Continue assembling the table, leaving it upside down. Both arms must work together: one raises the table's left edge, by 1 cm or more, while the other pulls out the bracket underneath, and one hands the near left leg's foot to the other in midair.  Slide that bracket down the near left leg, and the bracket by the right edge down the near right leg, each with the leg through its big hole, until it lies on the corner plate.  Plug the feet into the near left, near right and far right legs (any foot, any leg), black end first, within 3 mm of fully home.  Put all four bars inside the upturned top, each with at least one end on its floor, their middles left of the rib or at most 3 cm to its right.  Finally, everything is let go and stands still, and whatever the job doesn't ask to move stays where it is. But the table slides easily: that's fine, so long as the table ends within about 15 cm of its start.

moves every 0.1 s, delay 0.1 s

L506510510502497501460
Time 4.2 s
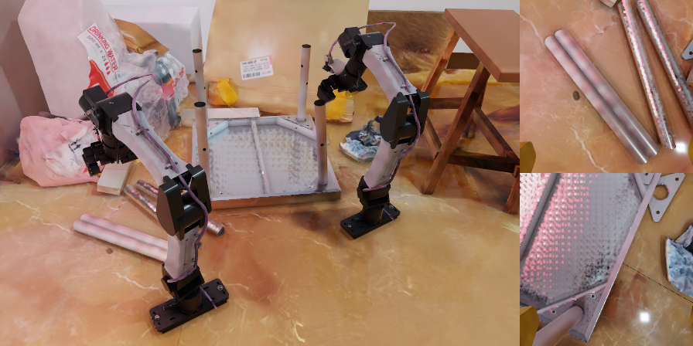C539 R563667555476590536584500554094 L411664465478589541586498551085

L511520519503495502460
L515526527505492503469
L512522529509489505490
L508518530511486506495
L506517531513484507500
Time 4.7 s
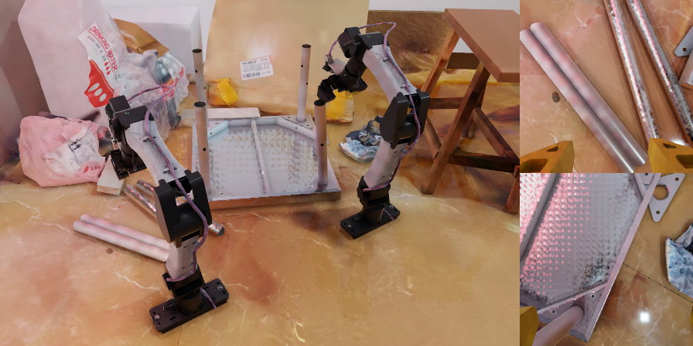C539 R563667555476590536584500554094 L420677472478589540585498552046

L506517532514484507500
L506518531515484507500
L506517531515484507500
L507516530516484507500
L508516530517484507500
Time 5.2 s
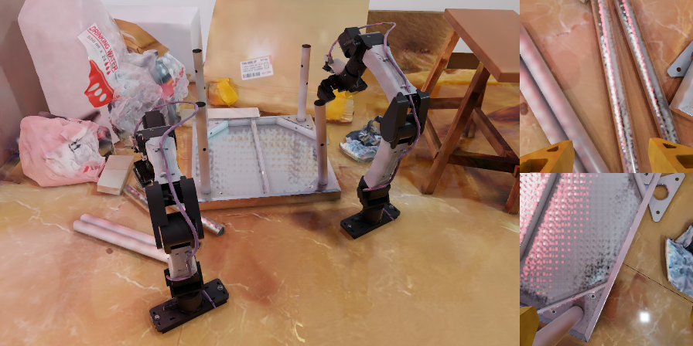C539 R563667555476590536584500554094 L428691483468583545579498561046

L508518529518483507500
L501508522515486506500
L502509522515486506500
L505512523516486506500
L510520522515487506500
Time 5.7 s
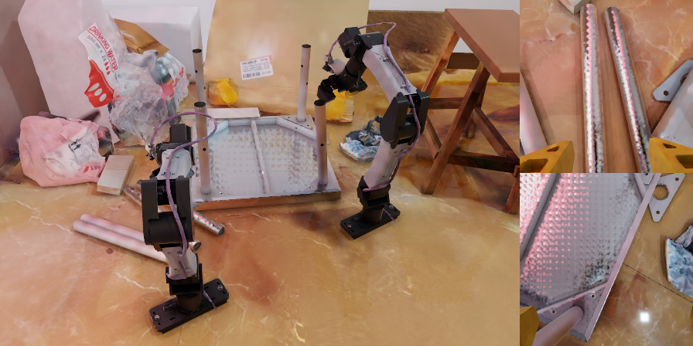C539 R563667555476590536584500554094 L434700490458574552572493569046

L507515518512489504500
L502509516513488504500
L501504515514489504500
L503507512512490504500
L503507510509492504500
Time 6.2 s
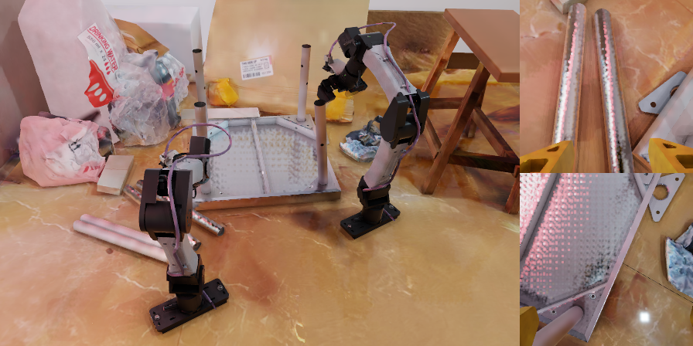C539 R563667555476590536584500554094 L440709495451567556567488573046

L501504509509492503500
L499502507508493503500
L500503505507494503500
L500504505505494503500
L500504504505495503500
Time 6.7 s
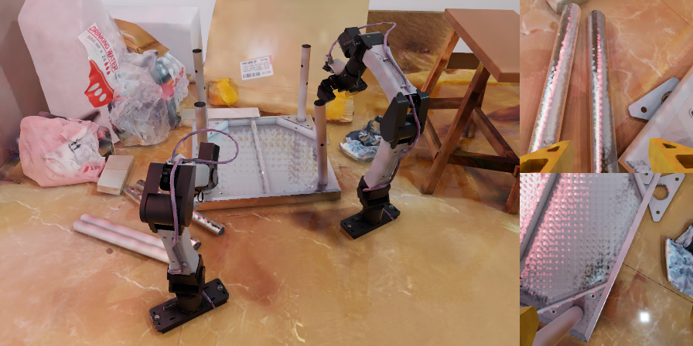C539 R563667555476590536584500554094 L442711497448563558564484575046

L500504504504495503500
L498502502504496503500
L497500501503496502500
L496499500502497502500
L496499500501497502500
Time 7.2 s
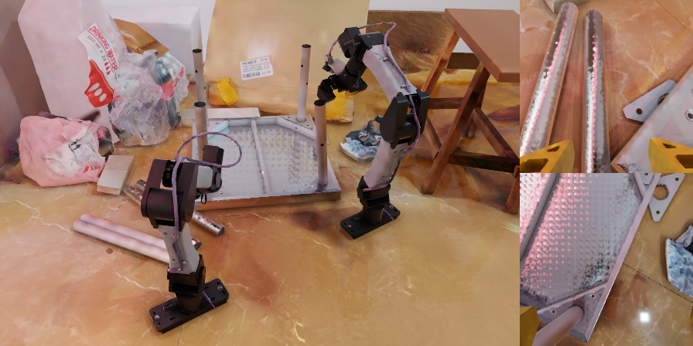C539 R563667555476590536584500554094 L443713499446561559563482576046

L496499499501497502500
L496499499500497502500
L496499499500497502500
L496500499500497503500
L496500499500498503500
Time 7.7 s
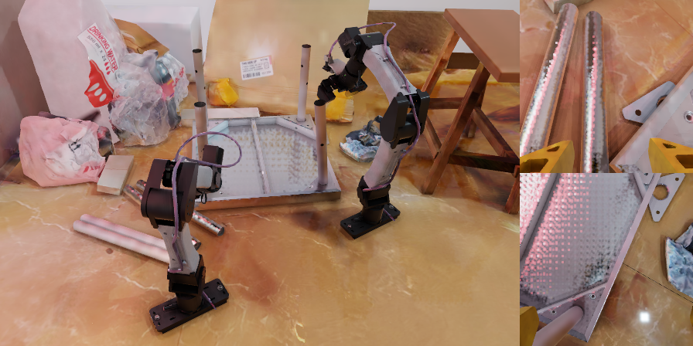C539 R563667555476590536584500554094 L442712499446560559562482576046

L497500499500498502500
L497499499500498502500
L497500499500498502500
L497500499500498502500
L490511505500499496500
L483523511500501490500
L482527513499502488500
L483532516499504485500
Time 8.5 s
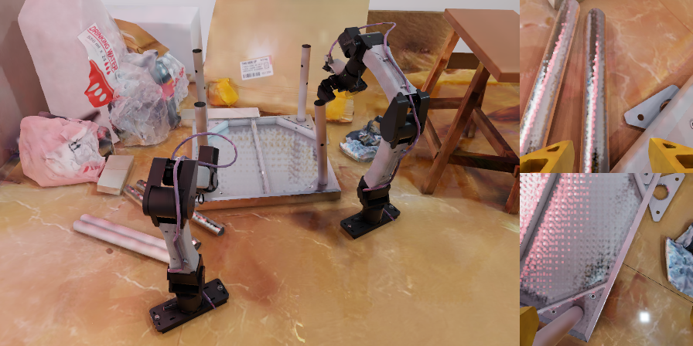C539 R563667555476590536584500554094 L437717500448564557558478578046

L489530520501507484500
L490528520502507484500
L495526516502507488500
L500522514502506492500
L502519511502505495500
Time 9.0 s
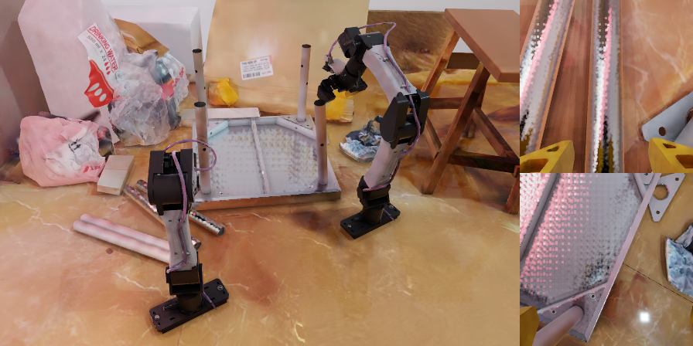C539 R563667555476590536584500554094 L432729504463572558556468576046

L500516508502504497500
L499513505502503498500
L498510504
L499509504
L498509503
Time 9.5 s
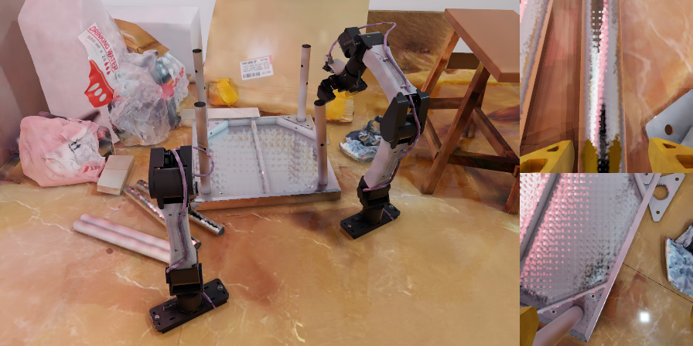C539 R563667555476590536584500554094 L433734506467573560557465574046

L498511502
L497511501
L497507501
L498505500
L499505499
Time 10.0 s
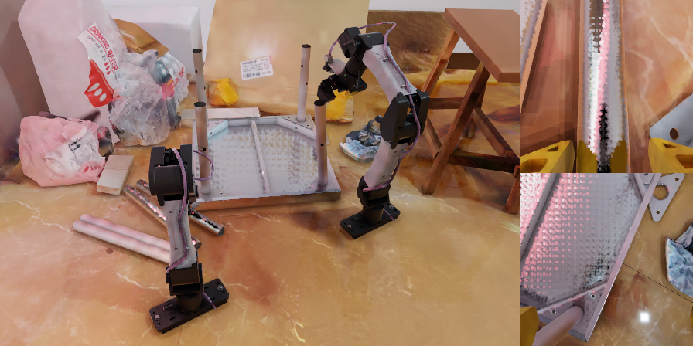C539 R563667555476590536584500554094 L433736507467572561557464574046

L499505499
L499505499
L499505499
L500505498
L500505498
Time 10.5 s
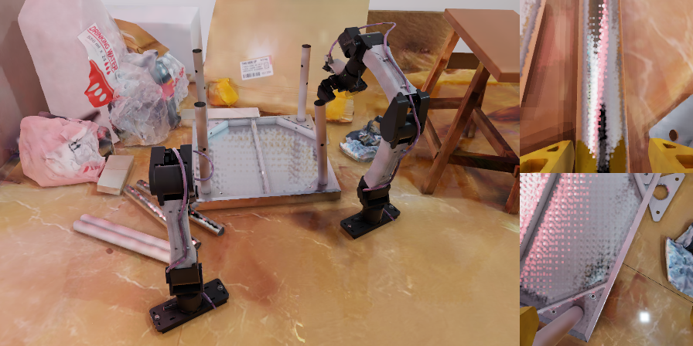C539 R563667555476590536584500554094 L432736507467572561557464573046

L500505498
L499505498
L500505498
L500505498
L500504497
L500504497
L500504497
L500505497
L500505497
L500504497
L500504497
L500504497
L500504497
L500504497
L500504497
L501504498
L501504498
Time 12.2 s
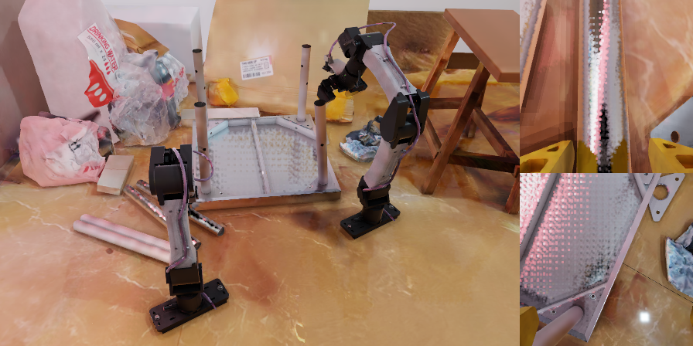C539 R563667555477590536584500554094 L432736507467572561558464573046

L501503498
L501503498
L501503498
L501503498
L501503498
L501503498
L501503498
L501503498
L502503499
L501502499
L500501500500500500500
L500501500500500500460
L501501500500500500460
L501499501501500500470
L501499501501500500470
L501499501501500500470
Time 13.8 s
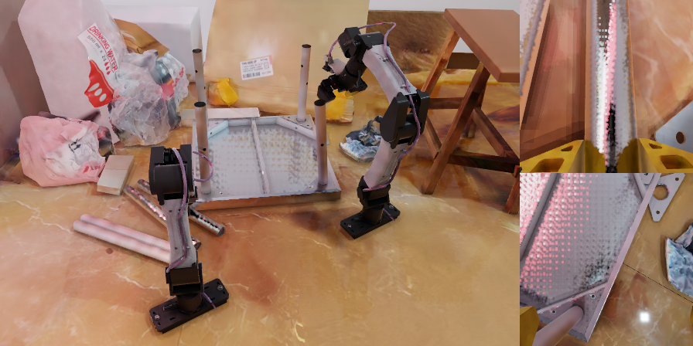C539 R563667555477590536584500554094 L432737506467572560558466574032

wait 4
L500480503502500500490
L499461506504500500490
L505446501505501501490
L511433499507503501490
L515432494509501505490
L518437490510498508490
L517446483508495511490
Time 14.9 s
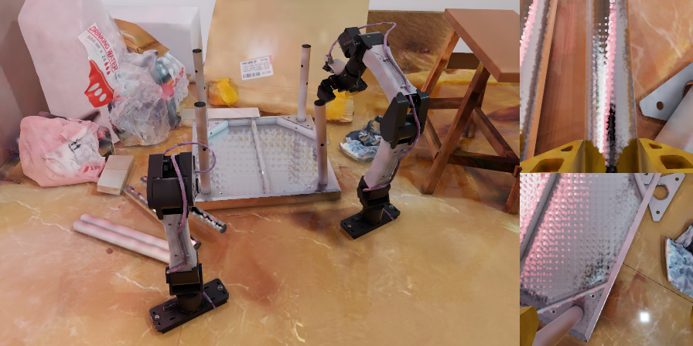C539 R563667555477590536584500554094 L440723500469574560564469571032

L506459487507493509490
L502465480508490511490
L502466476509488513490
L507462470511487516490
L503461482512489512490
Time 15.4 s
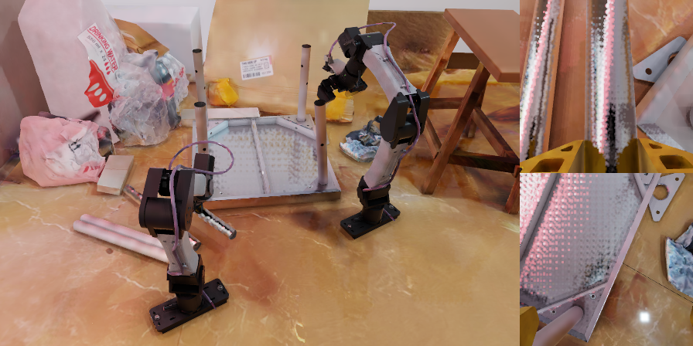C539 R563667555477590536584500554094 L447719490461571558567479571032

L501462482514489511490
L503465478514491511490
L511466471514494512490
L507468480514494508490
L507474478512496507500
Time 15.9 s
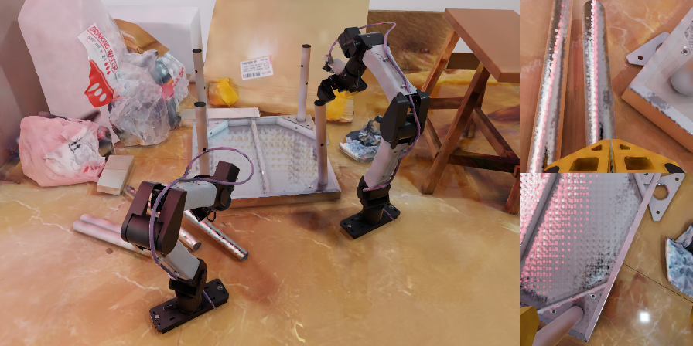C539 R563667555477590536584500554094 L456712480454561565571482568000

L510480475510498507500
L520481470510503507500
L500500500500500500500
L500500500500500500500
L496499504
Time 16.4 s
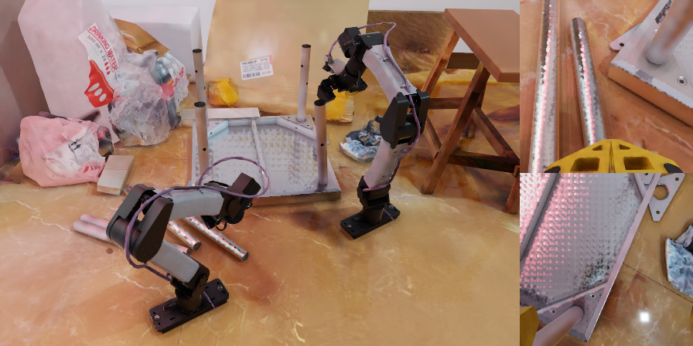C539 R563667555477590536584500554094 L460713475453559565575487565000

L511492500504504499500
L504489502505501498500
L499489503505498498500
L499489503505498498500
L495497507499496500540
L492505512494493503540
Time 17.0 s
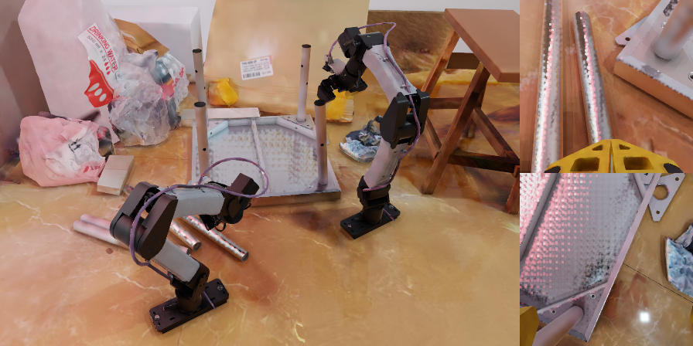C539 R563667555477590536584500554094 L462714474456560566577488563014

L489511516489491505533
L491509519489491505508
L491508519489491504500
L491508520490491504500
L492512517492493503500
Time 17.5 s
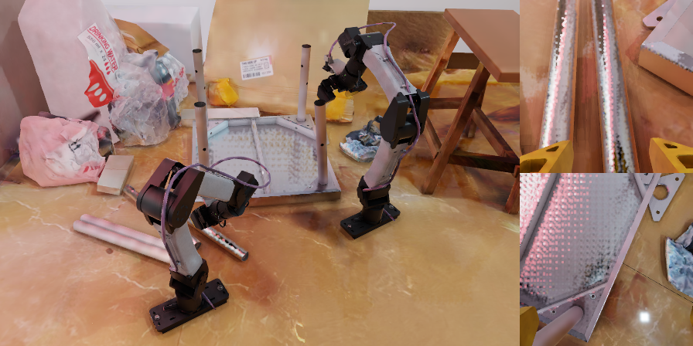C539 R563667555477590536584500554094 L458724480443568546569510571047

L493513513496495503500
L496505509500497501500
L498502511504498500500
L498501512505498499500
L498503511505498500500
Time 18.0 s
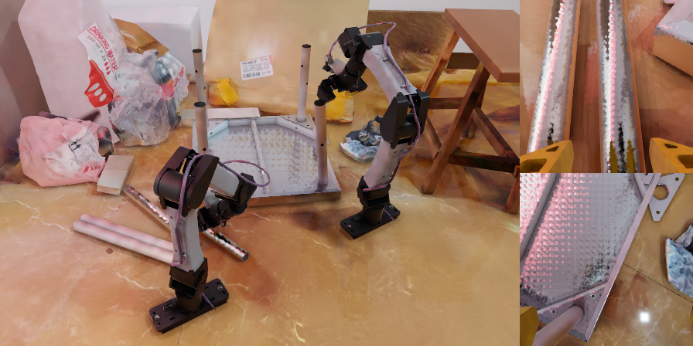C539 R563667555477590536584500554094 L456731482440570538566517573047

L498502508504499500500
L498501507505499500500
L497499507505499500500
L497500508505498500500
L497501508504498500500
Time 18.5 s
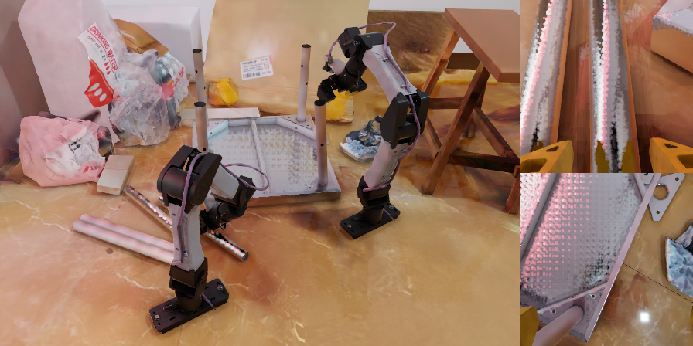C539 R563667555477590536584500554094 L455735482440570538567517573047

L497502508504498500500
L497500507504499500500
L498497506504499501500
L499494506505499501500
L499493506505498501500
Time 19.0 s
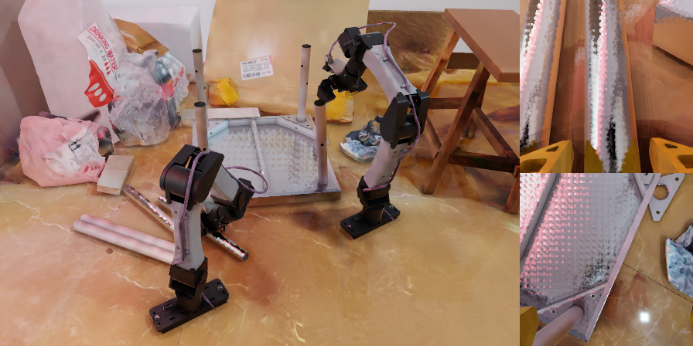C539 R563667555477590536584500554094 L455737482440570538567517573047

L498492506504498501500
L498492505504498501500
L498491506504499501500
L498491506504499501500
L498491506504499501500
L498491505504498501500
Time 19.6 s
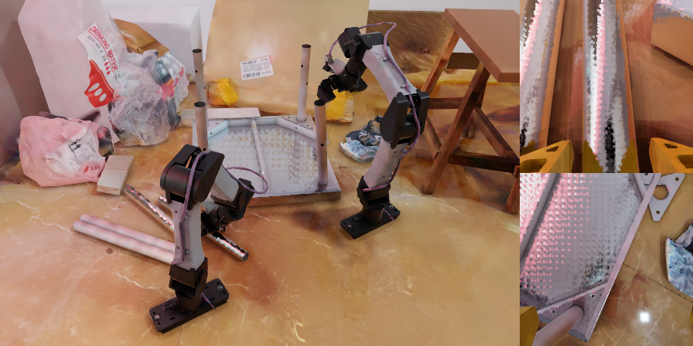C539 R563667555477590536584500554094 L455737483440570538567517572047

L498491505505498501500
L498492505504498500500
L498492505504498501500
L498492505504498501500
L498492505504498500500
L498492505504498501500
L499492505504498501500
L499492505504498501500
L498492505504498501500
L499492505504498501500
L499492505504498501500
L499492505504498501500
L499492505504498501500
L498492505504498501500
L498492505504499501500
L499492505504499501500
L499492505504499501500
L499492505504499501500
L499492505504499501500
L499492505504499501500
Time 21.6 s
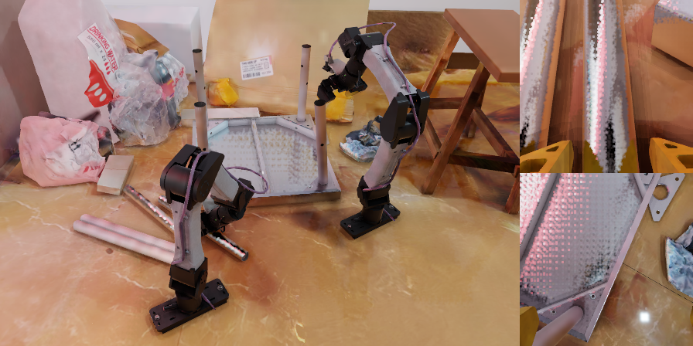C539 R563667555477590536584500554094 L455737483440570539566517573047

L499493505503499500500
L500494504503499500500
L500495503
L500497502
L500497501
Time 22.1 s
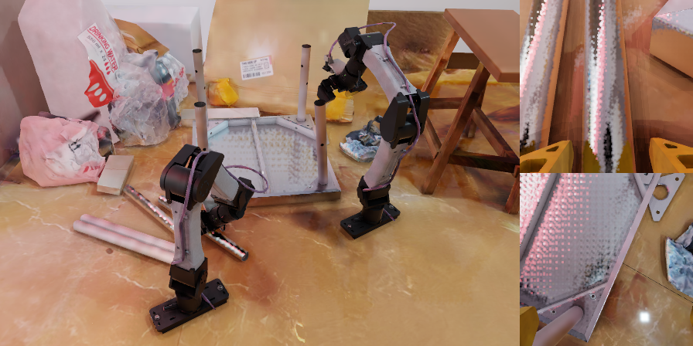C539 R563667555477590536584500554094 L455736483439569540566516574047

L500497501
L500497501
L500497501
L500497501
L500497501
L500498501
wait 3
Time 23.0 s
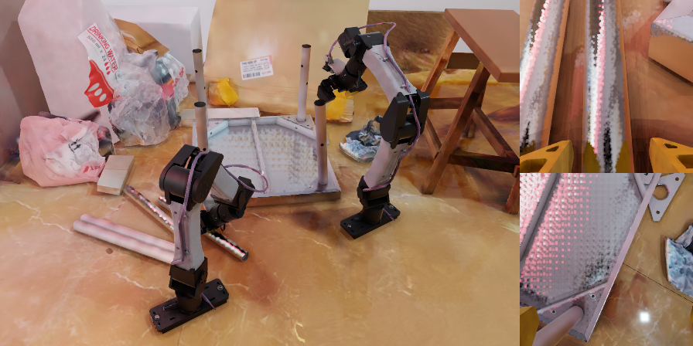C539 R563667555477590536584500554094 L455735484439568540565515574047

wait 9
L499503500498500500500
L498506499497500500500
L498509499495500501500
L499512498494500501500
L500512497494501501500
L500510496495501501500
L500508496496501500500
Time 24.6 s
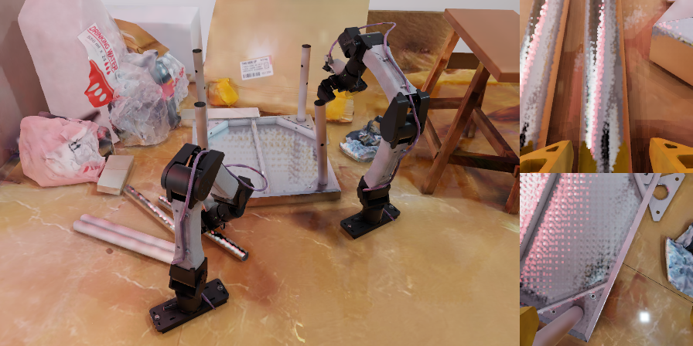C539 R563667555477590536584500554094 L454736485438569539565516575047

L500507496496501500500
L500507496496501500500
L500507496496501500500
L500507496496501500500
L500507496496501500500
L500507496496501500500
L500506497497501500500
L501505497
L501504498
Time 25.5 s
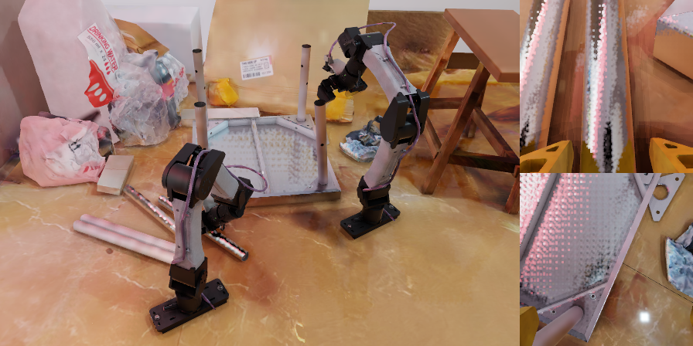C539 R563667555477590536584500554094 L454737484438569537564518574047

L501504498
L501504498
L501504498
L501504498
L501503498
L501503498
L501502498
L500502498
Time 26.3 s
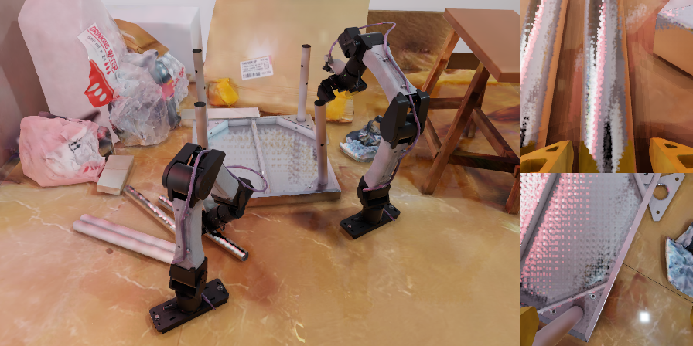C539 R563667555477590536584500554094 L454737484438570537565518574047

L500502499
L500502498
L500501499
L500501499
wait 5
L500500500
L500500501500500500460
L500500501500500500460
L501500501500500500471
L501500501500500500470
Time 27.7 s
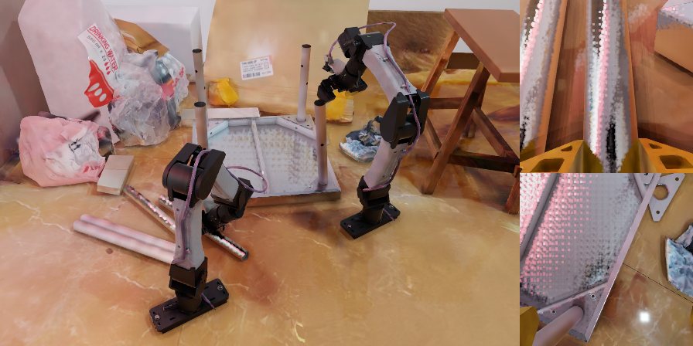C539 R563667555477590536584500554094 L454738484438570537565519574032

L501500501500500500470
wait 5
L500482502
L499465503502500501490
L504451495502502500490
L508440489504504501490
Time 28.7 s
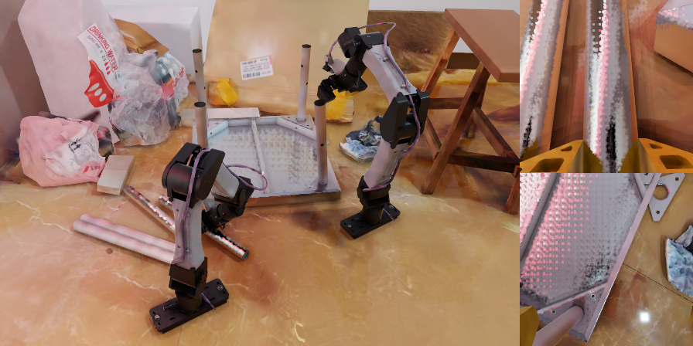C539 R563667555477590536584500554094 L455731483439571536566519573032

L513447478506503502490
L517460469507501503490
L516469463508498504490
L506475473508495505490
L509476478509498503490
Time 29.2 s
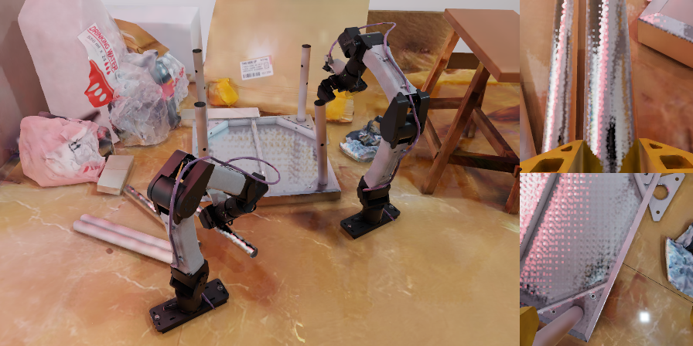C539 R563667555477590536584500554094 L465722472442570541570518569032

L515477481510502501490
L526477480511506500490
L519479487510505499490
L520481491508506498490
L524482494507508497490
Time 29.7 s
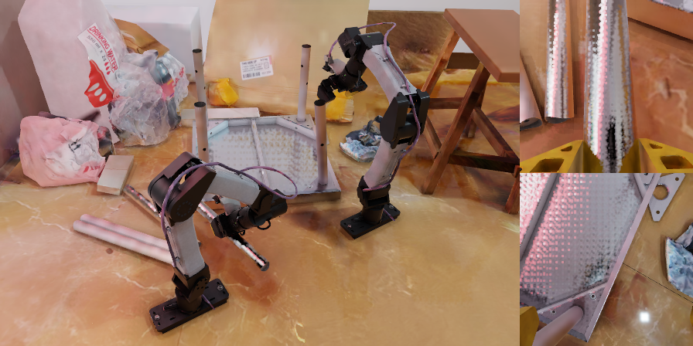C539 R563667555477590536584500554094 L475720465448569550577513563032

L530483494506511496490
L536483503504513494490
L536485512502513494490
L534486516501512494490
L530488527500512496490
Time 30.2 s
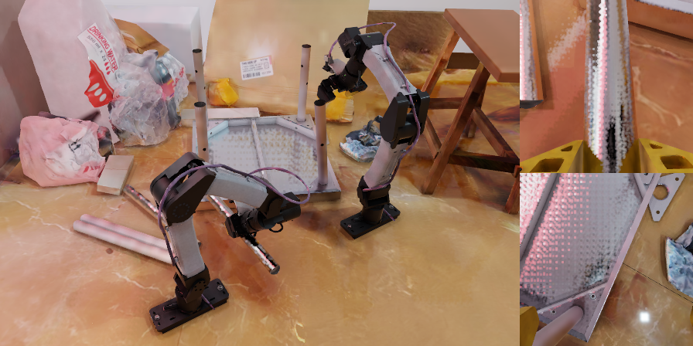C539 R563667555477590536584500554094 L487718466460572557586507551032

L524489536500510498490
L522488544500509498490
L516487535501507498490
L513486537502506499490
L509485540502505499490
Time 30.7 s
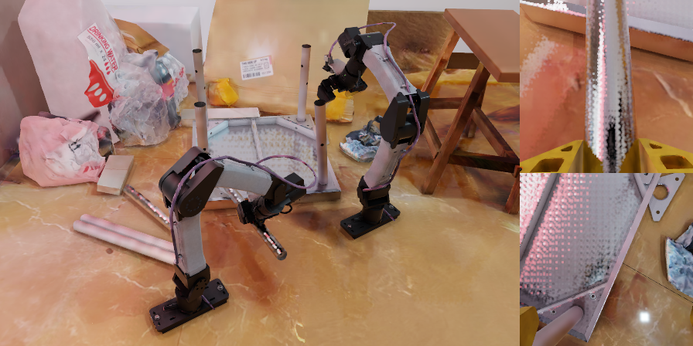C539 R563667555477590536584500554094 L494717477467575557590507543032

L506485549503503500490
L505485539504503499490
L505484540505503499490
L504483542504503499490
L503482551505502499490
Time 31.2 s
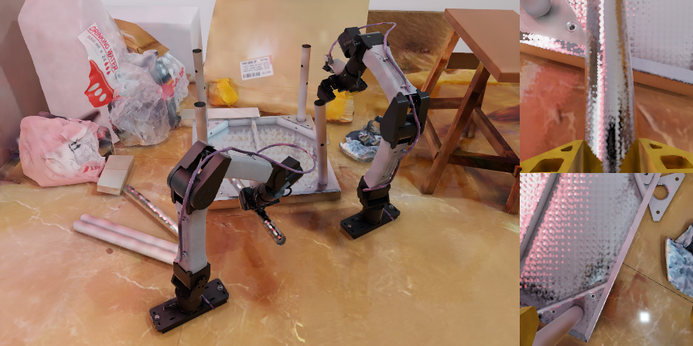C539 R563667555477590536584500554094 L494717491466576555590510541032

L502483541506501499490
L502483540506502499490
L502483542506503499490
L501481552506503499490
L500481543507502498490
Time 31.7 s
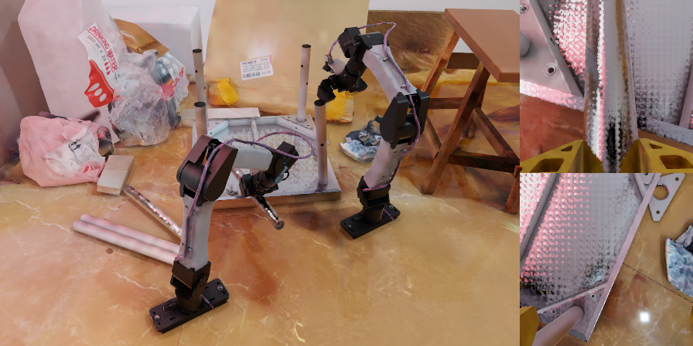C539 R563667555477590536584500554094 L493717506466577554591511541032

L501480543507503498490
L503481544507504498490
L504480553508505498490
L502481544509504497490
L502480544509505497490
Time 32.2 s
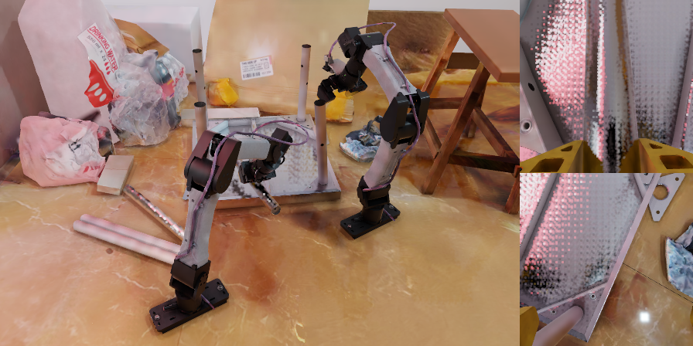C539 R563667555477590536584500554094 L492717521468577556592511538032

L504479546509507496490
L507478556510509496490
L506478547510507496490
L507477547511509495490
L509477549511511495490
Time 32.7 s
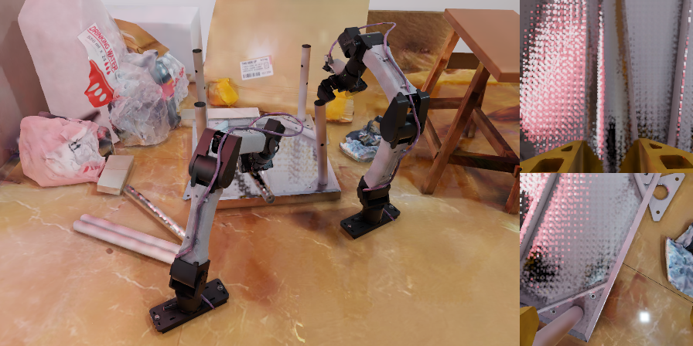C539 R563667555477590536584500554094 L492718533474577558595509531032

L511475557512513494490
L509475549512510494490
L508473549513511495490
L509472551514512495490
L510470560516513494490
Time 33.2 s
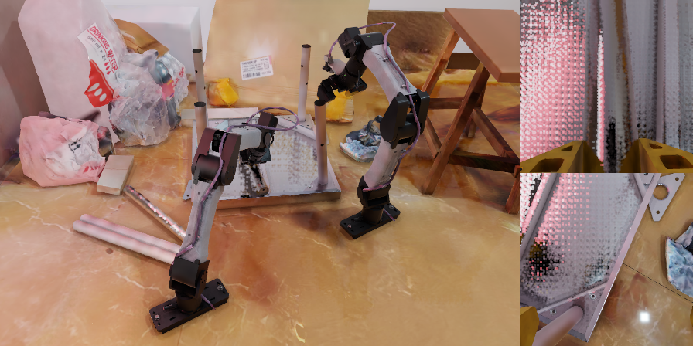C539 R563667555477590536584500554094 L493719547484577562598505519032

L508470550516510495490
L505481543515507496490
L505492538514506497490
L507502533513504497490
L506508527512503497490
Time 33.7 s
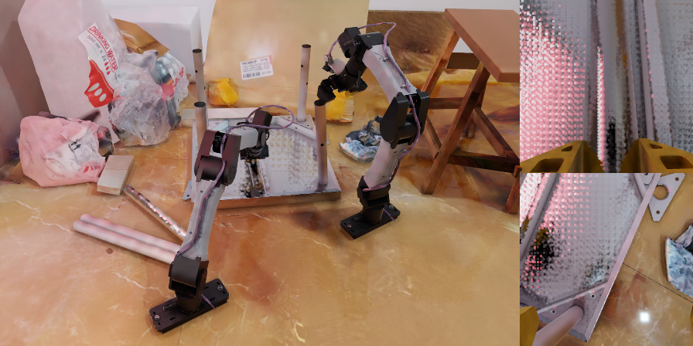C539 R563667555477590536584500554094 L494728559491575565599503511032

L505503521512502496490
L504499518512501496490
L504496517511501497490
L504495513509501497490
L504499509506501498514
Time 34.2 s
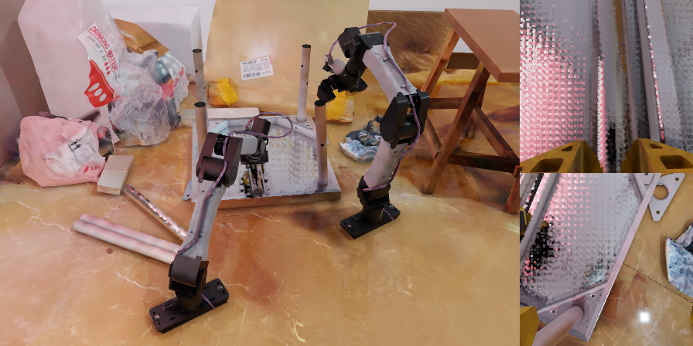C539 R563667555477590536584500554094 L493730562492572569599500511032

L504502505504502499509
L505491500502502499507
L505482494
L505466488500502499505
L504450483500502499506
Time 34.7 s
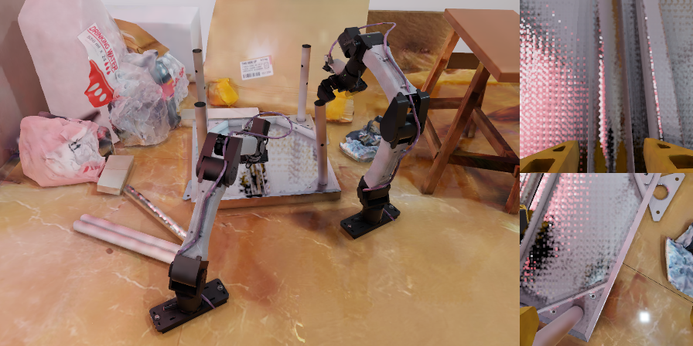C539 R563667555477590536584500554094 L493730561491572568599501511043

L504433476
L505418474503502498500
L504431482504502498500
L503452490504501498500
L502474496503501498500
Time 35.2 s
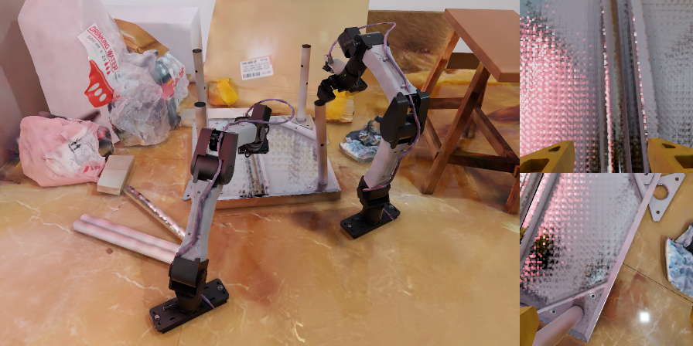C539 R563667555477590536584500554094 L494712554493573568600502509045

L502483499503500498500
L503481501504500498500
L503480502505500497500
L503479503505500497500
L504479503506500497500
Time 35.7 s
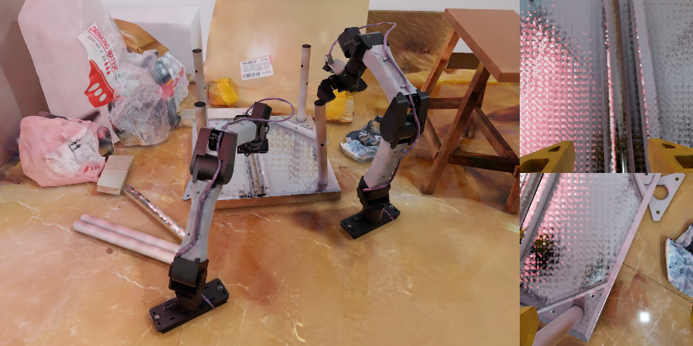C539 R563667555477590536584500554094 L493713553492575566600503509045

L504479503506500497500
L504478504506500497500
L504478504506500497500
L504478504506500497500
L504478504506500497500
L500500500500500500500
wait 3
R485496499501496502465 L500489493500501500511
R470493498502493504465 L500478485499503500511
R458489498504490506482 L500468478498504500506
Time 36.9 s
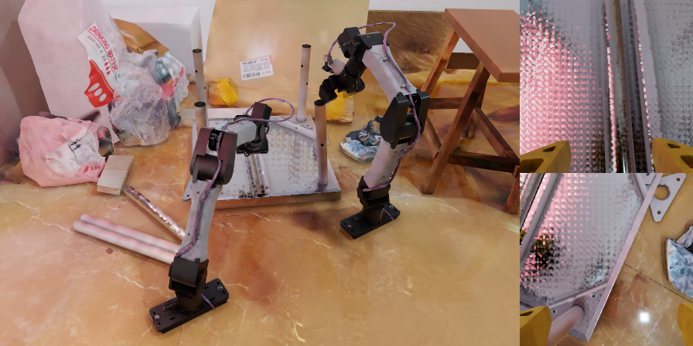C539 R560667554475590535582501557060 L493714552492576565600503509055

R467488502504494506500 L500468481499503500500
R467486502504494507500 L499472473499507500500
R463485500504493508500 L497484464497511502500
R455484497504491508500 L495492455494514503500
R464487497503493507500 L498491468497512502500
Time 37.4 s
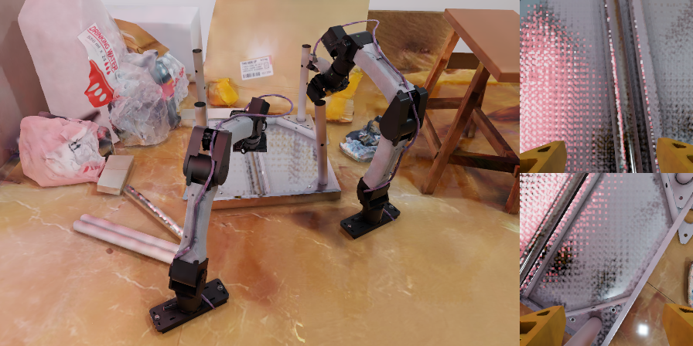C539 R544664553465587534573503569060 L491706539496579561600505500056

R465487496503494507500 L499488470498512501500
R464487493503493508500 L497490467499513501500
R457485490504491508500 L495491459498515501500
R465487493504493507500 L497489471500512501500
R466487492504494507500 L496486474502513500500
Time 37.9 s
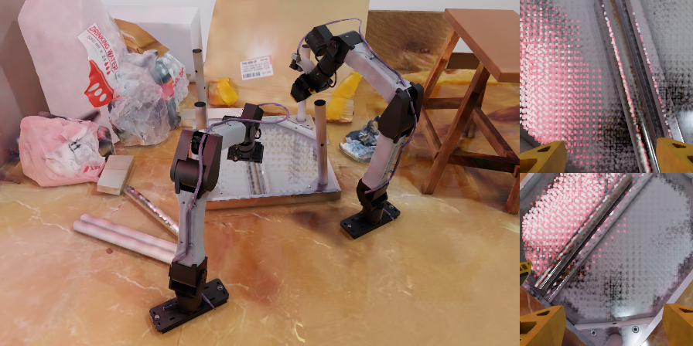C539 R531661548456584531564505577060 L490703526503581558599506486056

R464487490505493507500 L492490471501513500500
R458486487505492508500 L487496462500515500500
R466488492505494507500 L489493473501512500500
R467488493505495507500 L487491476503512499500
R465487491505494508500 L485493475503513499500
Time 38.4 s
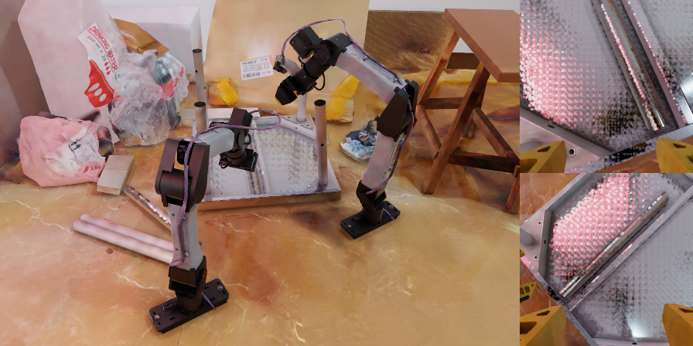C539 R520660543449581528555506583060 L485701515509582557596507475056

R458486486506493508500 L479498467502514499500
R466487490505495507500 L486495477502512499500
R466486491505495508500 L485495480503513498500
R465485491505495508500 L481499480502514498500
R459484487506494509500 L472504473501515498500
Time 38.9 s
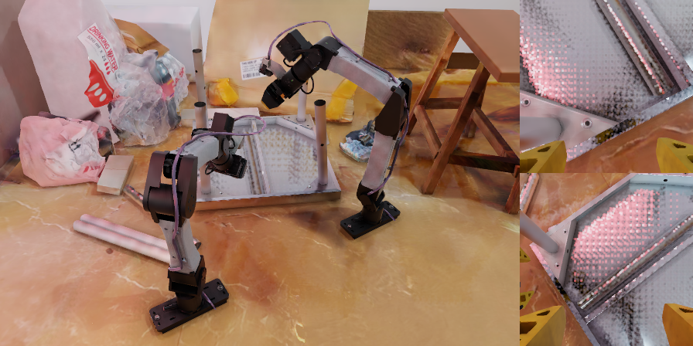C539 R508659537443578525546505589060 L476701505517582555593505464056

R466485490505495508500 L481500480502513498500
R466486490505496508500 L482500484503514497500
R464485489505496509500 L479504486502515497500
R458483485506494510500 L471508484501516496500
R466486488504495509500 L480505487502513497500
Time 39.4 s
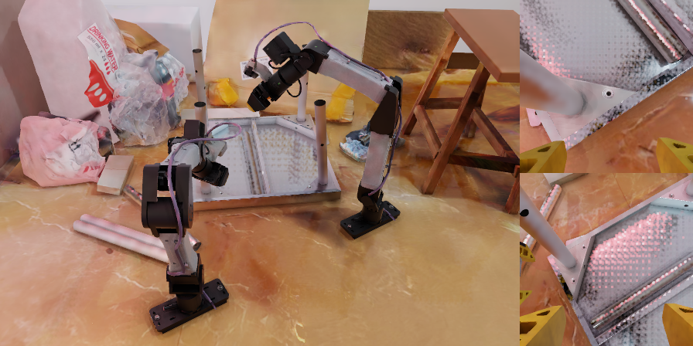C539 R493657528435573521534503594060 L459703499524581554590503456056

R465485489505496509500 L484506491502515496500
R464484487505496510500 L482509494502516495500
R457483484506494511500 L472512497502516495500
R466485486505495510500 L480511499501513496500
R466485487505496510500 L485509506502515495500
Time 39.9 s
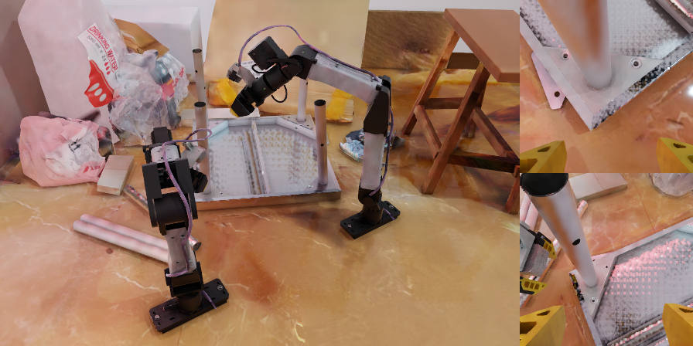C539 R481656521429568517525502597060 L448707497531580551586500448056

R464484486506496511500 L485507512504516495500
R457483481506494512500 L477510517503516494500
R465485486505495510500 L483509511503512495500
R478486495504498508500 L487511512503514495500
R489485502504500506500 L488512514504515495500
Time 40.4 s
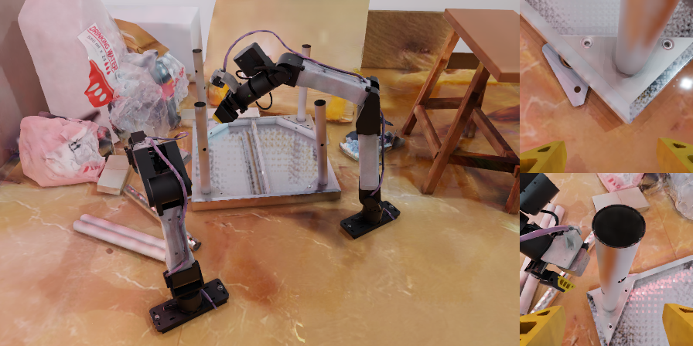C539 R471656515424563514519500598060 L438713503541579546577497436056

R493484503503501506500 L483515519503515494500
R494486504503501505500 L487514513502512495500
R494489504503501504500 L493511509503511495500
R494490503502500504500 L496507508504511495500
R494490503502500504500 L495507509505510495500
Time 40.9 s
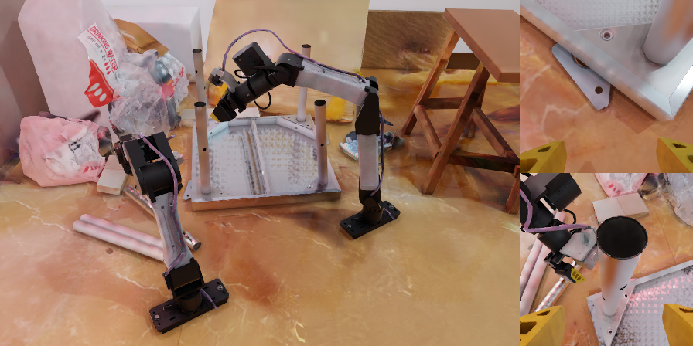C539 R470654515423562515519499598060 L431718510547577543569498428056

R494491503502500504500 L495508508504508495500
R494492502502500504500 L498507505503507495500
R494492502502500504500 L499505505503506495500
R494492502502500504500 L499504504503506494500
R494492502502500504500 L499504503502505494500
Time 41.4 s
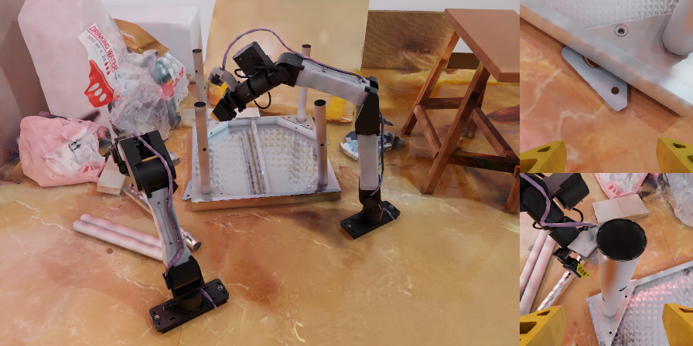C539 R470654515423562515519499598060 L428721513549576542564501424056

R495492502502500503500 L499505503502505494500
R495493502502500503500 L501505502502504494500
R496494502502500502500 L503503501501503494500
R496494502502500502500 L504502499501502494500
R496494503502500502500 L504500499501502494500
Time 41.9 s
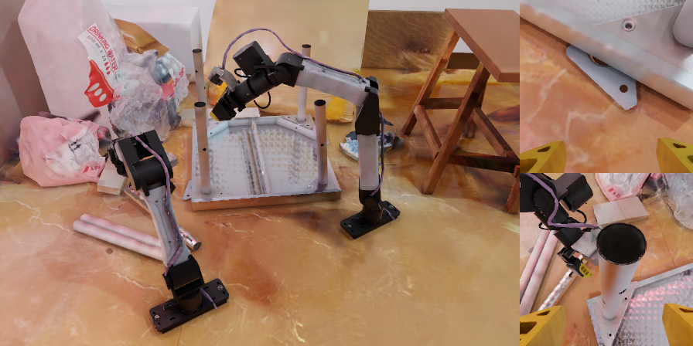C539 R470653515422561515519499598060 L427723515551575542562502421056

R496494503 L504500498500502494500
R496495502 L504500498500502494500
R496495501 L504501498500501494500
R497495502 L504501498500501494500
R497495502 L504502498500501494500
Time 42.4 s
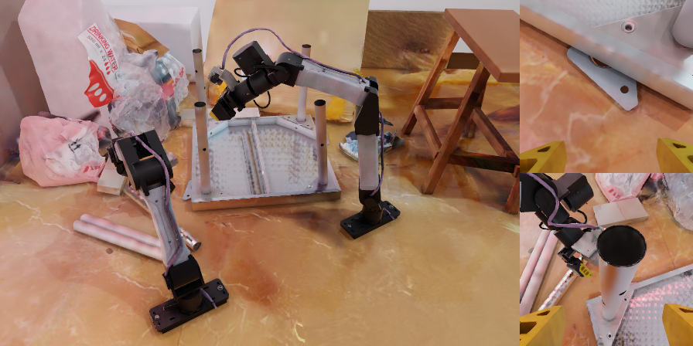C539 R470653515422561516519499598060 L427722515551575541561502421056

R497495502 L504502498500501494500
R497495501 L504502498500501494500
R497495502 L504501498500501494500
R497495502 L504502498500501494500
R497495502 L504501498500500495500
R497495502 L503500498500500496500
R497495502 L503500498500500496500
R497496502 L503500498500500496500
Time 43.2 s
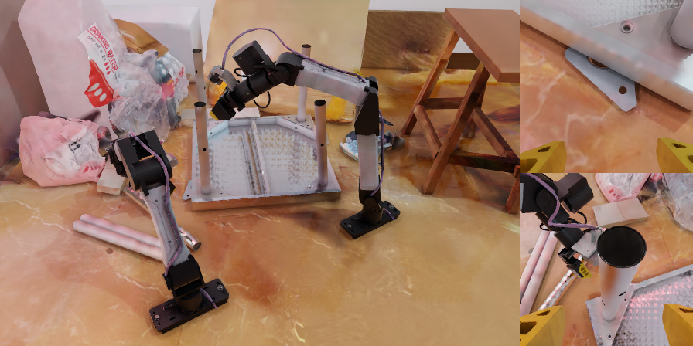C539 R469652515422560516519499598060 L427723515552575541561501421056

R498497501 L503500498500500496500
R498498501 L503500498500500496500
R498498501 L503500498500500496500
R498498501 L503500498500500497500
R499499501 L503501498
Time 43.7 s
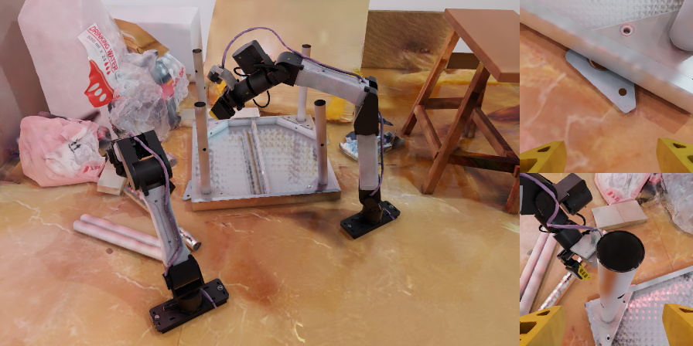C539 R469652516422560516519498598060 L427722515554573542561500421056

L502502498
L502503498
L502503498
R489504503 L502503498
R478509506 L502503498
R479509505 L502503498
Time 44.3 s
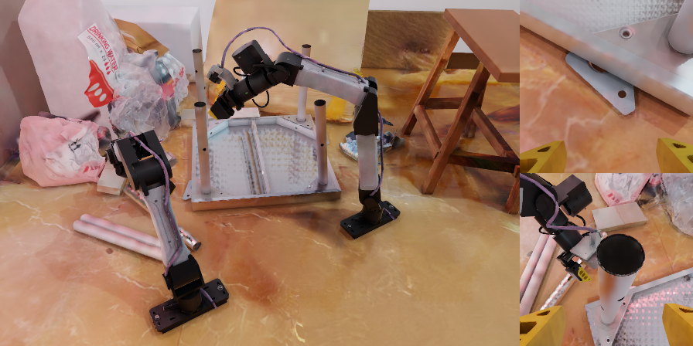C539 R465653516421560516519498598060 L427722515554573542561500421056

R478511506500501501500 L502503498
R482507505 L502503498
R481502506 L501503498
R485500505 L501502499
R487501504
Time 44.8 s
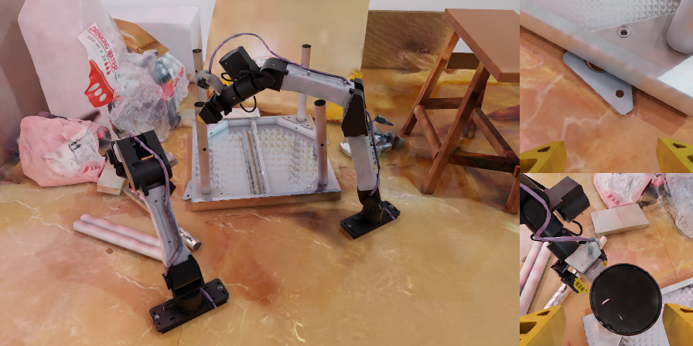C539 R458657518421560516519498598060 L428722514555573542561499421056

R490501504
R490501504
R490502504
R491503505
R491503505
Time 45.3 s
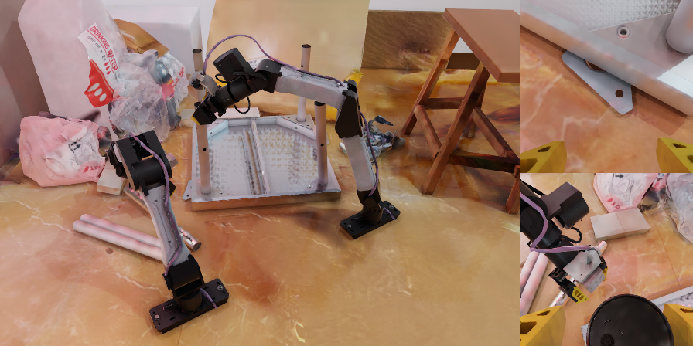C539 R455658519421559517519498598060 L428723514555573542561499421056

R491504505
R494502504
R496501504
R499500503
R499499503
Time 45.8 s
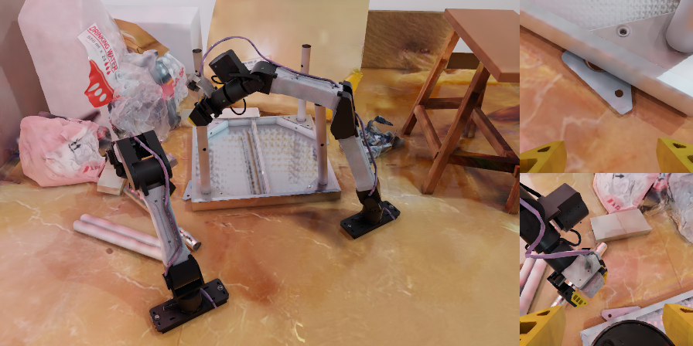C539 R453659519421559517519498598060 L428723514555573542561499421056

R499499503
R499499503
R499499503
R499499503
R499500503
R499501502
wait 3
R500501501
R500500500
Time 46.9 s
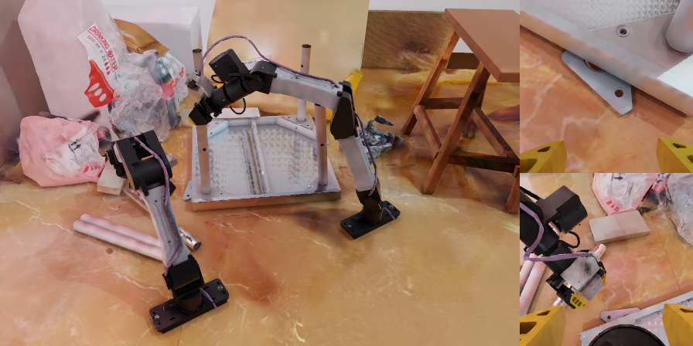C539 R453659520421559517519498598060 L428723514555573542561499421056

R500499500500500500460
R500499500500500500460
R500500500500500500460
R500500499500499500470
R500500499500499500469
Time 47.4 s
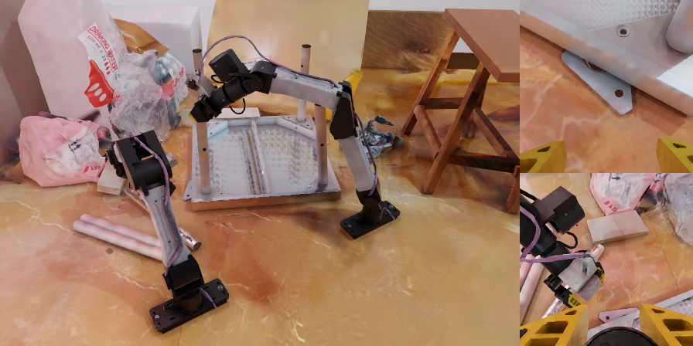C539 R453659520421559518520497598032 L428723514555573542561499421056

R500500499500499500469
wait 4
R502477499502499504490
R504454500504499508490
R507433500507500512490
R510412497509499516490
R513413497510500517490
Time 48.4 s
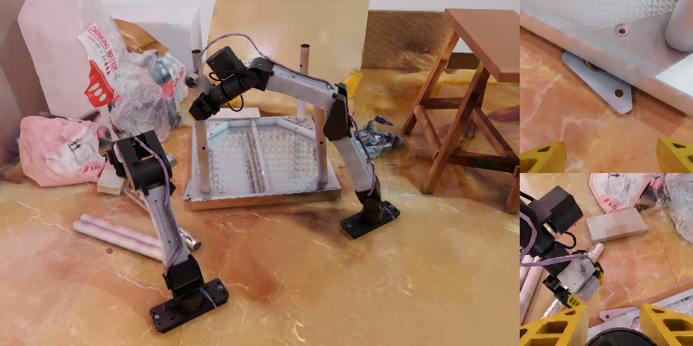C539 R452659522425564517521499598032 L428723514555573542561499421056

R513414497511500520490
R513413497511499523490
R513413497511500524490
R512413498511500525490
R511413499511500525490
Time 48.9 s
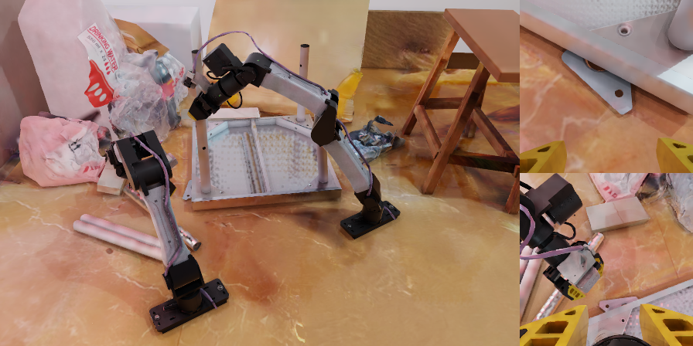C539 R452659521427566516520499598032 L428723514555573542561499421056

R511413499511500525490
R511412499511500525490
R511413499511500525490
R511412499511500525490
R510412499511500526490
R510412499511500526490
R510413499511500526490
R500500500500500500490
hold
R500497499
R500496498
R503473497504500508490
R505450496507500514490
R508428496510500521490
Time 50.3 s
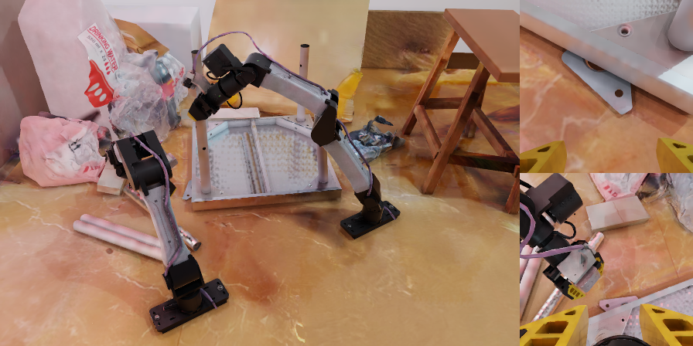C539 R452659521427566516520498598032 L428723514555573542561499421056

R508429497509499520490
R511407498512500527490
R511407498512500527490
R511408498512500527490
R511408498512500527490
R511408498512500527490
R511408498512500526490
R511408498512500526490
R511408498512500526490
R509409499512500527490
R507410500512500528490
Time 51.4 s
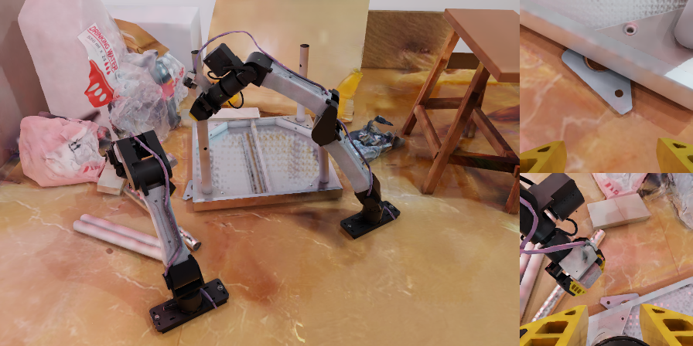C539 R453659520428567515519499598032 L428723514555573542561499421056

R507409501512500528490
R507410501512500528490
R507409501512500528490
R507409501512500528490
R507409501512500528490
R507409501512500528490
R507409501512500528490
R507410501512500527490
R507410501512500527490
R507411501511500527490
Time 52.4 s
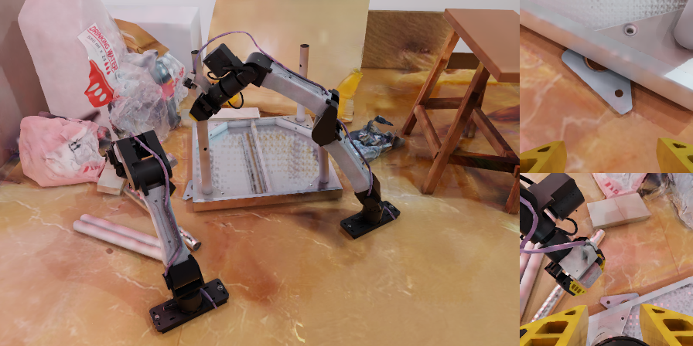C539 R453659520428568515519499598032 L428723514555573542561499421056

R506412502512501527490
R504412502512501528490
R504413502512501528490
R504412502512501528490
R504413502512501528490
R504413503512501528490
R504413502512501528490
R504412502512501528490
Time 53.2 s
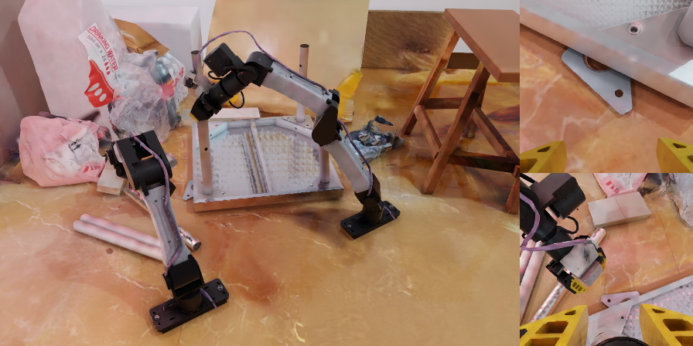C539 R454659520428568515519499598032 L428723514555573542561499421056

R504412503512501528490
R504412503512501528490
R500500500500500500490
hold
R500497500
R500496500
R500496500
R500478502503500508490
R501460504506500515490
R502442505509501522490
R502424507511501529490
R499424507511501528490
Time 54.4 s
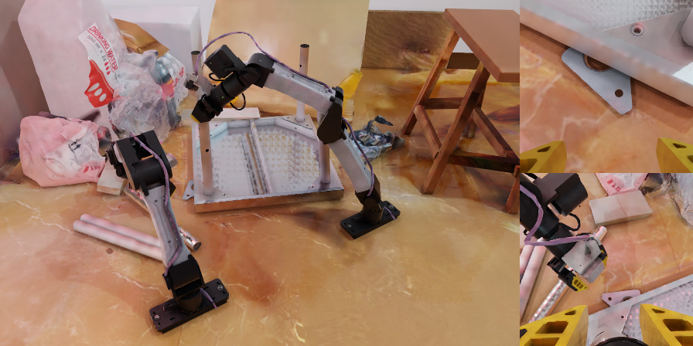C539 R455659518428567515518498598032 L428723514555573542561499421056

R496425510510501528490
R494425511510502527490
R494425511510502527490
R494425512510502527490
R494425512510502527490
R494425512510502527490
R494425512510502527490
R494425512510502527490
R494426511510502527490
R494427511510502527490
R493428511510502526490
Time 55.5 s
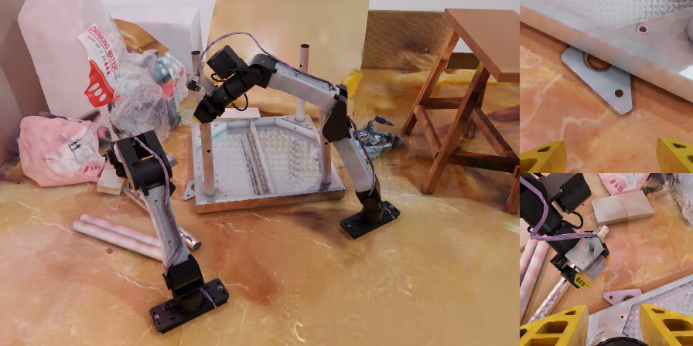C539 R456659518427567514517498598032 L428723514555573542561499421056

R492430510510502526490
R491431510510502526490
R491432510510502526490
R491432510510502526490
R491432510510502526490
R491432510510502525490
R491432510510502525490
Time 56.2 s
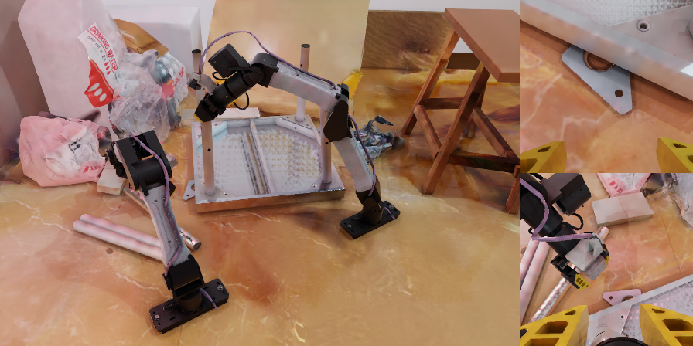C539 R457658518427566514518498598032 L428723514555573542561499421056

R490433510510502525490
R490434509510502525490
R490435509510502525490
R490435509510502525490
R489436509510502525490
R488437508510502524490
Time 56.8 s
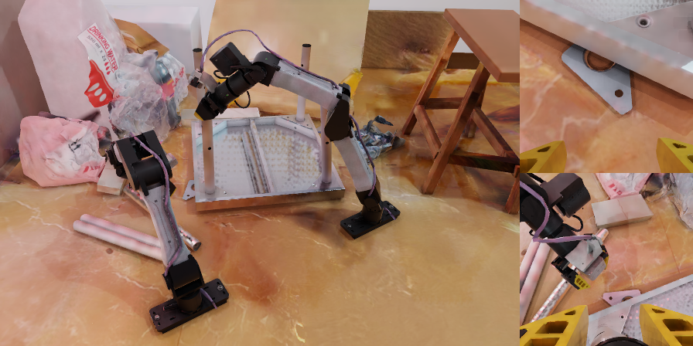C539 R457657518426566514518499598032 L428723514555573542561499421056

R487438508510502524490
R487439508510502524490
R487439508510502524490
R487439508510502524490
R487439508510502524490
R487439508510502524490
R487439508510502524490
R486441508510502524490
R485444507510501523490
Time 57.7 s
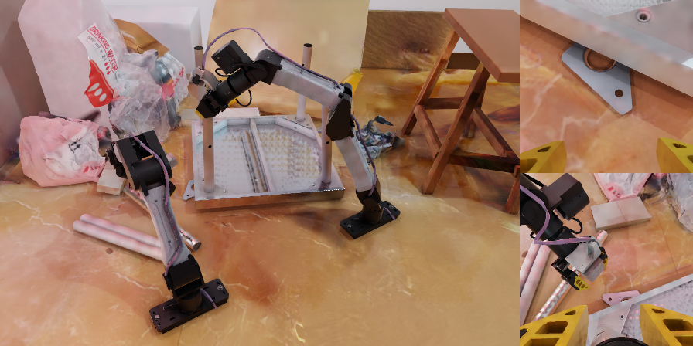C539 R459653519424564515519499598032 L428723514555573542561499421056

R483450509510501521490
R479456508510501520490
R477460508510501519490
R477461508510501519490
R477461508510501519490
R477461508510501519490
R500500500500500500490
hold
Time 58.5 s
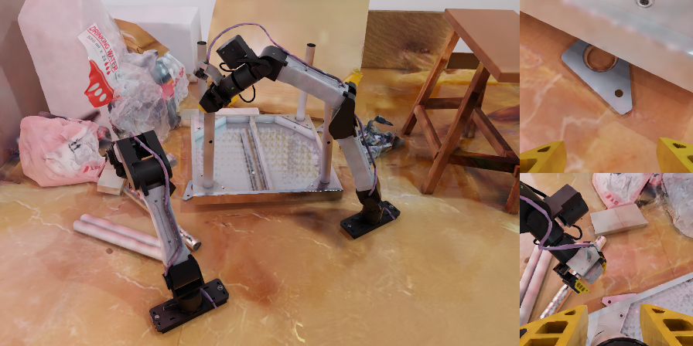C539 R460651519424563516520499598032 L428723514555573542561499421056

hold
R495497502
R490495506501501505490
R487492510502502507490
R486490512502503508490
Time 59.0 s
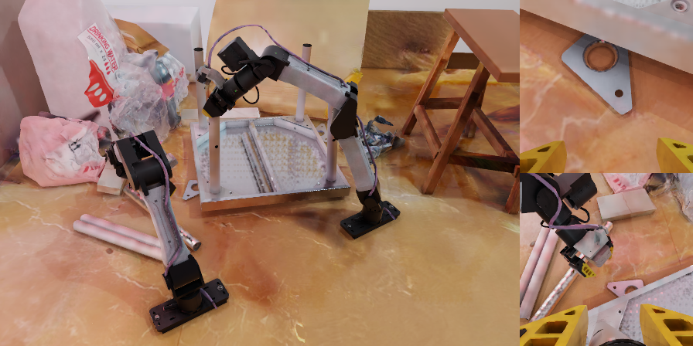C539 R463653515427568512516500599032 L428723514555573542561499421056

R486490512502503508490
R486490512502503508490
R486490512502503508490 L507510506
R486490512502503508490 L515520513
R486490512502503508490 L519527517
R486490511502503508490 L519527518
R486489511502503508490 L512521517
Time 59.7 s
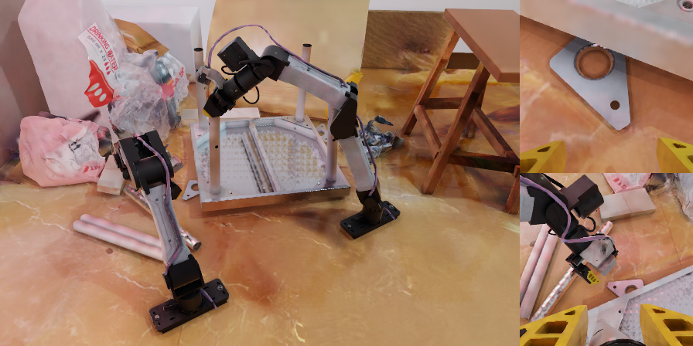C539 R463653515427568512516500599032 L434730517557572539560496420056

R486489511502503508490 L503511514502498502500
R486490511502503508490 L499510512502498502500
R486489510502503508490 L499511509501498502500
R486489510502503508490 L500513507
R485489510502503508490 L500513506
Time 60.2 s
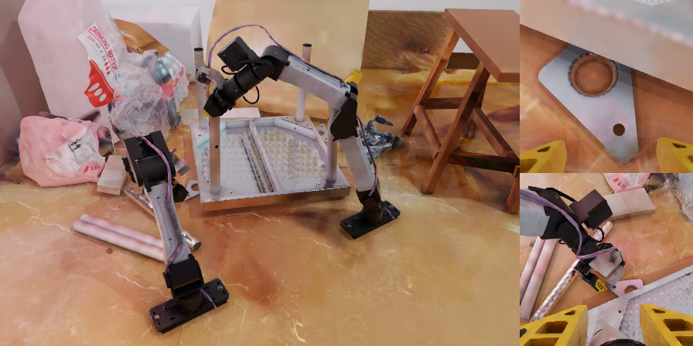C539 R464653515427568512516500599032 L436734520556572541560497420056

R485489510502503508490 L500512505
R486489510502503508490 L500512504
R486489510502503508490 L499512503
R486489510502503508490 L499512503
R485489510502503508490 L498509503
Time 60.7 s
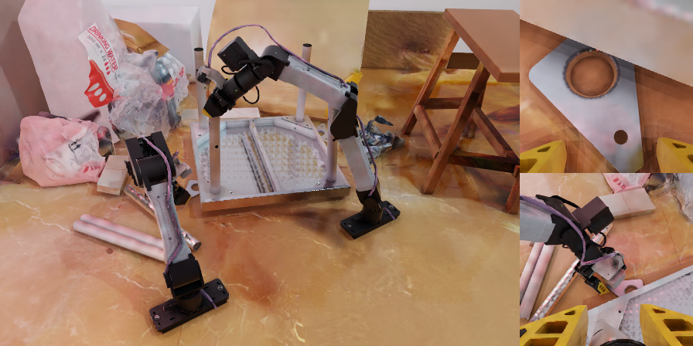C539 R464653515427568512516500599032 L437738521557572541561497420056

R485489510502503508490 L498506503
R486489510502503508490 L498504502
R486489510502503508490 L498503502
R485489510502502508490 L498504502
R485489509502503508490 L498504501
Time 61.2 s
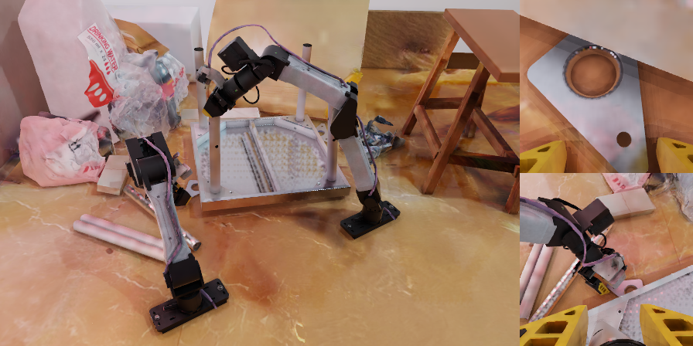C539 R464653516427568513517500599032 L437738522556572541561498421056

R485489509502502508490 L498504501
R485489509502502508490 L498504501
R485489508502502508490 L498504501
R485489508502502508490 L498503501
R485489508502502508490 L498503501
R485489508502502508490 L499503500
R485489508502502508490 L499502500
R485489508502502508490 L499502500
R485489507502502508490 L498502500
R485489507502502508490 L498502500
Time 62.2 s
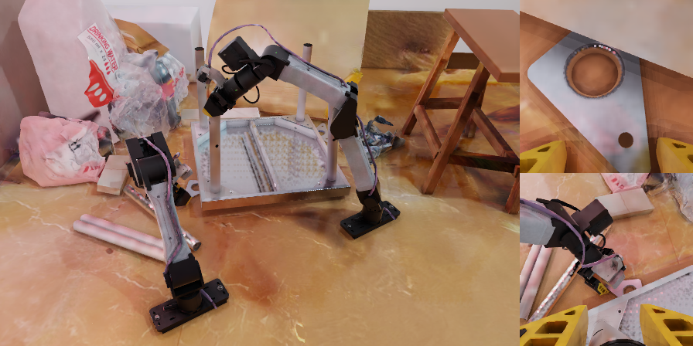C539 R464653516427568513517500599032 L437739522556572541561498421056

R485489506502502508490 L498502500
R485489505502502508490 L498502500
R485489505502502508490 L498502500
R485489505502502508490
R485489505502501508490
R485489505502501508490
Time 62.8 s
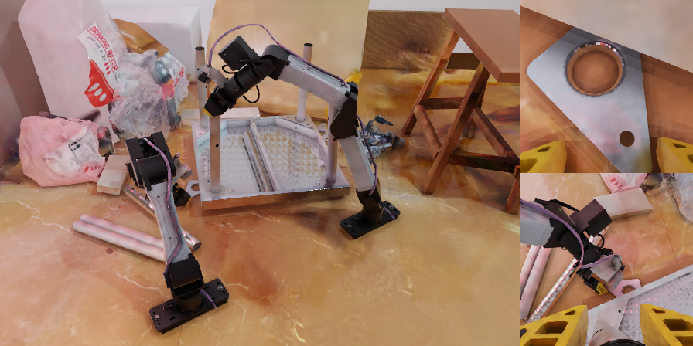C539 R464653517427568513517500598032 L437739522555573541561498421056

R485489505502501508490
R485489504502502508490 L497499504502499498500
R485489504502501508490 L495499507504497495500
R485489505502501508490 L494498510506497494500
R485488504502501508490 L493498511506496493500
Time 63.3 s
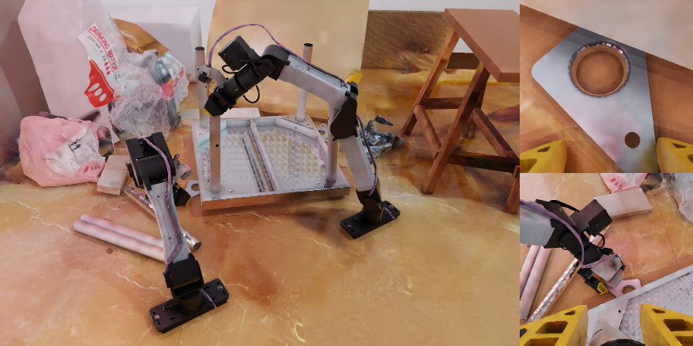C539 R464653517427568513517500598032 L436739523556570544562500422056

R485488504502501508490 L493498509506496493500
R485489504502501508490 L493498509505496493500
R484489504502501508490 L493498509505497493500
R484490504502501508490 L493498509505497493500
R484489504502501508490 L495498508504497495500
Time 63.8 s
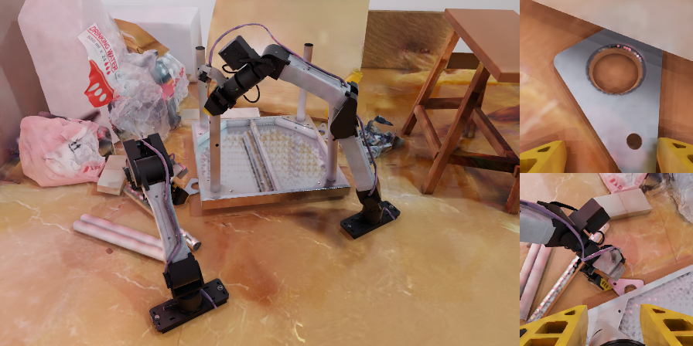C539 R464653517427567513518500598032 L434739526559564550565499424056

R484490504502501508490 L496498506503498497500
R484490504502501508490 L497499504502498498500
R484489504502501508490 L498499502
R484490504502501508490 L498499501
R484489504502501508490 L498499501
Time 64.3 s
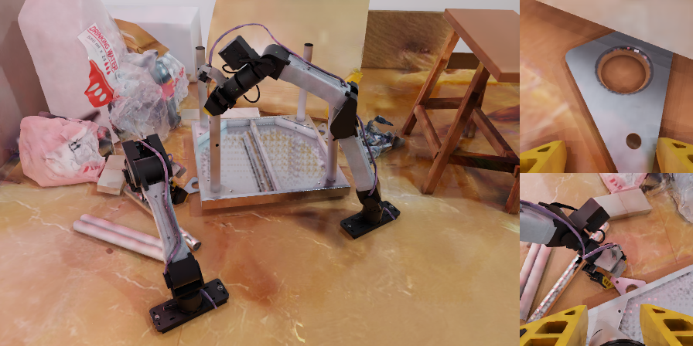C539 R464653517427567513518500598032 L434739527558562552567500425056

R484490504502501508490
R484490504502501508490 L498499500
R484490504502501508490
R484490504502501508490 L498499500
R484490504502501508490
R484490504502501508490
R484489504502501508490
R485489504502501508490
R485489504502501508490
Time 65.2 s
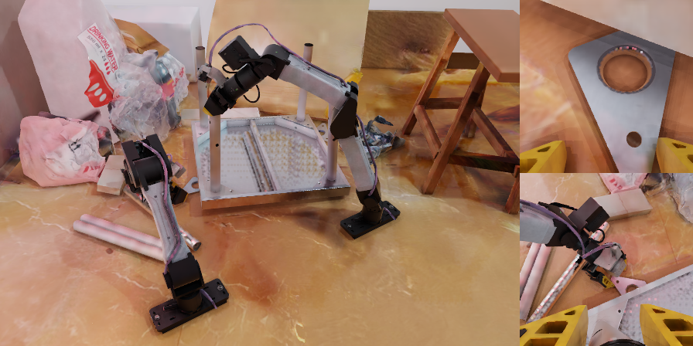C539 R464653517427567513518500598032 L433739527559562553567500426056

R485489504502501508490
R485489504502501508490
R485489504502501508490
R485489504502501508490 L505495500
R485489504502501508490 L509492501
R485488504502501509490 L511493501
R486486503502501509490 L512493501
R487484503502501510490 L514494501499499501500
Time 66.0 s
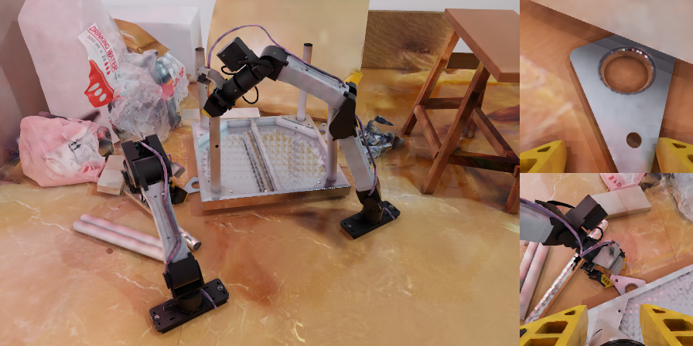C539 R463654517428568514518499598032 L433739528559560554568499426056

R487483503502501510490 L515494501
R487483502502501510490 L512494500
R487483503502501510490 L507494500
R487483503502501510490 L503494499499499503500
R487483502502501510490 L502494499499499503500
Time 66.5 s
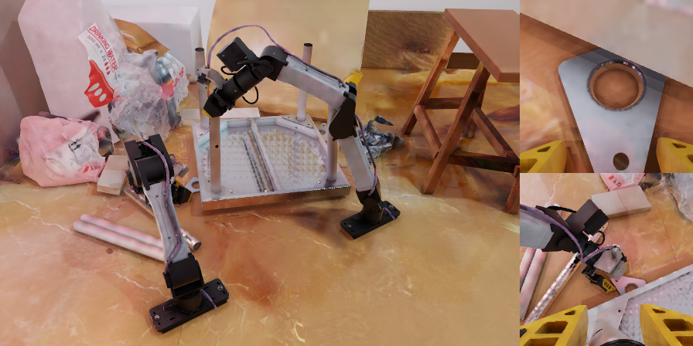C539 R463654517428568514518499598032 L437739528560559554568498426056

R487483502502501510490 L502494499499499503500
R487483503502501510490 L502494499499499503500
R487483502502501510490 L502494499499499503500
R487483502502501510490 L502494499498499503500
R487483502502501510490 L502494499498499503500
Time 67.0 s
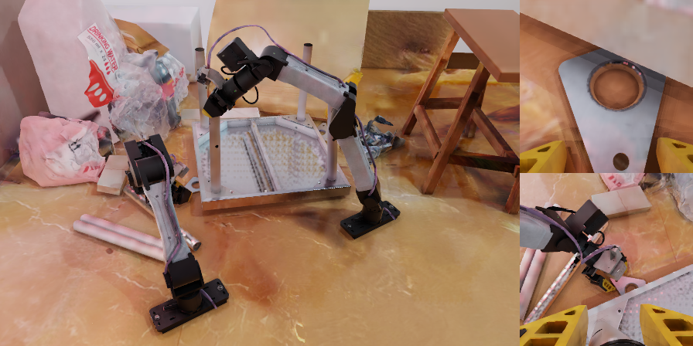C539 R463654517428568514518499598032 L437739528560559554568499427056

R487483502501501510490 L502494499498499503500
R487483502502501510490 L502494499498499503500
R487483503502501510490 L502494499498500503500
R487483503502501510490 L502494499498500503500
R487483502502501510490 L502494499499500503500
R487483502502501510490 L501494500
R487483503502501510490 L501494500
R487483503502501510490 L501494500
R487483502502501510490 L501494500
R487483502502501510490 L501494500
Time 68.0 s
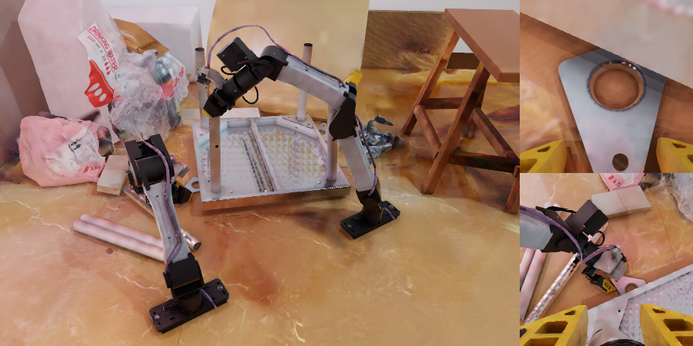C539 R463654517428568514518499598032 L437739528559560553568498427056

R487483503502501510490 L501494500
R487483503502501510490 L500495501
R487483502502501510490 L499495501
R487483502502501510490 L499495502
R487483502502501510490 L499495502
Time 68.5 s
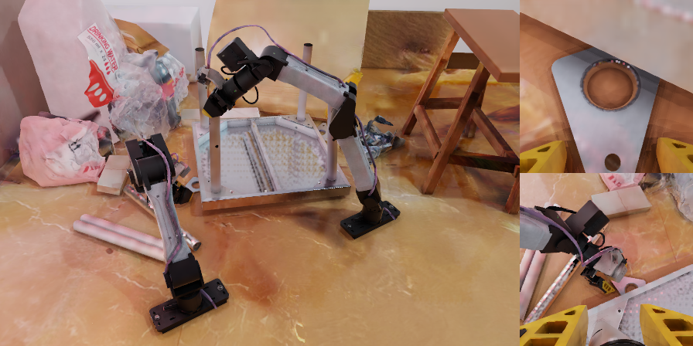C539 R463654517428568514518499598032 L438739527559562552568497427056

R487483502502501510490 L499495502
R487483503501501510490 L499495502
R487483502502501510490 L499495502
R487483502502501510490 L499495503
R487483503502501510490 L499495503
R487483503502501510490 L499496503
R487483503502501510490 L499497503
R487483503502501510490 L499497502
R487483503502501510490 L499497502
R487483503502501510490 L499497502
R487483503502501510490 L499497502
R487483503502501510490 L499497502
R487483503502501510490 L499498502
R487482503502501510490 L499498502
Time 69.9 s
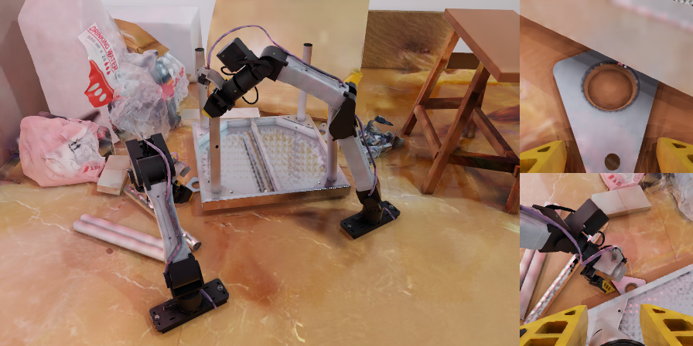C539 R463655517429569514518499598032 L437738527558562553568498427056

R487481504502501510490 L499498502
R487480505502501511490 L499498502
R487480505501501511490 L499498502
R488480505501501511490 L499498502
R487480505502501511490 L499498502
R487480505502501511490 L499498502
R488480505501501511490 L500499502
R488479505501501511490
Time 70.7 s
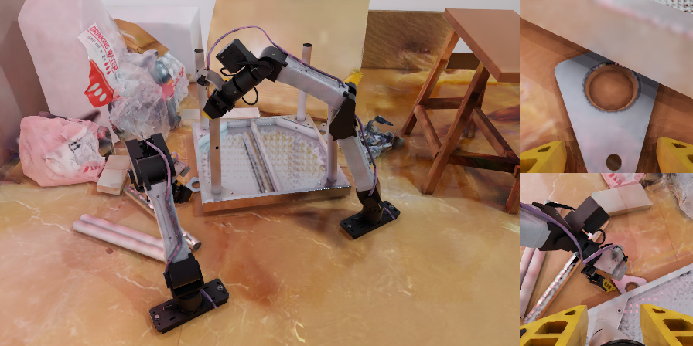C539 R463655517429569514518499598032 L437738527558562553568499427056

R488479505501501511490
R488479505501501511490
R488479505501501511490
R488479505501501511490 L501502501
R488479505501501511490 L502505501
R487479505502501511490 L502506501
R487479505502501511490 L502506500
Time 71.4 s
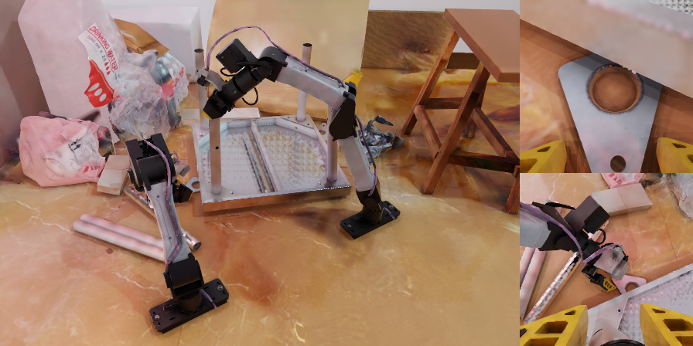C539 R463655517429569514518499598032 L437738528558561554568501427056

R488479505502501511490 L503507499
R487479504501501511490 L503507498
R487479504502501511490 L503507498
R488479504502501511490 L503508498
R487479505502501511490 L503508498
R487480504501501511490 L503507498
R487479505502501511490 L503507498
R487479505502501511490 L503507498
R488479504501501511490 L503508497
R488479504502501511490 L503507498
R487479505502501511490 L503507498
R487479504502501511490 L503507498
R488479504502501511490 L502499497
R488479505502501511490 L502491497
R487479505502501511490 L502495497
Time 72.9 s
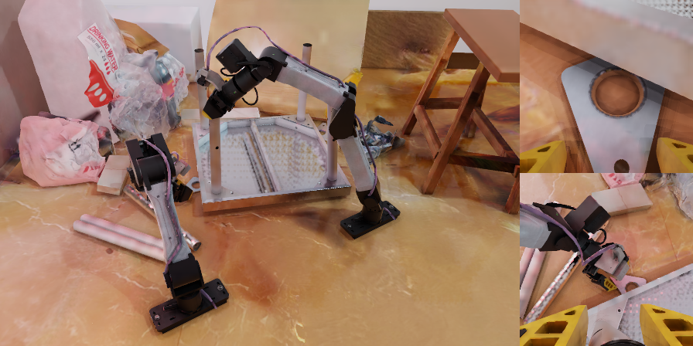C539 R463655517429569514518499598032 L437738528558561554568501427056

R487479505502501511490 L502498498
R488479504502501511490 L501501500
R487479504502501511490 L501504500
R487479505502501511490 L501507500
R487479504501501511490 L501509500
R487479504501501511490 L502509499
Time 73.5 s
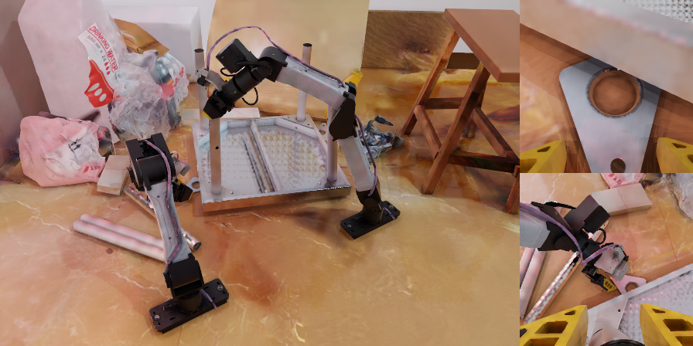C539 R463655517429569514518499598032 L437737528558561554568501427056

R487479504502501511490 L502510498
R487479504502501511490 L502510498
R487479504501501511490 L503510497497501498500
R487479504501501511490 L503510497497500498500
R487479504502501511490 L503510497497500498500
R487479504502501511490 L503510497497500498500
R488479504502501511490 L503510497497500498500
R487479504501501511490 L502510497497500498500
R487479504502501511490 L502510497497500498500
R487479504502501511490 L502510497497500498500
R487479504502501511490 L502509497
R488479504502501511490 L502509497
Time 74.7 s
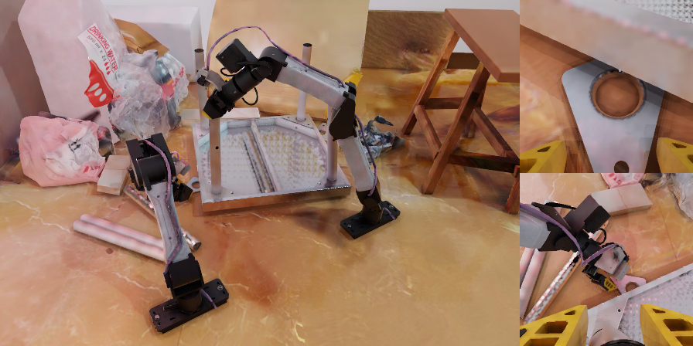C539 R463655517429569514518499598032 L437738528558561554568501427056

R487479504501501511490 L502507498
R487479504501501511490 L501505498
R487479504502501511490 L501504498
R488479504502501511490 L501504498
R487479504501501511490 L501504498
R487480504501501511490 L501504498
R487479504502501511490 L501504498
R487479504502501511490 L501504498
R487479504501501511490 L501503499
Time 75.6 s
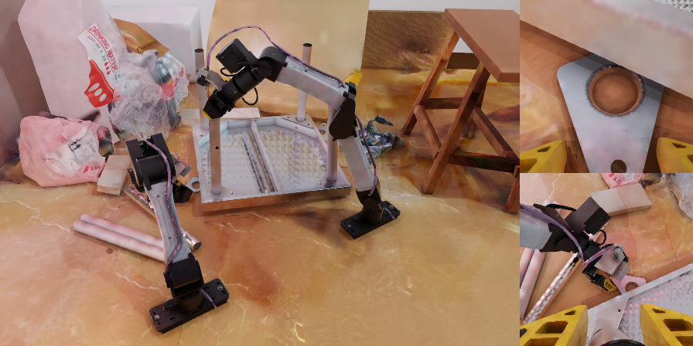C539 R463655517429569514518499598032 L438739528558561553568499427056

R487479504502501511490
R487479504502501511490
R487479504502501511490
R487479504502501511490
R487479504501501511490 L500499501
R487479504501501511490 L500499501500500500460
R487479504502501511490 L500500501500500500460
R487479504502501511490 L500500501500500500460
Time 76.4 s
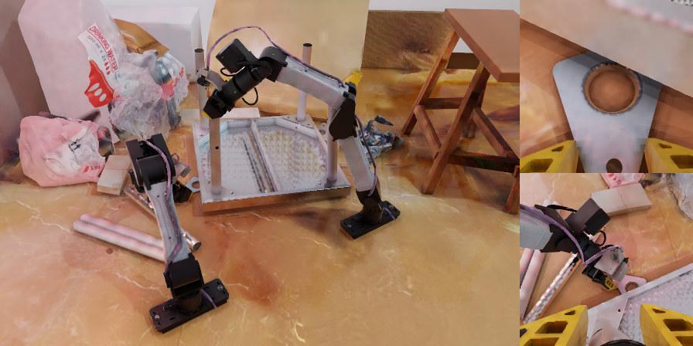C539 R463655517429569514518499598032 L438739528559561553568499427042

R487479504502501511490 L500500501500500500460
R487479504501501511490 L500500501500500500460
R487479504501501511490 L500495501
R487479504502500511490 L500491501
R487479504502500511490 L500491501
R487480504501500511490 L499491501
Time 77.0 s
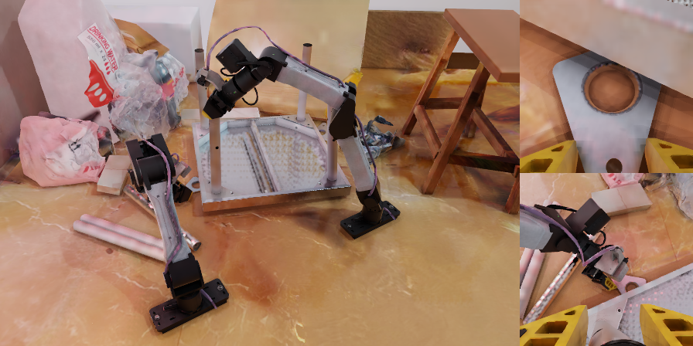C539 R463655517429569514518499598032 L438739528559561553568498427042

R487479504502501511490 L499491502
R487479504502501511490 L499491502
R487480504501500511490 L499492502
R487479504501500511490 L499492502
R487479504502500511490 L499491502
R487479504502500511490 L499492502
R487479504501500511490 L499492502
R487480504501500511490 L499491502
R487479504502500511490 L499492502
R487480504502500511490 L499492502
R487479504501500511490 L499492502
R487479504501500511490 L494491503502494501490
R487479504502500511490 L488491504502487501490
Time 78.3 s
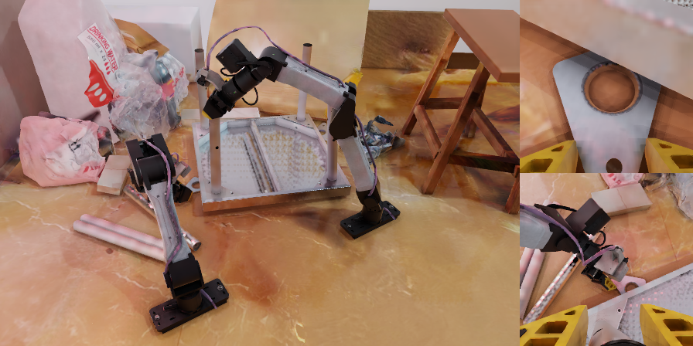C539 R463655517429569514518499598032 L438739528559561553569496428042

R487479504502500511490 L484491504502482501490
R487479504502500511490 L480490504502478502490
R487479504501500511490 L476490506501476503490
R487480504501500511490 L472489507502475504490
R487480504502500511490 L470489509502474505490
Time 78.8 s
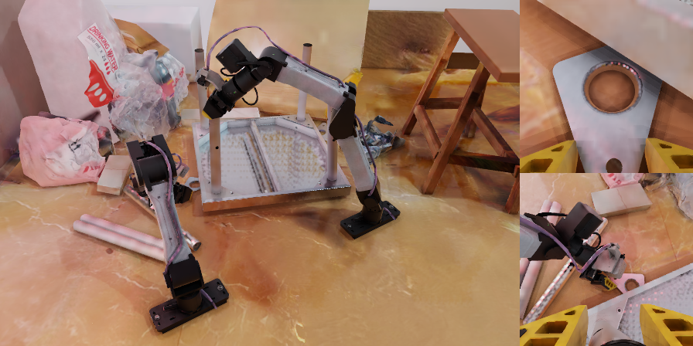C539 R463655517429569514518499598032 L436739527550560562581494442042

R487480504502500511490 L469489508502473505490
R487480504501500511490 L467488508502472505490
R487480504502500511490 L468488508503472505490
R487479504502500511490 L468488507503472505490
R487480504502500511490 L468487507503472505490
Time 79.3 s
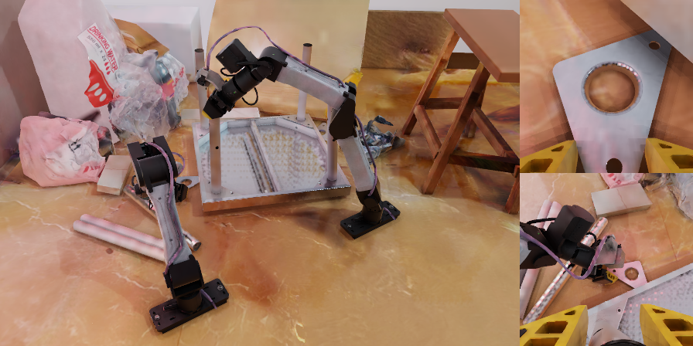C539 R463655517429569514518499598032 L429739528528562573595494468042

R487480504501500511490 L471475502503474505490
R487480504501500511490 L475463498503476505490
R487480504502500511490 L479449494503479505490
R487480504502500511490 L482436495505483505490
R487480504502500511490 L486447498506488505490
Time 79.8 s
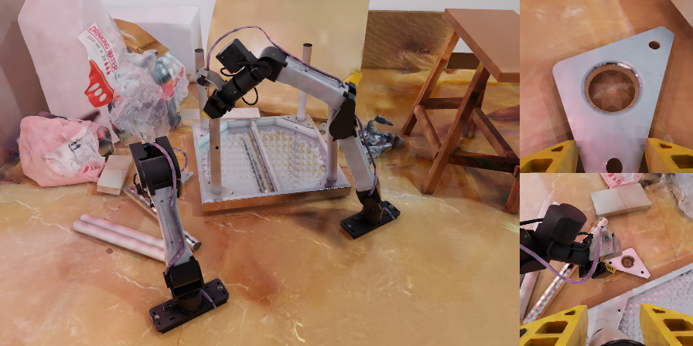C539 R463655517429569514518499598032 L424731525512564576599495489042

R487479504501500511490 L489465499505491504490
R487479504502500511490 L491483501503494504490
R487480504502500511490 L492490501502495504490
R487479504502500511490 L492488502503496504490
R487480504502500511490 L492486504504497505490
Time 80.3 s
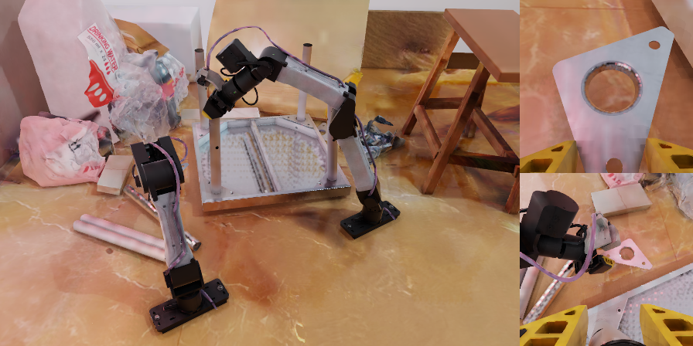C539 R463655517429569514518499598032 L423726524508564576600494494042

R487480504502500511490 L492485504505497505490
R487480504502500511490 L492484505505497505490
R487480504502500511490 L492483505506497505490
R487480504502500511490 L492484505506497505490
R487480504502500511490 L492484505506497505490
R487480504501500511490 L492483505506497505490
R487480503502500511490 L492484505506497505490
R487480503502500511490 L492484505506497505490
R487480502501500511490 L492483505506497505490
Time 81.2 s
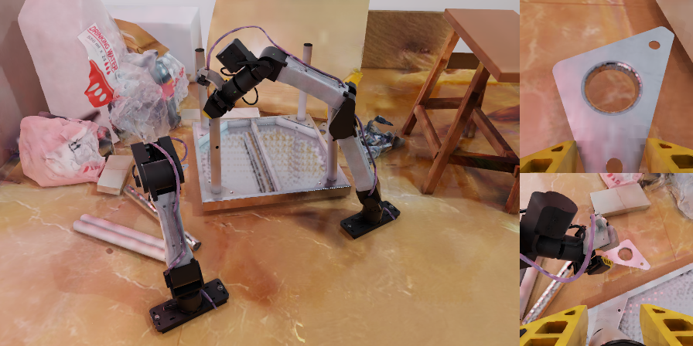C539 R463655517429569514519498598032 L423726524508565576600494494042

R487480502501500511490 L492484505506497505490
R487480501501500511490 L492483505506497505490
R487480501502500511490 L492483505506497505490
R487480501502500511490 L492484505506497506490
R487480501501500511490 L492484505506497506490
R487480501501500511490 L492484505506497505490
R487480501502500511490 L492483505506498505490
R487480501502500511490 L492483505506498505490
R487480501502500511490 L492483505506498505490
R487480501501500511490 L492483505506498505490
R487480501501500511490 L492483505506498505490
R487480501501500511490 L493484505506498505490
R487480501501500511490 L494484505506498505490
R487480501501500511490 L495486504505499504490
R487480501502500511490 L496490503503499503490
R487480501502500511490 L497493502502499502490
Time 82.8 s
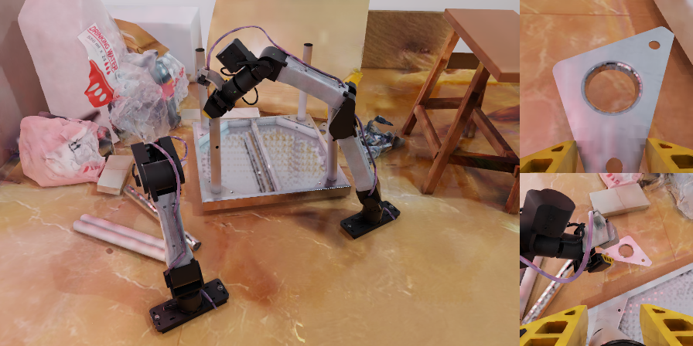C539 R463656518429569515519498598032 L422724525506563578600497496042

R487479501502500511490 L498493502502499502490
R487478501501500511490 L497493502502499502490
R487477501501500511490 L497493502502499502490
R487477501501500511490 L497493502502499502490
R487477500501499511490 L498493502502499502490
R487477500501499511490 L497493502502499502490
R487477500501500511490 L498493502502500502490
R487477500501500511490 L498493502
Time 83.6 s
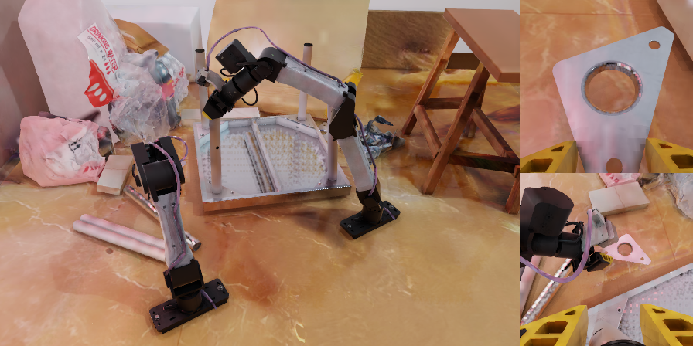C539 R463656518430569515519498598032 L422724525505563578600497496042

R487477500501499511490 L498493502
R487477500501499511490 L498493502
R487477500501499511490 L498493502
R487477500501499511490 L498493502
R487477500501499511490 L499493502
R487477500501499511490 L499494502
R487477500501500511490 L499496502
R487478500501499511490 L499498501
R486480499502499511490 L499498501
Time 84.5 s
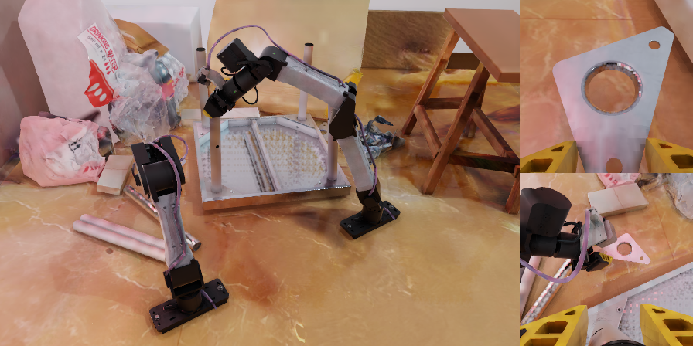C539 R464655518429569515520499598032 L422723525504562578600498496042

R485482498502499510490 L499499501
R485482498502499510490 L499498501
R485482498502498510490 L499498501
R485482498502498510490 L499498502
R485482498502498510490 L499498502
R485482498502498510490 L500498502
R485482498502499510490 L499498501
R485482498502499510490 L499498501
R485482498502499510490 L499498501
R485483498502499510490 L499499501
R484487498502498511490 L499498501
R482491497502497512490 L499498501
R481496496502496513490 L500499502
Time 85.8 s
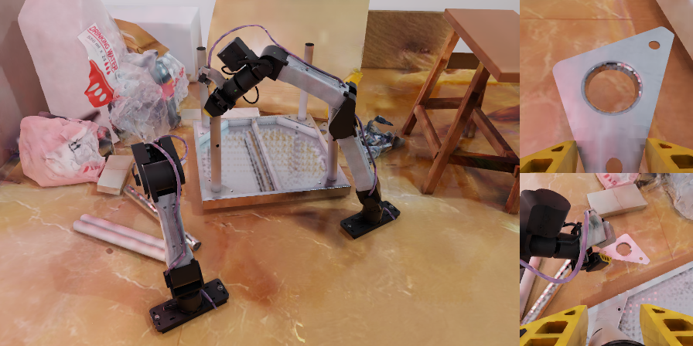C539 R464655518429569515520499598032 L422723525504562578600498496041

R482498496503495514490
R484497497502495514490 L499499501
R485495499502496514490 L498499501
R483499500502495514490 L499499501
R481503499502494513490
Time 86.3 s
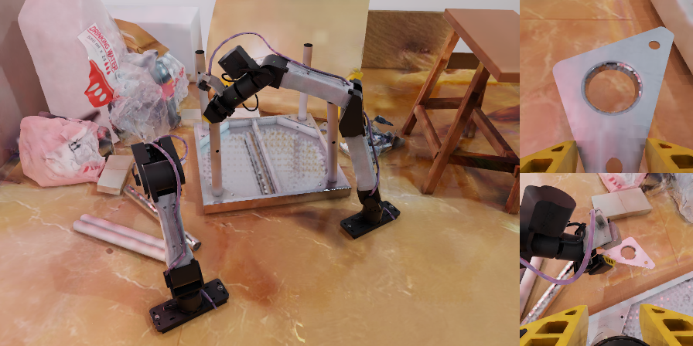C539 R463658517425564515517498598031 L422723525504562578600498496041

R485518497498495506490
R489533495494495499490 L499499501
R491542494492496495490 L499499501
R497555491489496489490
R502566489486497484490
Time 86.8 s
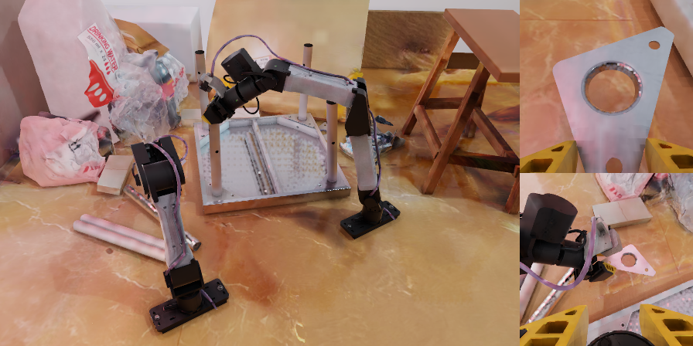C539 R462659517422561515517497598031 L422722525504562578600499496041

R507573487484497480490
R507573487484497480490
R507572487484497480490
R507572487485497481490
R507572487485497481490
R507572487484497480490
R507572487484497480490
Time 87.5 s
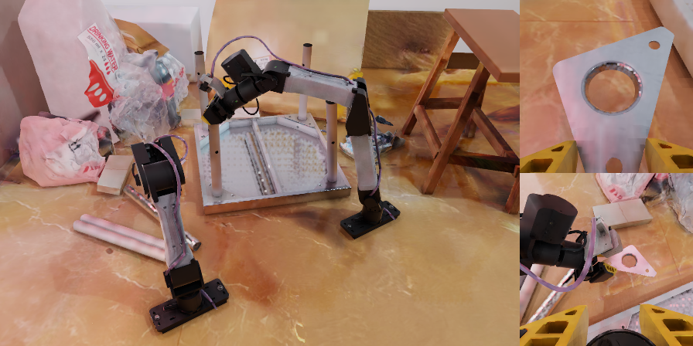C539 R462659517422561515517497598031 L421722525504562579600499496041

R507572487484497480490
R507572487484497480490
R507572487484497480490
R507572487484497480490
R507570487485497480490
R509571487485497479490
R513576486483498477490
R513575486483498477490
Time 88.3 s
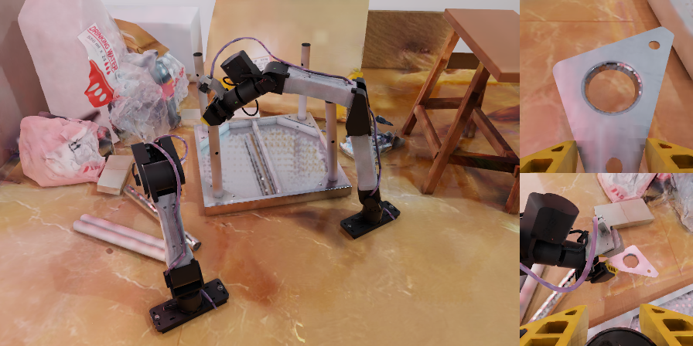C539 R461660516422561514516498599031 L421722525504562579600499496041

R513575486483498477490
R513574486483498477490
R513574486484498477490
R513574486484498477490
R513574486483498477490
R513574486483498477490
R513574486483498477490
R513574486484498477490
R513574486484498477490
R514573486484498477490
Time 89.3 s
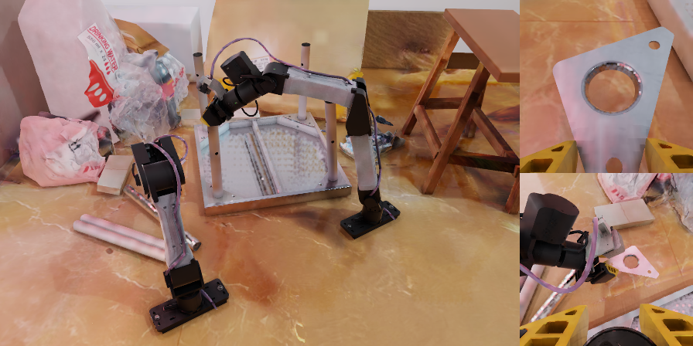C539 R461660516421560514517498599031 L421722525504562579600499496041

R515572486484498476490
R515572486484498476490
R500500500500500500490
hold
R500502500
R500503500
R504518497496500494490
R508532495493500489490
R510541493491501486490
R515555491489501480490
R520565489486501476490
R523574487484502473490
R523573487484502473490
R523573487484502473490
R523573487484502473490
R523573487484502473490
R523573487484502473490
R523572487485502473490
R523571487485501473490
R523570488485501473490
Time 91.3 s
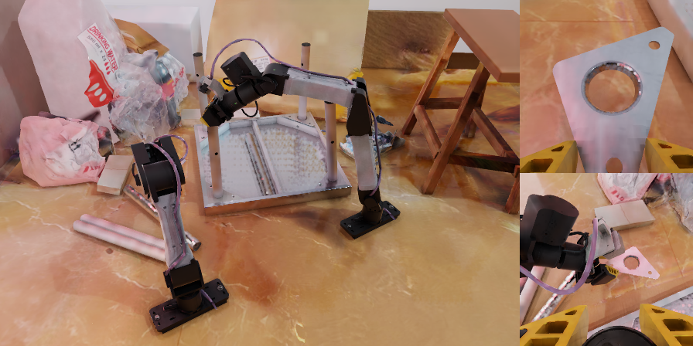C539 R461660516421560514517499599031 L421722525504562579600499496041

R523570488486501473490
R523570488486501473490
R523570488487501473490
R523570487487500473490
R523570487488500472490
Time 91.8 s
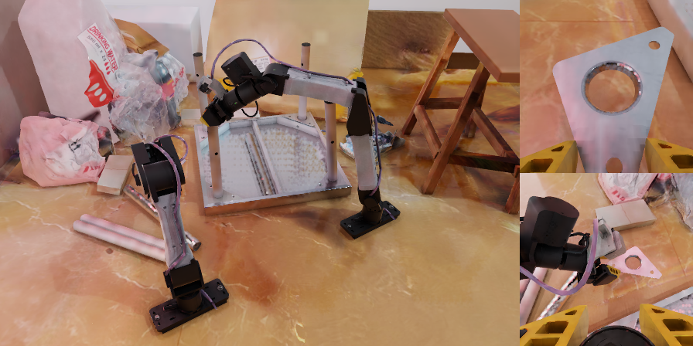C539 R461661517421559514518501598031 L421722525504562579600499496041

R500500500500500500490
hold
R500502499
R500503499
R500503499500500499540
R500503499500500499540
R500504499500499499540
R501507488500495496512
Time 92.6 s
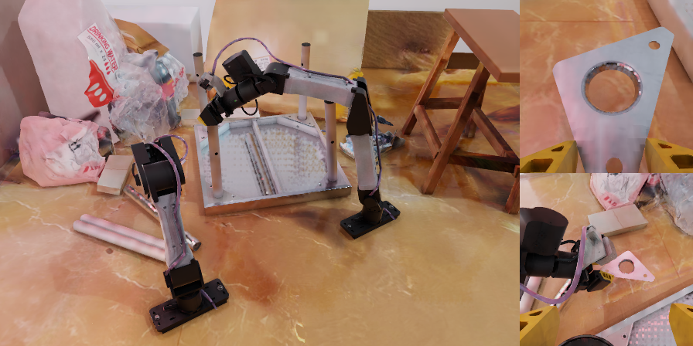C539 R461659522420557519524502597073 L421722525504562579600499496041

R501510480500493495507
R501511479500492494500
R501511479501492494500
R501511479501491494500
R501511479501491494500
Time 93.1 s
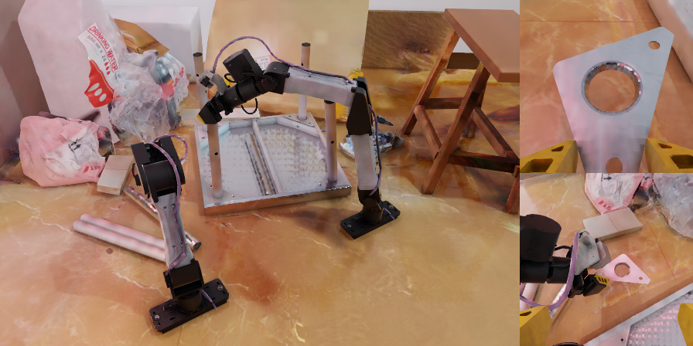C539 R461659522420556519525503597079 L421722525504562579600499496041

R501511479501491494500
R501511479501491494500
R501511478501491494500
R502511482501492494500
R502509484500493495500
R501508486500494496500
R501508487500495496500
R501508487500495496500
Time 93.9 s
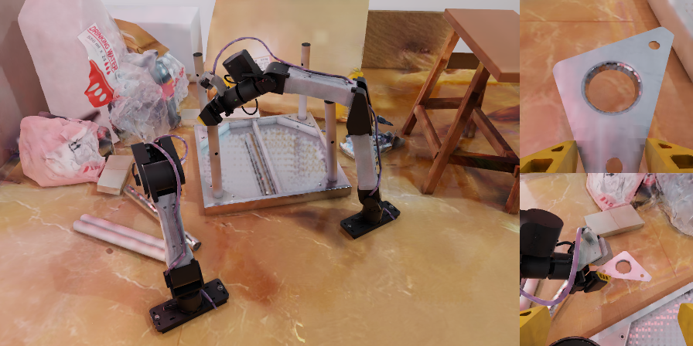C539 R461660521421558518524502597079 L421722525504562579600499496041

R501508487500495496500
R501507488500495496500
R501508488500495496500
R501508488500495496500
R501507488500495496500
R501507488500495496500
R501507488500495496500
R501507488500495497500
R500507488500495497500
R500506489500495497500
R501506491500496497500
R501506491500496497500
R500505491500496497500
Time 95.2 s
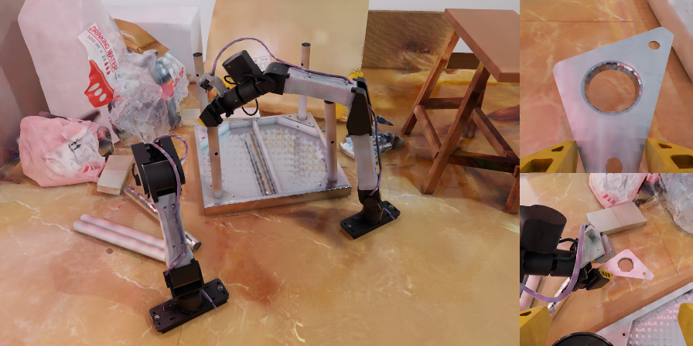C539 R461660520421558517523502597079 L421722525504562579600499496041

R500505492500496497500
R500505492501496498500
R500504492501496498500
R499504492501496498500
R499504492500497498500
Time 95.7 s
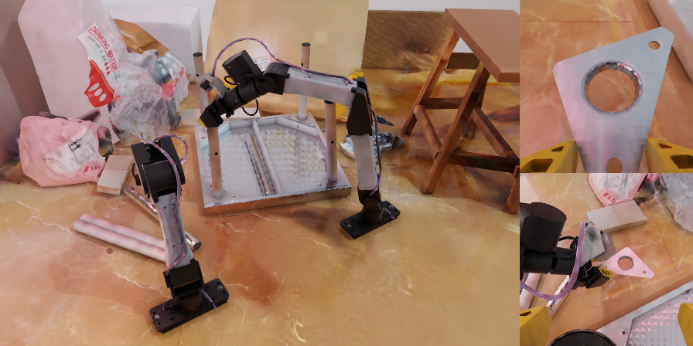C539 R462660520421559517522502597079 L421722525504562579600499496041

R499504492500497498500
R499504492500497498500
R499504492500497498500
R500504492500497498500
R500504493500497498500
R500503494500497499500
R500503495
R500503495
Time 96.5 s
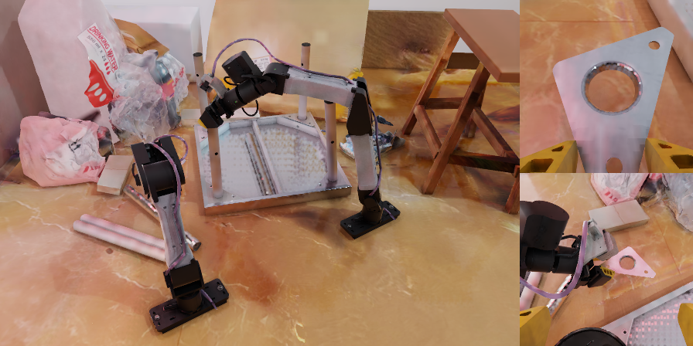C539 R461660519421559516521502598079 L421722525504562579600499496041

R518489492 L510481493500497500490
R536476489 L521462487499495499490
R545474494500499498460 L527451482499494499490
R547477500500501498460 L528453480499493499490
R542491506499502495460 L522468478496492498490
R529507508499502493460 L512492481493493497490
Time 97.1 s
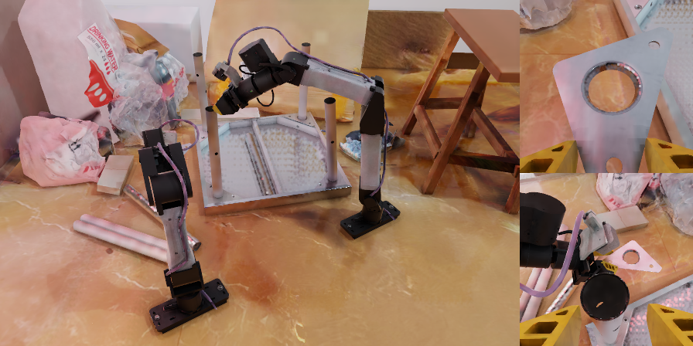C539 R476648518419557517522502598020 L432702522500558582600501499041

R525522517498504491469 L512493480492493497490
R525529523497506492492 L514485480494493498490
R529530529497508492500 L519472478497493498490
R522519521498506496500 L514473485499494499490
R521513519498506498500 L512473484499493499490
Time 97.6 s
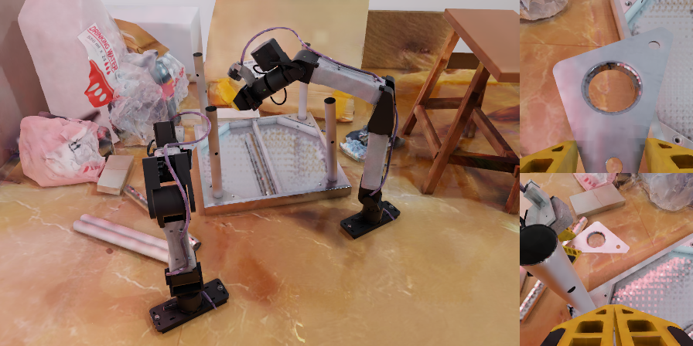C539 R485656527426564523532503595000 L439694516498560580600500502041

R523514521498506499500 L511477481497492499490
R526517528497508499500 L515475476497492499490
R519511522498506500500 L511479481498493499490
R517509520498506501500 L508475481499492499490
R519510521498506501500 L505475479498490499490
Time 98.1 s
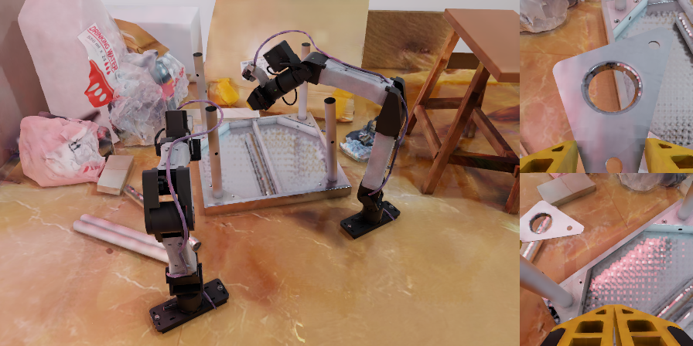C539 R495662537431566529542504591000 L446683510494560580600500507041

R525515526497508501500 L507472475497489499490
R520511522498506501500 L505477479498491500490
R518510520498506501500 L501475480499489500490
R519510521498506501500 L497475479499487500490
R525514525497507500500 L497470477499485500490
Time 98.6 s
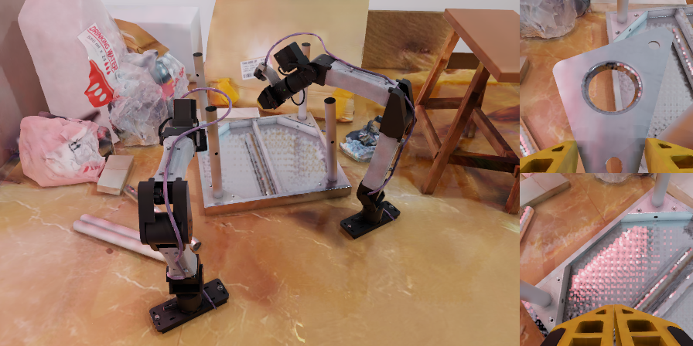C539 R503666545435567534551506586000 L450672505489559580599499514041

R520511520498506500500 L496476481500488500490
R519511519498505500500 L494473482501487500490
R520512520498505500500 L493473482501486500490
R525516524497507499500 L494466482503484500490
R520513520498505499500 L494475486502487501490
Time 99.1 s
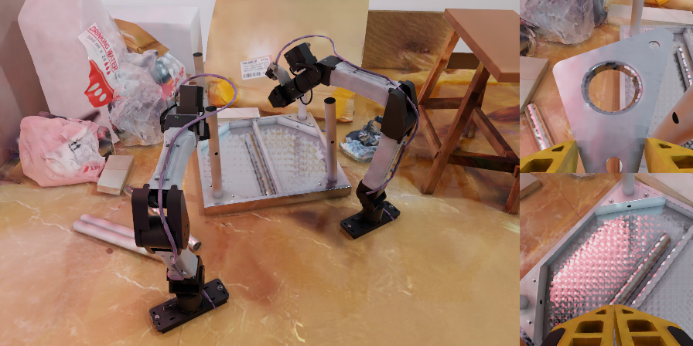C539 R514671556441570540562508578000 L452657500481554582597498525041

R519513518499505499500 L497477488502488501490
R520515519499505499500 L500478488502488501490
R526519525499508498500 L505470489504488501490
R520514519499506498500 L502479493502490501490
R519515518500506498500 L507486493500491502490
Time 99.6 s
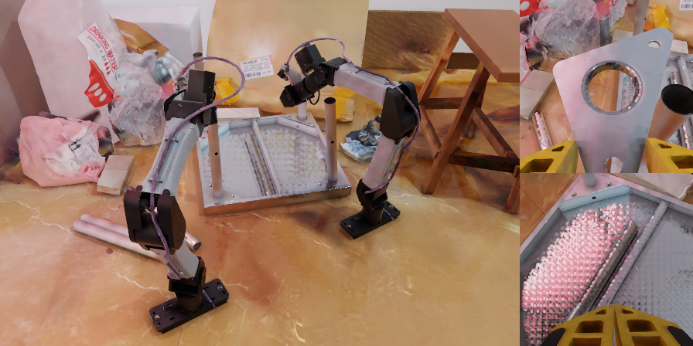C539 R524676565448572545572509569000 L457642496476546585595494530041

R520518521500507498500 L515492493498493502490
R527525527499509497500 L525490493499495502490
R521519521499507497500 L515494495499495502490
R519521521500508497500 L511504496497496503490
R519526523500509496500 L513513498495497503490
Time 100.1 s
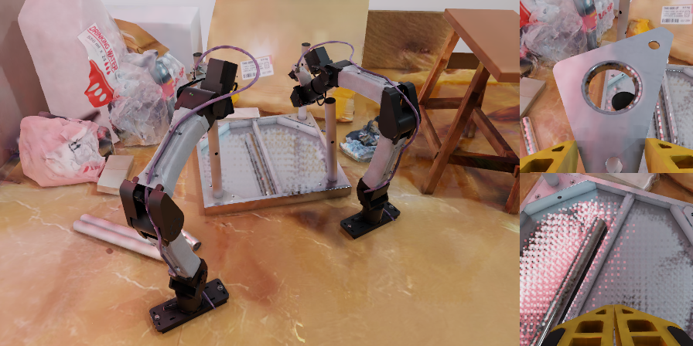C539 R532680572453573551579508561000 L466636495477544587595493530041

R525534528499512495500 L523517499494500504490
R521529523499510496500 L518515501494500503490
R520528523499510496500 L503519506496497503490
R521528524500511496500 L491522510498495503490
R526533528499513496500 L488527515499495503490
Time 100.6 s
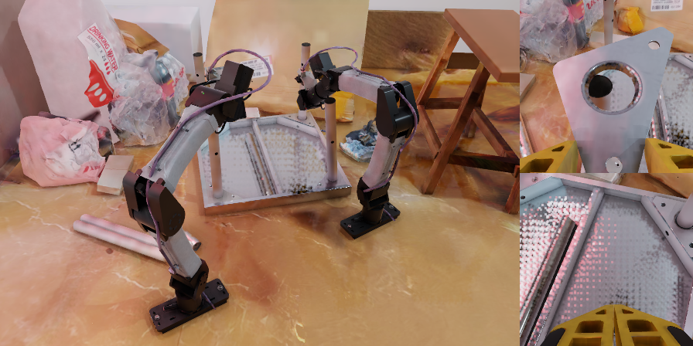C539 R540688580463574556586504551000 L474640495480548585597495526041

R521530522499511497500 L491522512499496502490
R521530522499511497500 L494510508
R521529523500512498500 L497501504
R526533528500514497500 L497502502
R521529521499511498500 L496503501
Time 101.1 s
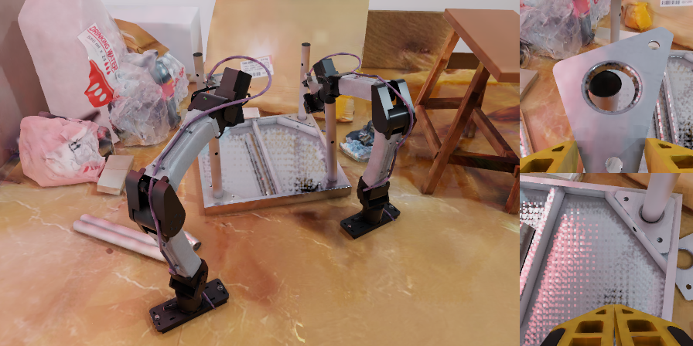C539 R550698589475576560593501537000 L473645498478548585596495528041

R522529521499511498500 L496504500
R524528523500511498500 L495504500
R529533527500513498500 L495504500
R523530520499510498500 L496504500
R522530519499510498500 L495504500
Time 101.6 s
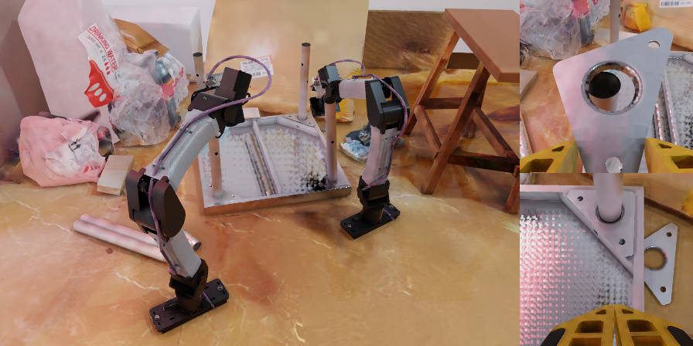C539 R559706597484576563597499525000 L473645498478548585596495528041

R523528522499510499500 L495504500
R527530525499511499500 L495504500
R524528520499509499500 L495504500
R520522517500508500500 L495504500
R516516516501506500500 L496504500
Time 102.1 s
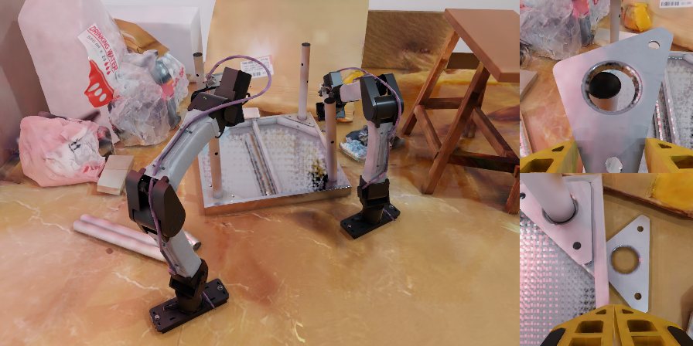C539 R566714604491576564599498515000 L472645498477548585596496528041

R516517515500506500500 L497504500
R515519513499505500500 L498502500
R512516511499505500500 L498501500
R509511511500504500500 L498500499
R508509510501504500500 L498501499
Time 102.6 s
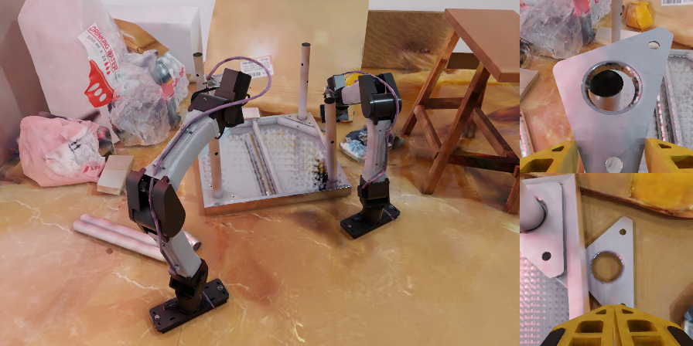C539 R571719606494577564599498511000 L472646498477549584596496528041

R509508511501504500500 L497501499
R509509511500504500500 L497500499
R510511510500504500500 L498500500
R507509508500503500500 L498500500
R505507506 L498500500
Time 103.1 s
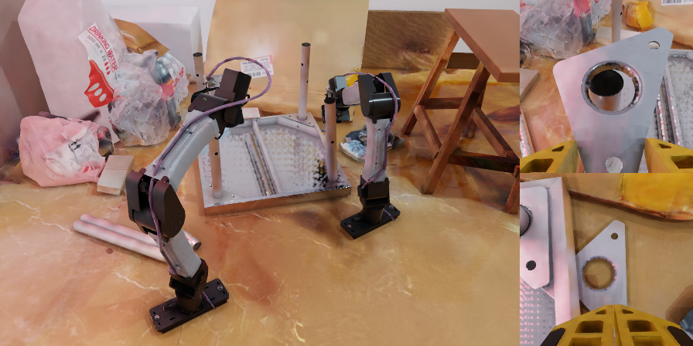C539 R573720609496576564600498509000 L472646498477549584596496528041

R504506505 L498500500
R503506504 L498500500
R503507504 L498500500
R503507504 L498500500
R503507504 L498500500
R503507503 L498500500
R503507503
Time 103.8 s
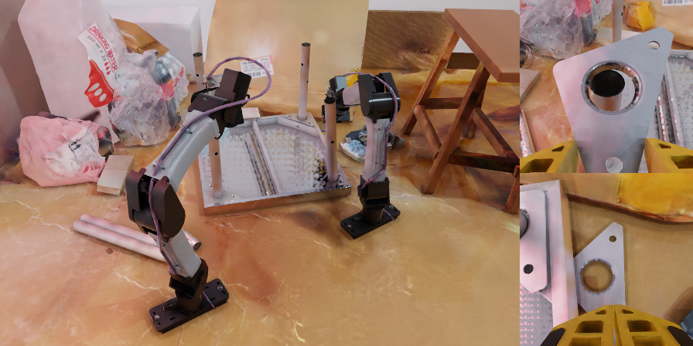C539 R573721609496576565600499508000 L472646498476548584596497529041

R503506503
R503504503
R503503503
R503503503
R503503503
R503503503
R503504502
R503504502
R502503502
R501502502
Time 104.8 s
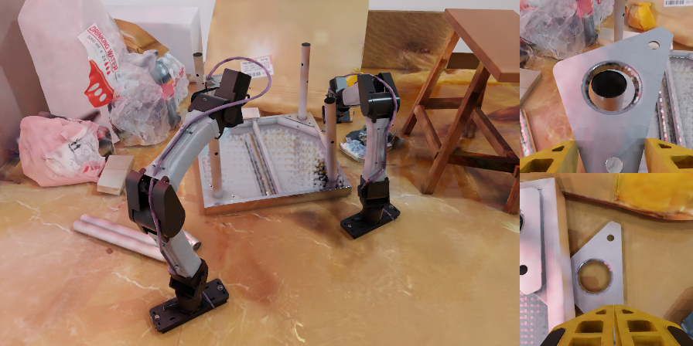C539 R573721610496576565600498508000 L472646498476548584596497529041

R501502502
R501502502
R501502501
R501502501
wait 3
L498506506504500502490
L496510512508500503490
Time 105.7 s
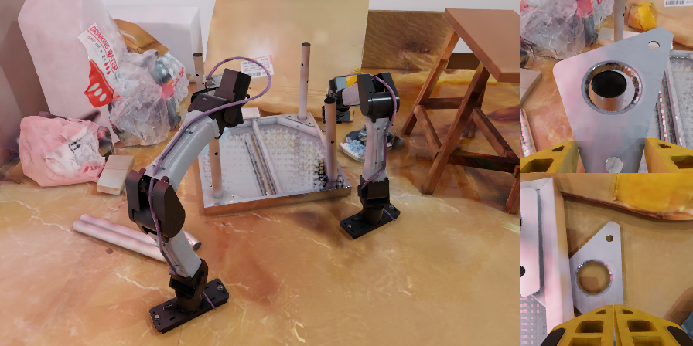C539 R573722610497576564600498507000 L471648499475548584596498529041

L497511511507500502490
L499502509507500500490
L501498505506500499490
L500501502504500499490
L500503501
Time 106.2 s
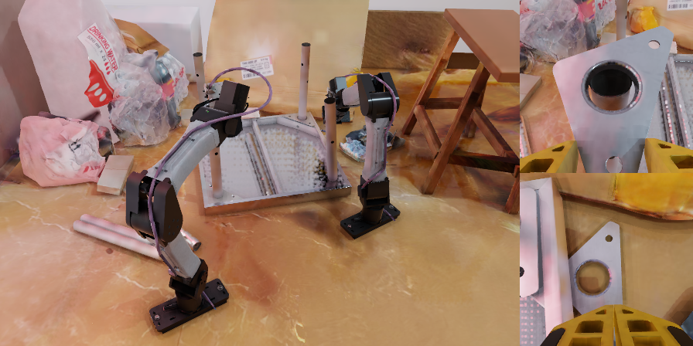C539 R573722610497576564600498507000 L470652501474543587595498530041

L501505501
L500505503
L500506504
L499506505
L500506506
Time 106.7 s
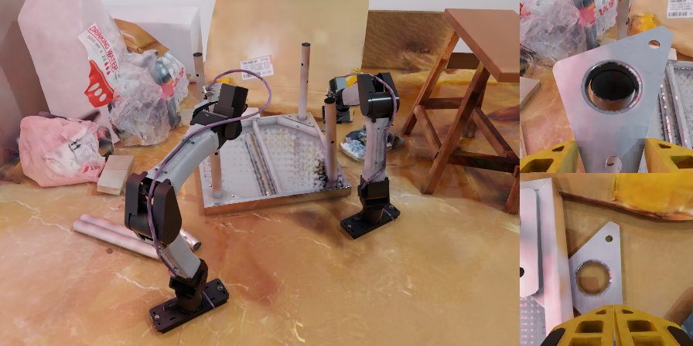C539 R573722610497576564600498507000 L470653503473540588595496531041

L500507508
L500508509
L501507507493501499490
L501506505489501498490
L502504503485501496490
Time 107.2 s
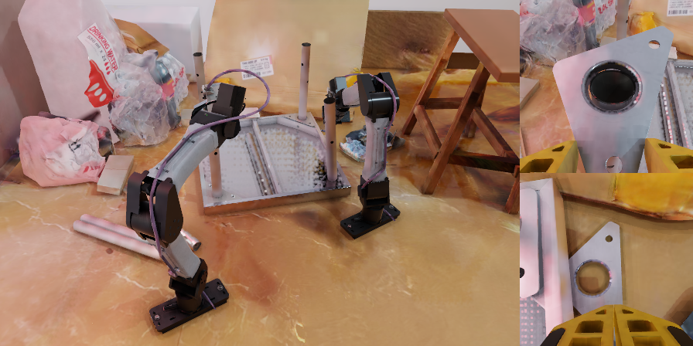C539 R573722610497576564600498507000 L469654504473544586595499530041

L503503501484501494490
L505506497485502493490
L506508493486502493490
L507512492488502494490
L507515492489501495490
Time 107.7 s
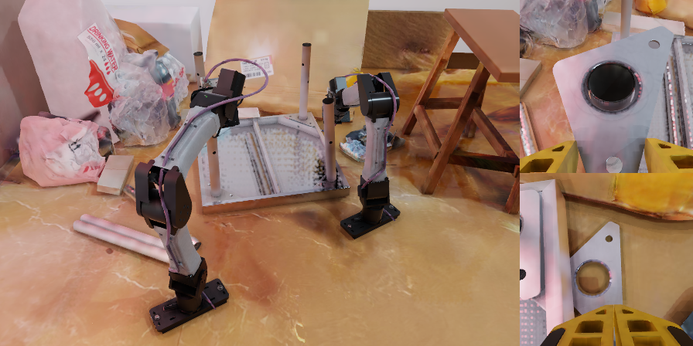C539 R573722610497576564600498507000 L468653504475557578595499531041

L506517494491501496490
L506518494493502496490
L506517494494502497490
L506518494495502497490
L506515494496502497490
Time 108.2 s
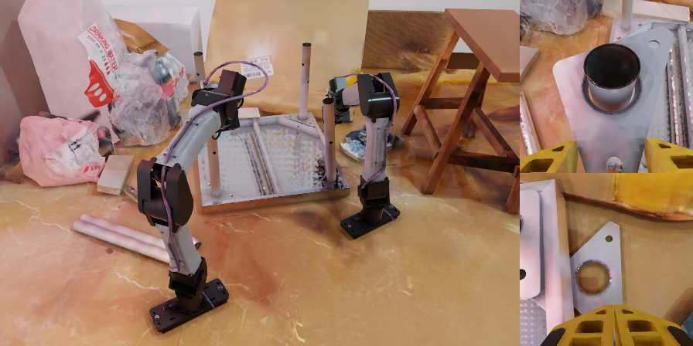C539 R573722610497576564600498507000 L469658504475562575595500531041

L506513495498502497490
L506507495499502497490
L506502495500502496490
L505498495500502496490
L505498495500502496490
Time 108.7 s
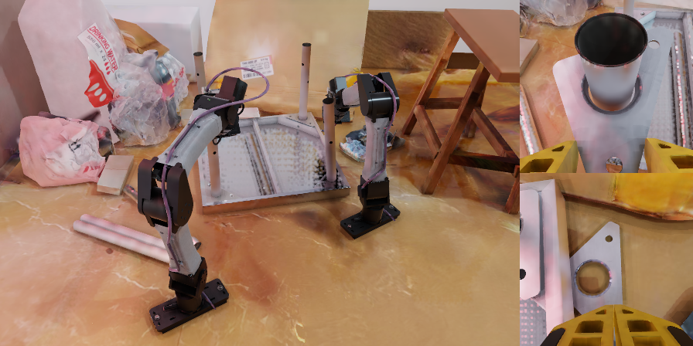C539 R573722610497576564600498507000 L469662504475563573595501531041

L506498495500502496490
L506498495500502496490
L506498495500502496490
L505498495500502496490
L505498495500502496490
L505498495500502497490
L505498496500502497490
L504499496
L504499496
L504499496
L504499496
L504499496
L504499496
L504499496
L504499496
L503511497497501497490
L502523498495500496490
L501536499493500496490
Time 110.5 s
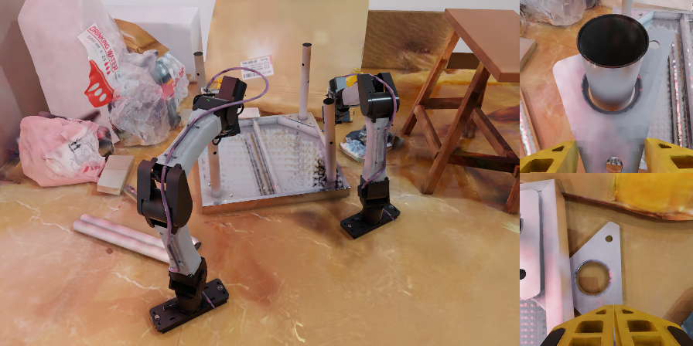C539 R573722610497576564600498507000 L469663504477564573595499531041

L501545499493500497490
L501547499495500498490
L502545499
L501526500
L501525500
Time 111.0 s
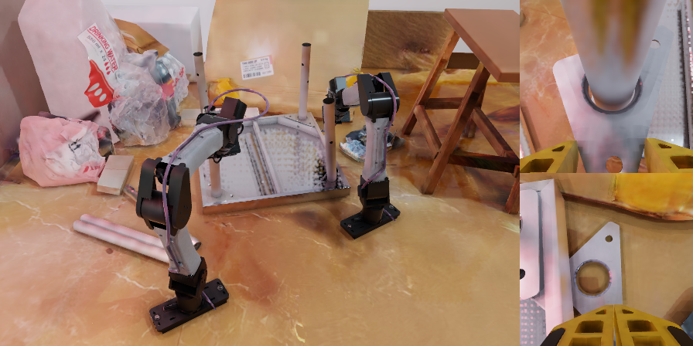C539 R573722610497576564600498507000 L469683503477570568595500531041

L501528500
L501524500
L501529500
L501532500
L501526501
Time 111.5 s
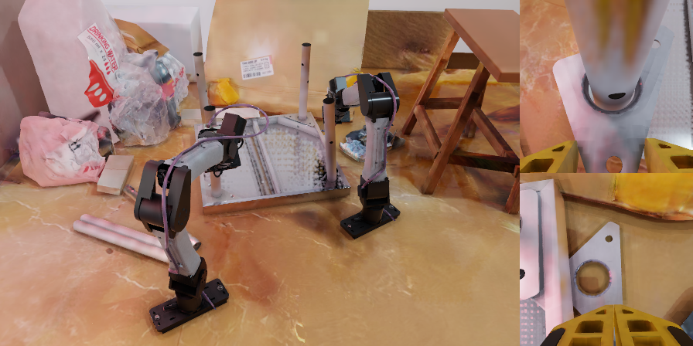C539 R573722610497576564600498507000 L469693502478569569595499531041

L501529501
L501533501
L501529501
L500533501
L500539501
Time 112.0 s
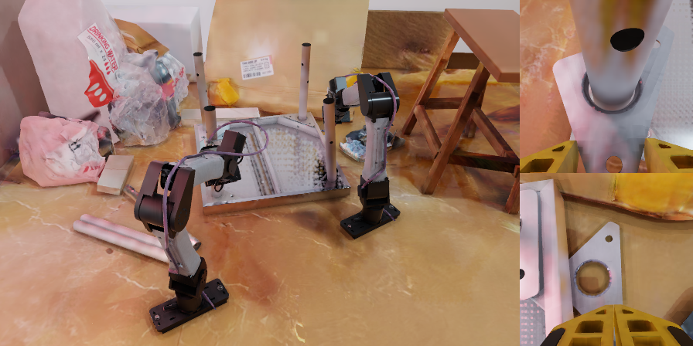C539 R573722610497576564600498507000 L469705502479568570595497531041

L500533501
L501535501
L500532501
L500532501
L499529502501499501490
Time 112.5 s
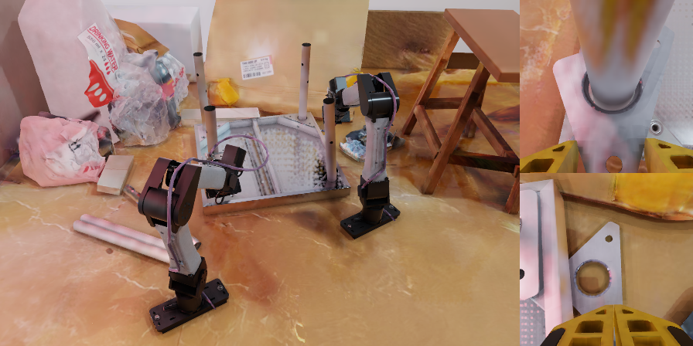C539 R573722610497576564600498507000 L469716501479569569595498531040

L499525502502499501490
L499522502503499502490
L499517503502499502490
L499513503502499502490
L499511503503499503490
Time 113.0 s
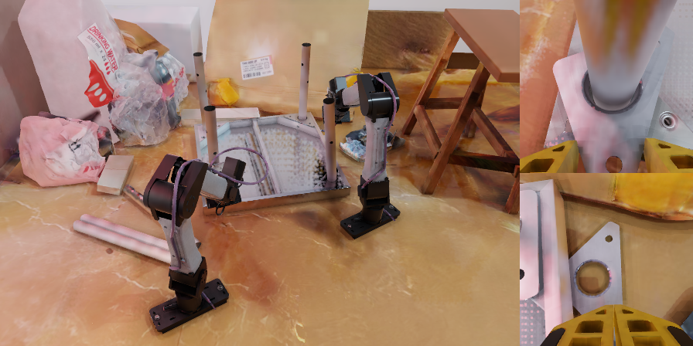C539 R573722610497576564600498507000 L469724501480568571595496531040

L498511503503499503490
L498512502503499503490
L498511503503499503490
L499510503503499503490
L499507503502499504490
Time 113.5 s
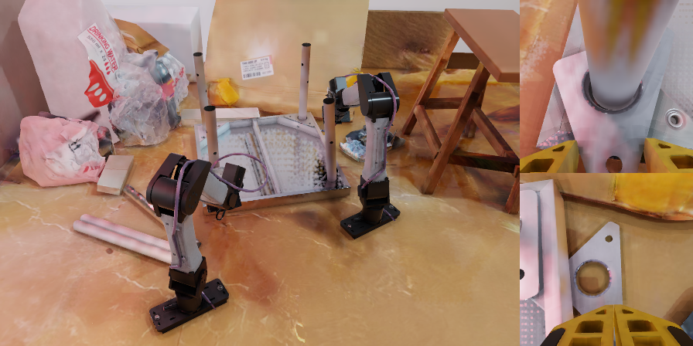C539 R573722610497576564600498507000 L469728501479565573595495531040

L499504503501499504490
L498503502501499503490
L498503502500499503490
L498504501500499503490
L498504501500499503490
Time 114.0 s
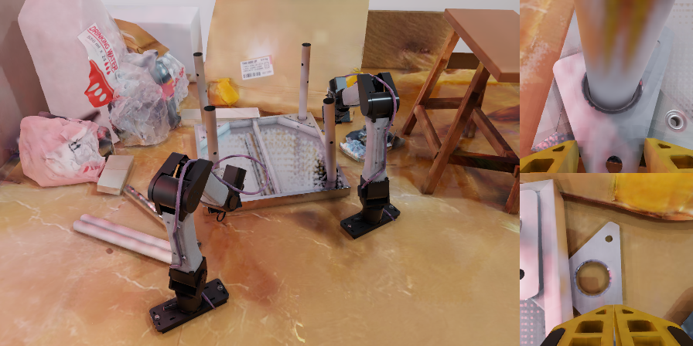C539 R573722610497576564600498507000 L469728501479565574595495531040

L498504501499499503490
L498504501499499503490
L498504501499499503490
L498504501500499503490
L498504501500499503490
L498503501
L498502501
L498502501
L498502501
L498502501
L498501501
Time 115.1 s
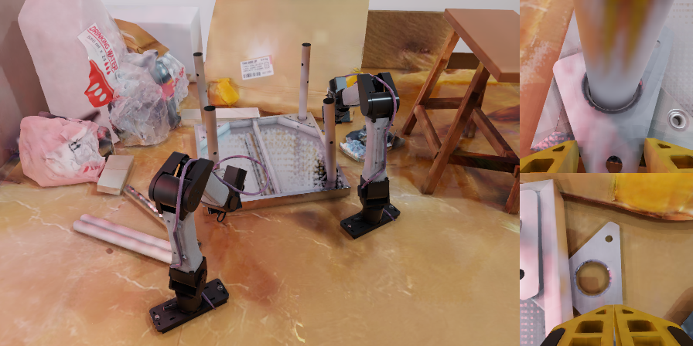C539 R573722610497576564600498507000 L469728501478565573595497531040

L498500501
L499499501
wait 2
L499499501
R501511494493500500500 L499499501500500501519
R503521488485500499500 L499499501500500501519
R503530486483500499500 L502487493500500500517
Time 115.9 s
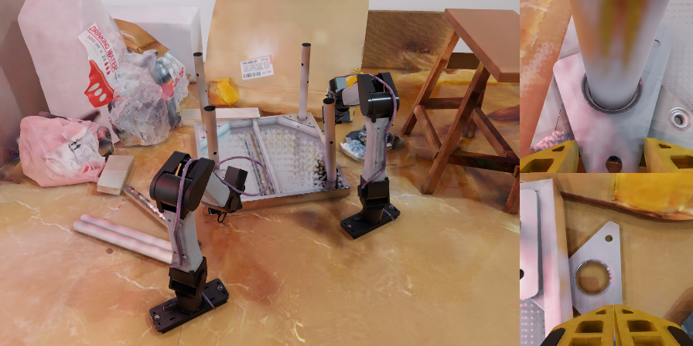C539 R574724610498579561600498507000 L469728502477563574595498532058

R502536484484500500500 L506477482
R501532484487500500500 L506475479
R500530487491500500500 L507470475
R499528491494499501500 L505473472495499500500
R499525492496499501500 L504479473494499500500
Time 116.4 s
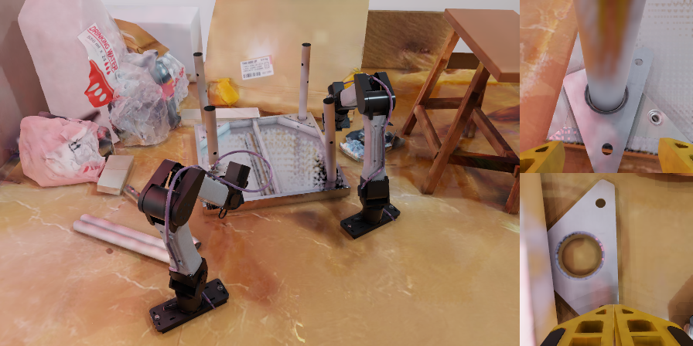C539 R575732608499585552600497506000 L471717497478560577595497530058

R499520492497499501500 L504475476494505500500
R499513493 L503473478494512500500
R498508494 L506468479495518500500
R498507494 L510465481496523500500
R499507493 L512467481497525501500
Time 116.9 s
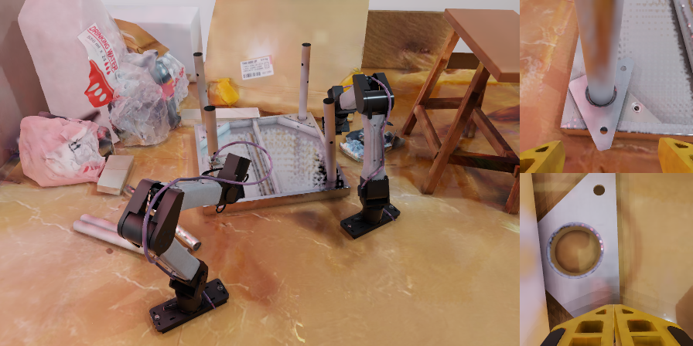C539 R575735608499585552600497506000 L473702491487558581598494519058

R499508493497499501500 L514470480496527502500
R499508492497499501500 L515471478497528502500
R498508493497499501500 L516470478498529502500
R498508492497499501500 L517470476499529501500
R498508492497499501500 L518470475500530501500
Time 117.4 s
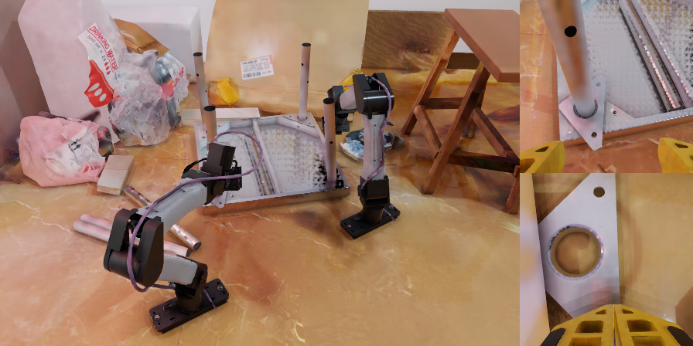C539 R575735608499585552600497506000 L475688486508554584600496492058

R498508492497499501500 L519472475500528501500
R498508493497499501500 L518475475500526501500
R499508492497499501500 L518480477500523501500
R499508493 L515489481498518500500
R499507493 L513491483498516500500
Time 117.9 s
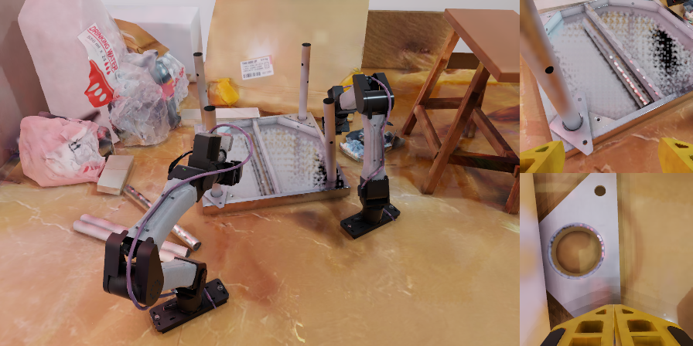C539 R575736607499586552600498506000 L478677481527550582595500469058

R499507494 L511491484498514499500
R499506494 L510489484499513499500
R499507494 L511487484500512498500
R499507494 L510488484500512498500
R499506494 L509489485500511498500
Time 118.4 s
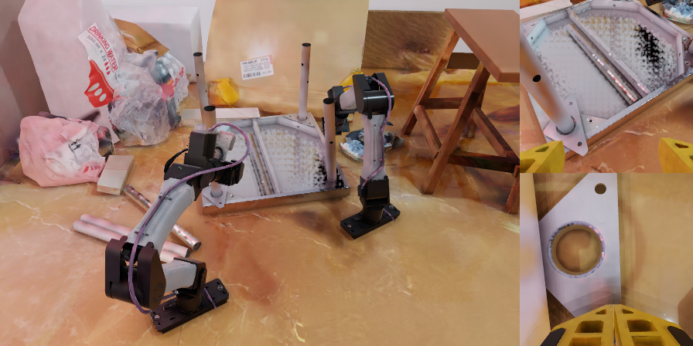C539 R575736607499586552600498507000 L479675479534549580592501461058

R499506494 L509489485500511498500
R499507494 L510490486500510498500
R499507494 L509492487499509498500
R499507494 L507494489499507498500
R499507494 L506495490498506498500
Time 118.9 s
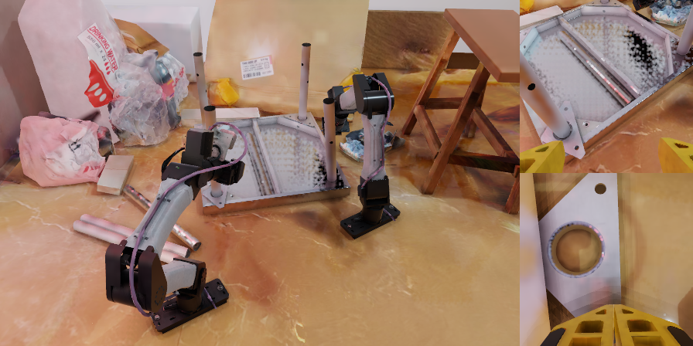C539 R575736607499586552600498507000 L480673478538548579590502456058

R499506494 L506496490499505498500
R499506495 L506495490499505497500
R500504497 L506495490499505497500
R500503497 L506496491498505497500
R500503498 L506497491498505498500
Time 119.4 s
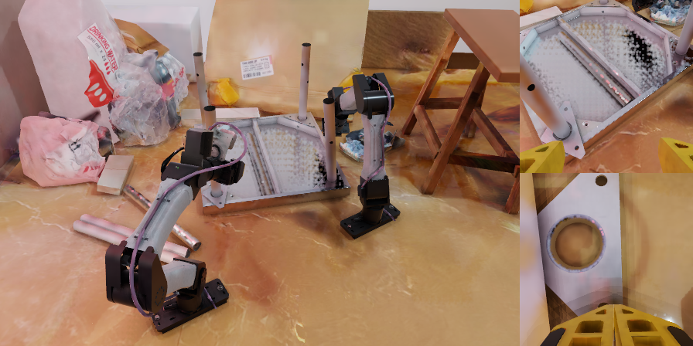C539 R575737606498586550600498507000 L480672478538548579590502456058

R500502498 L506496491498505498500
R500502498 L506495490499505497500
R500502498 L506495490499505497500
R500502498 L506495491499505497500
R500502498 L506496491498505497500
R500502498 L506496491498505497500
R500502498 L506495491499505497500
R500502498 L505495491499505497500
R500501498 L505495491499505497500
L505496491499505498500
L506496491499505498500
R494501498 L506496491499505498500
R488501497 L506496491498505497500
R481501497 L506496491498505497500
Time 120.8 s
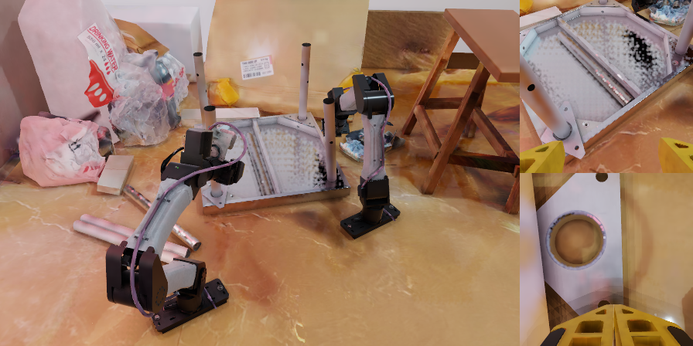C539 R575737606498586550600499507000 L480672478538548579590502456058

R475501497 L506496491499505497500
R472500498 L506495490499505497500
R468500498 L506495491499505497500
R459500498499499503500 L506496491498504498500
R452501497499497504500 L506496491498504498500
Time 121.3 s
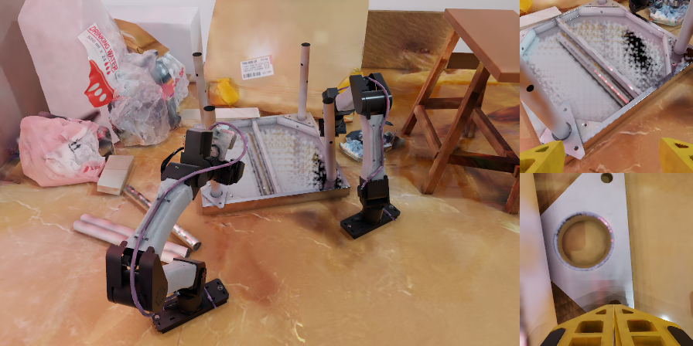C539 R570737607504585552600494502000 L480672478538548579589502455058

R456502495498496505500 L506496491499504497500
R464503494497496505500 L505495491499504497500
R488502493496496505500 L505495491499504497500
R509501494496496504500 L505497492498504498500
R509501494496496504500 L506496491499504498500
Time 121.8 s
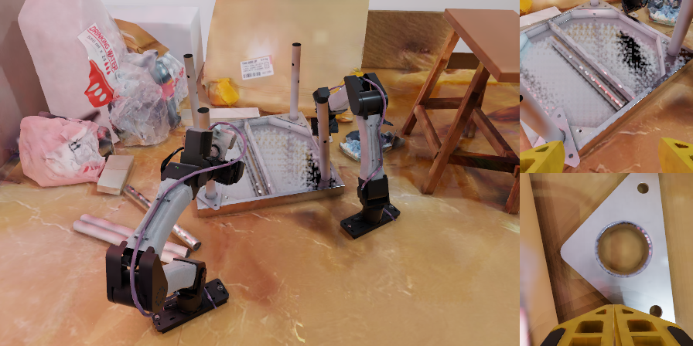C539 R565736607501585553600497503000 L480672478538548579589502455058

R515491500501496502534 L506496491499504497500
R520477509507497501534 L505495491499504497500
R521464519514497500522 L505496492498504497500
R518452526520496501500 L505497492498504498500
R509455523518496500500 L506496491499504498500
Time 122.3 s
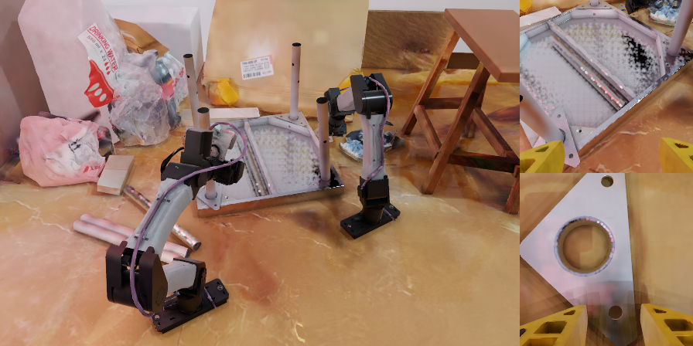C539 R574735608499584555600499503033 L480672478538548579589502455058

R502464517514496500500 L506495491499504497500
R497475510509497500500 L505496491499504497500
R496481506506497500500 L505496492498504497500
R497482504505498500500 L505496491499504498500
R498483504505498499500 L506496491499504498500
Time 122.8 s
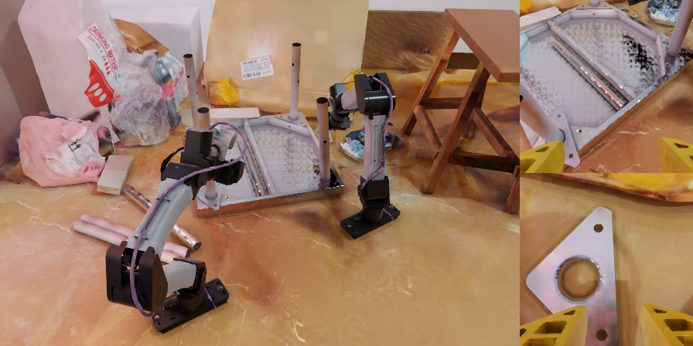C539 R575731612498579561600499505033 L480672478538548579589502455058

R498483504505498499500 L506496491499504497500
R498483504505498499500 L505497492498504498500
R498483504505499499500 L505497492498504497500
R498483504505499500500 L505496492499504497500
R498483504505499500500 L505495491499504497500
R498483504504499500500 L506496491499504498500
R498483504504499500500 L506496491499504498500
R498483503504499500500 L505496491499504498500
R498483504504499500500 L505496492498504497500
R498483504504499500500 L505497492498504497500
R498483504504499500500 L505496491499504498500
R498483503504499500500 L506495491499504497500
R498483504504499500500 L506496491499504497500
R498484503504499500500 L505497492498504498500
R498484503504499500500 L505496492499504498500
R498484503504499500500 L505496492499504498500
R498485503504499500500 L505495491499504497500
R498485503504499499500 L505496491499504497500
R498487503504499499500 L505496491499504498500
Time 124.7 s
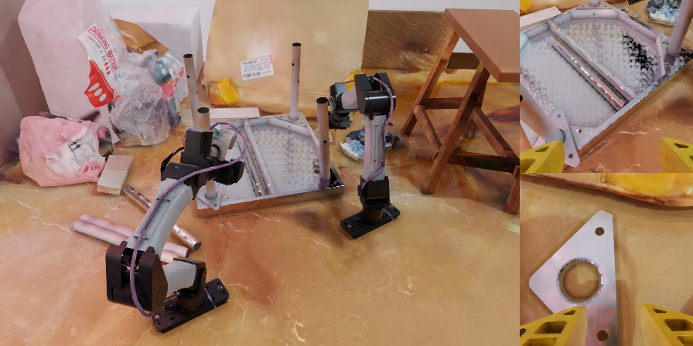C539 R575729612498578562600499505033 L480672478538548579589502455058

R499490503 L506496491499504498500
R499492502 L506497492498504498500
R499492502 L505497492498504497500
R499492502 L505496492498504497500
R499492502 L505495491499504497500
R499492502 L506495491499504497500
R499493502 L505495491499504497500
R500495502 L505496491499504498500
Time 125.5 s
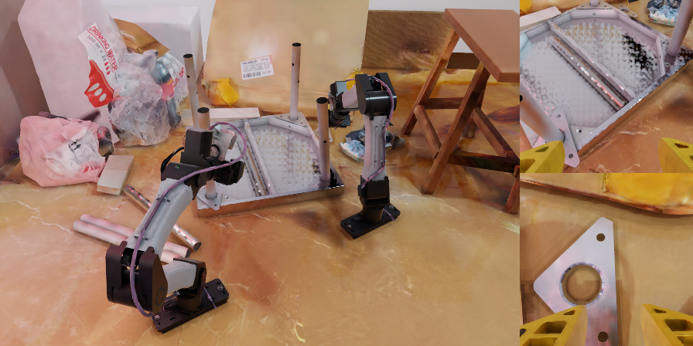C539 R575727613497577564600499506033 L480672478538548579589502455058

L505496491499504498500
L506496491499504498500
L505497492498504498500
R498509508 L505497492498504498500
R497516514 L505496492499504497500
R496519518499499500500 L505495491499504497500
R497525518 L505495491499504497500
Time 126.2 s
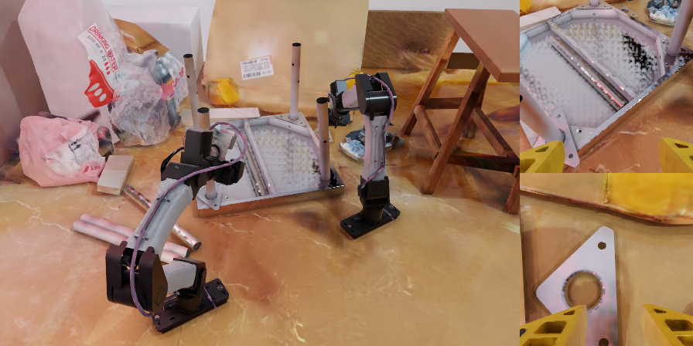C539 R575728615497576565600499506033 L480672478538548579589502455058

R497525514 L506496491499504498500
R497522511 L506496491499504498500
R497517510 L505496491499504498500
R498515510 L505497492498504497500
R498515509 L505497492498504497500
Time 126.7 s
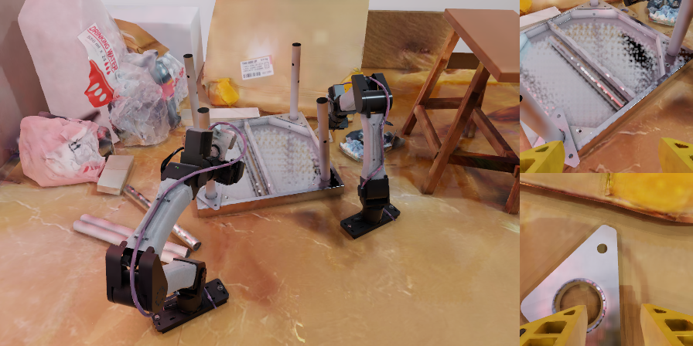C539 R575733618497576564600498506033 L480672478538548579589502455058

R498517508 L505497492498504498500
R498518507 L505496491499504498500
R499519506 L505495491499504497500
R499516505 L505495491499504497500
R499513505 L506496491499504498500
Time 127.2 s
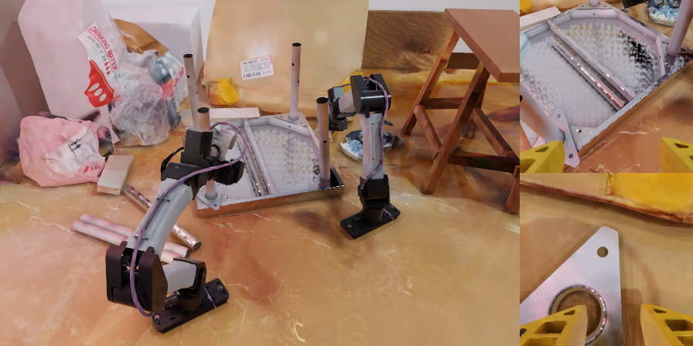C539 R574736619497576565600498506033 L480672478538548579589502455058

R499512504 L506496491499504498500
R499512503 L505496491498504498500
R499512503 L505497492498504497500
R499512503 L505496492498504497500
R499512503 L505495491499504497500
R499513503 L505495491499504497500
R499512503 L505495491499504497500
R499512503 L505496491499504498500
R499512503 L505496491499504498500
R499512503 L505497493499504498500
R499513503 L505497493499504498500
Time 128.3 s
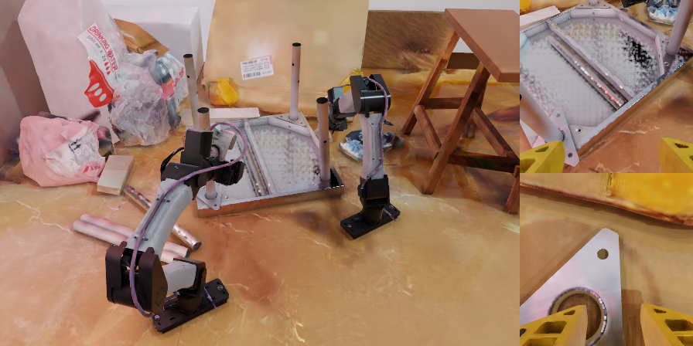C539 R574737619497576565600498506033 L480672477539548579589502455058

R499511502 L505497493499504498500
R499506501 L505496493499504498500
R499501501 L505497494499504498500
L505497494499504498500
L505496494499503498500
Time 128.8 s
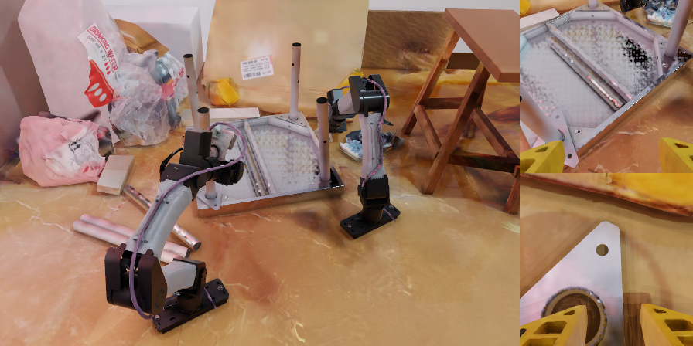C539 R574738619497577564600498507033 L480672477539547579589502454058

L504497494499503498500
L504497494499503498500
L504497494499503498500
L504497494499503498500
L504497494499503498500
R500502501 L504497495499503498500
R500502500 L503497495499503498500
R500502500 L503498496
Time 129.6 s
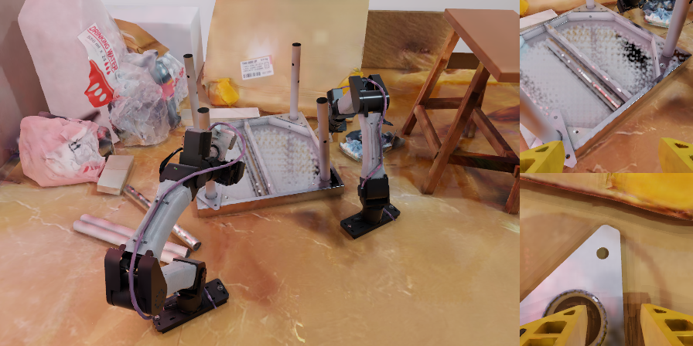C539 R574738620497577564600498507033 L481671476541547578588501453058

L503498496
L502498496
L502498496
L502498496
L502498496
L502498496
L502498497
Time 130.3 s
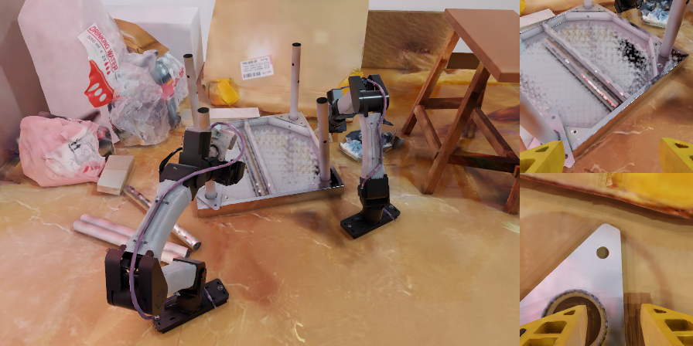C539 R574739620497577564600498507033 L481671476542547578588500452058

L501499498
hold
hold
hold
R500503499
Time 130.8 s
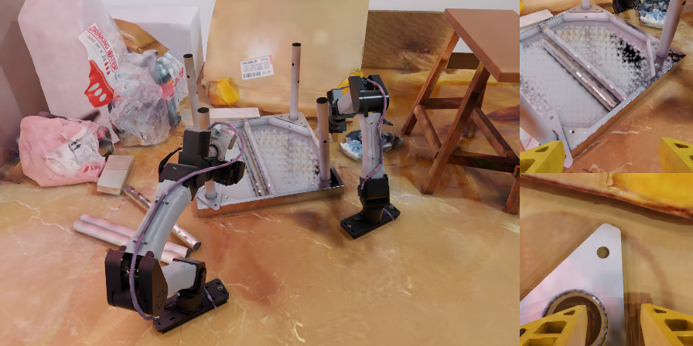C539 R574739620497577564600498507033 L481671475542547577588500452058

R500506499
R500509499
R500511499
R500509498
R500506497
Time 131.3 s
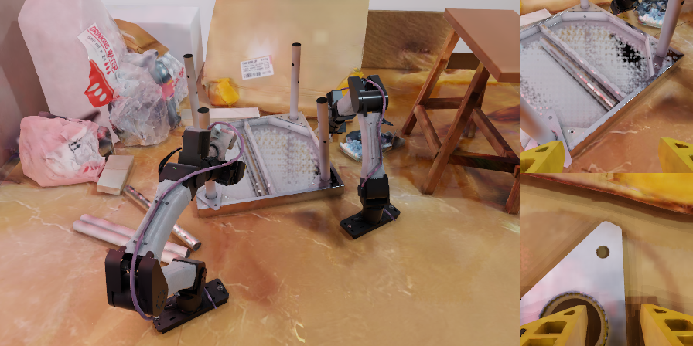C539 R574741620497577564600498507033 L481671475543547577588499452058

R500504497
R500503497
R501504496
R501504496
R501504496
R501504496
R501504496
R500504496
R500504496
R501504496
R501504495
R501505495
R501504497
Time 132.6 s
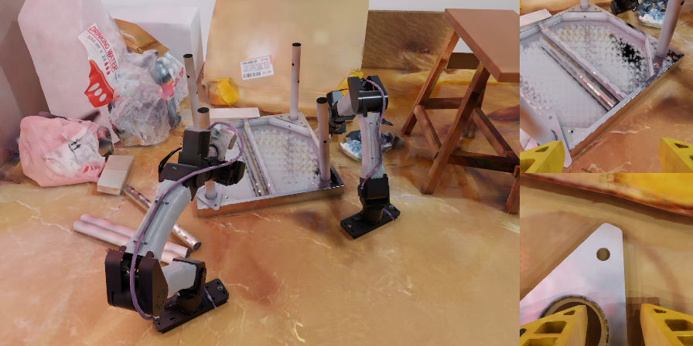C539 R574741621497576565600498507033 L481671475543547577587499452058

R500503500
R500503500499500500467
R500502500499500500467
R501503499499500500481
R501505497498500499483
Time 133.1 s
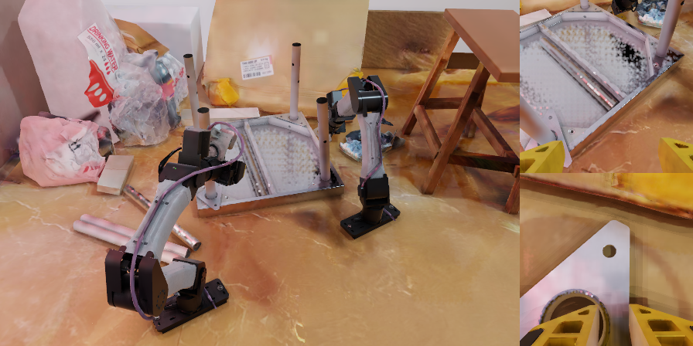C539 R573740621496575566600499507018 L481671475543547577587499452058

R501505497498500499483
R501505497498500499483
R502502497
R502498497
R501498497
R501499497
R501499497
R501499497
R502499497
R501499497
R501499497
R501499497
R502499497
R502499497
R501499497
R500499497
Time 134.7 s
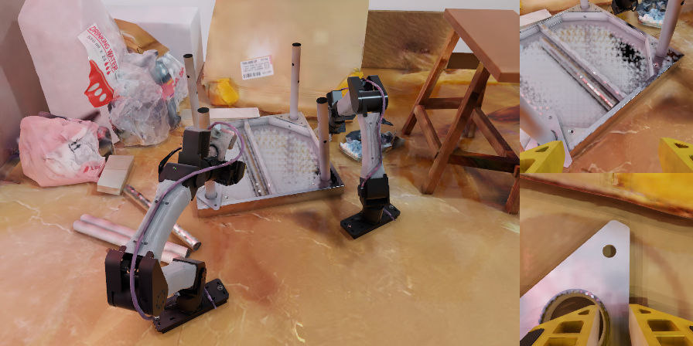C539 R573740621496576565600499507018 L481671475543547577587499452058

R500499498
R500487498
R501475498
R501460498
R500446502
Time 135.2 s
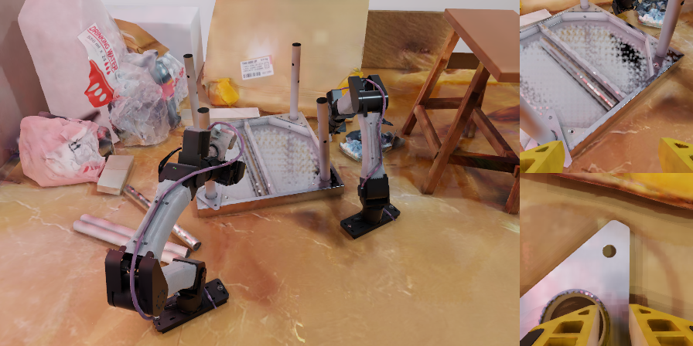C539 R574740618497580560600498508018 L481671475543547577587499452058

R500433500506501501490
R501426494507501501490
R502428483506501501490
R503431477505501501490
R502452484505501501490
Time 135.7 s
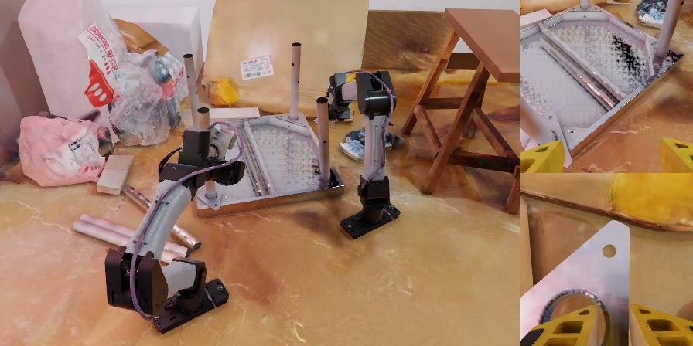C539 R575715612496579562600498508018 L481671475543547577587499452058

R501473492504501501490
R500490499
R500498501
R499496503
R499495505504501501490
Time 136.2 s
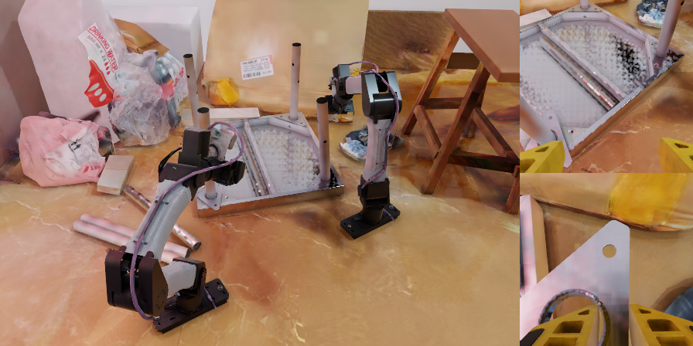C539 R575711610496579561600498508018 L481671475543547577587499452058

R499494505504501501490
R499494505504501501490
R499494505504501501490
R499494506505501501490
R499493506505501501490
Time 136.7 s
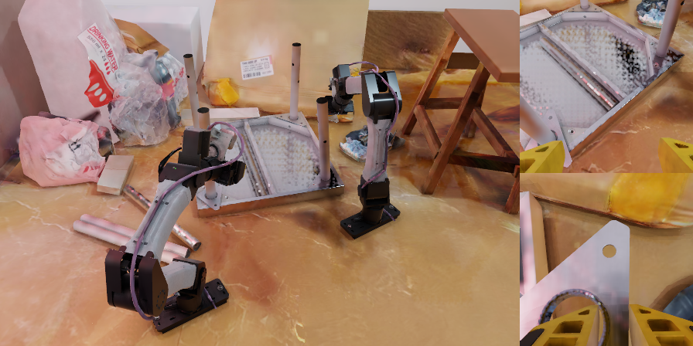C539 R575712609497579561600498508018 L481671475543547577587499452058

R499493507505501501490
R499493506505501501490
R499493506505501501490
R499493507505501501490
R499493507505501501490
R499493506505501501490
R499493507505501501490
R499493506505501501490
R499493507505501501490
R499493507505501501490
R499493507505501501490
R499493507505501501490
R499493506505501501490
R499493506505501501490
R499494506504501501490
R499494505504501501490
R499494505504501501490
R499494505504501501490
R499494505504501501490
R499494505504501501490
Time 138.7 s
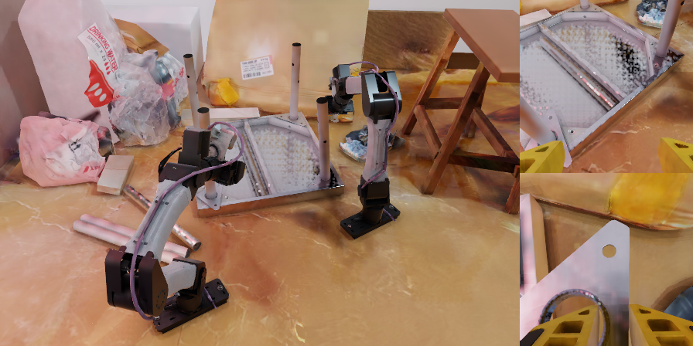C539 R575711610496578562600498508018 L481671475543547577587499452058

R499495504503501501490
R499496503
R500497501
R500498501
R500498501
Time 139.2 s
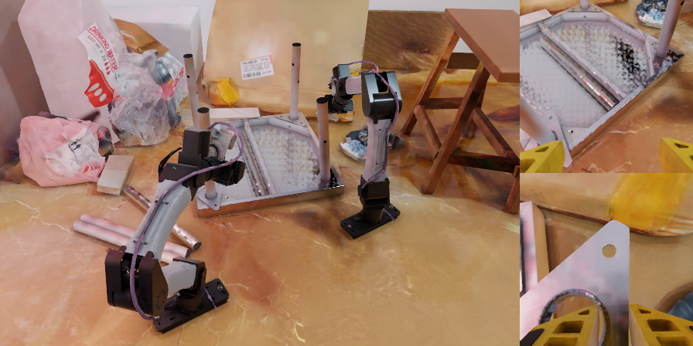C539 R575711611496577563600499507018 L481671475543547577587499452058

R500498500
R500498500
hold
R500498500
hold
R500498500
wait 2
R493487493502493497490 L503492504504503506500
R486477485504486494490 L506484508508506511500
R479467478505480491490 L509476512511509515500
R476463474505477490490 L511475514512511517500
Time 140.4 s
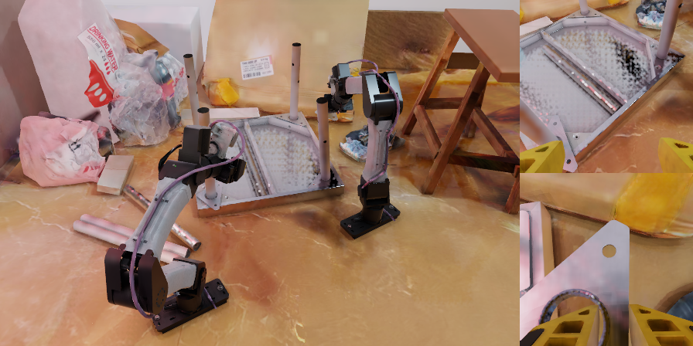C539 R572705608494575566599495514018 L482666477543546578585508448058

R477467473504475489490 L511476515512511518500
R478474471503475488490 L511477514513512519500
R478479469502474488490 L511476514514512519500
R478480468502474488490 L511476513514512520500
R477479468503474488490 L512475513515512520500
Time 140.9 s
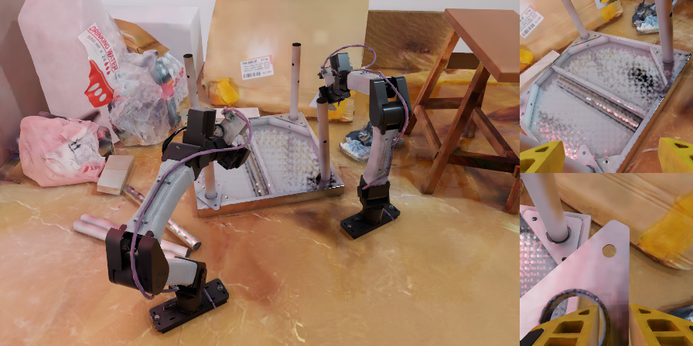C539 R563688598483568571589479541018 L486655483545543579571537440058

R477478468504474488490 L513475513515511519500
R477479467504474488490 L512477513514511519500
R478479467504474488490 L512477514514511519500
R478479468505474488490 L512475513515511519500
R478477469506474489490 L513476512515511519500
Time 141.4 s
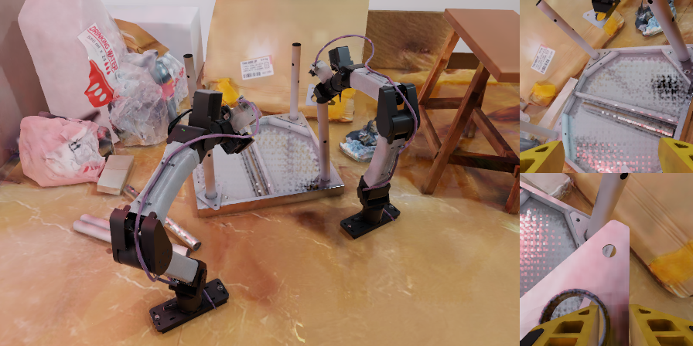C539 R556678589473565571572465560018 L490646488546540579553559440058

R477473469507474489490 L514478512514511520500
R477470470508475490490 L514479513514511520500
R477467470509475491490 L514481513514510520500
R478467470510475491490 L514483512513510519500
R478469470510475491490 L514483511513510519500
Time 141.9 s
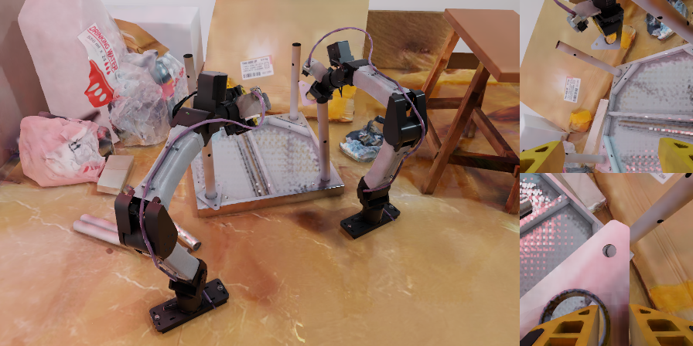C539 R548668578460561569549451572018 L495636493549534580530580448058

R478469469510474491490 L514483511513510519500
R478471469510474491490 L511491507509508515500
R478471469510474491490 L508500503504505510500
R478472468510475491490 L506507500500503505500
R479473467510475491490 L505508500498502503500
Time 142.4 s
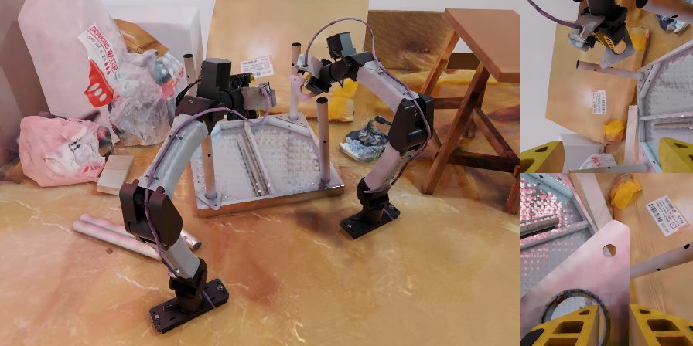C539 R539655567446555563520435574018 L498630496550531581513590458058

R480475466510475492490 L505507500498502502500
R481476465510475492490 L505507500498501501500
R480477464511474492490 L504507500
R480478463511474492490 L504507501
R480480461511474493490 L504507501
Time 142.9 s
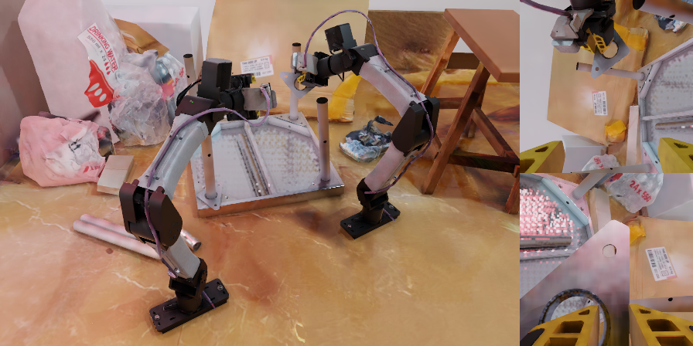C539 R532645557435552555497425566018 L498630496550531581512590458058

R481482460510475493490 L504507501
R481484459510475493490 L504507501
R481484458511475494490 L504507501
R482487457511475494490 L504507501
R482489456511475494490 L503507501
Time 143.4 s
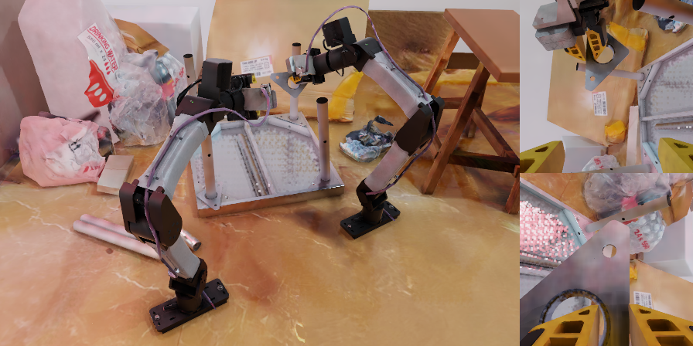C539 R523638542424549542474418551018 L499630496550531581511590458058

R483491455511475495490 L502507502
R483491454511475496490 L501506502
R489495468507482496490 L501506502
R491495471507484497490 L501506502
R491496473506485497490 L501505501
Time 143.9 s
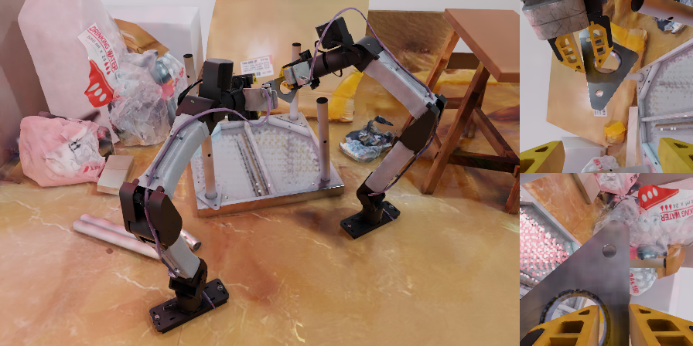C539 R517635526416548526460414531018 L499630496550531581511590458058

R490498472506485497490 L501505501
R493498479505488497490 L501505501
R494498484505490498490 L500505501
R495499487504491498490 L500505501
R494499486504491498490 L501505501
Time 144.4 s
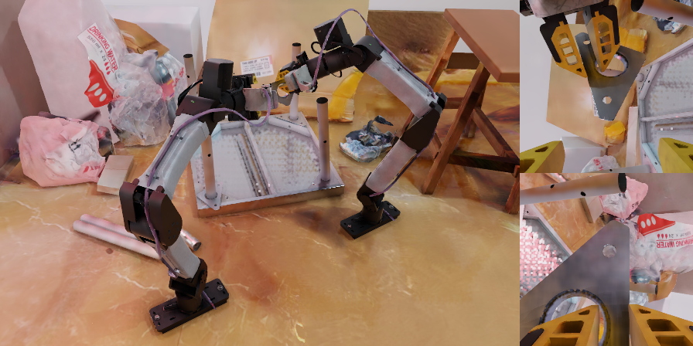C539 R514634519414548519456413521017 L499630496550531581511590458058

R494499487503492498490 L500505501
R494499488503492498490 L500505501
R495500490503493497490 L500505501
R494501491503493497490 L500505501
R494502491502493497490 L500505501
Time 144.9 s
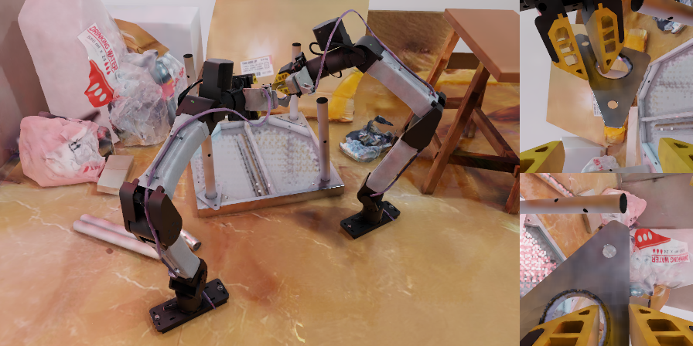C539 R513632514413547514455412513017 L499630496550531581511590458058

R494503494501495497490 L501505501
R495503496501496497490 L501505501
R496503498500497497490 L500505501
R497503499500497497490 L500505501
R497503499500498497490 L500505501
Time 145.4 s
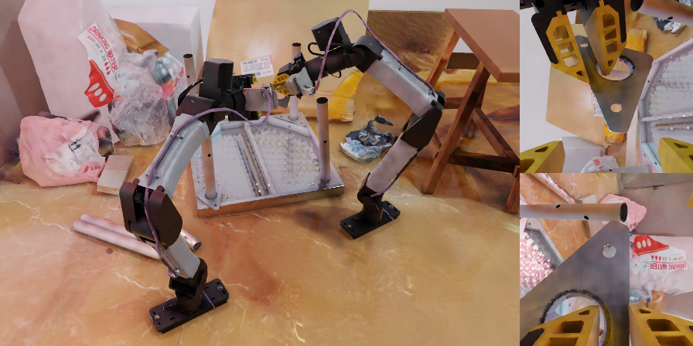C539 R512632513413547512454412512017 L499630496550532580511590458058

R497503499500498498490 L501505500
R496503499500498498490 L501504500
R496503500500498498490 L500504501
R496503500500498498490 L500504501
R496503500500498498490 L500504501
R496503500500498498490 L500504500
R496503500500498498490 L500504501
R497503499 L501504500
R498501499 L500504500
R500500498 L500504501
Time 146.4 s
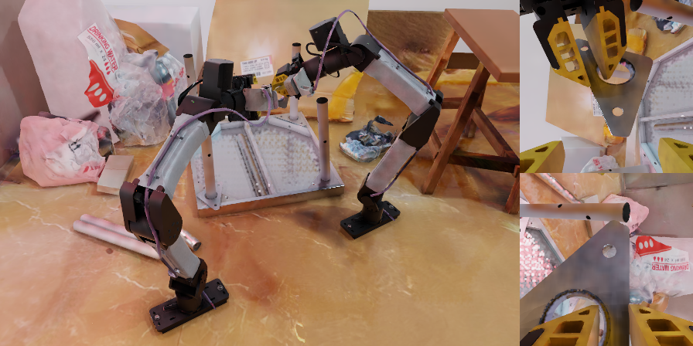C539 R511633514414549512452413511017 L499630496550532580511590458058

R501499498 L500504501
R501500498 L500504501
R501500498 L501504500
R500500498 L501504500
R500500498 L500504500
R500500498 L500503500
R500500498 L500503501
R500500498 L500503500
R500500498 L504508509501504499500
L508512516503507498500
L510512518504508498500
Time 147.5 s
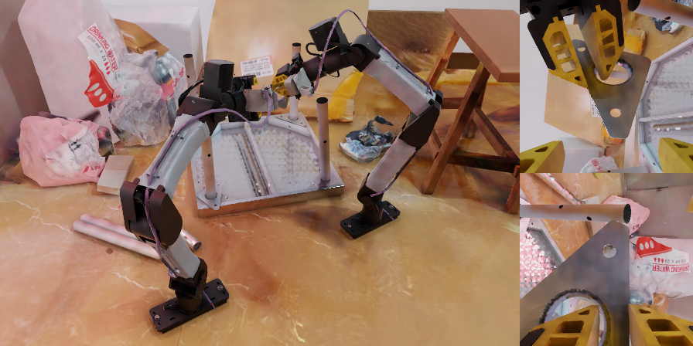C539 R511633513414549511452413511017 L500633498552533579511589456058

L511505518505508498500
L512496514507507497500
L510492511507506497500
L508494509506505498500
L507495509505504499500
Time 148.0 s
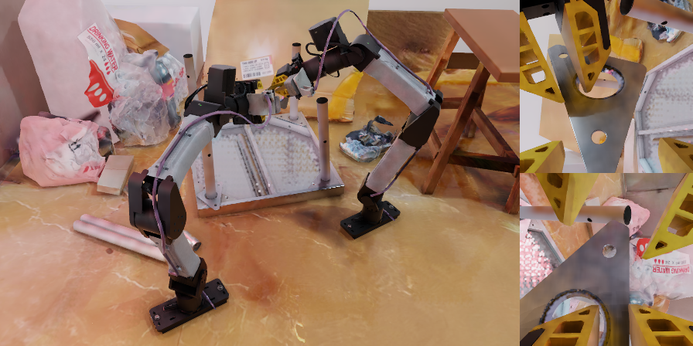C539 R511633513414549511452413511017 L503637504557530576510590458058

L507497508504503499500
L506498508504502499500
L507498508503502499500
L506497506503502499500
L505497505
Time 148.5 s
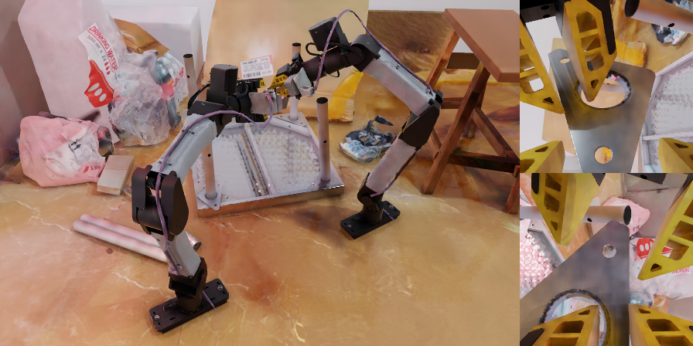C539 R511633513414549511452413511017 L505638507558529576510590458058

L503495502
L502494500503501499500
L502494500
L502495500
L502495500
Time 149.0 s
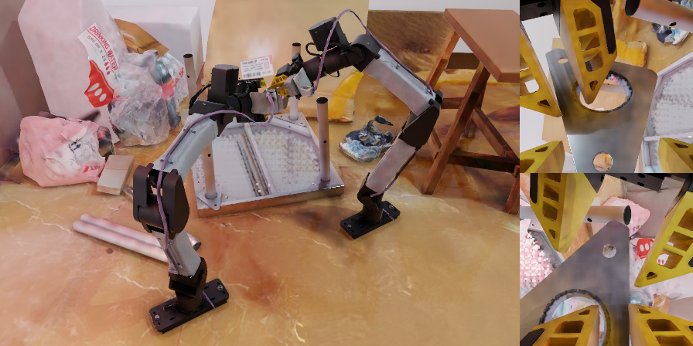C539 R511633513414549511452413511017 L505638507558528577510591459058

L502495500
L502495500
L502495500
L502495500
L502496500
L501497500
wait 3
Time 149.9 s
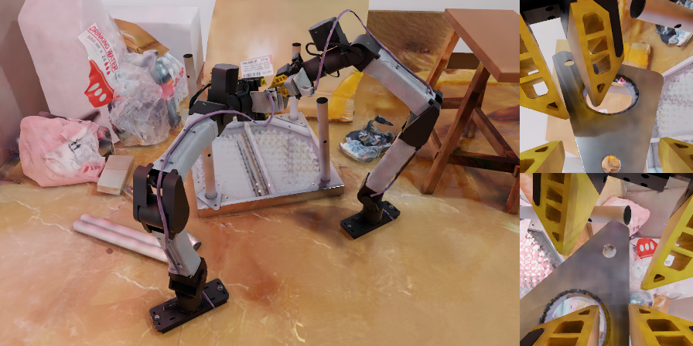C539 R511633513414549511452413511017 L505637507558527577511591461058

hold
L500499500
L500499501500500500460
L500499501500500500460
L500498501500500500460
L500499501500500500460
L500499501500500500460
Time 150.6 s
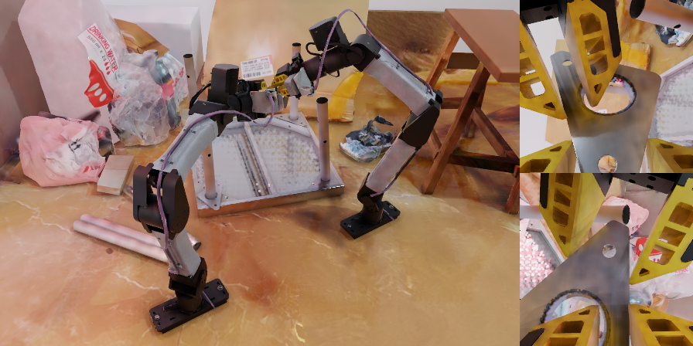C539 R511633513413549511452413511017 L505637507558527577511591460043

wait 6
R501501500500500499514
R500501500500500499511
R500501499500500499509
L500495498
L499491496
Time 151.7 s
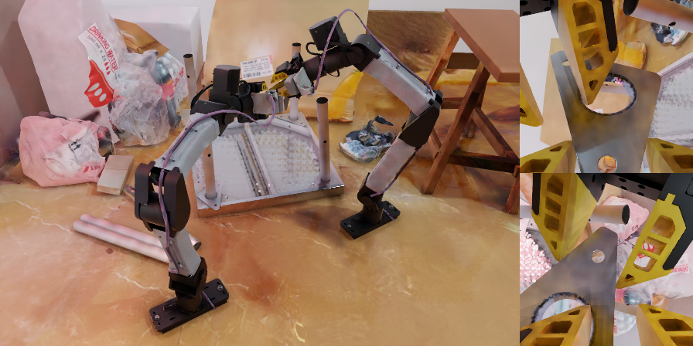C539 R511633513413549511452413511028 L506639509558529576510590458043

L499490496
L498491496
L498491496
L498491496
L499491496
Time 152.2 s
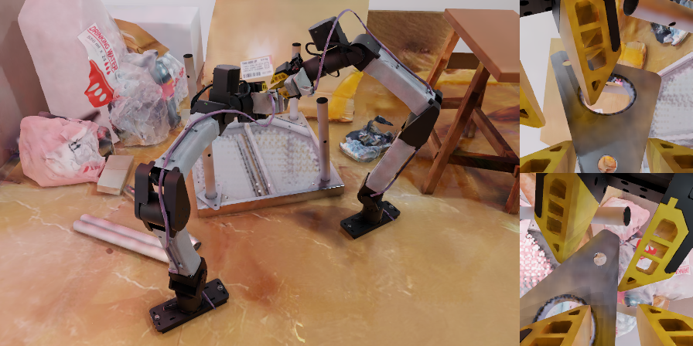C539 R511633513414549510452413511028 L506639509558529576510590458043

L499491496
L499491496
L499492496
L498492496
L499492496
L498492497
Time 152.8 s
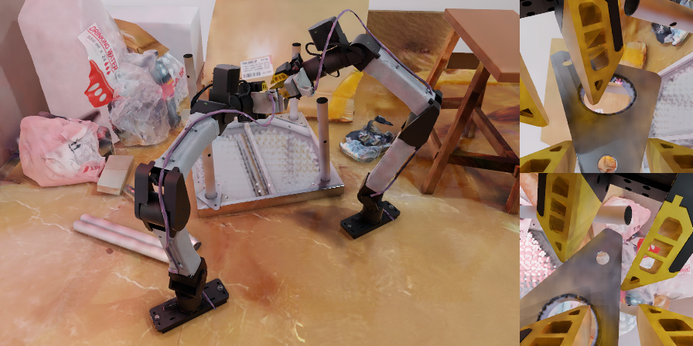C539 R511633513414550511451413511028 L506639509558529576510590458043

L498492497
L499493497
L499494496
L499494496
L499494497
L499494496
L499494497
L498494497
L498494497
L499494497
L499494496
R509494492 L499494496
R517489486 L499494497
R518489486 L499494497
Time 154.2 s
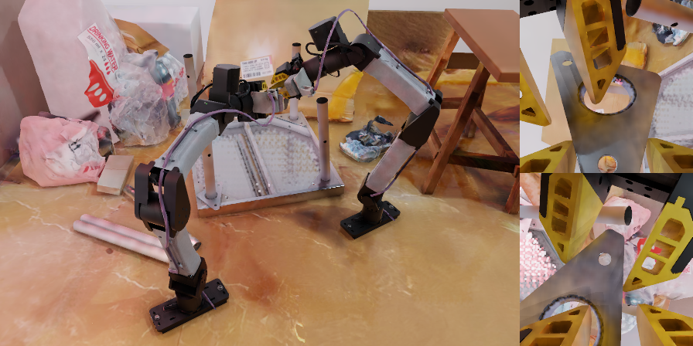C539 R512632511414550510451413510028 L506638509558529576510590459043

R523489490 L499494497
R524491494 L499494497
R523492495 L499494497
R521494496 L499494497
R518497496 L499494497
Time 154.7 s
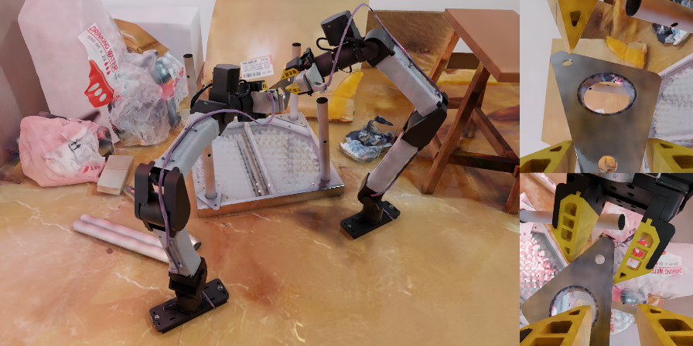C539 R519627507413548510452413509028 L506638508558528576510591459043

R515498497 L499495497
R514498498 L499497498
R513497497
R513497497
R512497496
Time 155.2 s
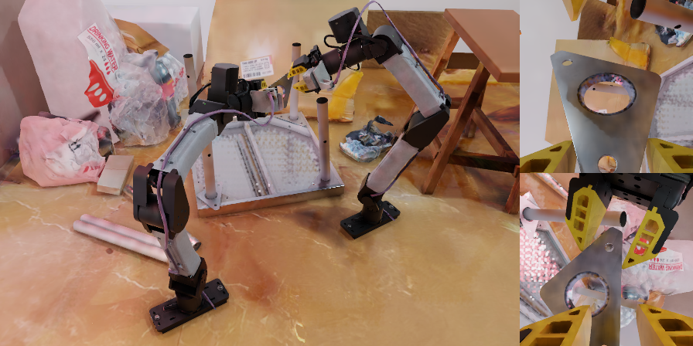C539 R523625507414549511452413510028 L505637507558527577510591460043

R509498497
R507499497
R505501497
R504501498
R504500498
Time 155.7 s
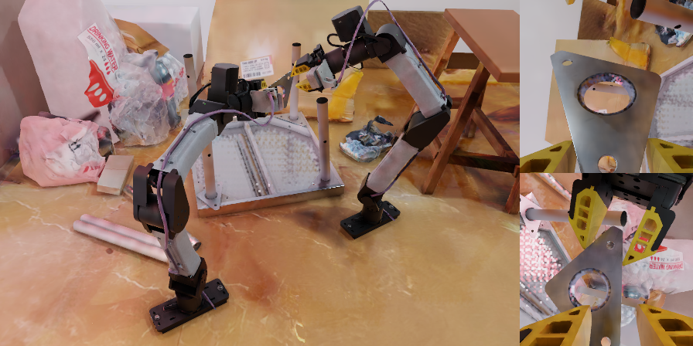C539 R525625507414550511451413511029 L505636507558527577511591460043

R504501498
R504501498
R504500498
R503500498
R503501498
R503500498
R503500499
R503500499
R503500498
R503500498
R503500498
R514506502496505500509 L500502501
R526511506493512499509
R535517509490518498505 L500502501
R537519511488521498500 L501502501
R535522514488523498500 L501502501
R531525516487525497500 L501502500
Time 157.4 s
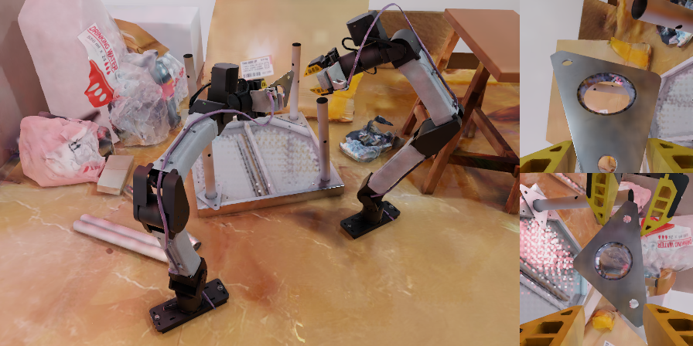C539 R537628509416550523456414526036 L505636507558527577511591460043

R529526517488525497500 L500502501
R528525518488526498500 L500502501
R528525520489527499500 L500502501
R528523519490526500500 L501502500
R526523520490526500500 L506503500496500493490
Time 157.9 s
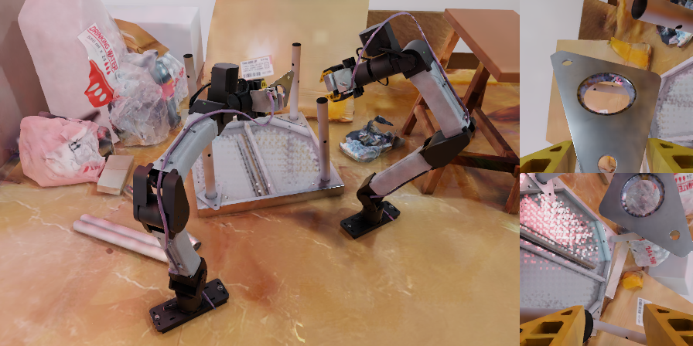C539 R548635514426554540467419549036 L505636507558527577511591460043

R525523521491526501500 L511504500492500486490
R523523520491526502500 L515506500489499480490
R522522521492526503500 L518505500487499477490
R520519522493526504500 L518503500487499476490
R519518524493526505500 L517500500487499475490
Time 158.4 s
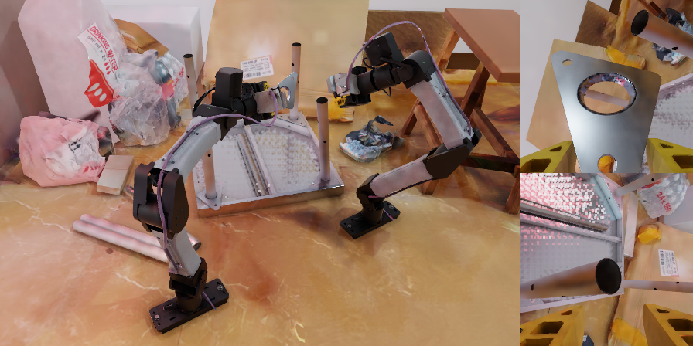C539 R557644521442560555485426565036 L510639507562524575527583451043

R517517525494526506500 L516501501486499474490
R516516526495526507500 L517502501485499474490
R514516526496525507500 L517502502485499474490
R514515527497525508500 L517502502485499474490
R514515528497525508500 L516504503485499474490
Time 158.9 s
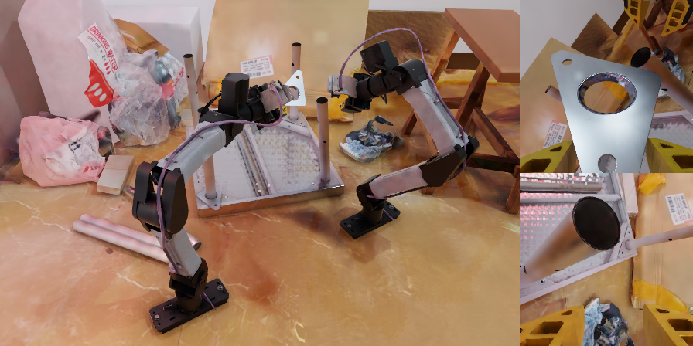C539 R563652530458563565510432572036 L516639506568516572549563440043

R514514529497526509500 L516505504485499475490
R513514529497526509500 L516505505485499475490
R512515530497526509500 L515504505485498475490
R512517531497526509500 L514503505485498475490
R513518532497526508500 L513503504484498475490
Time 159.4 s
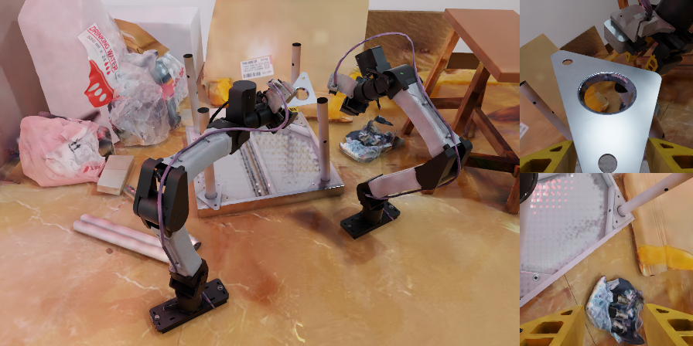C539 R569660540476566572539439569036 L523642505572508568563532429043

R513519532497526508500 L513503505484498475490
R514518531497526508500 L512503505484498475490
R514518530497527508500 L513508507485498476490
R515519529497527508500 L513511510486498478490
R516520528498527508500 L514521516490497484490
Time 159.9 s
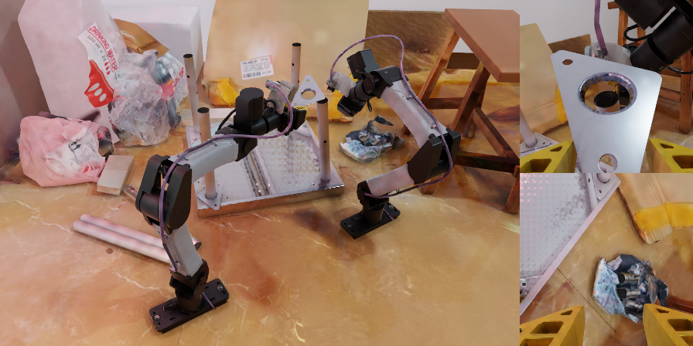C539 R573668550494570571562448558036 L529645506574501567567502426043

R517521527498527508500 L515529521494497490490
R518521526498528507500 L510523518497497494490
R518521526498528507500 L504512512499497496490
R519522525499528507500 L499500505501497497490
R520523523499528506500 L498493503502497497490
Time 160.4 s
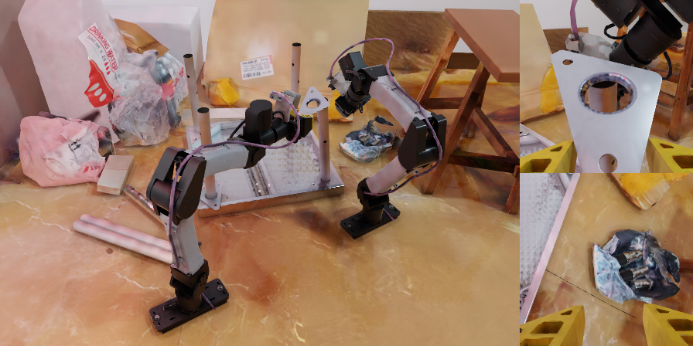C539 R577676558509575565579455541036 L533653510574500568568495427043

R520523521499528506500 L498497503501497498490
R519524521499528505500 L498499503500497499490
R520525520499528505500 L499500502
R520526519500528504500 L499501502
R521526519500529504500 L499501502
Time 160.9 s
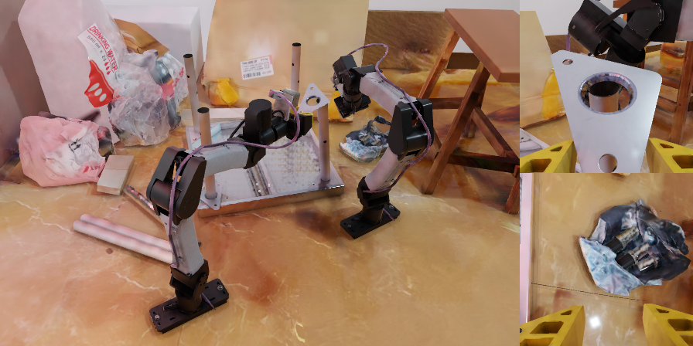C539 R583687567525580555592462514036 L533652510573498568568495427043

R520527518500529504500 L498501503
R520527518501529504500 L498501503
R520525518502529503500 L498501503
R519523519503529503500 L498501503
R519522520504529503500 L498501503
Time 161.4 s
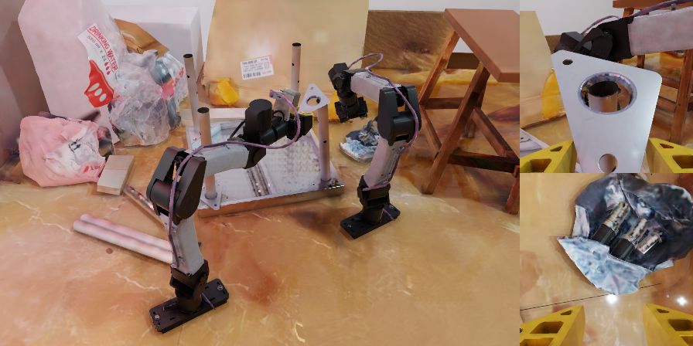C539 R587698572536583542593465488036 L533652510573498568568495427043

R519521521505529503500 L498501502
R519522520505529503500 L499501502
R519522519505528502500
R518520517505525502500
R516517514505522501500
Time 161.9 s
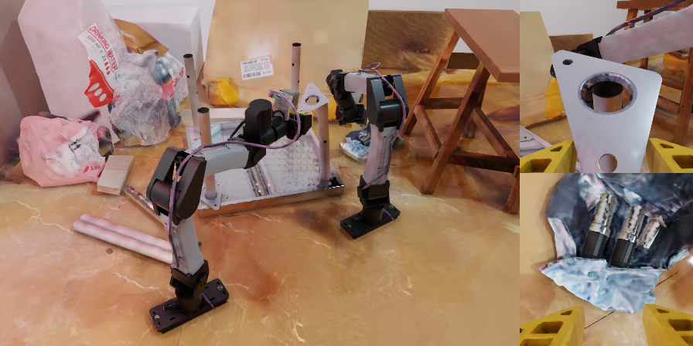C539 R592710580544585529585471457036 L532652511572498570570495428043

R515512511504518501500
R514509509504515500500
R513508507503512499500
R513507505502511499500
R512507505502509499500
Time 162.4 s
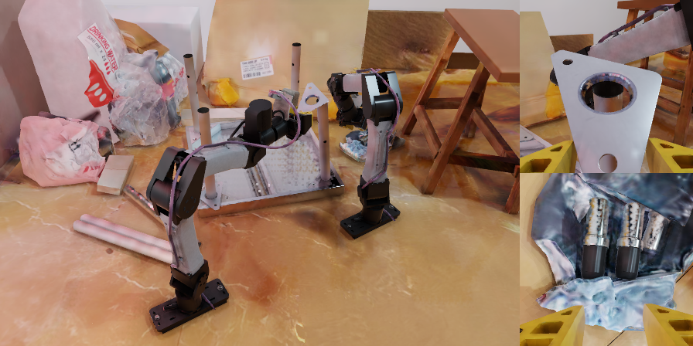C539 R594714583545586525579474445036 L532652511572498570570495428043

R512506505502509498500
R511506504501508498500
R511506504501508498500
R511504502500506498500
R510502500500505498500
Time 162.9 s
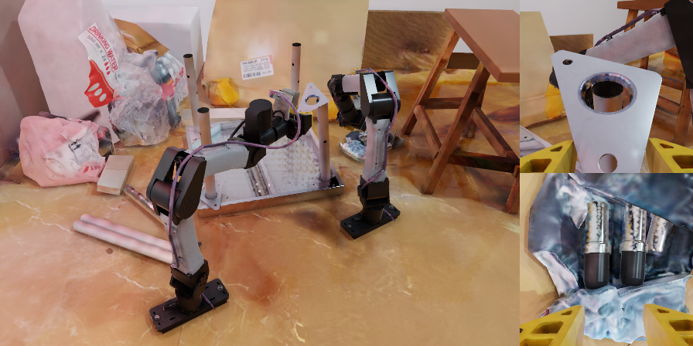C539 R595717585546586523576476439036 L532652511572498570570495428043

R509500499500503497500
R508500499500503497500
R508500499499502497500
R508500498499502497500
R508501498499502497500
R508501498499502497500
R508501498499502497500
R508501498499502497500
R508501498499502497500
R508501498499502497500
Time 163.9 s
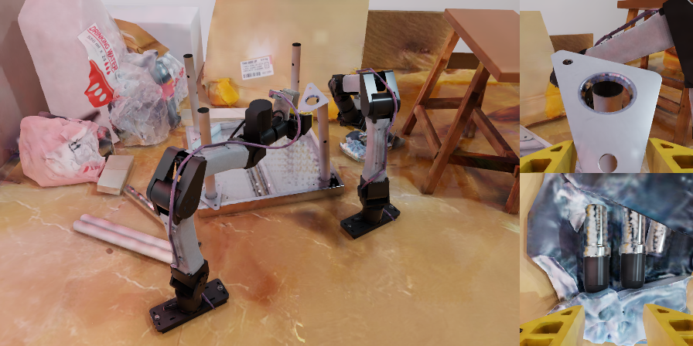C539 R595717586546586523575476438036 L532652511572498570570494428043

R506501498
R504501498
R502500498
R502501498
R502501498
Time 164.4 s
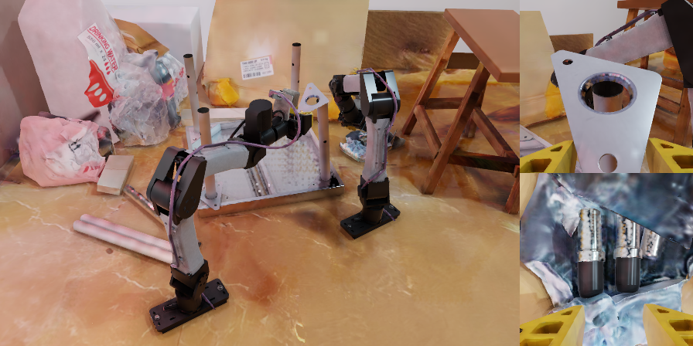C539 R597717586548585522573475437036 L532652511572498570570494428043

R501501498
R501501498
R501501498
R501501498
R501501498
R501501498
R501501498
R501501498 L504501504501500499490
L509501508
R501501498 L512501512501500498490
R500501498 L513497513502499497490
L512487513504499495490
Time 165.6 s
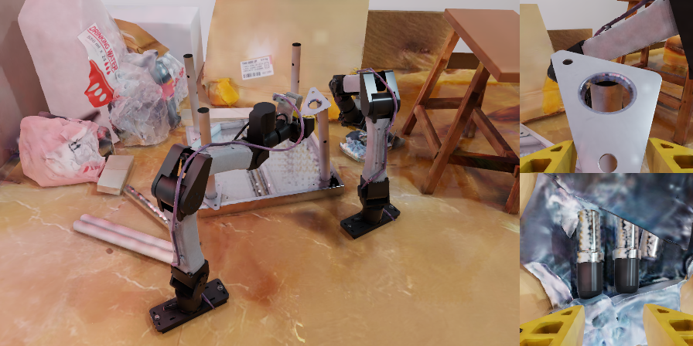C539 R597717586548585522573475437036 L536656514572500570569494428043

L512485513505498495490
L509489510504499496490
L505493507503499497490
L502498504
L502501503
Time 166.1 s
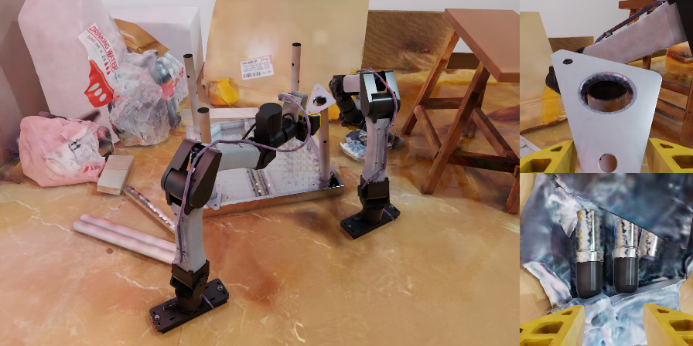C539 R597717585548585522573475437036 L539656517571494570570494429043

L503503503
L503505503
L503506504
L504506505
L505506506
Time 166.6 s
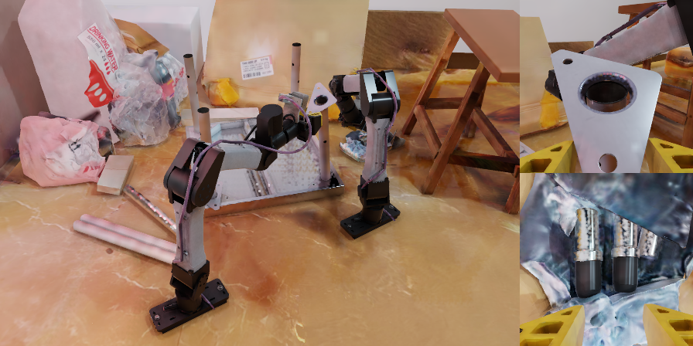C539 R597717585548585522573474437036 L540656518571492570570494429043

L506505507
L507505508
L507504509
L505502506494500505490
L504501505491500508490
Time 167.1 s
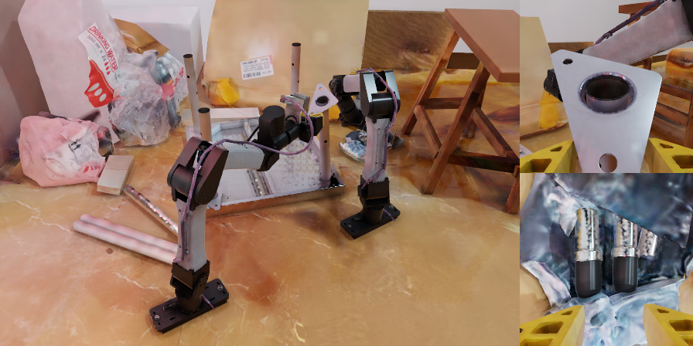C539 R597717585548585522573474437036 L542658519571494570570494429043

L501501503488500511490
L499502501486501512490
L496504498487500512490
L495504495488501511490
L494505494491501509490
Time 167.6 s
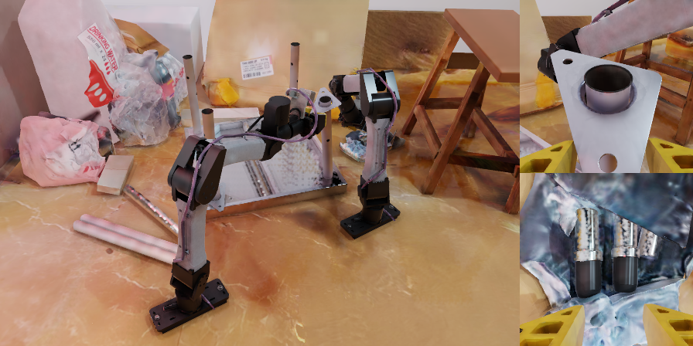C539 R597717585548585522573474437036 L543661520572511569570491429043

L494501493494501508490
L494501494497500505490
L494503495497500505490
L495505495498500504490
L495508495498500504490
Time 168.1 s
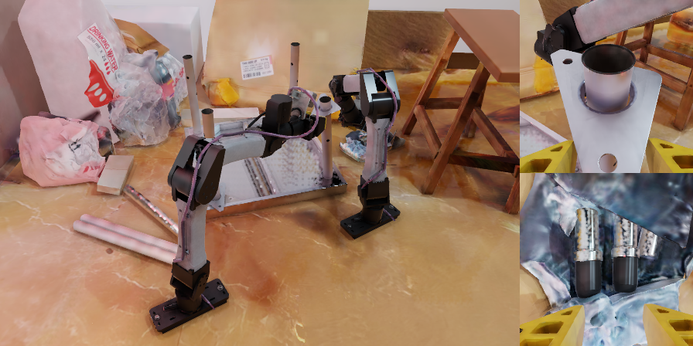C539 R597717585548585522573474437036 L543662520571515568570491429043

L496511496498500504490
L496514496498500504490
L496512496498500504490
L496510497497500504490
L495509497497500504490
L495508497497500504490
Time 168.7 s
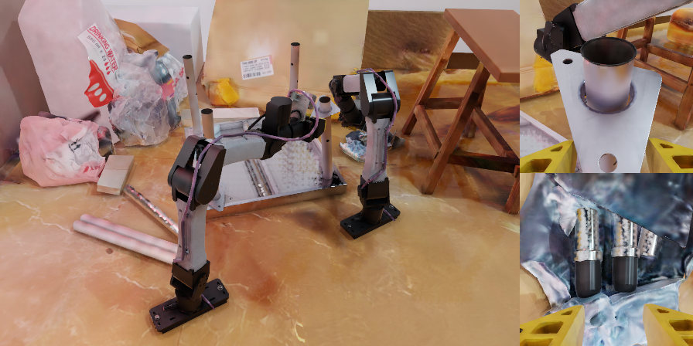C539 R597717585548585522573474437036 L543663520571515568570491429043

L496508497497500504490
L496508497497500504490
L496508497497500504490
L496508497497500504490
L496508497497500504490
L497508497497500504490
L497507496497500504490
L497506497498500503490
L497505497498500503490
L497505497498500502490
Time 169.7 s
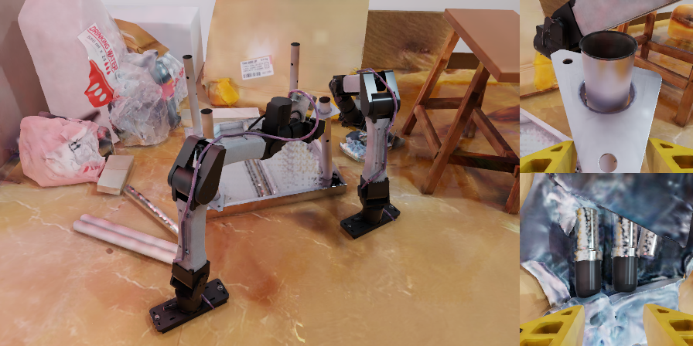C539 R597717585548585522573474437036 L543665520571517568570491429043

L497504497498500502490
L497505497498500502490
L497504497
L497504497
L497504497
L497504497
L497504497
L497503497
L497501497
L498499498
L498499499
L499498500
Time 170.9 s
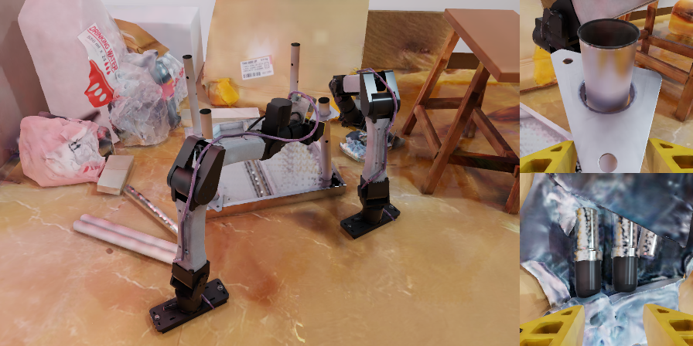C539 R597717585548585522573474437036 L543666519571519568570491429043

L499498500
L499497500
L499497500
L499497500
L499497500
L499497500
L501510501497501503490
L504523502495501506490
L506536503494501507490
L509546505493501506490
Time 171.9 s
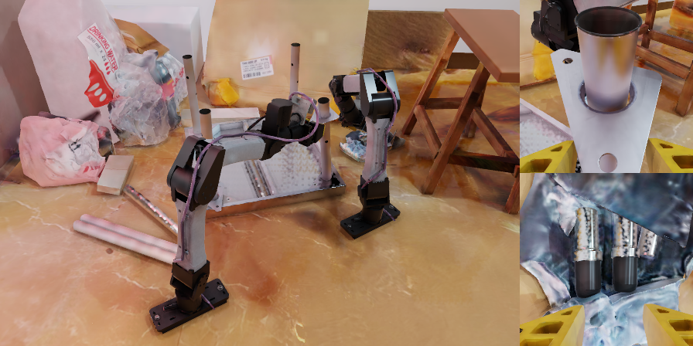C539 R597717585548585522573474437036 L542668519570523567570492429042

L511557507494501505490
L512567508495500504490
L510553508497500503490
L510546508
L510542508
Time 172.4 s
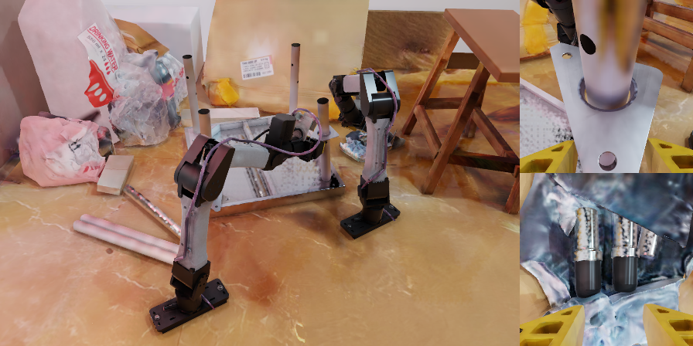C539 R597717585548585522573474437036 L544685519570531565570491429042

L509534508
L510540509
L510540509502500498490
L509532508503500498490
L510535509503499497490
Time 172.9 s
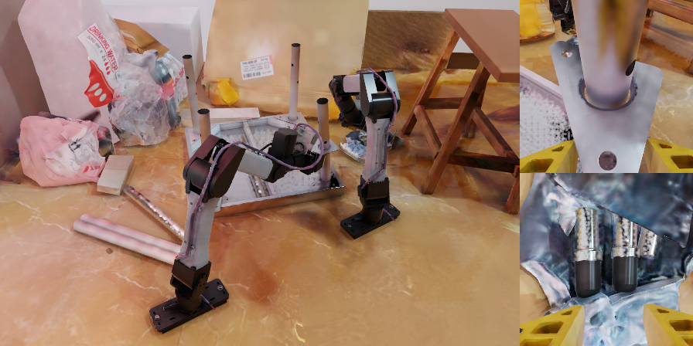C539 R597717585548585522573474437036 L546700520569533564570491429041

L510536509504499497490
L509530508504499497490
L510533508504499497490
L509530508504499496490
L509527508504499496490
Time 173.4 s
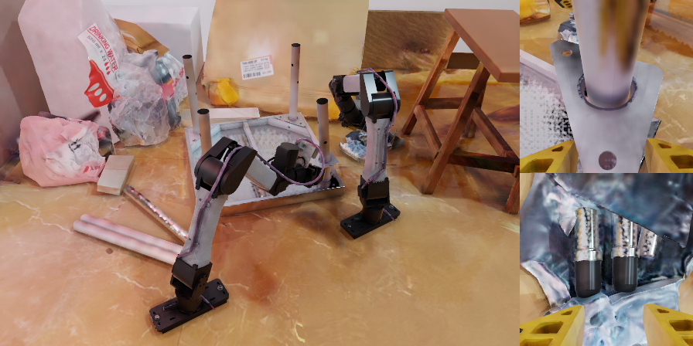C539 R597717585548585522573474437036 L548713521569534564570491429041

L509526508504499497490
L508520508504499497490
L508518508503499497490
L508516508503499497490
L507511507503499497490
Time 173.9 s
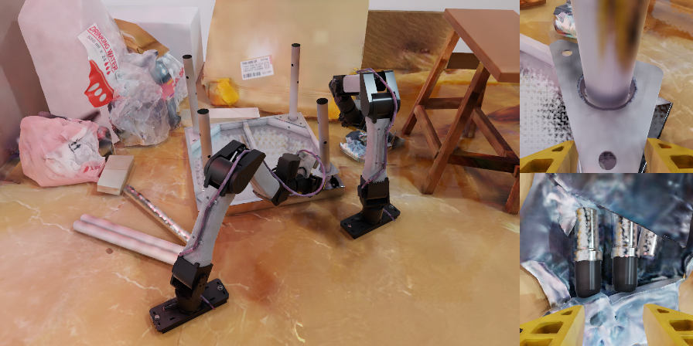C539 R597717585548585522573474437036 L549723522569535563570491429041

L507510507502499498490
L507510508501499499490
L508512508500500500490
L508513508499500501490
L508512508499500501490
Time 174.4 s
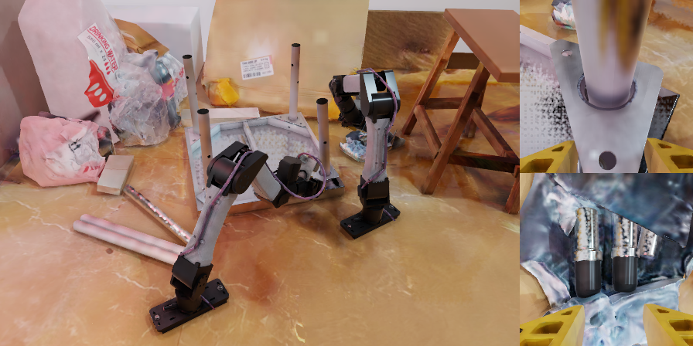C539 R597717585548585522573474437036 L549726522568538563570491429041

L508510507499500500490
L508508507
L507506507
L507504507
L507503506503500498490
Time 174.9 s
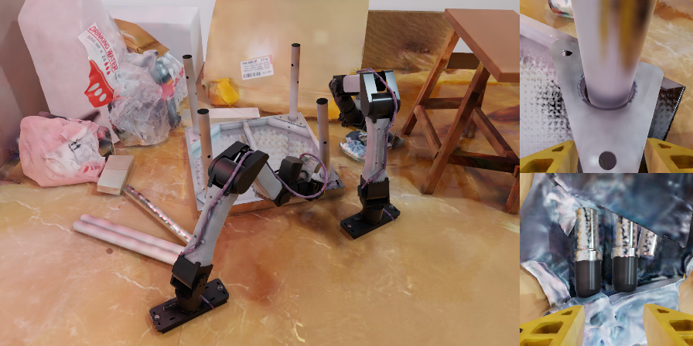C539 R597717585548585522573474437036 L550728522568541562570490429041

L507503506503500498490
L507503506503500498490
L507503507502500498490
L507503507502500498490
L506503506
L505503505
L505503505
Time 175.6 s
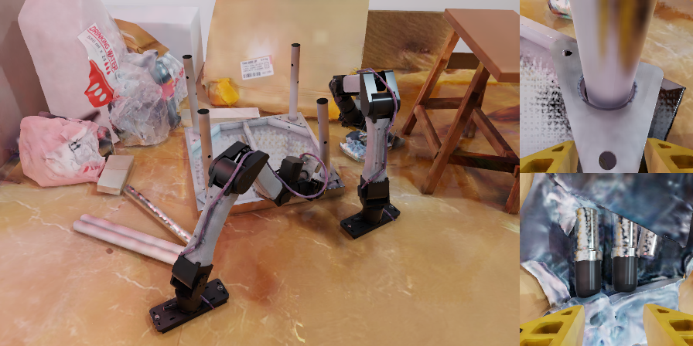C539 R597717585548585522573474437036 L550728523568540562570491429041

L504503504
L503503503
L503503503
L502503502
L501503501
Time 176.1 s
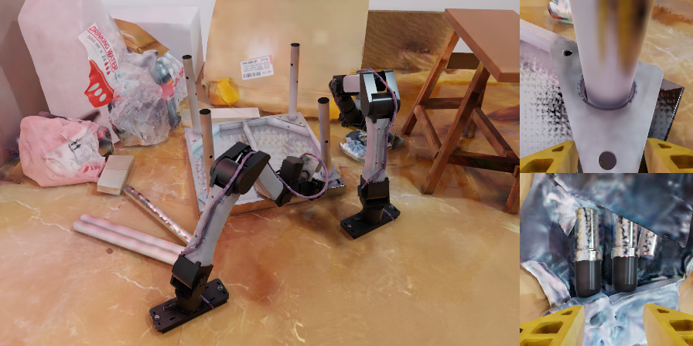C539 R597717585548585522573474437036 L551728524568538562570491429041

L500503500
L500503500
L500503500
L500503500
L500503499
L500503499
L499503499
L499503499
L499503499
L499503499499499500519
L499503499499499500519
L499503499499499500517
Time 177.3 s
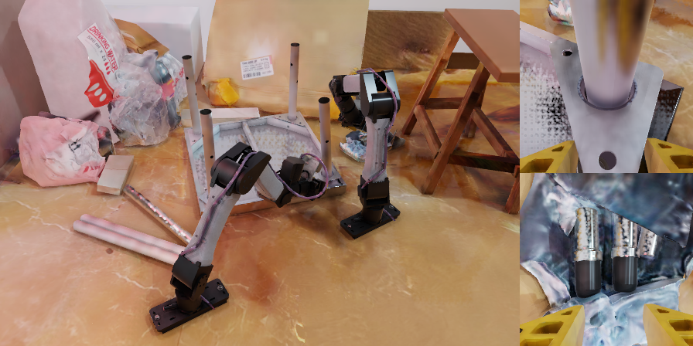C539 R597717585548585522573474437036 L551728524568538563570491429058

hold
hold
hold
L492490491
L484480482
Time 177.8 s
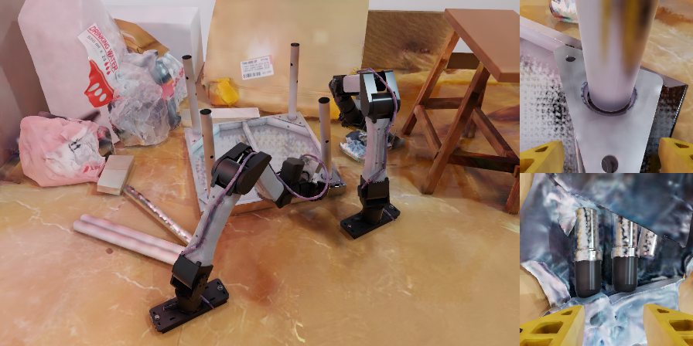C539 R597717585548585522573474437036 L550729524568538563571491430058

L481477480
L478467478500500501490
L476463478501501500490
L477467479500501501494
L474466481500500501500
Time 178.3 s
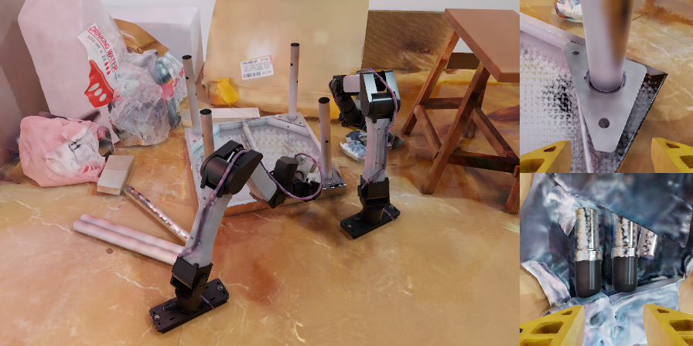C539 R597717585548585522573474437036 L544721516567539563571491430049

L469468483498499503500
L466472481497499504500
L464471480497498505500
L464473478497499505500
L465478477496499506500
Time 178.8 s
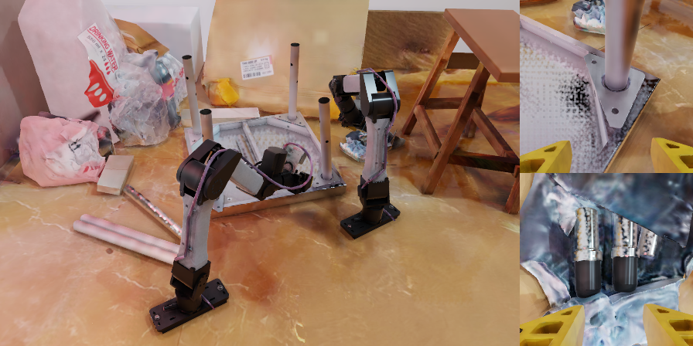C539 R597717585548585522573474437036 L532706510563541565574491434049

R505507506 L463479477496499506500
R509514511 L463481475496499506500
R512519514 L463483475496499506500
R513521517 L464483473496499506500
R512520518501498500500 L463484473496498505500
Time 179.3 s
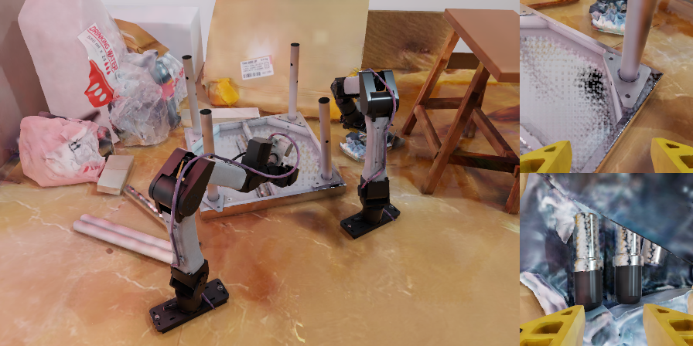C539 R600722588549585520572474436036 L520696504559544568577493437049

R511519519501497501500 L464486472496499505500
R511517518501497501500 L464487471496498505500
R510517518501497501500 L464487471496498505500
R507516518501497502500 L465489471496499505500
R505515517502497502500 L464490470497498505500
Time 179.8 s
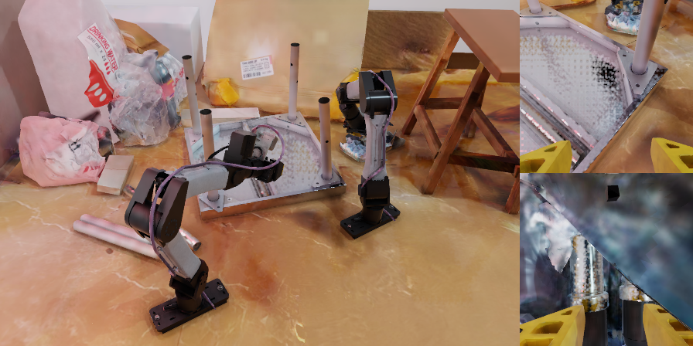C539 R605730593550584520572472437036 L506685496553546571581494442049

R504512517502497502500 L464490469497498505500
R503509517502497502500 L467491468497499505500
R504511514501498502500 L467491468497498504500
R504513513 L468491468497498504500
R503511511 L470490470498498504500
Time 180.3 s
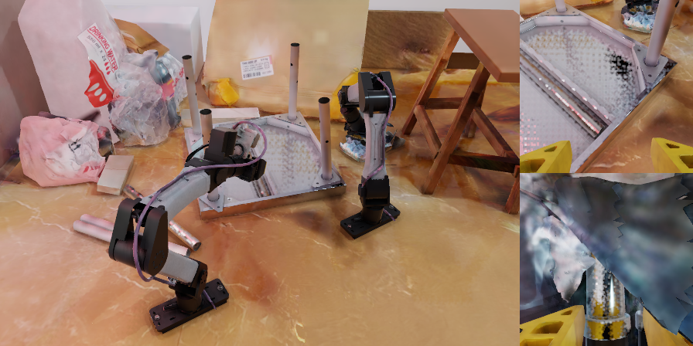C539 R607735596550584520573472437036 L493678486547547574585497448049

R502505511501498502500 L479492477498500503500
R501502512502498502500 L483491480499500503500
R501501513503498502500 L486491481
R500501513503498502500 L486490481500500502500
R500501512502498502500 L487488483
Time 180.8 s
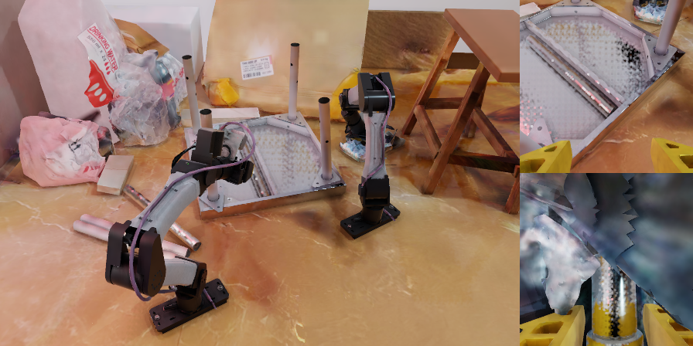C539 R608738597550584521573472437036 L486676481543550575587498451049

R500501512502499502500 L490488485502500501500
R500501511502499502500 L492491487
R500501510502499503500 L493492487
R500501509502499503500 L492491489
R500501509501499502500 L492490489502501501500
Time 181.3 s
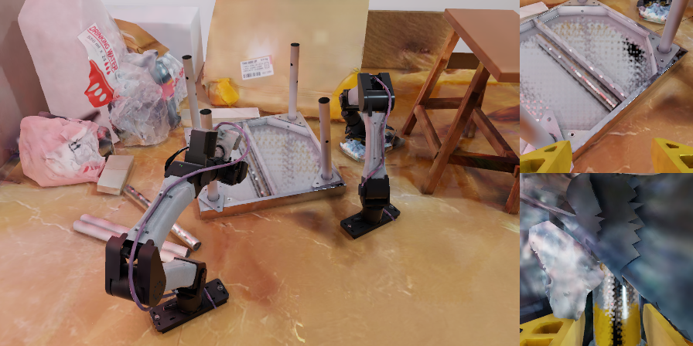C539 R608738598550584521573473437036 L483674478542550576588498453049

R500501509 L494490489
R499501508 L497492490
R499500507501498502500 L499493492
R499499507501498502500 L500494493
R499499507 L500493494
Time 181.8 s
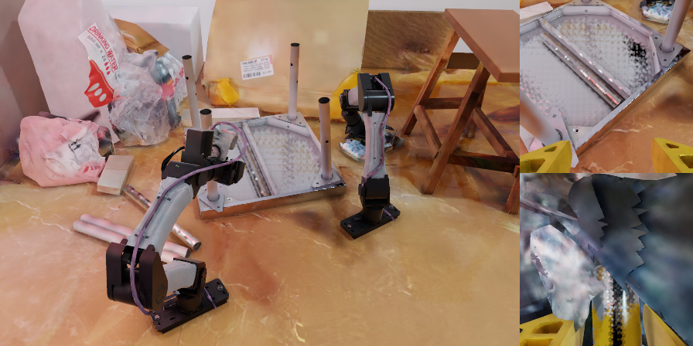C539 R609739599550584521573473437036 L481673477541550576588499453049

R499499507 L500493494
R500499507 L500493494
R499499507 L500492494
R499499506 L500493494
R499499506 L500493494
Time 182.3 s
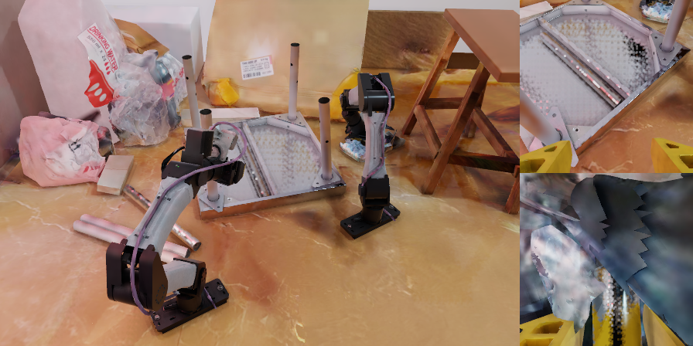C539 R609739599549584521573473438036 L481673477541550576588499453049

R499499506 L500493494
R499499506 L500493494
R499499506 L500493494
R499499505 L500494495
R499499504 L500494496
R499499503 L499495496
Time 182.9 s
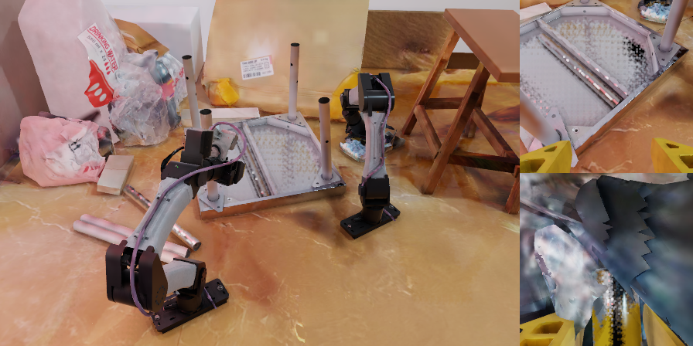C539 R609739600548585522574474438036 L482673477542550576588499452049

R500499502 L499495496
R500499502 L499495496
L500496497
L500496497
L500496497
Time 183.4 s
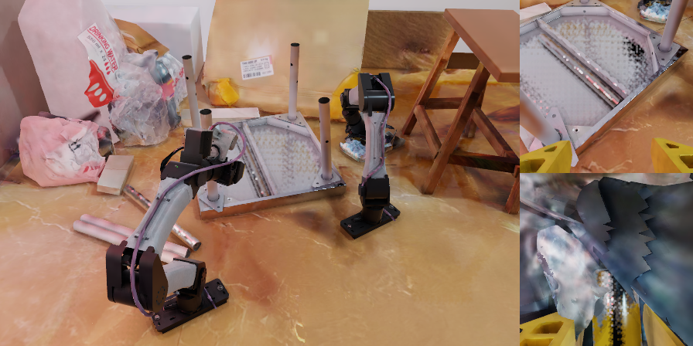C539 R608739600548585522574474438036 L481672476542549576588499452049

L500496497
L500496498
L500497498
L500497498
L500497498
L500497498
L500497498
L500497498
L500498498
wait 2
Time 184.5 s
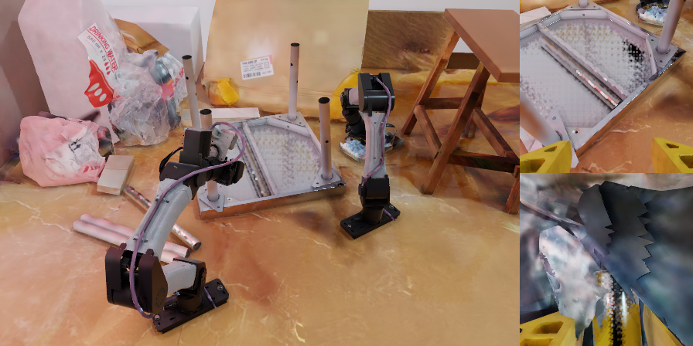C539 R608739601548585522574475438036 L481671475543548577587500452049

hold
R500501500
R500502500499500501500
R500502500499500501464
R500502499499500501464
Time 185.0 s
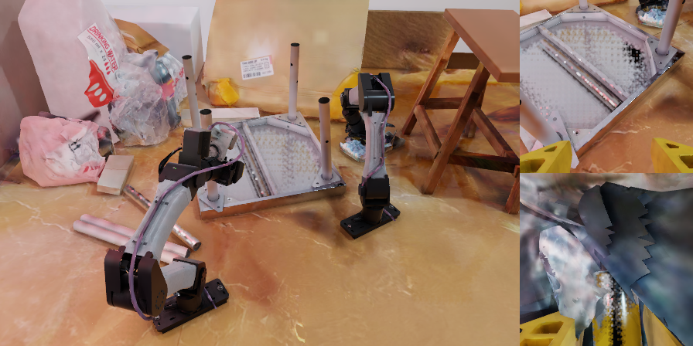C539 R609739601548585523574475438031 L481671475543547577587500451049

R500502497499500501470
R499502497499500500470
R499502497499500500470
R500498498495500504490
R500494499491500507490
R501491498488500510490
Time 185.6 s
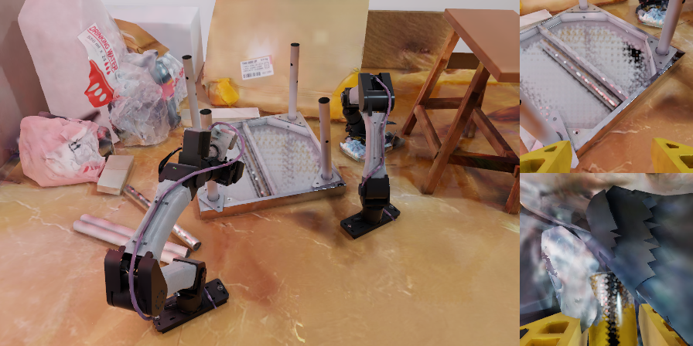C539 R609738603544587520575477438031 L481671475543547577587500451049

R501489495485500511490
R499490490483499511490
R497493486481499512490
R495498481483498509490
R495502480487498506490
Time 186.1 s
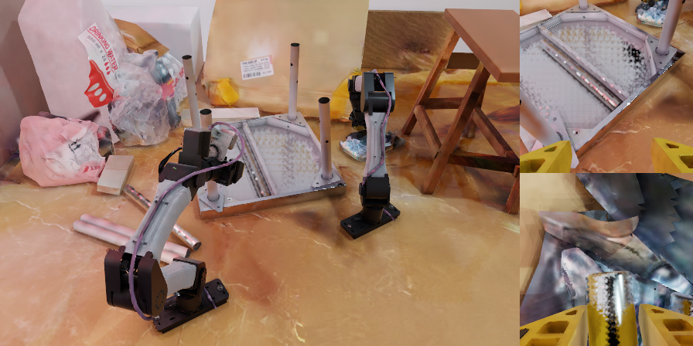C539 R610733607534593512577479440031 L481671475543547577587500451049

R495503479490499503490
R496502485493499502490
R497502488494499501490
R498501490495499501490
R498501491496499501490
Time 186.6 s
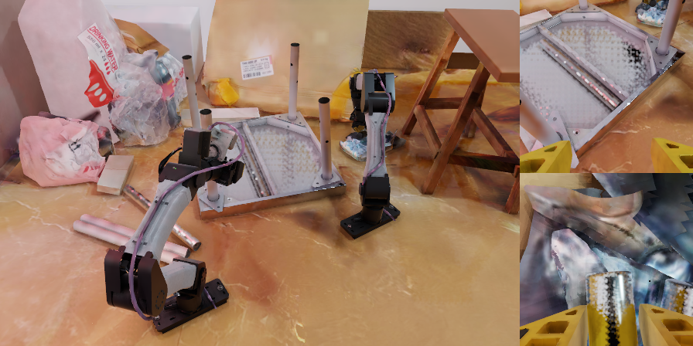C539 R610733604532595506578478442031 L481671475543547577587500451049

R498501492496500501490
R498501492496500500490
R499500492496500500490
R499500492497500500490
R499499493
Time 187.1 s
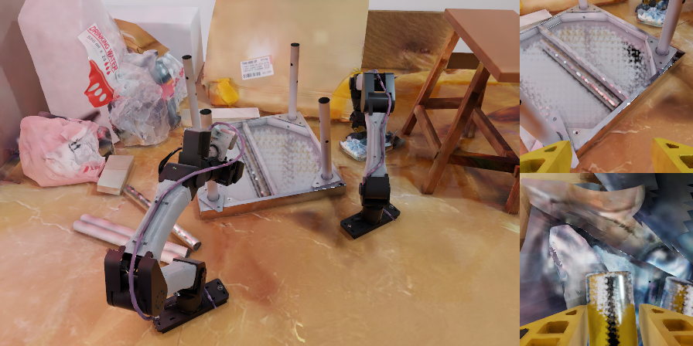C539 R609733603531595506579478442031 L481671475543547577587500451049

R499499493
R499500493
R499499493
R499499493
R499499493
R499499493
R499499493
R499499493
R499499494
R499499496
R499499497
R499499497
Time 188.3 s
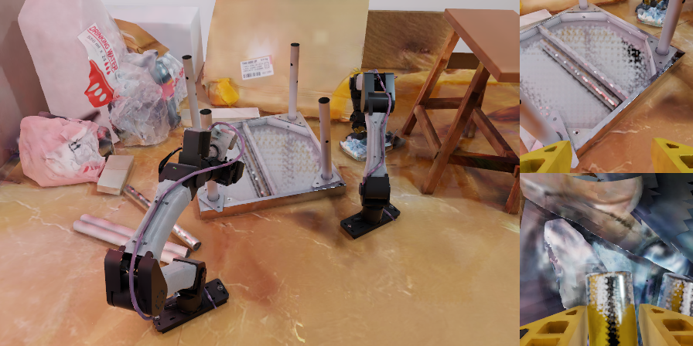C539 R609734602531595504579477443031 L481671475543547577587500451049

R499499497
R499499497
R499499497
R499499497
R499499497
R499499497
R499499498
R499499498
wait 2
R500498500
R498489498498500502490
R495481497496500504490
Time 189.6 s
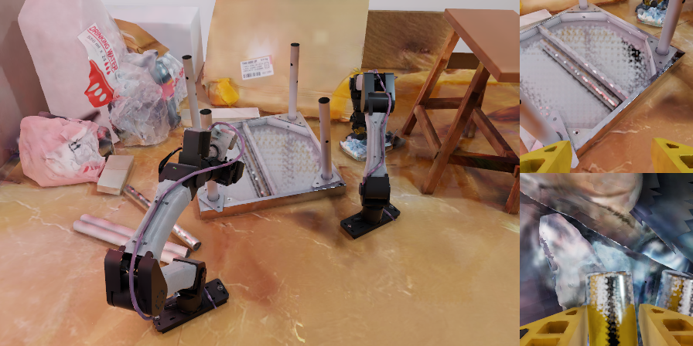C539 R609734601531595503579476443031 L481671475543547577587500451049

R492472497495500506490
R490470497494500507490
R492482495494500505490
R494495493493500504490
R496506492493500502490
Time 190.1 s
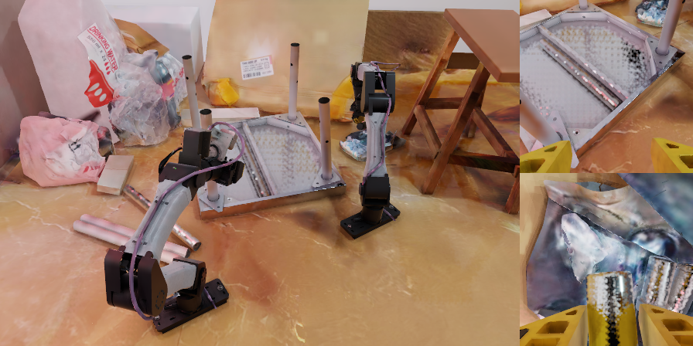C539 R607723602526596501580479444031 L481671475543547577587500451049

R497508495495500502490
R498506499
R499504502
R498504502
R498504502
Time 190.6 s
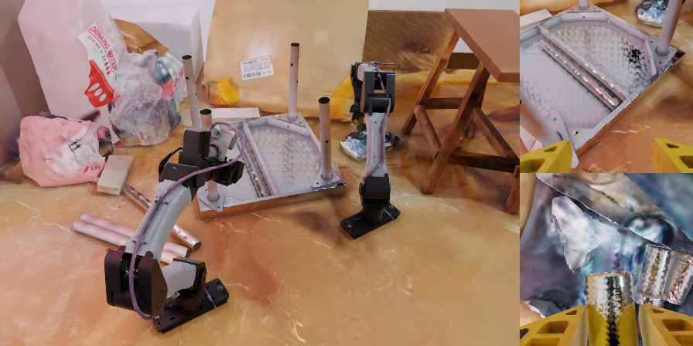C539 R607724600525597497580477445031 L481671475543547577587500451049

R498504502
R499504502
R499504502
R499504502
R498504502
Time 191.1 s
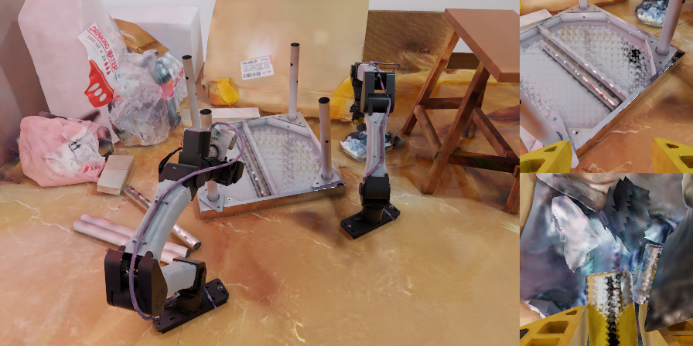C539 R607724600525597497580477445031 L481671475543547577587500451049

R498504502
R498504502
R490491496504500497490
R480478491508500493490
R471466483513501489490
R465450484520501486490
R467445490526500485490
R472448495527501486490
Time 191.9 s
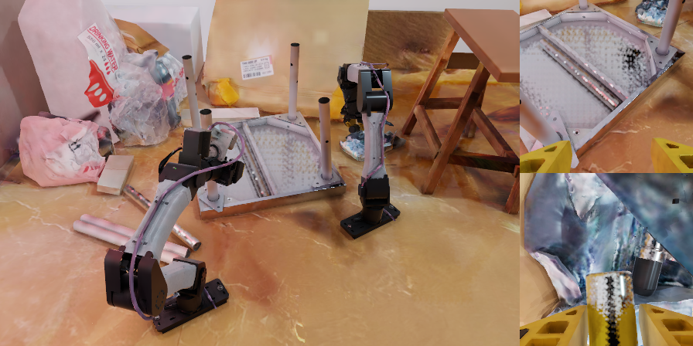C539 R594715591535594506580474446031 L481671475543547577587500451049

R480454507526498490490
R485457518525494494490
R487456525525491496490
R487453528525488497490
R484450528525486497490
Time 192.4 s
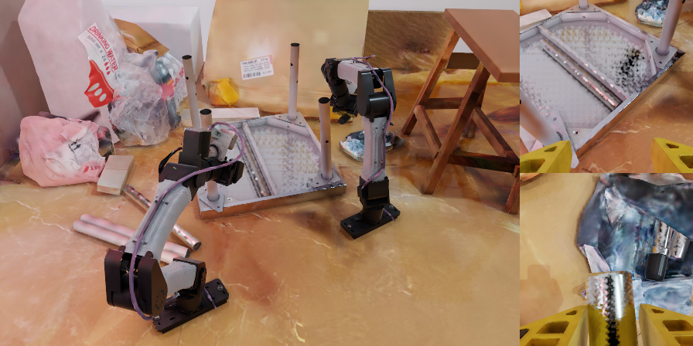C539 R585701594538586535585484449031 L481671475543547577587500451049

R480449528525484497490
R478449528525483497490
R478448528526484497490
R478446529527484497490
R476443529527484498490
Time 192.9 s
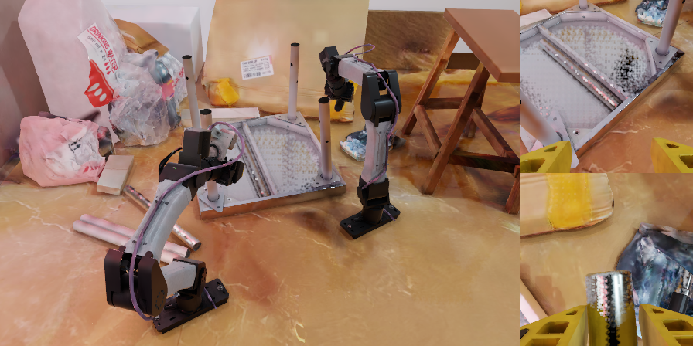C539 R577688602529574561593492465031 L481671475543547577587500451049

R475441528528484498490
R474439527528484499490
R472439525529483499490
R471437525529483500490
R470435523530483500490
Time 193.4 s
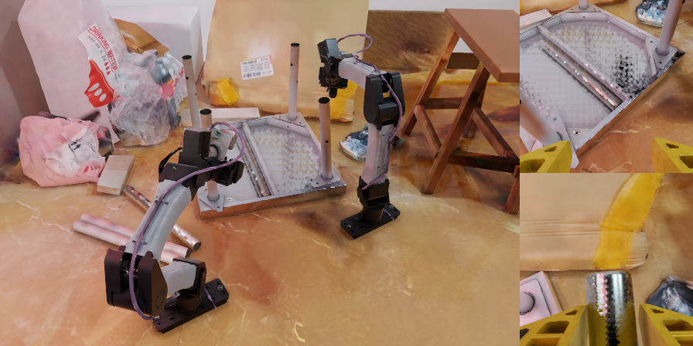C539 R570676608519559579598494480031 L481671475543547577587500451049

R469432522530483500490
R470431519531483500490
R470429517531483501490
R470428515532483501490
R470426513533483501490
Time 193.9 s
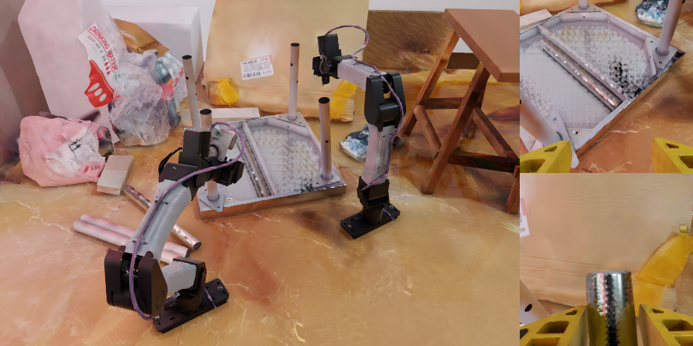C539 R560661616502536593600494500031 L481671475543547577587500451049

R469426511533483500490
R469428509533483500490
R469431507533483500490
R469433507533483500490
R468437507533483499490
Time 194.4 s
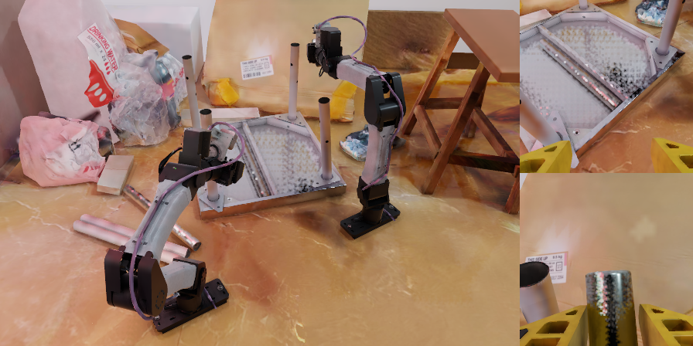C539 R551645621485509599598490516031 L481671475543547577587500451049

R468441506532484499490
R469439504533484499490
R470433500535484500490
R471430497537485501490
R471431494537485501490
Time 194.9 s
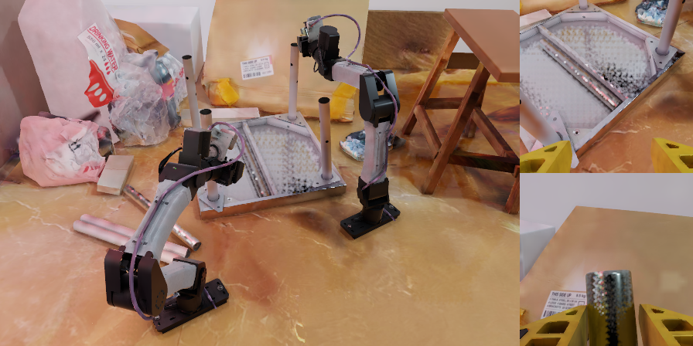C539 R541636626468486594594481529031 L481671475543547577587500451049

R472435493537486501490
R473439491536486501490
R479452491530489501490
R485464491524492502490
R490473491518495502490
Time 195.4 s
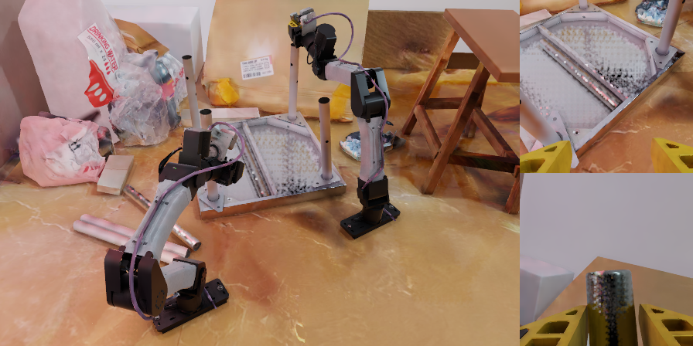C539 R533628629457466584590472535031 L481671475543547577587500451049

R493476492516496502490
R494478492514497502490
R494480493513498503490
R495481494513498503490
R495481494512498503490
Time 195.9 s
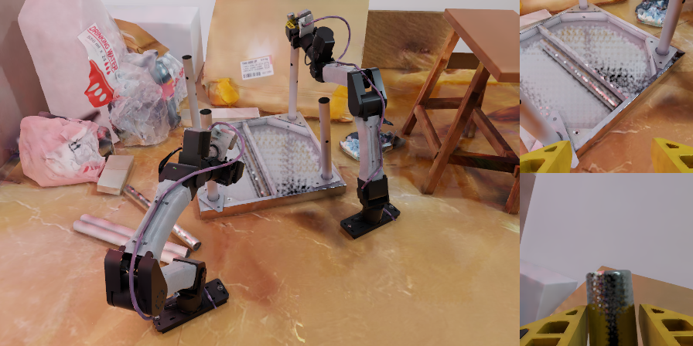C539 R531629630455462581589470535031 L481671475543547577587500451049

R497479493512498503490
R498477491511498502490
R499475490511499503490
R499475489511499503490
R499476490510499503490
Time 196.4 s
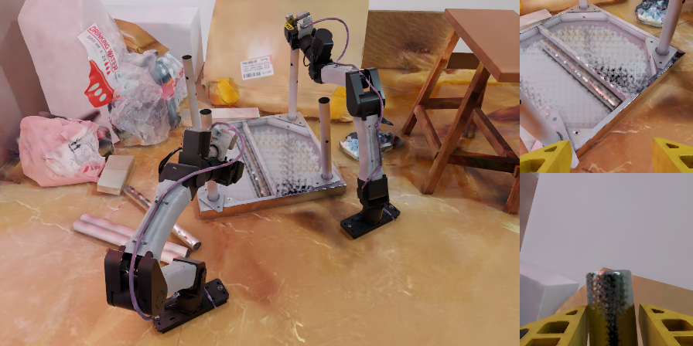C539 R530630631454461580588470536031 L481671475543547577587500451049

R499477490510499502490
R499477490510499502490
R499477490510499502490
R499477490510499503490
R499477490510499503490
R499477490510499503490
R499478490509499503490
R499478491509499503490
R499478491509499503490
R499478491509499503490
R499478491509499503490
R500500500500500500490
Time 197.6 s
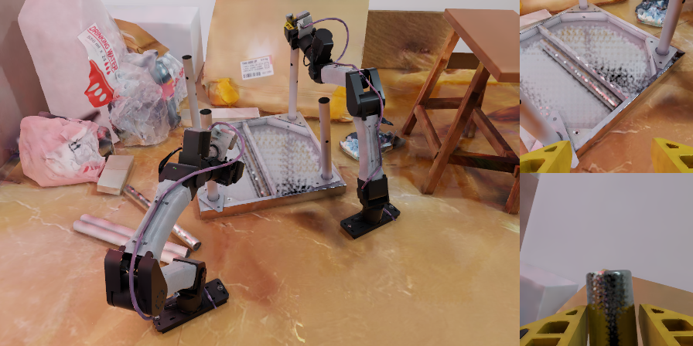C539 R530629630454460579588469535031 L481671475543547577587500451049

R500500500
R500503501
R500502501
hold
R501489495506499502490
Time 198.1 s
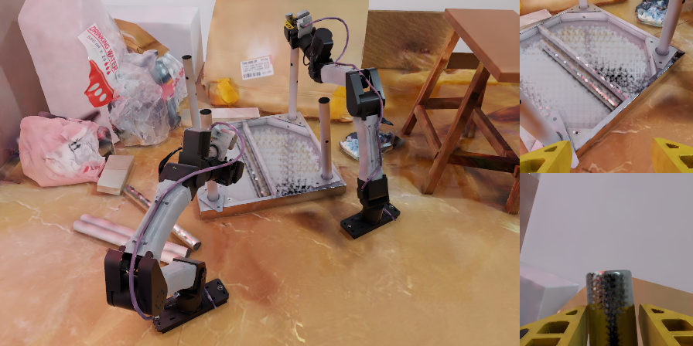C539 R530629630454461580588469536031 L481671475543547577587500451049

R500478491511499503490
R500478491511499503490
R500482493509499503490
R500488494506499502490
R499493496504499501490
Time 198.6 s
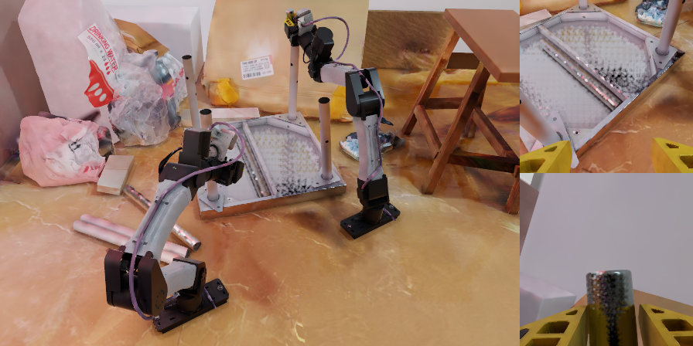C539 R530625629455454577589469534031 L481671475543547577587500451049

R499495497503499500490
R499495497503499500490
R499495497503499501490
R500495498503500501490
R500495498503500501490
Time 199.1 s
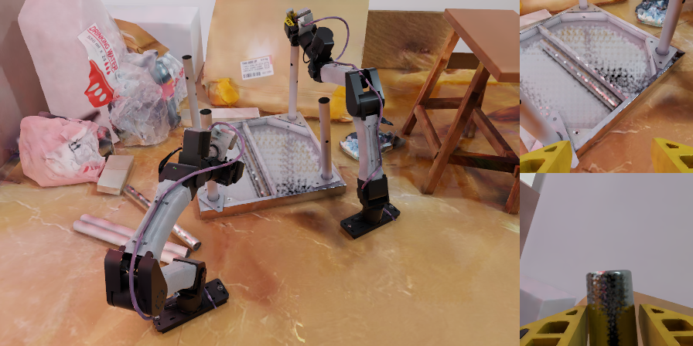C539 R530624629454454576589469534031 L481671475543547577587500451049

R500495498503500501490
R500495498503500501490
R500495498503500501490
R500496498
R500497498
R500498499
hold
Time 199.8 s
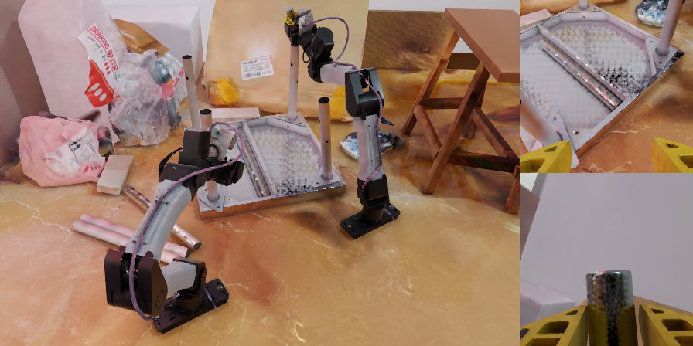C539 R530623628455452575589469534031 L481671475543547577587500451049

hold
hold
R501510502
R502520503
R502525503
R502529504
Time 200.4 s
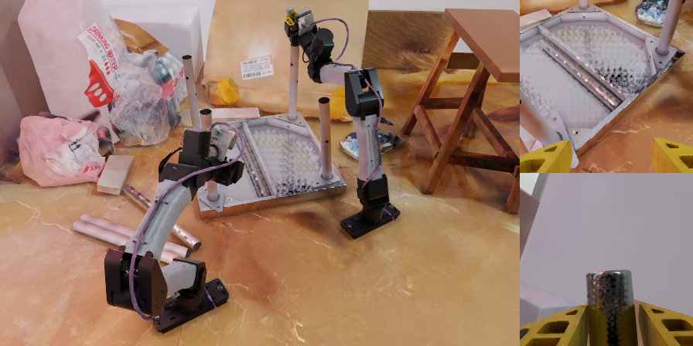C539 R530624628455450574589469533031 L481671475543547577587500451049

R502527504
R502522503
R502520502
R502519502
R501520502
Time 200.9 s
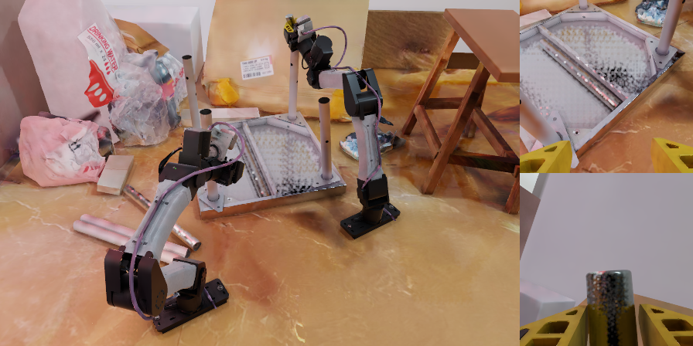C539 R530630628455450574589469533031 L481671475543547577587500451049

R499520502
R497517501
R495515500
R498514501496500502490
R501513502494500506490
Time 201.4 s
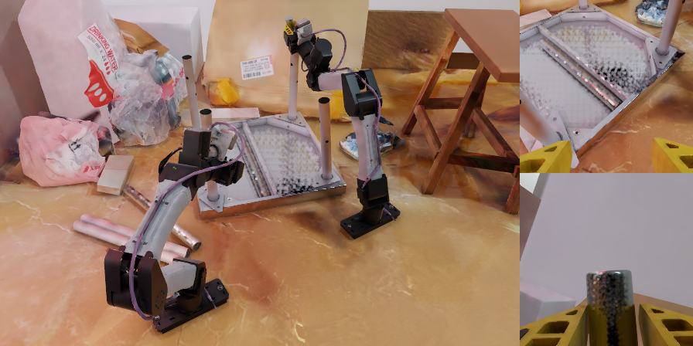C539 R529631628455449573589469533031 L481671475543547577587500451049

R506514505493500509490
R509514506491500512490
R511514507490500513490
R510515507490499514490
R510514507490499514490
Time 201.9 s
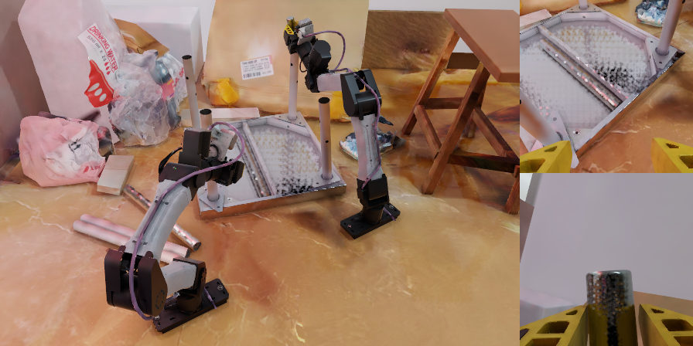C539 R532631629462448576592482534031 L481671475543547577587500451049

R510514506490499514490
R508518506492499511490
R507521505493500507490
R506524504494500504490
R506527504495500502490
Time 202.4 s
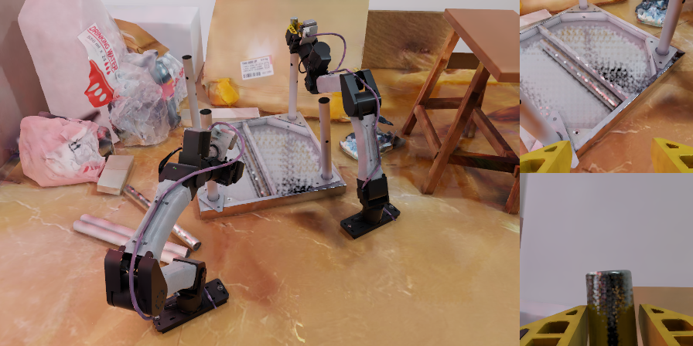C539 R534634629466447578593493535031 L481671475543547577587500451049

R505528503496500502490
R504527503496500502490
R503523503497500501490
R504520503497500501490
R504519503497500501490
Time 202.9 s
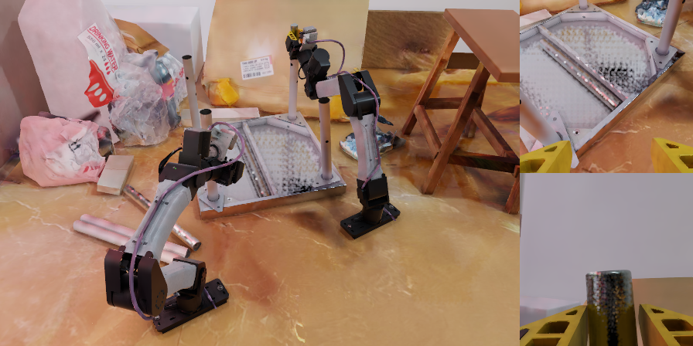C539 R534639629467447578593494535031 L481671475543547577587500451049

R503521503496500501490
R503522503496500501490
R503517503496500500490
R503512503496499500490
R503510503496499500490
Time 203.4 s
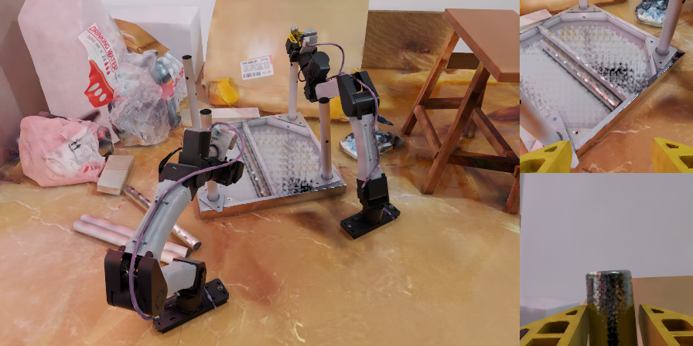C539 R534641629467447578593494535031 L481671475543547577587500451049

R502510502496499500490
R501510502496499500490
R501510502496499500490
R502510502496499500490
R502510502496499500490
R502510502496499500490
R502510502496499500490
R502510502496499500490
R501509502496499500490
R500506501
R500503501
R500503501
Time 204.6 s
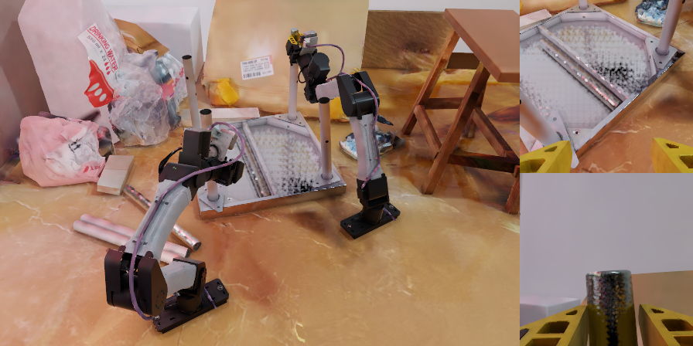C539 R534642630468448579593496536031 L481671475543547577587500451049

R500503501
R500503501
R500503501
R500503501
R500503501
R500503501
R499503501
R499503501
R499503501
R499503501
R500502501499500500490
R501502500500500500490
R501502500500500500524
R501502500500500500524
R500502501500500500521
R501497500
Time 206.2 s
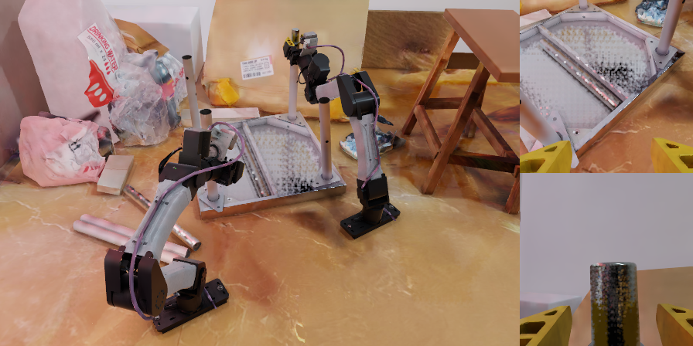C539 R534644630467450580593496536053 L481671475543547577587500451049

R501495499
R501495499
R507503488
R511511476
R514512471
R518502466503502503487
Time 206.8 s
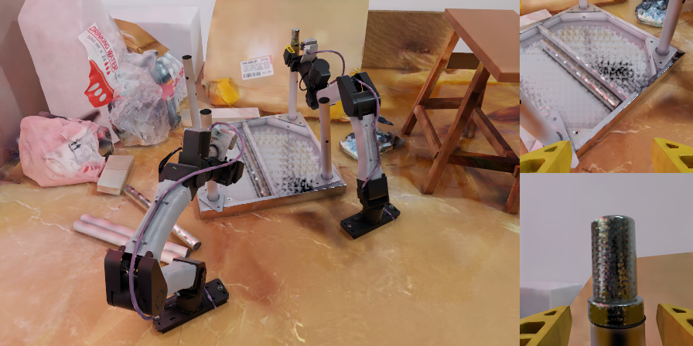C539 R536656626465457584593496537050 L481671475543547577587500451049

R521494462503504505487
R518486469504504505492
R517486478500506506500
R517491487494509507500
R519503488487511507500
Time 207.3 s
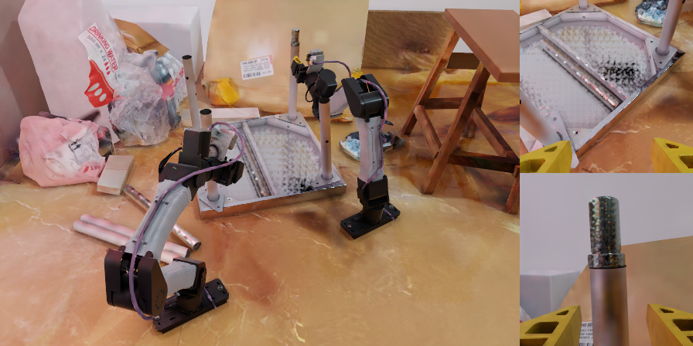C539 R542658617471462588595501532040 L481671475543547577587500451049

R518509490483513506500
R518515491481513506500
R519520492479514505500
R521525492478515505500
R522526491478515504500
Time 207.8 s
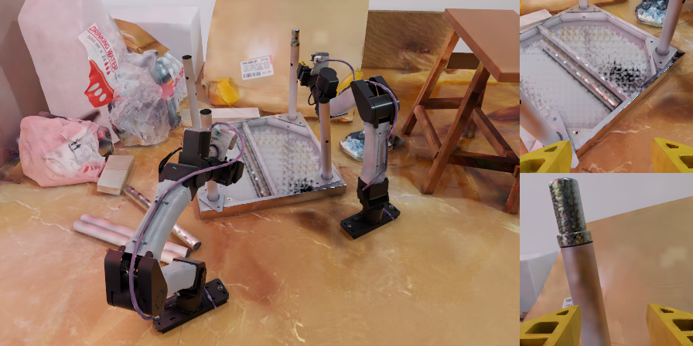C539 R548663612484481597598511518040 L481671475543547577587500451049

R522527489478515504500
R524528488478516504500
R524529486478516503500
R525530485478516503500
R527531484478516503500
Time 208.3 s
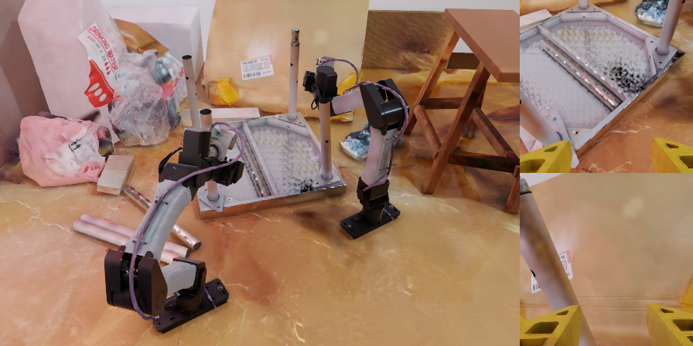C539 R555673607501508600598517497040 L481671475543547577587500451049

R528531483479516503500
R528529482480516502500
R529526482480517502500
R530522482481517502500
R530518482482518502500
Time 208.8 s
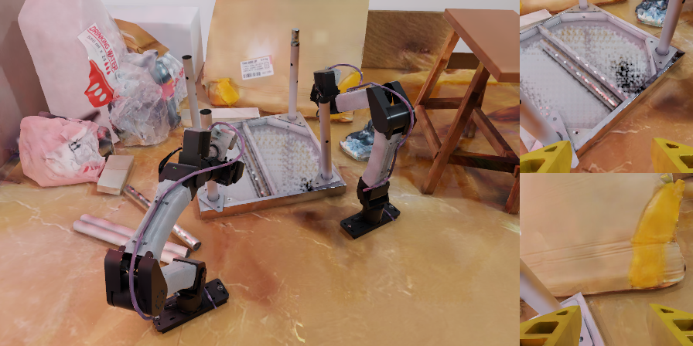C539 R564687600517538591596514476040 L481671475543547577587500451049

R531515481483518502500
R533515480483518501500
R534516479483518501500
R533516479483518500500
R532517478482518500500
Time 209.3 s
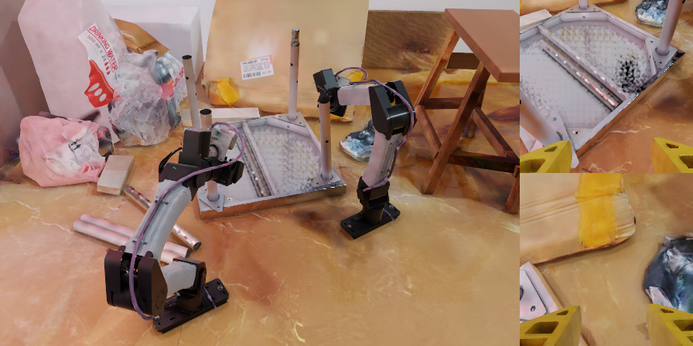C539 R574696591531559574589508456040 L481671475543547577587500451049

R531519479482518499500
R530522478481518498500
R529524477480517498500
R521515483486513498500
R518511485488512498500
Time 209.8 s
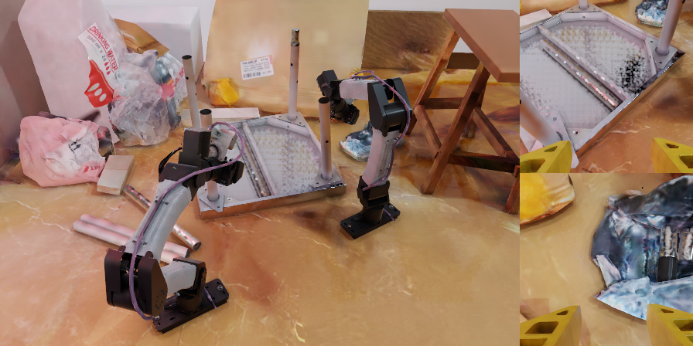C539 R585704583544574551579496438040 L481671475543547577587500451049

R515509487489511498500
R515509489489510499500
R511507492492508499500
R509505493493507499500
R507503495494506499500
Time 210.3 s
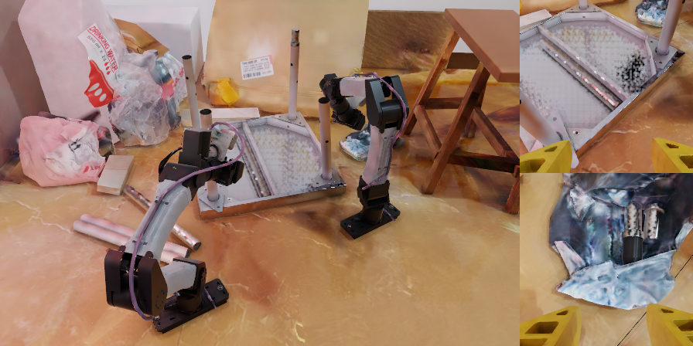C539 R589708578548580536572488431040 L481671475543547577587500451049

R508503497494506499500
R508504497494505498500
R508504497494505498500
R507503497495505498500
R507503497495505498500
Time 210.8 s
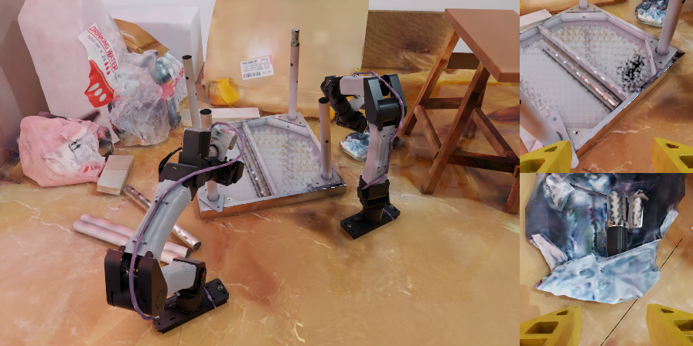C539 R591710575550582527567483428040 L481671475543547577587500451049

R506501499497503499500
R504499501498502499500
R503498503
R502498504
R502497504
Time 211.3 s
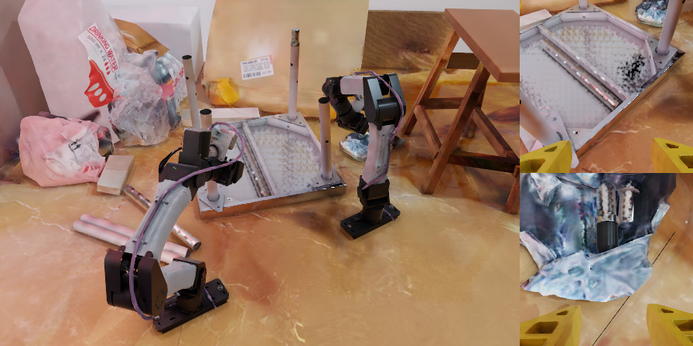C539 R592711574550583524566481427040 L481671475543547577587500451049

R502497504
R502497504
R502497505
R502497505
R502498504
R502499503
R502499502
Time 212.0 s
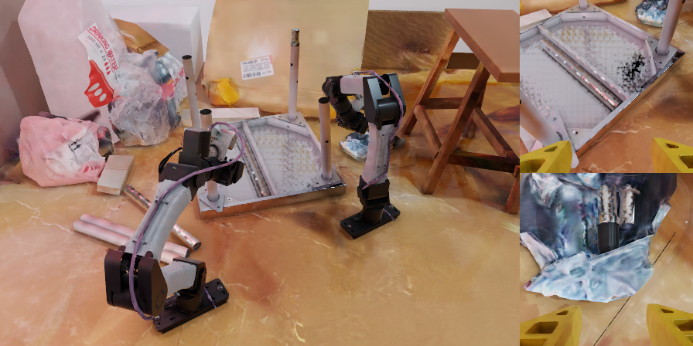C539 R592711574550583524566481427040 L481671475543547577587500451049

R502499503
R502499503
R502499503
R502499503
R502499503
R502499502
R502498501
R502498501
R502498501
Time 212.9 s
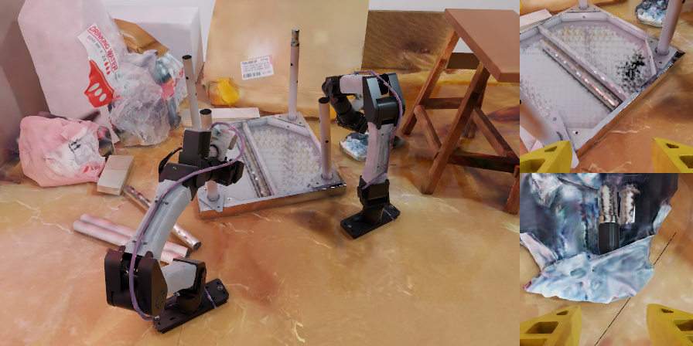C539 R592711575551583523566481427040 L481671475543547577587500451049

R502498501
R502499500
R502499501
R510508506497501501500
R518517512494502504500
R523525517492502507500
R521529520491500510500
R517529522492499511500
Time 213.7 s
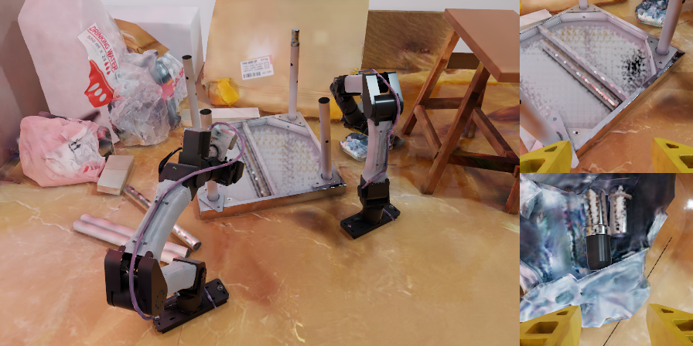C539 R601717578549586513561477424040 L481671475543547577587500451049

R515529523493498512500
R513529521493497512500
R511527517492497512500
R505519512495496510500
R501517507495496510500
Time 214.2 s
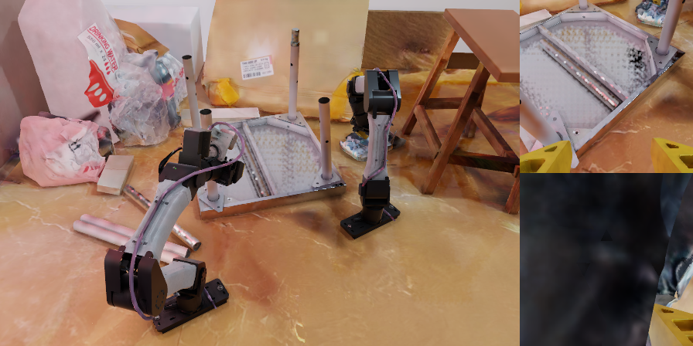C539 R609728585538593502561477424040 L481671475543547577587500451049

R498517502494496509500
R497514502495496508500
R498516499495496507500
R497514497495496507500
R498514497495497507500
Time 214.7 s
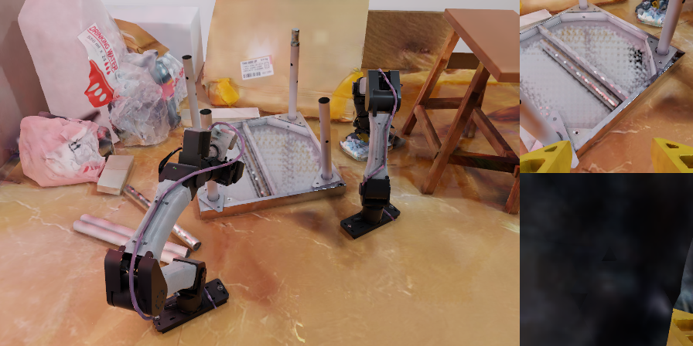C539 R610733586531595498563478426040 L481671475543547577587500451049

R497512498496497506500
R497510498496497506500
R496509498497497506500
R497510498496497506500
R497512497495497506500
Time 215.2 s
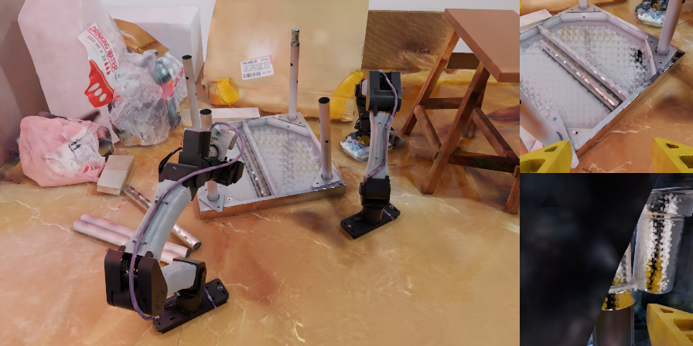C539 R611735585527596496564479426040 L481671475543547577587500451049

R497511498496497505500
R496508497497497504500
R496504498498497503500
R496503498498497503500
R496503498498498503500
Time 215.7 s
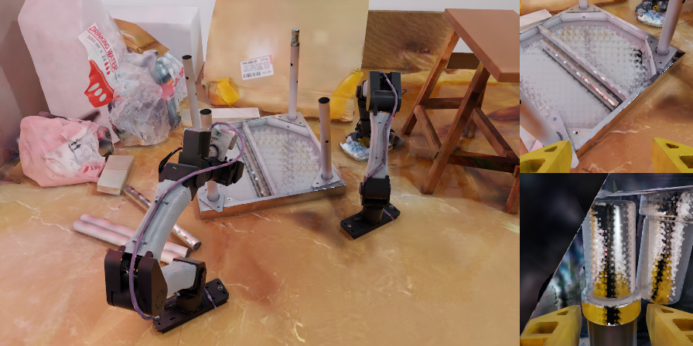C539 R611737585525597494565479427040 L481671475543547577587500451049

R496503498498498503500
R496503498498498503500
R496503498498498502500
R496503498498498502500
R496504498498498502500
R496504498498498502500
R496504498498498502500
R496503498499498502500
R496503498499498502500
R497503498499498502500
R498502499499499501500
R499502500500500500500
R499502500500500500460
R499502500500500500460
R499502499500500500468
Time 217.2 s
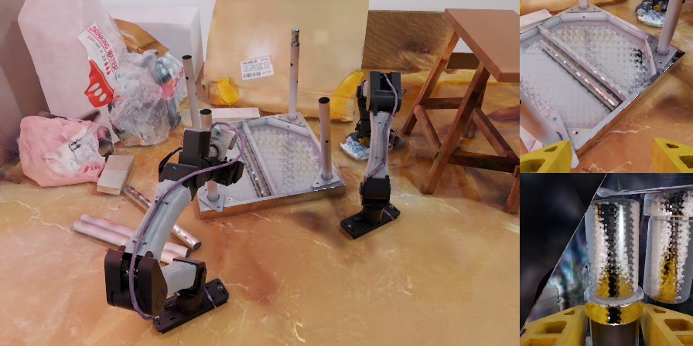C539 R611737585524597494565479427033 L481671475543547577587500451049

R499501500500500500468
R499501499500500500468
R499494500498499503490
R498486501495499505490
R497479502493498508490
R496476500492497510490
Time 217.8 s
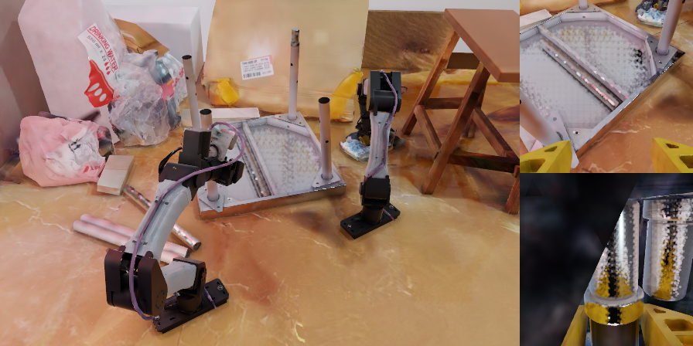C539 R611734588522597492565480427033 L481671475543547577587500451049

R496485494492497508490
R496493490493497506490
R496500489494498503490
R496502492495498503490
R496502495497498502490
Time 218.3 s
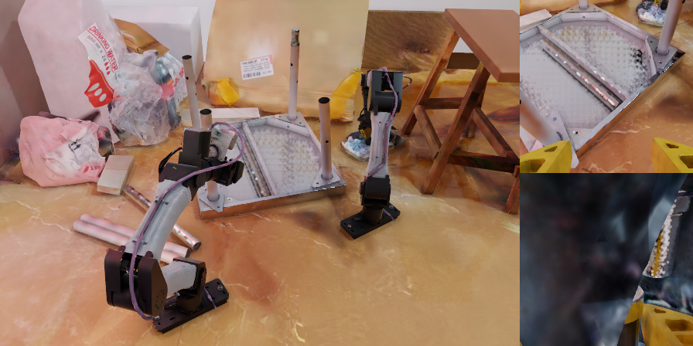C539 R611730587517598487567479429033 L481671475543547577587500451049

R497501497498498502490
R497500498
R497500498
R497500498
R497500498
R497500498
R497500498
R497500498
R497500498
R497500498
R498500498
R498500499
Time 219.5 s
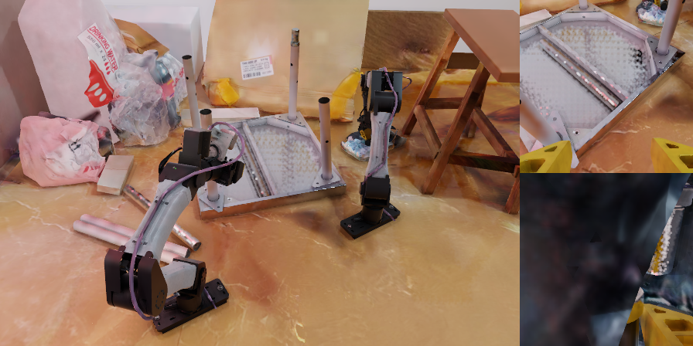C539 R611730586515598486568479430033 L481671475543547577587500451049

hold
hold
R497492499501500499490
R495484498
R493476497502500498490
R493469497503500497490
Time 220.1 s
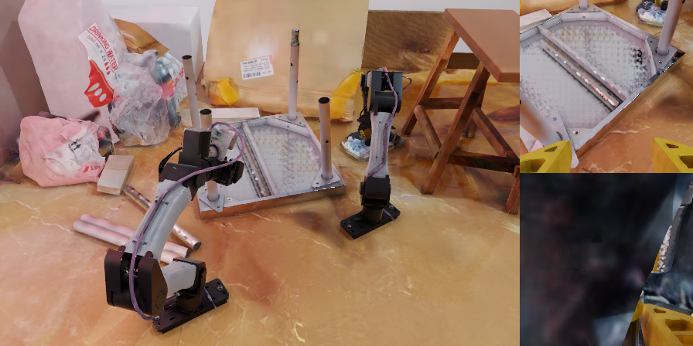C539 R610729586515598485569479430033 L481671475543547577587500451049

R493472497503500497490
R496475499504501497490
R500479500505502497490
R502483501504502497490
R502484501505502497490
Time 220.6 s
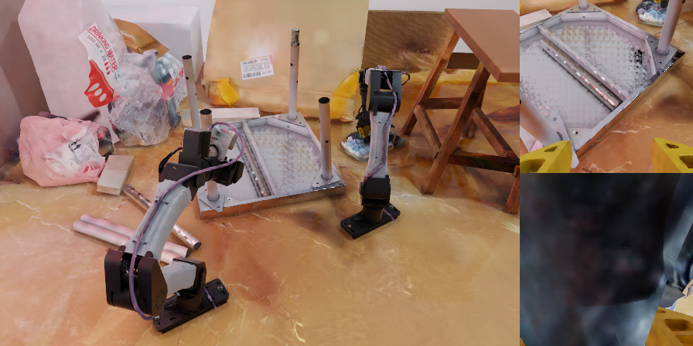C539 R608726585515598484569478431033 L481671475543547577587500451049

R502484502505502497490
R502484502505502497490
R502484502505502497490
R502484502505502497490
R502484502505501497490
R502484502505501497490
R502486502504501498490
R501490501503501498490
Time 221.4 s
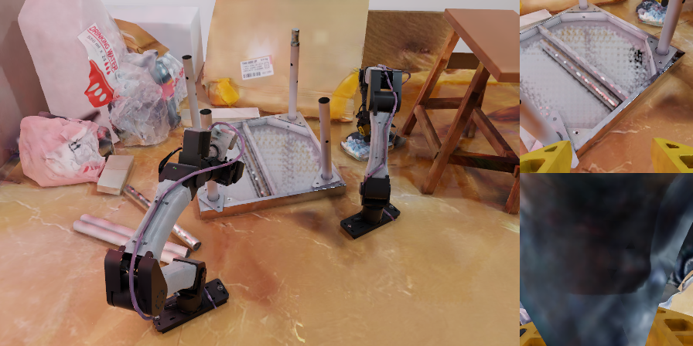C539 R608724585516598486569479431033 L481671475543547577587500451049

R501492501502501498490
R501492501502501498490
R501492501502501498490
R501492501503501498490
R501492502503501498490
R501492502503501498490
R501492502503501498490
R501492502503501498490
R501492502503501498490
R501492502503500498490
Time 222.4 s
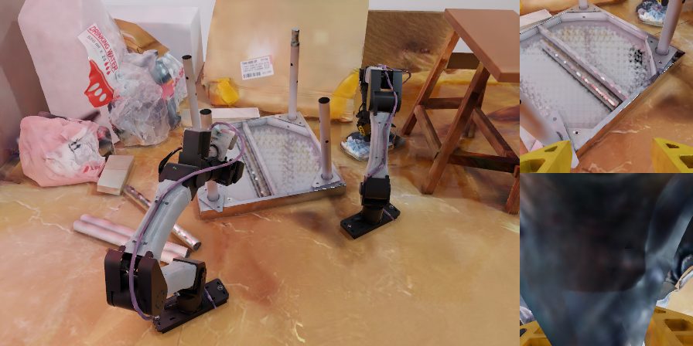C539 R608723585516598487568479430033 L481671475543547577587500451049

R501494502
R500497501
hold
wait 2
R492495495503500496490 L504489510501499497500
R484488489507500492490 L509478519503498495500
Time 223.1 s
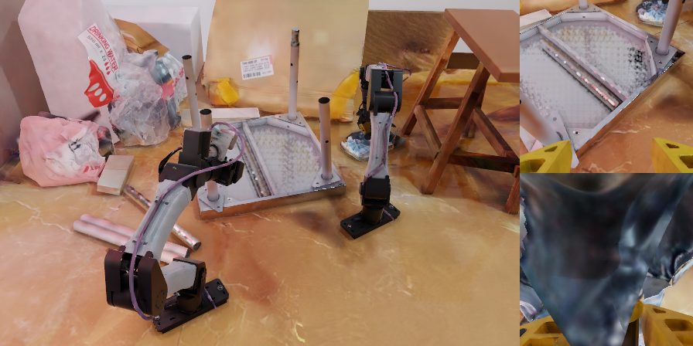C539 R607721584519598489568479430033 L482670476543548577588499452049

R478482484510500489490 L513467527505497492500
R476479484512501488490 L515459531507497490500
R478481486513503487490 L514455531508496489500
R480486485512504487490 L514453531509496489500
R479487485512503487490 L514454531509495489500
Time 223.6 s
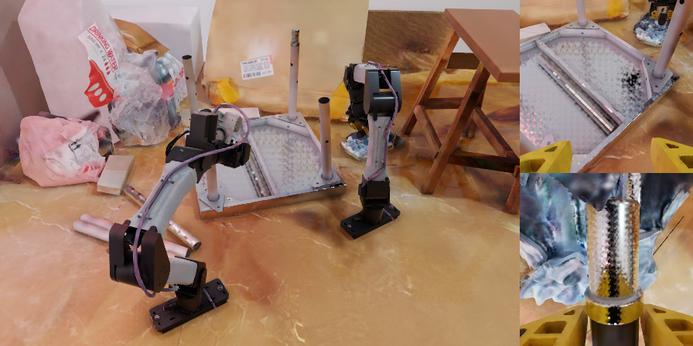C539 R596713577531595502567479429033 L487661486545542579588493453049

R479486485512501488490 L514456531508495489500
R479484485512501489490 L513455530509495488500
R482482490511497493490 L513453530509495488500
R486482494508493497490 L513454530509495488500
R488483497506490500490 L514455530509496488500
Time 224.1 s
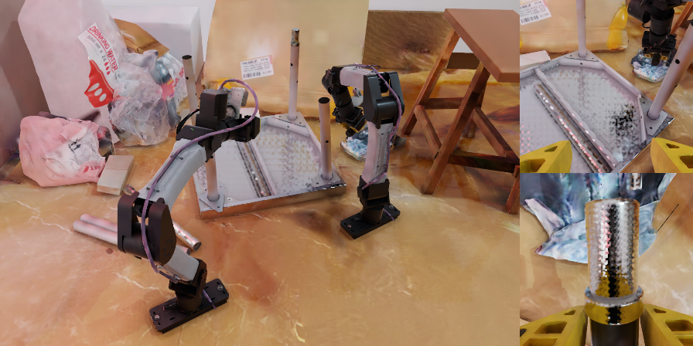C539 R585705571539590518570484430033 L494648499547532583588486456049

R487484498505488501490 L513455530509496487500
R485485498504485501490 L513456530509496487500
R482486498504483501490 L514456530509495487500
R481487499503482502490 L514456530510495487500
R480487499503482503490 L514456530510495487500
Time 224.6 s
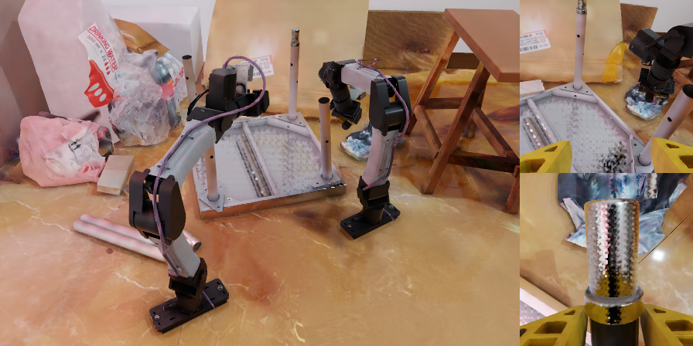C539 R580696569533589531580491440033 L500635511547519586588478457049

R479488500503482504490 L513456529510495487500
R478487501504482504490 L513455529510496486500
R477486501505482504490 L513456529510496486500
R476486501505481504490 L513457529510496486500
R472482501506479505490 L508469519507497489500
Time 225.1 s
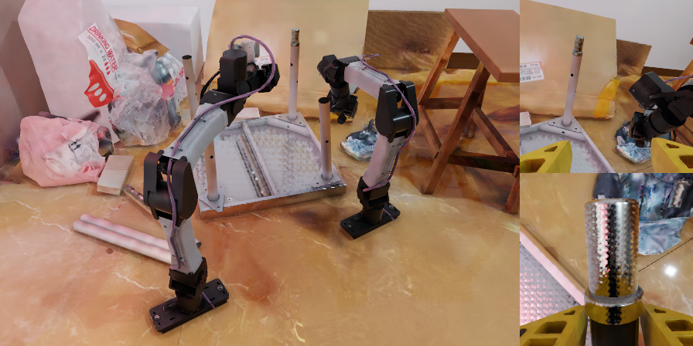C539 R573687566521587544591499459033 L507621524545502589585469458049

R469478501507477506490 L504481509505498493500
R466474501509475507490 L500489502503498495500
R464471502510474507490 L499490500502498497500
R462467503512473508490 L500492500502499497500
R461465503512473508490 L500493500
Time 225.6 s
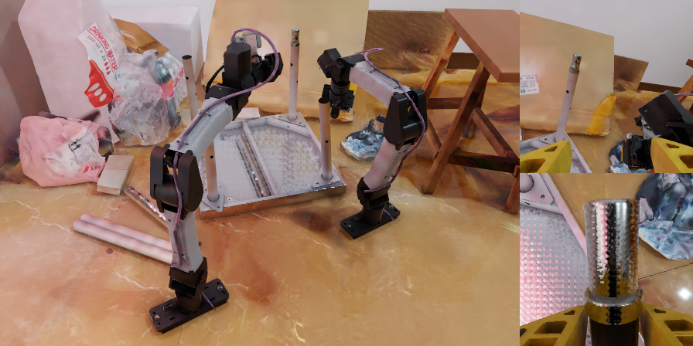C539 R565679563504585553598506482033 L507619526544499590585467458049

R460464503513473508490 L500493500
R459462502514473508490 L500493500
R459462501514472509490 L500494500
R459461501515472509490 L500494500
R459460500515472509490 L500494500
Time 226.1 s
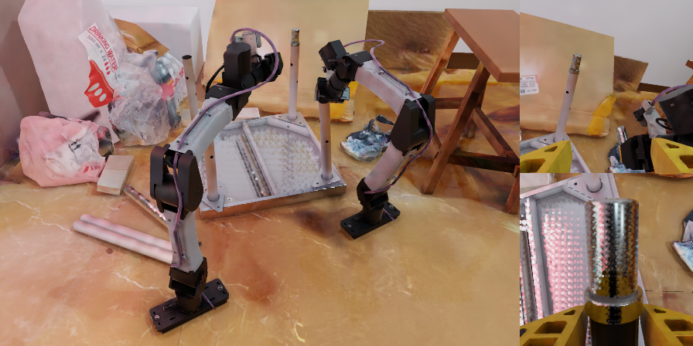C539 R554669560481577560598514513033 L507619526544499590585467458049

R458459499516472509490 L501494500
R458458497517472510490 L501494500
R458458496517472510490 L500494500
R459457494518472510490 L500495500
R459456494518472511490 L500495500
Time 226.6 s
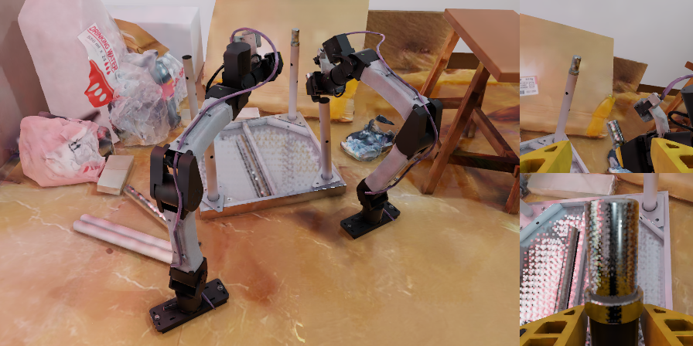C539 R543658555456567561588517545033 L507618526544498590584467458049

R460456492519472511490 L500495500
R461456490519472511490 L500495500
R462455488520472511490 L500495500
R463454487520471511490 L500496500
R464454485521471512490 L501497500
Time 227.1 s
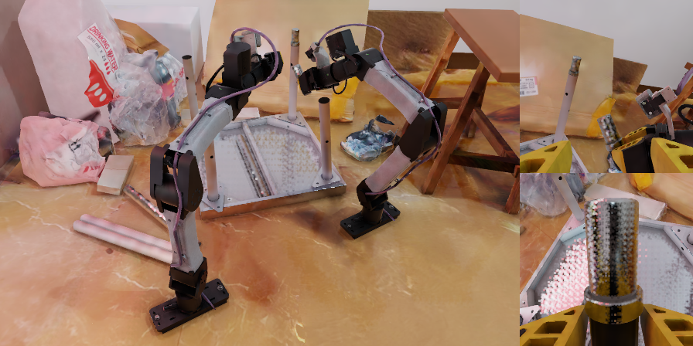C539 R534649550436555553570515570033 L507617526543497590584466458049

R465454484521471512490
R466455481521471512490
R467455480522471512490
R473462486518478510490
R476463486518479510490
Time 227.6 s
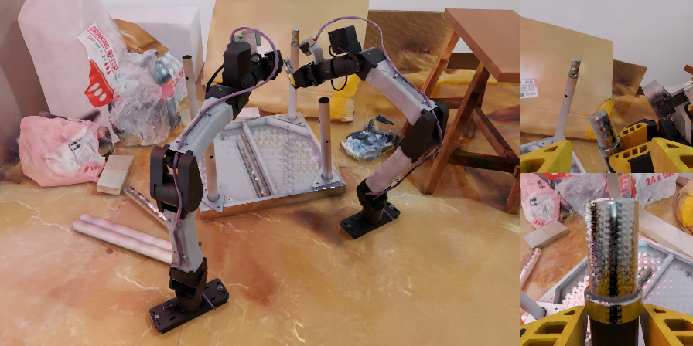C539 R527642544420544542550508586033 L507617525543496590584466458049

R478464487517480510490
R478465487517481510490
R481469491514484509490
R482472492513486509490
R483474494512487509490
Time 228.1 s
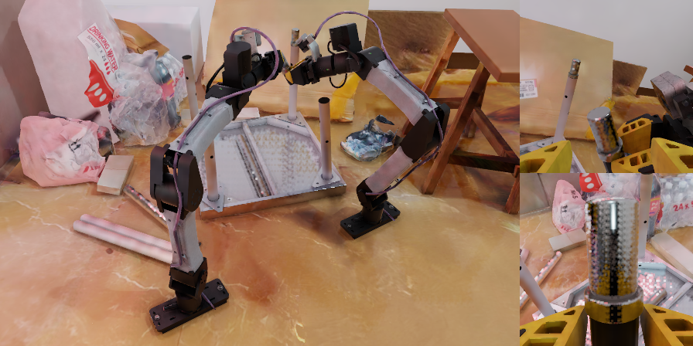C539 R523636540412536533536502593033 L507617526543496590584466458049

R483475494512487508490
R484476494512487508490
R484477494511488508490
R484477495511488508490
R484478496511489507490
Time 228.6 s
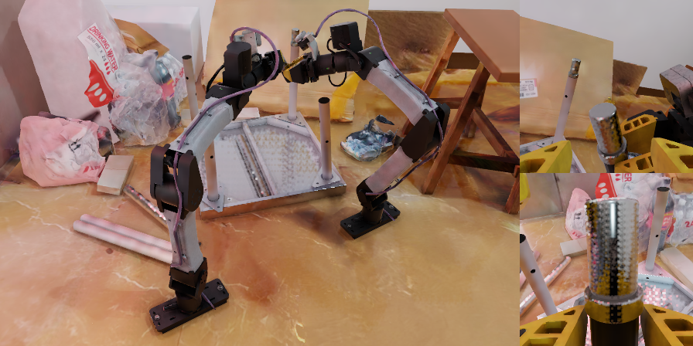C539 R520633537409531527528498596033 L507617526543497590584466458049

R486480498510491506490
R487482500508492506490
R489484501507493506490
R489485502507494505490
R490485502507495505490
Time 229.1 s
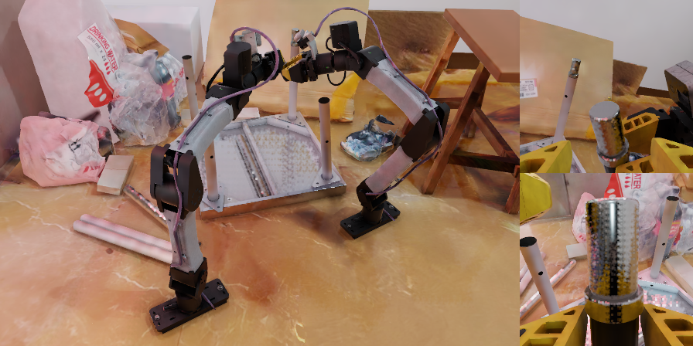C539 R520632536408530525525496597033 L507617526543497590584466458049

R490485503507495505490
R490486503507495505490
R490486503507495505490
R490486503506495505490
R490486503506495505490
R490486503506495505490
R490486503506495505490
R490486503506495505490
R492487502506496505490
R495489501505497504490
R498491500504498503490
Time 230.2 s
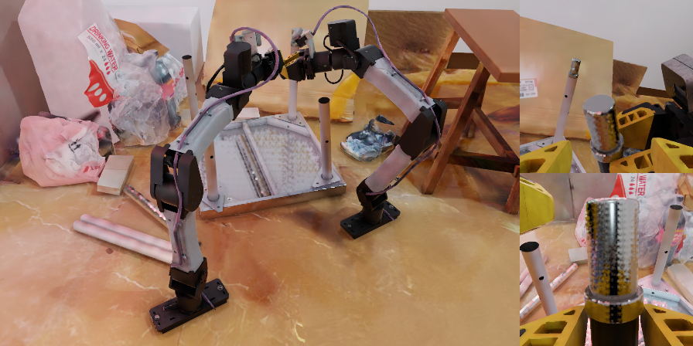C539 R517630537406527522521493597033 L507617526543497590584466458049

R499494500503499502490
R499495501
R499496501
R500496501
R500496501
R500496501
R499496501
R500496501
R499497501
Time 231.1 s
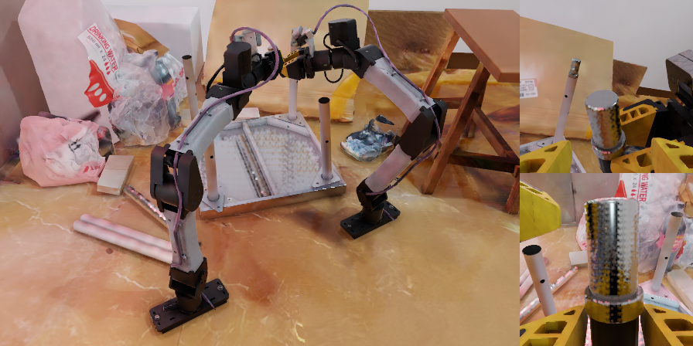C539 R517629537406525522521492598033 L507617526543497590584466458049

R499498501
R499498501
R500499501
R500499501
hold
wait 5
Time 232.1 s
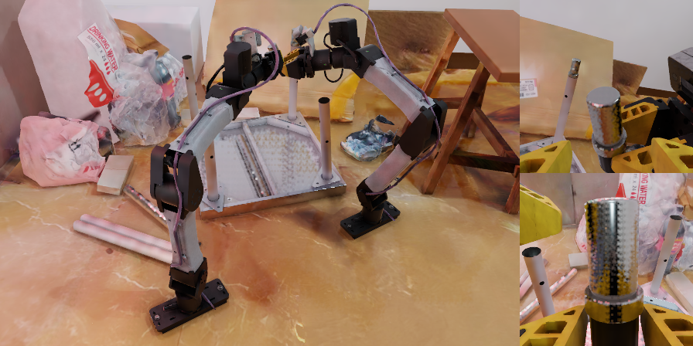C539 R517628537406524522520491597033 L507617526543497590584466458049

hold
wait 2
L504501510501500498500
L507502518502500496500
L508502521502500496500
L508503520502500497500
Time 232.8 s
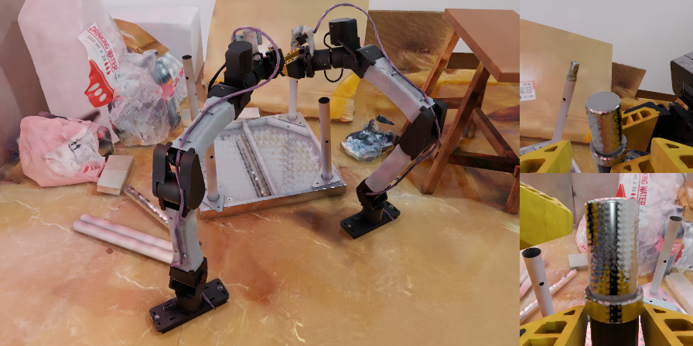C539 R517628537405524522520491597033 L509619531543495590584464458049

L506499516502500497500
L504494512503500497500
L503493509503500497500
L503495509
L503498509
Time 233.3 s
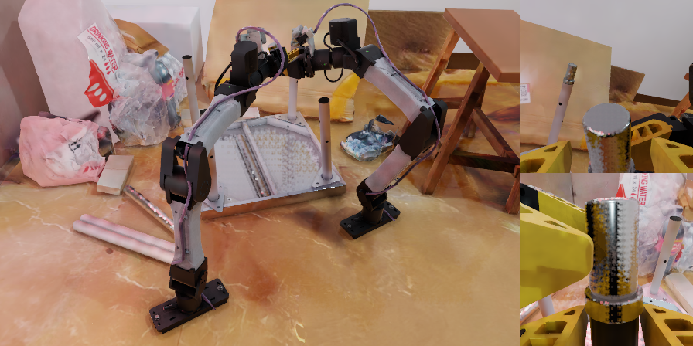C539 R517628537405524522520491597033 L511618535543492590583463457049

L503499510
L503500510
L502501508
L501502505
L500504503
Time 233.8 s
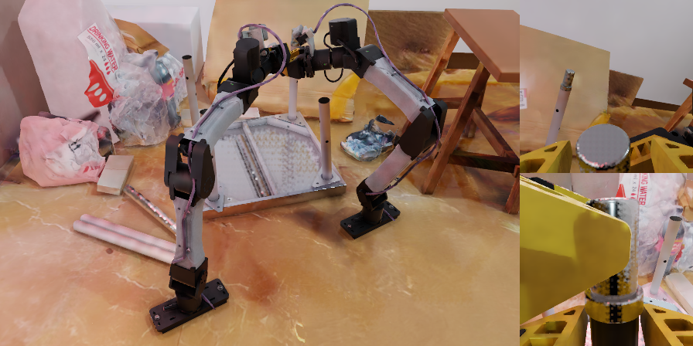C539 R517628537405524522520491597033 L513617537543490590582463457049

L500503503
L500503503
L500504503
L500505503
L500505503
L500505503
L500505503
L500505503
L500505503
L501505503
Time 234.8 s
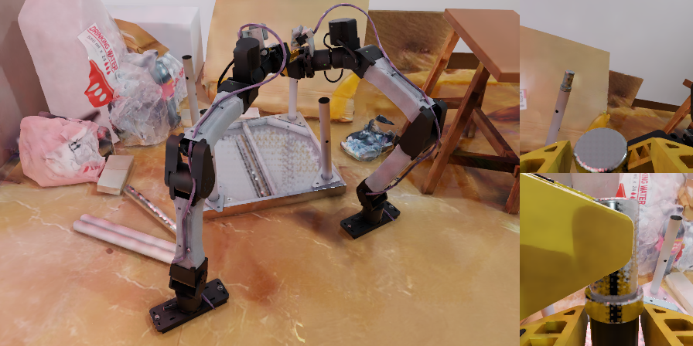C539 R517628537406524522520491597033 L513617538543490590582463457049

L501504501
L500502500
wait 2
L500500500
L500499500500500500500
L500499500500500500460
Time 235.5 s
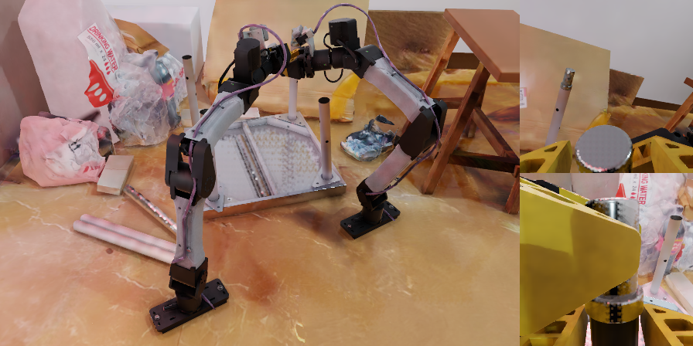C539 R517629537406524522520491597033 L513617538543491590582463457049

L500500501500500500460
L501500501500500500472
L502500500501501501475
L502500500501501501475
L501500500501501501475
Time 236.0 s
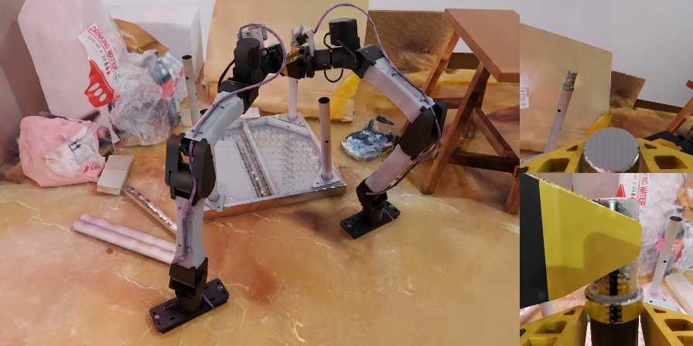C539 R517628537405524522520491597033 L512617538542491590582462458026

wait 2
L502501500
L502500500
L502500500
L502500500
L502501500
L502501500
L503501500
L503501500
L503501500
L502500500
L502500500
R500500500500500500518 L502500500
R500500501500500500518 L502500500
R500500501500500500516 L502500500
R499501500
L499496498
L499496497
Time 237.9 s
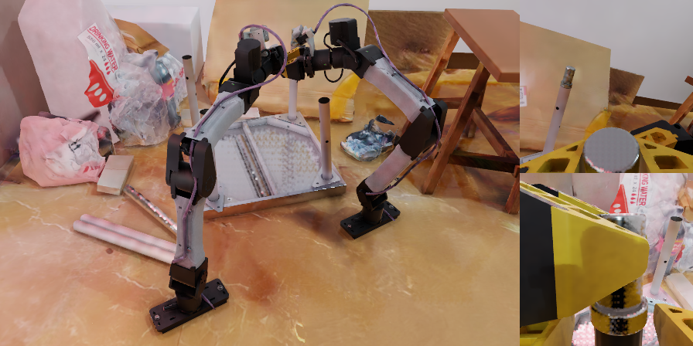C539 R517628537405524522520491598049 L513618539543492590582463457026

L499496498
L498496498
L498496498
L498496498
L498496498
L498496498
L498496498
L498496498
L498496498
L498497498
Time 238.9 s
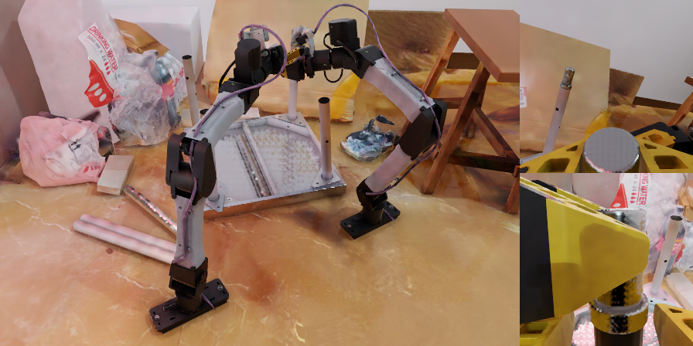C539 R517628537405524522520491597049 L513618539543491590582463457026

L498497498
L497497499
L498498498
L498498498
L498498498
L498498499
L498498498
L498498498
L498498498
R515497497 L498498498
R529494494 L498498498
R535492490 L498498499
R540495487498500499487 L498498498
R540499486496501498487 L498498498
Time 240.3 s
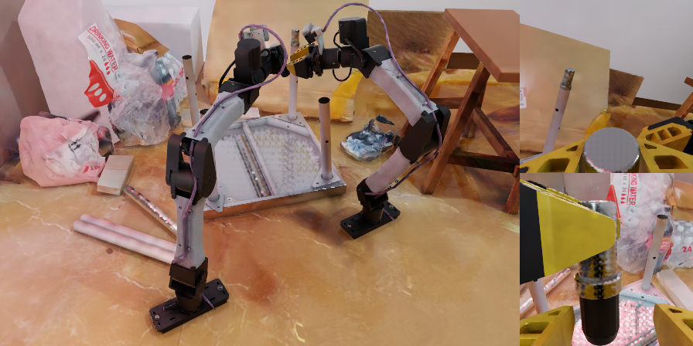C539 R526627538406523527525490596044 L513618539543491590582463457026

R531501489496500498492 L498498498
R524508494493505498500 L498497498
R520516501491509498500 L498497498
R522523509489514497500 L499497498
R525529516486519497500 L499497498
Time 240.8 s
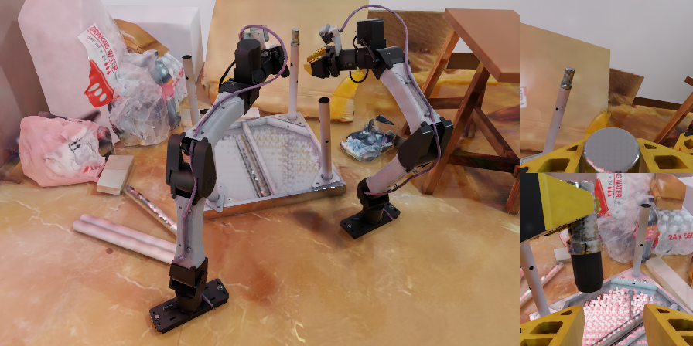C539 R537629538410526536535494593036 L513618539543491590582463457026

R525530519485521497500 L499497498
R526531521484522498500 L498497498
R525528519486522498500 L513497492500503500490
R524526517487521499500 L527497486500507501490
R520522513489517499500 L533498484500509502490
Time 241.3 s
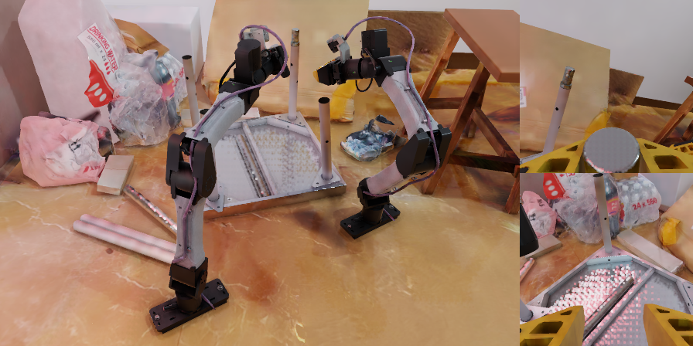C539 R546640545423535553558505581036 L515618538545491589582463455026

R521522513489517500500 L539498481500511503490
R521523513489517500500 L539498482500512504490
R519522512489516500500 L536498484500512504490
R519521512490517500500 L540501484500512504490
R520521512490517500500 L543508486499513505490
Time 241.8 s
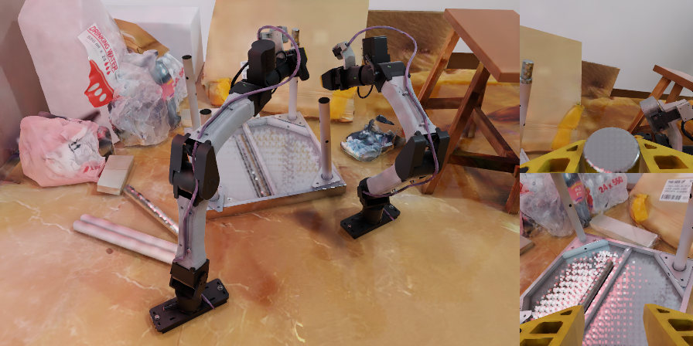C539 R553647550434542563573513568036 L529615529557490582575466443026

R520521511491517500500 L542514490497512506490
R522523512490519500500 L534525502497508505490
R524526514489521500500 L524533513497504504490
R527529516489523500500 L515528514498502503490
R530530517489524500500 L510522513498501502490
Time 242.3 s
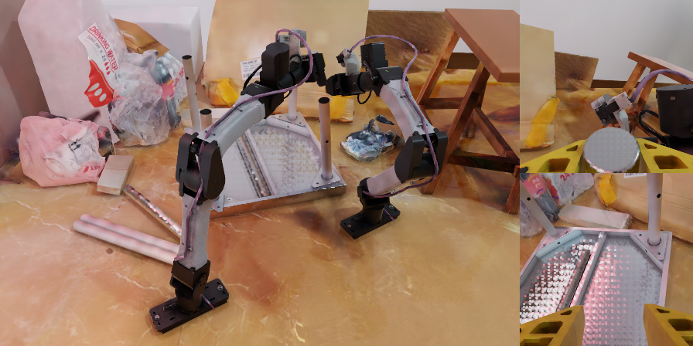C539 R560658555450551570586519548036 L541620527565493576570467437026

R530530517489525500500 L507514508
R531528517490525501500 L505508505
R530529518491526501500 L504507505
R531530518491526501500 L504509505
R531529518491526500500 L504509505
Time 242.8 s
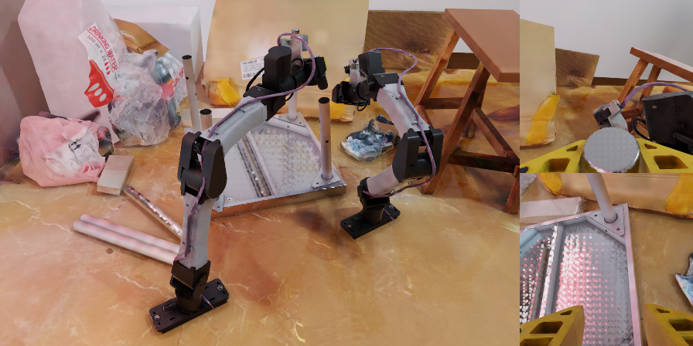C539 R570671560471562573596523519036 L541621528565493576570467437026

R533528518492526500500 L504509505
R533528517492527500500 L505510505
R533530516492527500500 L504509505
R533529516493527500500 L504509505
R534529515493527499500 L505510505
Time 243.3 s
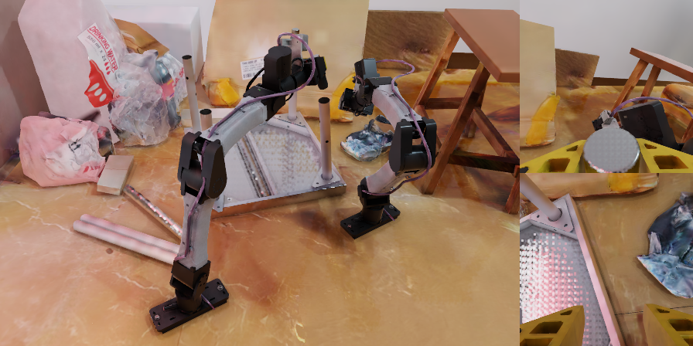C539 R580683565493572569597522487036 L541621528565493576570467437026

R534529514494527499500 L504510505
R534529513494527499500 L504509505
R534531512494527499500 L504510505
R535531511494527499500 L505510505
R534531510495527498500 L505510505
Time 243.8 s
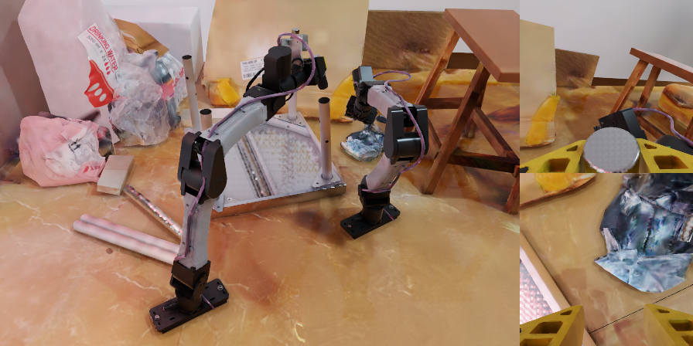C539 R592698570516579559587516454036 L541621528565493576570467437026

R534531508495528498500 L504510505
R532530507496527497500 L504510505
R530527505497524497500 L504510505
R526523503498521497500 L505510505
R519513501499515498500 L505510505
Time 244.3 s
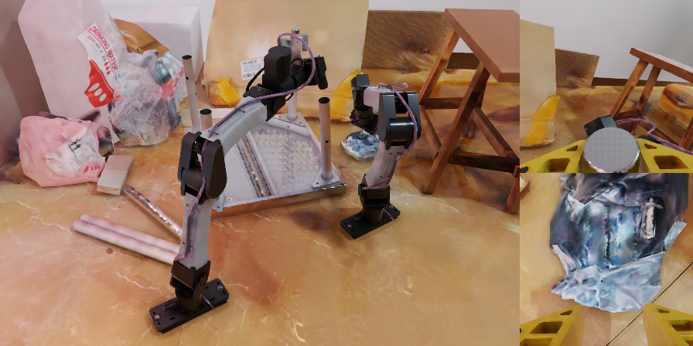C539 R601709573532582547572511432036 L541621528565493576570467437026

R517510501499513498500 L504509505
R516509501499512498500 L504509505
R516511500498511497500 L504509505
R514510500498510497500 L504509505
R513508500498509498500 L504509505
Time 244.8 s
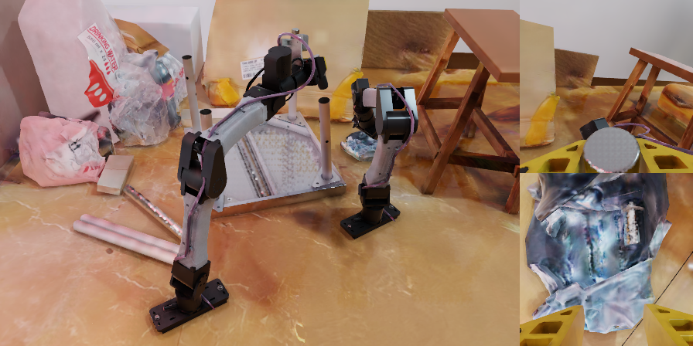C539 R604713574537582543565510425036 L542622528565493575570467436026

R513507499499509498500 L503508504
R513507499498509498500 L502505503
R512506499498508497500
R510505499498507497500
R509502499499505498500
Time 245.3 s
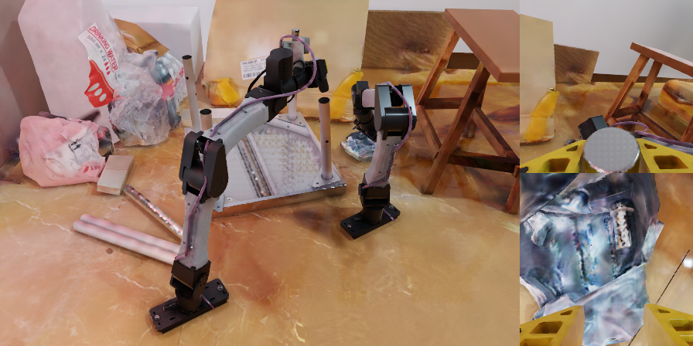C539 R606716574540583539560508421036 L543624529566495575570467436026

R508499499499504498500
R507499499499504498500
R506499498499503498500
R506499498499503498500
R506499498499503498500
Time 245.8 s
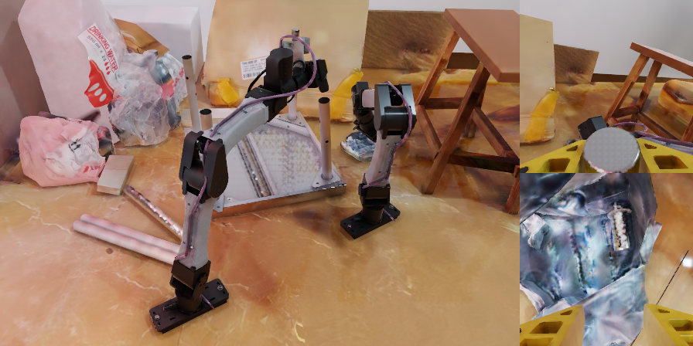C539 R606716575541582540559509420036 L543624529566495575570467436026

R506499498498503498500
R506499498498503498500
R506499498498503498500
R506499498498503498500
R506499498498503498500
R506499498498502498500
R504498498
R502499498
hold
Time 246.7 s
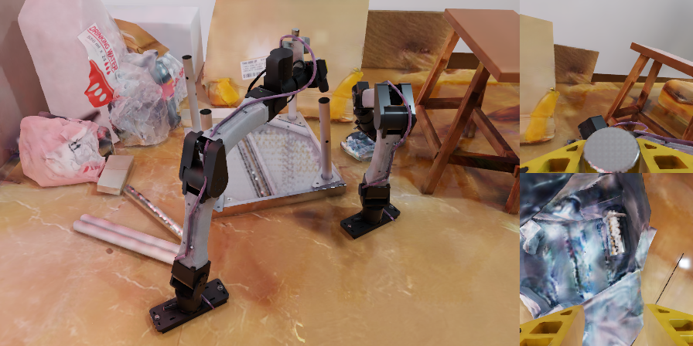C539 R608716574543582538558507419036 L543624529566495575570467436026

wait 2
L500504499
L500510498
L501515499
L501516498
L500507496
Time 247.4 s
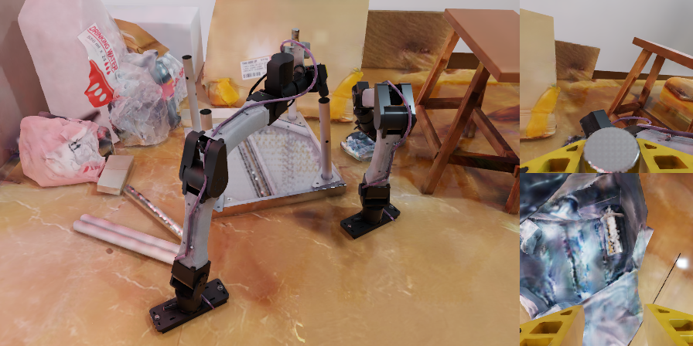C539 R608716574543582537558507419036 L543630530566497575570467437026

L499501495503500498490
L499499494503500498490
L499499493503500499490
L498497494503500499490
L497496494
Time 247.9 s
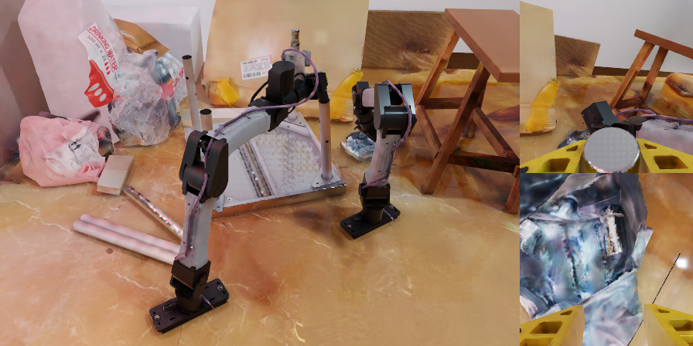C539 R608716574543582537558506419036 L544635531567496574569468436026

L494495496
L491494498
L493493497504498502490
L495492495506497505490
L497492493508496508490
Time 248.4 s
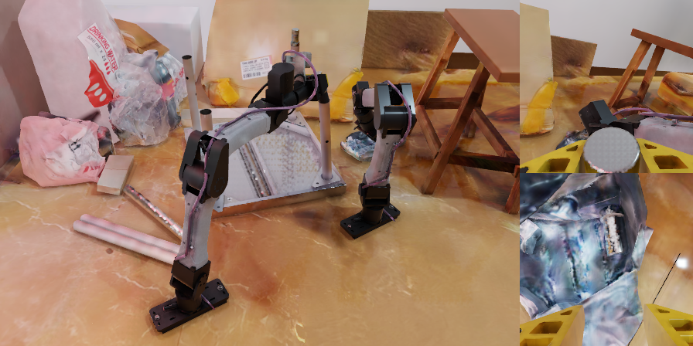C539 R608716574543582537558506419036 L545635531568496573569470434026

L498492492510495509490
L498493492510495510490
L498493492510494511490
L499493491510494511490
L499493491510493511490
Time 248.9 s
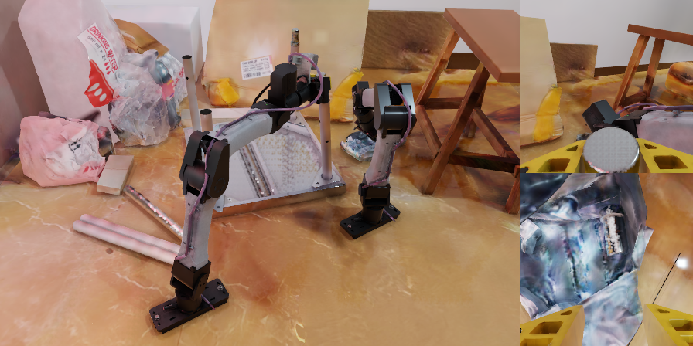C539 R608716574543582537558506419036 L547635529568496573572485432026

L498496492508494508490
L496499494505495505490
L496503494503496502490
L497504493502497500490
L497504494503497499490
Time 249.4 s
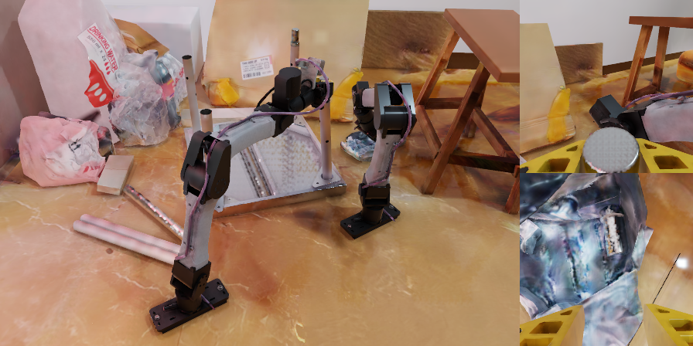C539 R608716574543582537558506419036 L549639528567498575574494433026

L497501494503497498490
L496496494503497498490
L496499495501497499490
L496502496
L496505496
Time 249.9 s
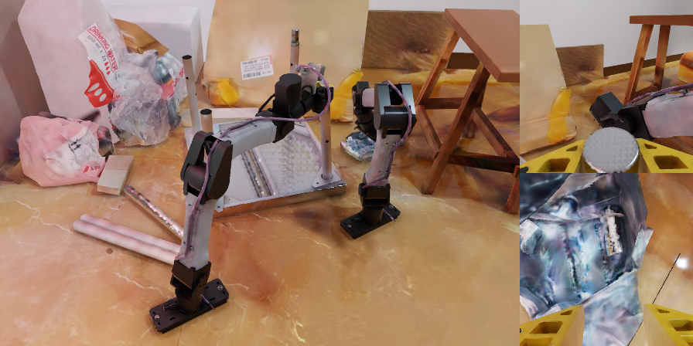C539 R608716574543582537558506419036 L549641528566495575575495434026

L497506496
L496504496
L496501497
L496501497498498501490
L496501496498498501490
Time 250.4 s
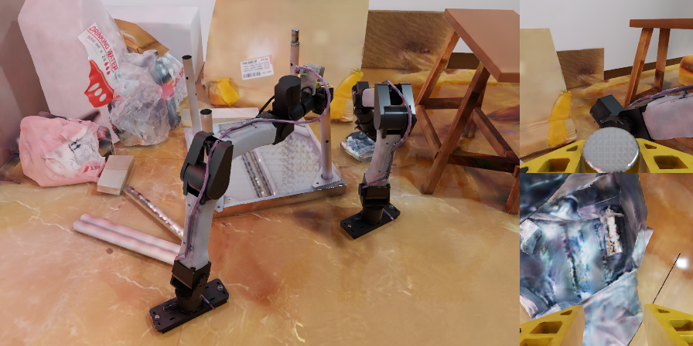C539 R608716574543582537558506419036 L549641528566494575575495434026

L497501496498498501490
L497501496
L497501496
L497501496
L498501496
L498501496
L497501496
L496501497498498501490
L496502497498498501490
L496501497
L497501497
R501502500494499497500 L498500499499499500490
R503503501488498493500 L500500501500500500490
R504505500482497490500 L500500501500500500529
R504507496478496488500 L501499500500500500529
R504508491477496488500 L491501488500500500525
R505507489477496488500 L482503477
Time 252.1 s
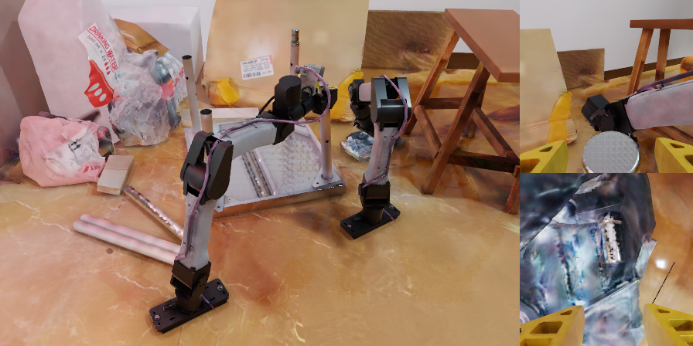C539 R609717578550583525559488420036 L549641528566493575575495434054

R505505487480496490500 L478504472
R508510492483497493500 L473489467
R512515496484497495500 L471476465503500497500
R513518500486497496500 L472478467502500498500
R515521502489498498500 L473476469
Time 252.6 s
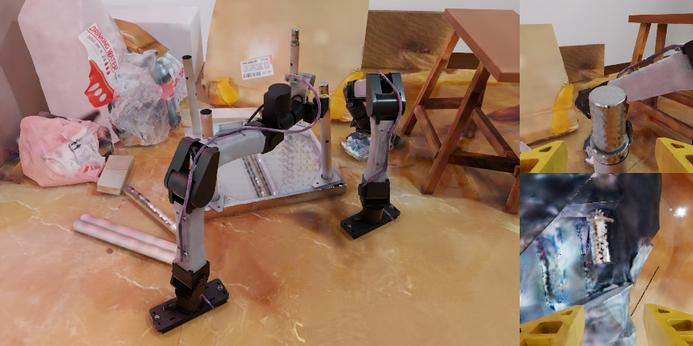C539 R611721579556582512560470426036 L539640516566493575575495434054

R517521504492498499500 L475477471
R517520508494499501500 L477482473497500502500
R511514507496498501500 L484494481496500503500
R510515508497498502500 L492505490495500503500
R509517507498498502500 L498514498495500504500
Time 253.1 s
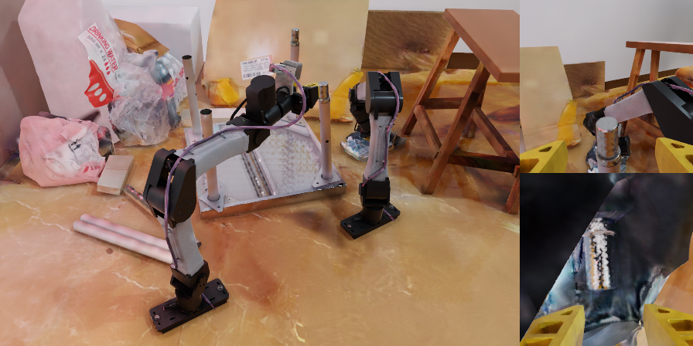C539 R617728581556582507560465428036 L531627507565488575575495434054

R510519506497499503500 L500518501494500504500
R508520504497499503500 L500516501495500504500
R506517503498498503500 L500515501496500503500
R505515503499498503500 L500514501496500503500
R503512501499498503500 L500513501496500503500
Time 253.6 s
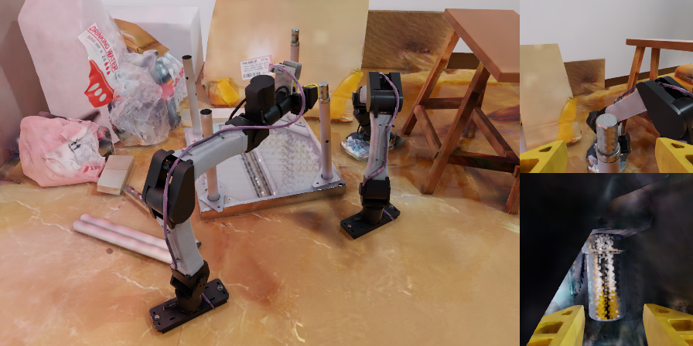C539 R621732583556583506560464429036 L532628507565489575575495434054

R503514499498499502500 L500513501496500503500
R502515497497499502500 L500513501496500503500
R503517496497499502500 L500513501496500503500
R504517495497499502500 L500513501496500503500
R503515494497499502500 L500511500497500502500
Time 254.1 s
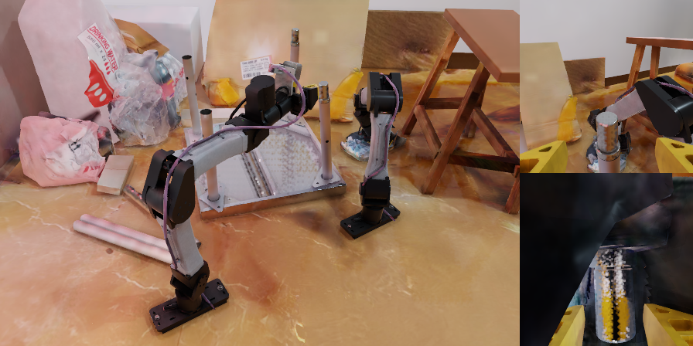C539 R622734585556582508561465428036 L532629507565491575575495434054

R501514493496499503500 L499508500
R499513491496499503500 L499504500
R499512491496499503500
R498511491496499503500
R498511490496499503500
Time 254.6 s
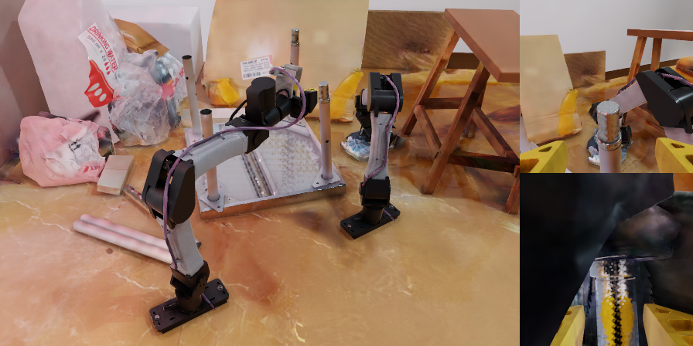C539 R623735586556582508561466428036 L532632507565493576575495435054

R498511490496500503500
R498511490496500502500
R498511490495500502500
R498511490496500502500
R498511490495500502500 L500498498
R498510490496500502500 L500498499
R499510490496500502500 L500498499
R498510490496500502500 L500498499
R498510490496500502500 L500498499
R499510490496500502500 L500498498
R498510490496500502500 L500498499
R498510490496500502500 L500498499
R498510490496500502500 L500497498
R499510490496500502500 L499497498
R498510490496500502500 L499497498
R498509491496499502500 L500497498
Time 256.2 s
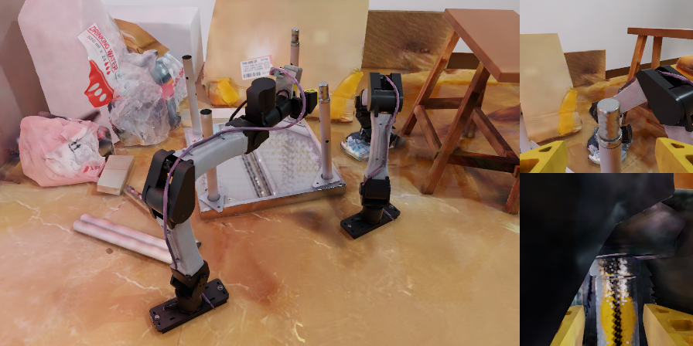C539 R623736585556583508561465429036 L532632507565494576575495435054

R499508492496499502500 L500496498
R499508492496500502500 L499496498
R499508493497500502500 L499496498
R499508493497500502500 L500496498
R499508493497500502500 L499496498
R499508493497500502500 L499496498
R499508493497500502500 L500496498
R499507493497500502500 L499496498
R499505495 L499496498
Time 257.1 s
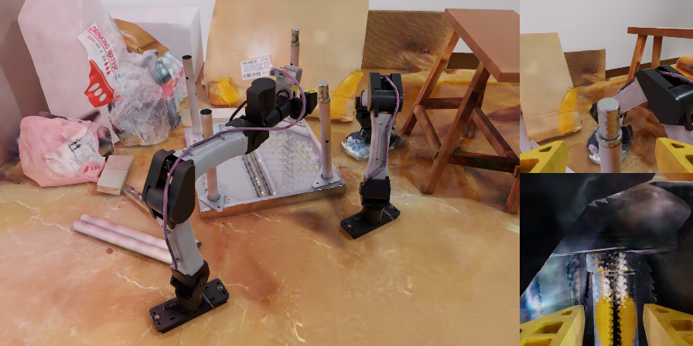C539 R623737584555583506561465429036 L532632507565494576575495435054

R499502497 L500496498
R499501498 L500496498
R499501498 L499496498
R499501498 L499496498
R500501498 L499495498
R500501498 L500496498
R500501498 L500496498
L500496498
L499496498
L499496498
R500501499 L499496498
R500501500 L500496498
R500501501500500500464 L500496499
R500500501501500500464 L499496499
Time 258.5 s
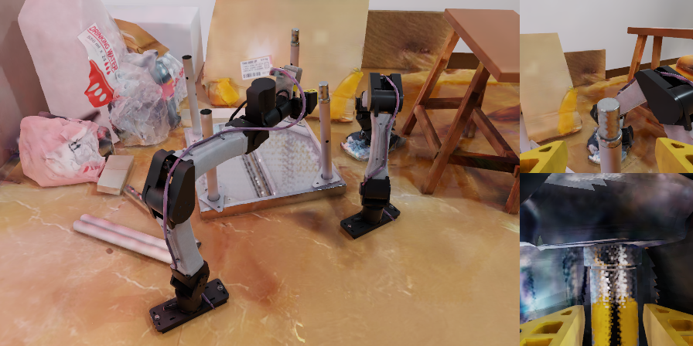C539 R623738583554584505562464430027 L531632507565494576575495435054

R500499501501500500474 L500496499
R500499502501500500474 L500496499
R500499502501500500474 L500496499
R498496500499500502490 L500496499
R496492499496500505490 L500496499
R494489499494499508490 L500496499
R492486500493499509490 L500496499
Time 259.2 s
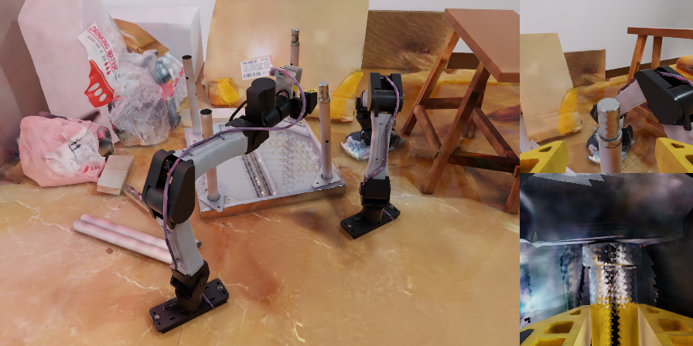C539 R622738582551586502563464431027 L531632507565494576575495435054

R494488501495499507490 L500496499
R496491501497499504490 L500496499
R498493501 L500497499
R500494503 L500497499
R501493506 L500497499
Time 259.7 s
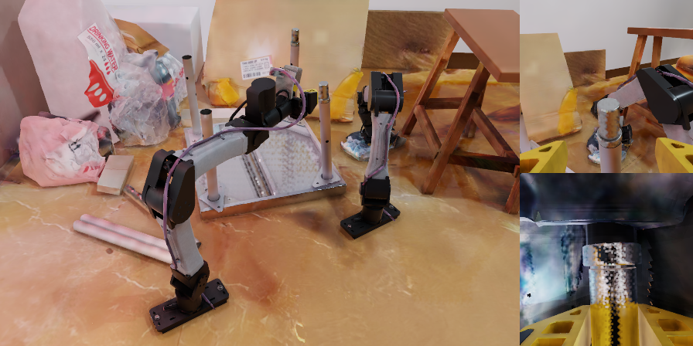C539 R620736581545589497565464433027 L531632507565494576575495435054

R501493507 L500497499
R501492508503500499490 L500497499
R502492508503500499490 L500497499
R502492508503500499490 L500497499
R501492508503500499490 L500498499
R501492508503500499490 L500498500
R501492508503500499490
R501492508503500499490
R501492508503500499490
R501493508503500499490
R501494506
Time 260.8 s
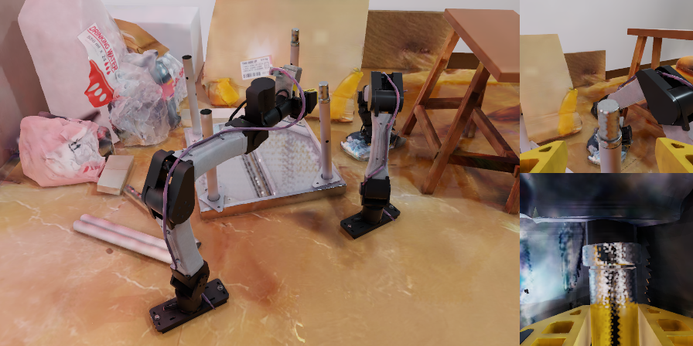C539 R620735582545589497565465433027 L531632507565494576575495435054

R501496504
R501497502
R501497502
R501497502
R501497502
R501497502
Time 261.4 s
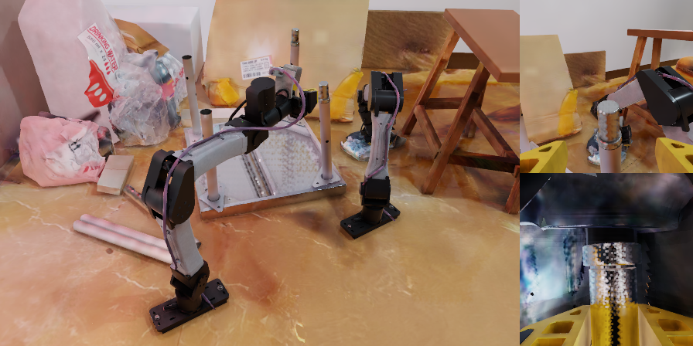C539 R620735582545589498565465433027 L531631507565493575575495434054

R501497502
R501497502
R501497502
R501498502
R501498501
R501498501
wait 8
R494493497497500504490
R487488493493500508490
R479482488492500510490
R473481481490500511490
R470478474492500508490
R467470472495501505490
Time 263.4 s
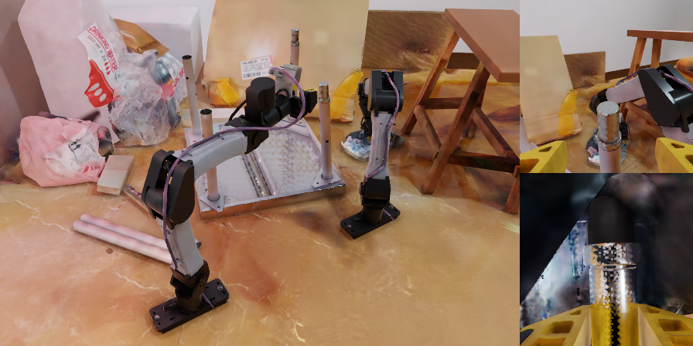C539 R616728581540591493568465435027 L531631507565493575575495434054

R475474479498501503490
R484484484499502503490
R492497487497502503490
R494503489497502503490
R494503490497502503490
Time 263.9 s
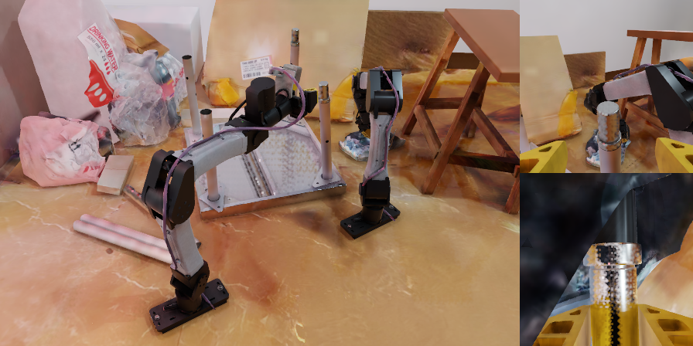C539 R611722579540591495569466436027 L531631507565493575575495434054

R494503491497502503490
R494503491497502503490
R494503491497502503490
R494503492497501503490
R495503492498501503490
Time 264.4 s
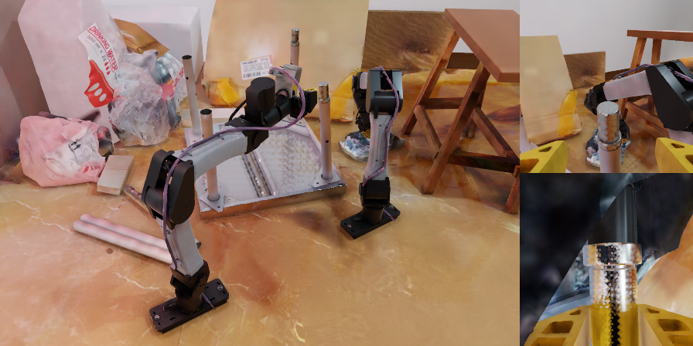C539 R611722578540591494568466435027 L531631507565493575575495434054

R495503492498501503490
R494503492498501503490
R494503492498501503490
R494503492497501503490
R495503492497501503490
R494503492498501503490
R494503492498501503490
R494503492498501503490
R495503492498501503490
R495503492498501503490
R495503492498501503490
R495503492498501503490
R496503492498501502490
R496502493498501502490
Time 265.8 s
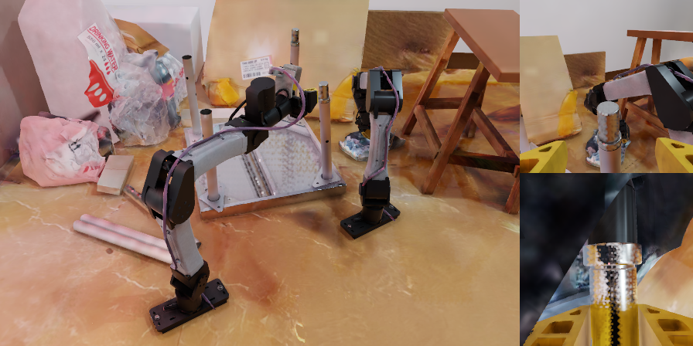C539 R611722578539592494568466435027 L531631507565493575575495434054

R496502493498501502490
R496502493498501502490
R496502493498501502490
R496502493498501502490
R497502493
R498501494
R499500497
hold
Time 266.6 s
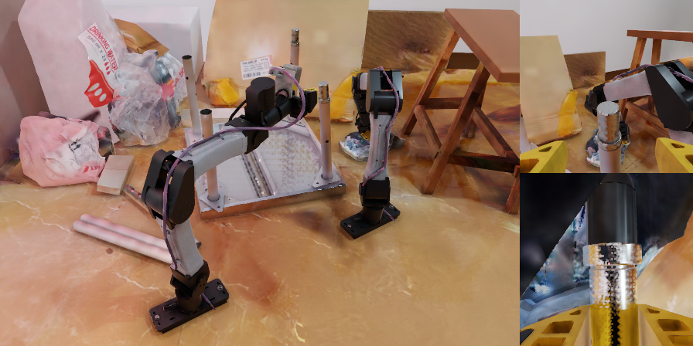C539 R610723577538592492568466435027 L531631507565493575575495434054

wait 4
R494490493505500494490 L494498499505500505494
R489481487509500489490 L489497498510499510494
R485471484514500484490 L483495497514499515500
R485466489518501480490 L480494495517499517500
R488464490517502485490 L480493492518499517500
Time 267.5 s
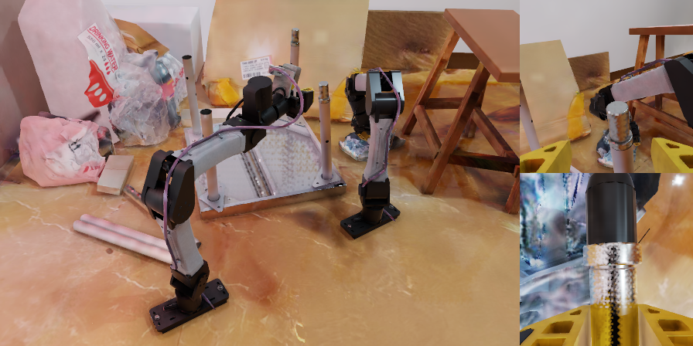C539 R604716570546589501567466434027 L528630509565492575576509435049

R490465489515502492490 L482494490518499517500
R493469491512502496490 L486496490515500514500
R491469488510500502490 L487497491514500514500
R488469486508499506490 L486498492514499514500
R486473487507497508490 L486498492513499513500
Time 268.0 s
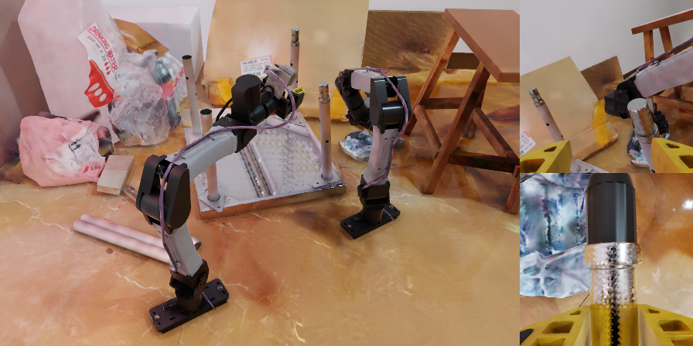C539 R599702565547586517566478428027 L522628508566490574573532440049

R482471486507496511490 L485497491514499513500
R478470487507495513490 L485497491515499514500
R479473490507495512490 L487497491513499512500
R478469491508494513490 L486497491514499513500
R477467490509494515490 L486498491514499514500
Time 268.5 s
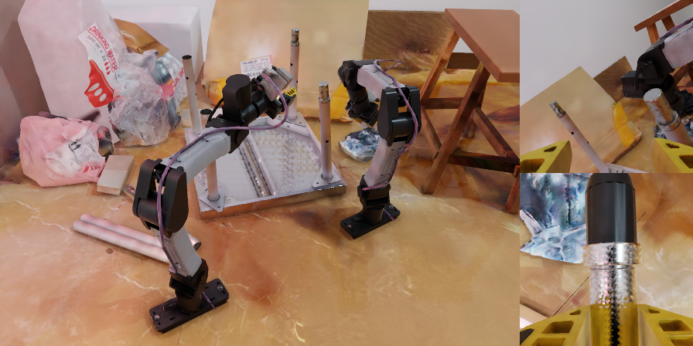C539 R592690557532590529572497431027 L517626507567488573567553448049

R480471493508495513490 L487499491513499512500
R478469492510495514490 L487499491513499513500
R477467491510494515490 L486499490514499514500
R479472494509495513490 L487499491512499512500
R479468494510494514490 L487499491513499513500
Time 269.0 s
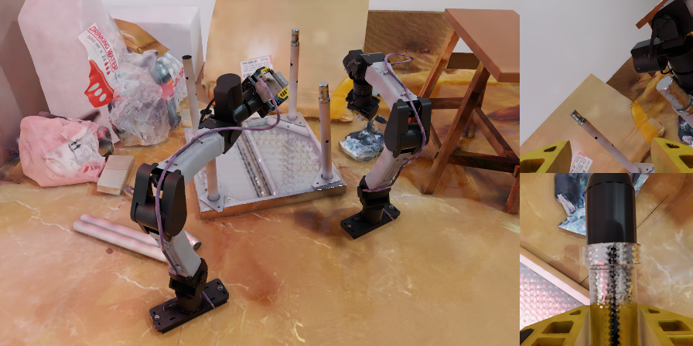C539 R585678551514590541575517436027 L512625506567486573559570459049

R478466492511494515490 L487499490515499514500
R480472495509495513490 L488501491512499512500
R479467493511494515490 L488501491513499512500
R478465492511494516490 L487500490514499513500
R481470496510494514490 L489501491512499511500
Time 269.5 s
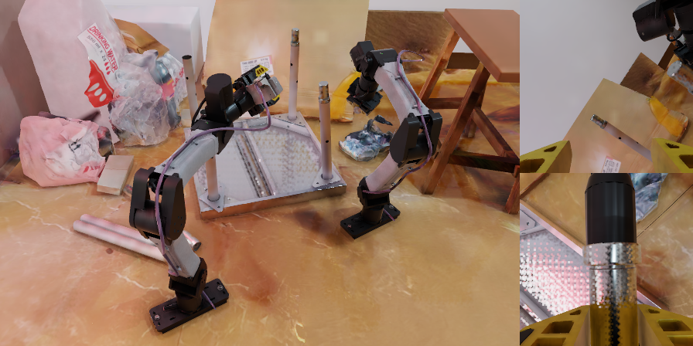C539 R580668544497586551574537443027 L507623505568484571548583472049

R479466495511494515490 L488500491513498512500
R478464493511493516490 L488500490514498513500
R480468496510494514490 L489501491511498512500
R478464494511493515490 L493503493507499508500
R477462492511492516490 L497504493504500505500
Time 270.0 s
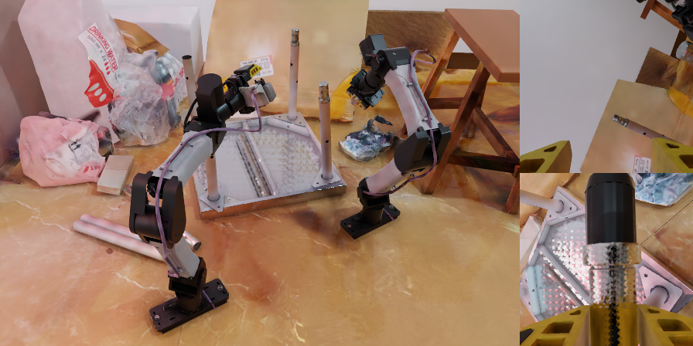C539 R575658538482579559569552451027 L504622503569482570539591484049

R479466496509492514490 L498505495501500503500
R478463494510491515490 L498505496
R476461491510490516490 L498505496
R478466495509491514490 L497505496
R476463493509490516490 L497505496
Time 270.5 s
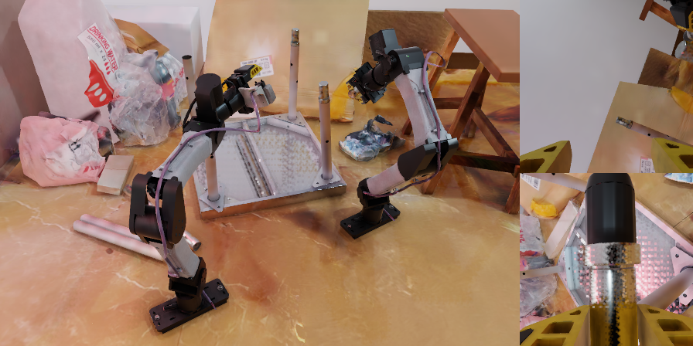C539 R570647531464568564563568462027 L504622503570482569537592486049

R474461491508488517490 L497505496
R476465494508489515490 L497505496
R473462490508487516490 L497505496
R470462488507485517490 L498505497
R474465493506487514490 L498505499
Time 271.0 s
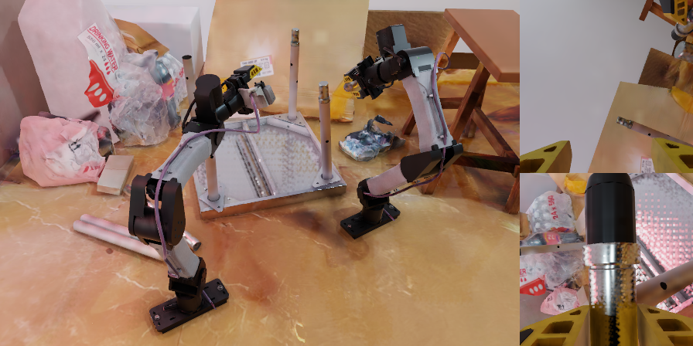C539 R563637524445557560553580473027 L503622502570482569537592486049

R473464493505486515490 L500505501
R469464492504484516490 L500506502
R462465490502480517490 L500505502
R459465489500478518490 L500505502
R457466492499478518490 L500505502
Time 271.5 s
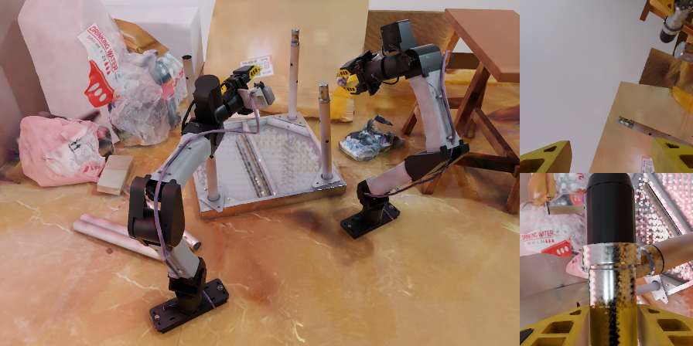C539 R554630516426549546544587479027 L503622502570482569537592487049

R456465494499479518490 L500505502
R455467493498478517490 L500505502
R455468493498478517490 L500505502
R455470494497478517490 L501504501
R454471493496478517490 L501503501
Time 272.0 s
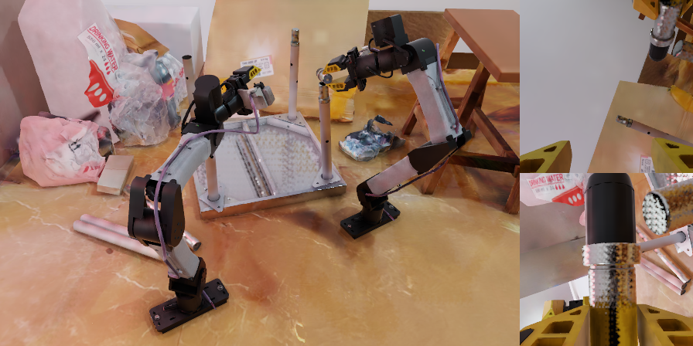C539 R542625510411541520536591479027 L503622502570483570537592486049

R453475493495477516490 L501502501
R452477492494477515490
R454478493495478514490
R458479493496480514490
R464479494498482513490
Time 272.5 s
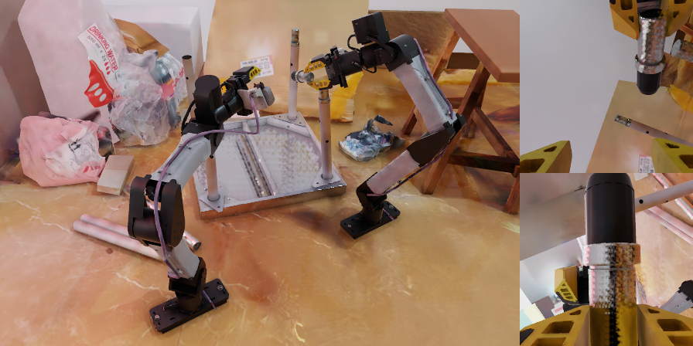C539 R530624506406534495534591474027 L503623502570483570537592485049

R474480497501487512490
R477480497502488511490
R479481497503489510490
R479483496503489510490
R479485498502490509490
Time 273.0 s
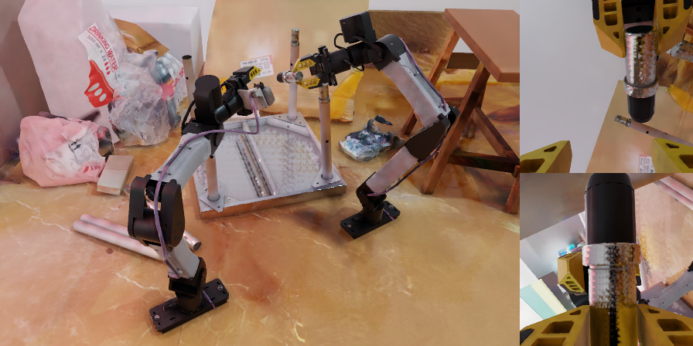C539 R524622504406529483532590472027 L503623502570483570537592485049

R480485499503491509490
R481485499503491509490
R480486499503491509490
R482487500503492508490
R485488501503493507490
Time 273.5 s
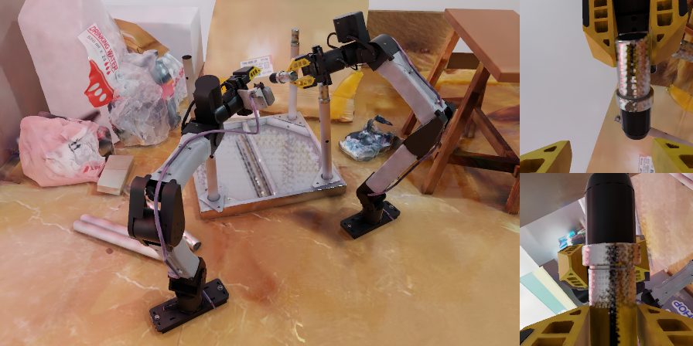C539 R520622503406525476532590472027 L503623502570483570537592485049

R488488502504495507490
R489487502505496507490
R490487502505496507490
R490487502505496507490
R490487503505496507490
R490487503505496507490
R490487503505496507490
R490487503505496507490
R490487503505496507490
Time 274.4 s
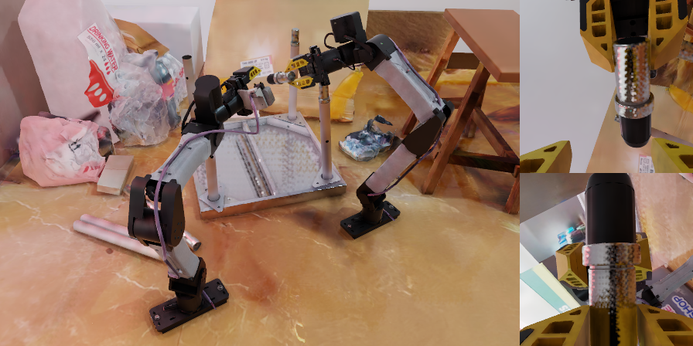C539 R519622503407525474532590471026 L503623502570484570537592485049

R492488503505497507490
R494487501506498507490
R495487501506498507490
R495488501505498506490
R495488501505498506490
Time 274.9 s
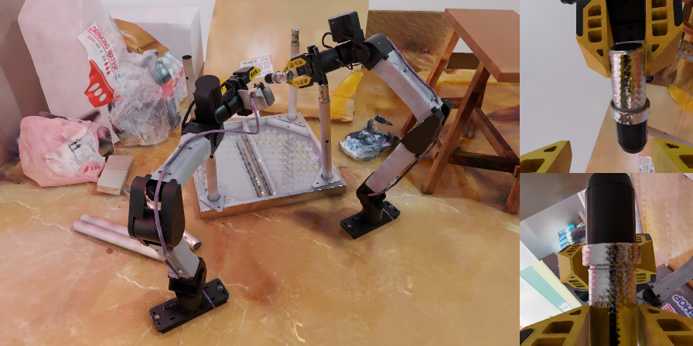C539 R518622503407524473532590472026 L503623502570484570537592485049

R495488501505498506490
R495488501505498506490
R495488501505498506490
R495488501505498506490
R496489501505498506490
R497491500504498505490
R498494500503499503490
R499496500502499502490
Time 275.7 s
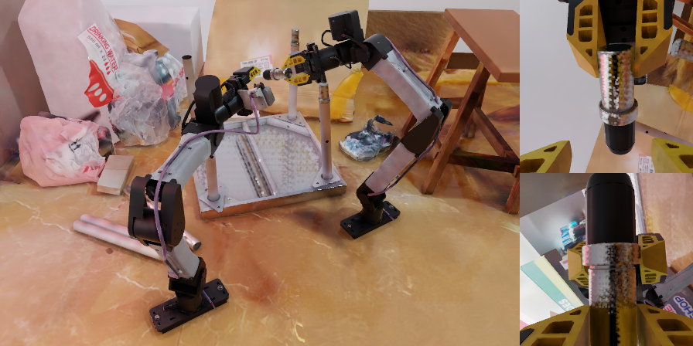C539 R517619504406521473528592474026 L503623502570484570537592485049

R499497500
R499497500
R499497500
R499497500
R499497500
R499498500
R499498500
R500498500
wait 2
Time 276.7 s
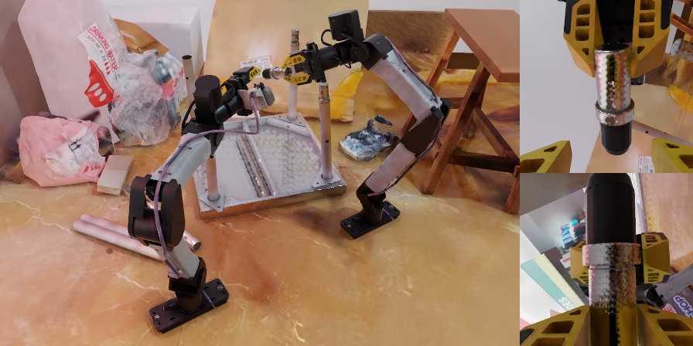C539 R517619503406521472528593475026 L503623502570484570537592485049

L507499507500499499500
L514498513499499498500
L515496515499499498500
L512487514501497497500
L506479510503497496500
L505478507504497496500
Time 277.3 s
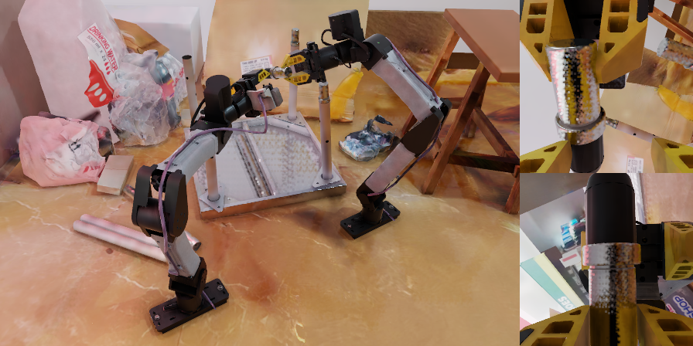C539 R517618504406520473527593476026 L509626508570487570536591481049

L506481506503498497500
R499504498 L508485506502499497500
R500505497498498498490 L509485505502500498500
R500505495497497498490 L511486505502501498500
R500506493497496498490 L513487505502502498500
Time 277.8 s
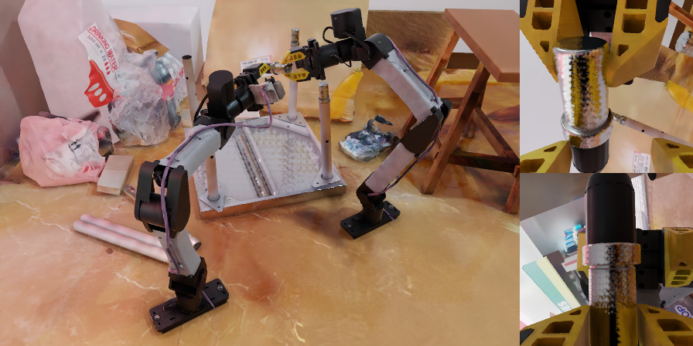C539 R517617506404519478524595478026 L509624511566486574538591483049

R500506491496495498490 L513488503502502498500
R500507489496494497490 L512489500502503498500
R499508488495493497490 L511490498502503498500
R499507491496494498490 L509493498501503499500
R500504496498497499490 L505494498
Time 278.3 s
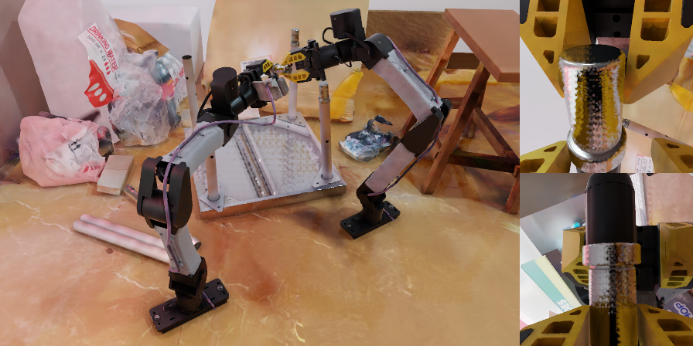C539 R517618504406520474526594477027 L511623512567485573539591484049

R500503499 L504493498
R499503500 L503493498
R499503501 L503493499
R499504501 L503493499
R499503501 L503493499
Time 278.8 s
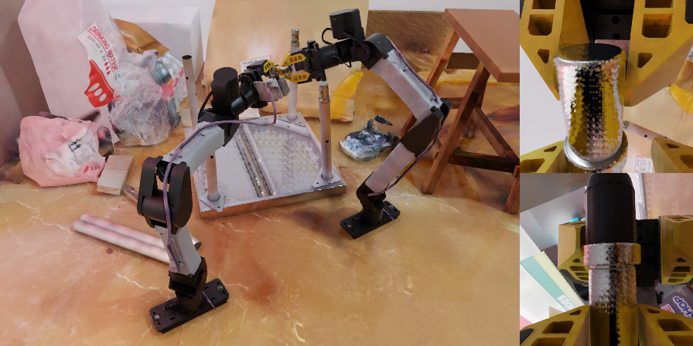C539 R517618503406520472527594477027 L512623512567485573539591483049

R499503501 L503493498
R499503501 L503493498
R499503502 L502494498
R499503502 L501494498
R499503502 L501494498
R499503502 L501494498
R499503502 L501494498
R499503502 L501494498
R499503502 L501495499
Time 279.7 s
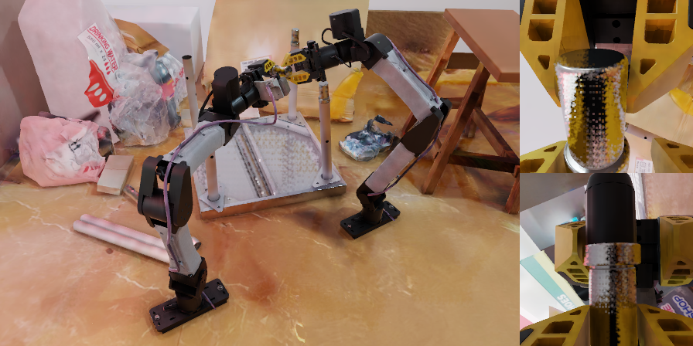C539 R517618503406520472527593477027 L512622512568484572538591483049

R500502502 L500496500
R500502502 L499498500
R500501502 L499498500
R500502502 L499498500
R500502502 L499498500
R500501502 L499498500
R500501501 L499498500
L499498500
L499498500
L499498500
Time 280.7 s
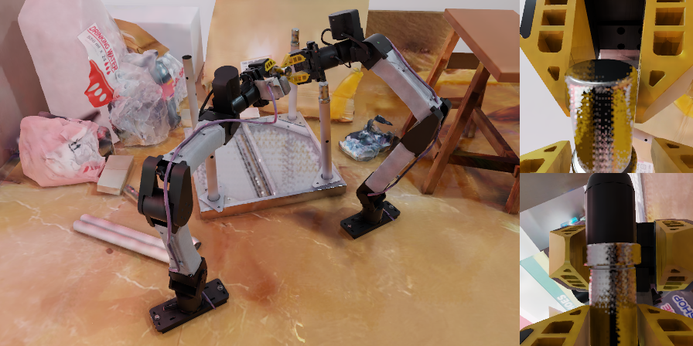C539 R517618503406520472527593476027 L513622512568484572539591483049

L499498500
hold
hold
hold
L500499500500501500460
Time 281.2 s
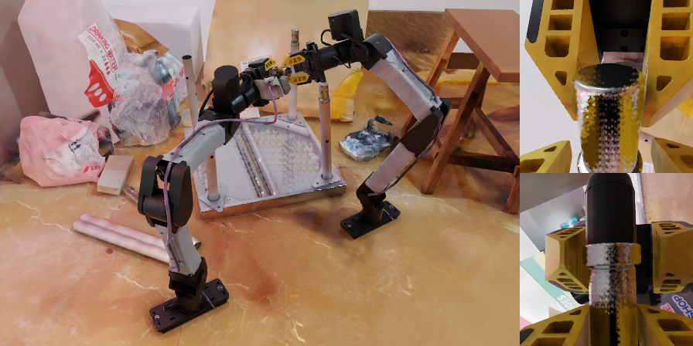C539 R517619503406521472528593476027 L513621512568484571539591483041

L500499500500501500460
L501500500500501500468
L501500500500501500468
L501500500500501500468
hold
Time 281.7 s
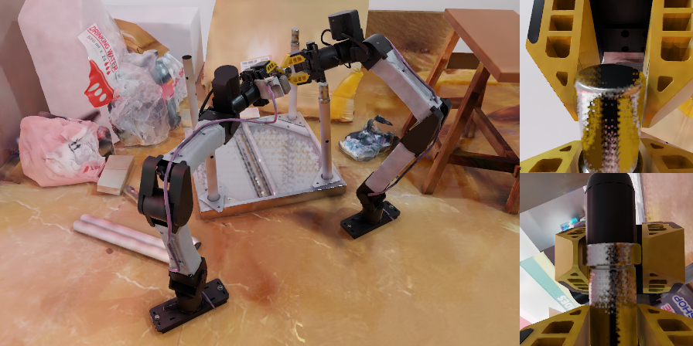C539 R517619503406520472527593476027 L513621512569484571539591483033

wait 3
R500500501500500500524
R500500501500500500524
R499500501500500500521
hold
R500503500 L498497499
R500503500 L498497499
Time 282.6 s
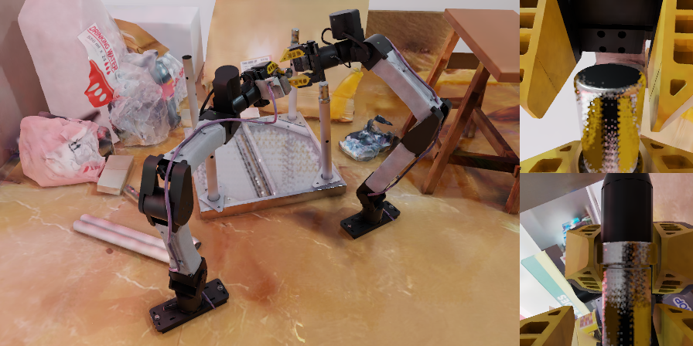C539 R517618504406519473526594478049 L514622512569485570538590482033

R501504500 L498497499
R501504500 L498497499
R501504500 L498497499
R501504500 L498497499
R501504500 L498497499
R501504499 L499497499
R500504499 L499498499
R500503499 L499498499
R501504499 L499498499
R501503500 L499498499
R501503500 L499498499
R500503500 L499498499
R500503499 L499498499
R514500503 L499498499
R529497507 L499498499
R536495508 L499498499
R541495502501500498511 L499498499
R541500499502499497511 L500498498
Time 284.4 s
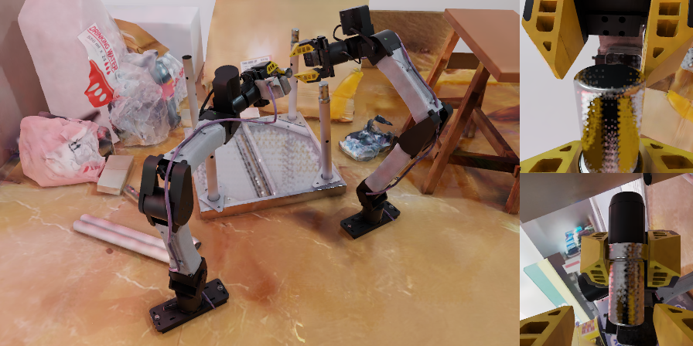C539 R526615509404520479524595479054 L513622512569485570539590482033

R529505497500498496506 L500498498
R521511494503501496500 L491498499496498495490
R516517493505505495500 L483497499492495490490
R518516497510511494500 L475498499487494485490
R520514501513515494500 L471501500484493482490
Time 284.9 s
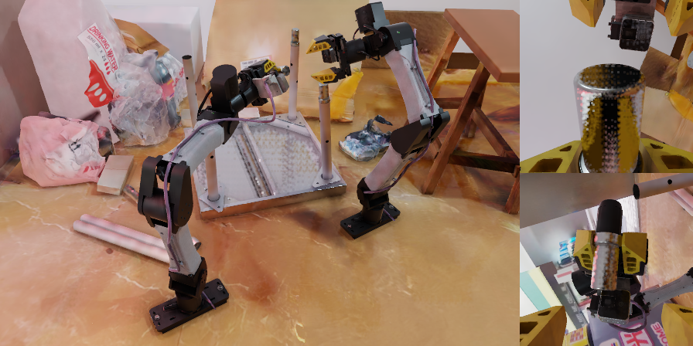C539 R537617509404525492526596489059 L508619511565482573547586480033

R520515506514516492500 L471507502482493481490
R519518513513518491500 L472513505480492481490
R520519515514518490500 L473516506479492480490
R520522519513518489500 L472517506479492480490
R521521520514518487500 L471517506480492479490
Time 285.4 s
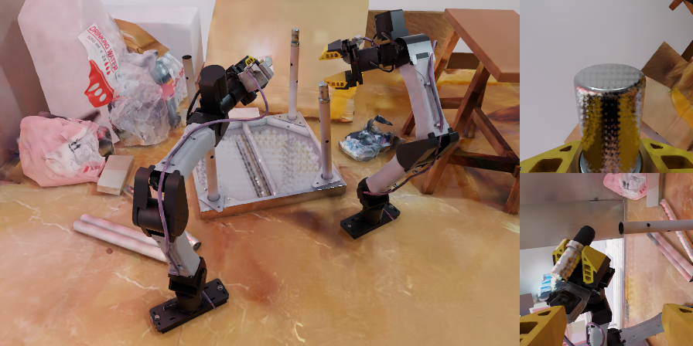C539 R544621510406531516532595503059 L499617510555481581565570472033

R522522519514517486500 L471516505480492479490
R522523521513517485500 L472517505481493479490
R524525524512517484500 L472517505481493479490
R525526527511516482500 L472518504482492479490
R526527529511515481500 L472519504482492478490
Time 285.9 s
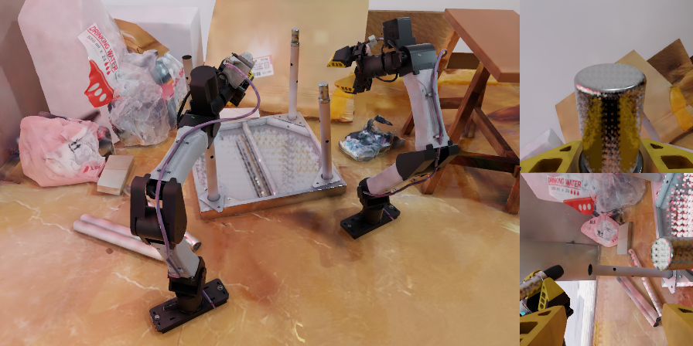C539 R552627518419540543548587512059 L487618511543484589583547469033

R526530530509513479500 L472520503482492478490
R526532530508511477500 L472520503482492478490
R527532530507509475500 L472521503483492478490
R528533531506508474500 L473520503483492478490
R529533532505507473500 L473519502484492477490
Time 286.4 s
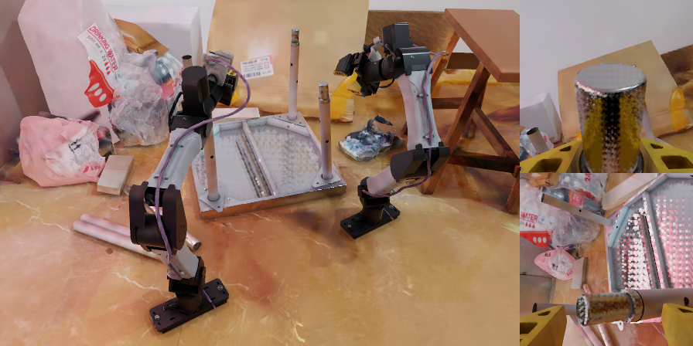C539 R563639529441554560573567512059 L476621510529490595595516473033

R529535532504505473500 L473519501485491477490
R530534533503504472500 L473516500486491477490
R531533532503503472500 L473514499487491477490
R531531531504502472500 L473513499488491477490
R532532530505501472500 L473511498489491477490
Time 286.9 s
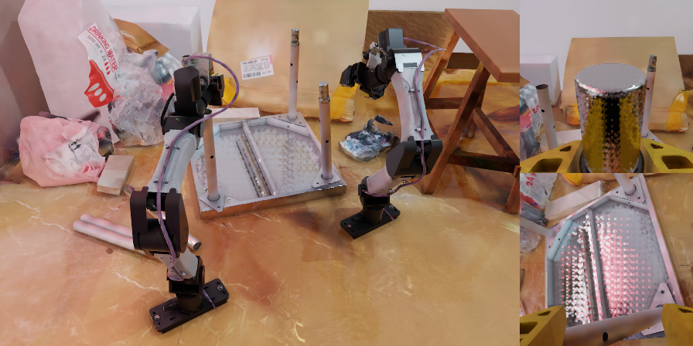C539 R572650539462567563590542511059 L466625510517498599598489483033

R531529528505501473500 L481516503492493483490
R528524526505501476500 L489520508494495488490
R524518522506501480500 L496523512496497493490
R517510516505501487500 L498523512496498496490
R515508513504501489500 L498517510497499497490
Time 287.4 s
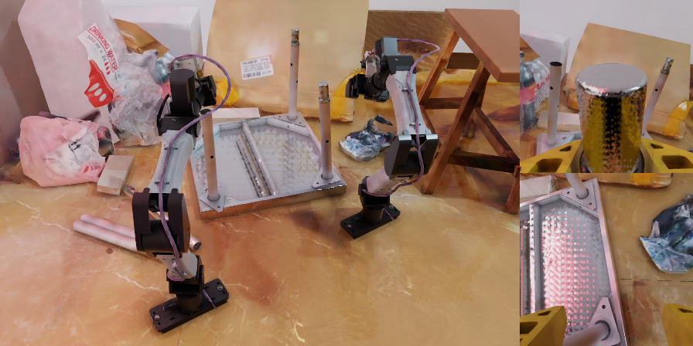C539 R581661547481573565598515512059 L461629511511502599596474490033

R513506512503501490500 L499511508
R513509511502501491500 L499509507
R512509510501502492500 L500510507
R511508509501502494500 L500510507
R509506508501502494500 L500511507
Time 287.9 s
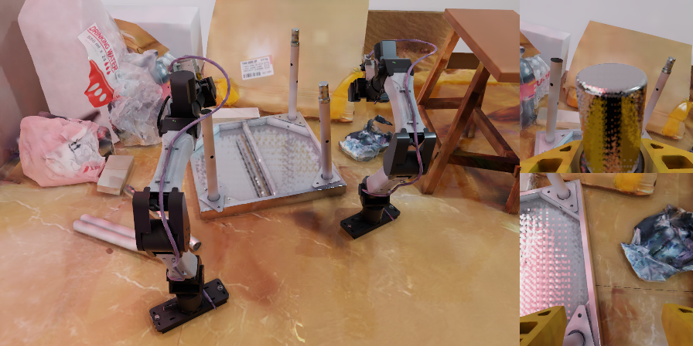C539 R584664551488573568599504513059 L461629511511502599596472490033

R509507508501502495500 L500511507
R508507507501502495500 L500511507
R507506506500501496500 L500511507
R506503504500502497500 L500511507
R504501503 L500511507
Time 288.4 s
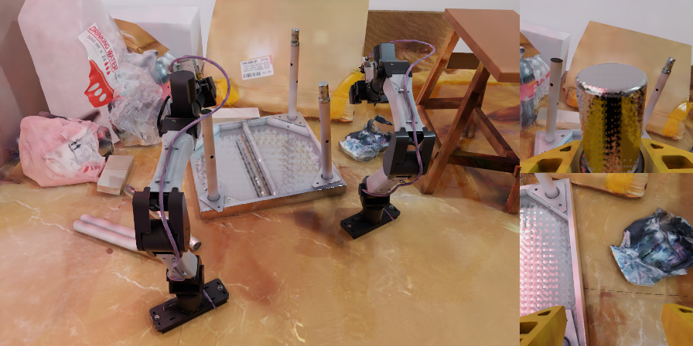C539 R586665552492573568599499513059 L461630511511502599596472490033

R503502502 L500511506
R502502501 L500508504
R502502501 L500503502
R502502501
R502503501
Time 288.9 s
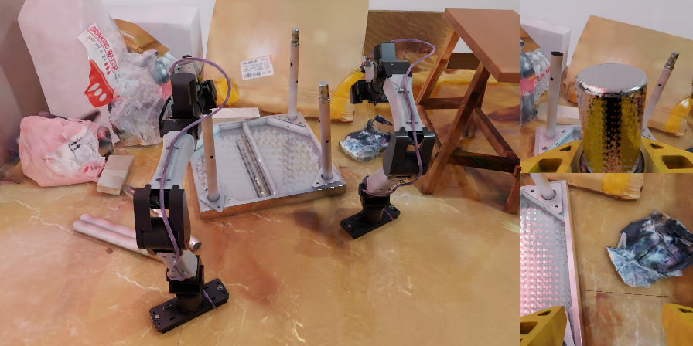C539 R587665553493572569599498512059 L461632513510504599596472491033

R501503501
R501503501
R501503501
R501503501
R501503501
R501503501
R501502501
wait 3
L500506500
L499513500499500501490
L500517499
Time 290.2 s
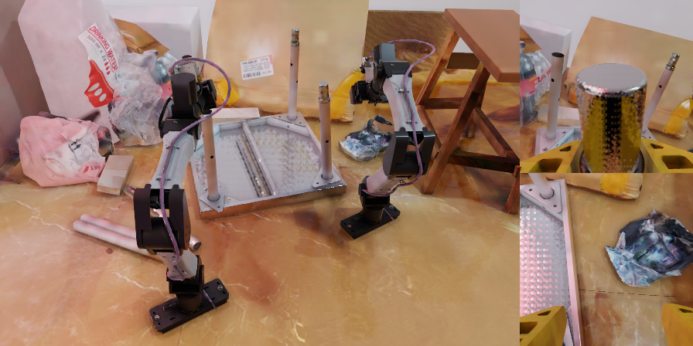C539 R587666553494572569599498512059 L461634514510504599596472492033

L500514498
L500507496
L500502495503500500490
L500499494504500500490
L500501494
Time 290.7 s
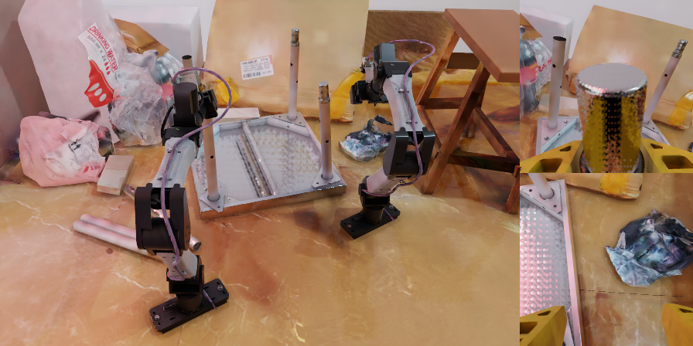C539 R587666553494572569599498511059 L461641514510505599596472492033

L499503495
L498505496
L495505496
L492505497
L494505497498500505490
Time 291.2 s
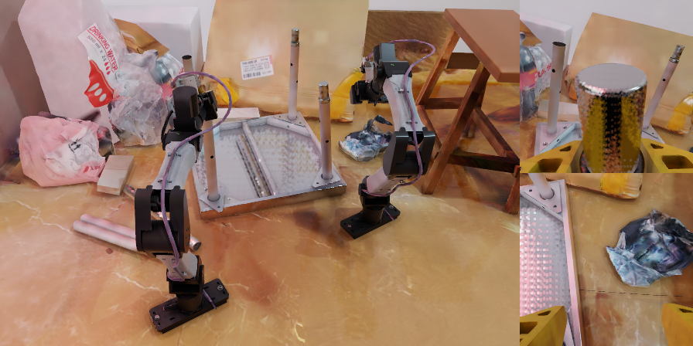C539 R587666553494572569599498511059 L460641514510503599596472491033

L498506497498500509490
L500506497498499513490
L501506497499499515490
L502507497499499516490
L503508497498499516490
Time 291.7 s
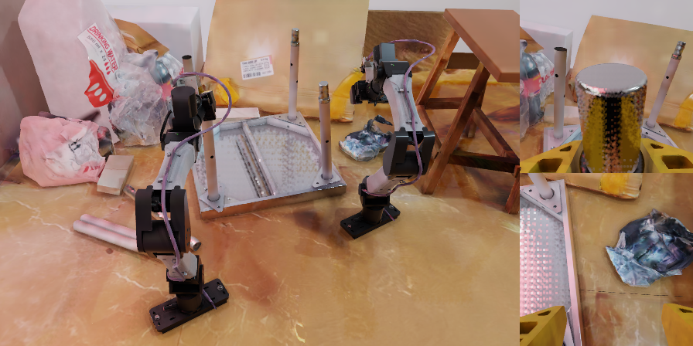C539 R587666553494572569599498511059 L460640514510502599598484491033

L504508496498499517490
L504508496498499517490
L504511496498500513490
L503514496497500509490
L503519495497500505490
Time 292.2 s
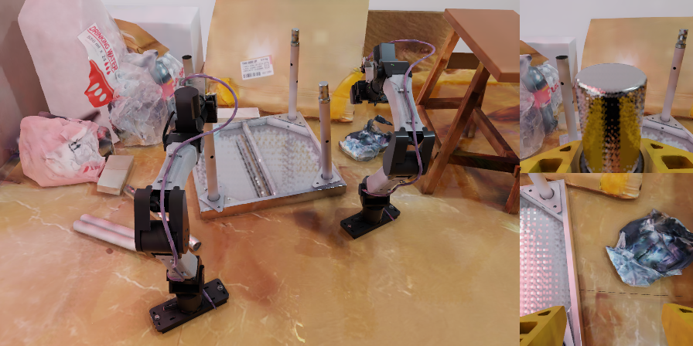C539 R587666553494572569599498511059 L462640513510501600600497491033

L503524496496500504490
L502528497495500503490
L501532499493500502490
L500530500492499502490
L500520499495499502490
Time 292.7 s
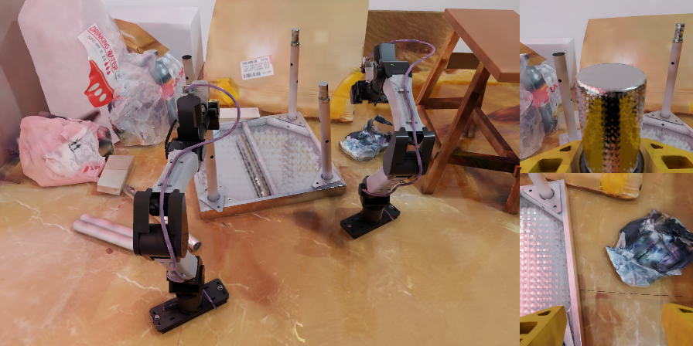C539 R587666553494572569599498511059 L463647512510503599599498490033

L500513499498499502490
L499513499
L499511498
L499508499498500502490
L498506499496500502490
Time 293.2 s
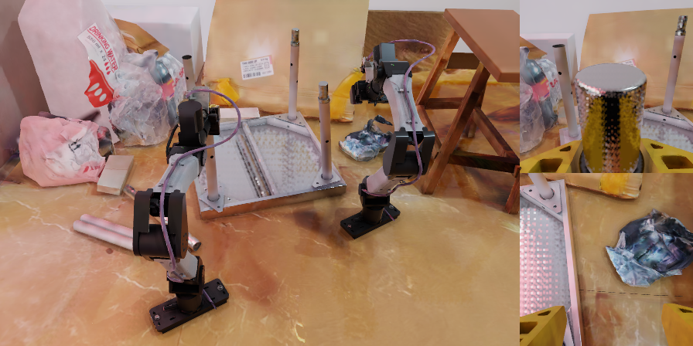C539 R587666553494572569599498511059 L463650512510503599600498490033

L499502499497500502490
L500501499498500502490
L500501499498500502490
L500501499498500502490
L500501499498500502490
L500501500499500501490
L500500501500500500490
L500500501500500499522
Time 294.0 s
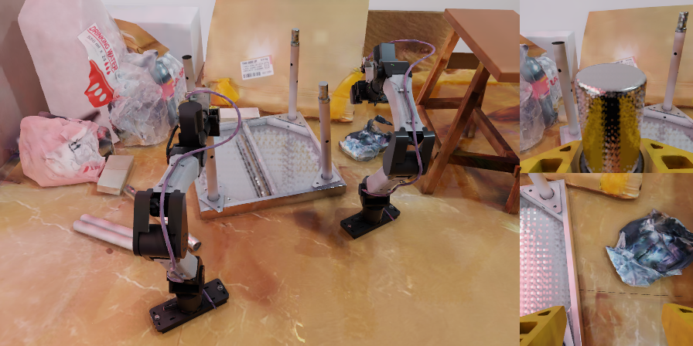C539 R587666553494572569599498511059 L463650512510503599600499490033

L500500501500500499522
L500500501500500499520
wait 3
L499500486
L498499471
L498500465
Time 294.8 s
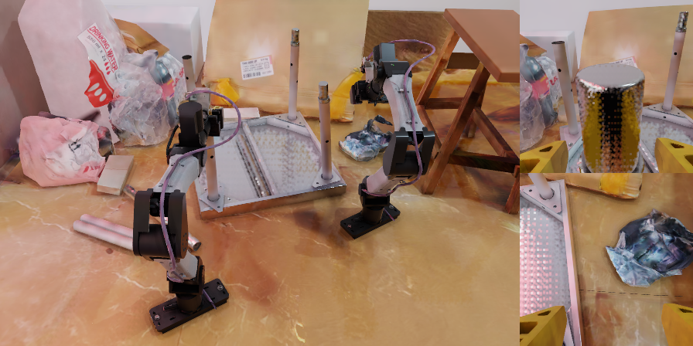C539 R587666553494572569599498511059 L463649508510501600600499490054

L494508461498498499492
L491520463494496499492
L484540476487491497495
L479551488484488496500
L480548497484488496500
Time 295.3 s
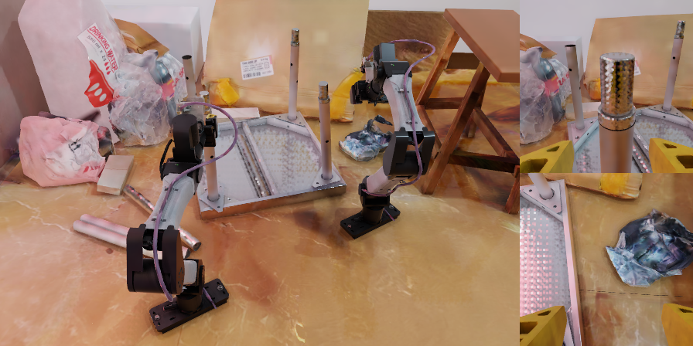C539 R587666553494572569599498511059 L460650497504502600600496496046

L478551498484487496500
L475551498484485495500
L478544497487487496500
L477546496486486496500
L476548495486485495500
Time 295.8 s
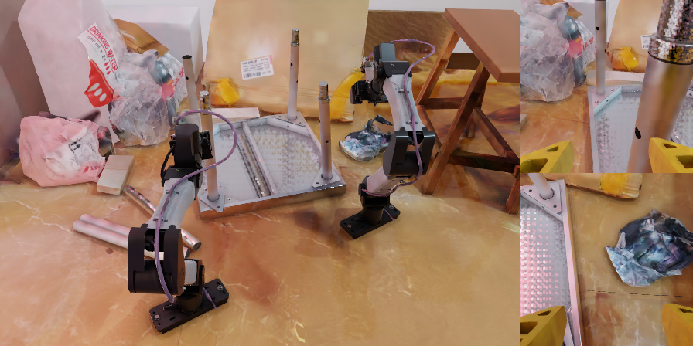C539 R587666553494572569599498511059 L452666497488518598599492514046

L478542495487486496500
L477546493486485496500
L476547491486484496500
L478543491488486496500
L477546490487485496500
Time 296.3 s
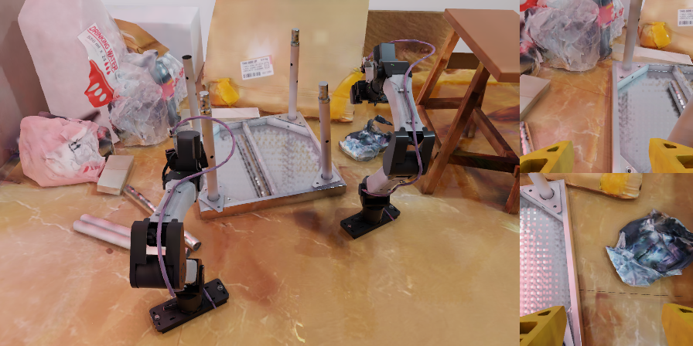C539 R587666553494572569599498511059 L445678496474531591595490531046

L476547489487484496500
L479541490488486497500
L478545488487485497500
L477546486487484497500
L479541486488486497500
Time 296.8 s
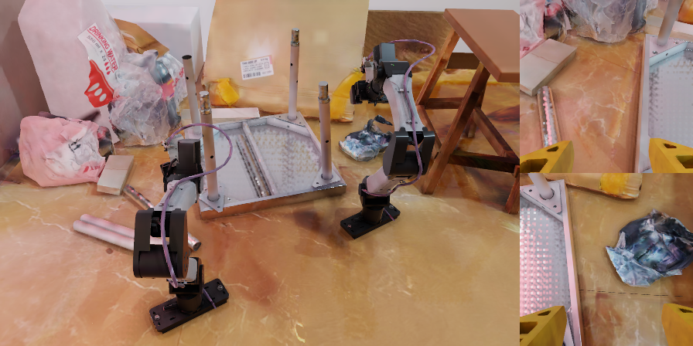C539 R587666553494572569599498511059 L439691494461543581588492547046

L479542484487485497500
L480539484488485497500
L481540484489486497500
L485532485490489498500
L487528485491490499500
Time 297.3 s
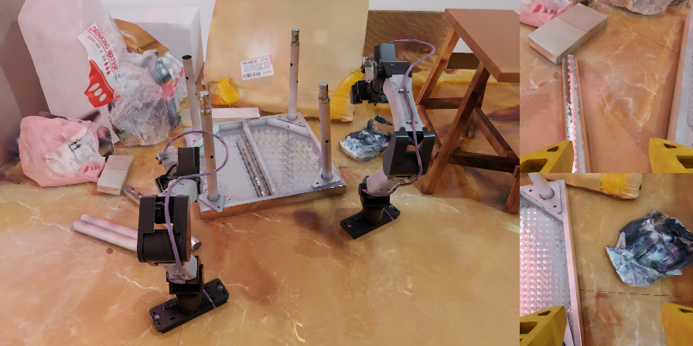C539 R587666553494572569599498511059 L433702492452552570580494560046

L488523486493491499500
L488524486492492499500
L489523486492492499500
L491522486493493500500
L492521486493494500500
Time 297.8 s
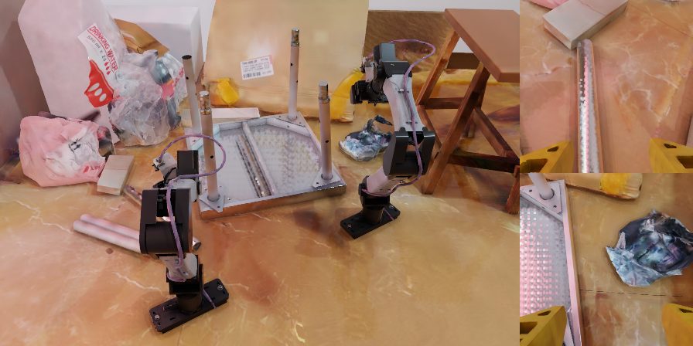C539 R587666553494572569599498511059 L431706491448555565576495565046

L492520486493494500500
L491519487493494500500
L492518488493494500500
L493515488494495500500
L495512489495496500500
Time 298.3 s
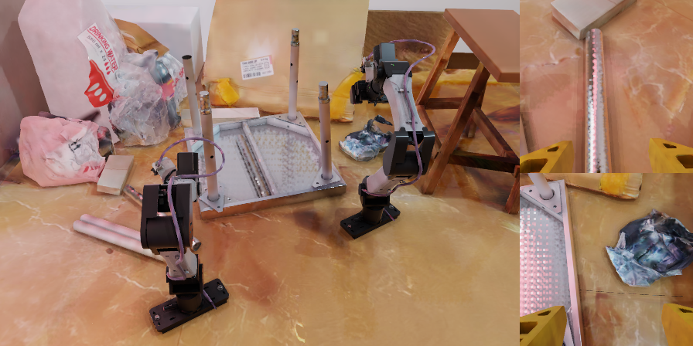C539 R587666553494572569599498511059 L430709490446558561573496568046

L495510489495497501500
L495510489495497501500
L496510489495498501500
L496510489495498501500
L496511489495498501500
L496511489495498501500
L496510489495498501500
L496510490495498501500
L496510490495498501500
L496509490495498501500
L496509490495498501500
L496509490495498501500
L496509490495498501500
L496510490495498501500
L496509490495498501500
L498507492496499500500
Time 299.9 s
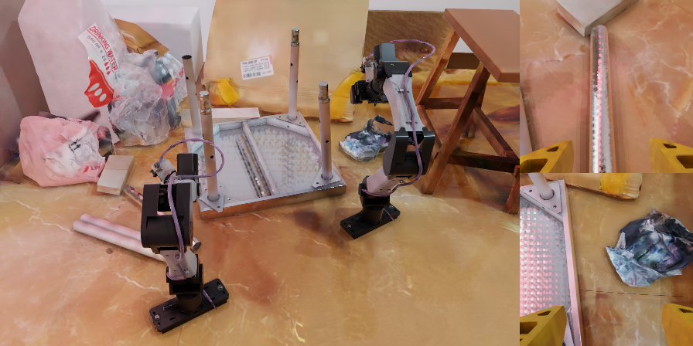C539 R587666553494572569599498511059 L429711488444559559572498570046

L499505494497499500500
L499505495
L499504496
L499504496
L499504496
L499504496
L499504496
L499504496
L499504496
L499503497
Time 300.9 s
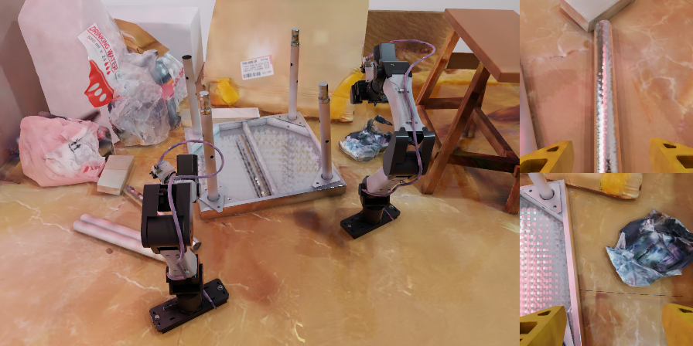C539 R587666553494572569599498511059 L428712487444560557571500570046

L500501498
hold
hold
hold
hold
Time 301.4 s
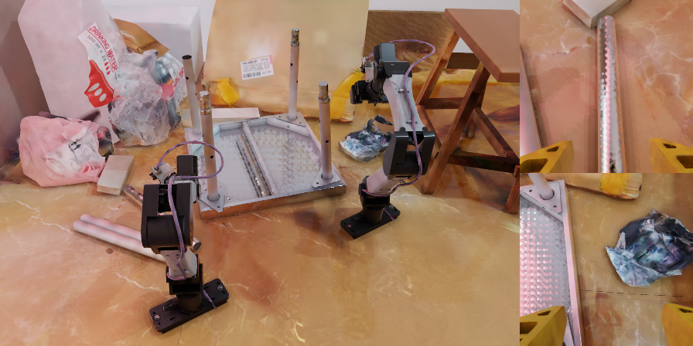C539 R587666553494572569599498511059 L428712487444560556571500570046

L495512506499500498500
L489525512497500496500
L487531515496500495500
L489534519497502494500
L491528522499504494500
L492524524501504494500
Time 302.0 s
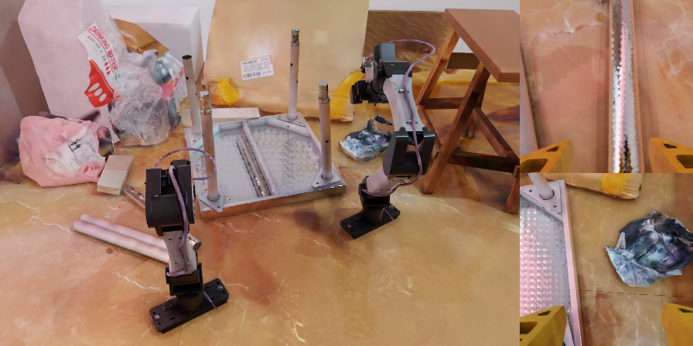C539 R587666553494572569599498511059 L422725488445569547568504574046

L496512522502505496500
L499506522505505497500
L500503521506505498500
L499507519505504499500
L499507516503504499500
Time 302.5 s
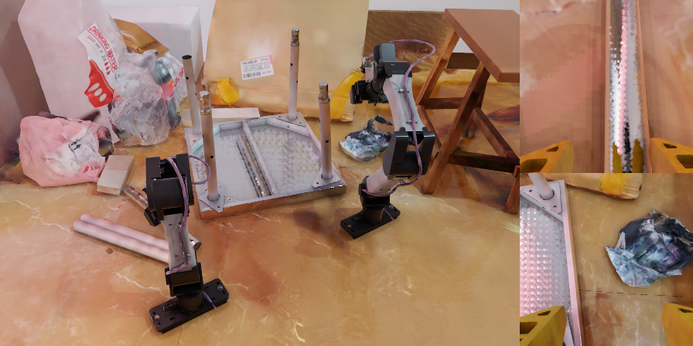C539 R587666553494572569599498511059 L421733491448572547568502573046

L500506514503504499500
L501505511503503499500
L501506510503503500500
L502507509503503500500
L502509507502503499500
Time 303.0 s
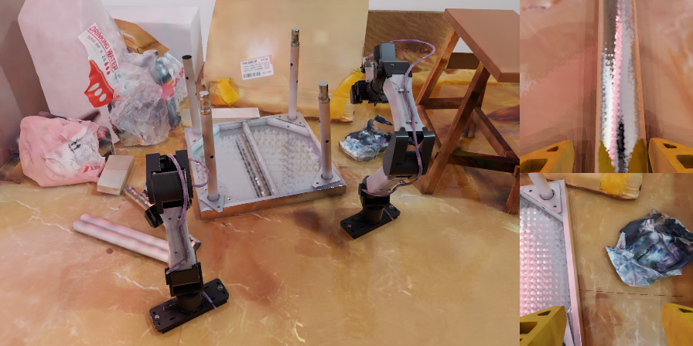C539 R587666553494572569599498511059 L420736493448571548568501573046

L502507506502503499500
L502504506502503499500
L502502506502503500500
L502501505501503499500
L503502505501503499500
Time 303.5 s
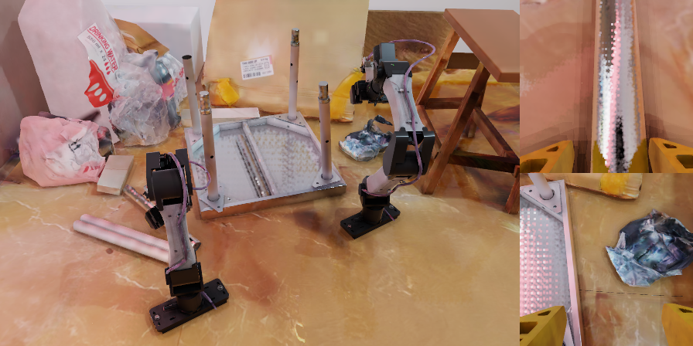C539 R587666553494572569599498511059 L420737493448570549569500573046

L503502504501503499500
L503502504501503499500
L503502504501503499500
L503502504500503499500
L503502504500503499500
L502502504
L502501504
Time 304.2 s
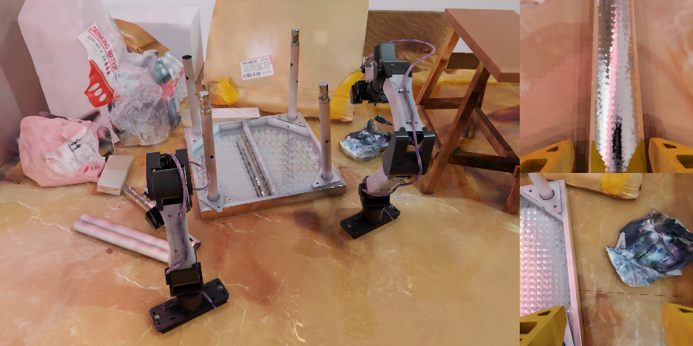C539 R587666553494572569599498511059 L420737493449571549569500572046

L502501504
L502501504
L502501504
L502500504
L502500504
L501500504
L501501504
L502501504
L501500503501501500500
L501499502500500500500
L500499502501500500460
L501499502500500500460
L500500502500500500470
L500499502500500500470
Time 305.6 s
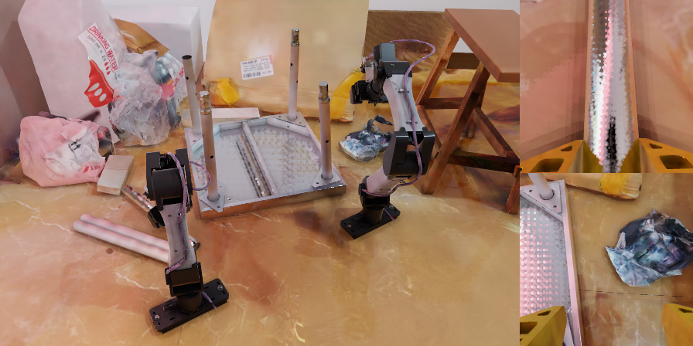C539 R587666553494572569599498511059 L420738493449571549569500572032

L500499502500500500470
hold
hold
hold
hold
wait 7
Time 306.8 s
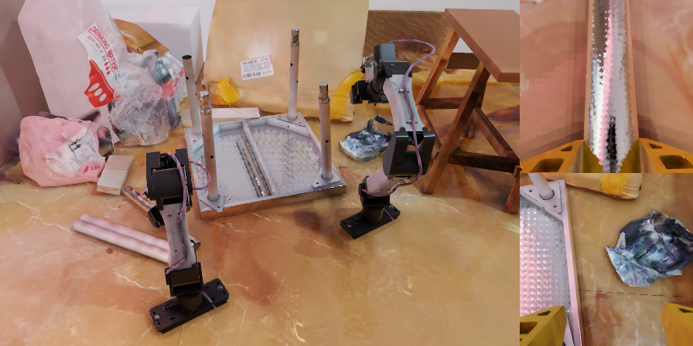C539 R587666553494572569599498511059 L420738494449571549569500572032

L499481503502500501490
L498462505504500502490
L503443505506503503490
L508428506510506504490
L517420505513508508490
L525421502513510511490
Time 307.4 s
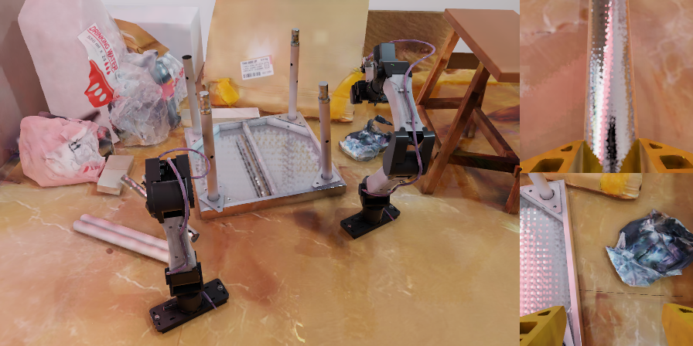C539 R587666553494572569599498511059 L422721494449567554571497570032

L526424496513505516490
L519423493514499519490
L514420489516494521490
L511416486519491522490
L512415482520491521490
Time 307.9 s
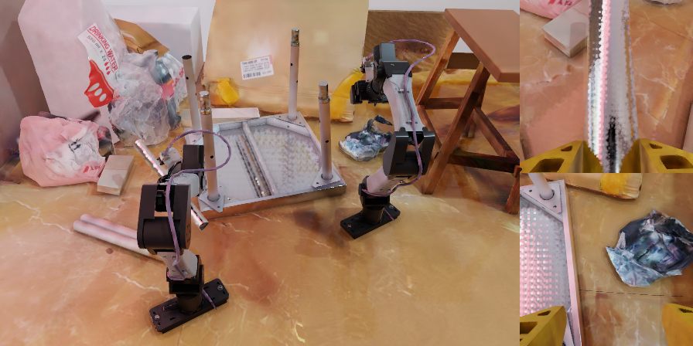C539 R587666553494572569599498511059 L436695492443546568577503564032

L513415478520491519490
L517418475519493517490
L520420473519496515490
L525425472517500512490
L527429471515503510490
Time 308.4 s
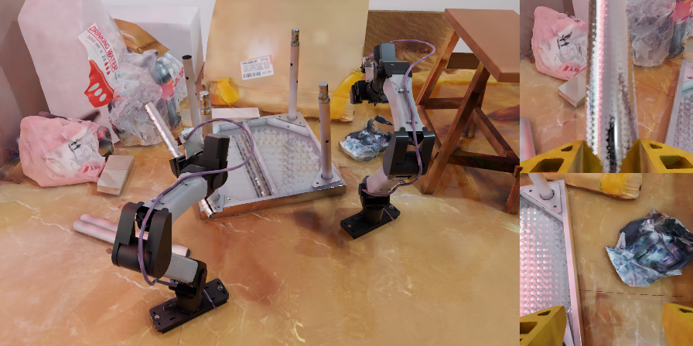C539 R587666553494572569599498511059 L448672486440522577579505561032

L532433473513507508490
L536438475511511507490
L535449481508512506490
L532458487506512504490
L527465492505510502490
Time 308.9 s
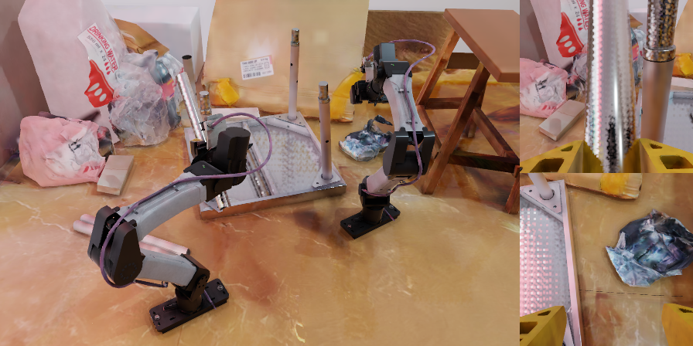C539 R587666553494572569599498511059 L467653479457509590590508543032

L528473502502510501490
L531480512499511501490
L531486516498511501490
L526497523495510502490
L522508529493508503490
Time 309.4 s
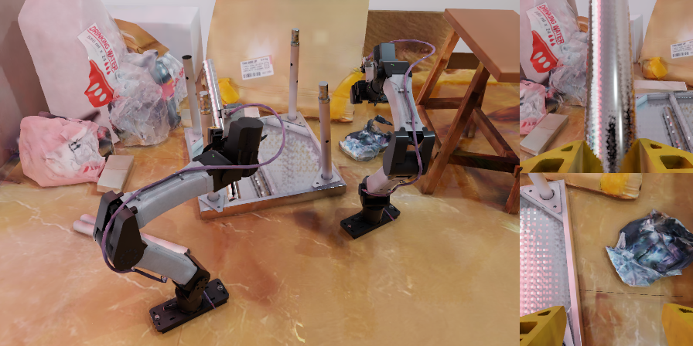C539 R587666553494572569599498511059 L480650485467512594594516531032

L517511533492506502490
L510503523496504499490
L506504524497502498490
L503505526497500498490
L501508534496498498490
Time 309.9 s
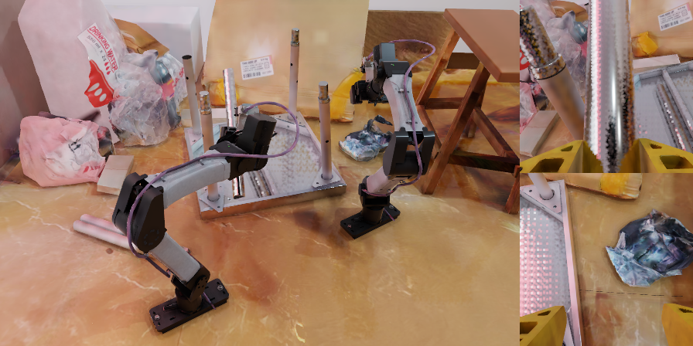C539 R587666553494572569599498511059 L483657495467521592593526527032

L501504526498499497490
L500506525498499497490
L498505526499497497490
L496507533498495498490
L497504525499496498490
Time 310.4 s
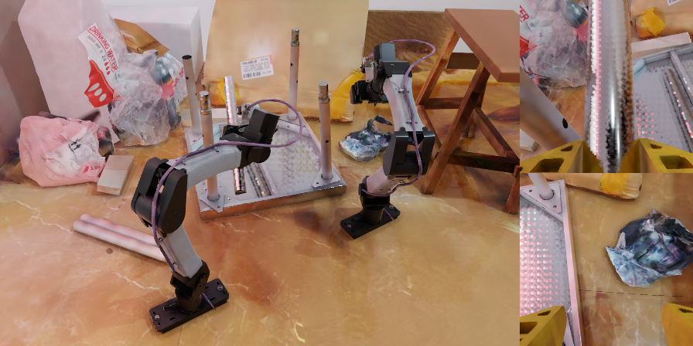C539 R587666553494572569599498511059 L482668508461531587590534528032

L496506525499497498490
L495505527499496498490
L493508534499495498490
L495504526500496498490
L494507524499497498490
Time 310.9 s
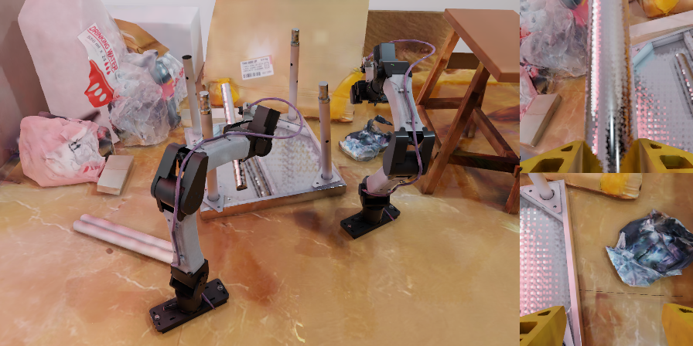C539 R587666553494572569599498511059 L481677519455538581587540529032

L493506526499496498490
L491508534499495498490
L493505526500496498490
L493509525499497499490
L493510526499498499490
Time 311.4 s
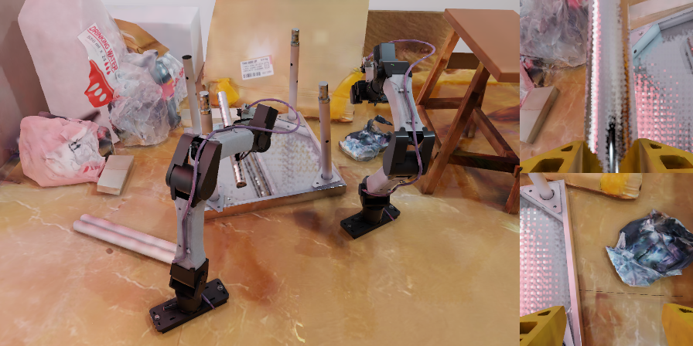C539 R587666553494572569599498511059 L478685527451544575585544529032

L492511534499497498490
L492507526
L492509525500499499490
L493510526499500499490
L492512534499500498490
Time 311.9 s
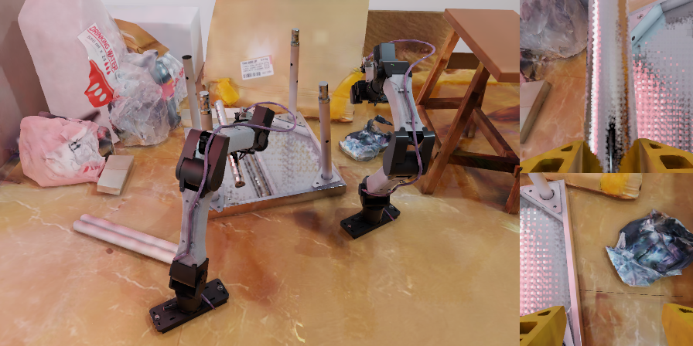C539 R587666553494572569599498511059 L475695538449550570584546529032

L494507528
L492510526500501498490
L493511527499502498490
L492513534499502498490
L493508528
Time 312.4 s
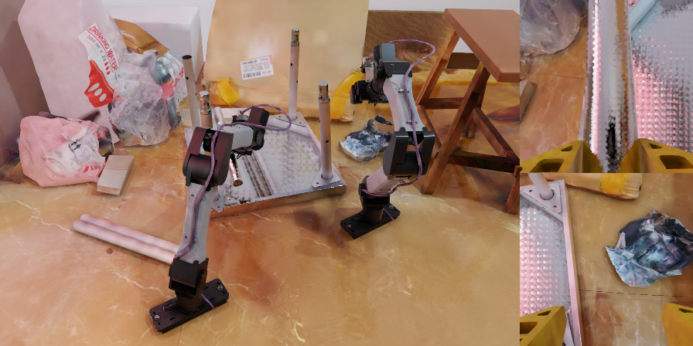C539 R587666553494572569599498511059 L473704547450555567585547526032

L492511526500502498490
L492512528499502498490
L491513535500501497490
L491508528
L492515519500501499490
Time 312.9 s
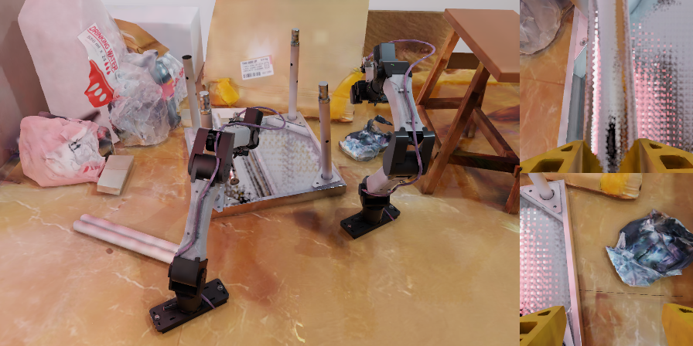C539 R587666553494572569599498511059 L469716558451560563586546523032

L494521514500501499490
L497516515
L499519514503501499490
L499520512505501499490
L500516512507500499490
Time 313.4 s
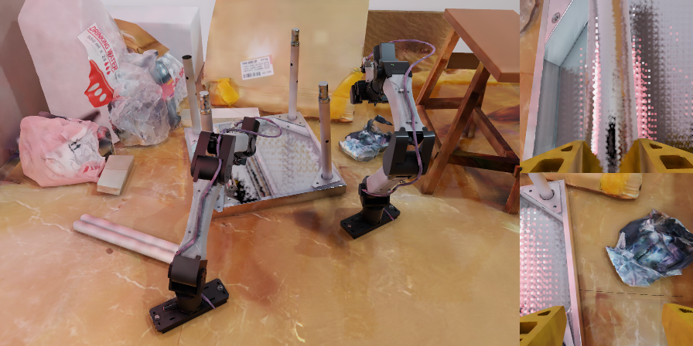C539 R587666553494572569599498511059 L468729559451564560586547519032

L499517510506500499490
L498510508505500499490
L498503507505500499490
L498498506505500499514
L498497505504500500509
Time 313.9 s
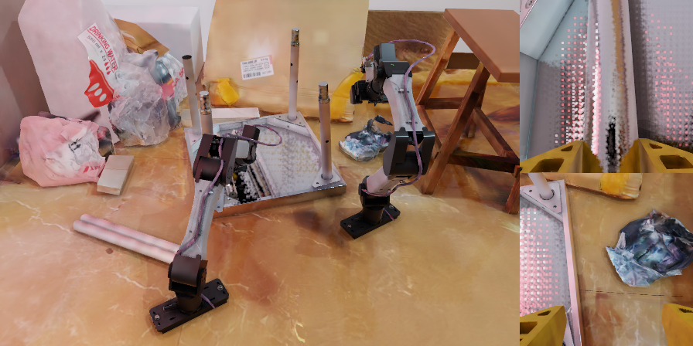C539 R587666553494572569599498511059 L468734559452564560586547519032

L500486501503500500507
L502476494
L505459488500500500505
L508442484501500500506
L512429476
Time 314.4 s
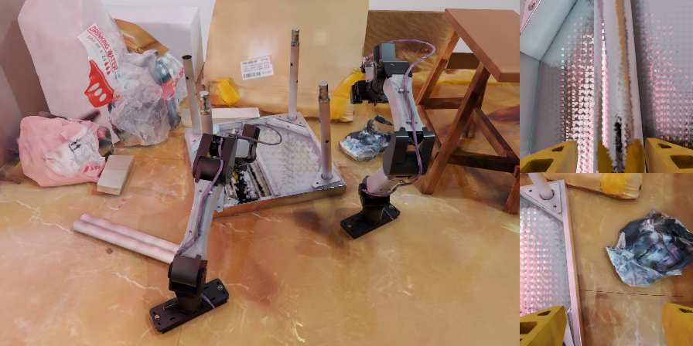C539 R587666553494572569599498511059 L469730557452565559586547518044

L516424470504498498500
L517445461504496497500
L515471453502494496500
L512493449501493497500
L505501463500494498500
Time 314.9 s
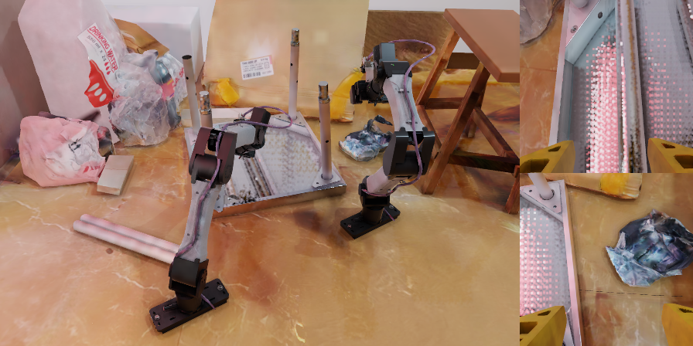C539 R587666553494572569599498511059 L478712543453564561588543522045

L505497465502494497500
L506490464505493495500
L508487456507492495500
L506484467507494496500
L506486466507494495500
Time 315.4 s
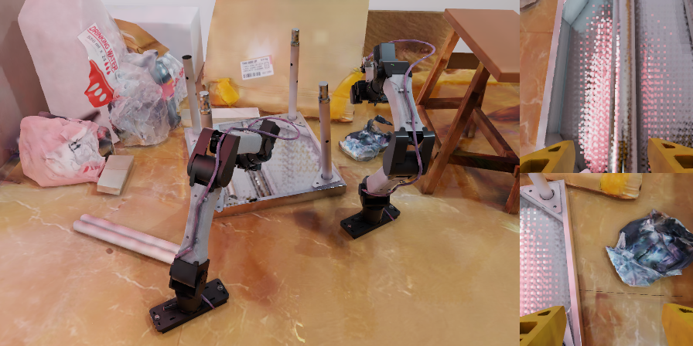C539 R587666553494572569599498511059 L483713531453565560588539526045

L502490463507493495500
L500493454507492495500
L498491466506493496500
L496490466507493496500
L489491463508492495500
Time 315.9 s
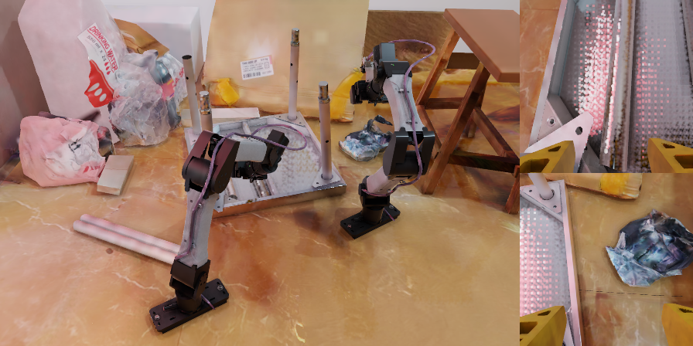C539 R587666553494572569599498511059 L485713517454565561589531534045

L484494453508491495500
L478492455509490495500
L475491459509489495500
L468493461509488495500
L462495464508488496500
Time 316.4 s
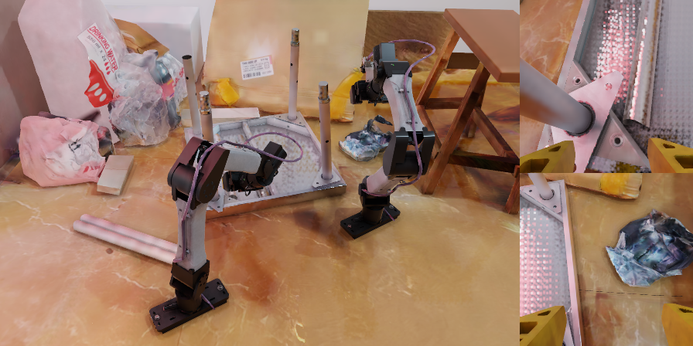C539 R587666553494572569599498511059 L479712502453564561587523544045

L458496467507488497500
L455496471507487498500
L468496481506490499500
L467498483505490499500
L464499483505490499500
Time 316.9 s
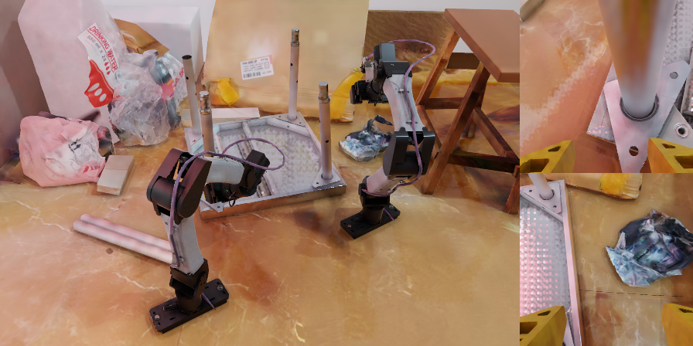C539 R587666553494572569599498511059 L467711493448562559582516556045

L454500478504488499500
L466498483504491500500
L468498485504492499500
L465500485503491499500
L455502480503488499500
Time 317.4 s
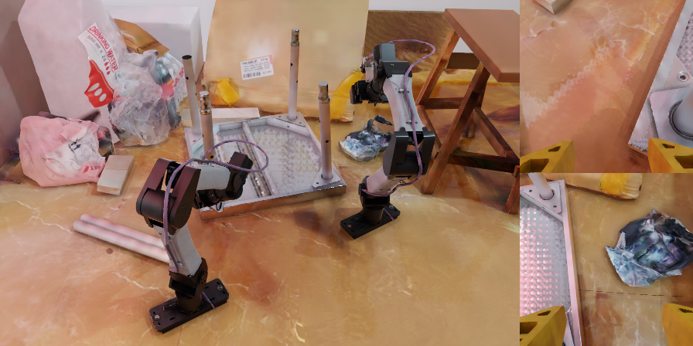C539 R587666553494572569599498511059 L452711487441561553573511567045

L468501485502492500500
L472502485501494499500
L470503485501493499500
L460504480501490498500
L472503484501493499500
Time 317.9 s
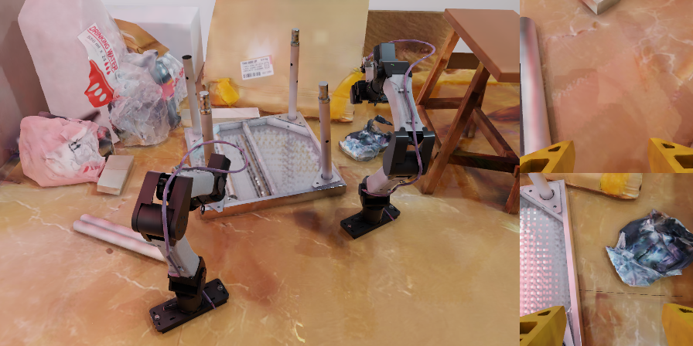C539 R587666553494572569599498511059 L437711481434560545561507579045

L474503485501494498500
L472504484501493498500
L465505480502491498500
L474504483501494498500
L481504487501497499500
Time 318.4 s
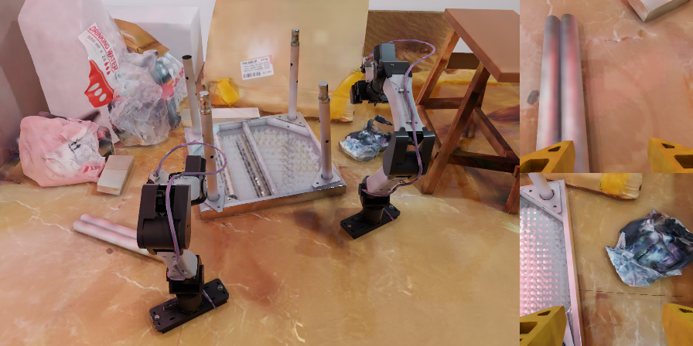C539 R587666553494572569599498511059 L424711474429560537548504588045

L484503490501498499500
L484504489501497499500
L486503490501497499500
L489503492502498499500
L491503492
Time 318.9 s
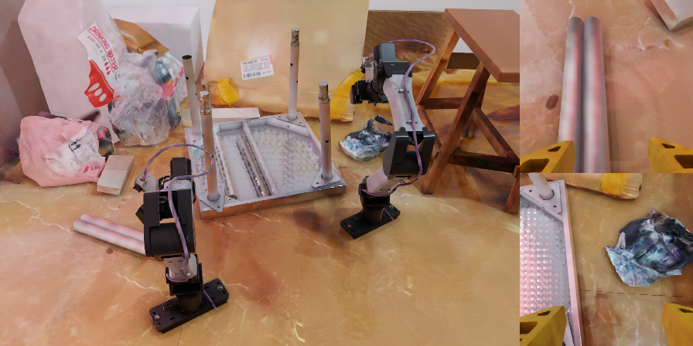C539 R587666553494572569599498511059 L418711472427560533543502590045

L492504493501500499500
L493503494501500500500
L494503494501499500500
L494503494
L496503495
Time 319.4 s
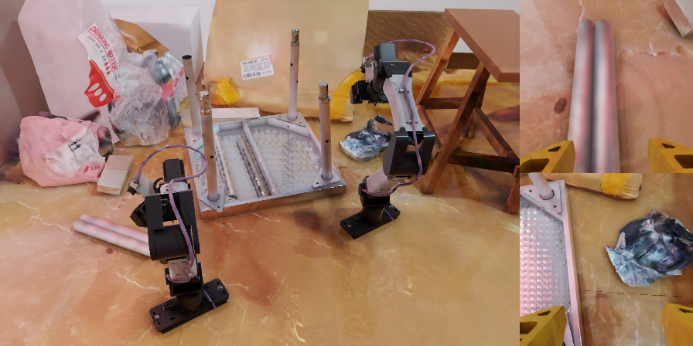C539 R587666553494572569599498511059 L415711470426560531539501592045

L498503496
L500503497
L501503497
L501503497
L501503497
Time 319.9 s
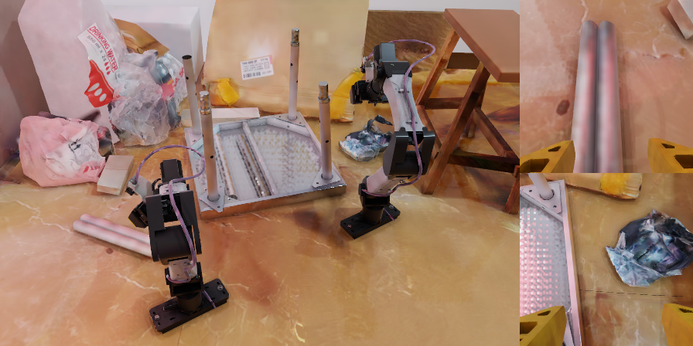C539 R587666553494572569599498511059 L414711469426560531539500592045

L501503497
L501504497
L500503498
hold
hold
hold
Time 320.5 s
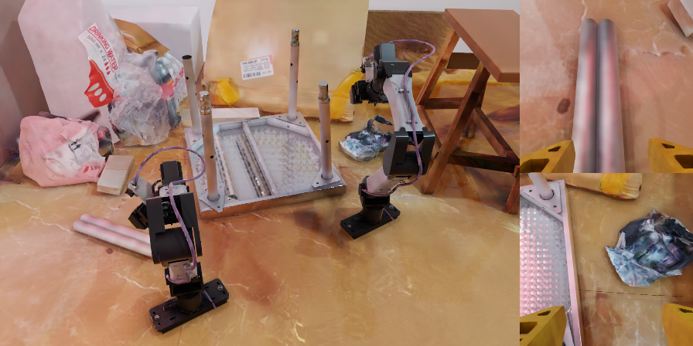C539 R587666553494572569599498511059 L414712469426560532540500592045

hold
L496511503493499498500
L491521506486498497500
L488529509481498495500
L487528512479498495500
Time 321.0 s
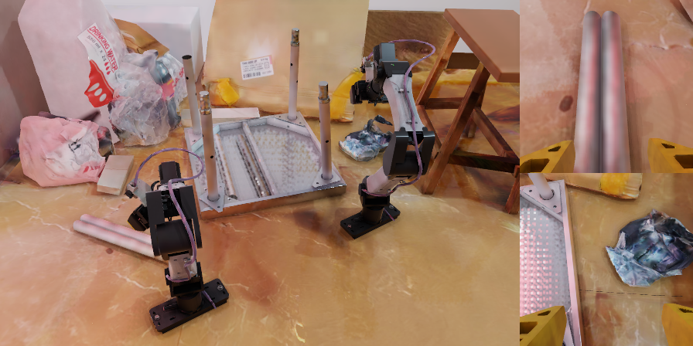C539 R587666553494572569599498511059 L412718470428565523538511592045

L487526512480498495500
L487523512481498496500
L491517506485499497500
L494517502487499498500
L495515500489499498500
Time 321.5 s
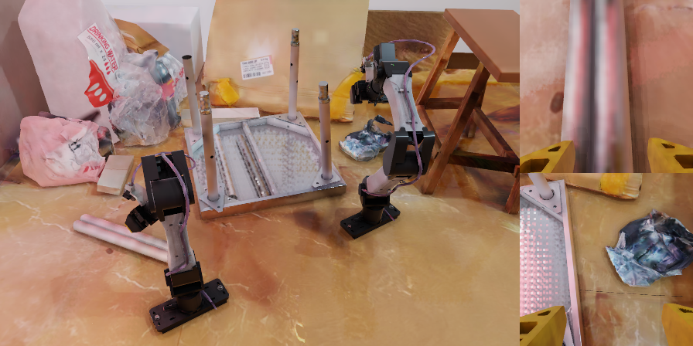C539 R587666553494572569599498511059 L408728474431572506538528588045

L495516502489499498500
L495514501490499499500
L496508500492499500500
L497506499495499500500
L498506498496499501500
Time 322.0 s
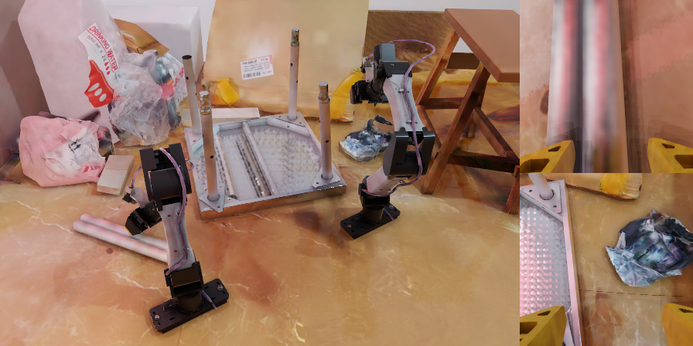C539 R587666553494572569599498511059 L407732475433574501538534586045

L498508498496499501500
L498511499496499501500
L498511498497499501500
L498508498
L499505497
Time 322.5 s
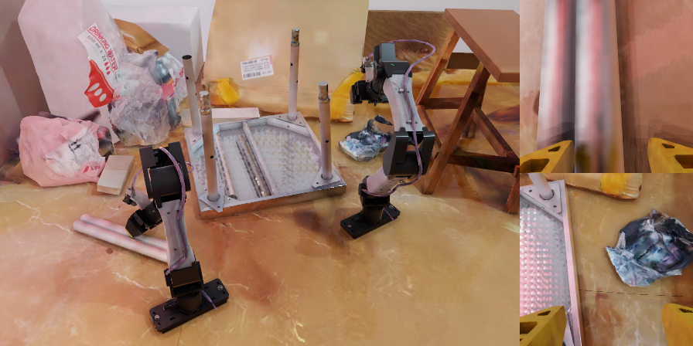C539 R587666553494572569599498511059 L406735475433574500538534586045

L499505497
L499505496497500501500
L500506496496500500500
L500506495496499500500
L500505495496499500500
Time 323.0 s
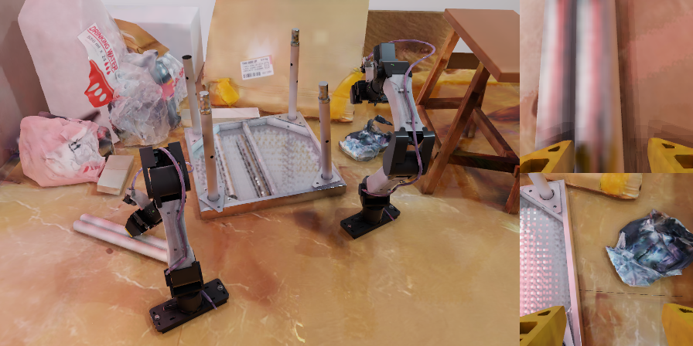C539 R587666553494572569599498511059 L406735476433574501538534586045

L500505495497499500500
L500505495497499500500
L500505495496499500500
L500505495497499500500
L500505495497499500500
L500505495496499500500
L500506495496499500500
L500505495496499500500
L500505495496499500500
L500506495496499500500
L500505495496499500500
L500506495496499500500
L500506495496499500500
L500505495496499500500
L500505495496499500500
L500505495496499500500
L500505495496499500500
L500505495496499500500
L500505496497499500500
L501503497
hold
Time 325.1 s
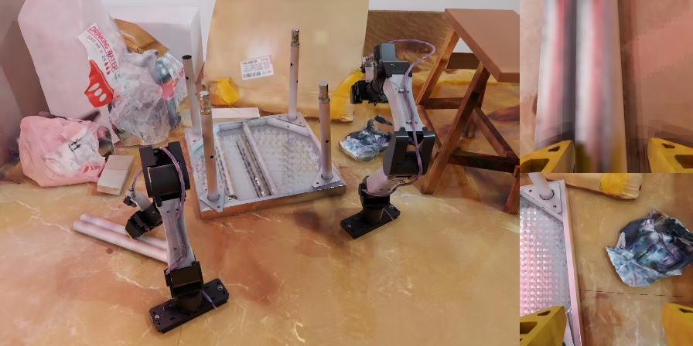C539 R587666553494572569599498511059 L406736475432574498538537585045

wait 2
L501499504
L503499509
L503499513
L504498515
L504498514
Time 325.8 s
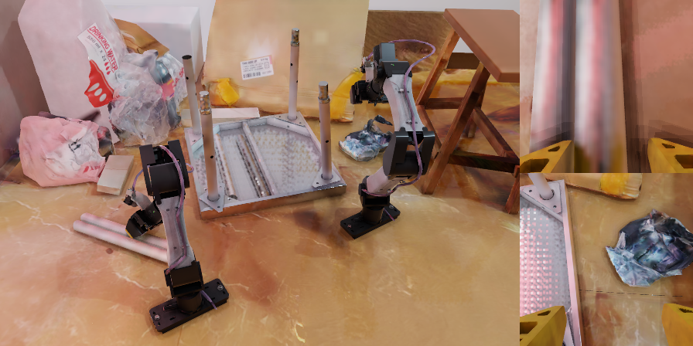C539 R587666553494572569599498511059 L406736476433574496537538585045

L502497507
L499496501
L498496498
L499498497
L499501496
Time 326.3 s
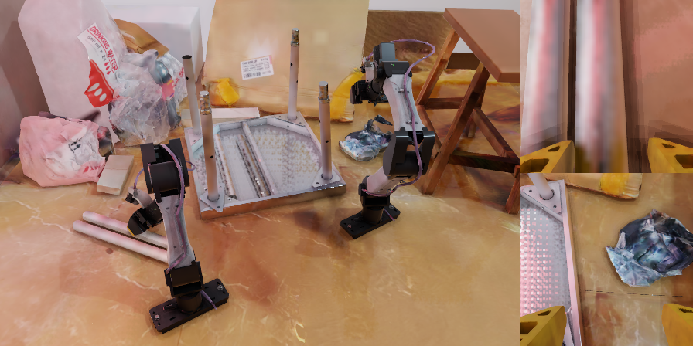C539 R587666553494572569599498511059 L407736478433574497537538585045

L499500497
L498499499
L499499499
L499499498
hold
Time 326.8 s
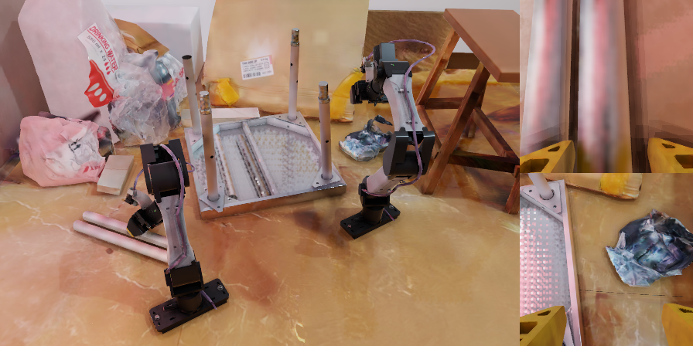C539 R587666553494572569599498511059 L406737477432573497536537585045

hold
hold
hold
hold
hold
hold
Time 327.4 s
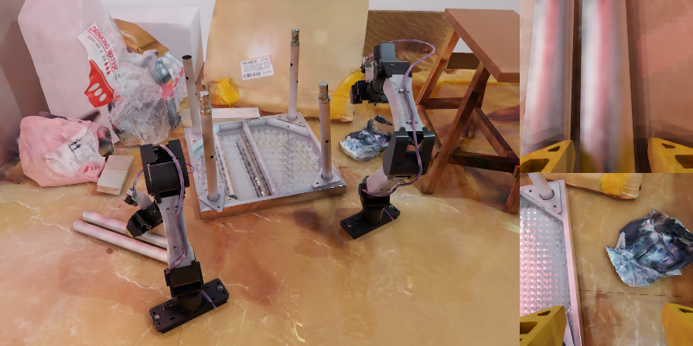C539 R587666553494572569599498511059 L406737477432573497537537585045

L501499501
L501499501
hold
L501500501
L501501500
L501501500500500500460
L501501500500500500460
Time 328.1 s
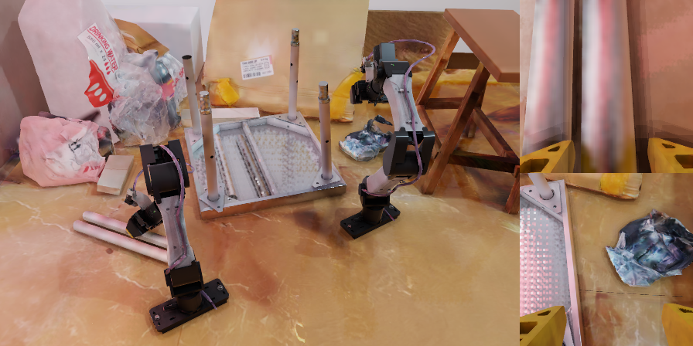C539 R587666553494572569599498511059 L406737476432573497537537585031

L501500502501501500471
L500500501501500500470
L501500501501500500470
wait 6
L499483502
L498465503501500502490
L502448505503502503490
L504434509505505506490
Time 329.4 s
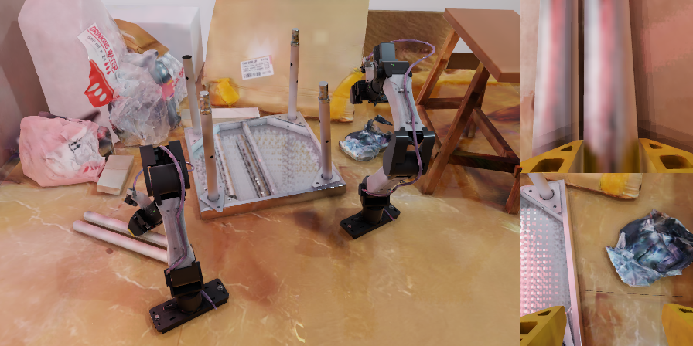C539 R587666553494572569599498511059 L407730475433575499539536585032

L515429512507509509490
L526429512507513511490
L531430510508514514490
L528428508510512517490
L525424506512509520490
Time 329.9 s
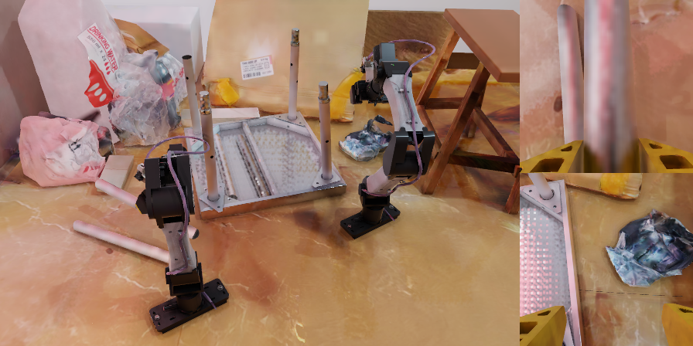C539 R587666553494572569599498511059 L420710479431570520552529580032

L524422505515508521490
L524421503517507521490
L525420500519507520490
L526420497520507518490
L527420495521508517490
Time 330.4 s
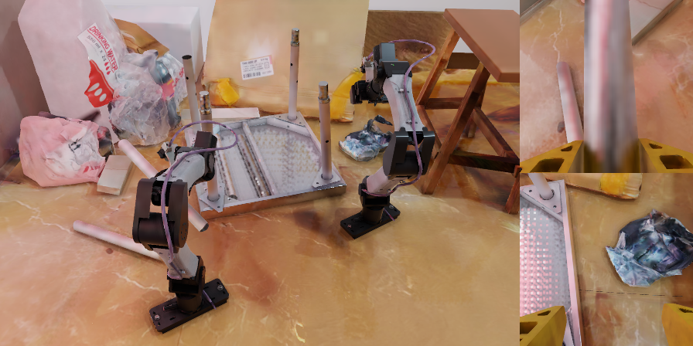C539 R587666553494572569599498511059 L436685480428550548565526571032

L529423493521508515490
L530424492520509513490
L532426491519510512490
L533427491519511510490
L536430491517511509490
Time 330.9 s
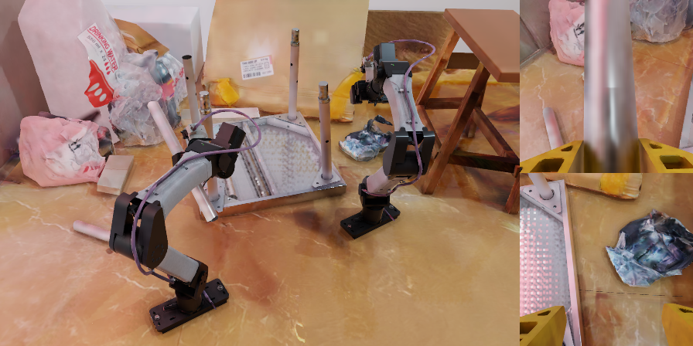C539 R587666553494572569599498511059 L452666479438534571578521559032

L538432492516512508490
L536442497513510507490
L533453501510508507490
L531461505507507507490
L531470514504505505490
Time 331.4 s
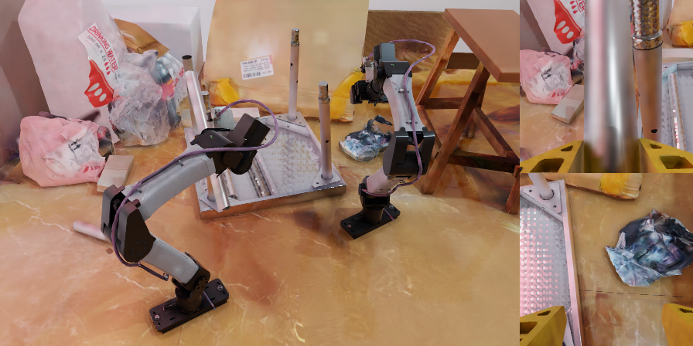C539 R587666553494572569599498511059 L470651478455524586589522541032

L531475522502504503490
L531480527500503502490
L526492532497501500490
L520500536495499499490
L514505538495497498490
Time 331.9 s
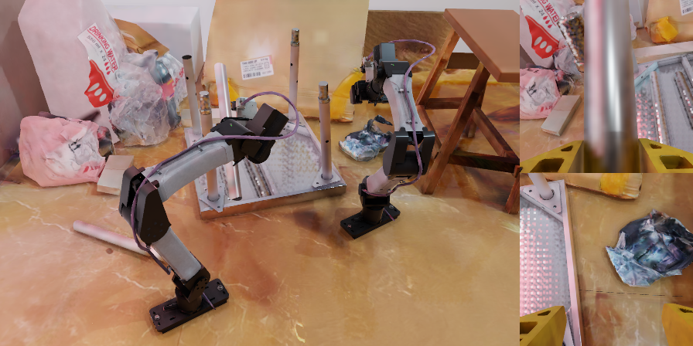C539 R587666553494572569599498511059 L481651487458529586589531533032

L511509539494497498490
L509512538494497498490
L506512538494496498490
L504513538495495498490
L502514539495495498490
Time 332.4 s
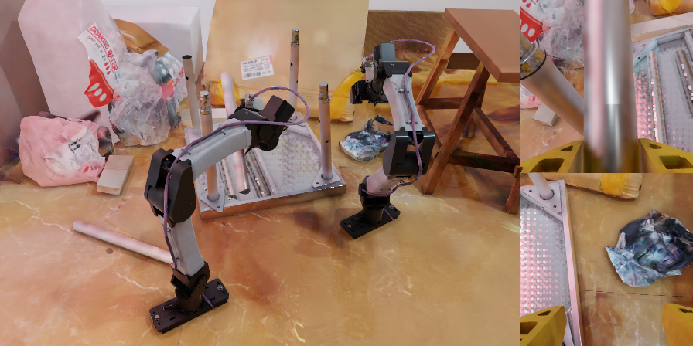C539 R587666553494572569599498511059 L484662503454542578587537532032

L501515539495495498490
L500515539496495498490
L499515539496496498490
L499516538496496499490
L497516539497496499490
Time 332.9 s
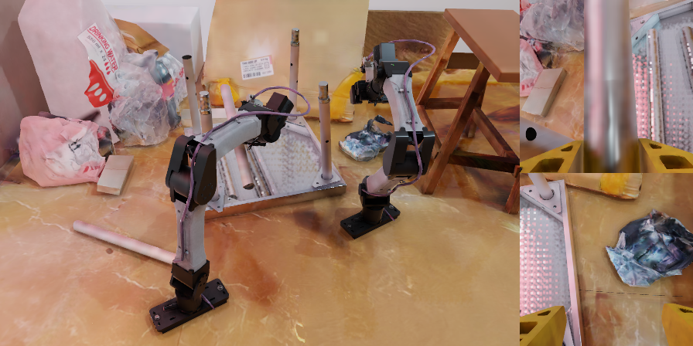C539 R587666553494572569599498511059 L483674517450553569586541531032

L497517539497496499490
L497517539497497499490
L496517540498497498490
L496518540498498498490
L495518540499499498490
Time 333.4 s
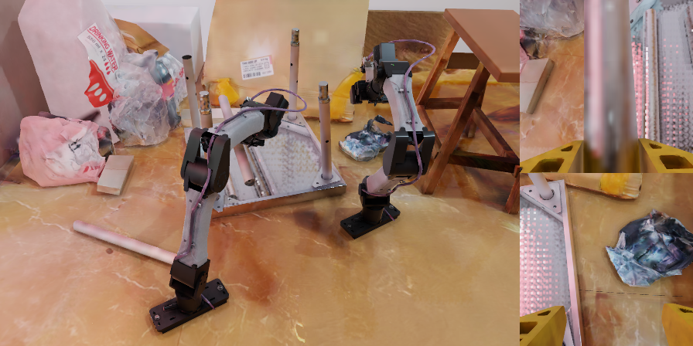C539 R587666553494572569599498511059 L482685528448560561585543530032

L495519541499499498490
L496519542500500498490
L497518544502500497490
L496519544502501497490
L496518544503502497490
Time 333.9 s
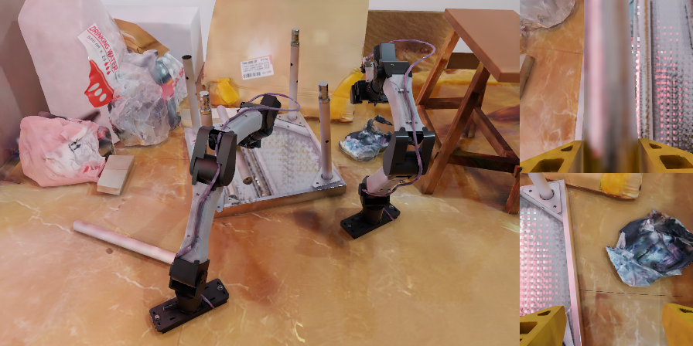C539 R587666553494572569599498511059 L479699542450567555587543526032

L496518545503502497490
L496519545504502497490
L496520545504502497490
L495521543504502498490
L496525536504502498490
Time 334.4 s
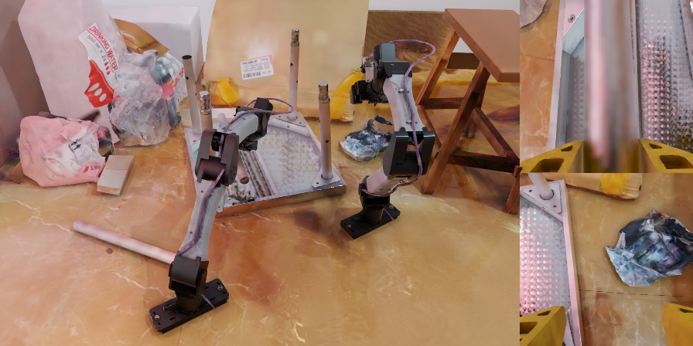C539 R587666553494572569599498511059 L477711553454571553589541522032

L497529530504501499490
L499520522505501500490
L501521519506500500490
L501523516506500500490
L500525514506499500490
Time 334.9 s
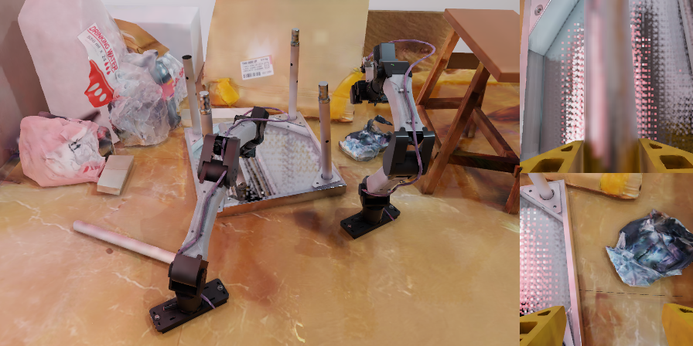C539 R587666553494572569599498511059 L476723558456573552590540520032

L500528513505499500490
L499519512505499500490
L499507513506499500490
L499501512506499500514
L499500511506499501509
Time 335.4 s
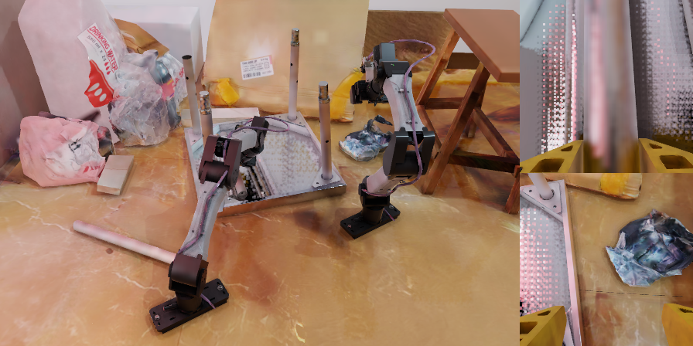C539 R587666553494572569599498511059 L477731557457574551590540519032

L500489507505499501507
L501478501503499501500
L504462495502499502505
L507446492502499501506
L510428486504498501500
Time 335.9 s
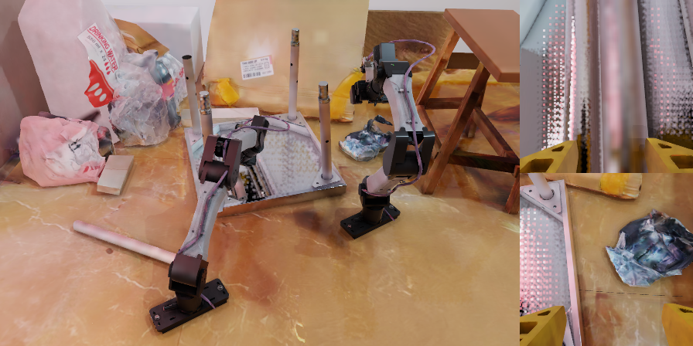C539 R587666553494572569599498511059 L477726556457575550590540518045

L513418481505497500500
L509436484505497501500
L502460490504497501500
L496484494502497502500
L494495497501497502500
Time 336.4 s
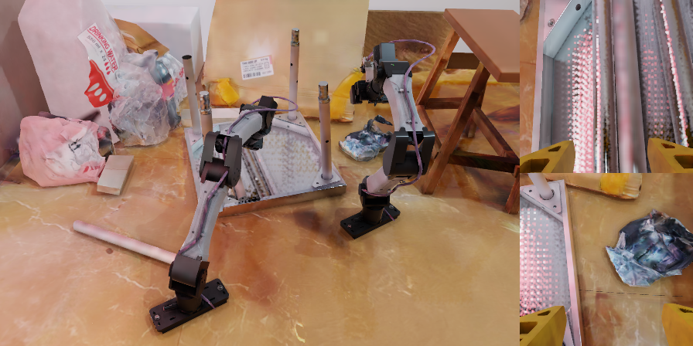C539 R587666553494572569599498511059 L483709552458574553591538518045

L494495499501497502500
L494493500502497502500
L495492501503497502500
L495491503503497501500
L495491503503497501500
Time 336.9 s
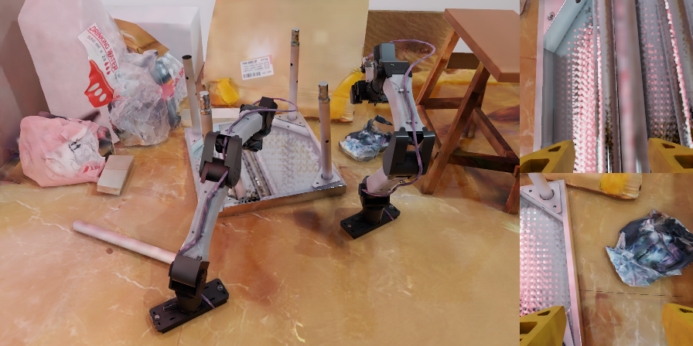C539 R587666553494572569599498511059 L482710551457575551590539518045

L496491503504497501500
L496491504504497501500
L496491504504497501500
L496491504504497501500
L499491490504495501500
L502490475505493501500
L504489463505492500500
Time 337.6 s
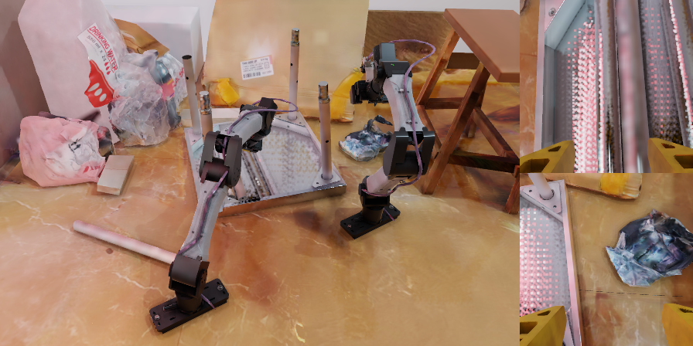C539 R587666553494572569599498511059 L481712545455576547589541519045

L509481462509492499500
L510476465513492498500
L507479466513491498500
L503483465513491499500
L501486465513491499500
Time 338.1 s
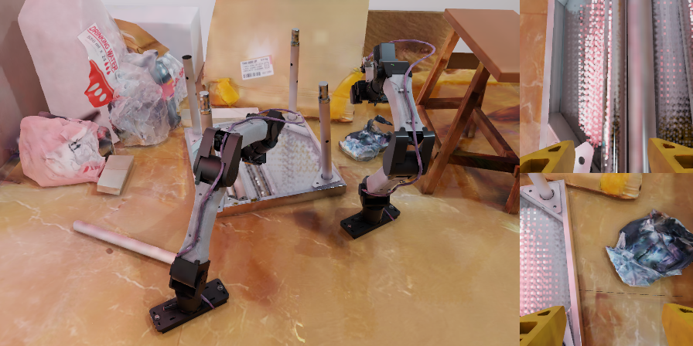C539 R587666553494572569599498511059 L485710527453574547588539526045

L499487464513491499500
L496486465514491498500
L492486465515491498500
L489487466515491498500
L484488468514491498500
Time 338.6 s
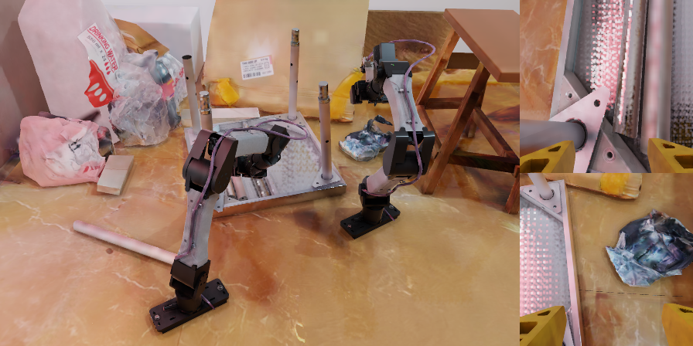C539 R587666553494572569599498511059 L482709509451571550587535535045

L480489470514491498500
L477491471514491498500
L473491473513491498500
L471492476513491498500
L469492478512491498500
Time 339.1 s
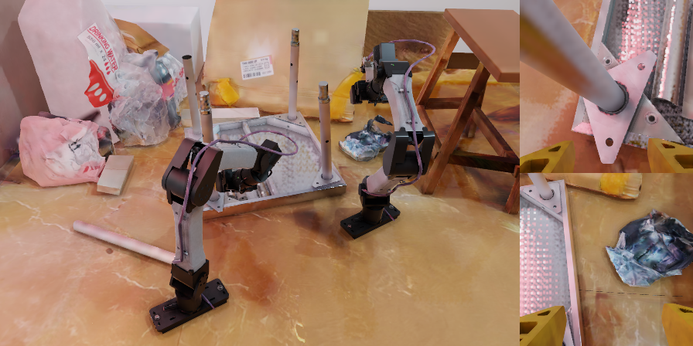C539 R587666553494572569599498511059 L474709495449569552585529544045

L465493481512490498500
L461494483511488498500
L460495485510488499500
L460495486509488499500
L459496487509488500500
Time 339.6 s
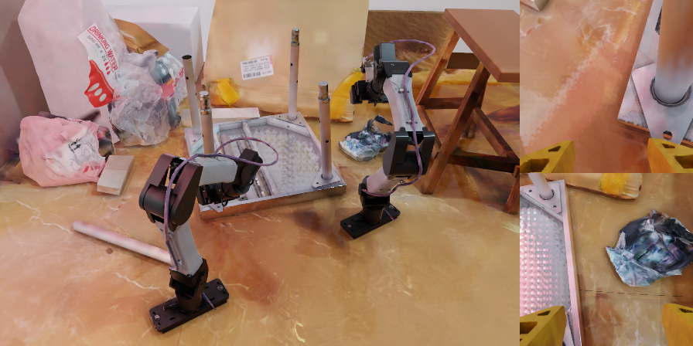C539 R587666553494572569599498511059 L458709484445567551579520558045

L458496487508488500500
L458496487508489500500
L459497488507489500500
L460497489506490500500
L462499489506490499500
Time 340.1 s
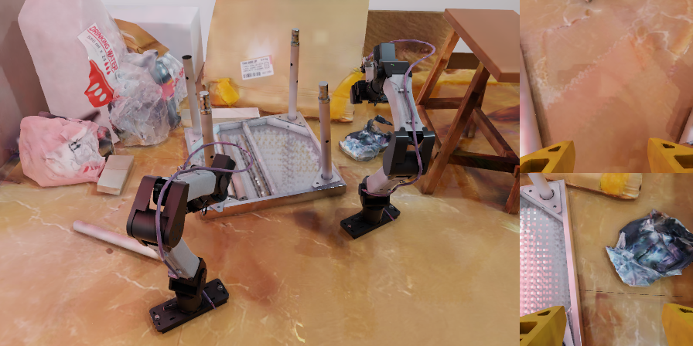C539 R587666553494572569599498511059 L440710477438564545567513573045

L462500488505490499500
L463500488505490499500
L463499487506490499500
L464499486506490500500
L467499487507491500500
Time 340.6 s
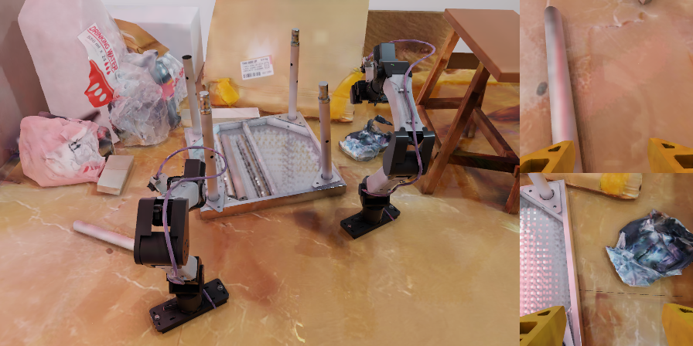C539 R587666553494572569599498511059 L425711469433564538554508584045

L477498494505494501500
L481497497505496501500
L483496498505497501500
L482496496505496501500
L484495498505496501500
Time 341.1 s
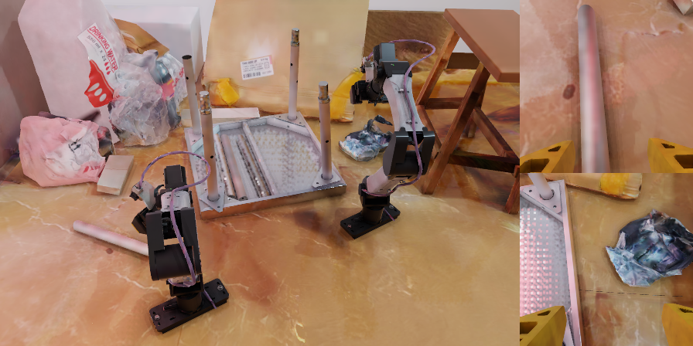C539 R587666553494572569599498511059 L417712463429562533545504589045

L487496500504497501500
L489496501503498501500
L490496501503499502500
L490496501503499502500
L490496501504498502500
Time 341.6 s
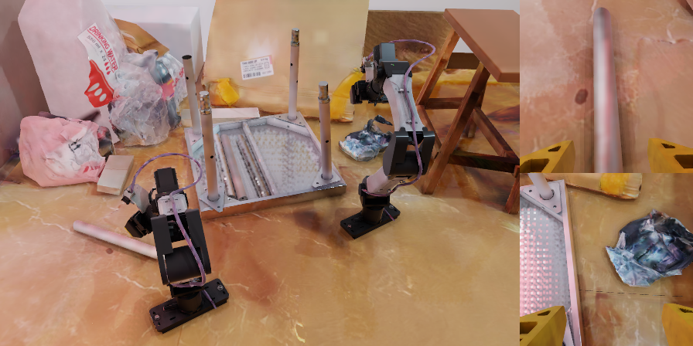C539 R587666553494572569599498511059 L413713461428562531541502591045

L490495501504498502500
L493494503503499502500
L495494504503500502500
L496494505
L496494505
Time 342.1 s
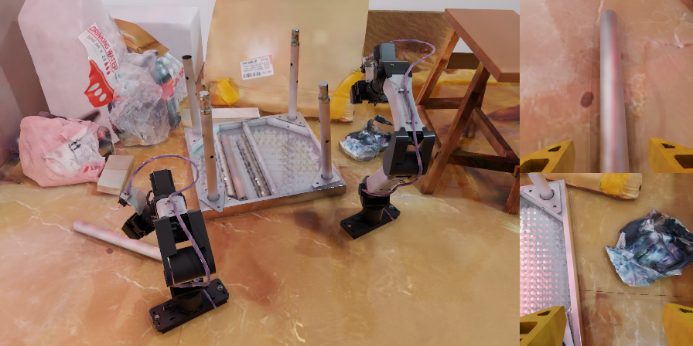C539 R587666553494572569599498511059 L411713460428562531540501591045

L496495504
L497495504
L497495504
L497495504
L497495504
L497495504
L497495504
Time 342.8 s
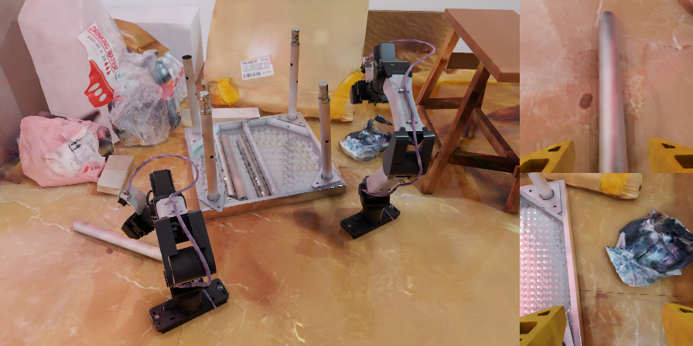C539 R587666553494572569599498511059 L411713461427561532541500591045

L497497503
L498498502
L498498501
hold
hold
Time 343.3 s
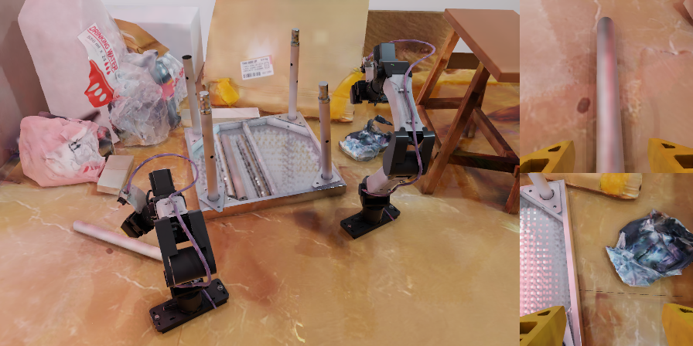C539 R587666553494572569599498511059 L410712461427560533540500591045

L492512503498500497500
L484525506498500495500
L482531508498500494500
L483537512497502493500
L484531515500504493500
L483523517502503495500
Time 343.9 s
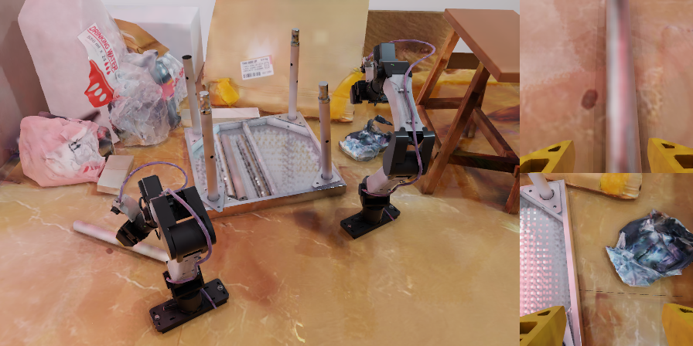C539 R587666553494572569599498511059 L404725461432569525538503593045

L489514514503503497500
L494513513503504499500
L495511511504503500500
L496514507
L497514505
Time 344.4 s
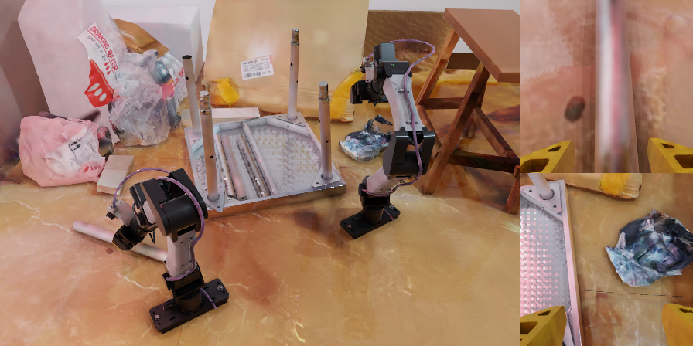C539 R587666553494572569599498511059 L401732464435571528540501592045

L498511505
L498509505
L499509503
L499509502
L499510502
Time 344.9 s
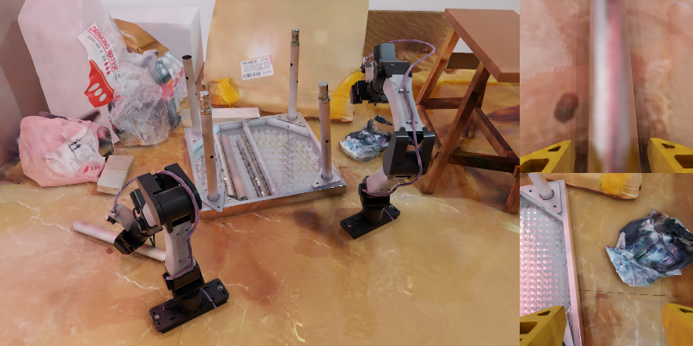C539 R587666553494572569599498511059 L401736465435570529540500591045

L499508502
L500506501
L500502501
L500502500
L500503500
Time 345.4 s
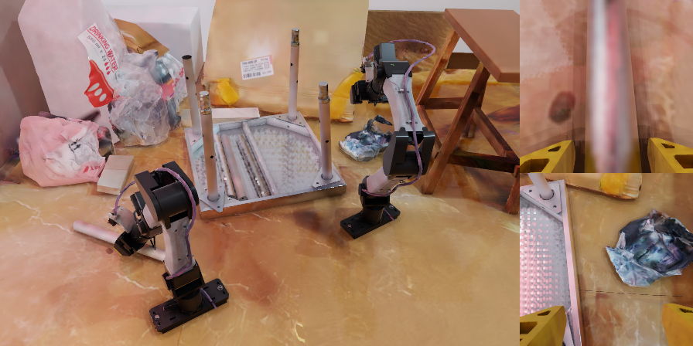C539 R587666553494572569599498511059 L400737465435570529540499591045

L500503500
L501503500
L501504500
L501504500
L501504499
L501504499
L501504499
L501503499
L501504499
L501503499
L501503499
L501503499
L501503499
L501503499
L501503499
L501503499
L501503499
L501503499
L501502499
L501502500
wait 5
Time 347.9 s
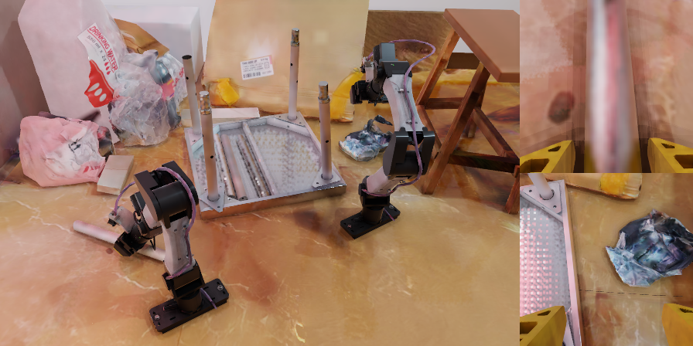C539 R587666553494572569599498511059 L400737465435570529541499591045

L500500501
L500498501
L500498501501500501460
L500498501501500501460
L500498501501500501470
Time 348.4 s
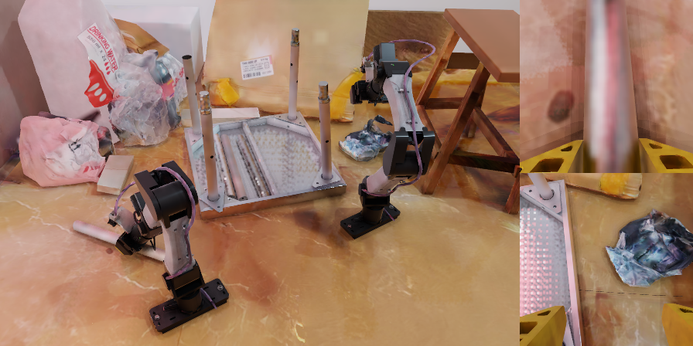C539 R587666553494572569599498511059 L401738465435570529541499591032

L500498501501500501470
L500498501501500501470
hold
hold
hold
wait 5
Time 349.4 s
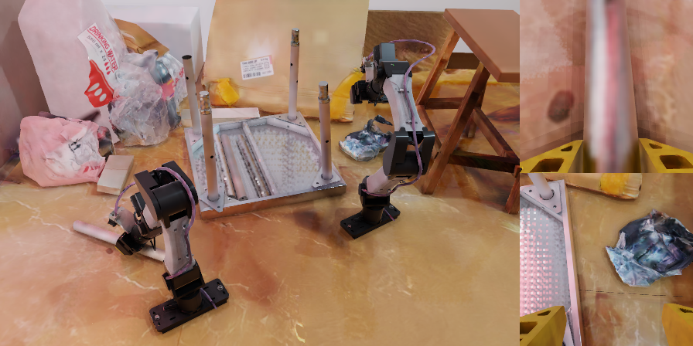C539 R587666553494572569599498511059 L401738465435570530541499591032

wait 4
L497481502501499501490
L495462503502499502490
L504450505501502502490
L512445510501505502490
L527462507496507498490
L538481500490508495490
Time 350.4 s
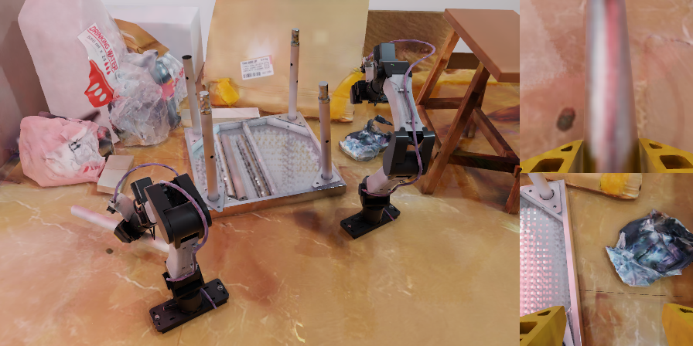C539 R587666553494572569599498511059 L406721468435567537547497588032

L543493495487507493490
L530496492490503495490
L528490492492502497490
L529485492494501498490
L536481494494503498490
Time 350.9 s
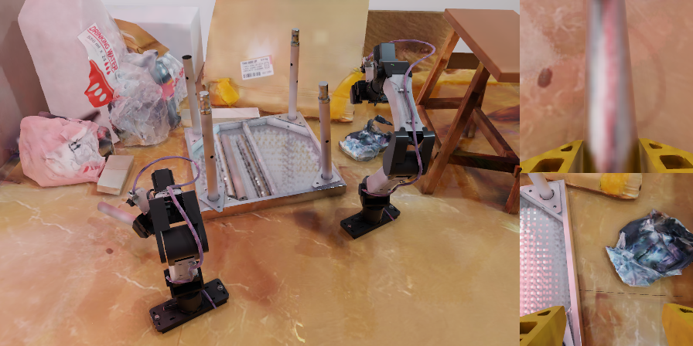C539 R587666553494572569599498511059 L422721467445576535558505581032

L525482496496501499490
L523484490496501499490
L525484486495501499490
L534481485495504499490
L524482489497502499490
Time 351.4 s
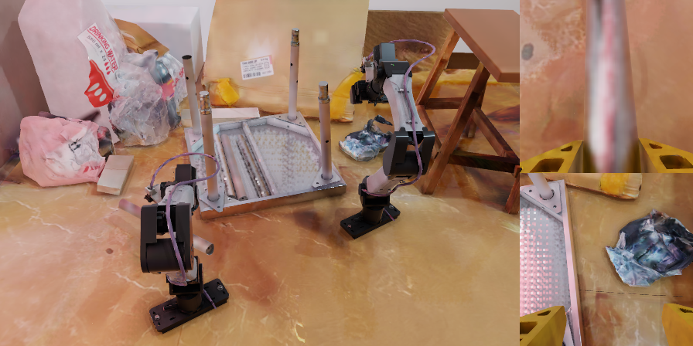C539 R587666553494572569599498511059 L434717465451579536566506575032

L522483486497502499490
L524484482496503499490
L533482481496507499490
L523483485498504499490
L520484483498503499490
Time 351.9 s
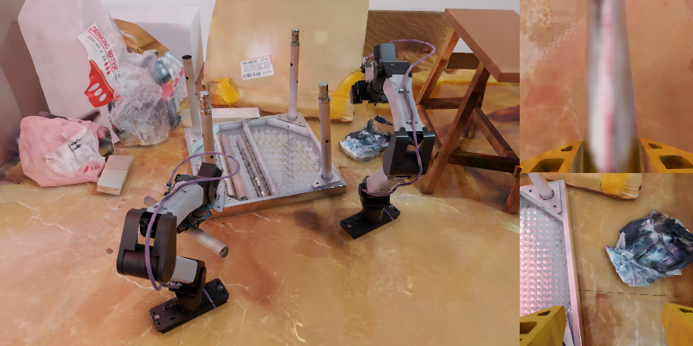C539 R587666553494572569599498511059 L449713462460582541576505565032

L522484481497504499490
L532482481497509499490
L521483486498505500490
L519485485498504499490
L521486484497505499490
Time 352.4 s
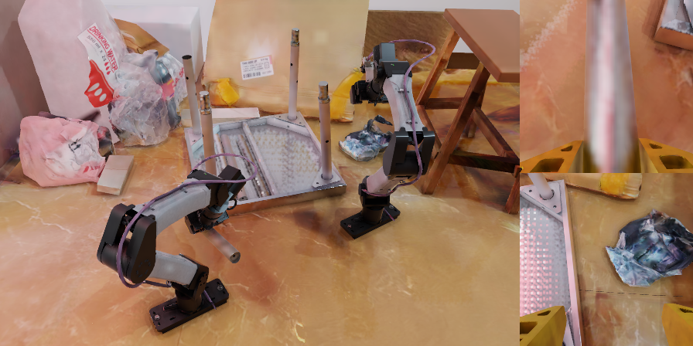C539 R587666553494572569599498511059 L460710457468584545583502556032

L529485484497509499490
L534483488497511498490
L534484491497510498490
L531487492496510499490
L532488500497510499490
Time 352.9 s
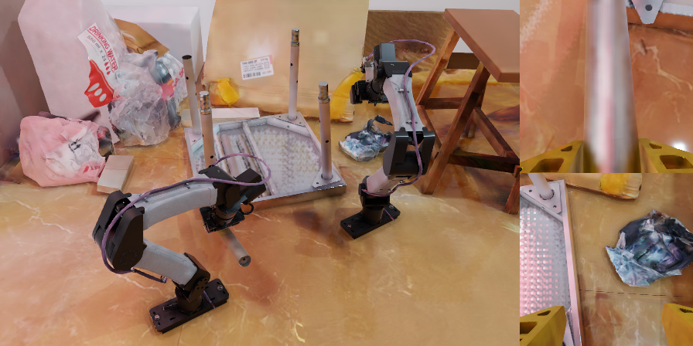C539 R587666553494572569599498511060 L477705454482585549593498536032

L533489507497510499490
L535487513498511498490
L533488524499511499490
L530490531500510500490
L527492537500510501490
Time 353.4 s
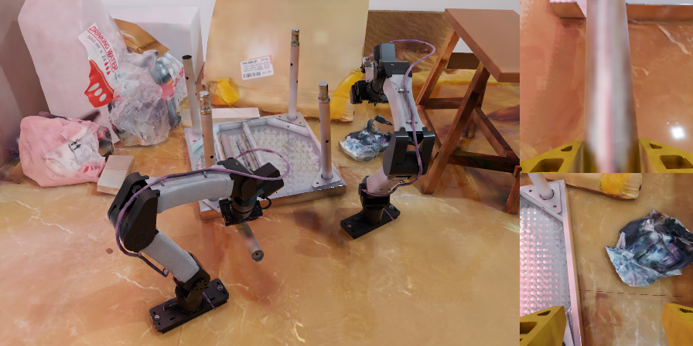C539 R587666553494572569599498511060 L488704460489586549596497527032

L520494543501507502490
L516494546502506502490
L513494548502504502490
L511493534502504501490
L509493534502503501490
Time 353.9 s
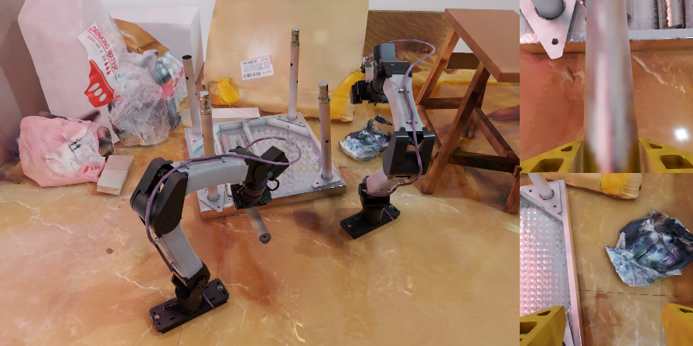C539 R587666553494572569599498511060 L493705476488585551597499524032

L506494537503503501490
L504495546503501502490
L504495536
L504495537503501501490
L502494540504501501490
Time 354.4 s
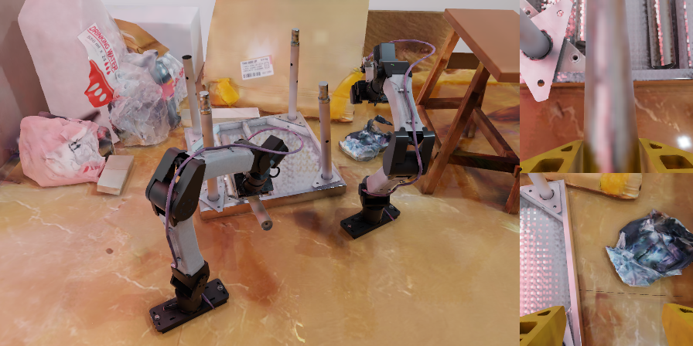C539 R587666553494572569599498511060 L494706488487584552597500524032

L500495548504499501490
L501495537504500501490
L502495537504500501490
L500494540505500501490
L498494550506499501490
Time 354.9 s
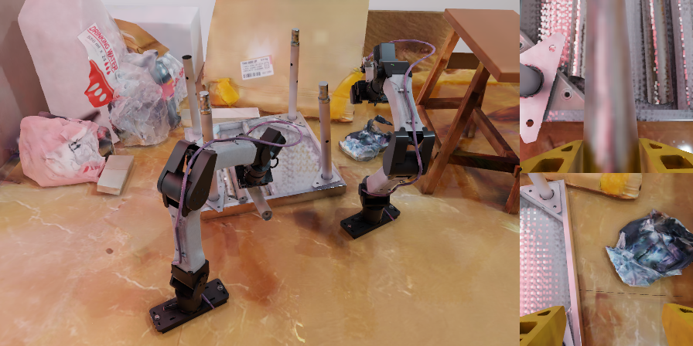C539 R587666553494572569599498511060 L493707502484582554597501526032

L498494540505499501490
L498494539505500501490
L498494542506500501490
L496494550507500501490
L493495555508500501490
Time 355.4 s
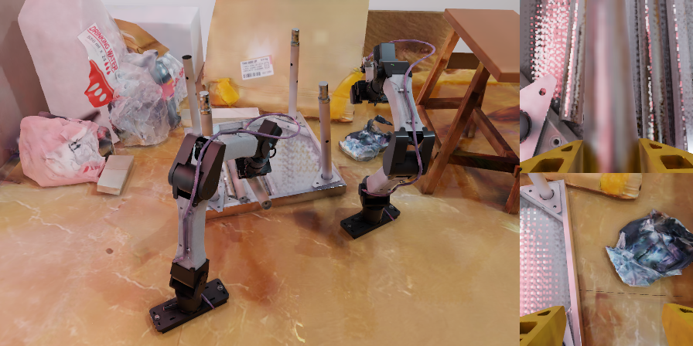C539 R587666553494572569599498511060 L491709516482580558596501528032

L494495555509500501490
L495494555509501501490
L496493556510502501490
L496493556510502501490
L495492556511503500490
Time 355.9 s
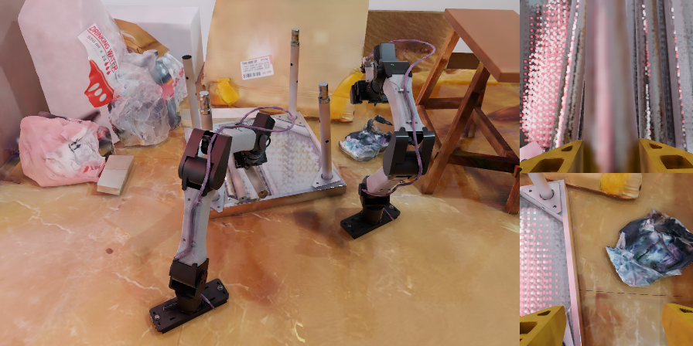C539 R587666553494572569599498511060 L488711534480575563596501529032

L496492557511504500490
L497492557511505500490
L498492558511505499490
L500504549510505499490
L501516540508505499490
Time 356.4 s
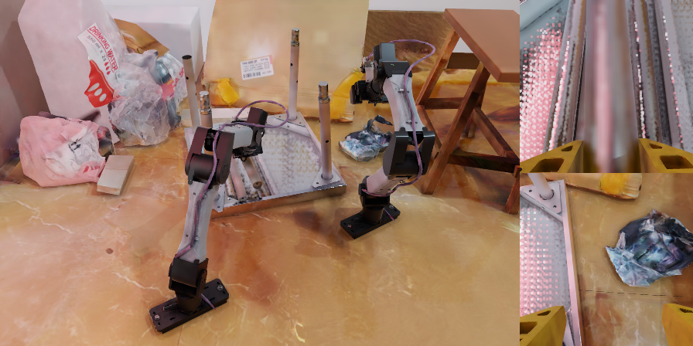C539 R587666553494572569599498511060 L485714553481569570596499527032

L503526526505505499490
L505531518504504499490
L504527513504503499490
L503524510503502499490
L503514511503502498490
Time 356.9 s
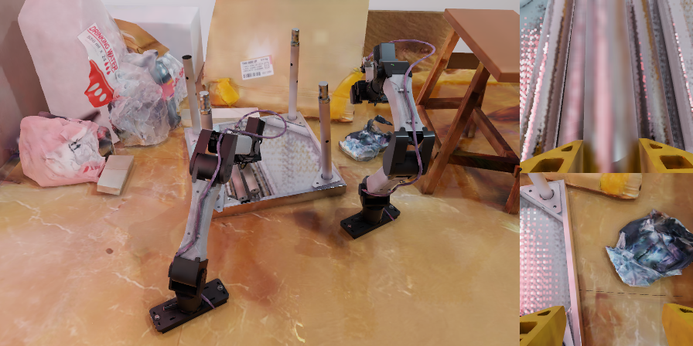C539 R587666553494572569599498511060 L485727556482569571597500524032

L503505511504502498490
L502502508503502498514
L502503506502502499509
L502492500500501499507
L502482493
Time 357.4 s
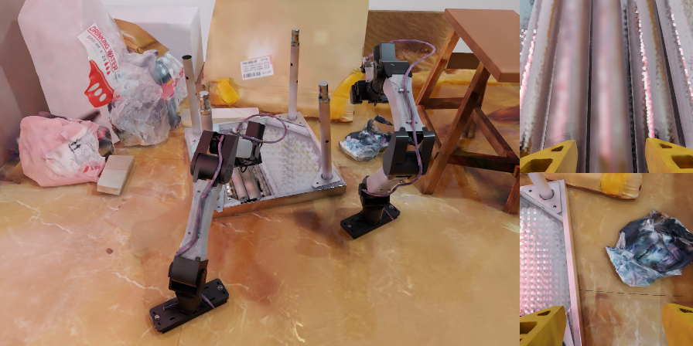C539 R587666553494572569599498511060 L486728558483566573597498524040

L502466485497501500505
L504448481497501500506
L504434473498503500515
L506432467498504500512
L506447461497507501506
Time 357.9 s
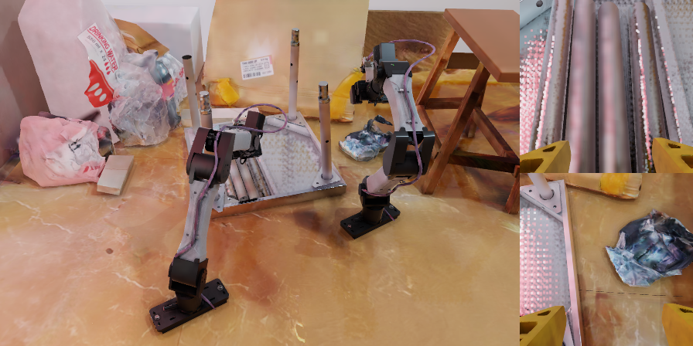C539 R587666553494572569599498511060 L487707551485566574598497522056

L504466455495509502500
L502484451493511503500
L503498465492510502500
L506495467494511502500
L508489466496513501500
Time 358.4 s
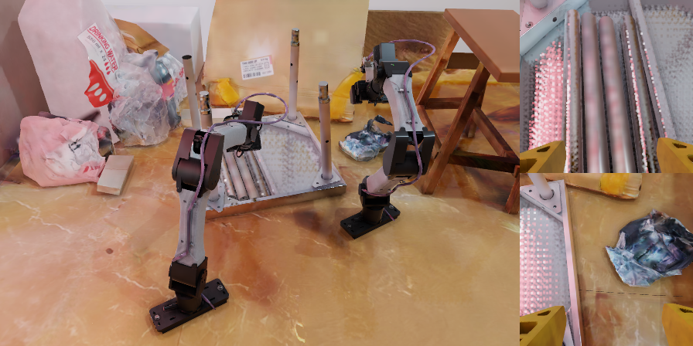C539 R587666553494572569599498511060 L486698537490567574599500513056

L509485457497515501500
L509484468498512500500
L509482469500512500500
L508486466499513501500
L508490457498515501500
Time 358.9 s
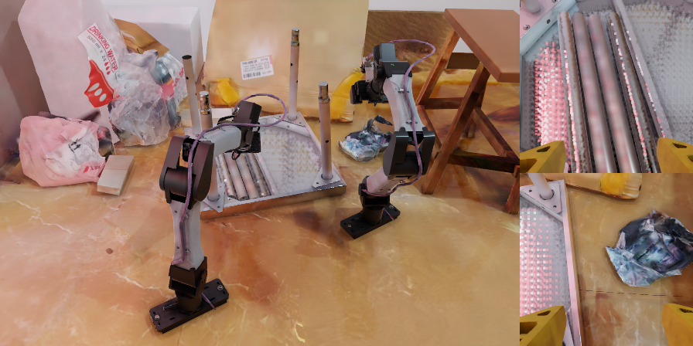C539 R587666553494572569599498511060 L487691523499566575600501501056

L507489469499513501500
L506486469500513500500
L504488466499514500500
L503490457499516500500
L504490467499513500500
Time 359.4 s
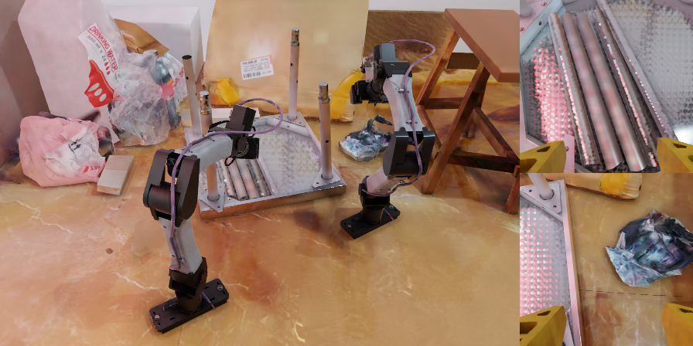C539 R587666553494572569599498511060 L487685512508563577599500490056

L503490467500514499500
L502493465500515499500
L499494457500517499500
L500493468500514499500
L499491468501514499500
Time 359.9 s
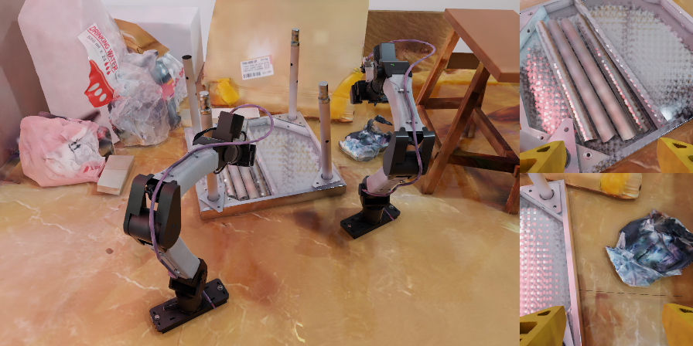C539 R587666553494572569599498511060 L485677498521557580597499475056

L499495466500515499500
L498498460500516499500
L499496466500514499500
L502497471501513500500
L504502475499512500500
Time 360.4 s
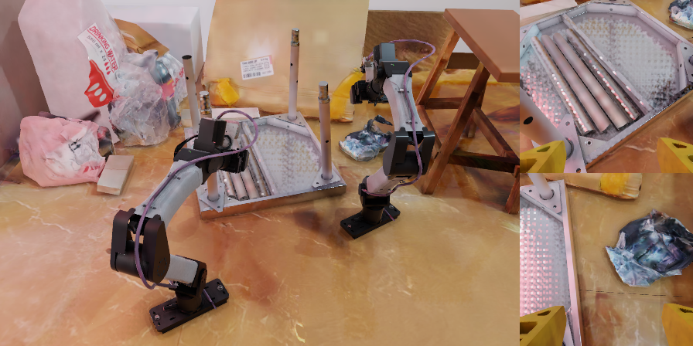C539 R587666553494572569599498511060 L482672486531551580593499464056

L503505476498511500500
L503503478499510500500
L503502481499509500500
L504503484498508500500
L504504486498507500500
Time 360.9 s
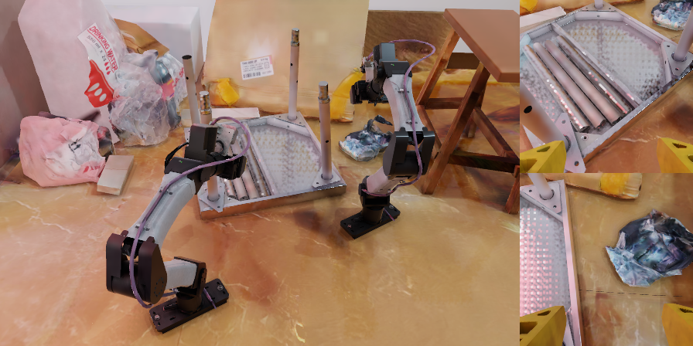C539 R587666553494572569599498511060 L481671480537548580591500458056

L504505487498507500500
L503505487498506500500
L503503488498506500500
L504504491498506500500
L504505493497505500500
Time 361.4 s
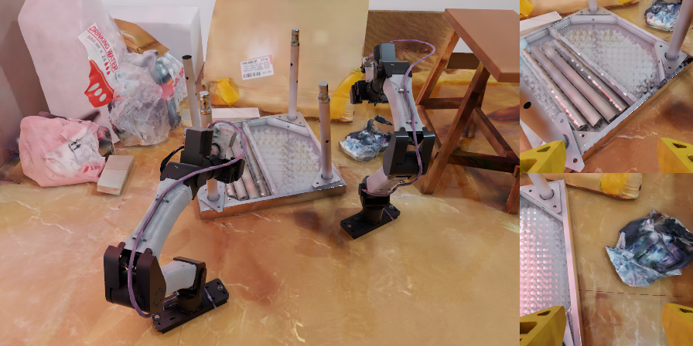C539 R587666553494572569599498511060 L480670477539546580589501455056

L504506495497504500500
L504506496496504500500
L504506497496504500500
L504506497496504500500
L504505497497504500500
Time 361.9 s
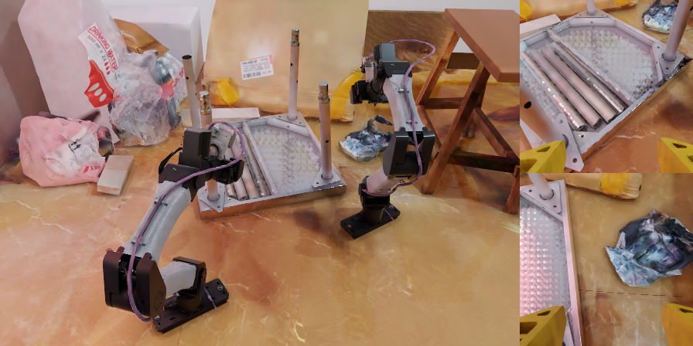C539 R587666553494572569599498511060 L480669476540545580589501455056

L504505497497504500500
L504505497497504500500
L504505497497504500500
L504505497497503500500
L504505497497503500500
L503505498497503500500
L503504498497503500500
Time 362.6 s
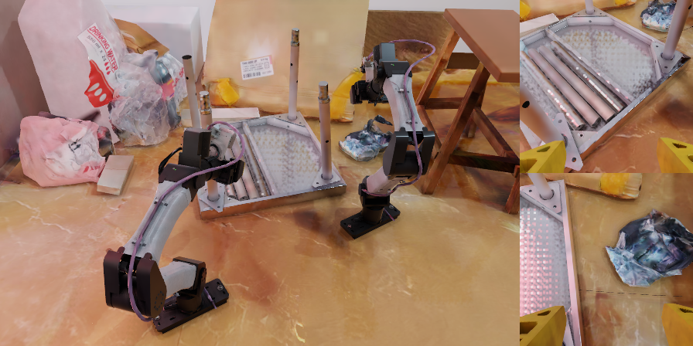C539 R587666553494572569599498511060 L481670476541546579589501454056

L503504498497503500500
L503504498497502500500
L503503499498502500500
L503503499
L503503499
L503503499
L503503499
L503503499
L503503499
L503502499
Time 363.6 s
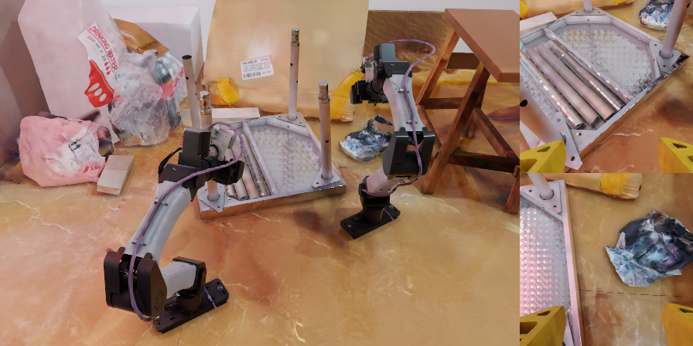C539 R587666553494572569599498511060 L481670475541546578588500453056

L502502499
hold
hold
hold
hold
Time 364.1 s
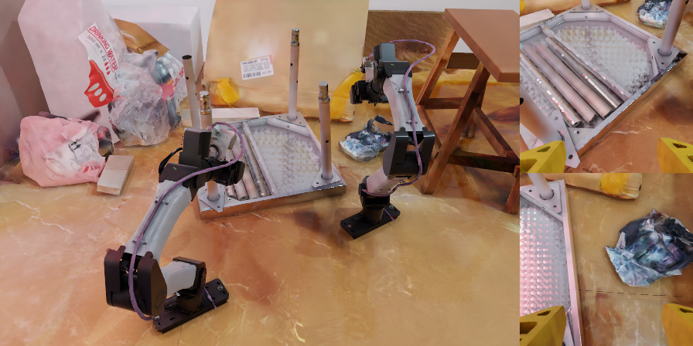C539 R587666553494572569599498511060 L481671475542547578588500453056

hold
hold
hold
hold
hold
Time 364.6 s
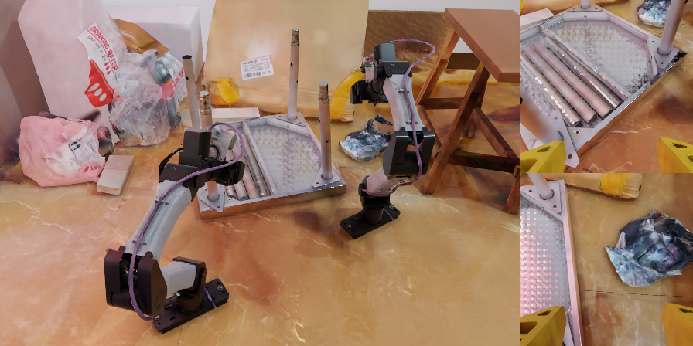C539 R587666553494572569599498511060 L481671475542547577588500452056

hold
hold
hold
hold
hold
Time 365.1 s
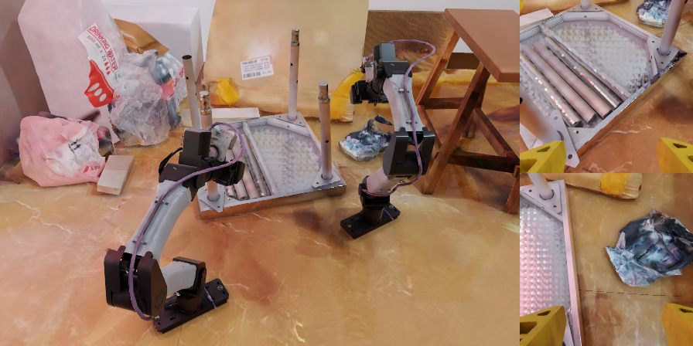C539 R587666553494572569599498511060 L481671475542547577588500452056

done
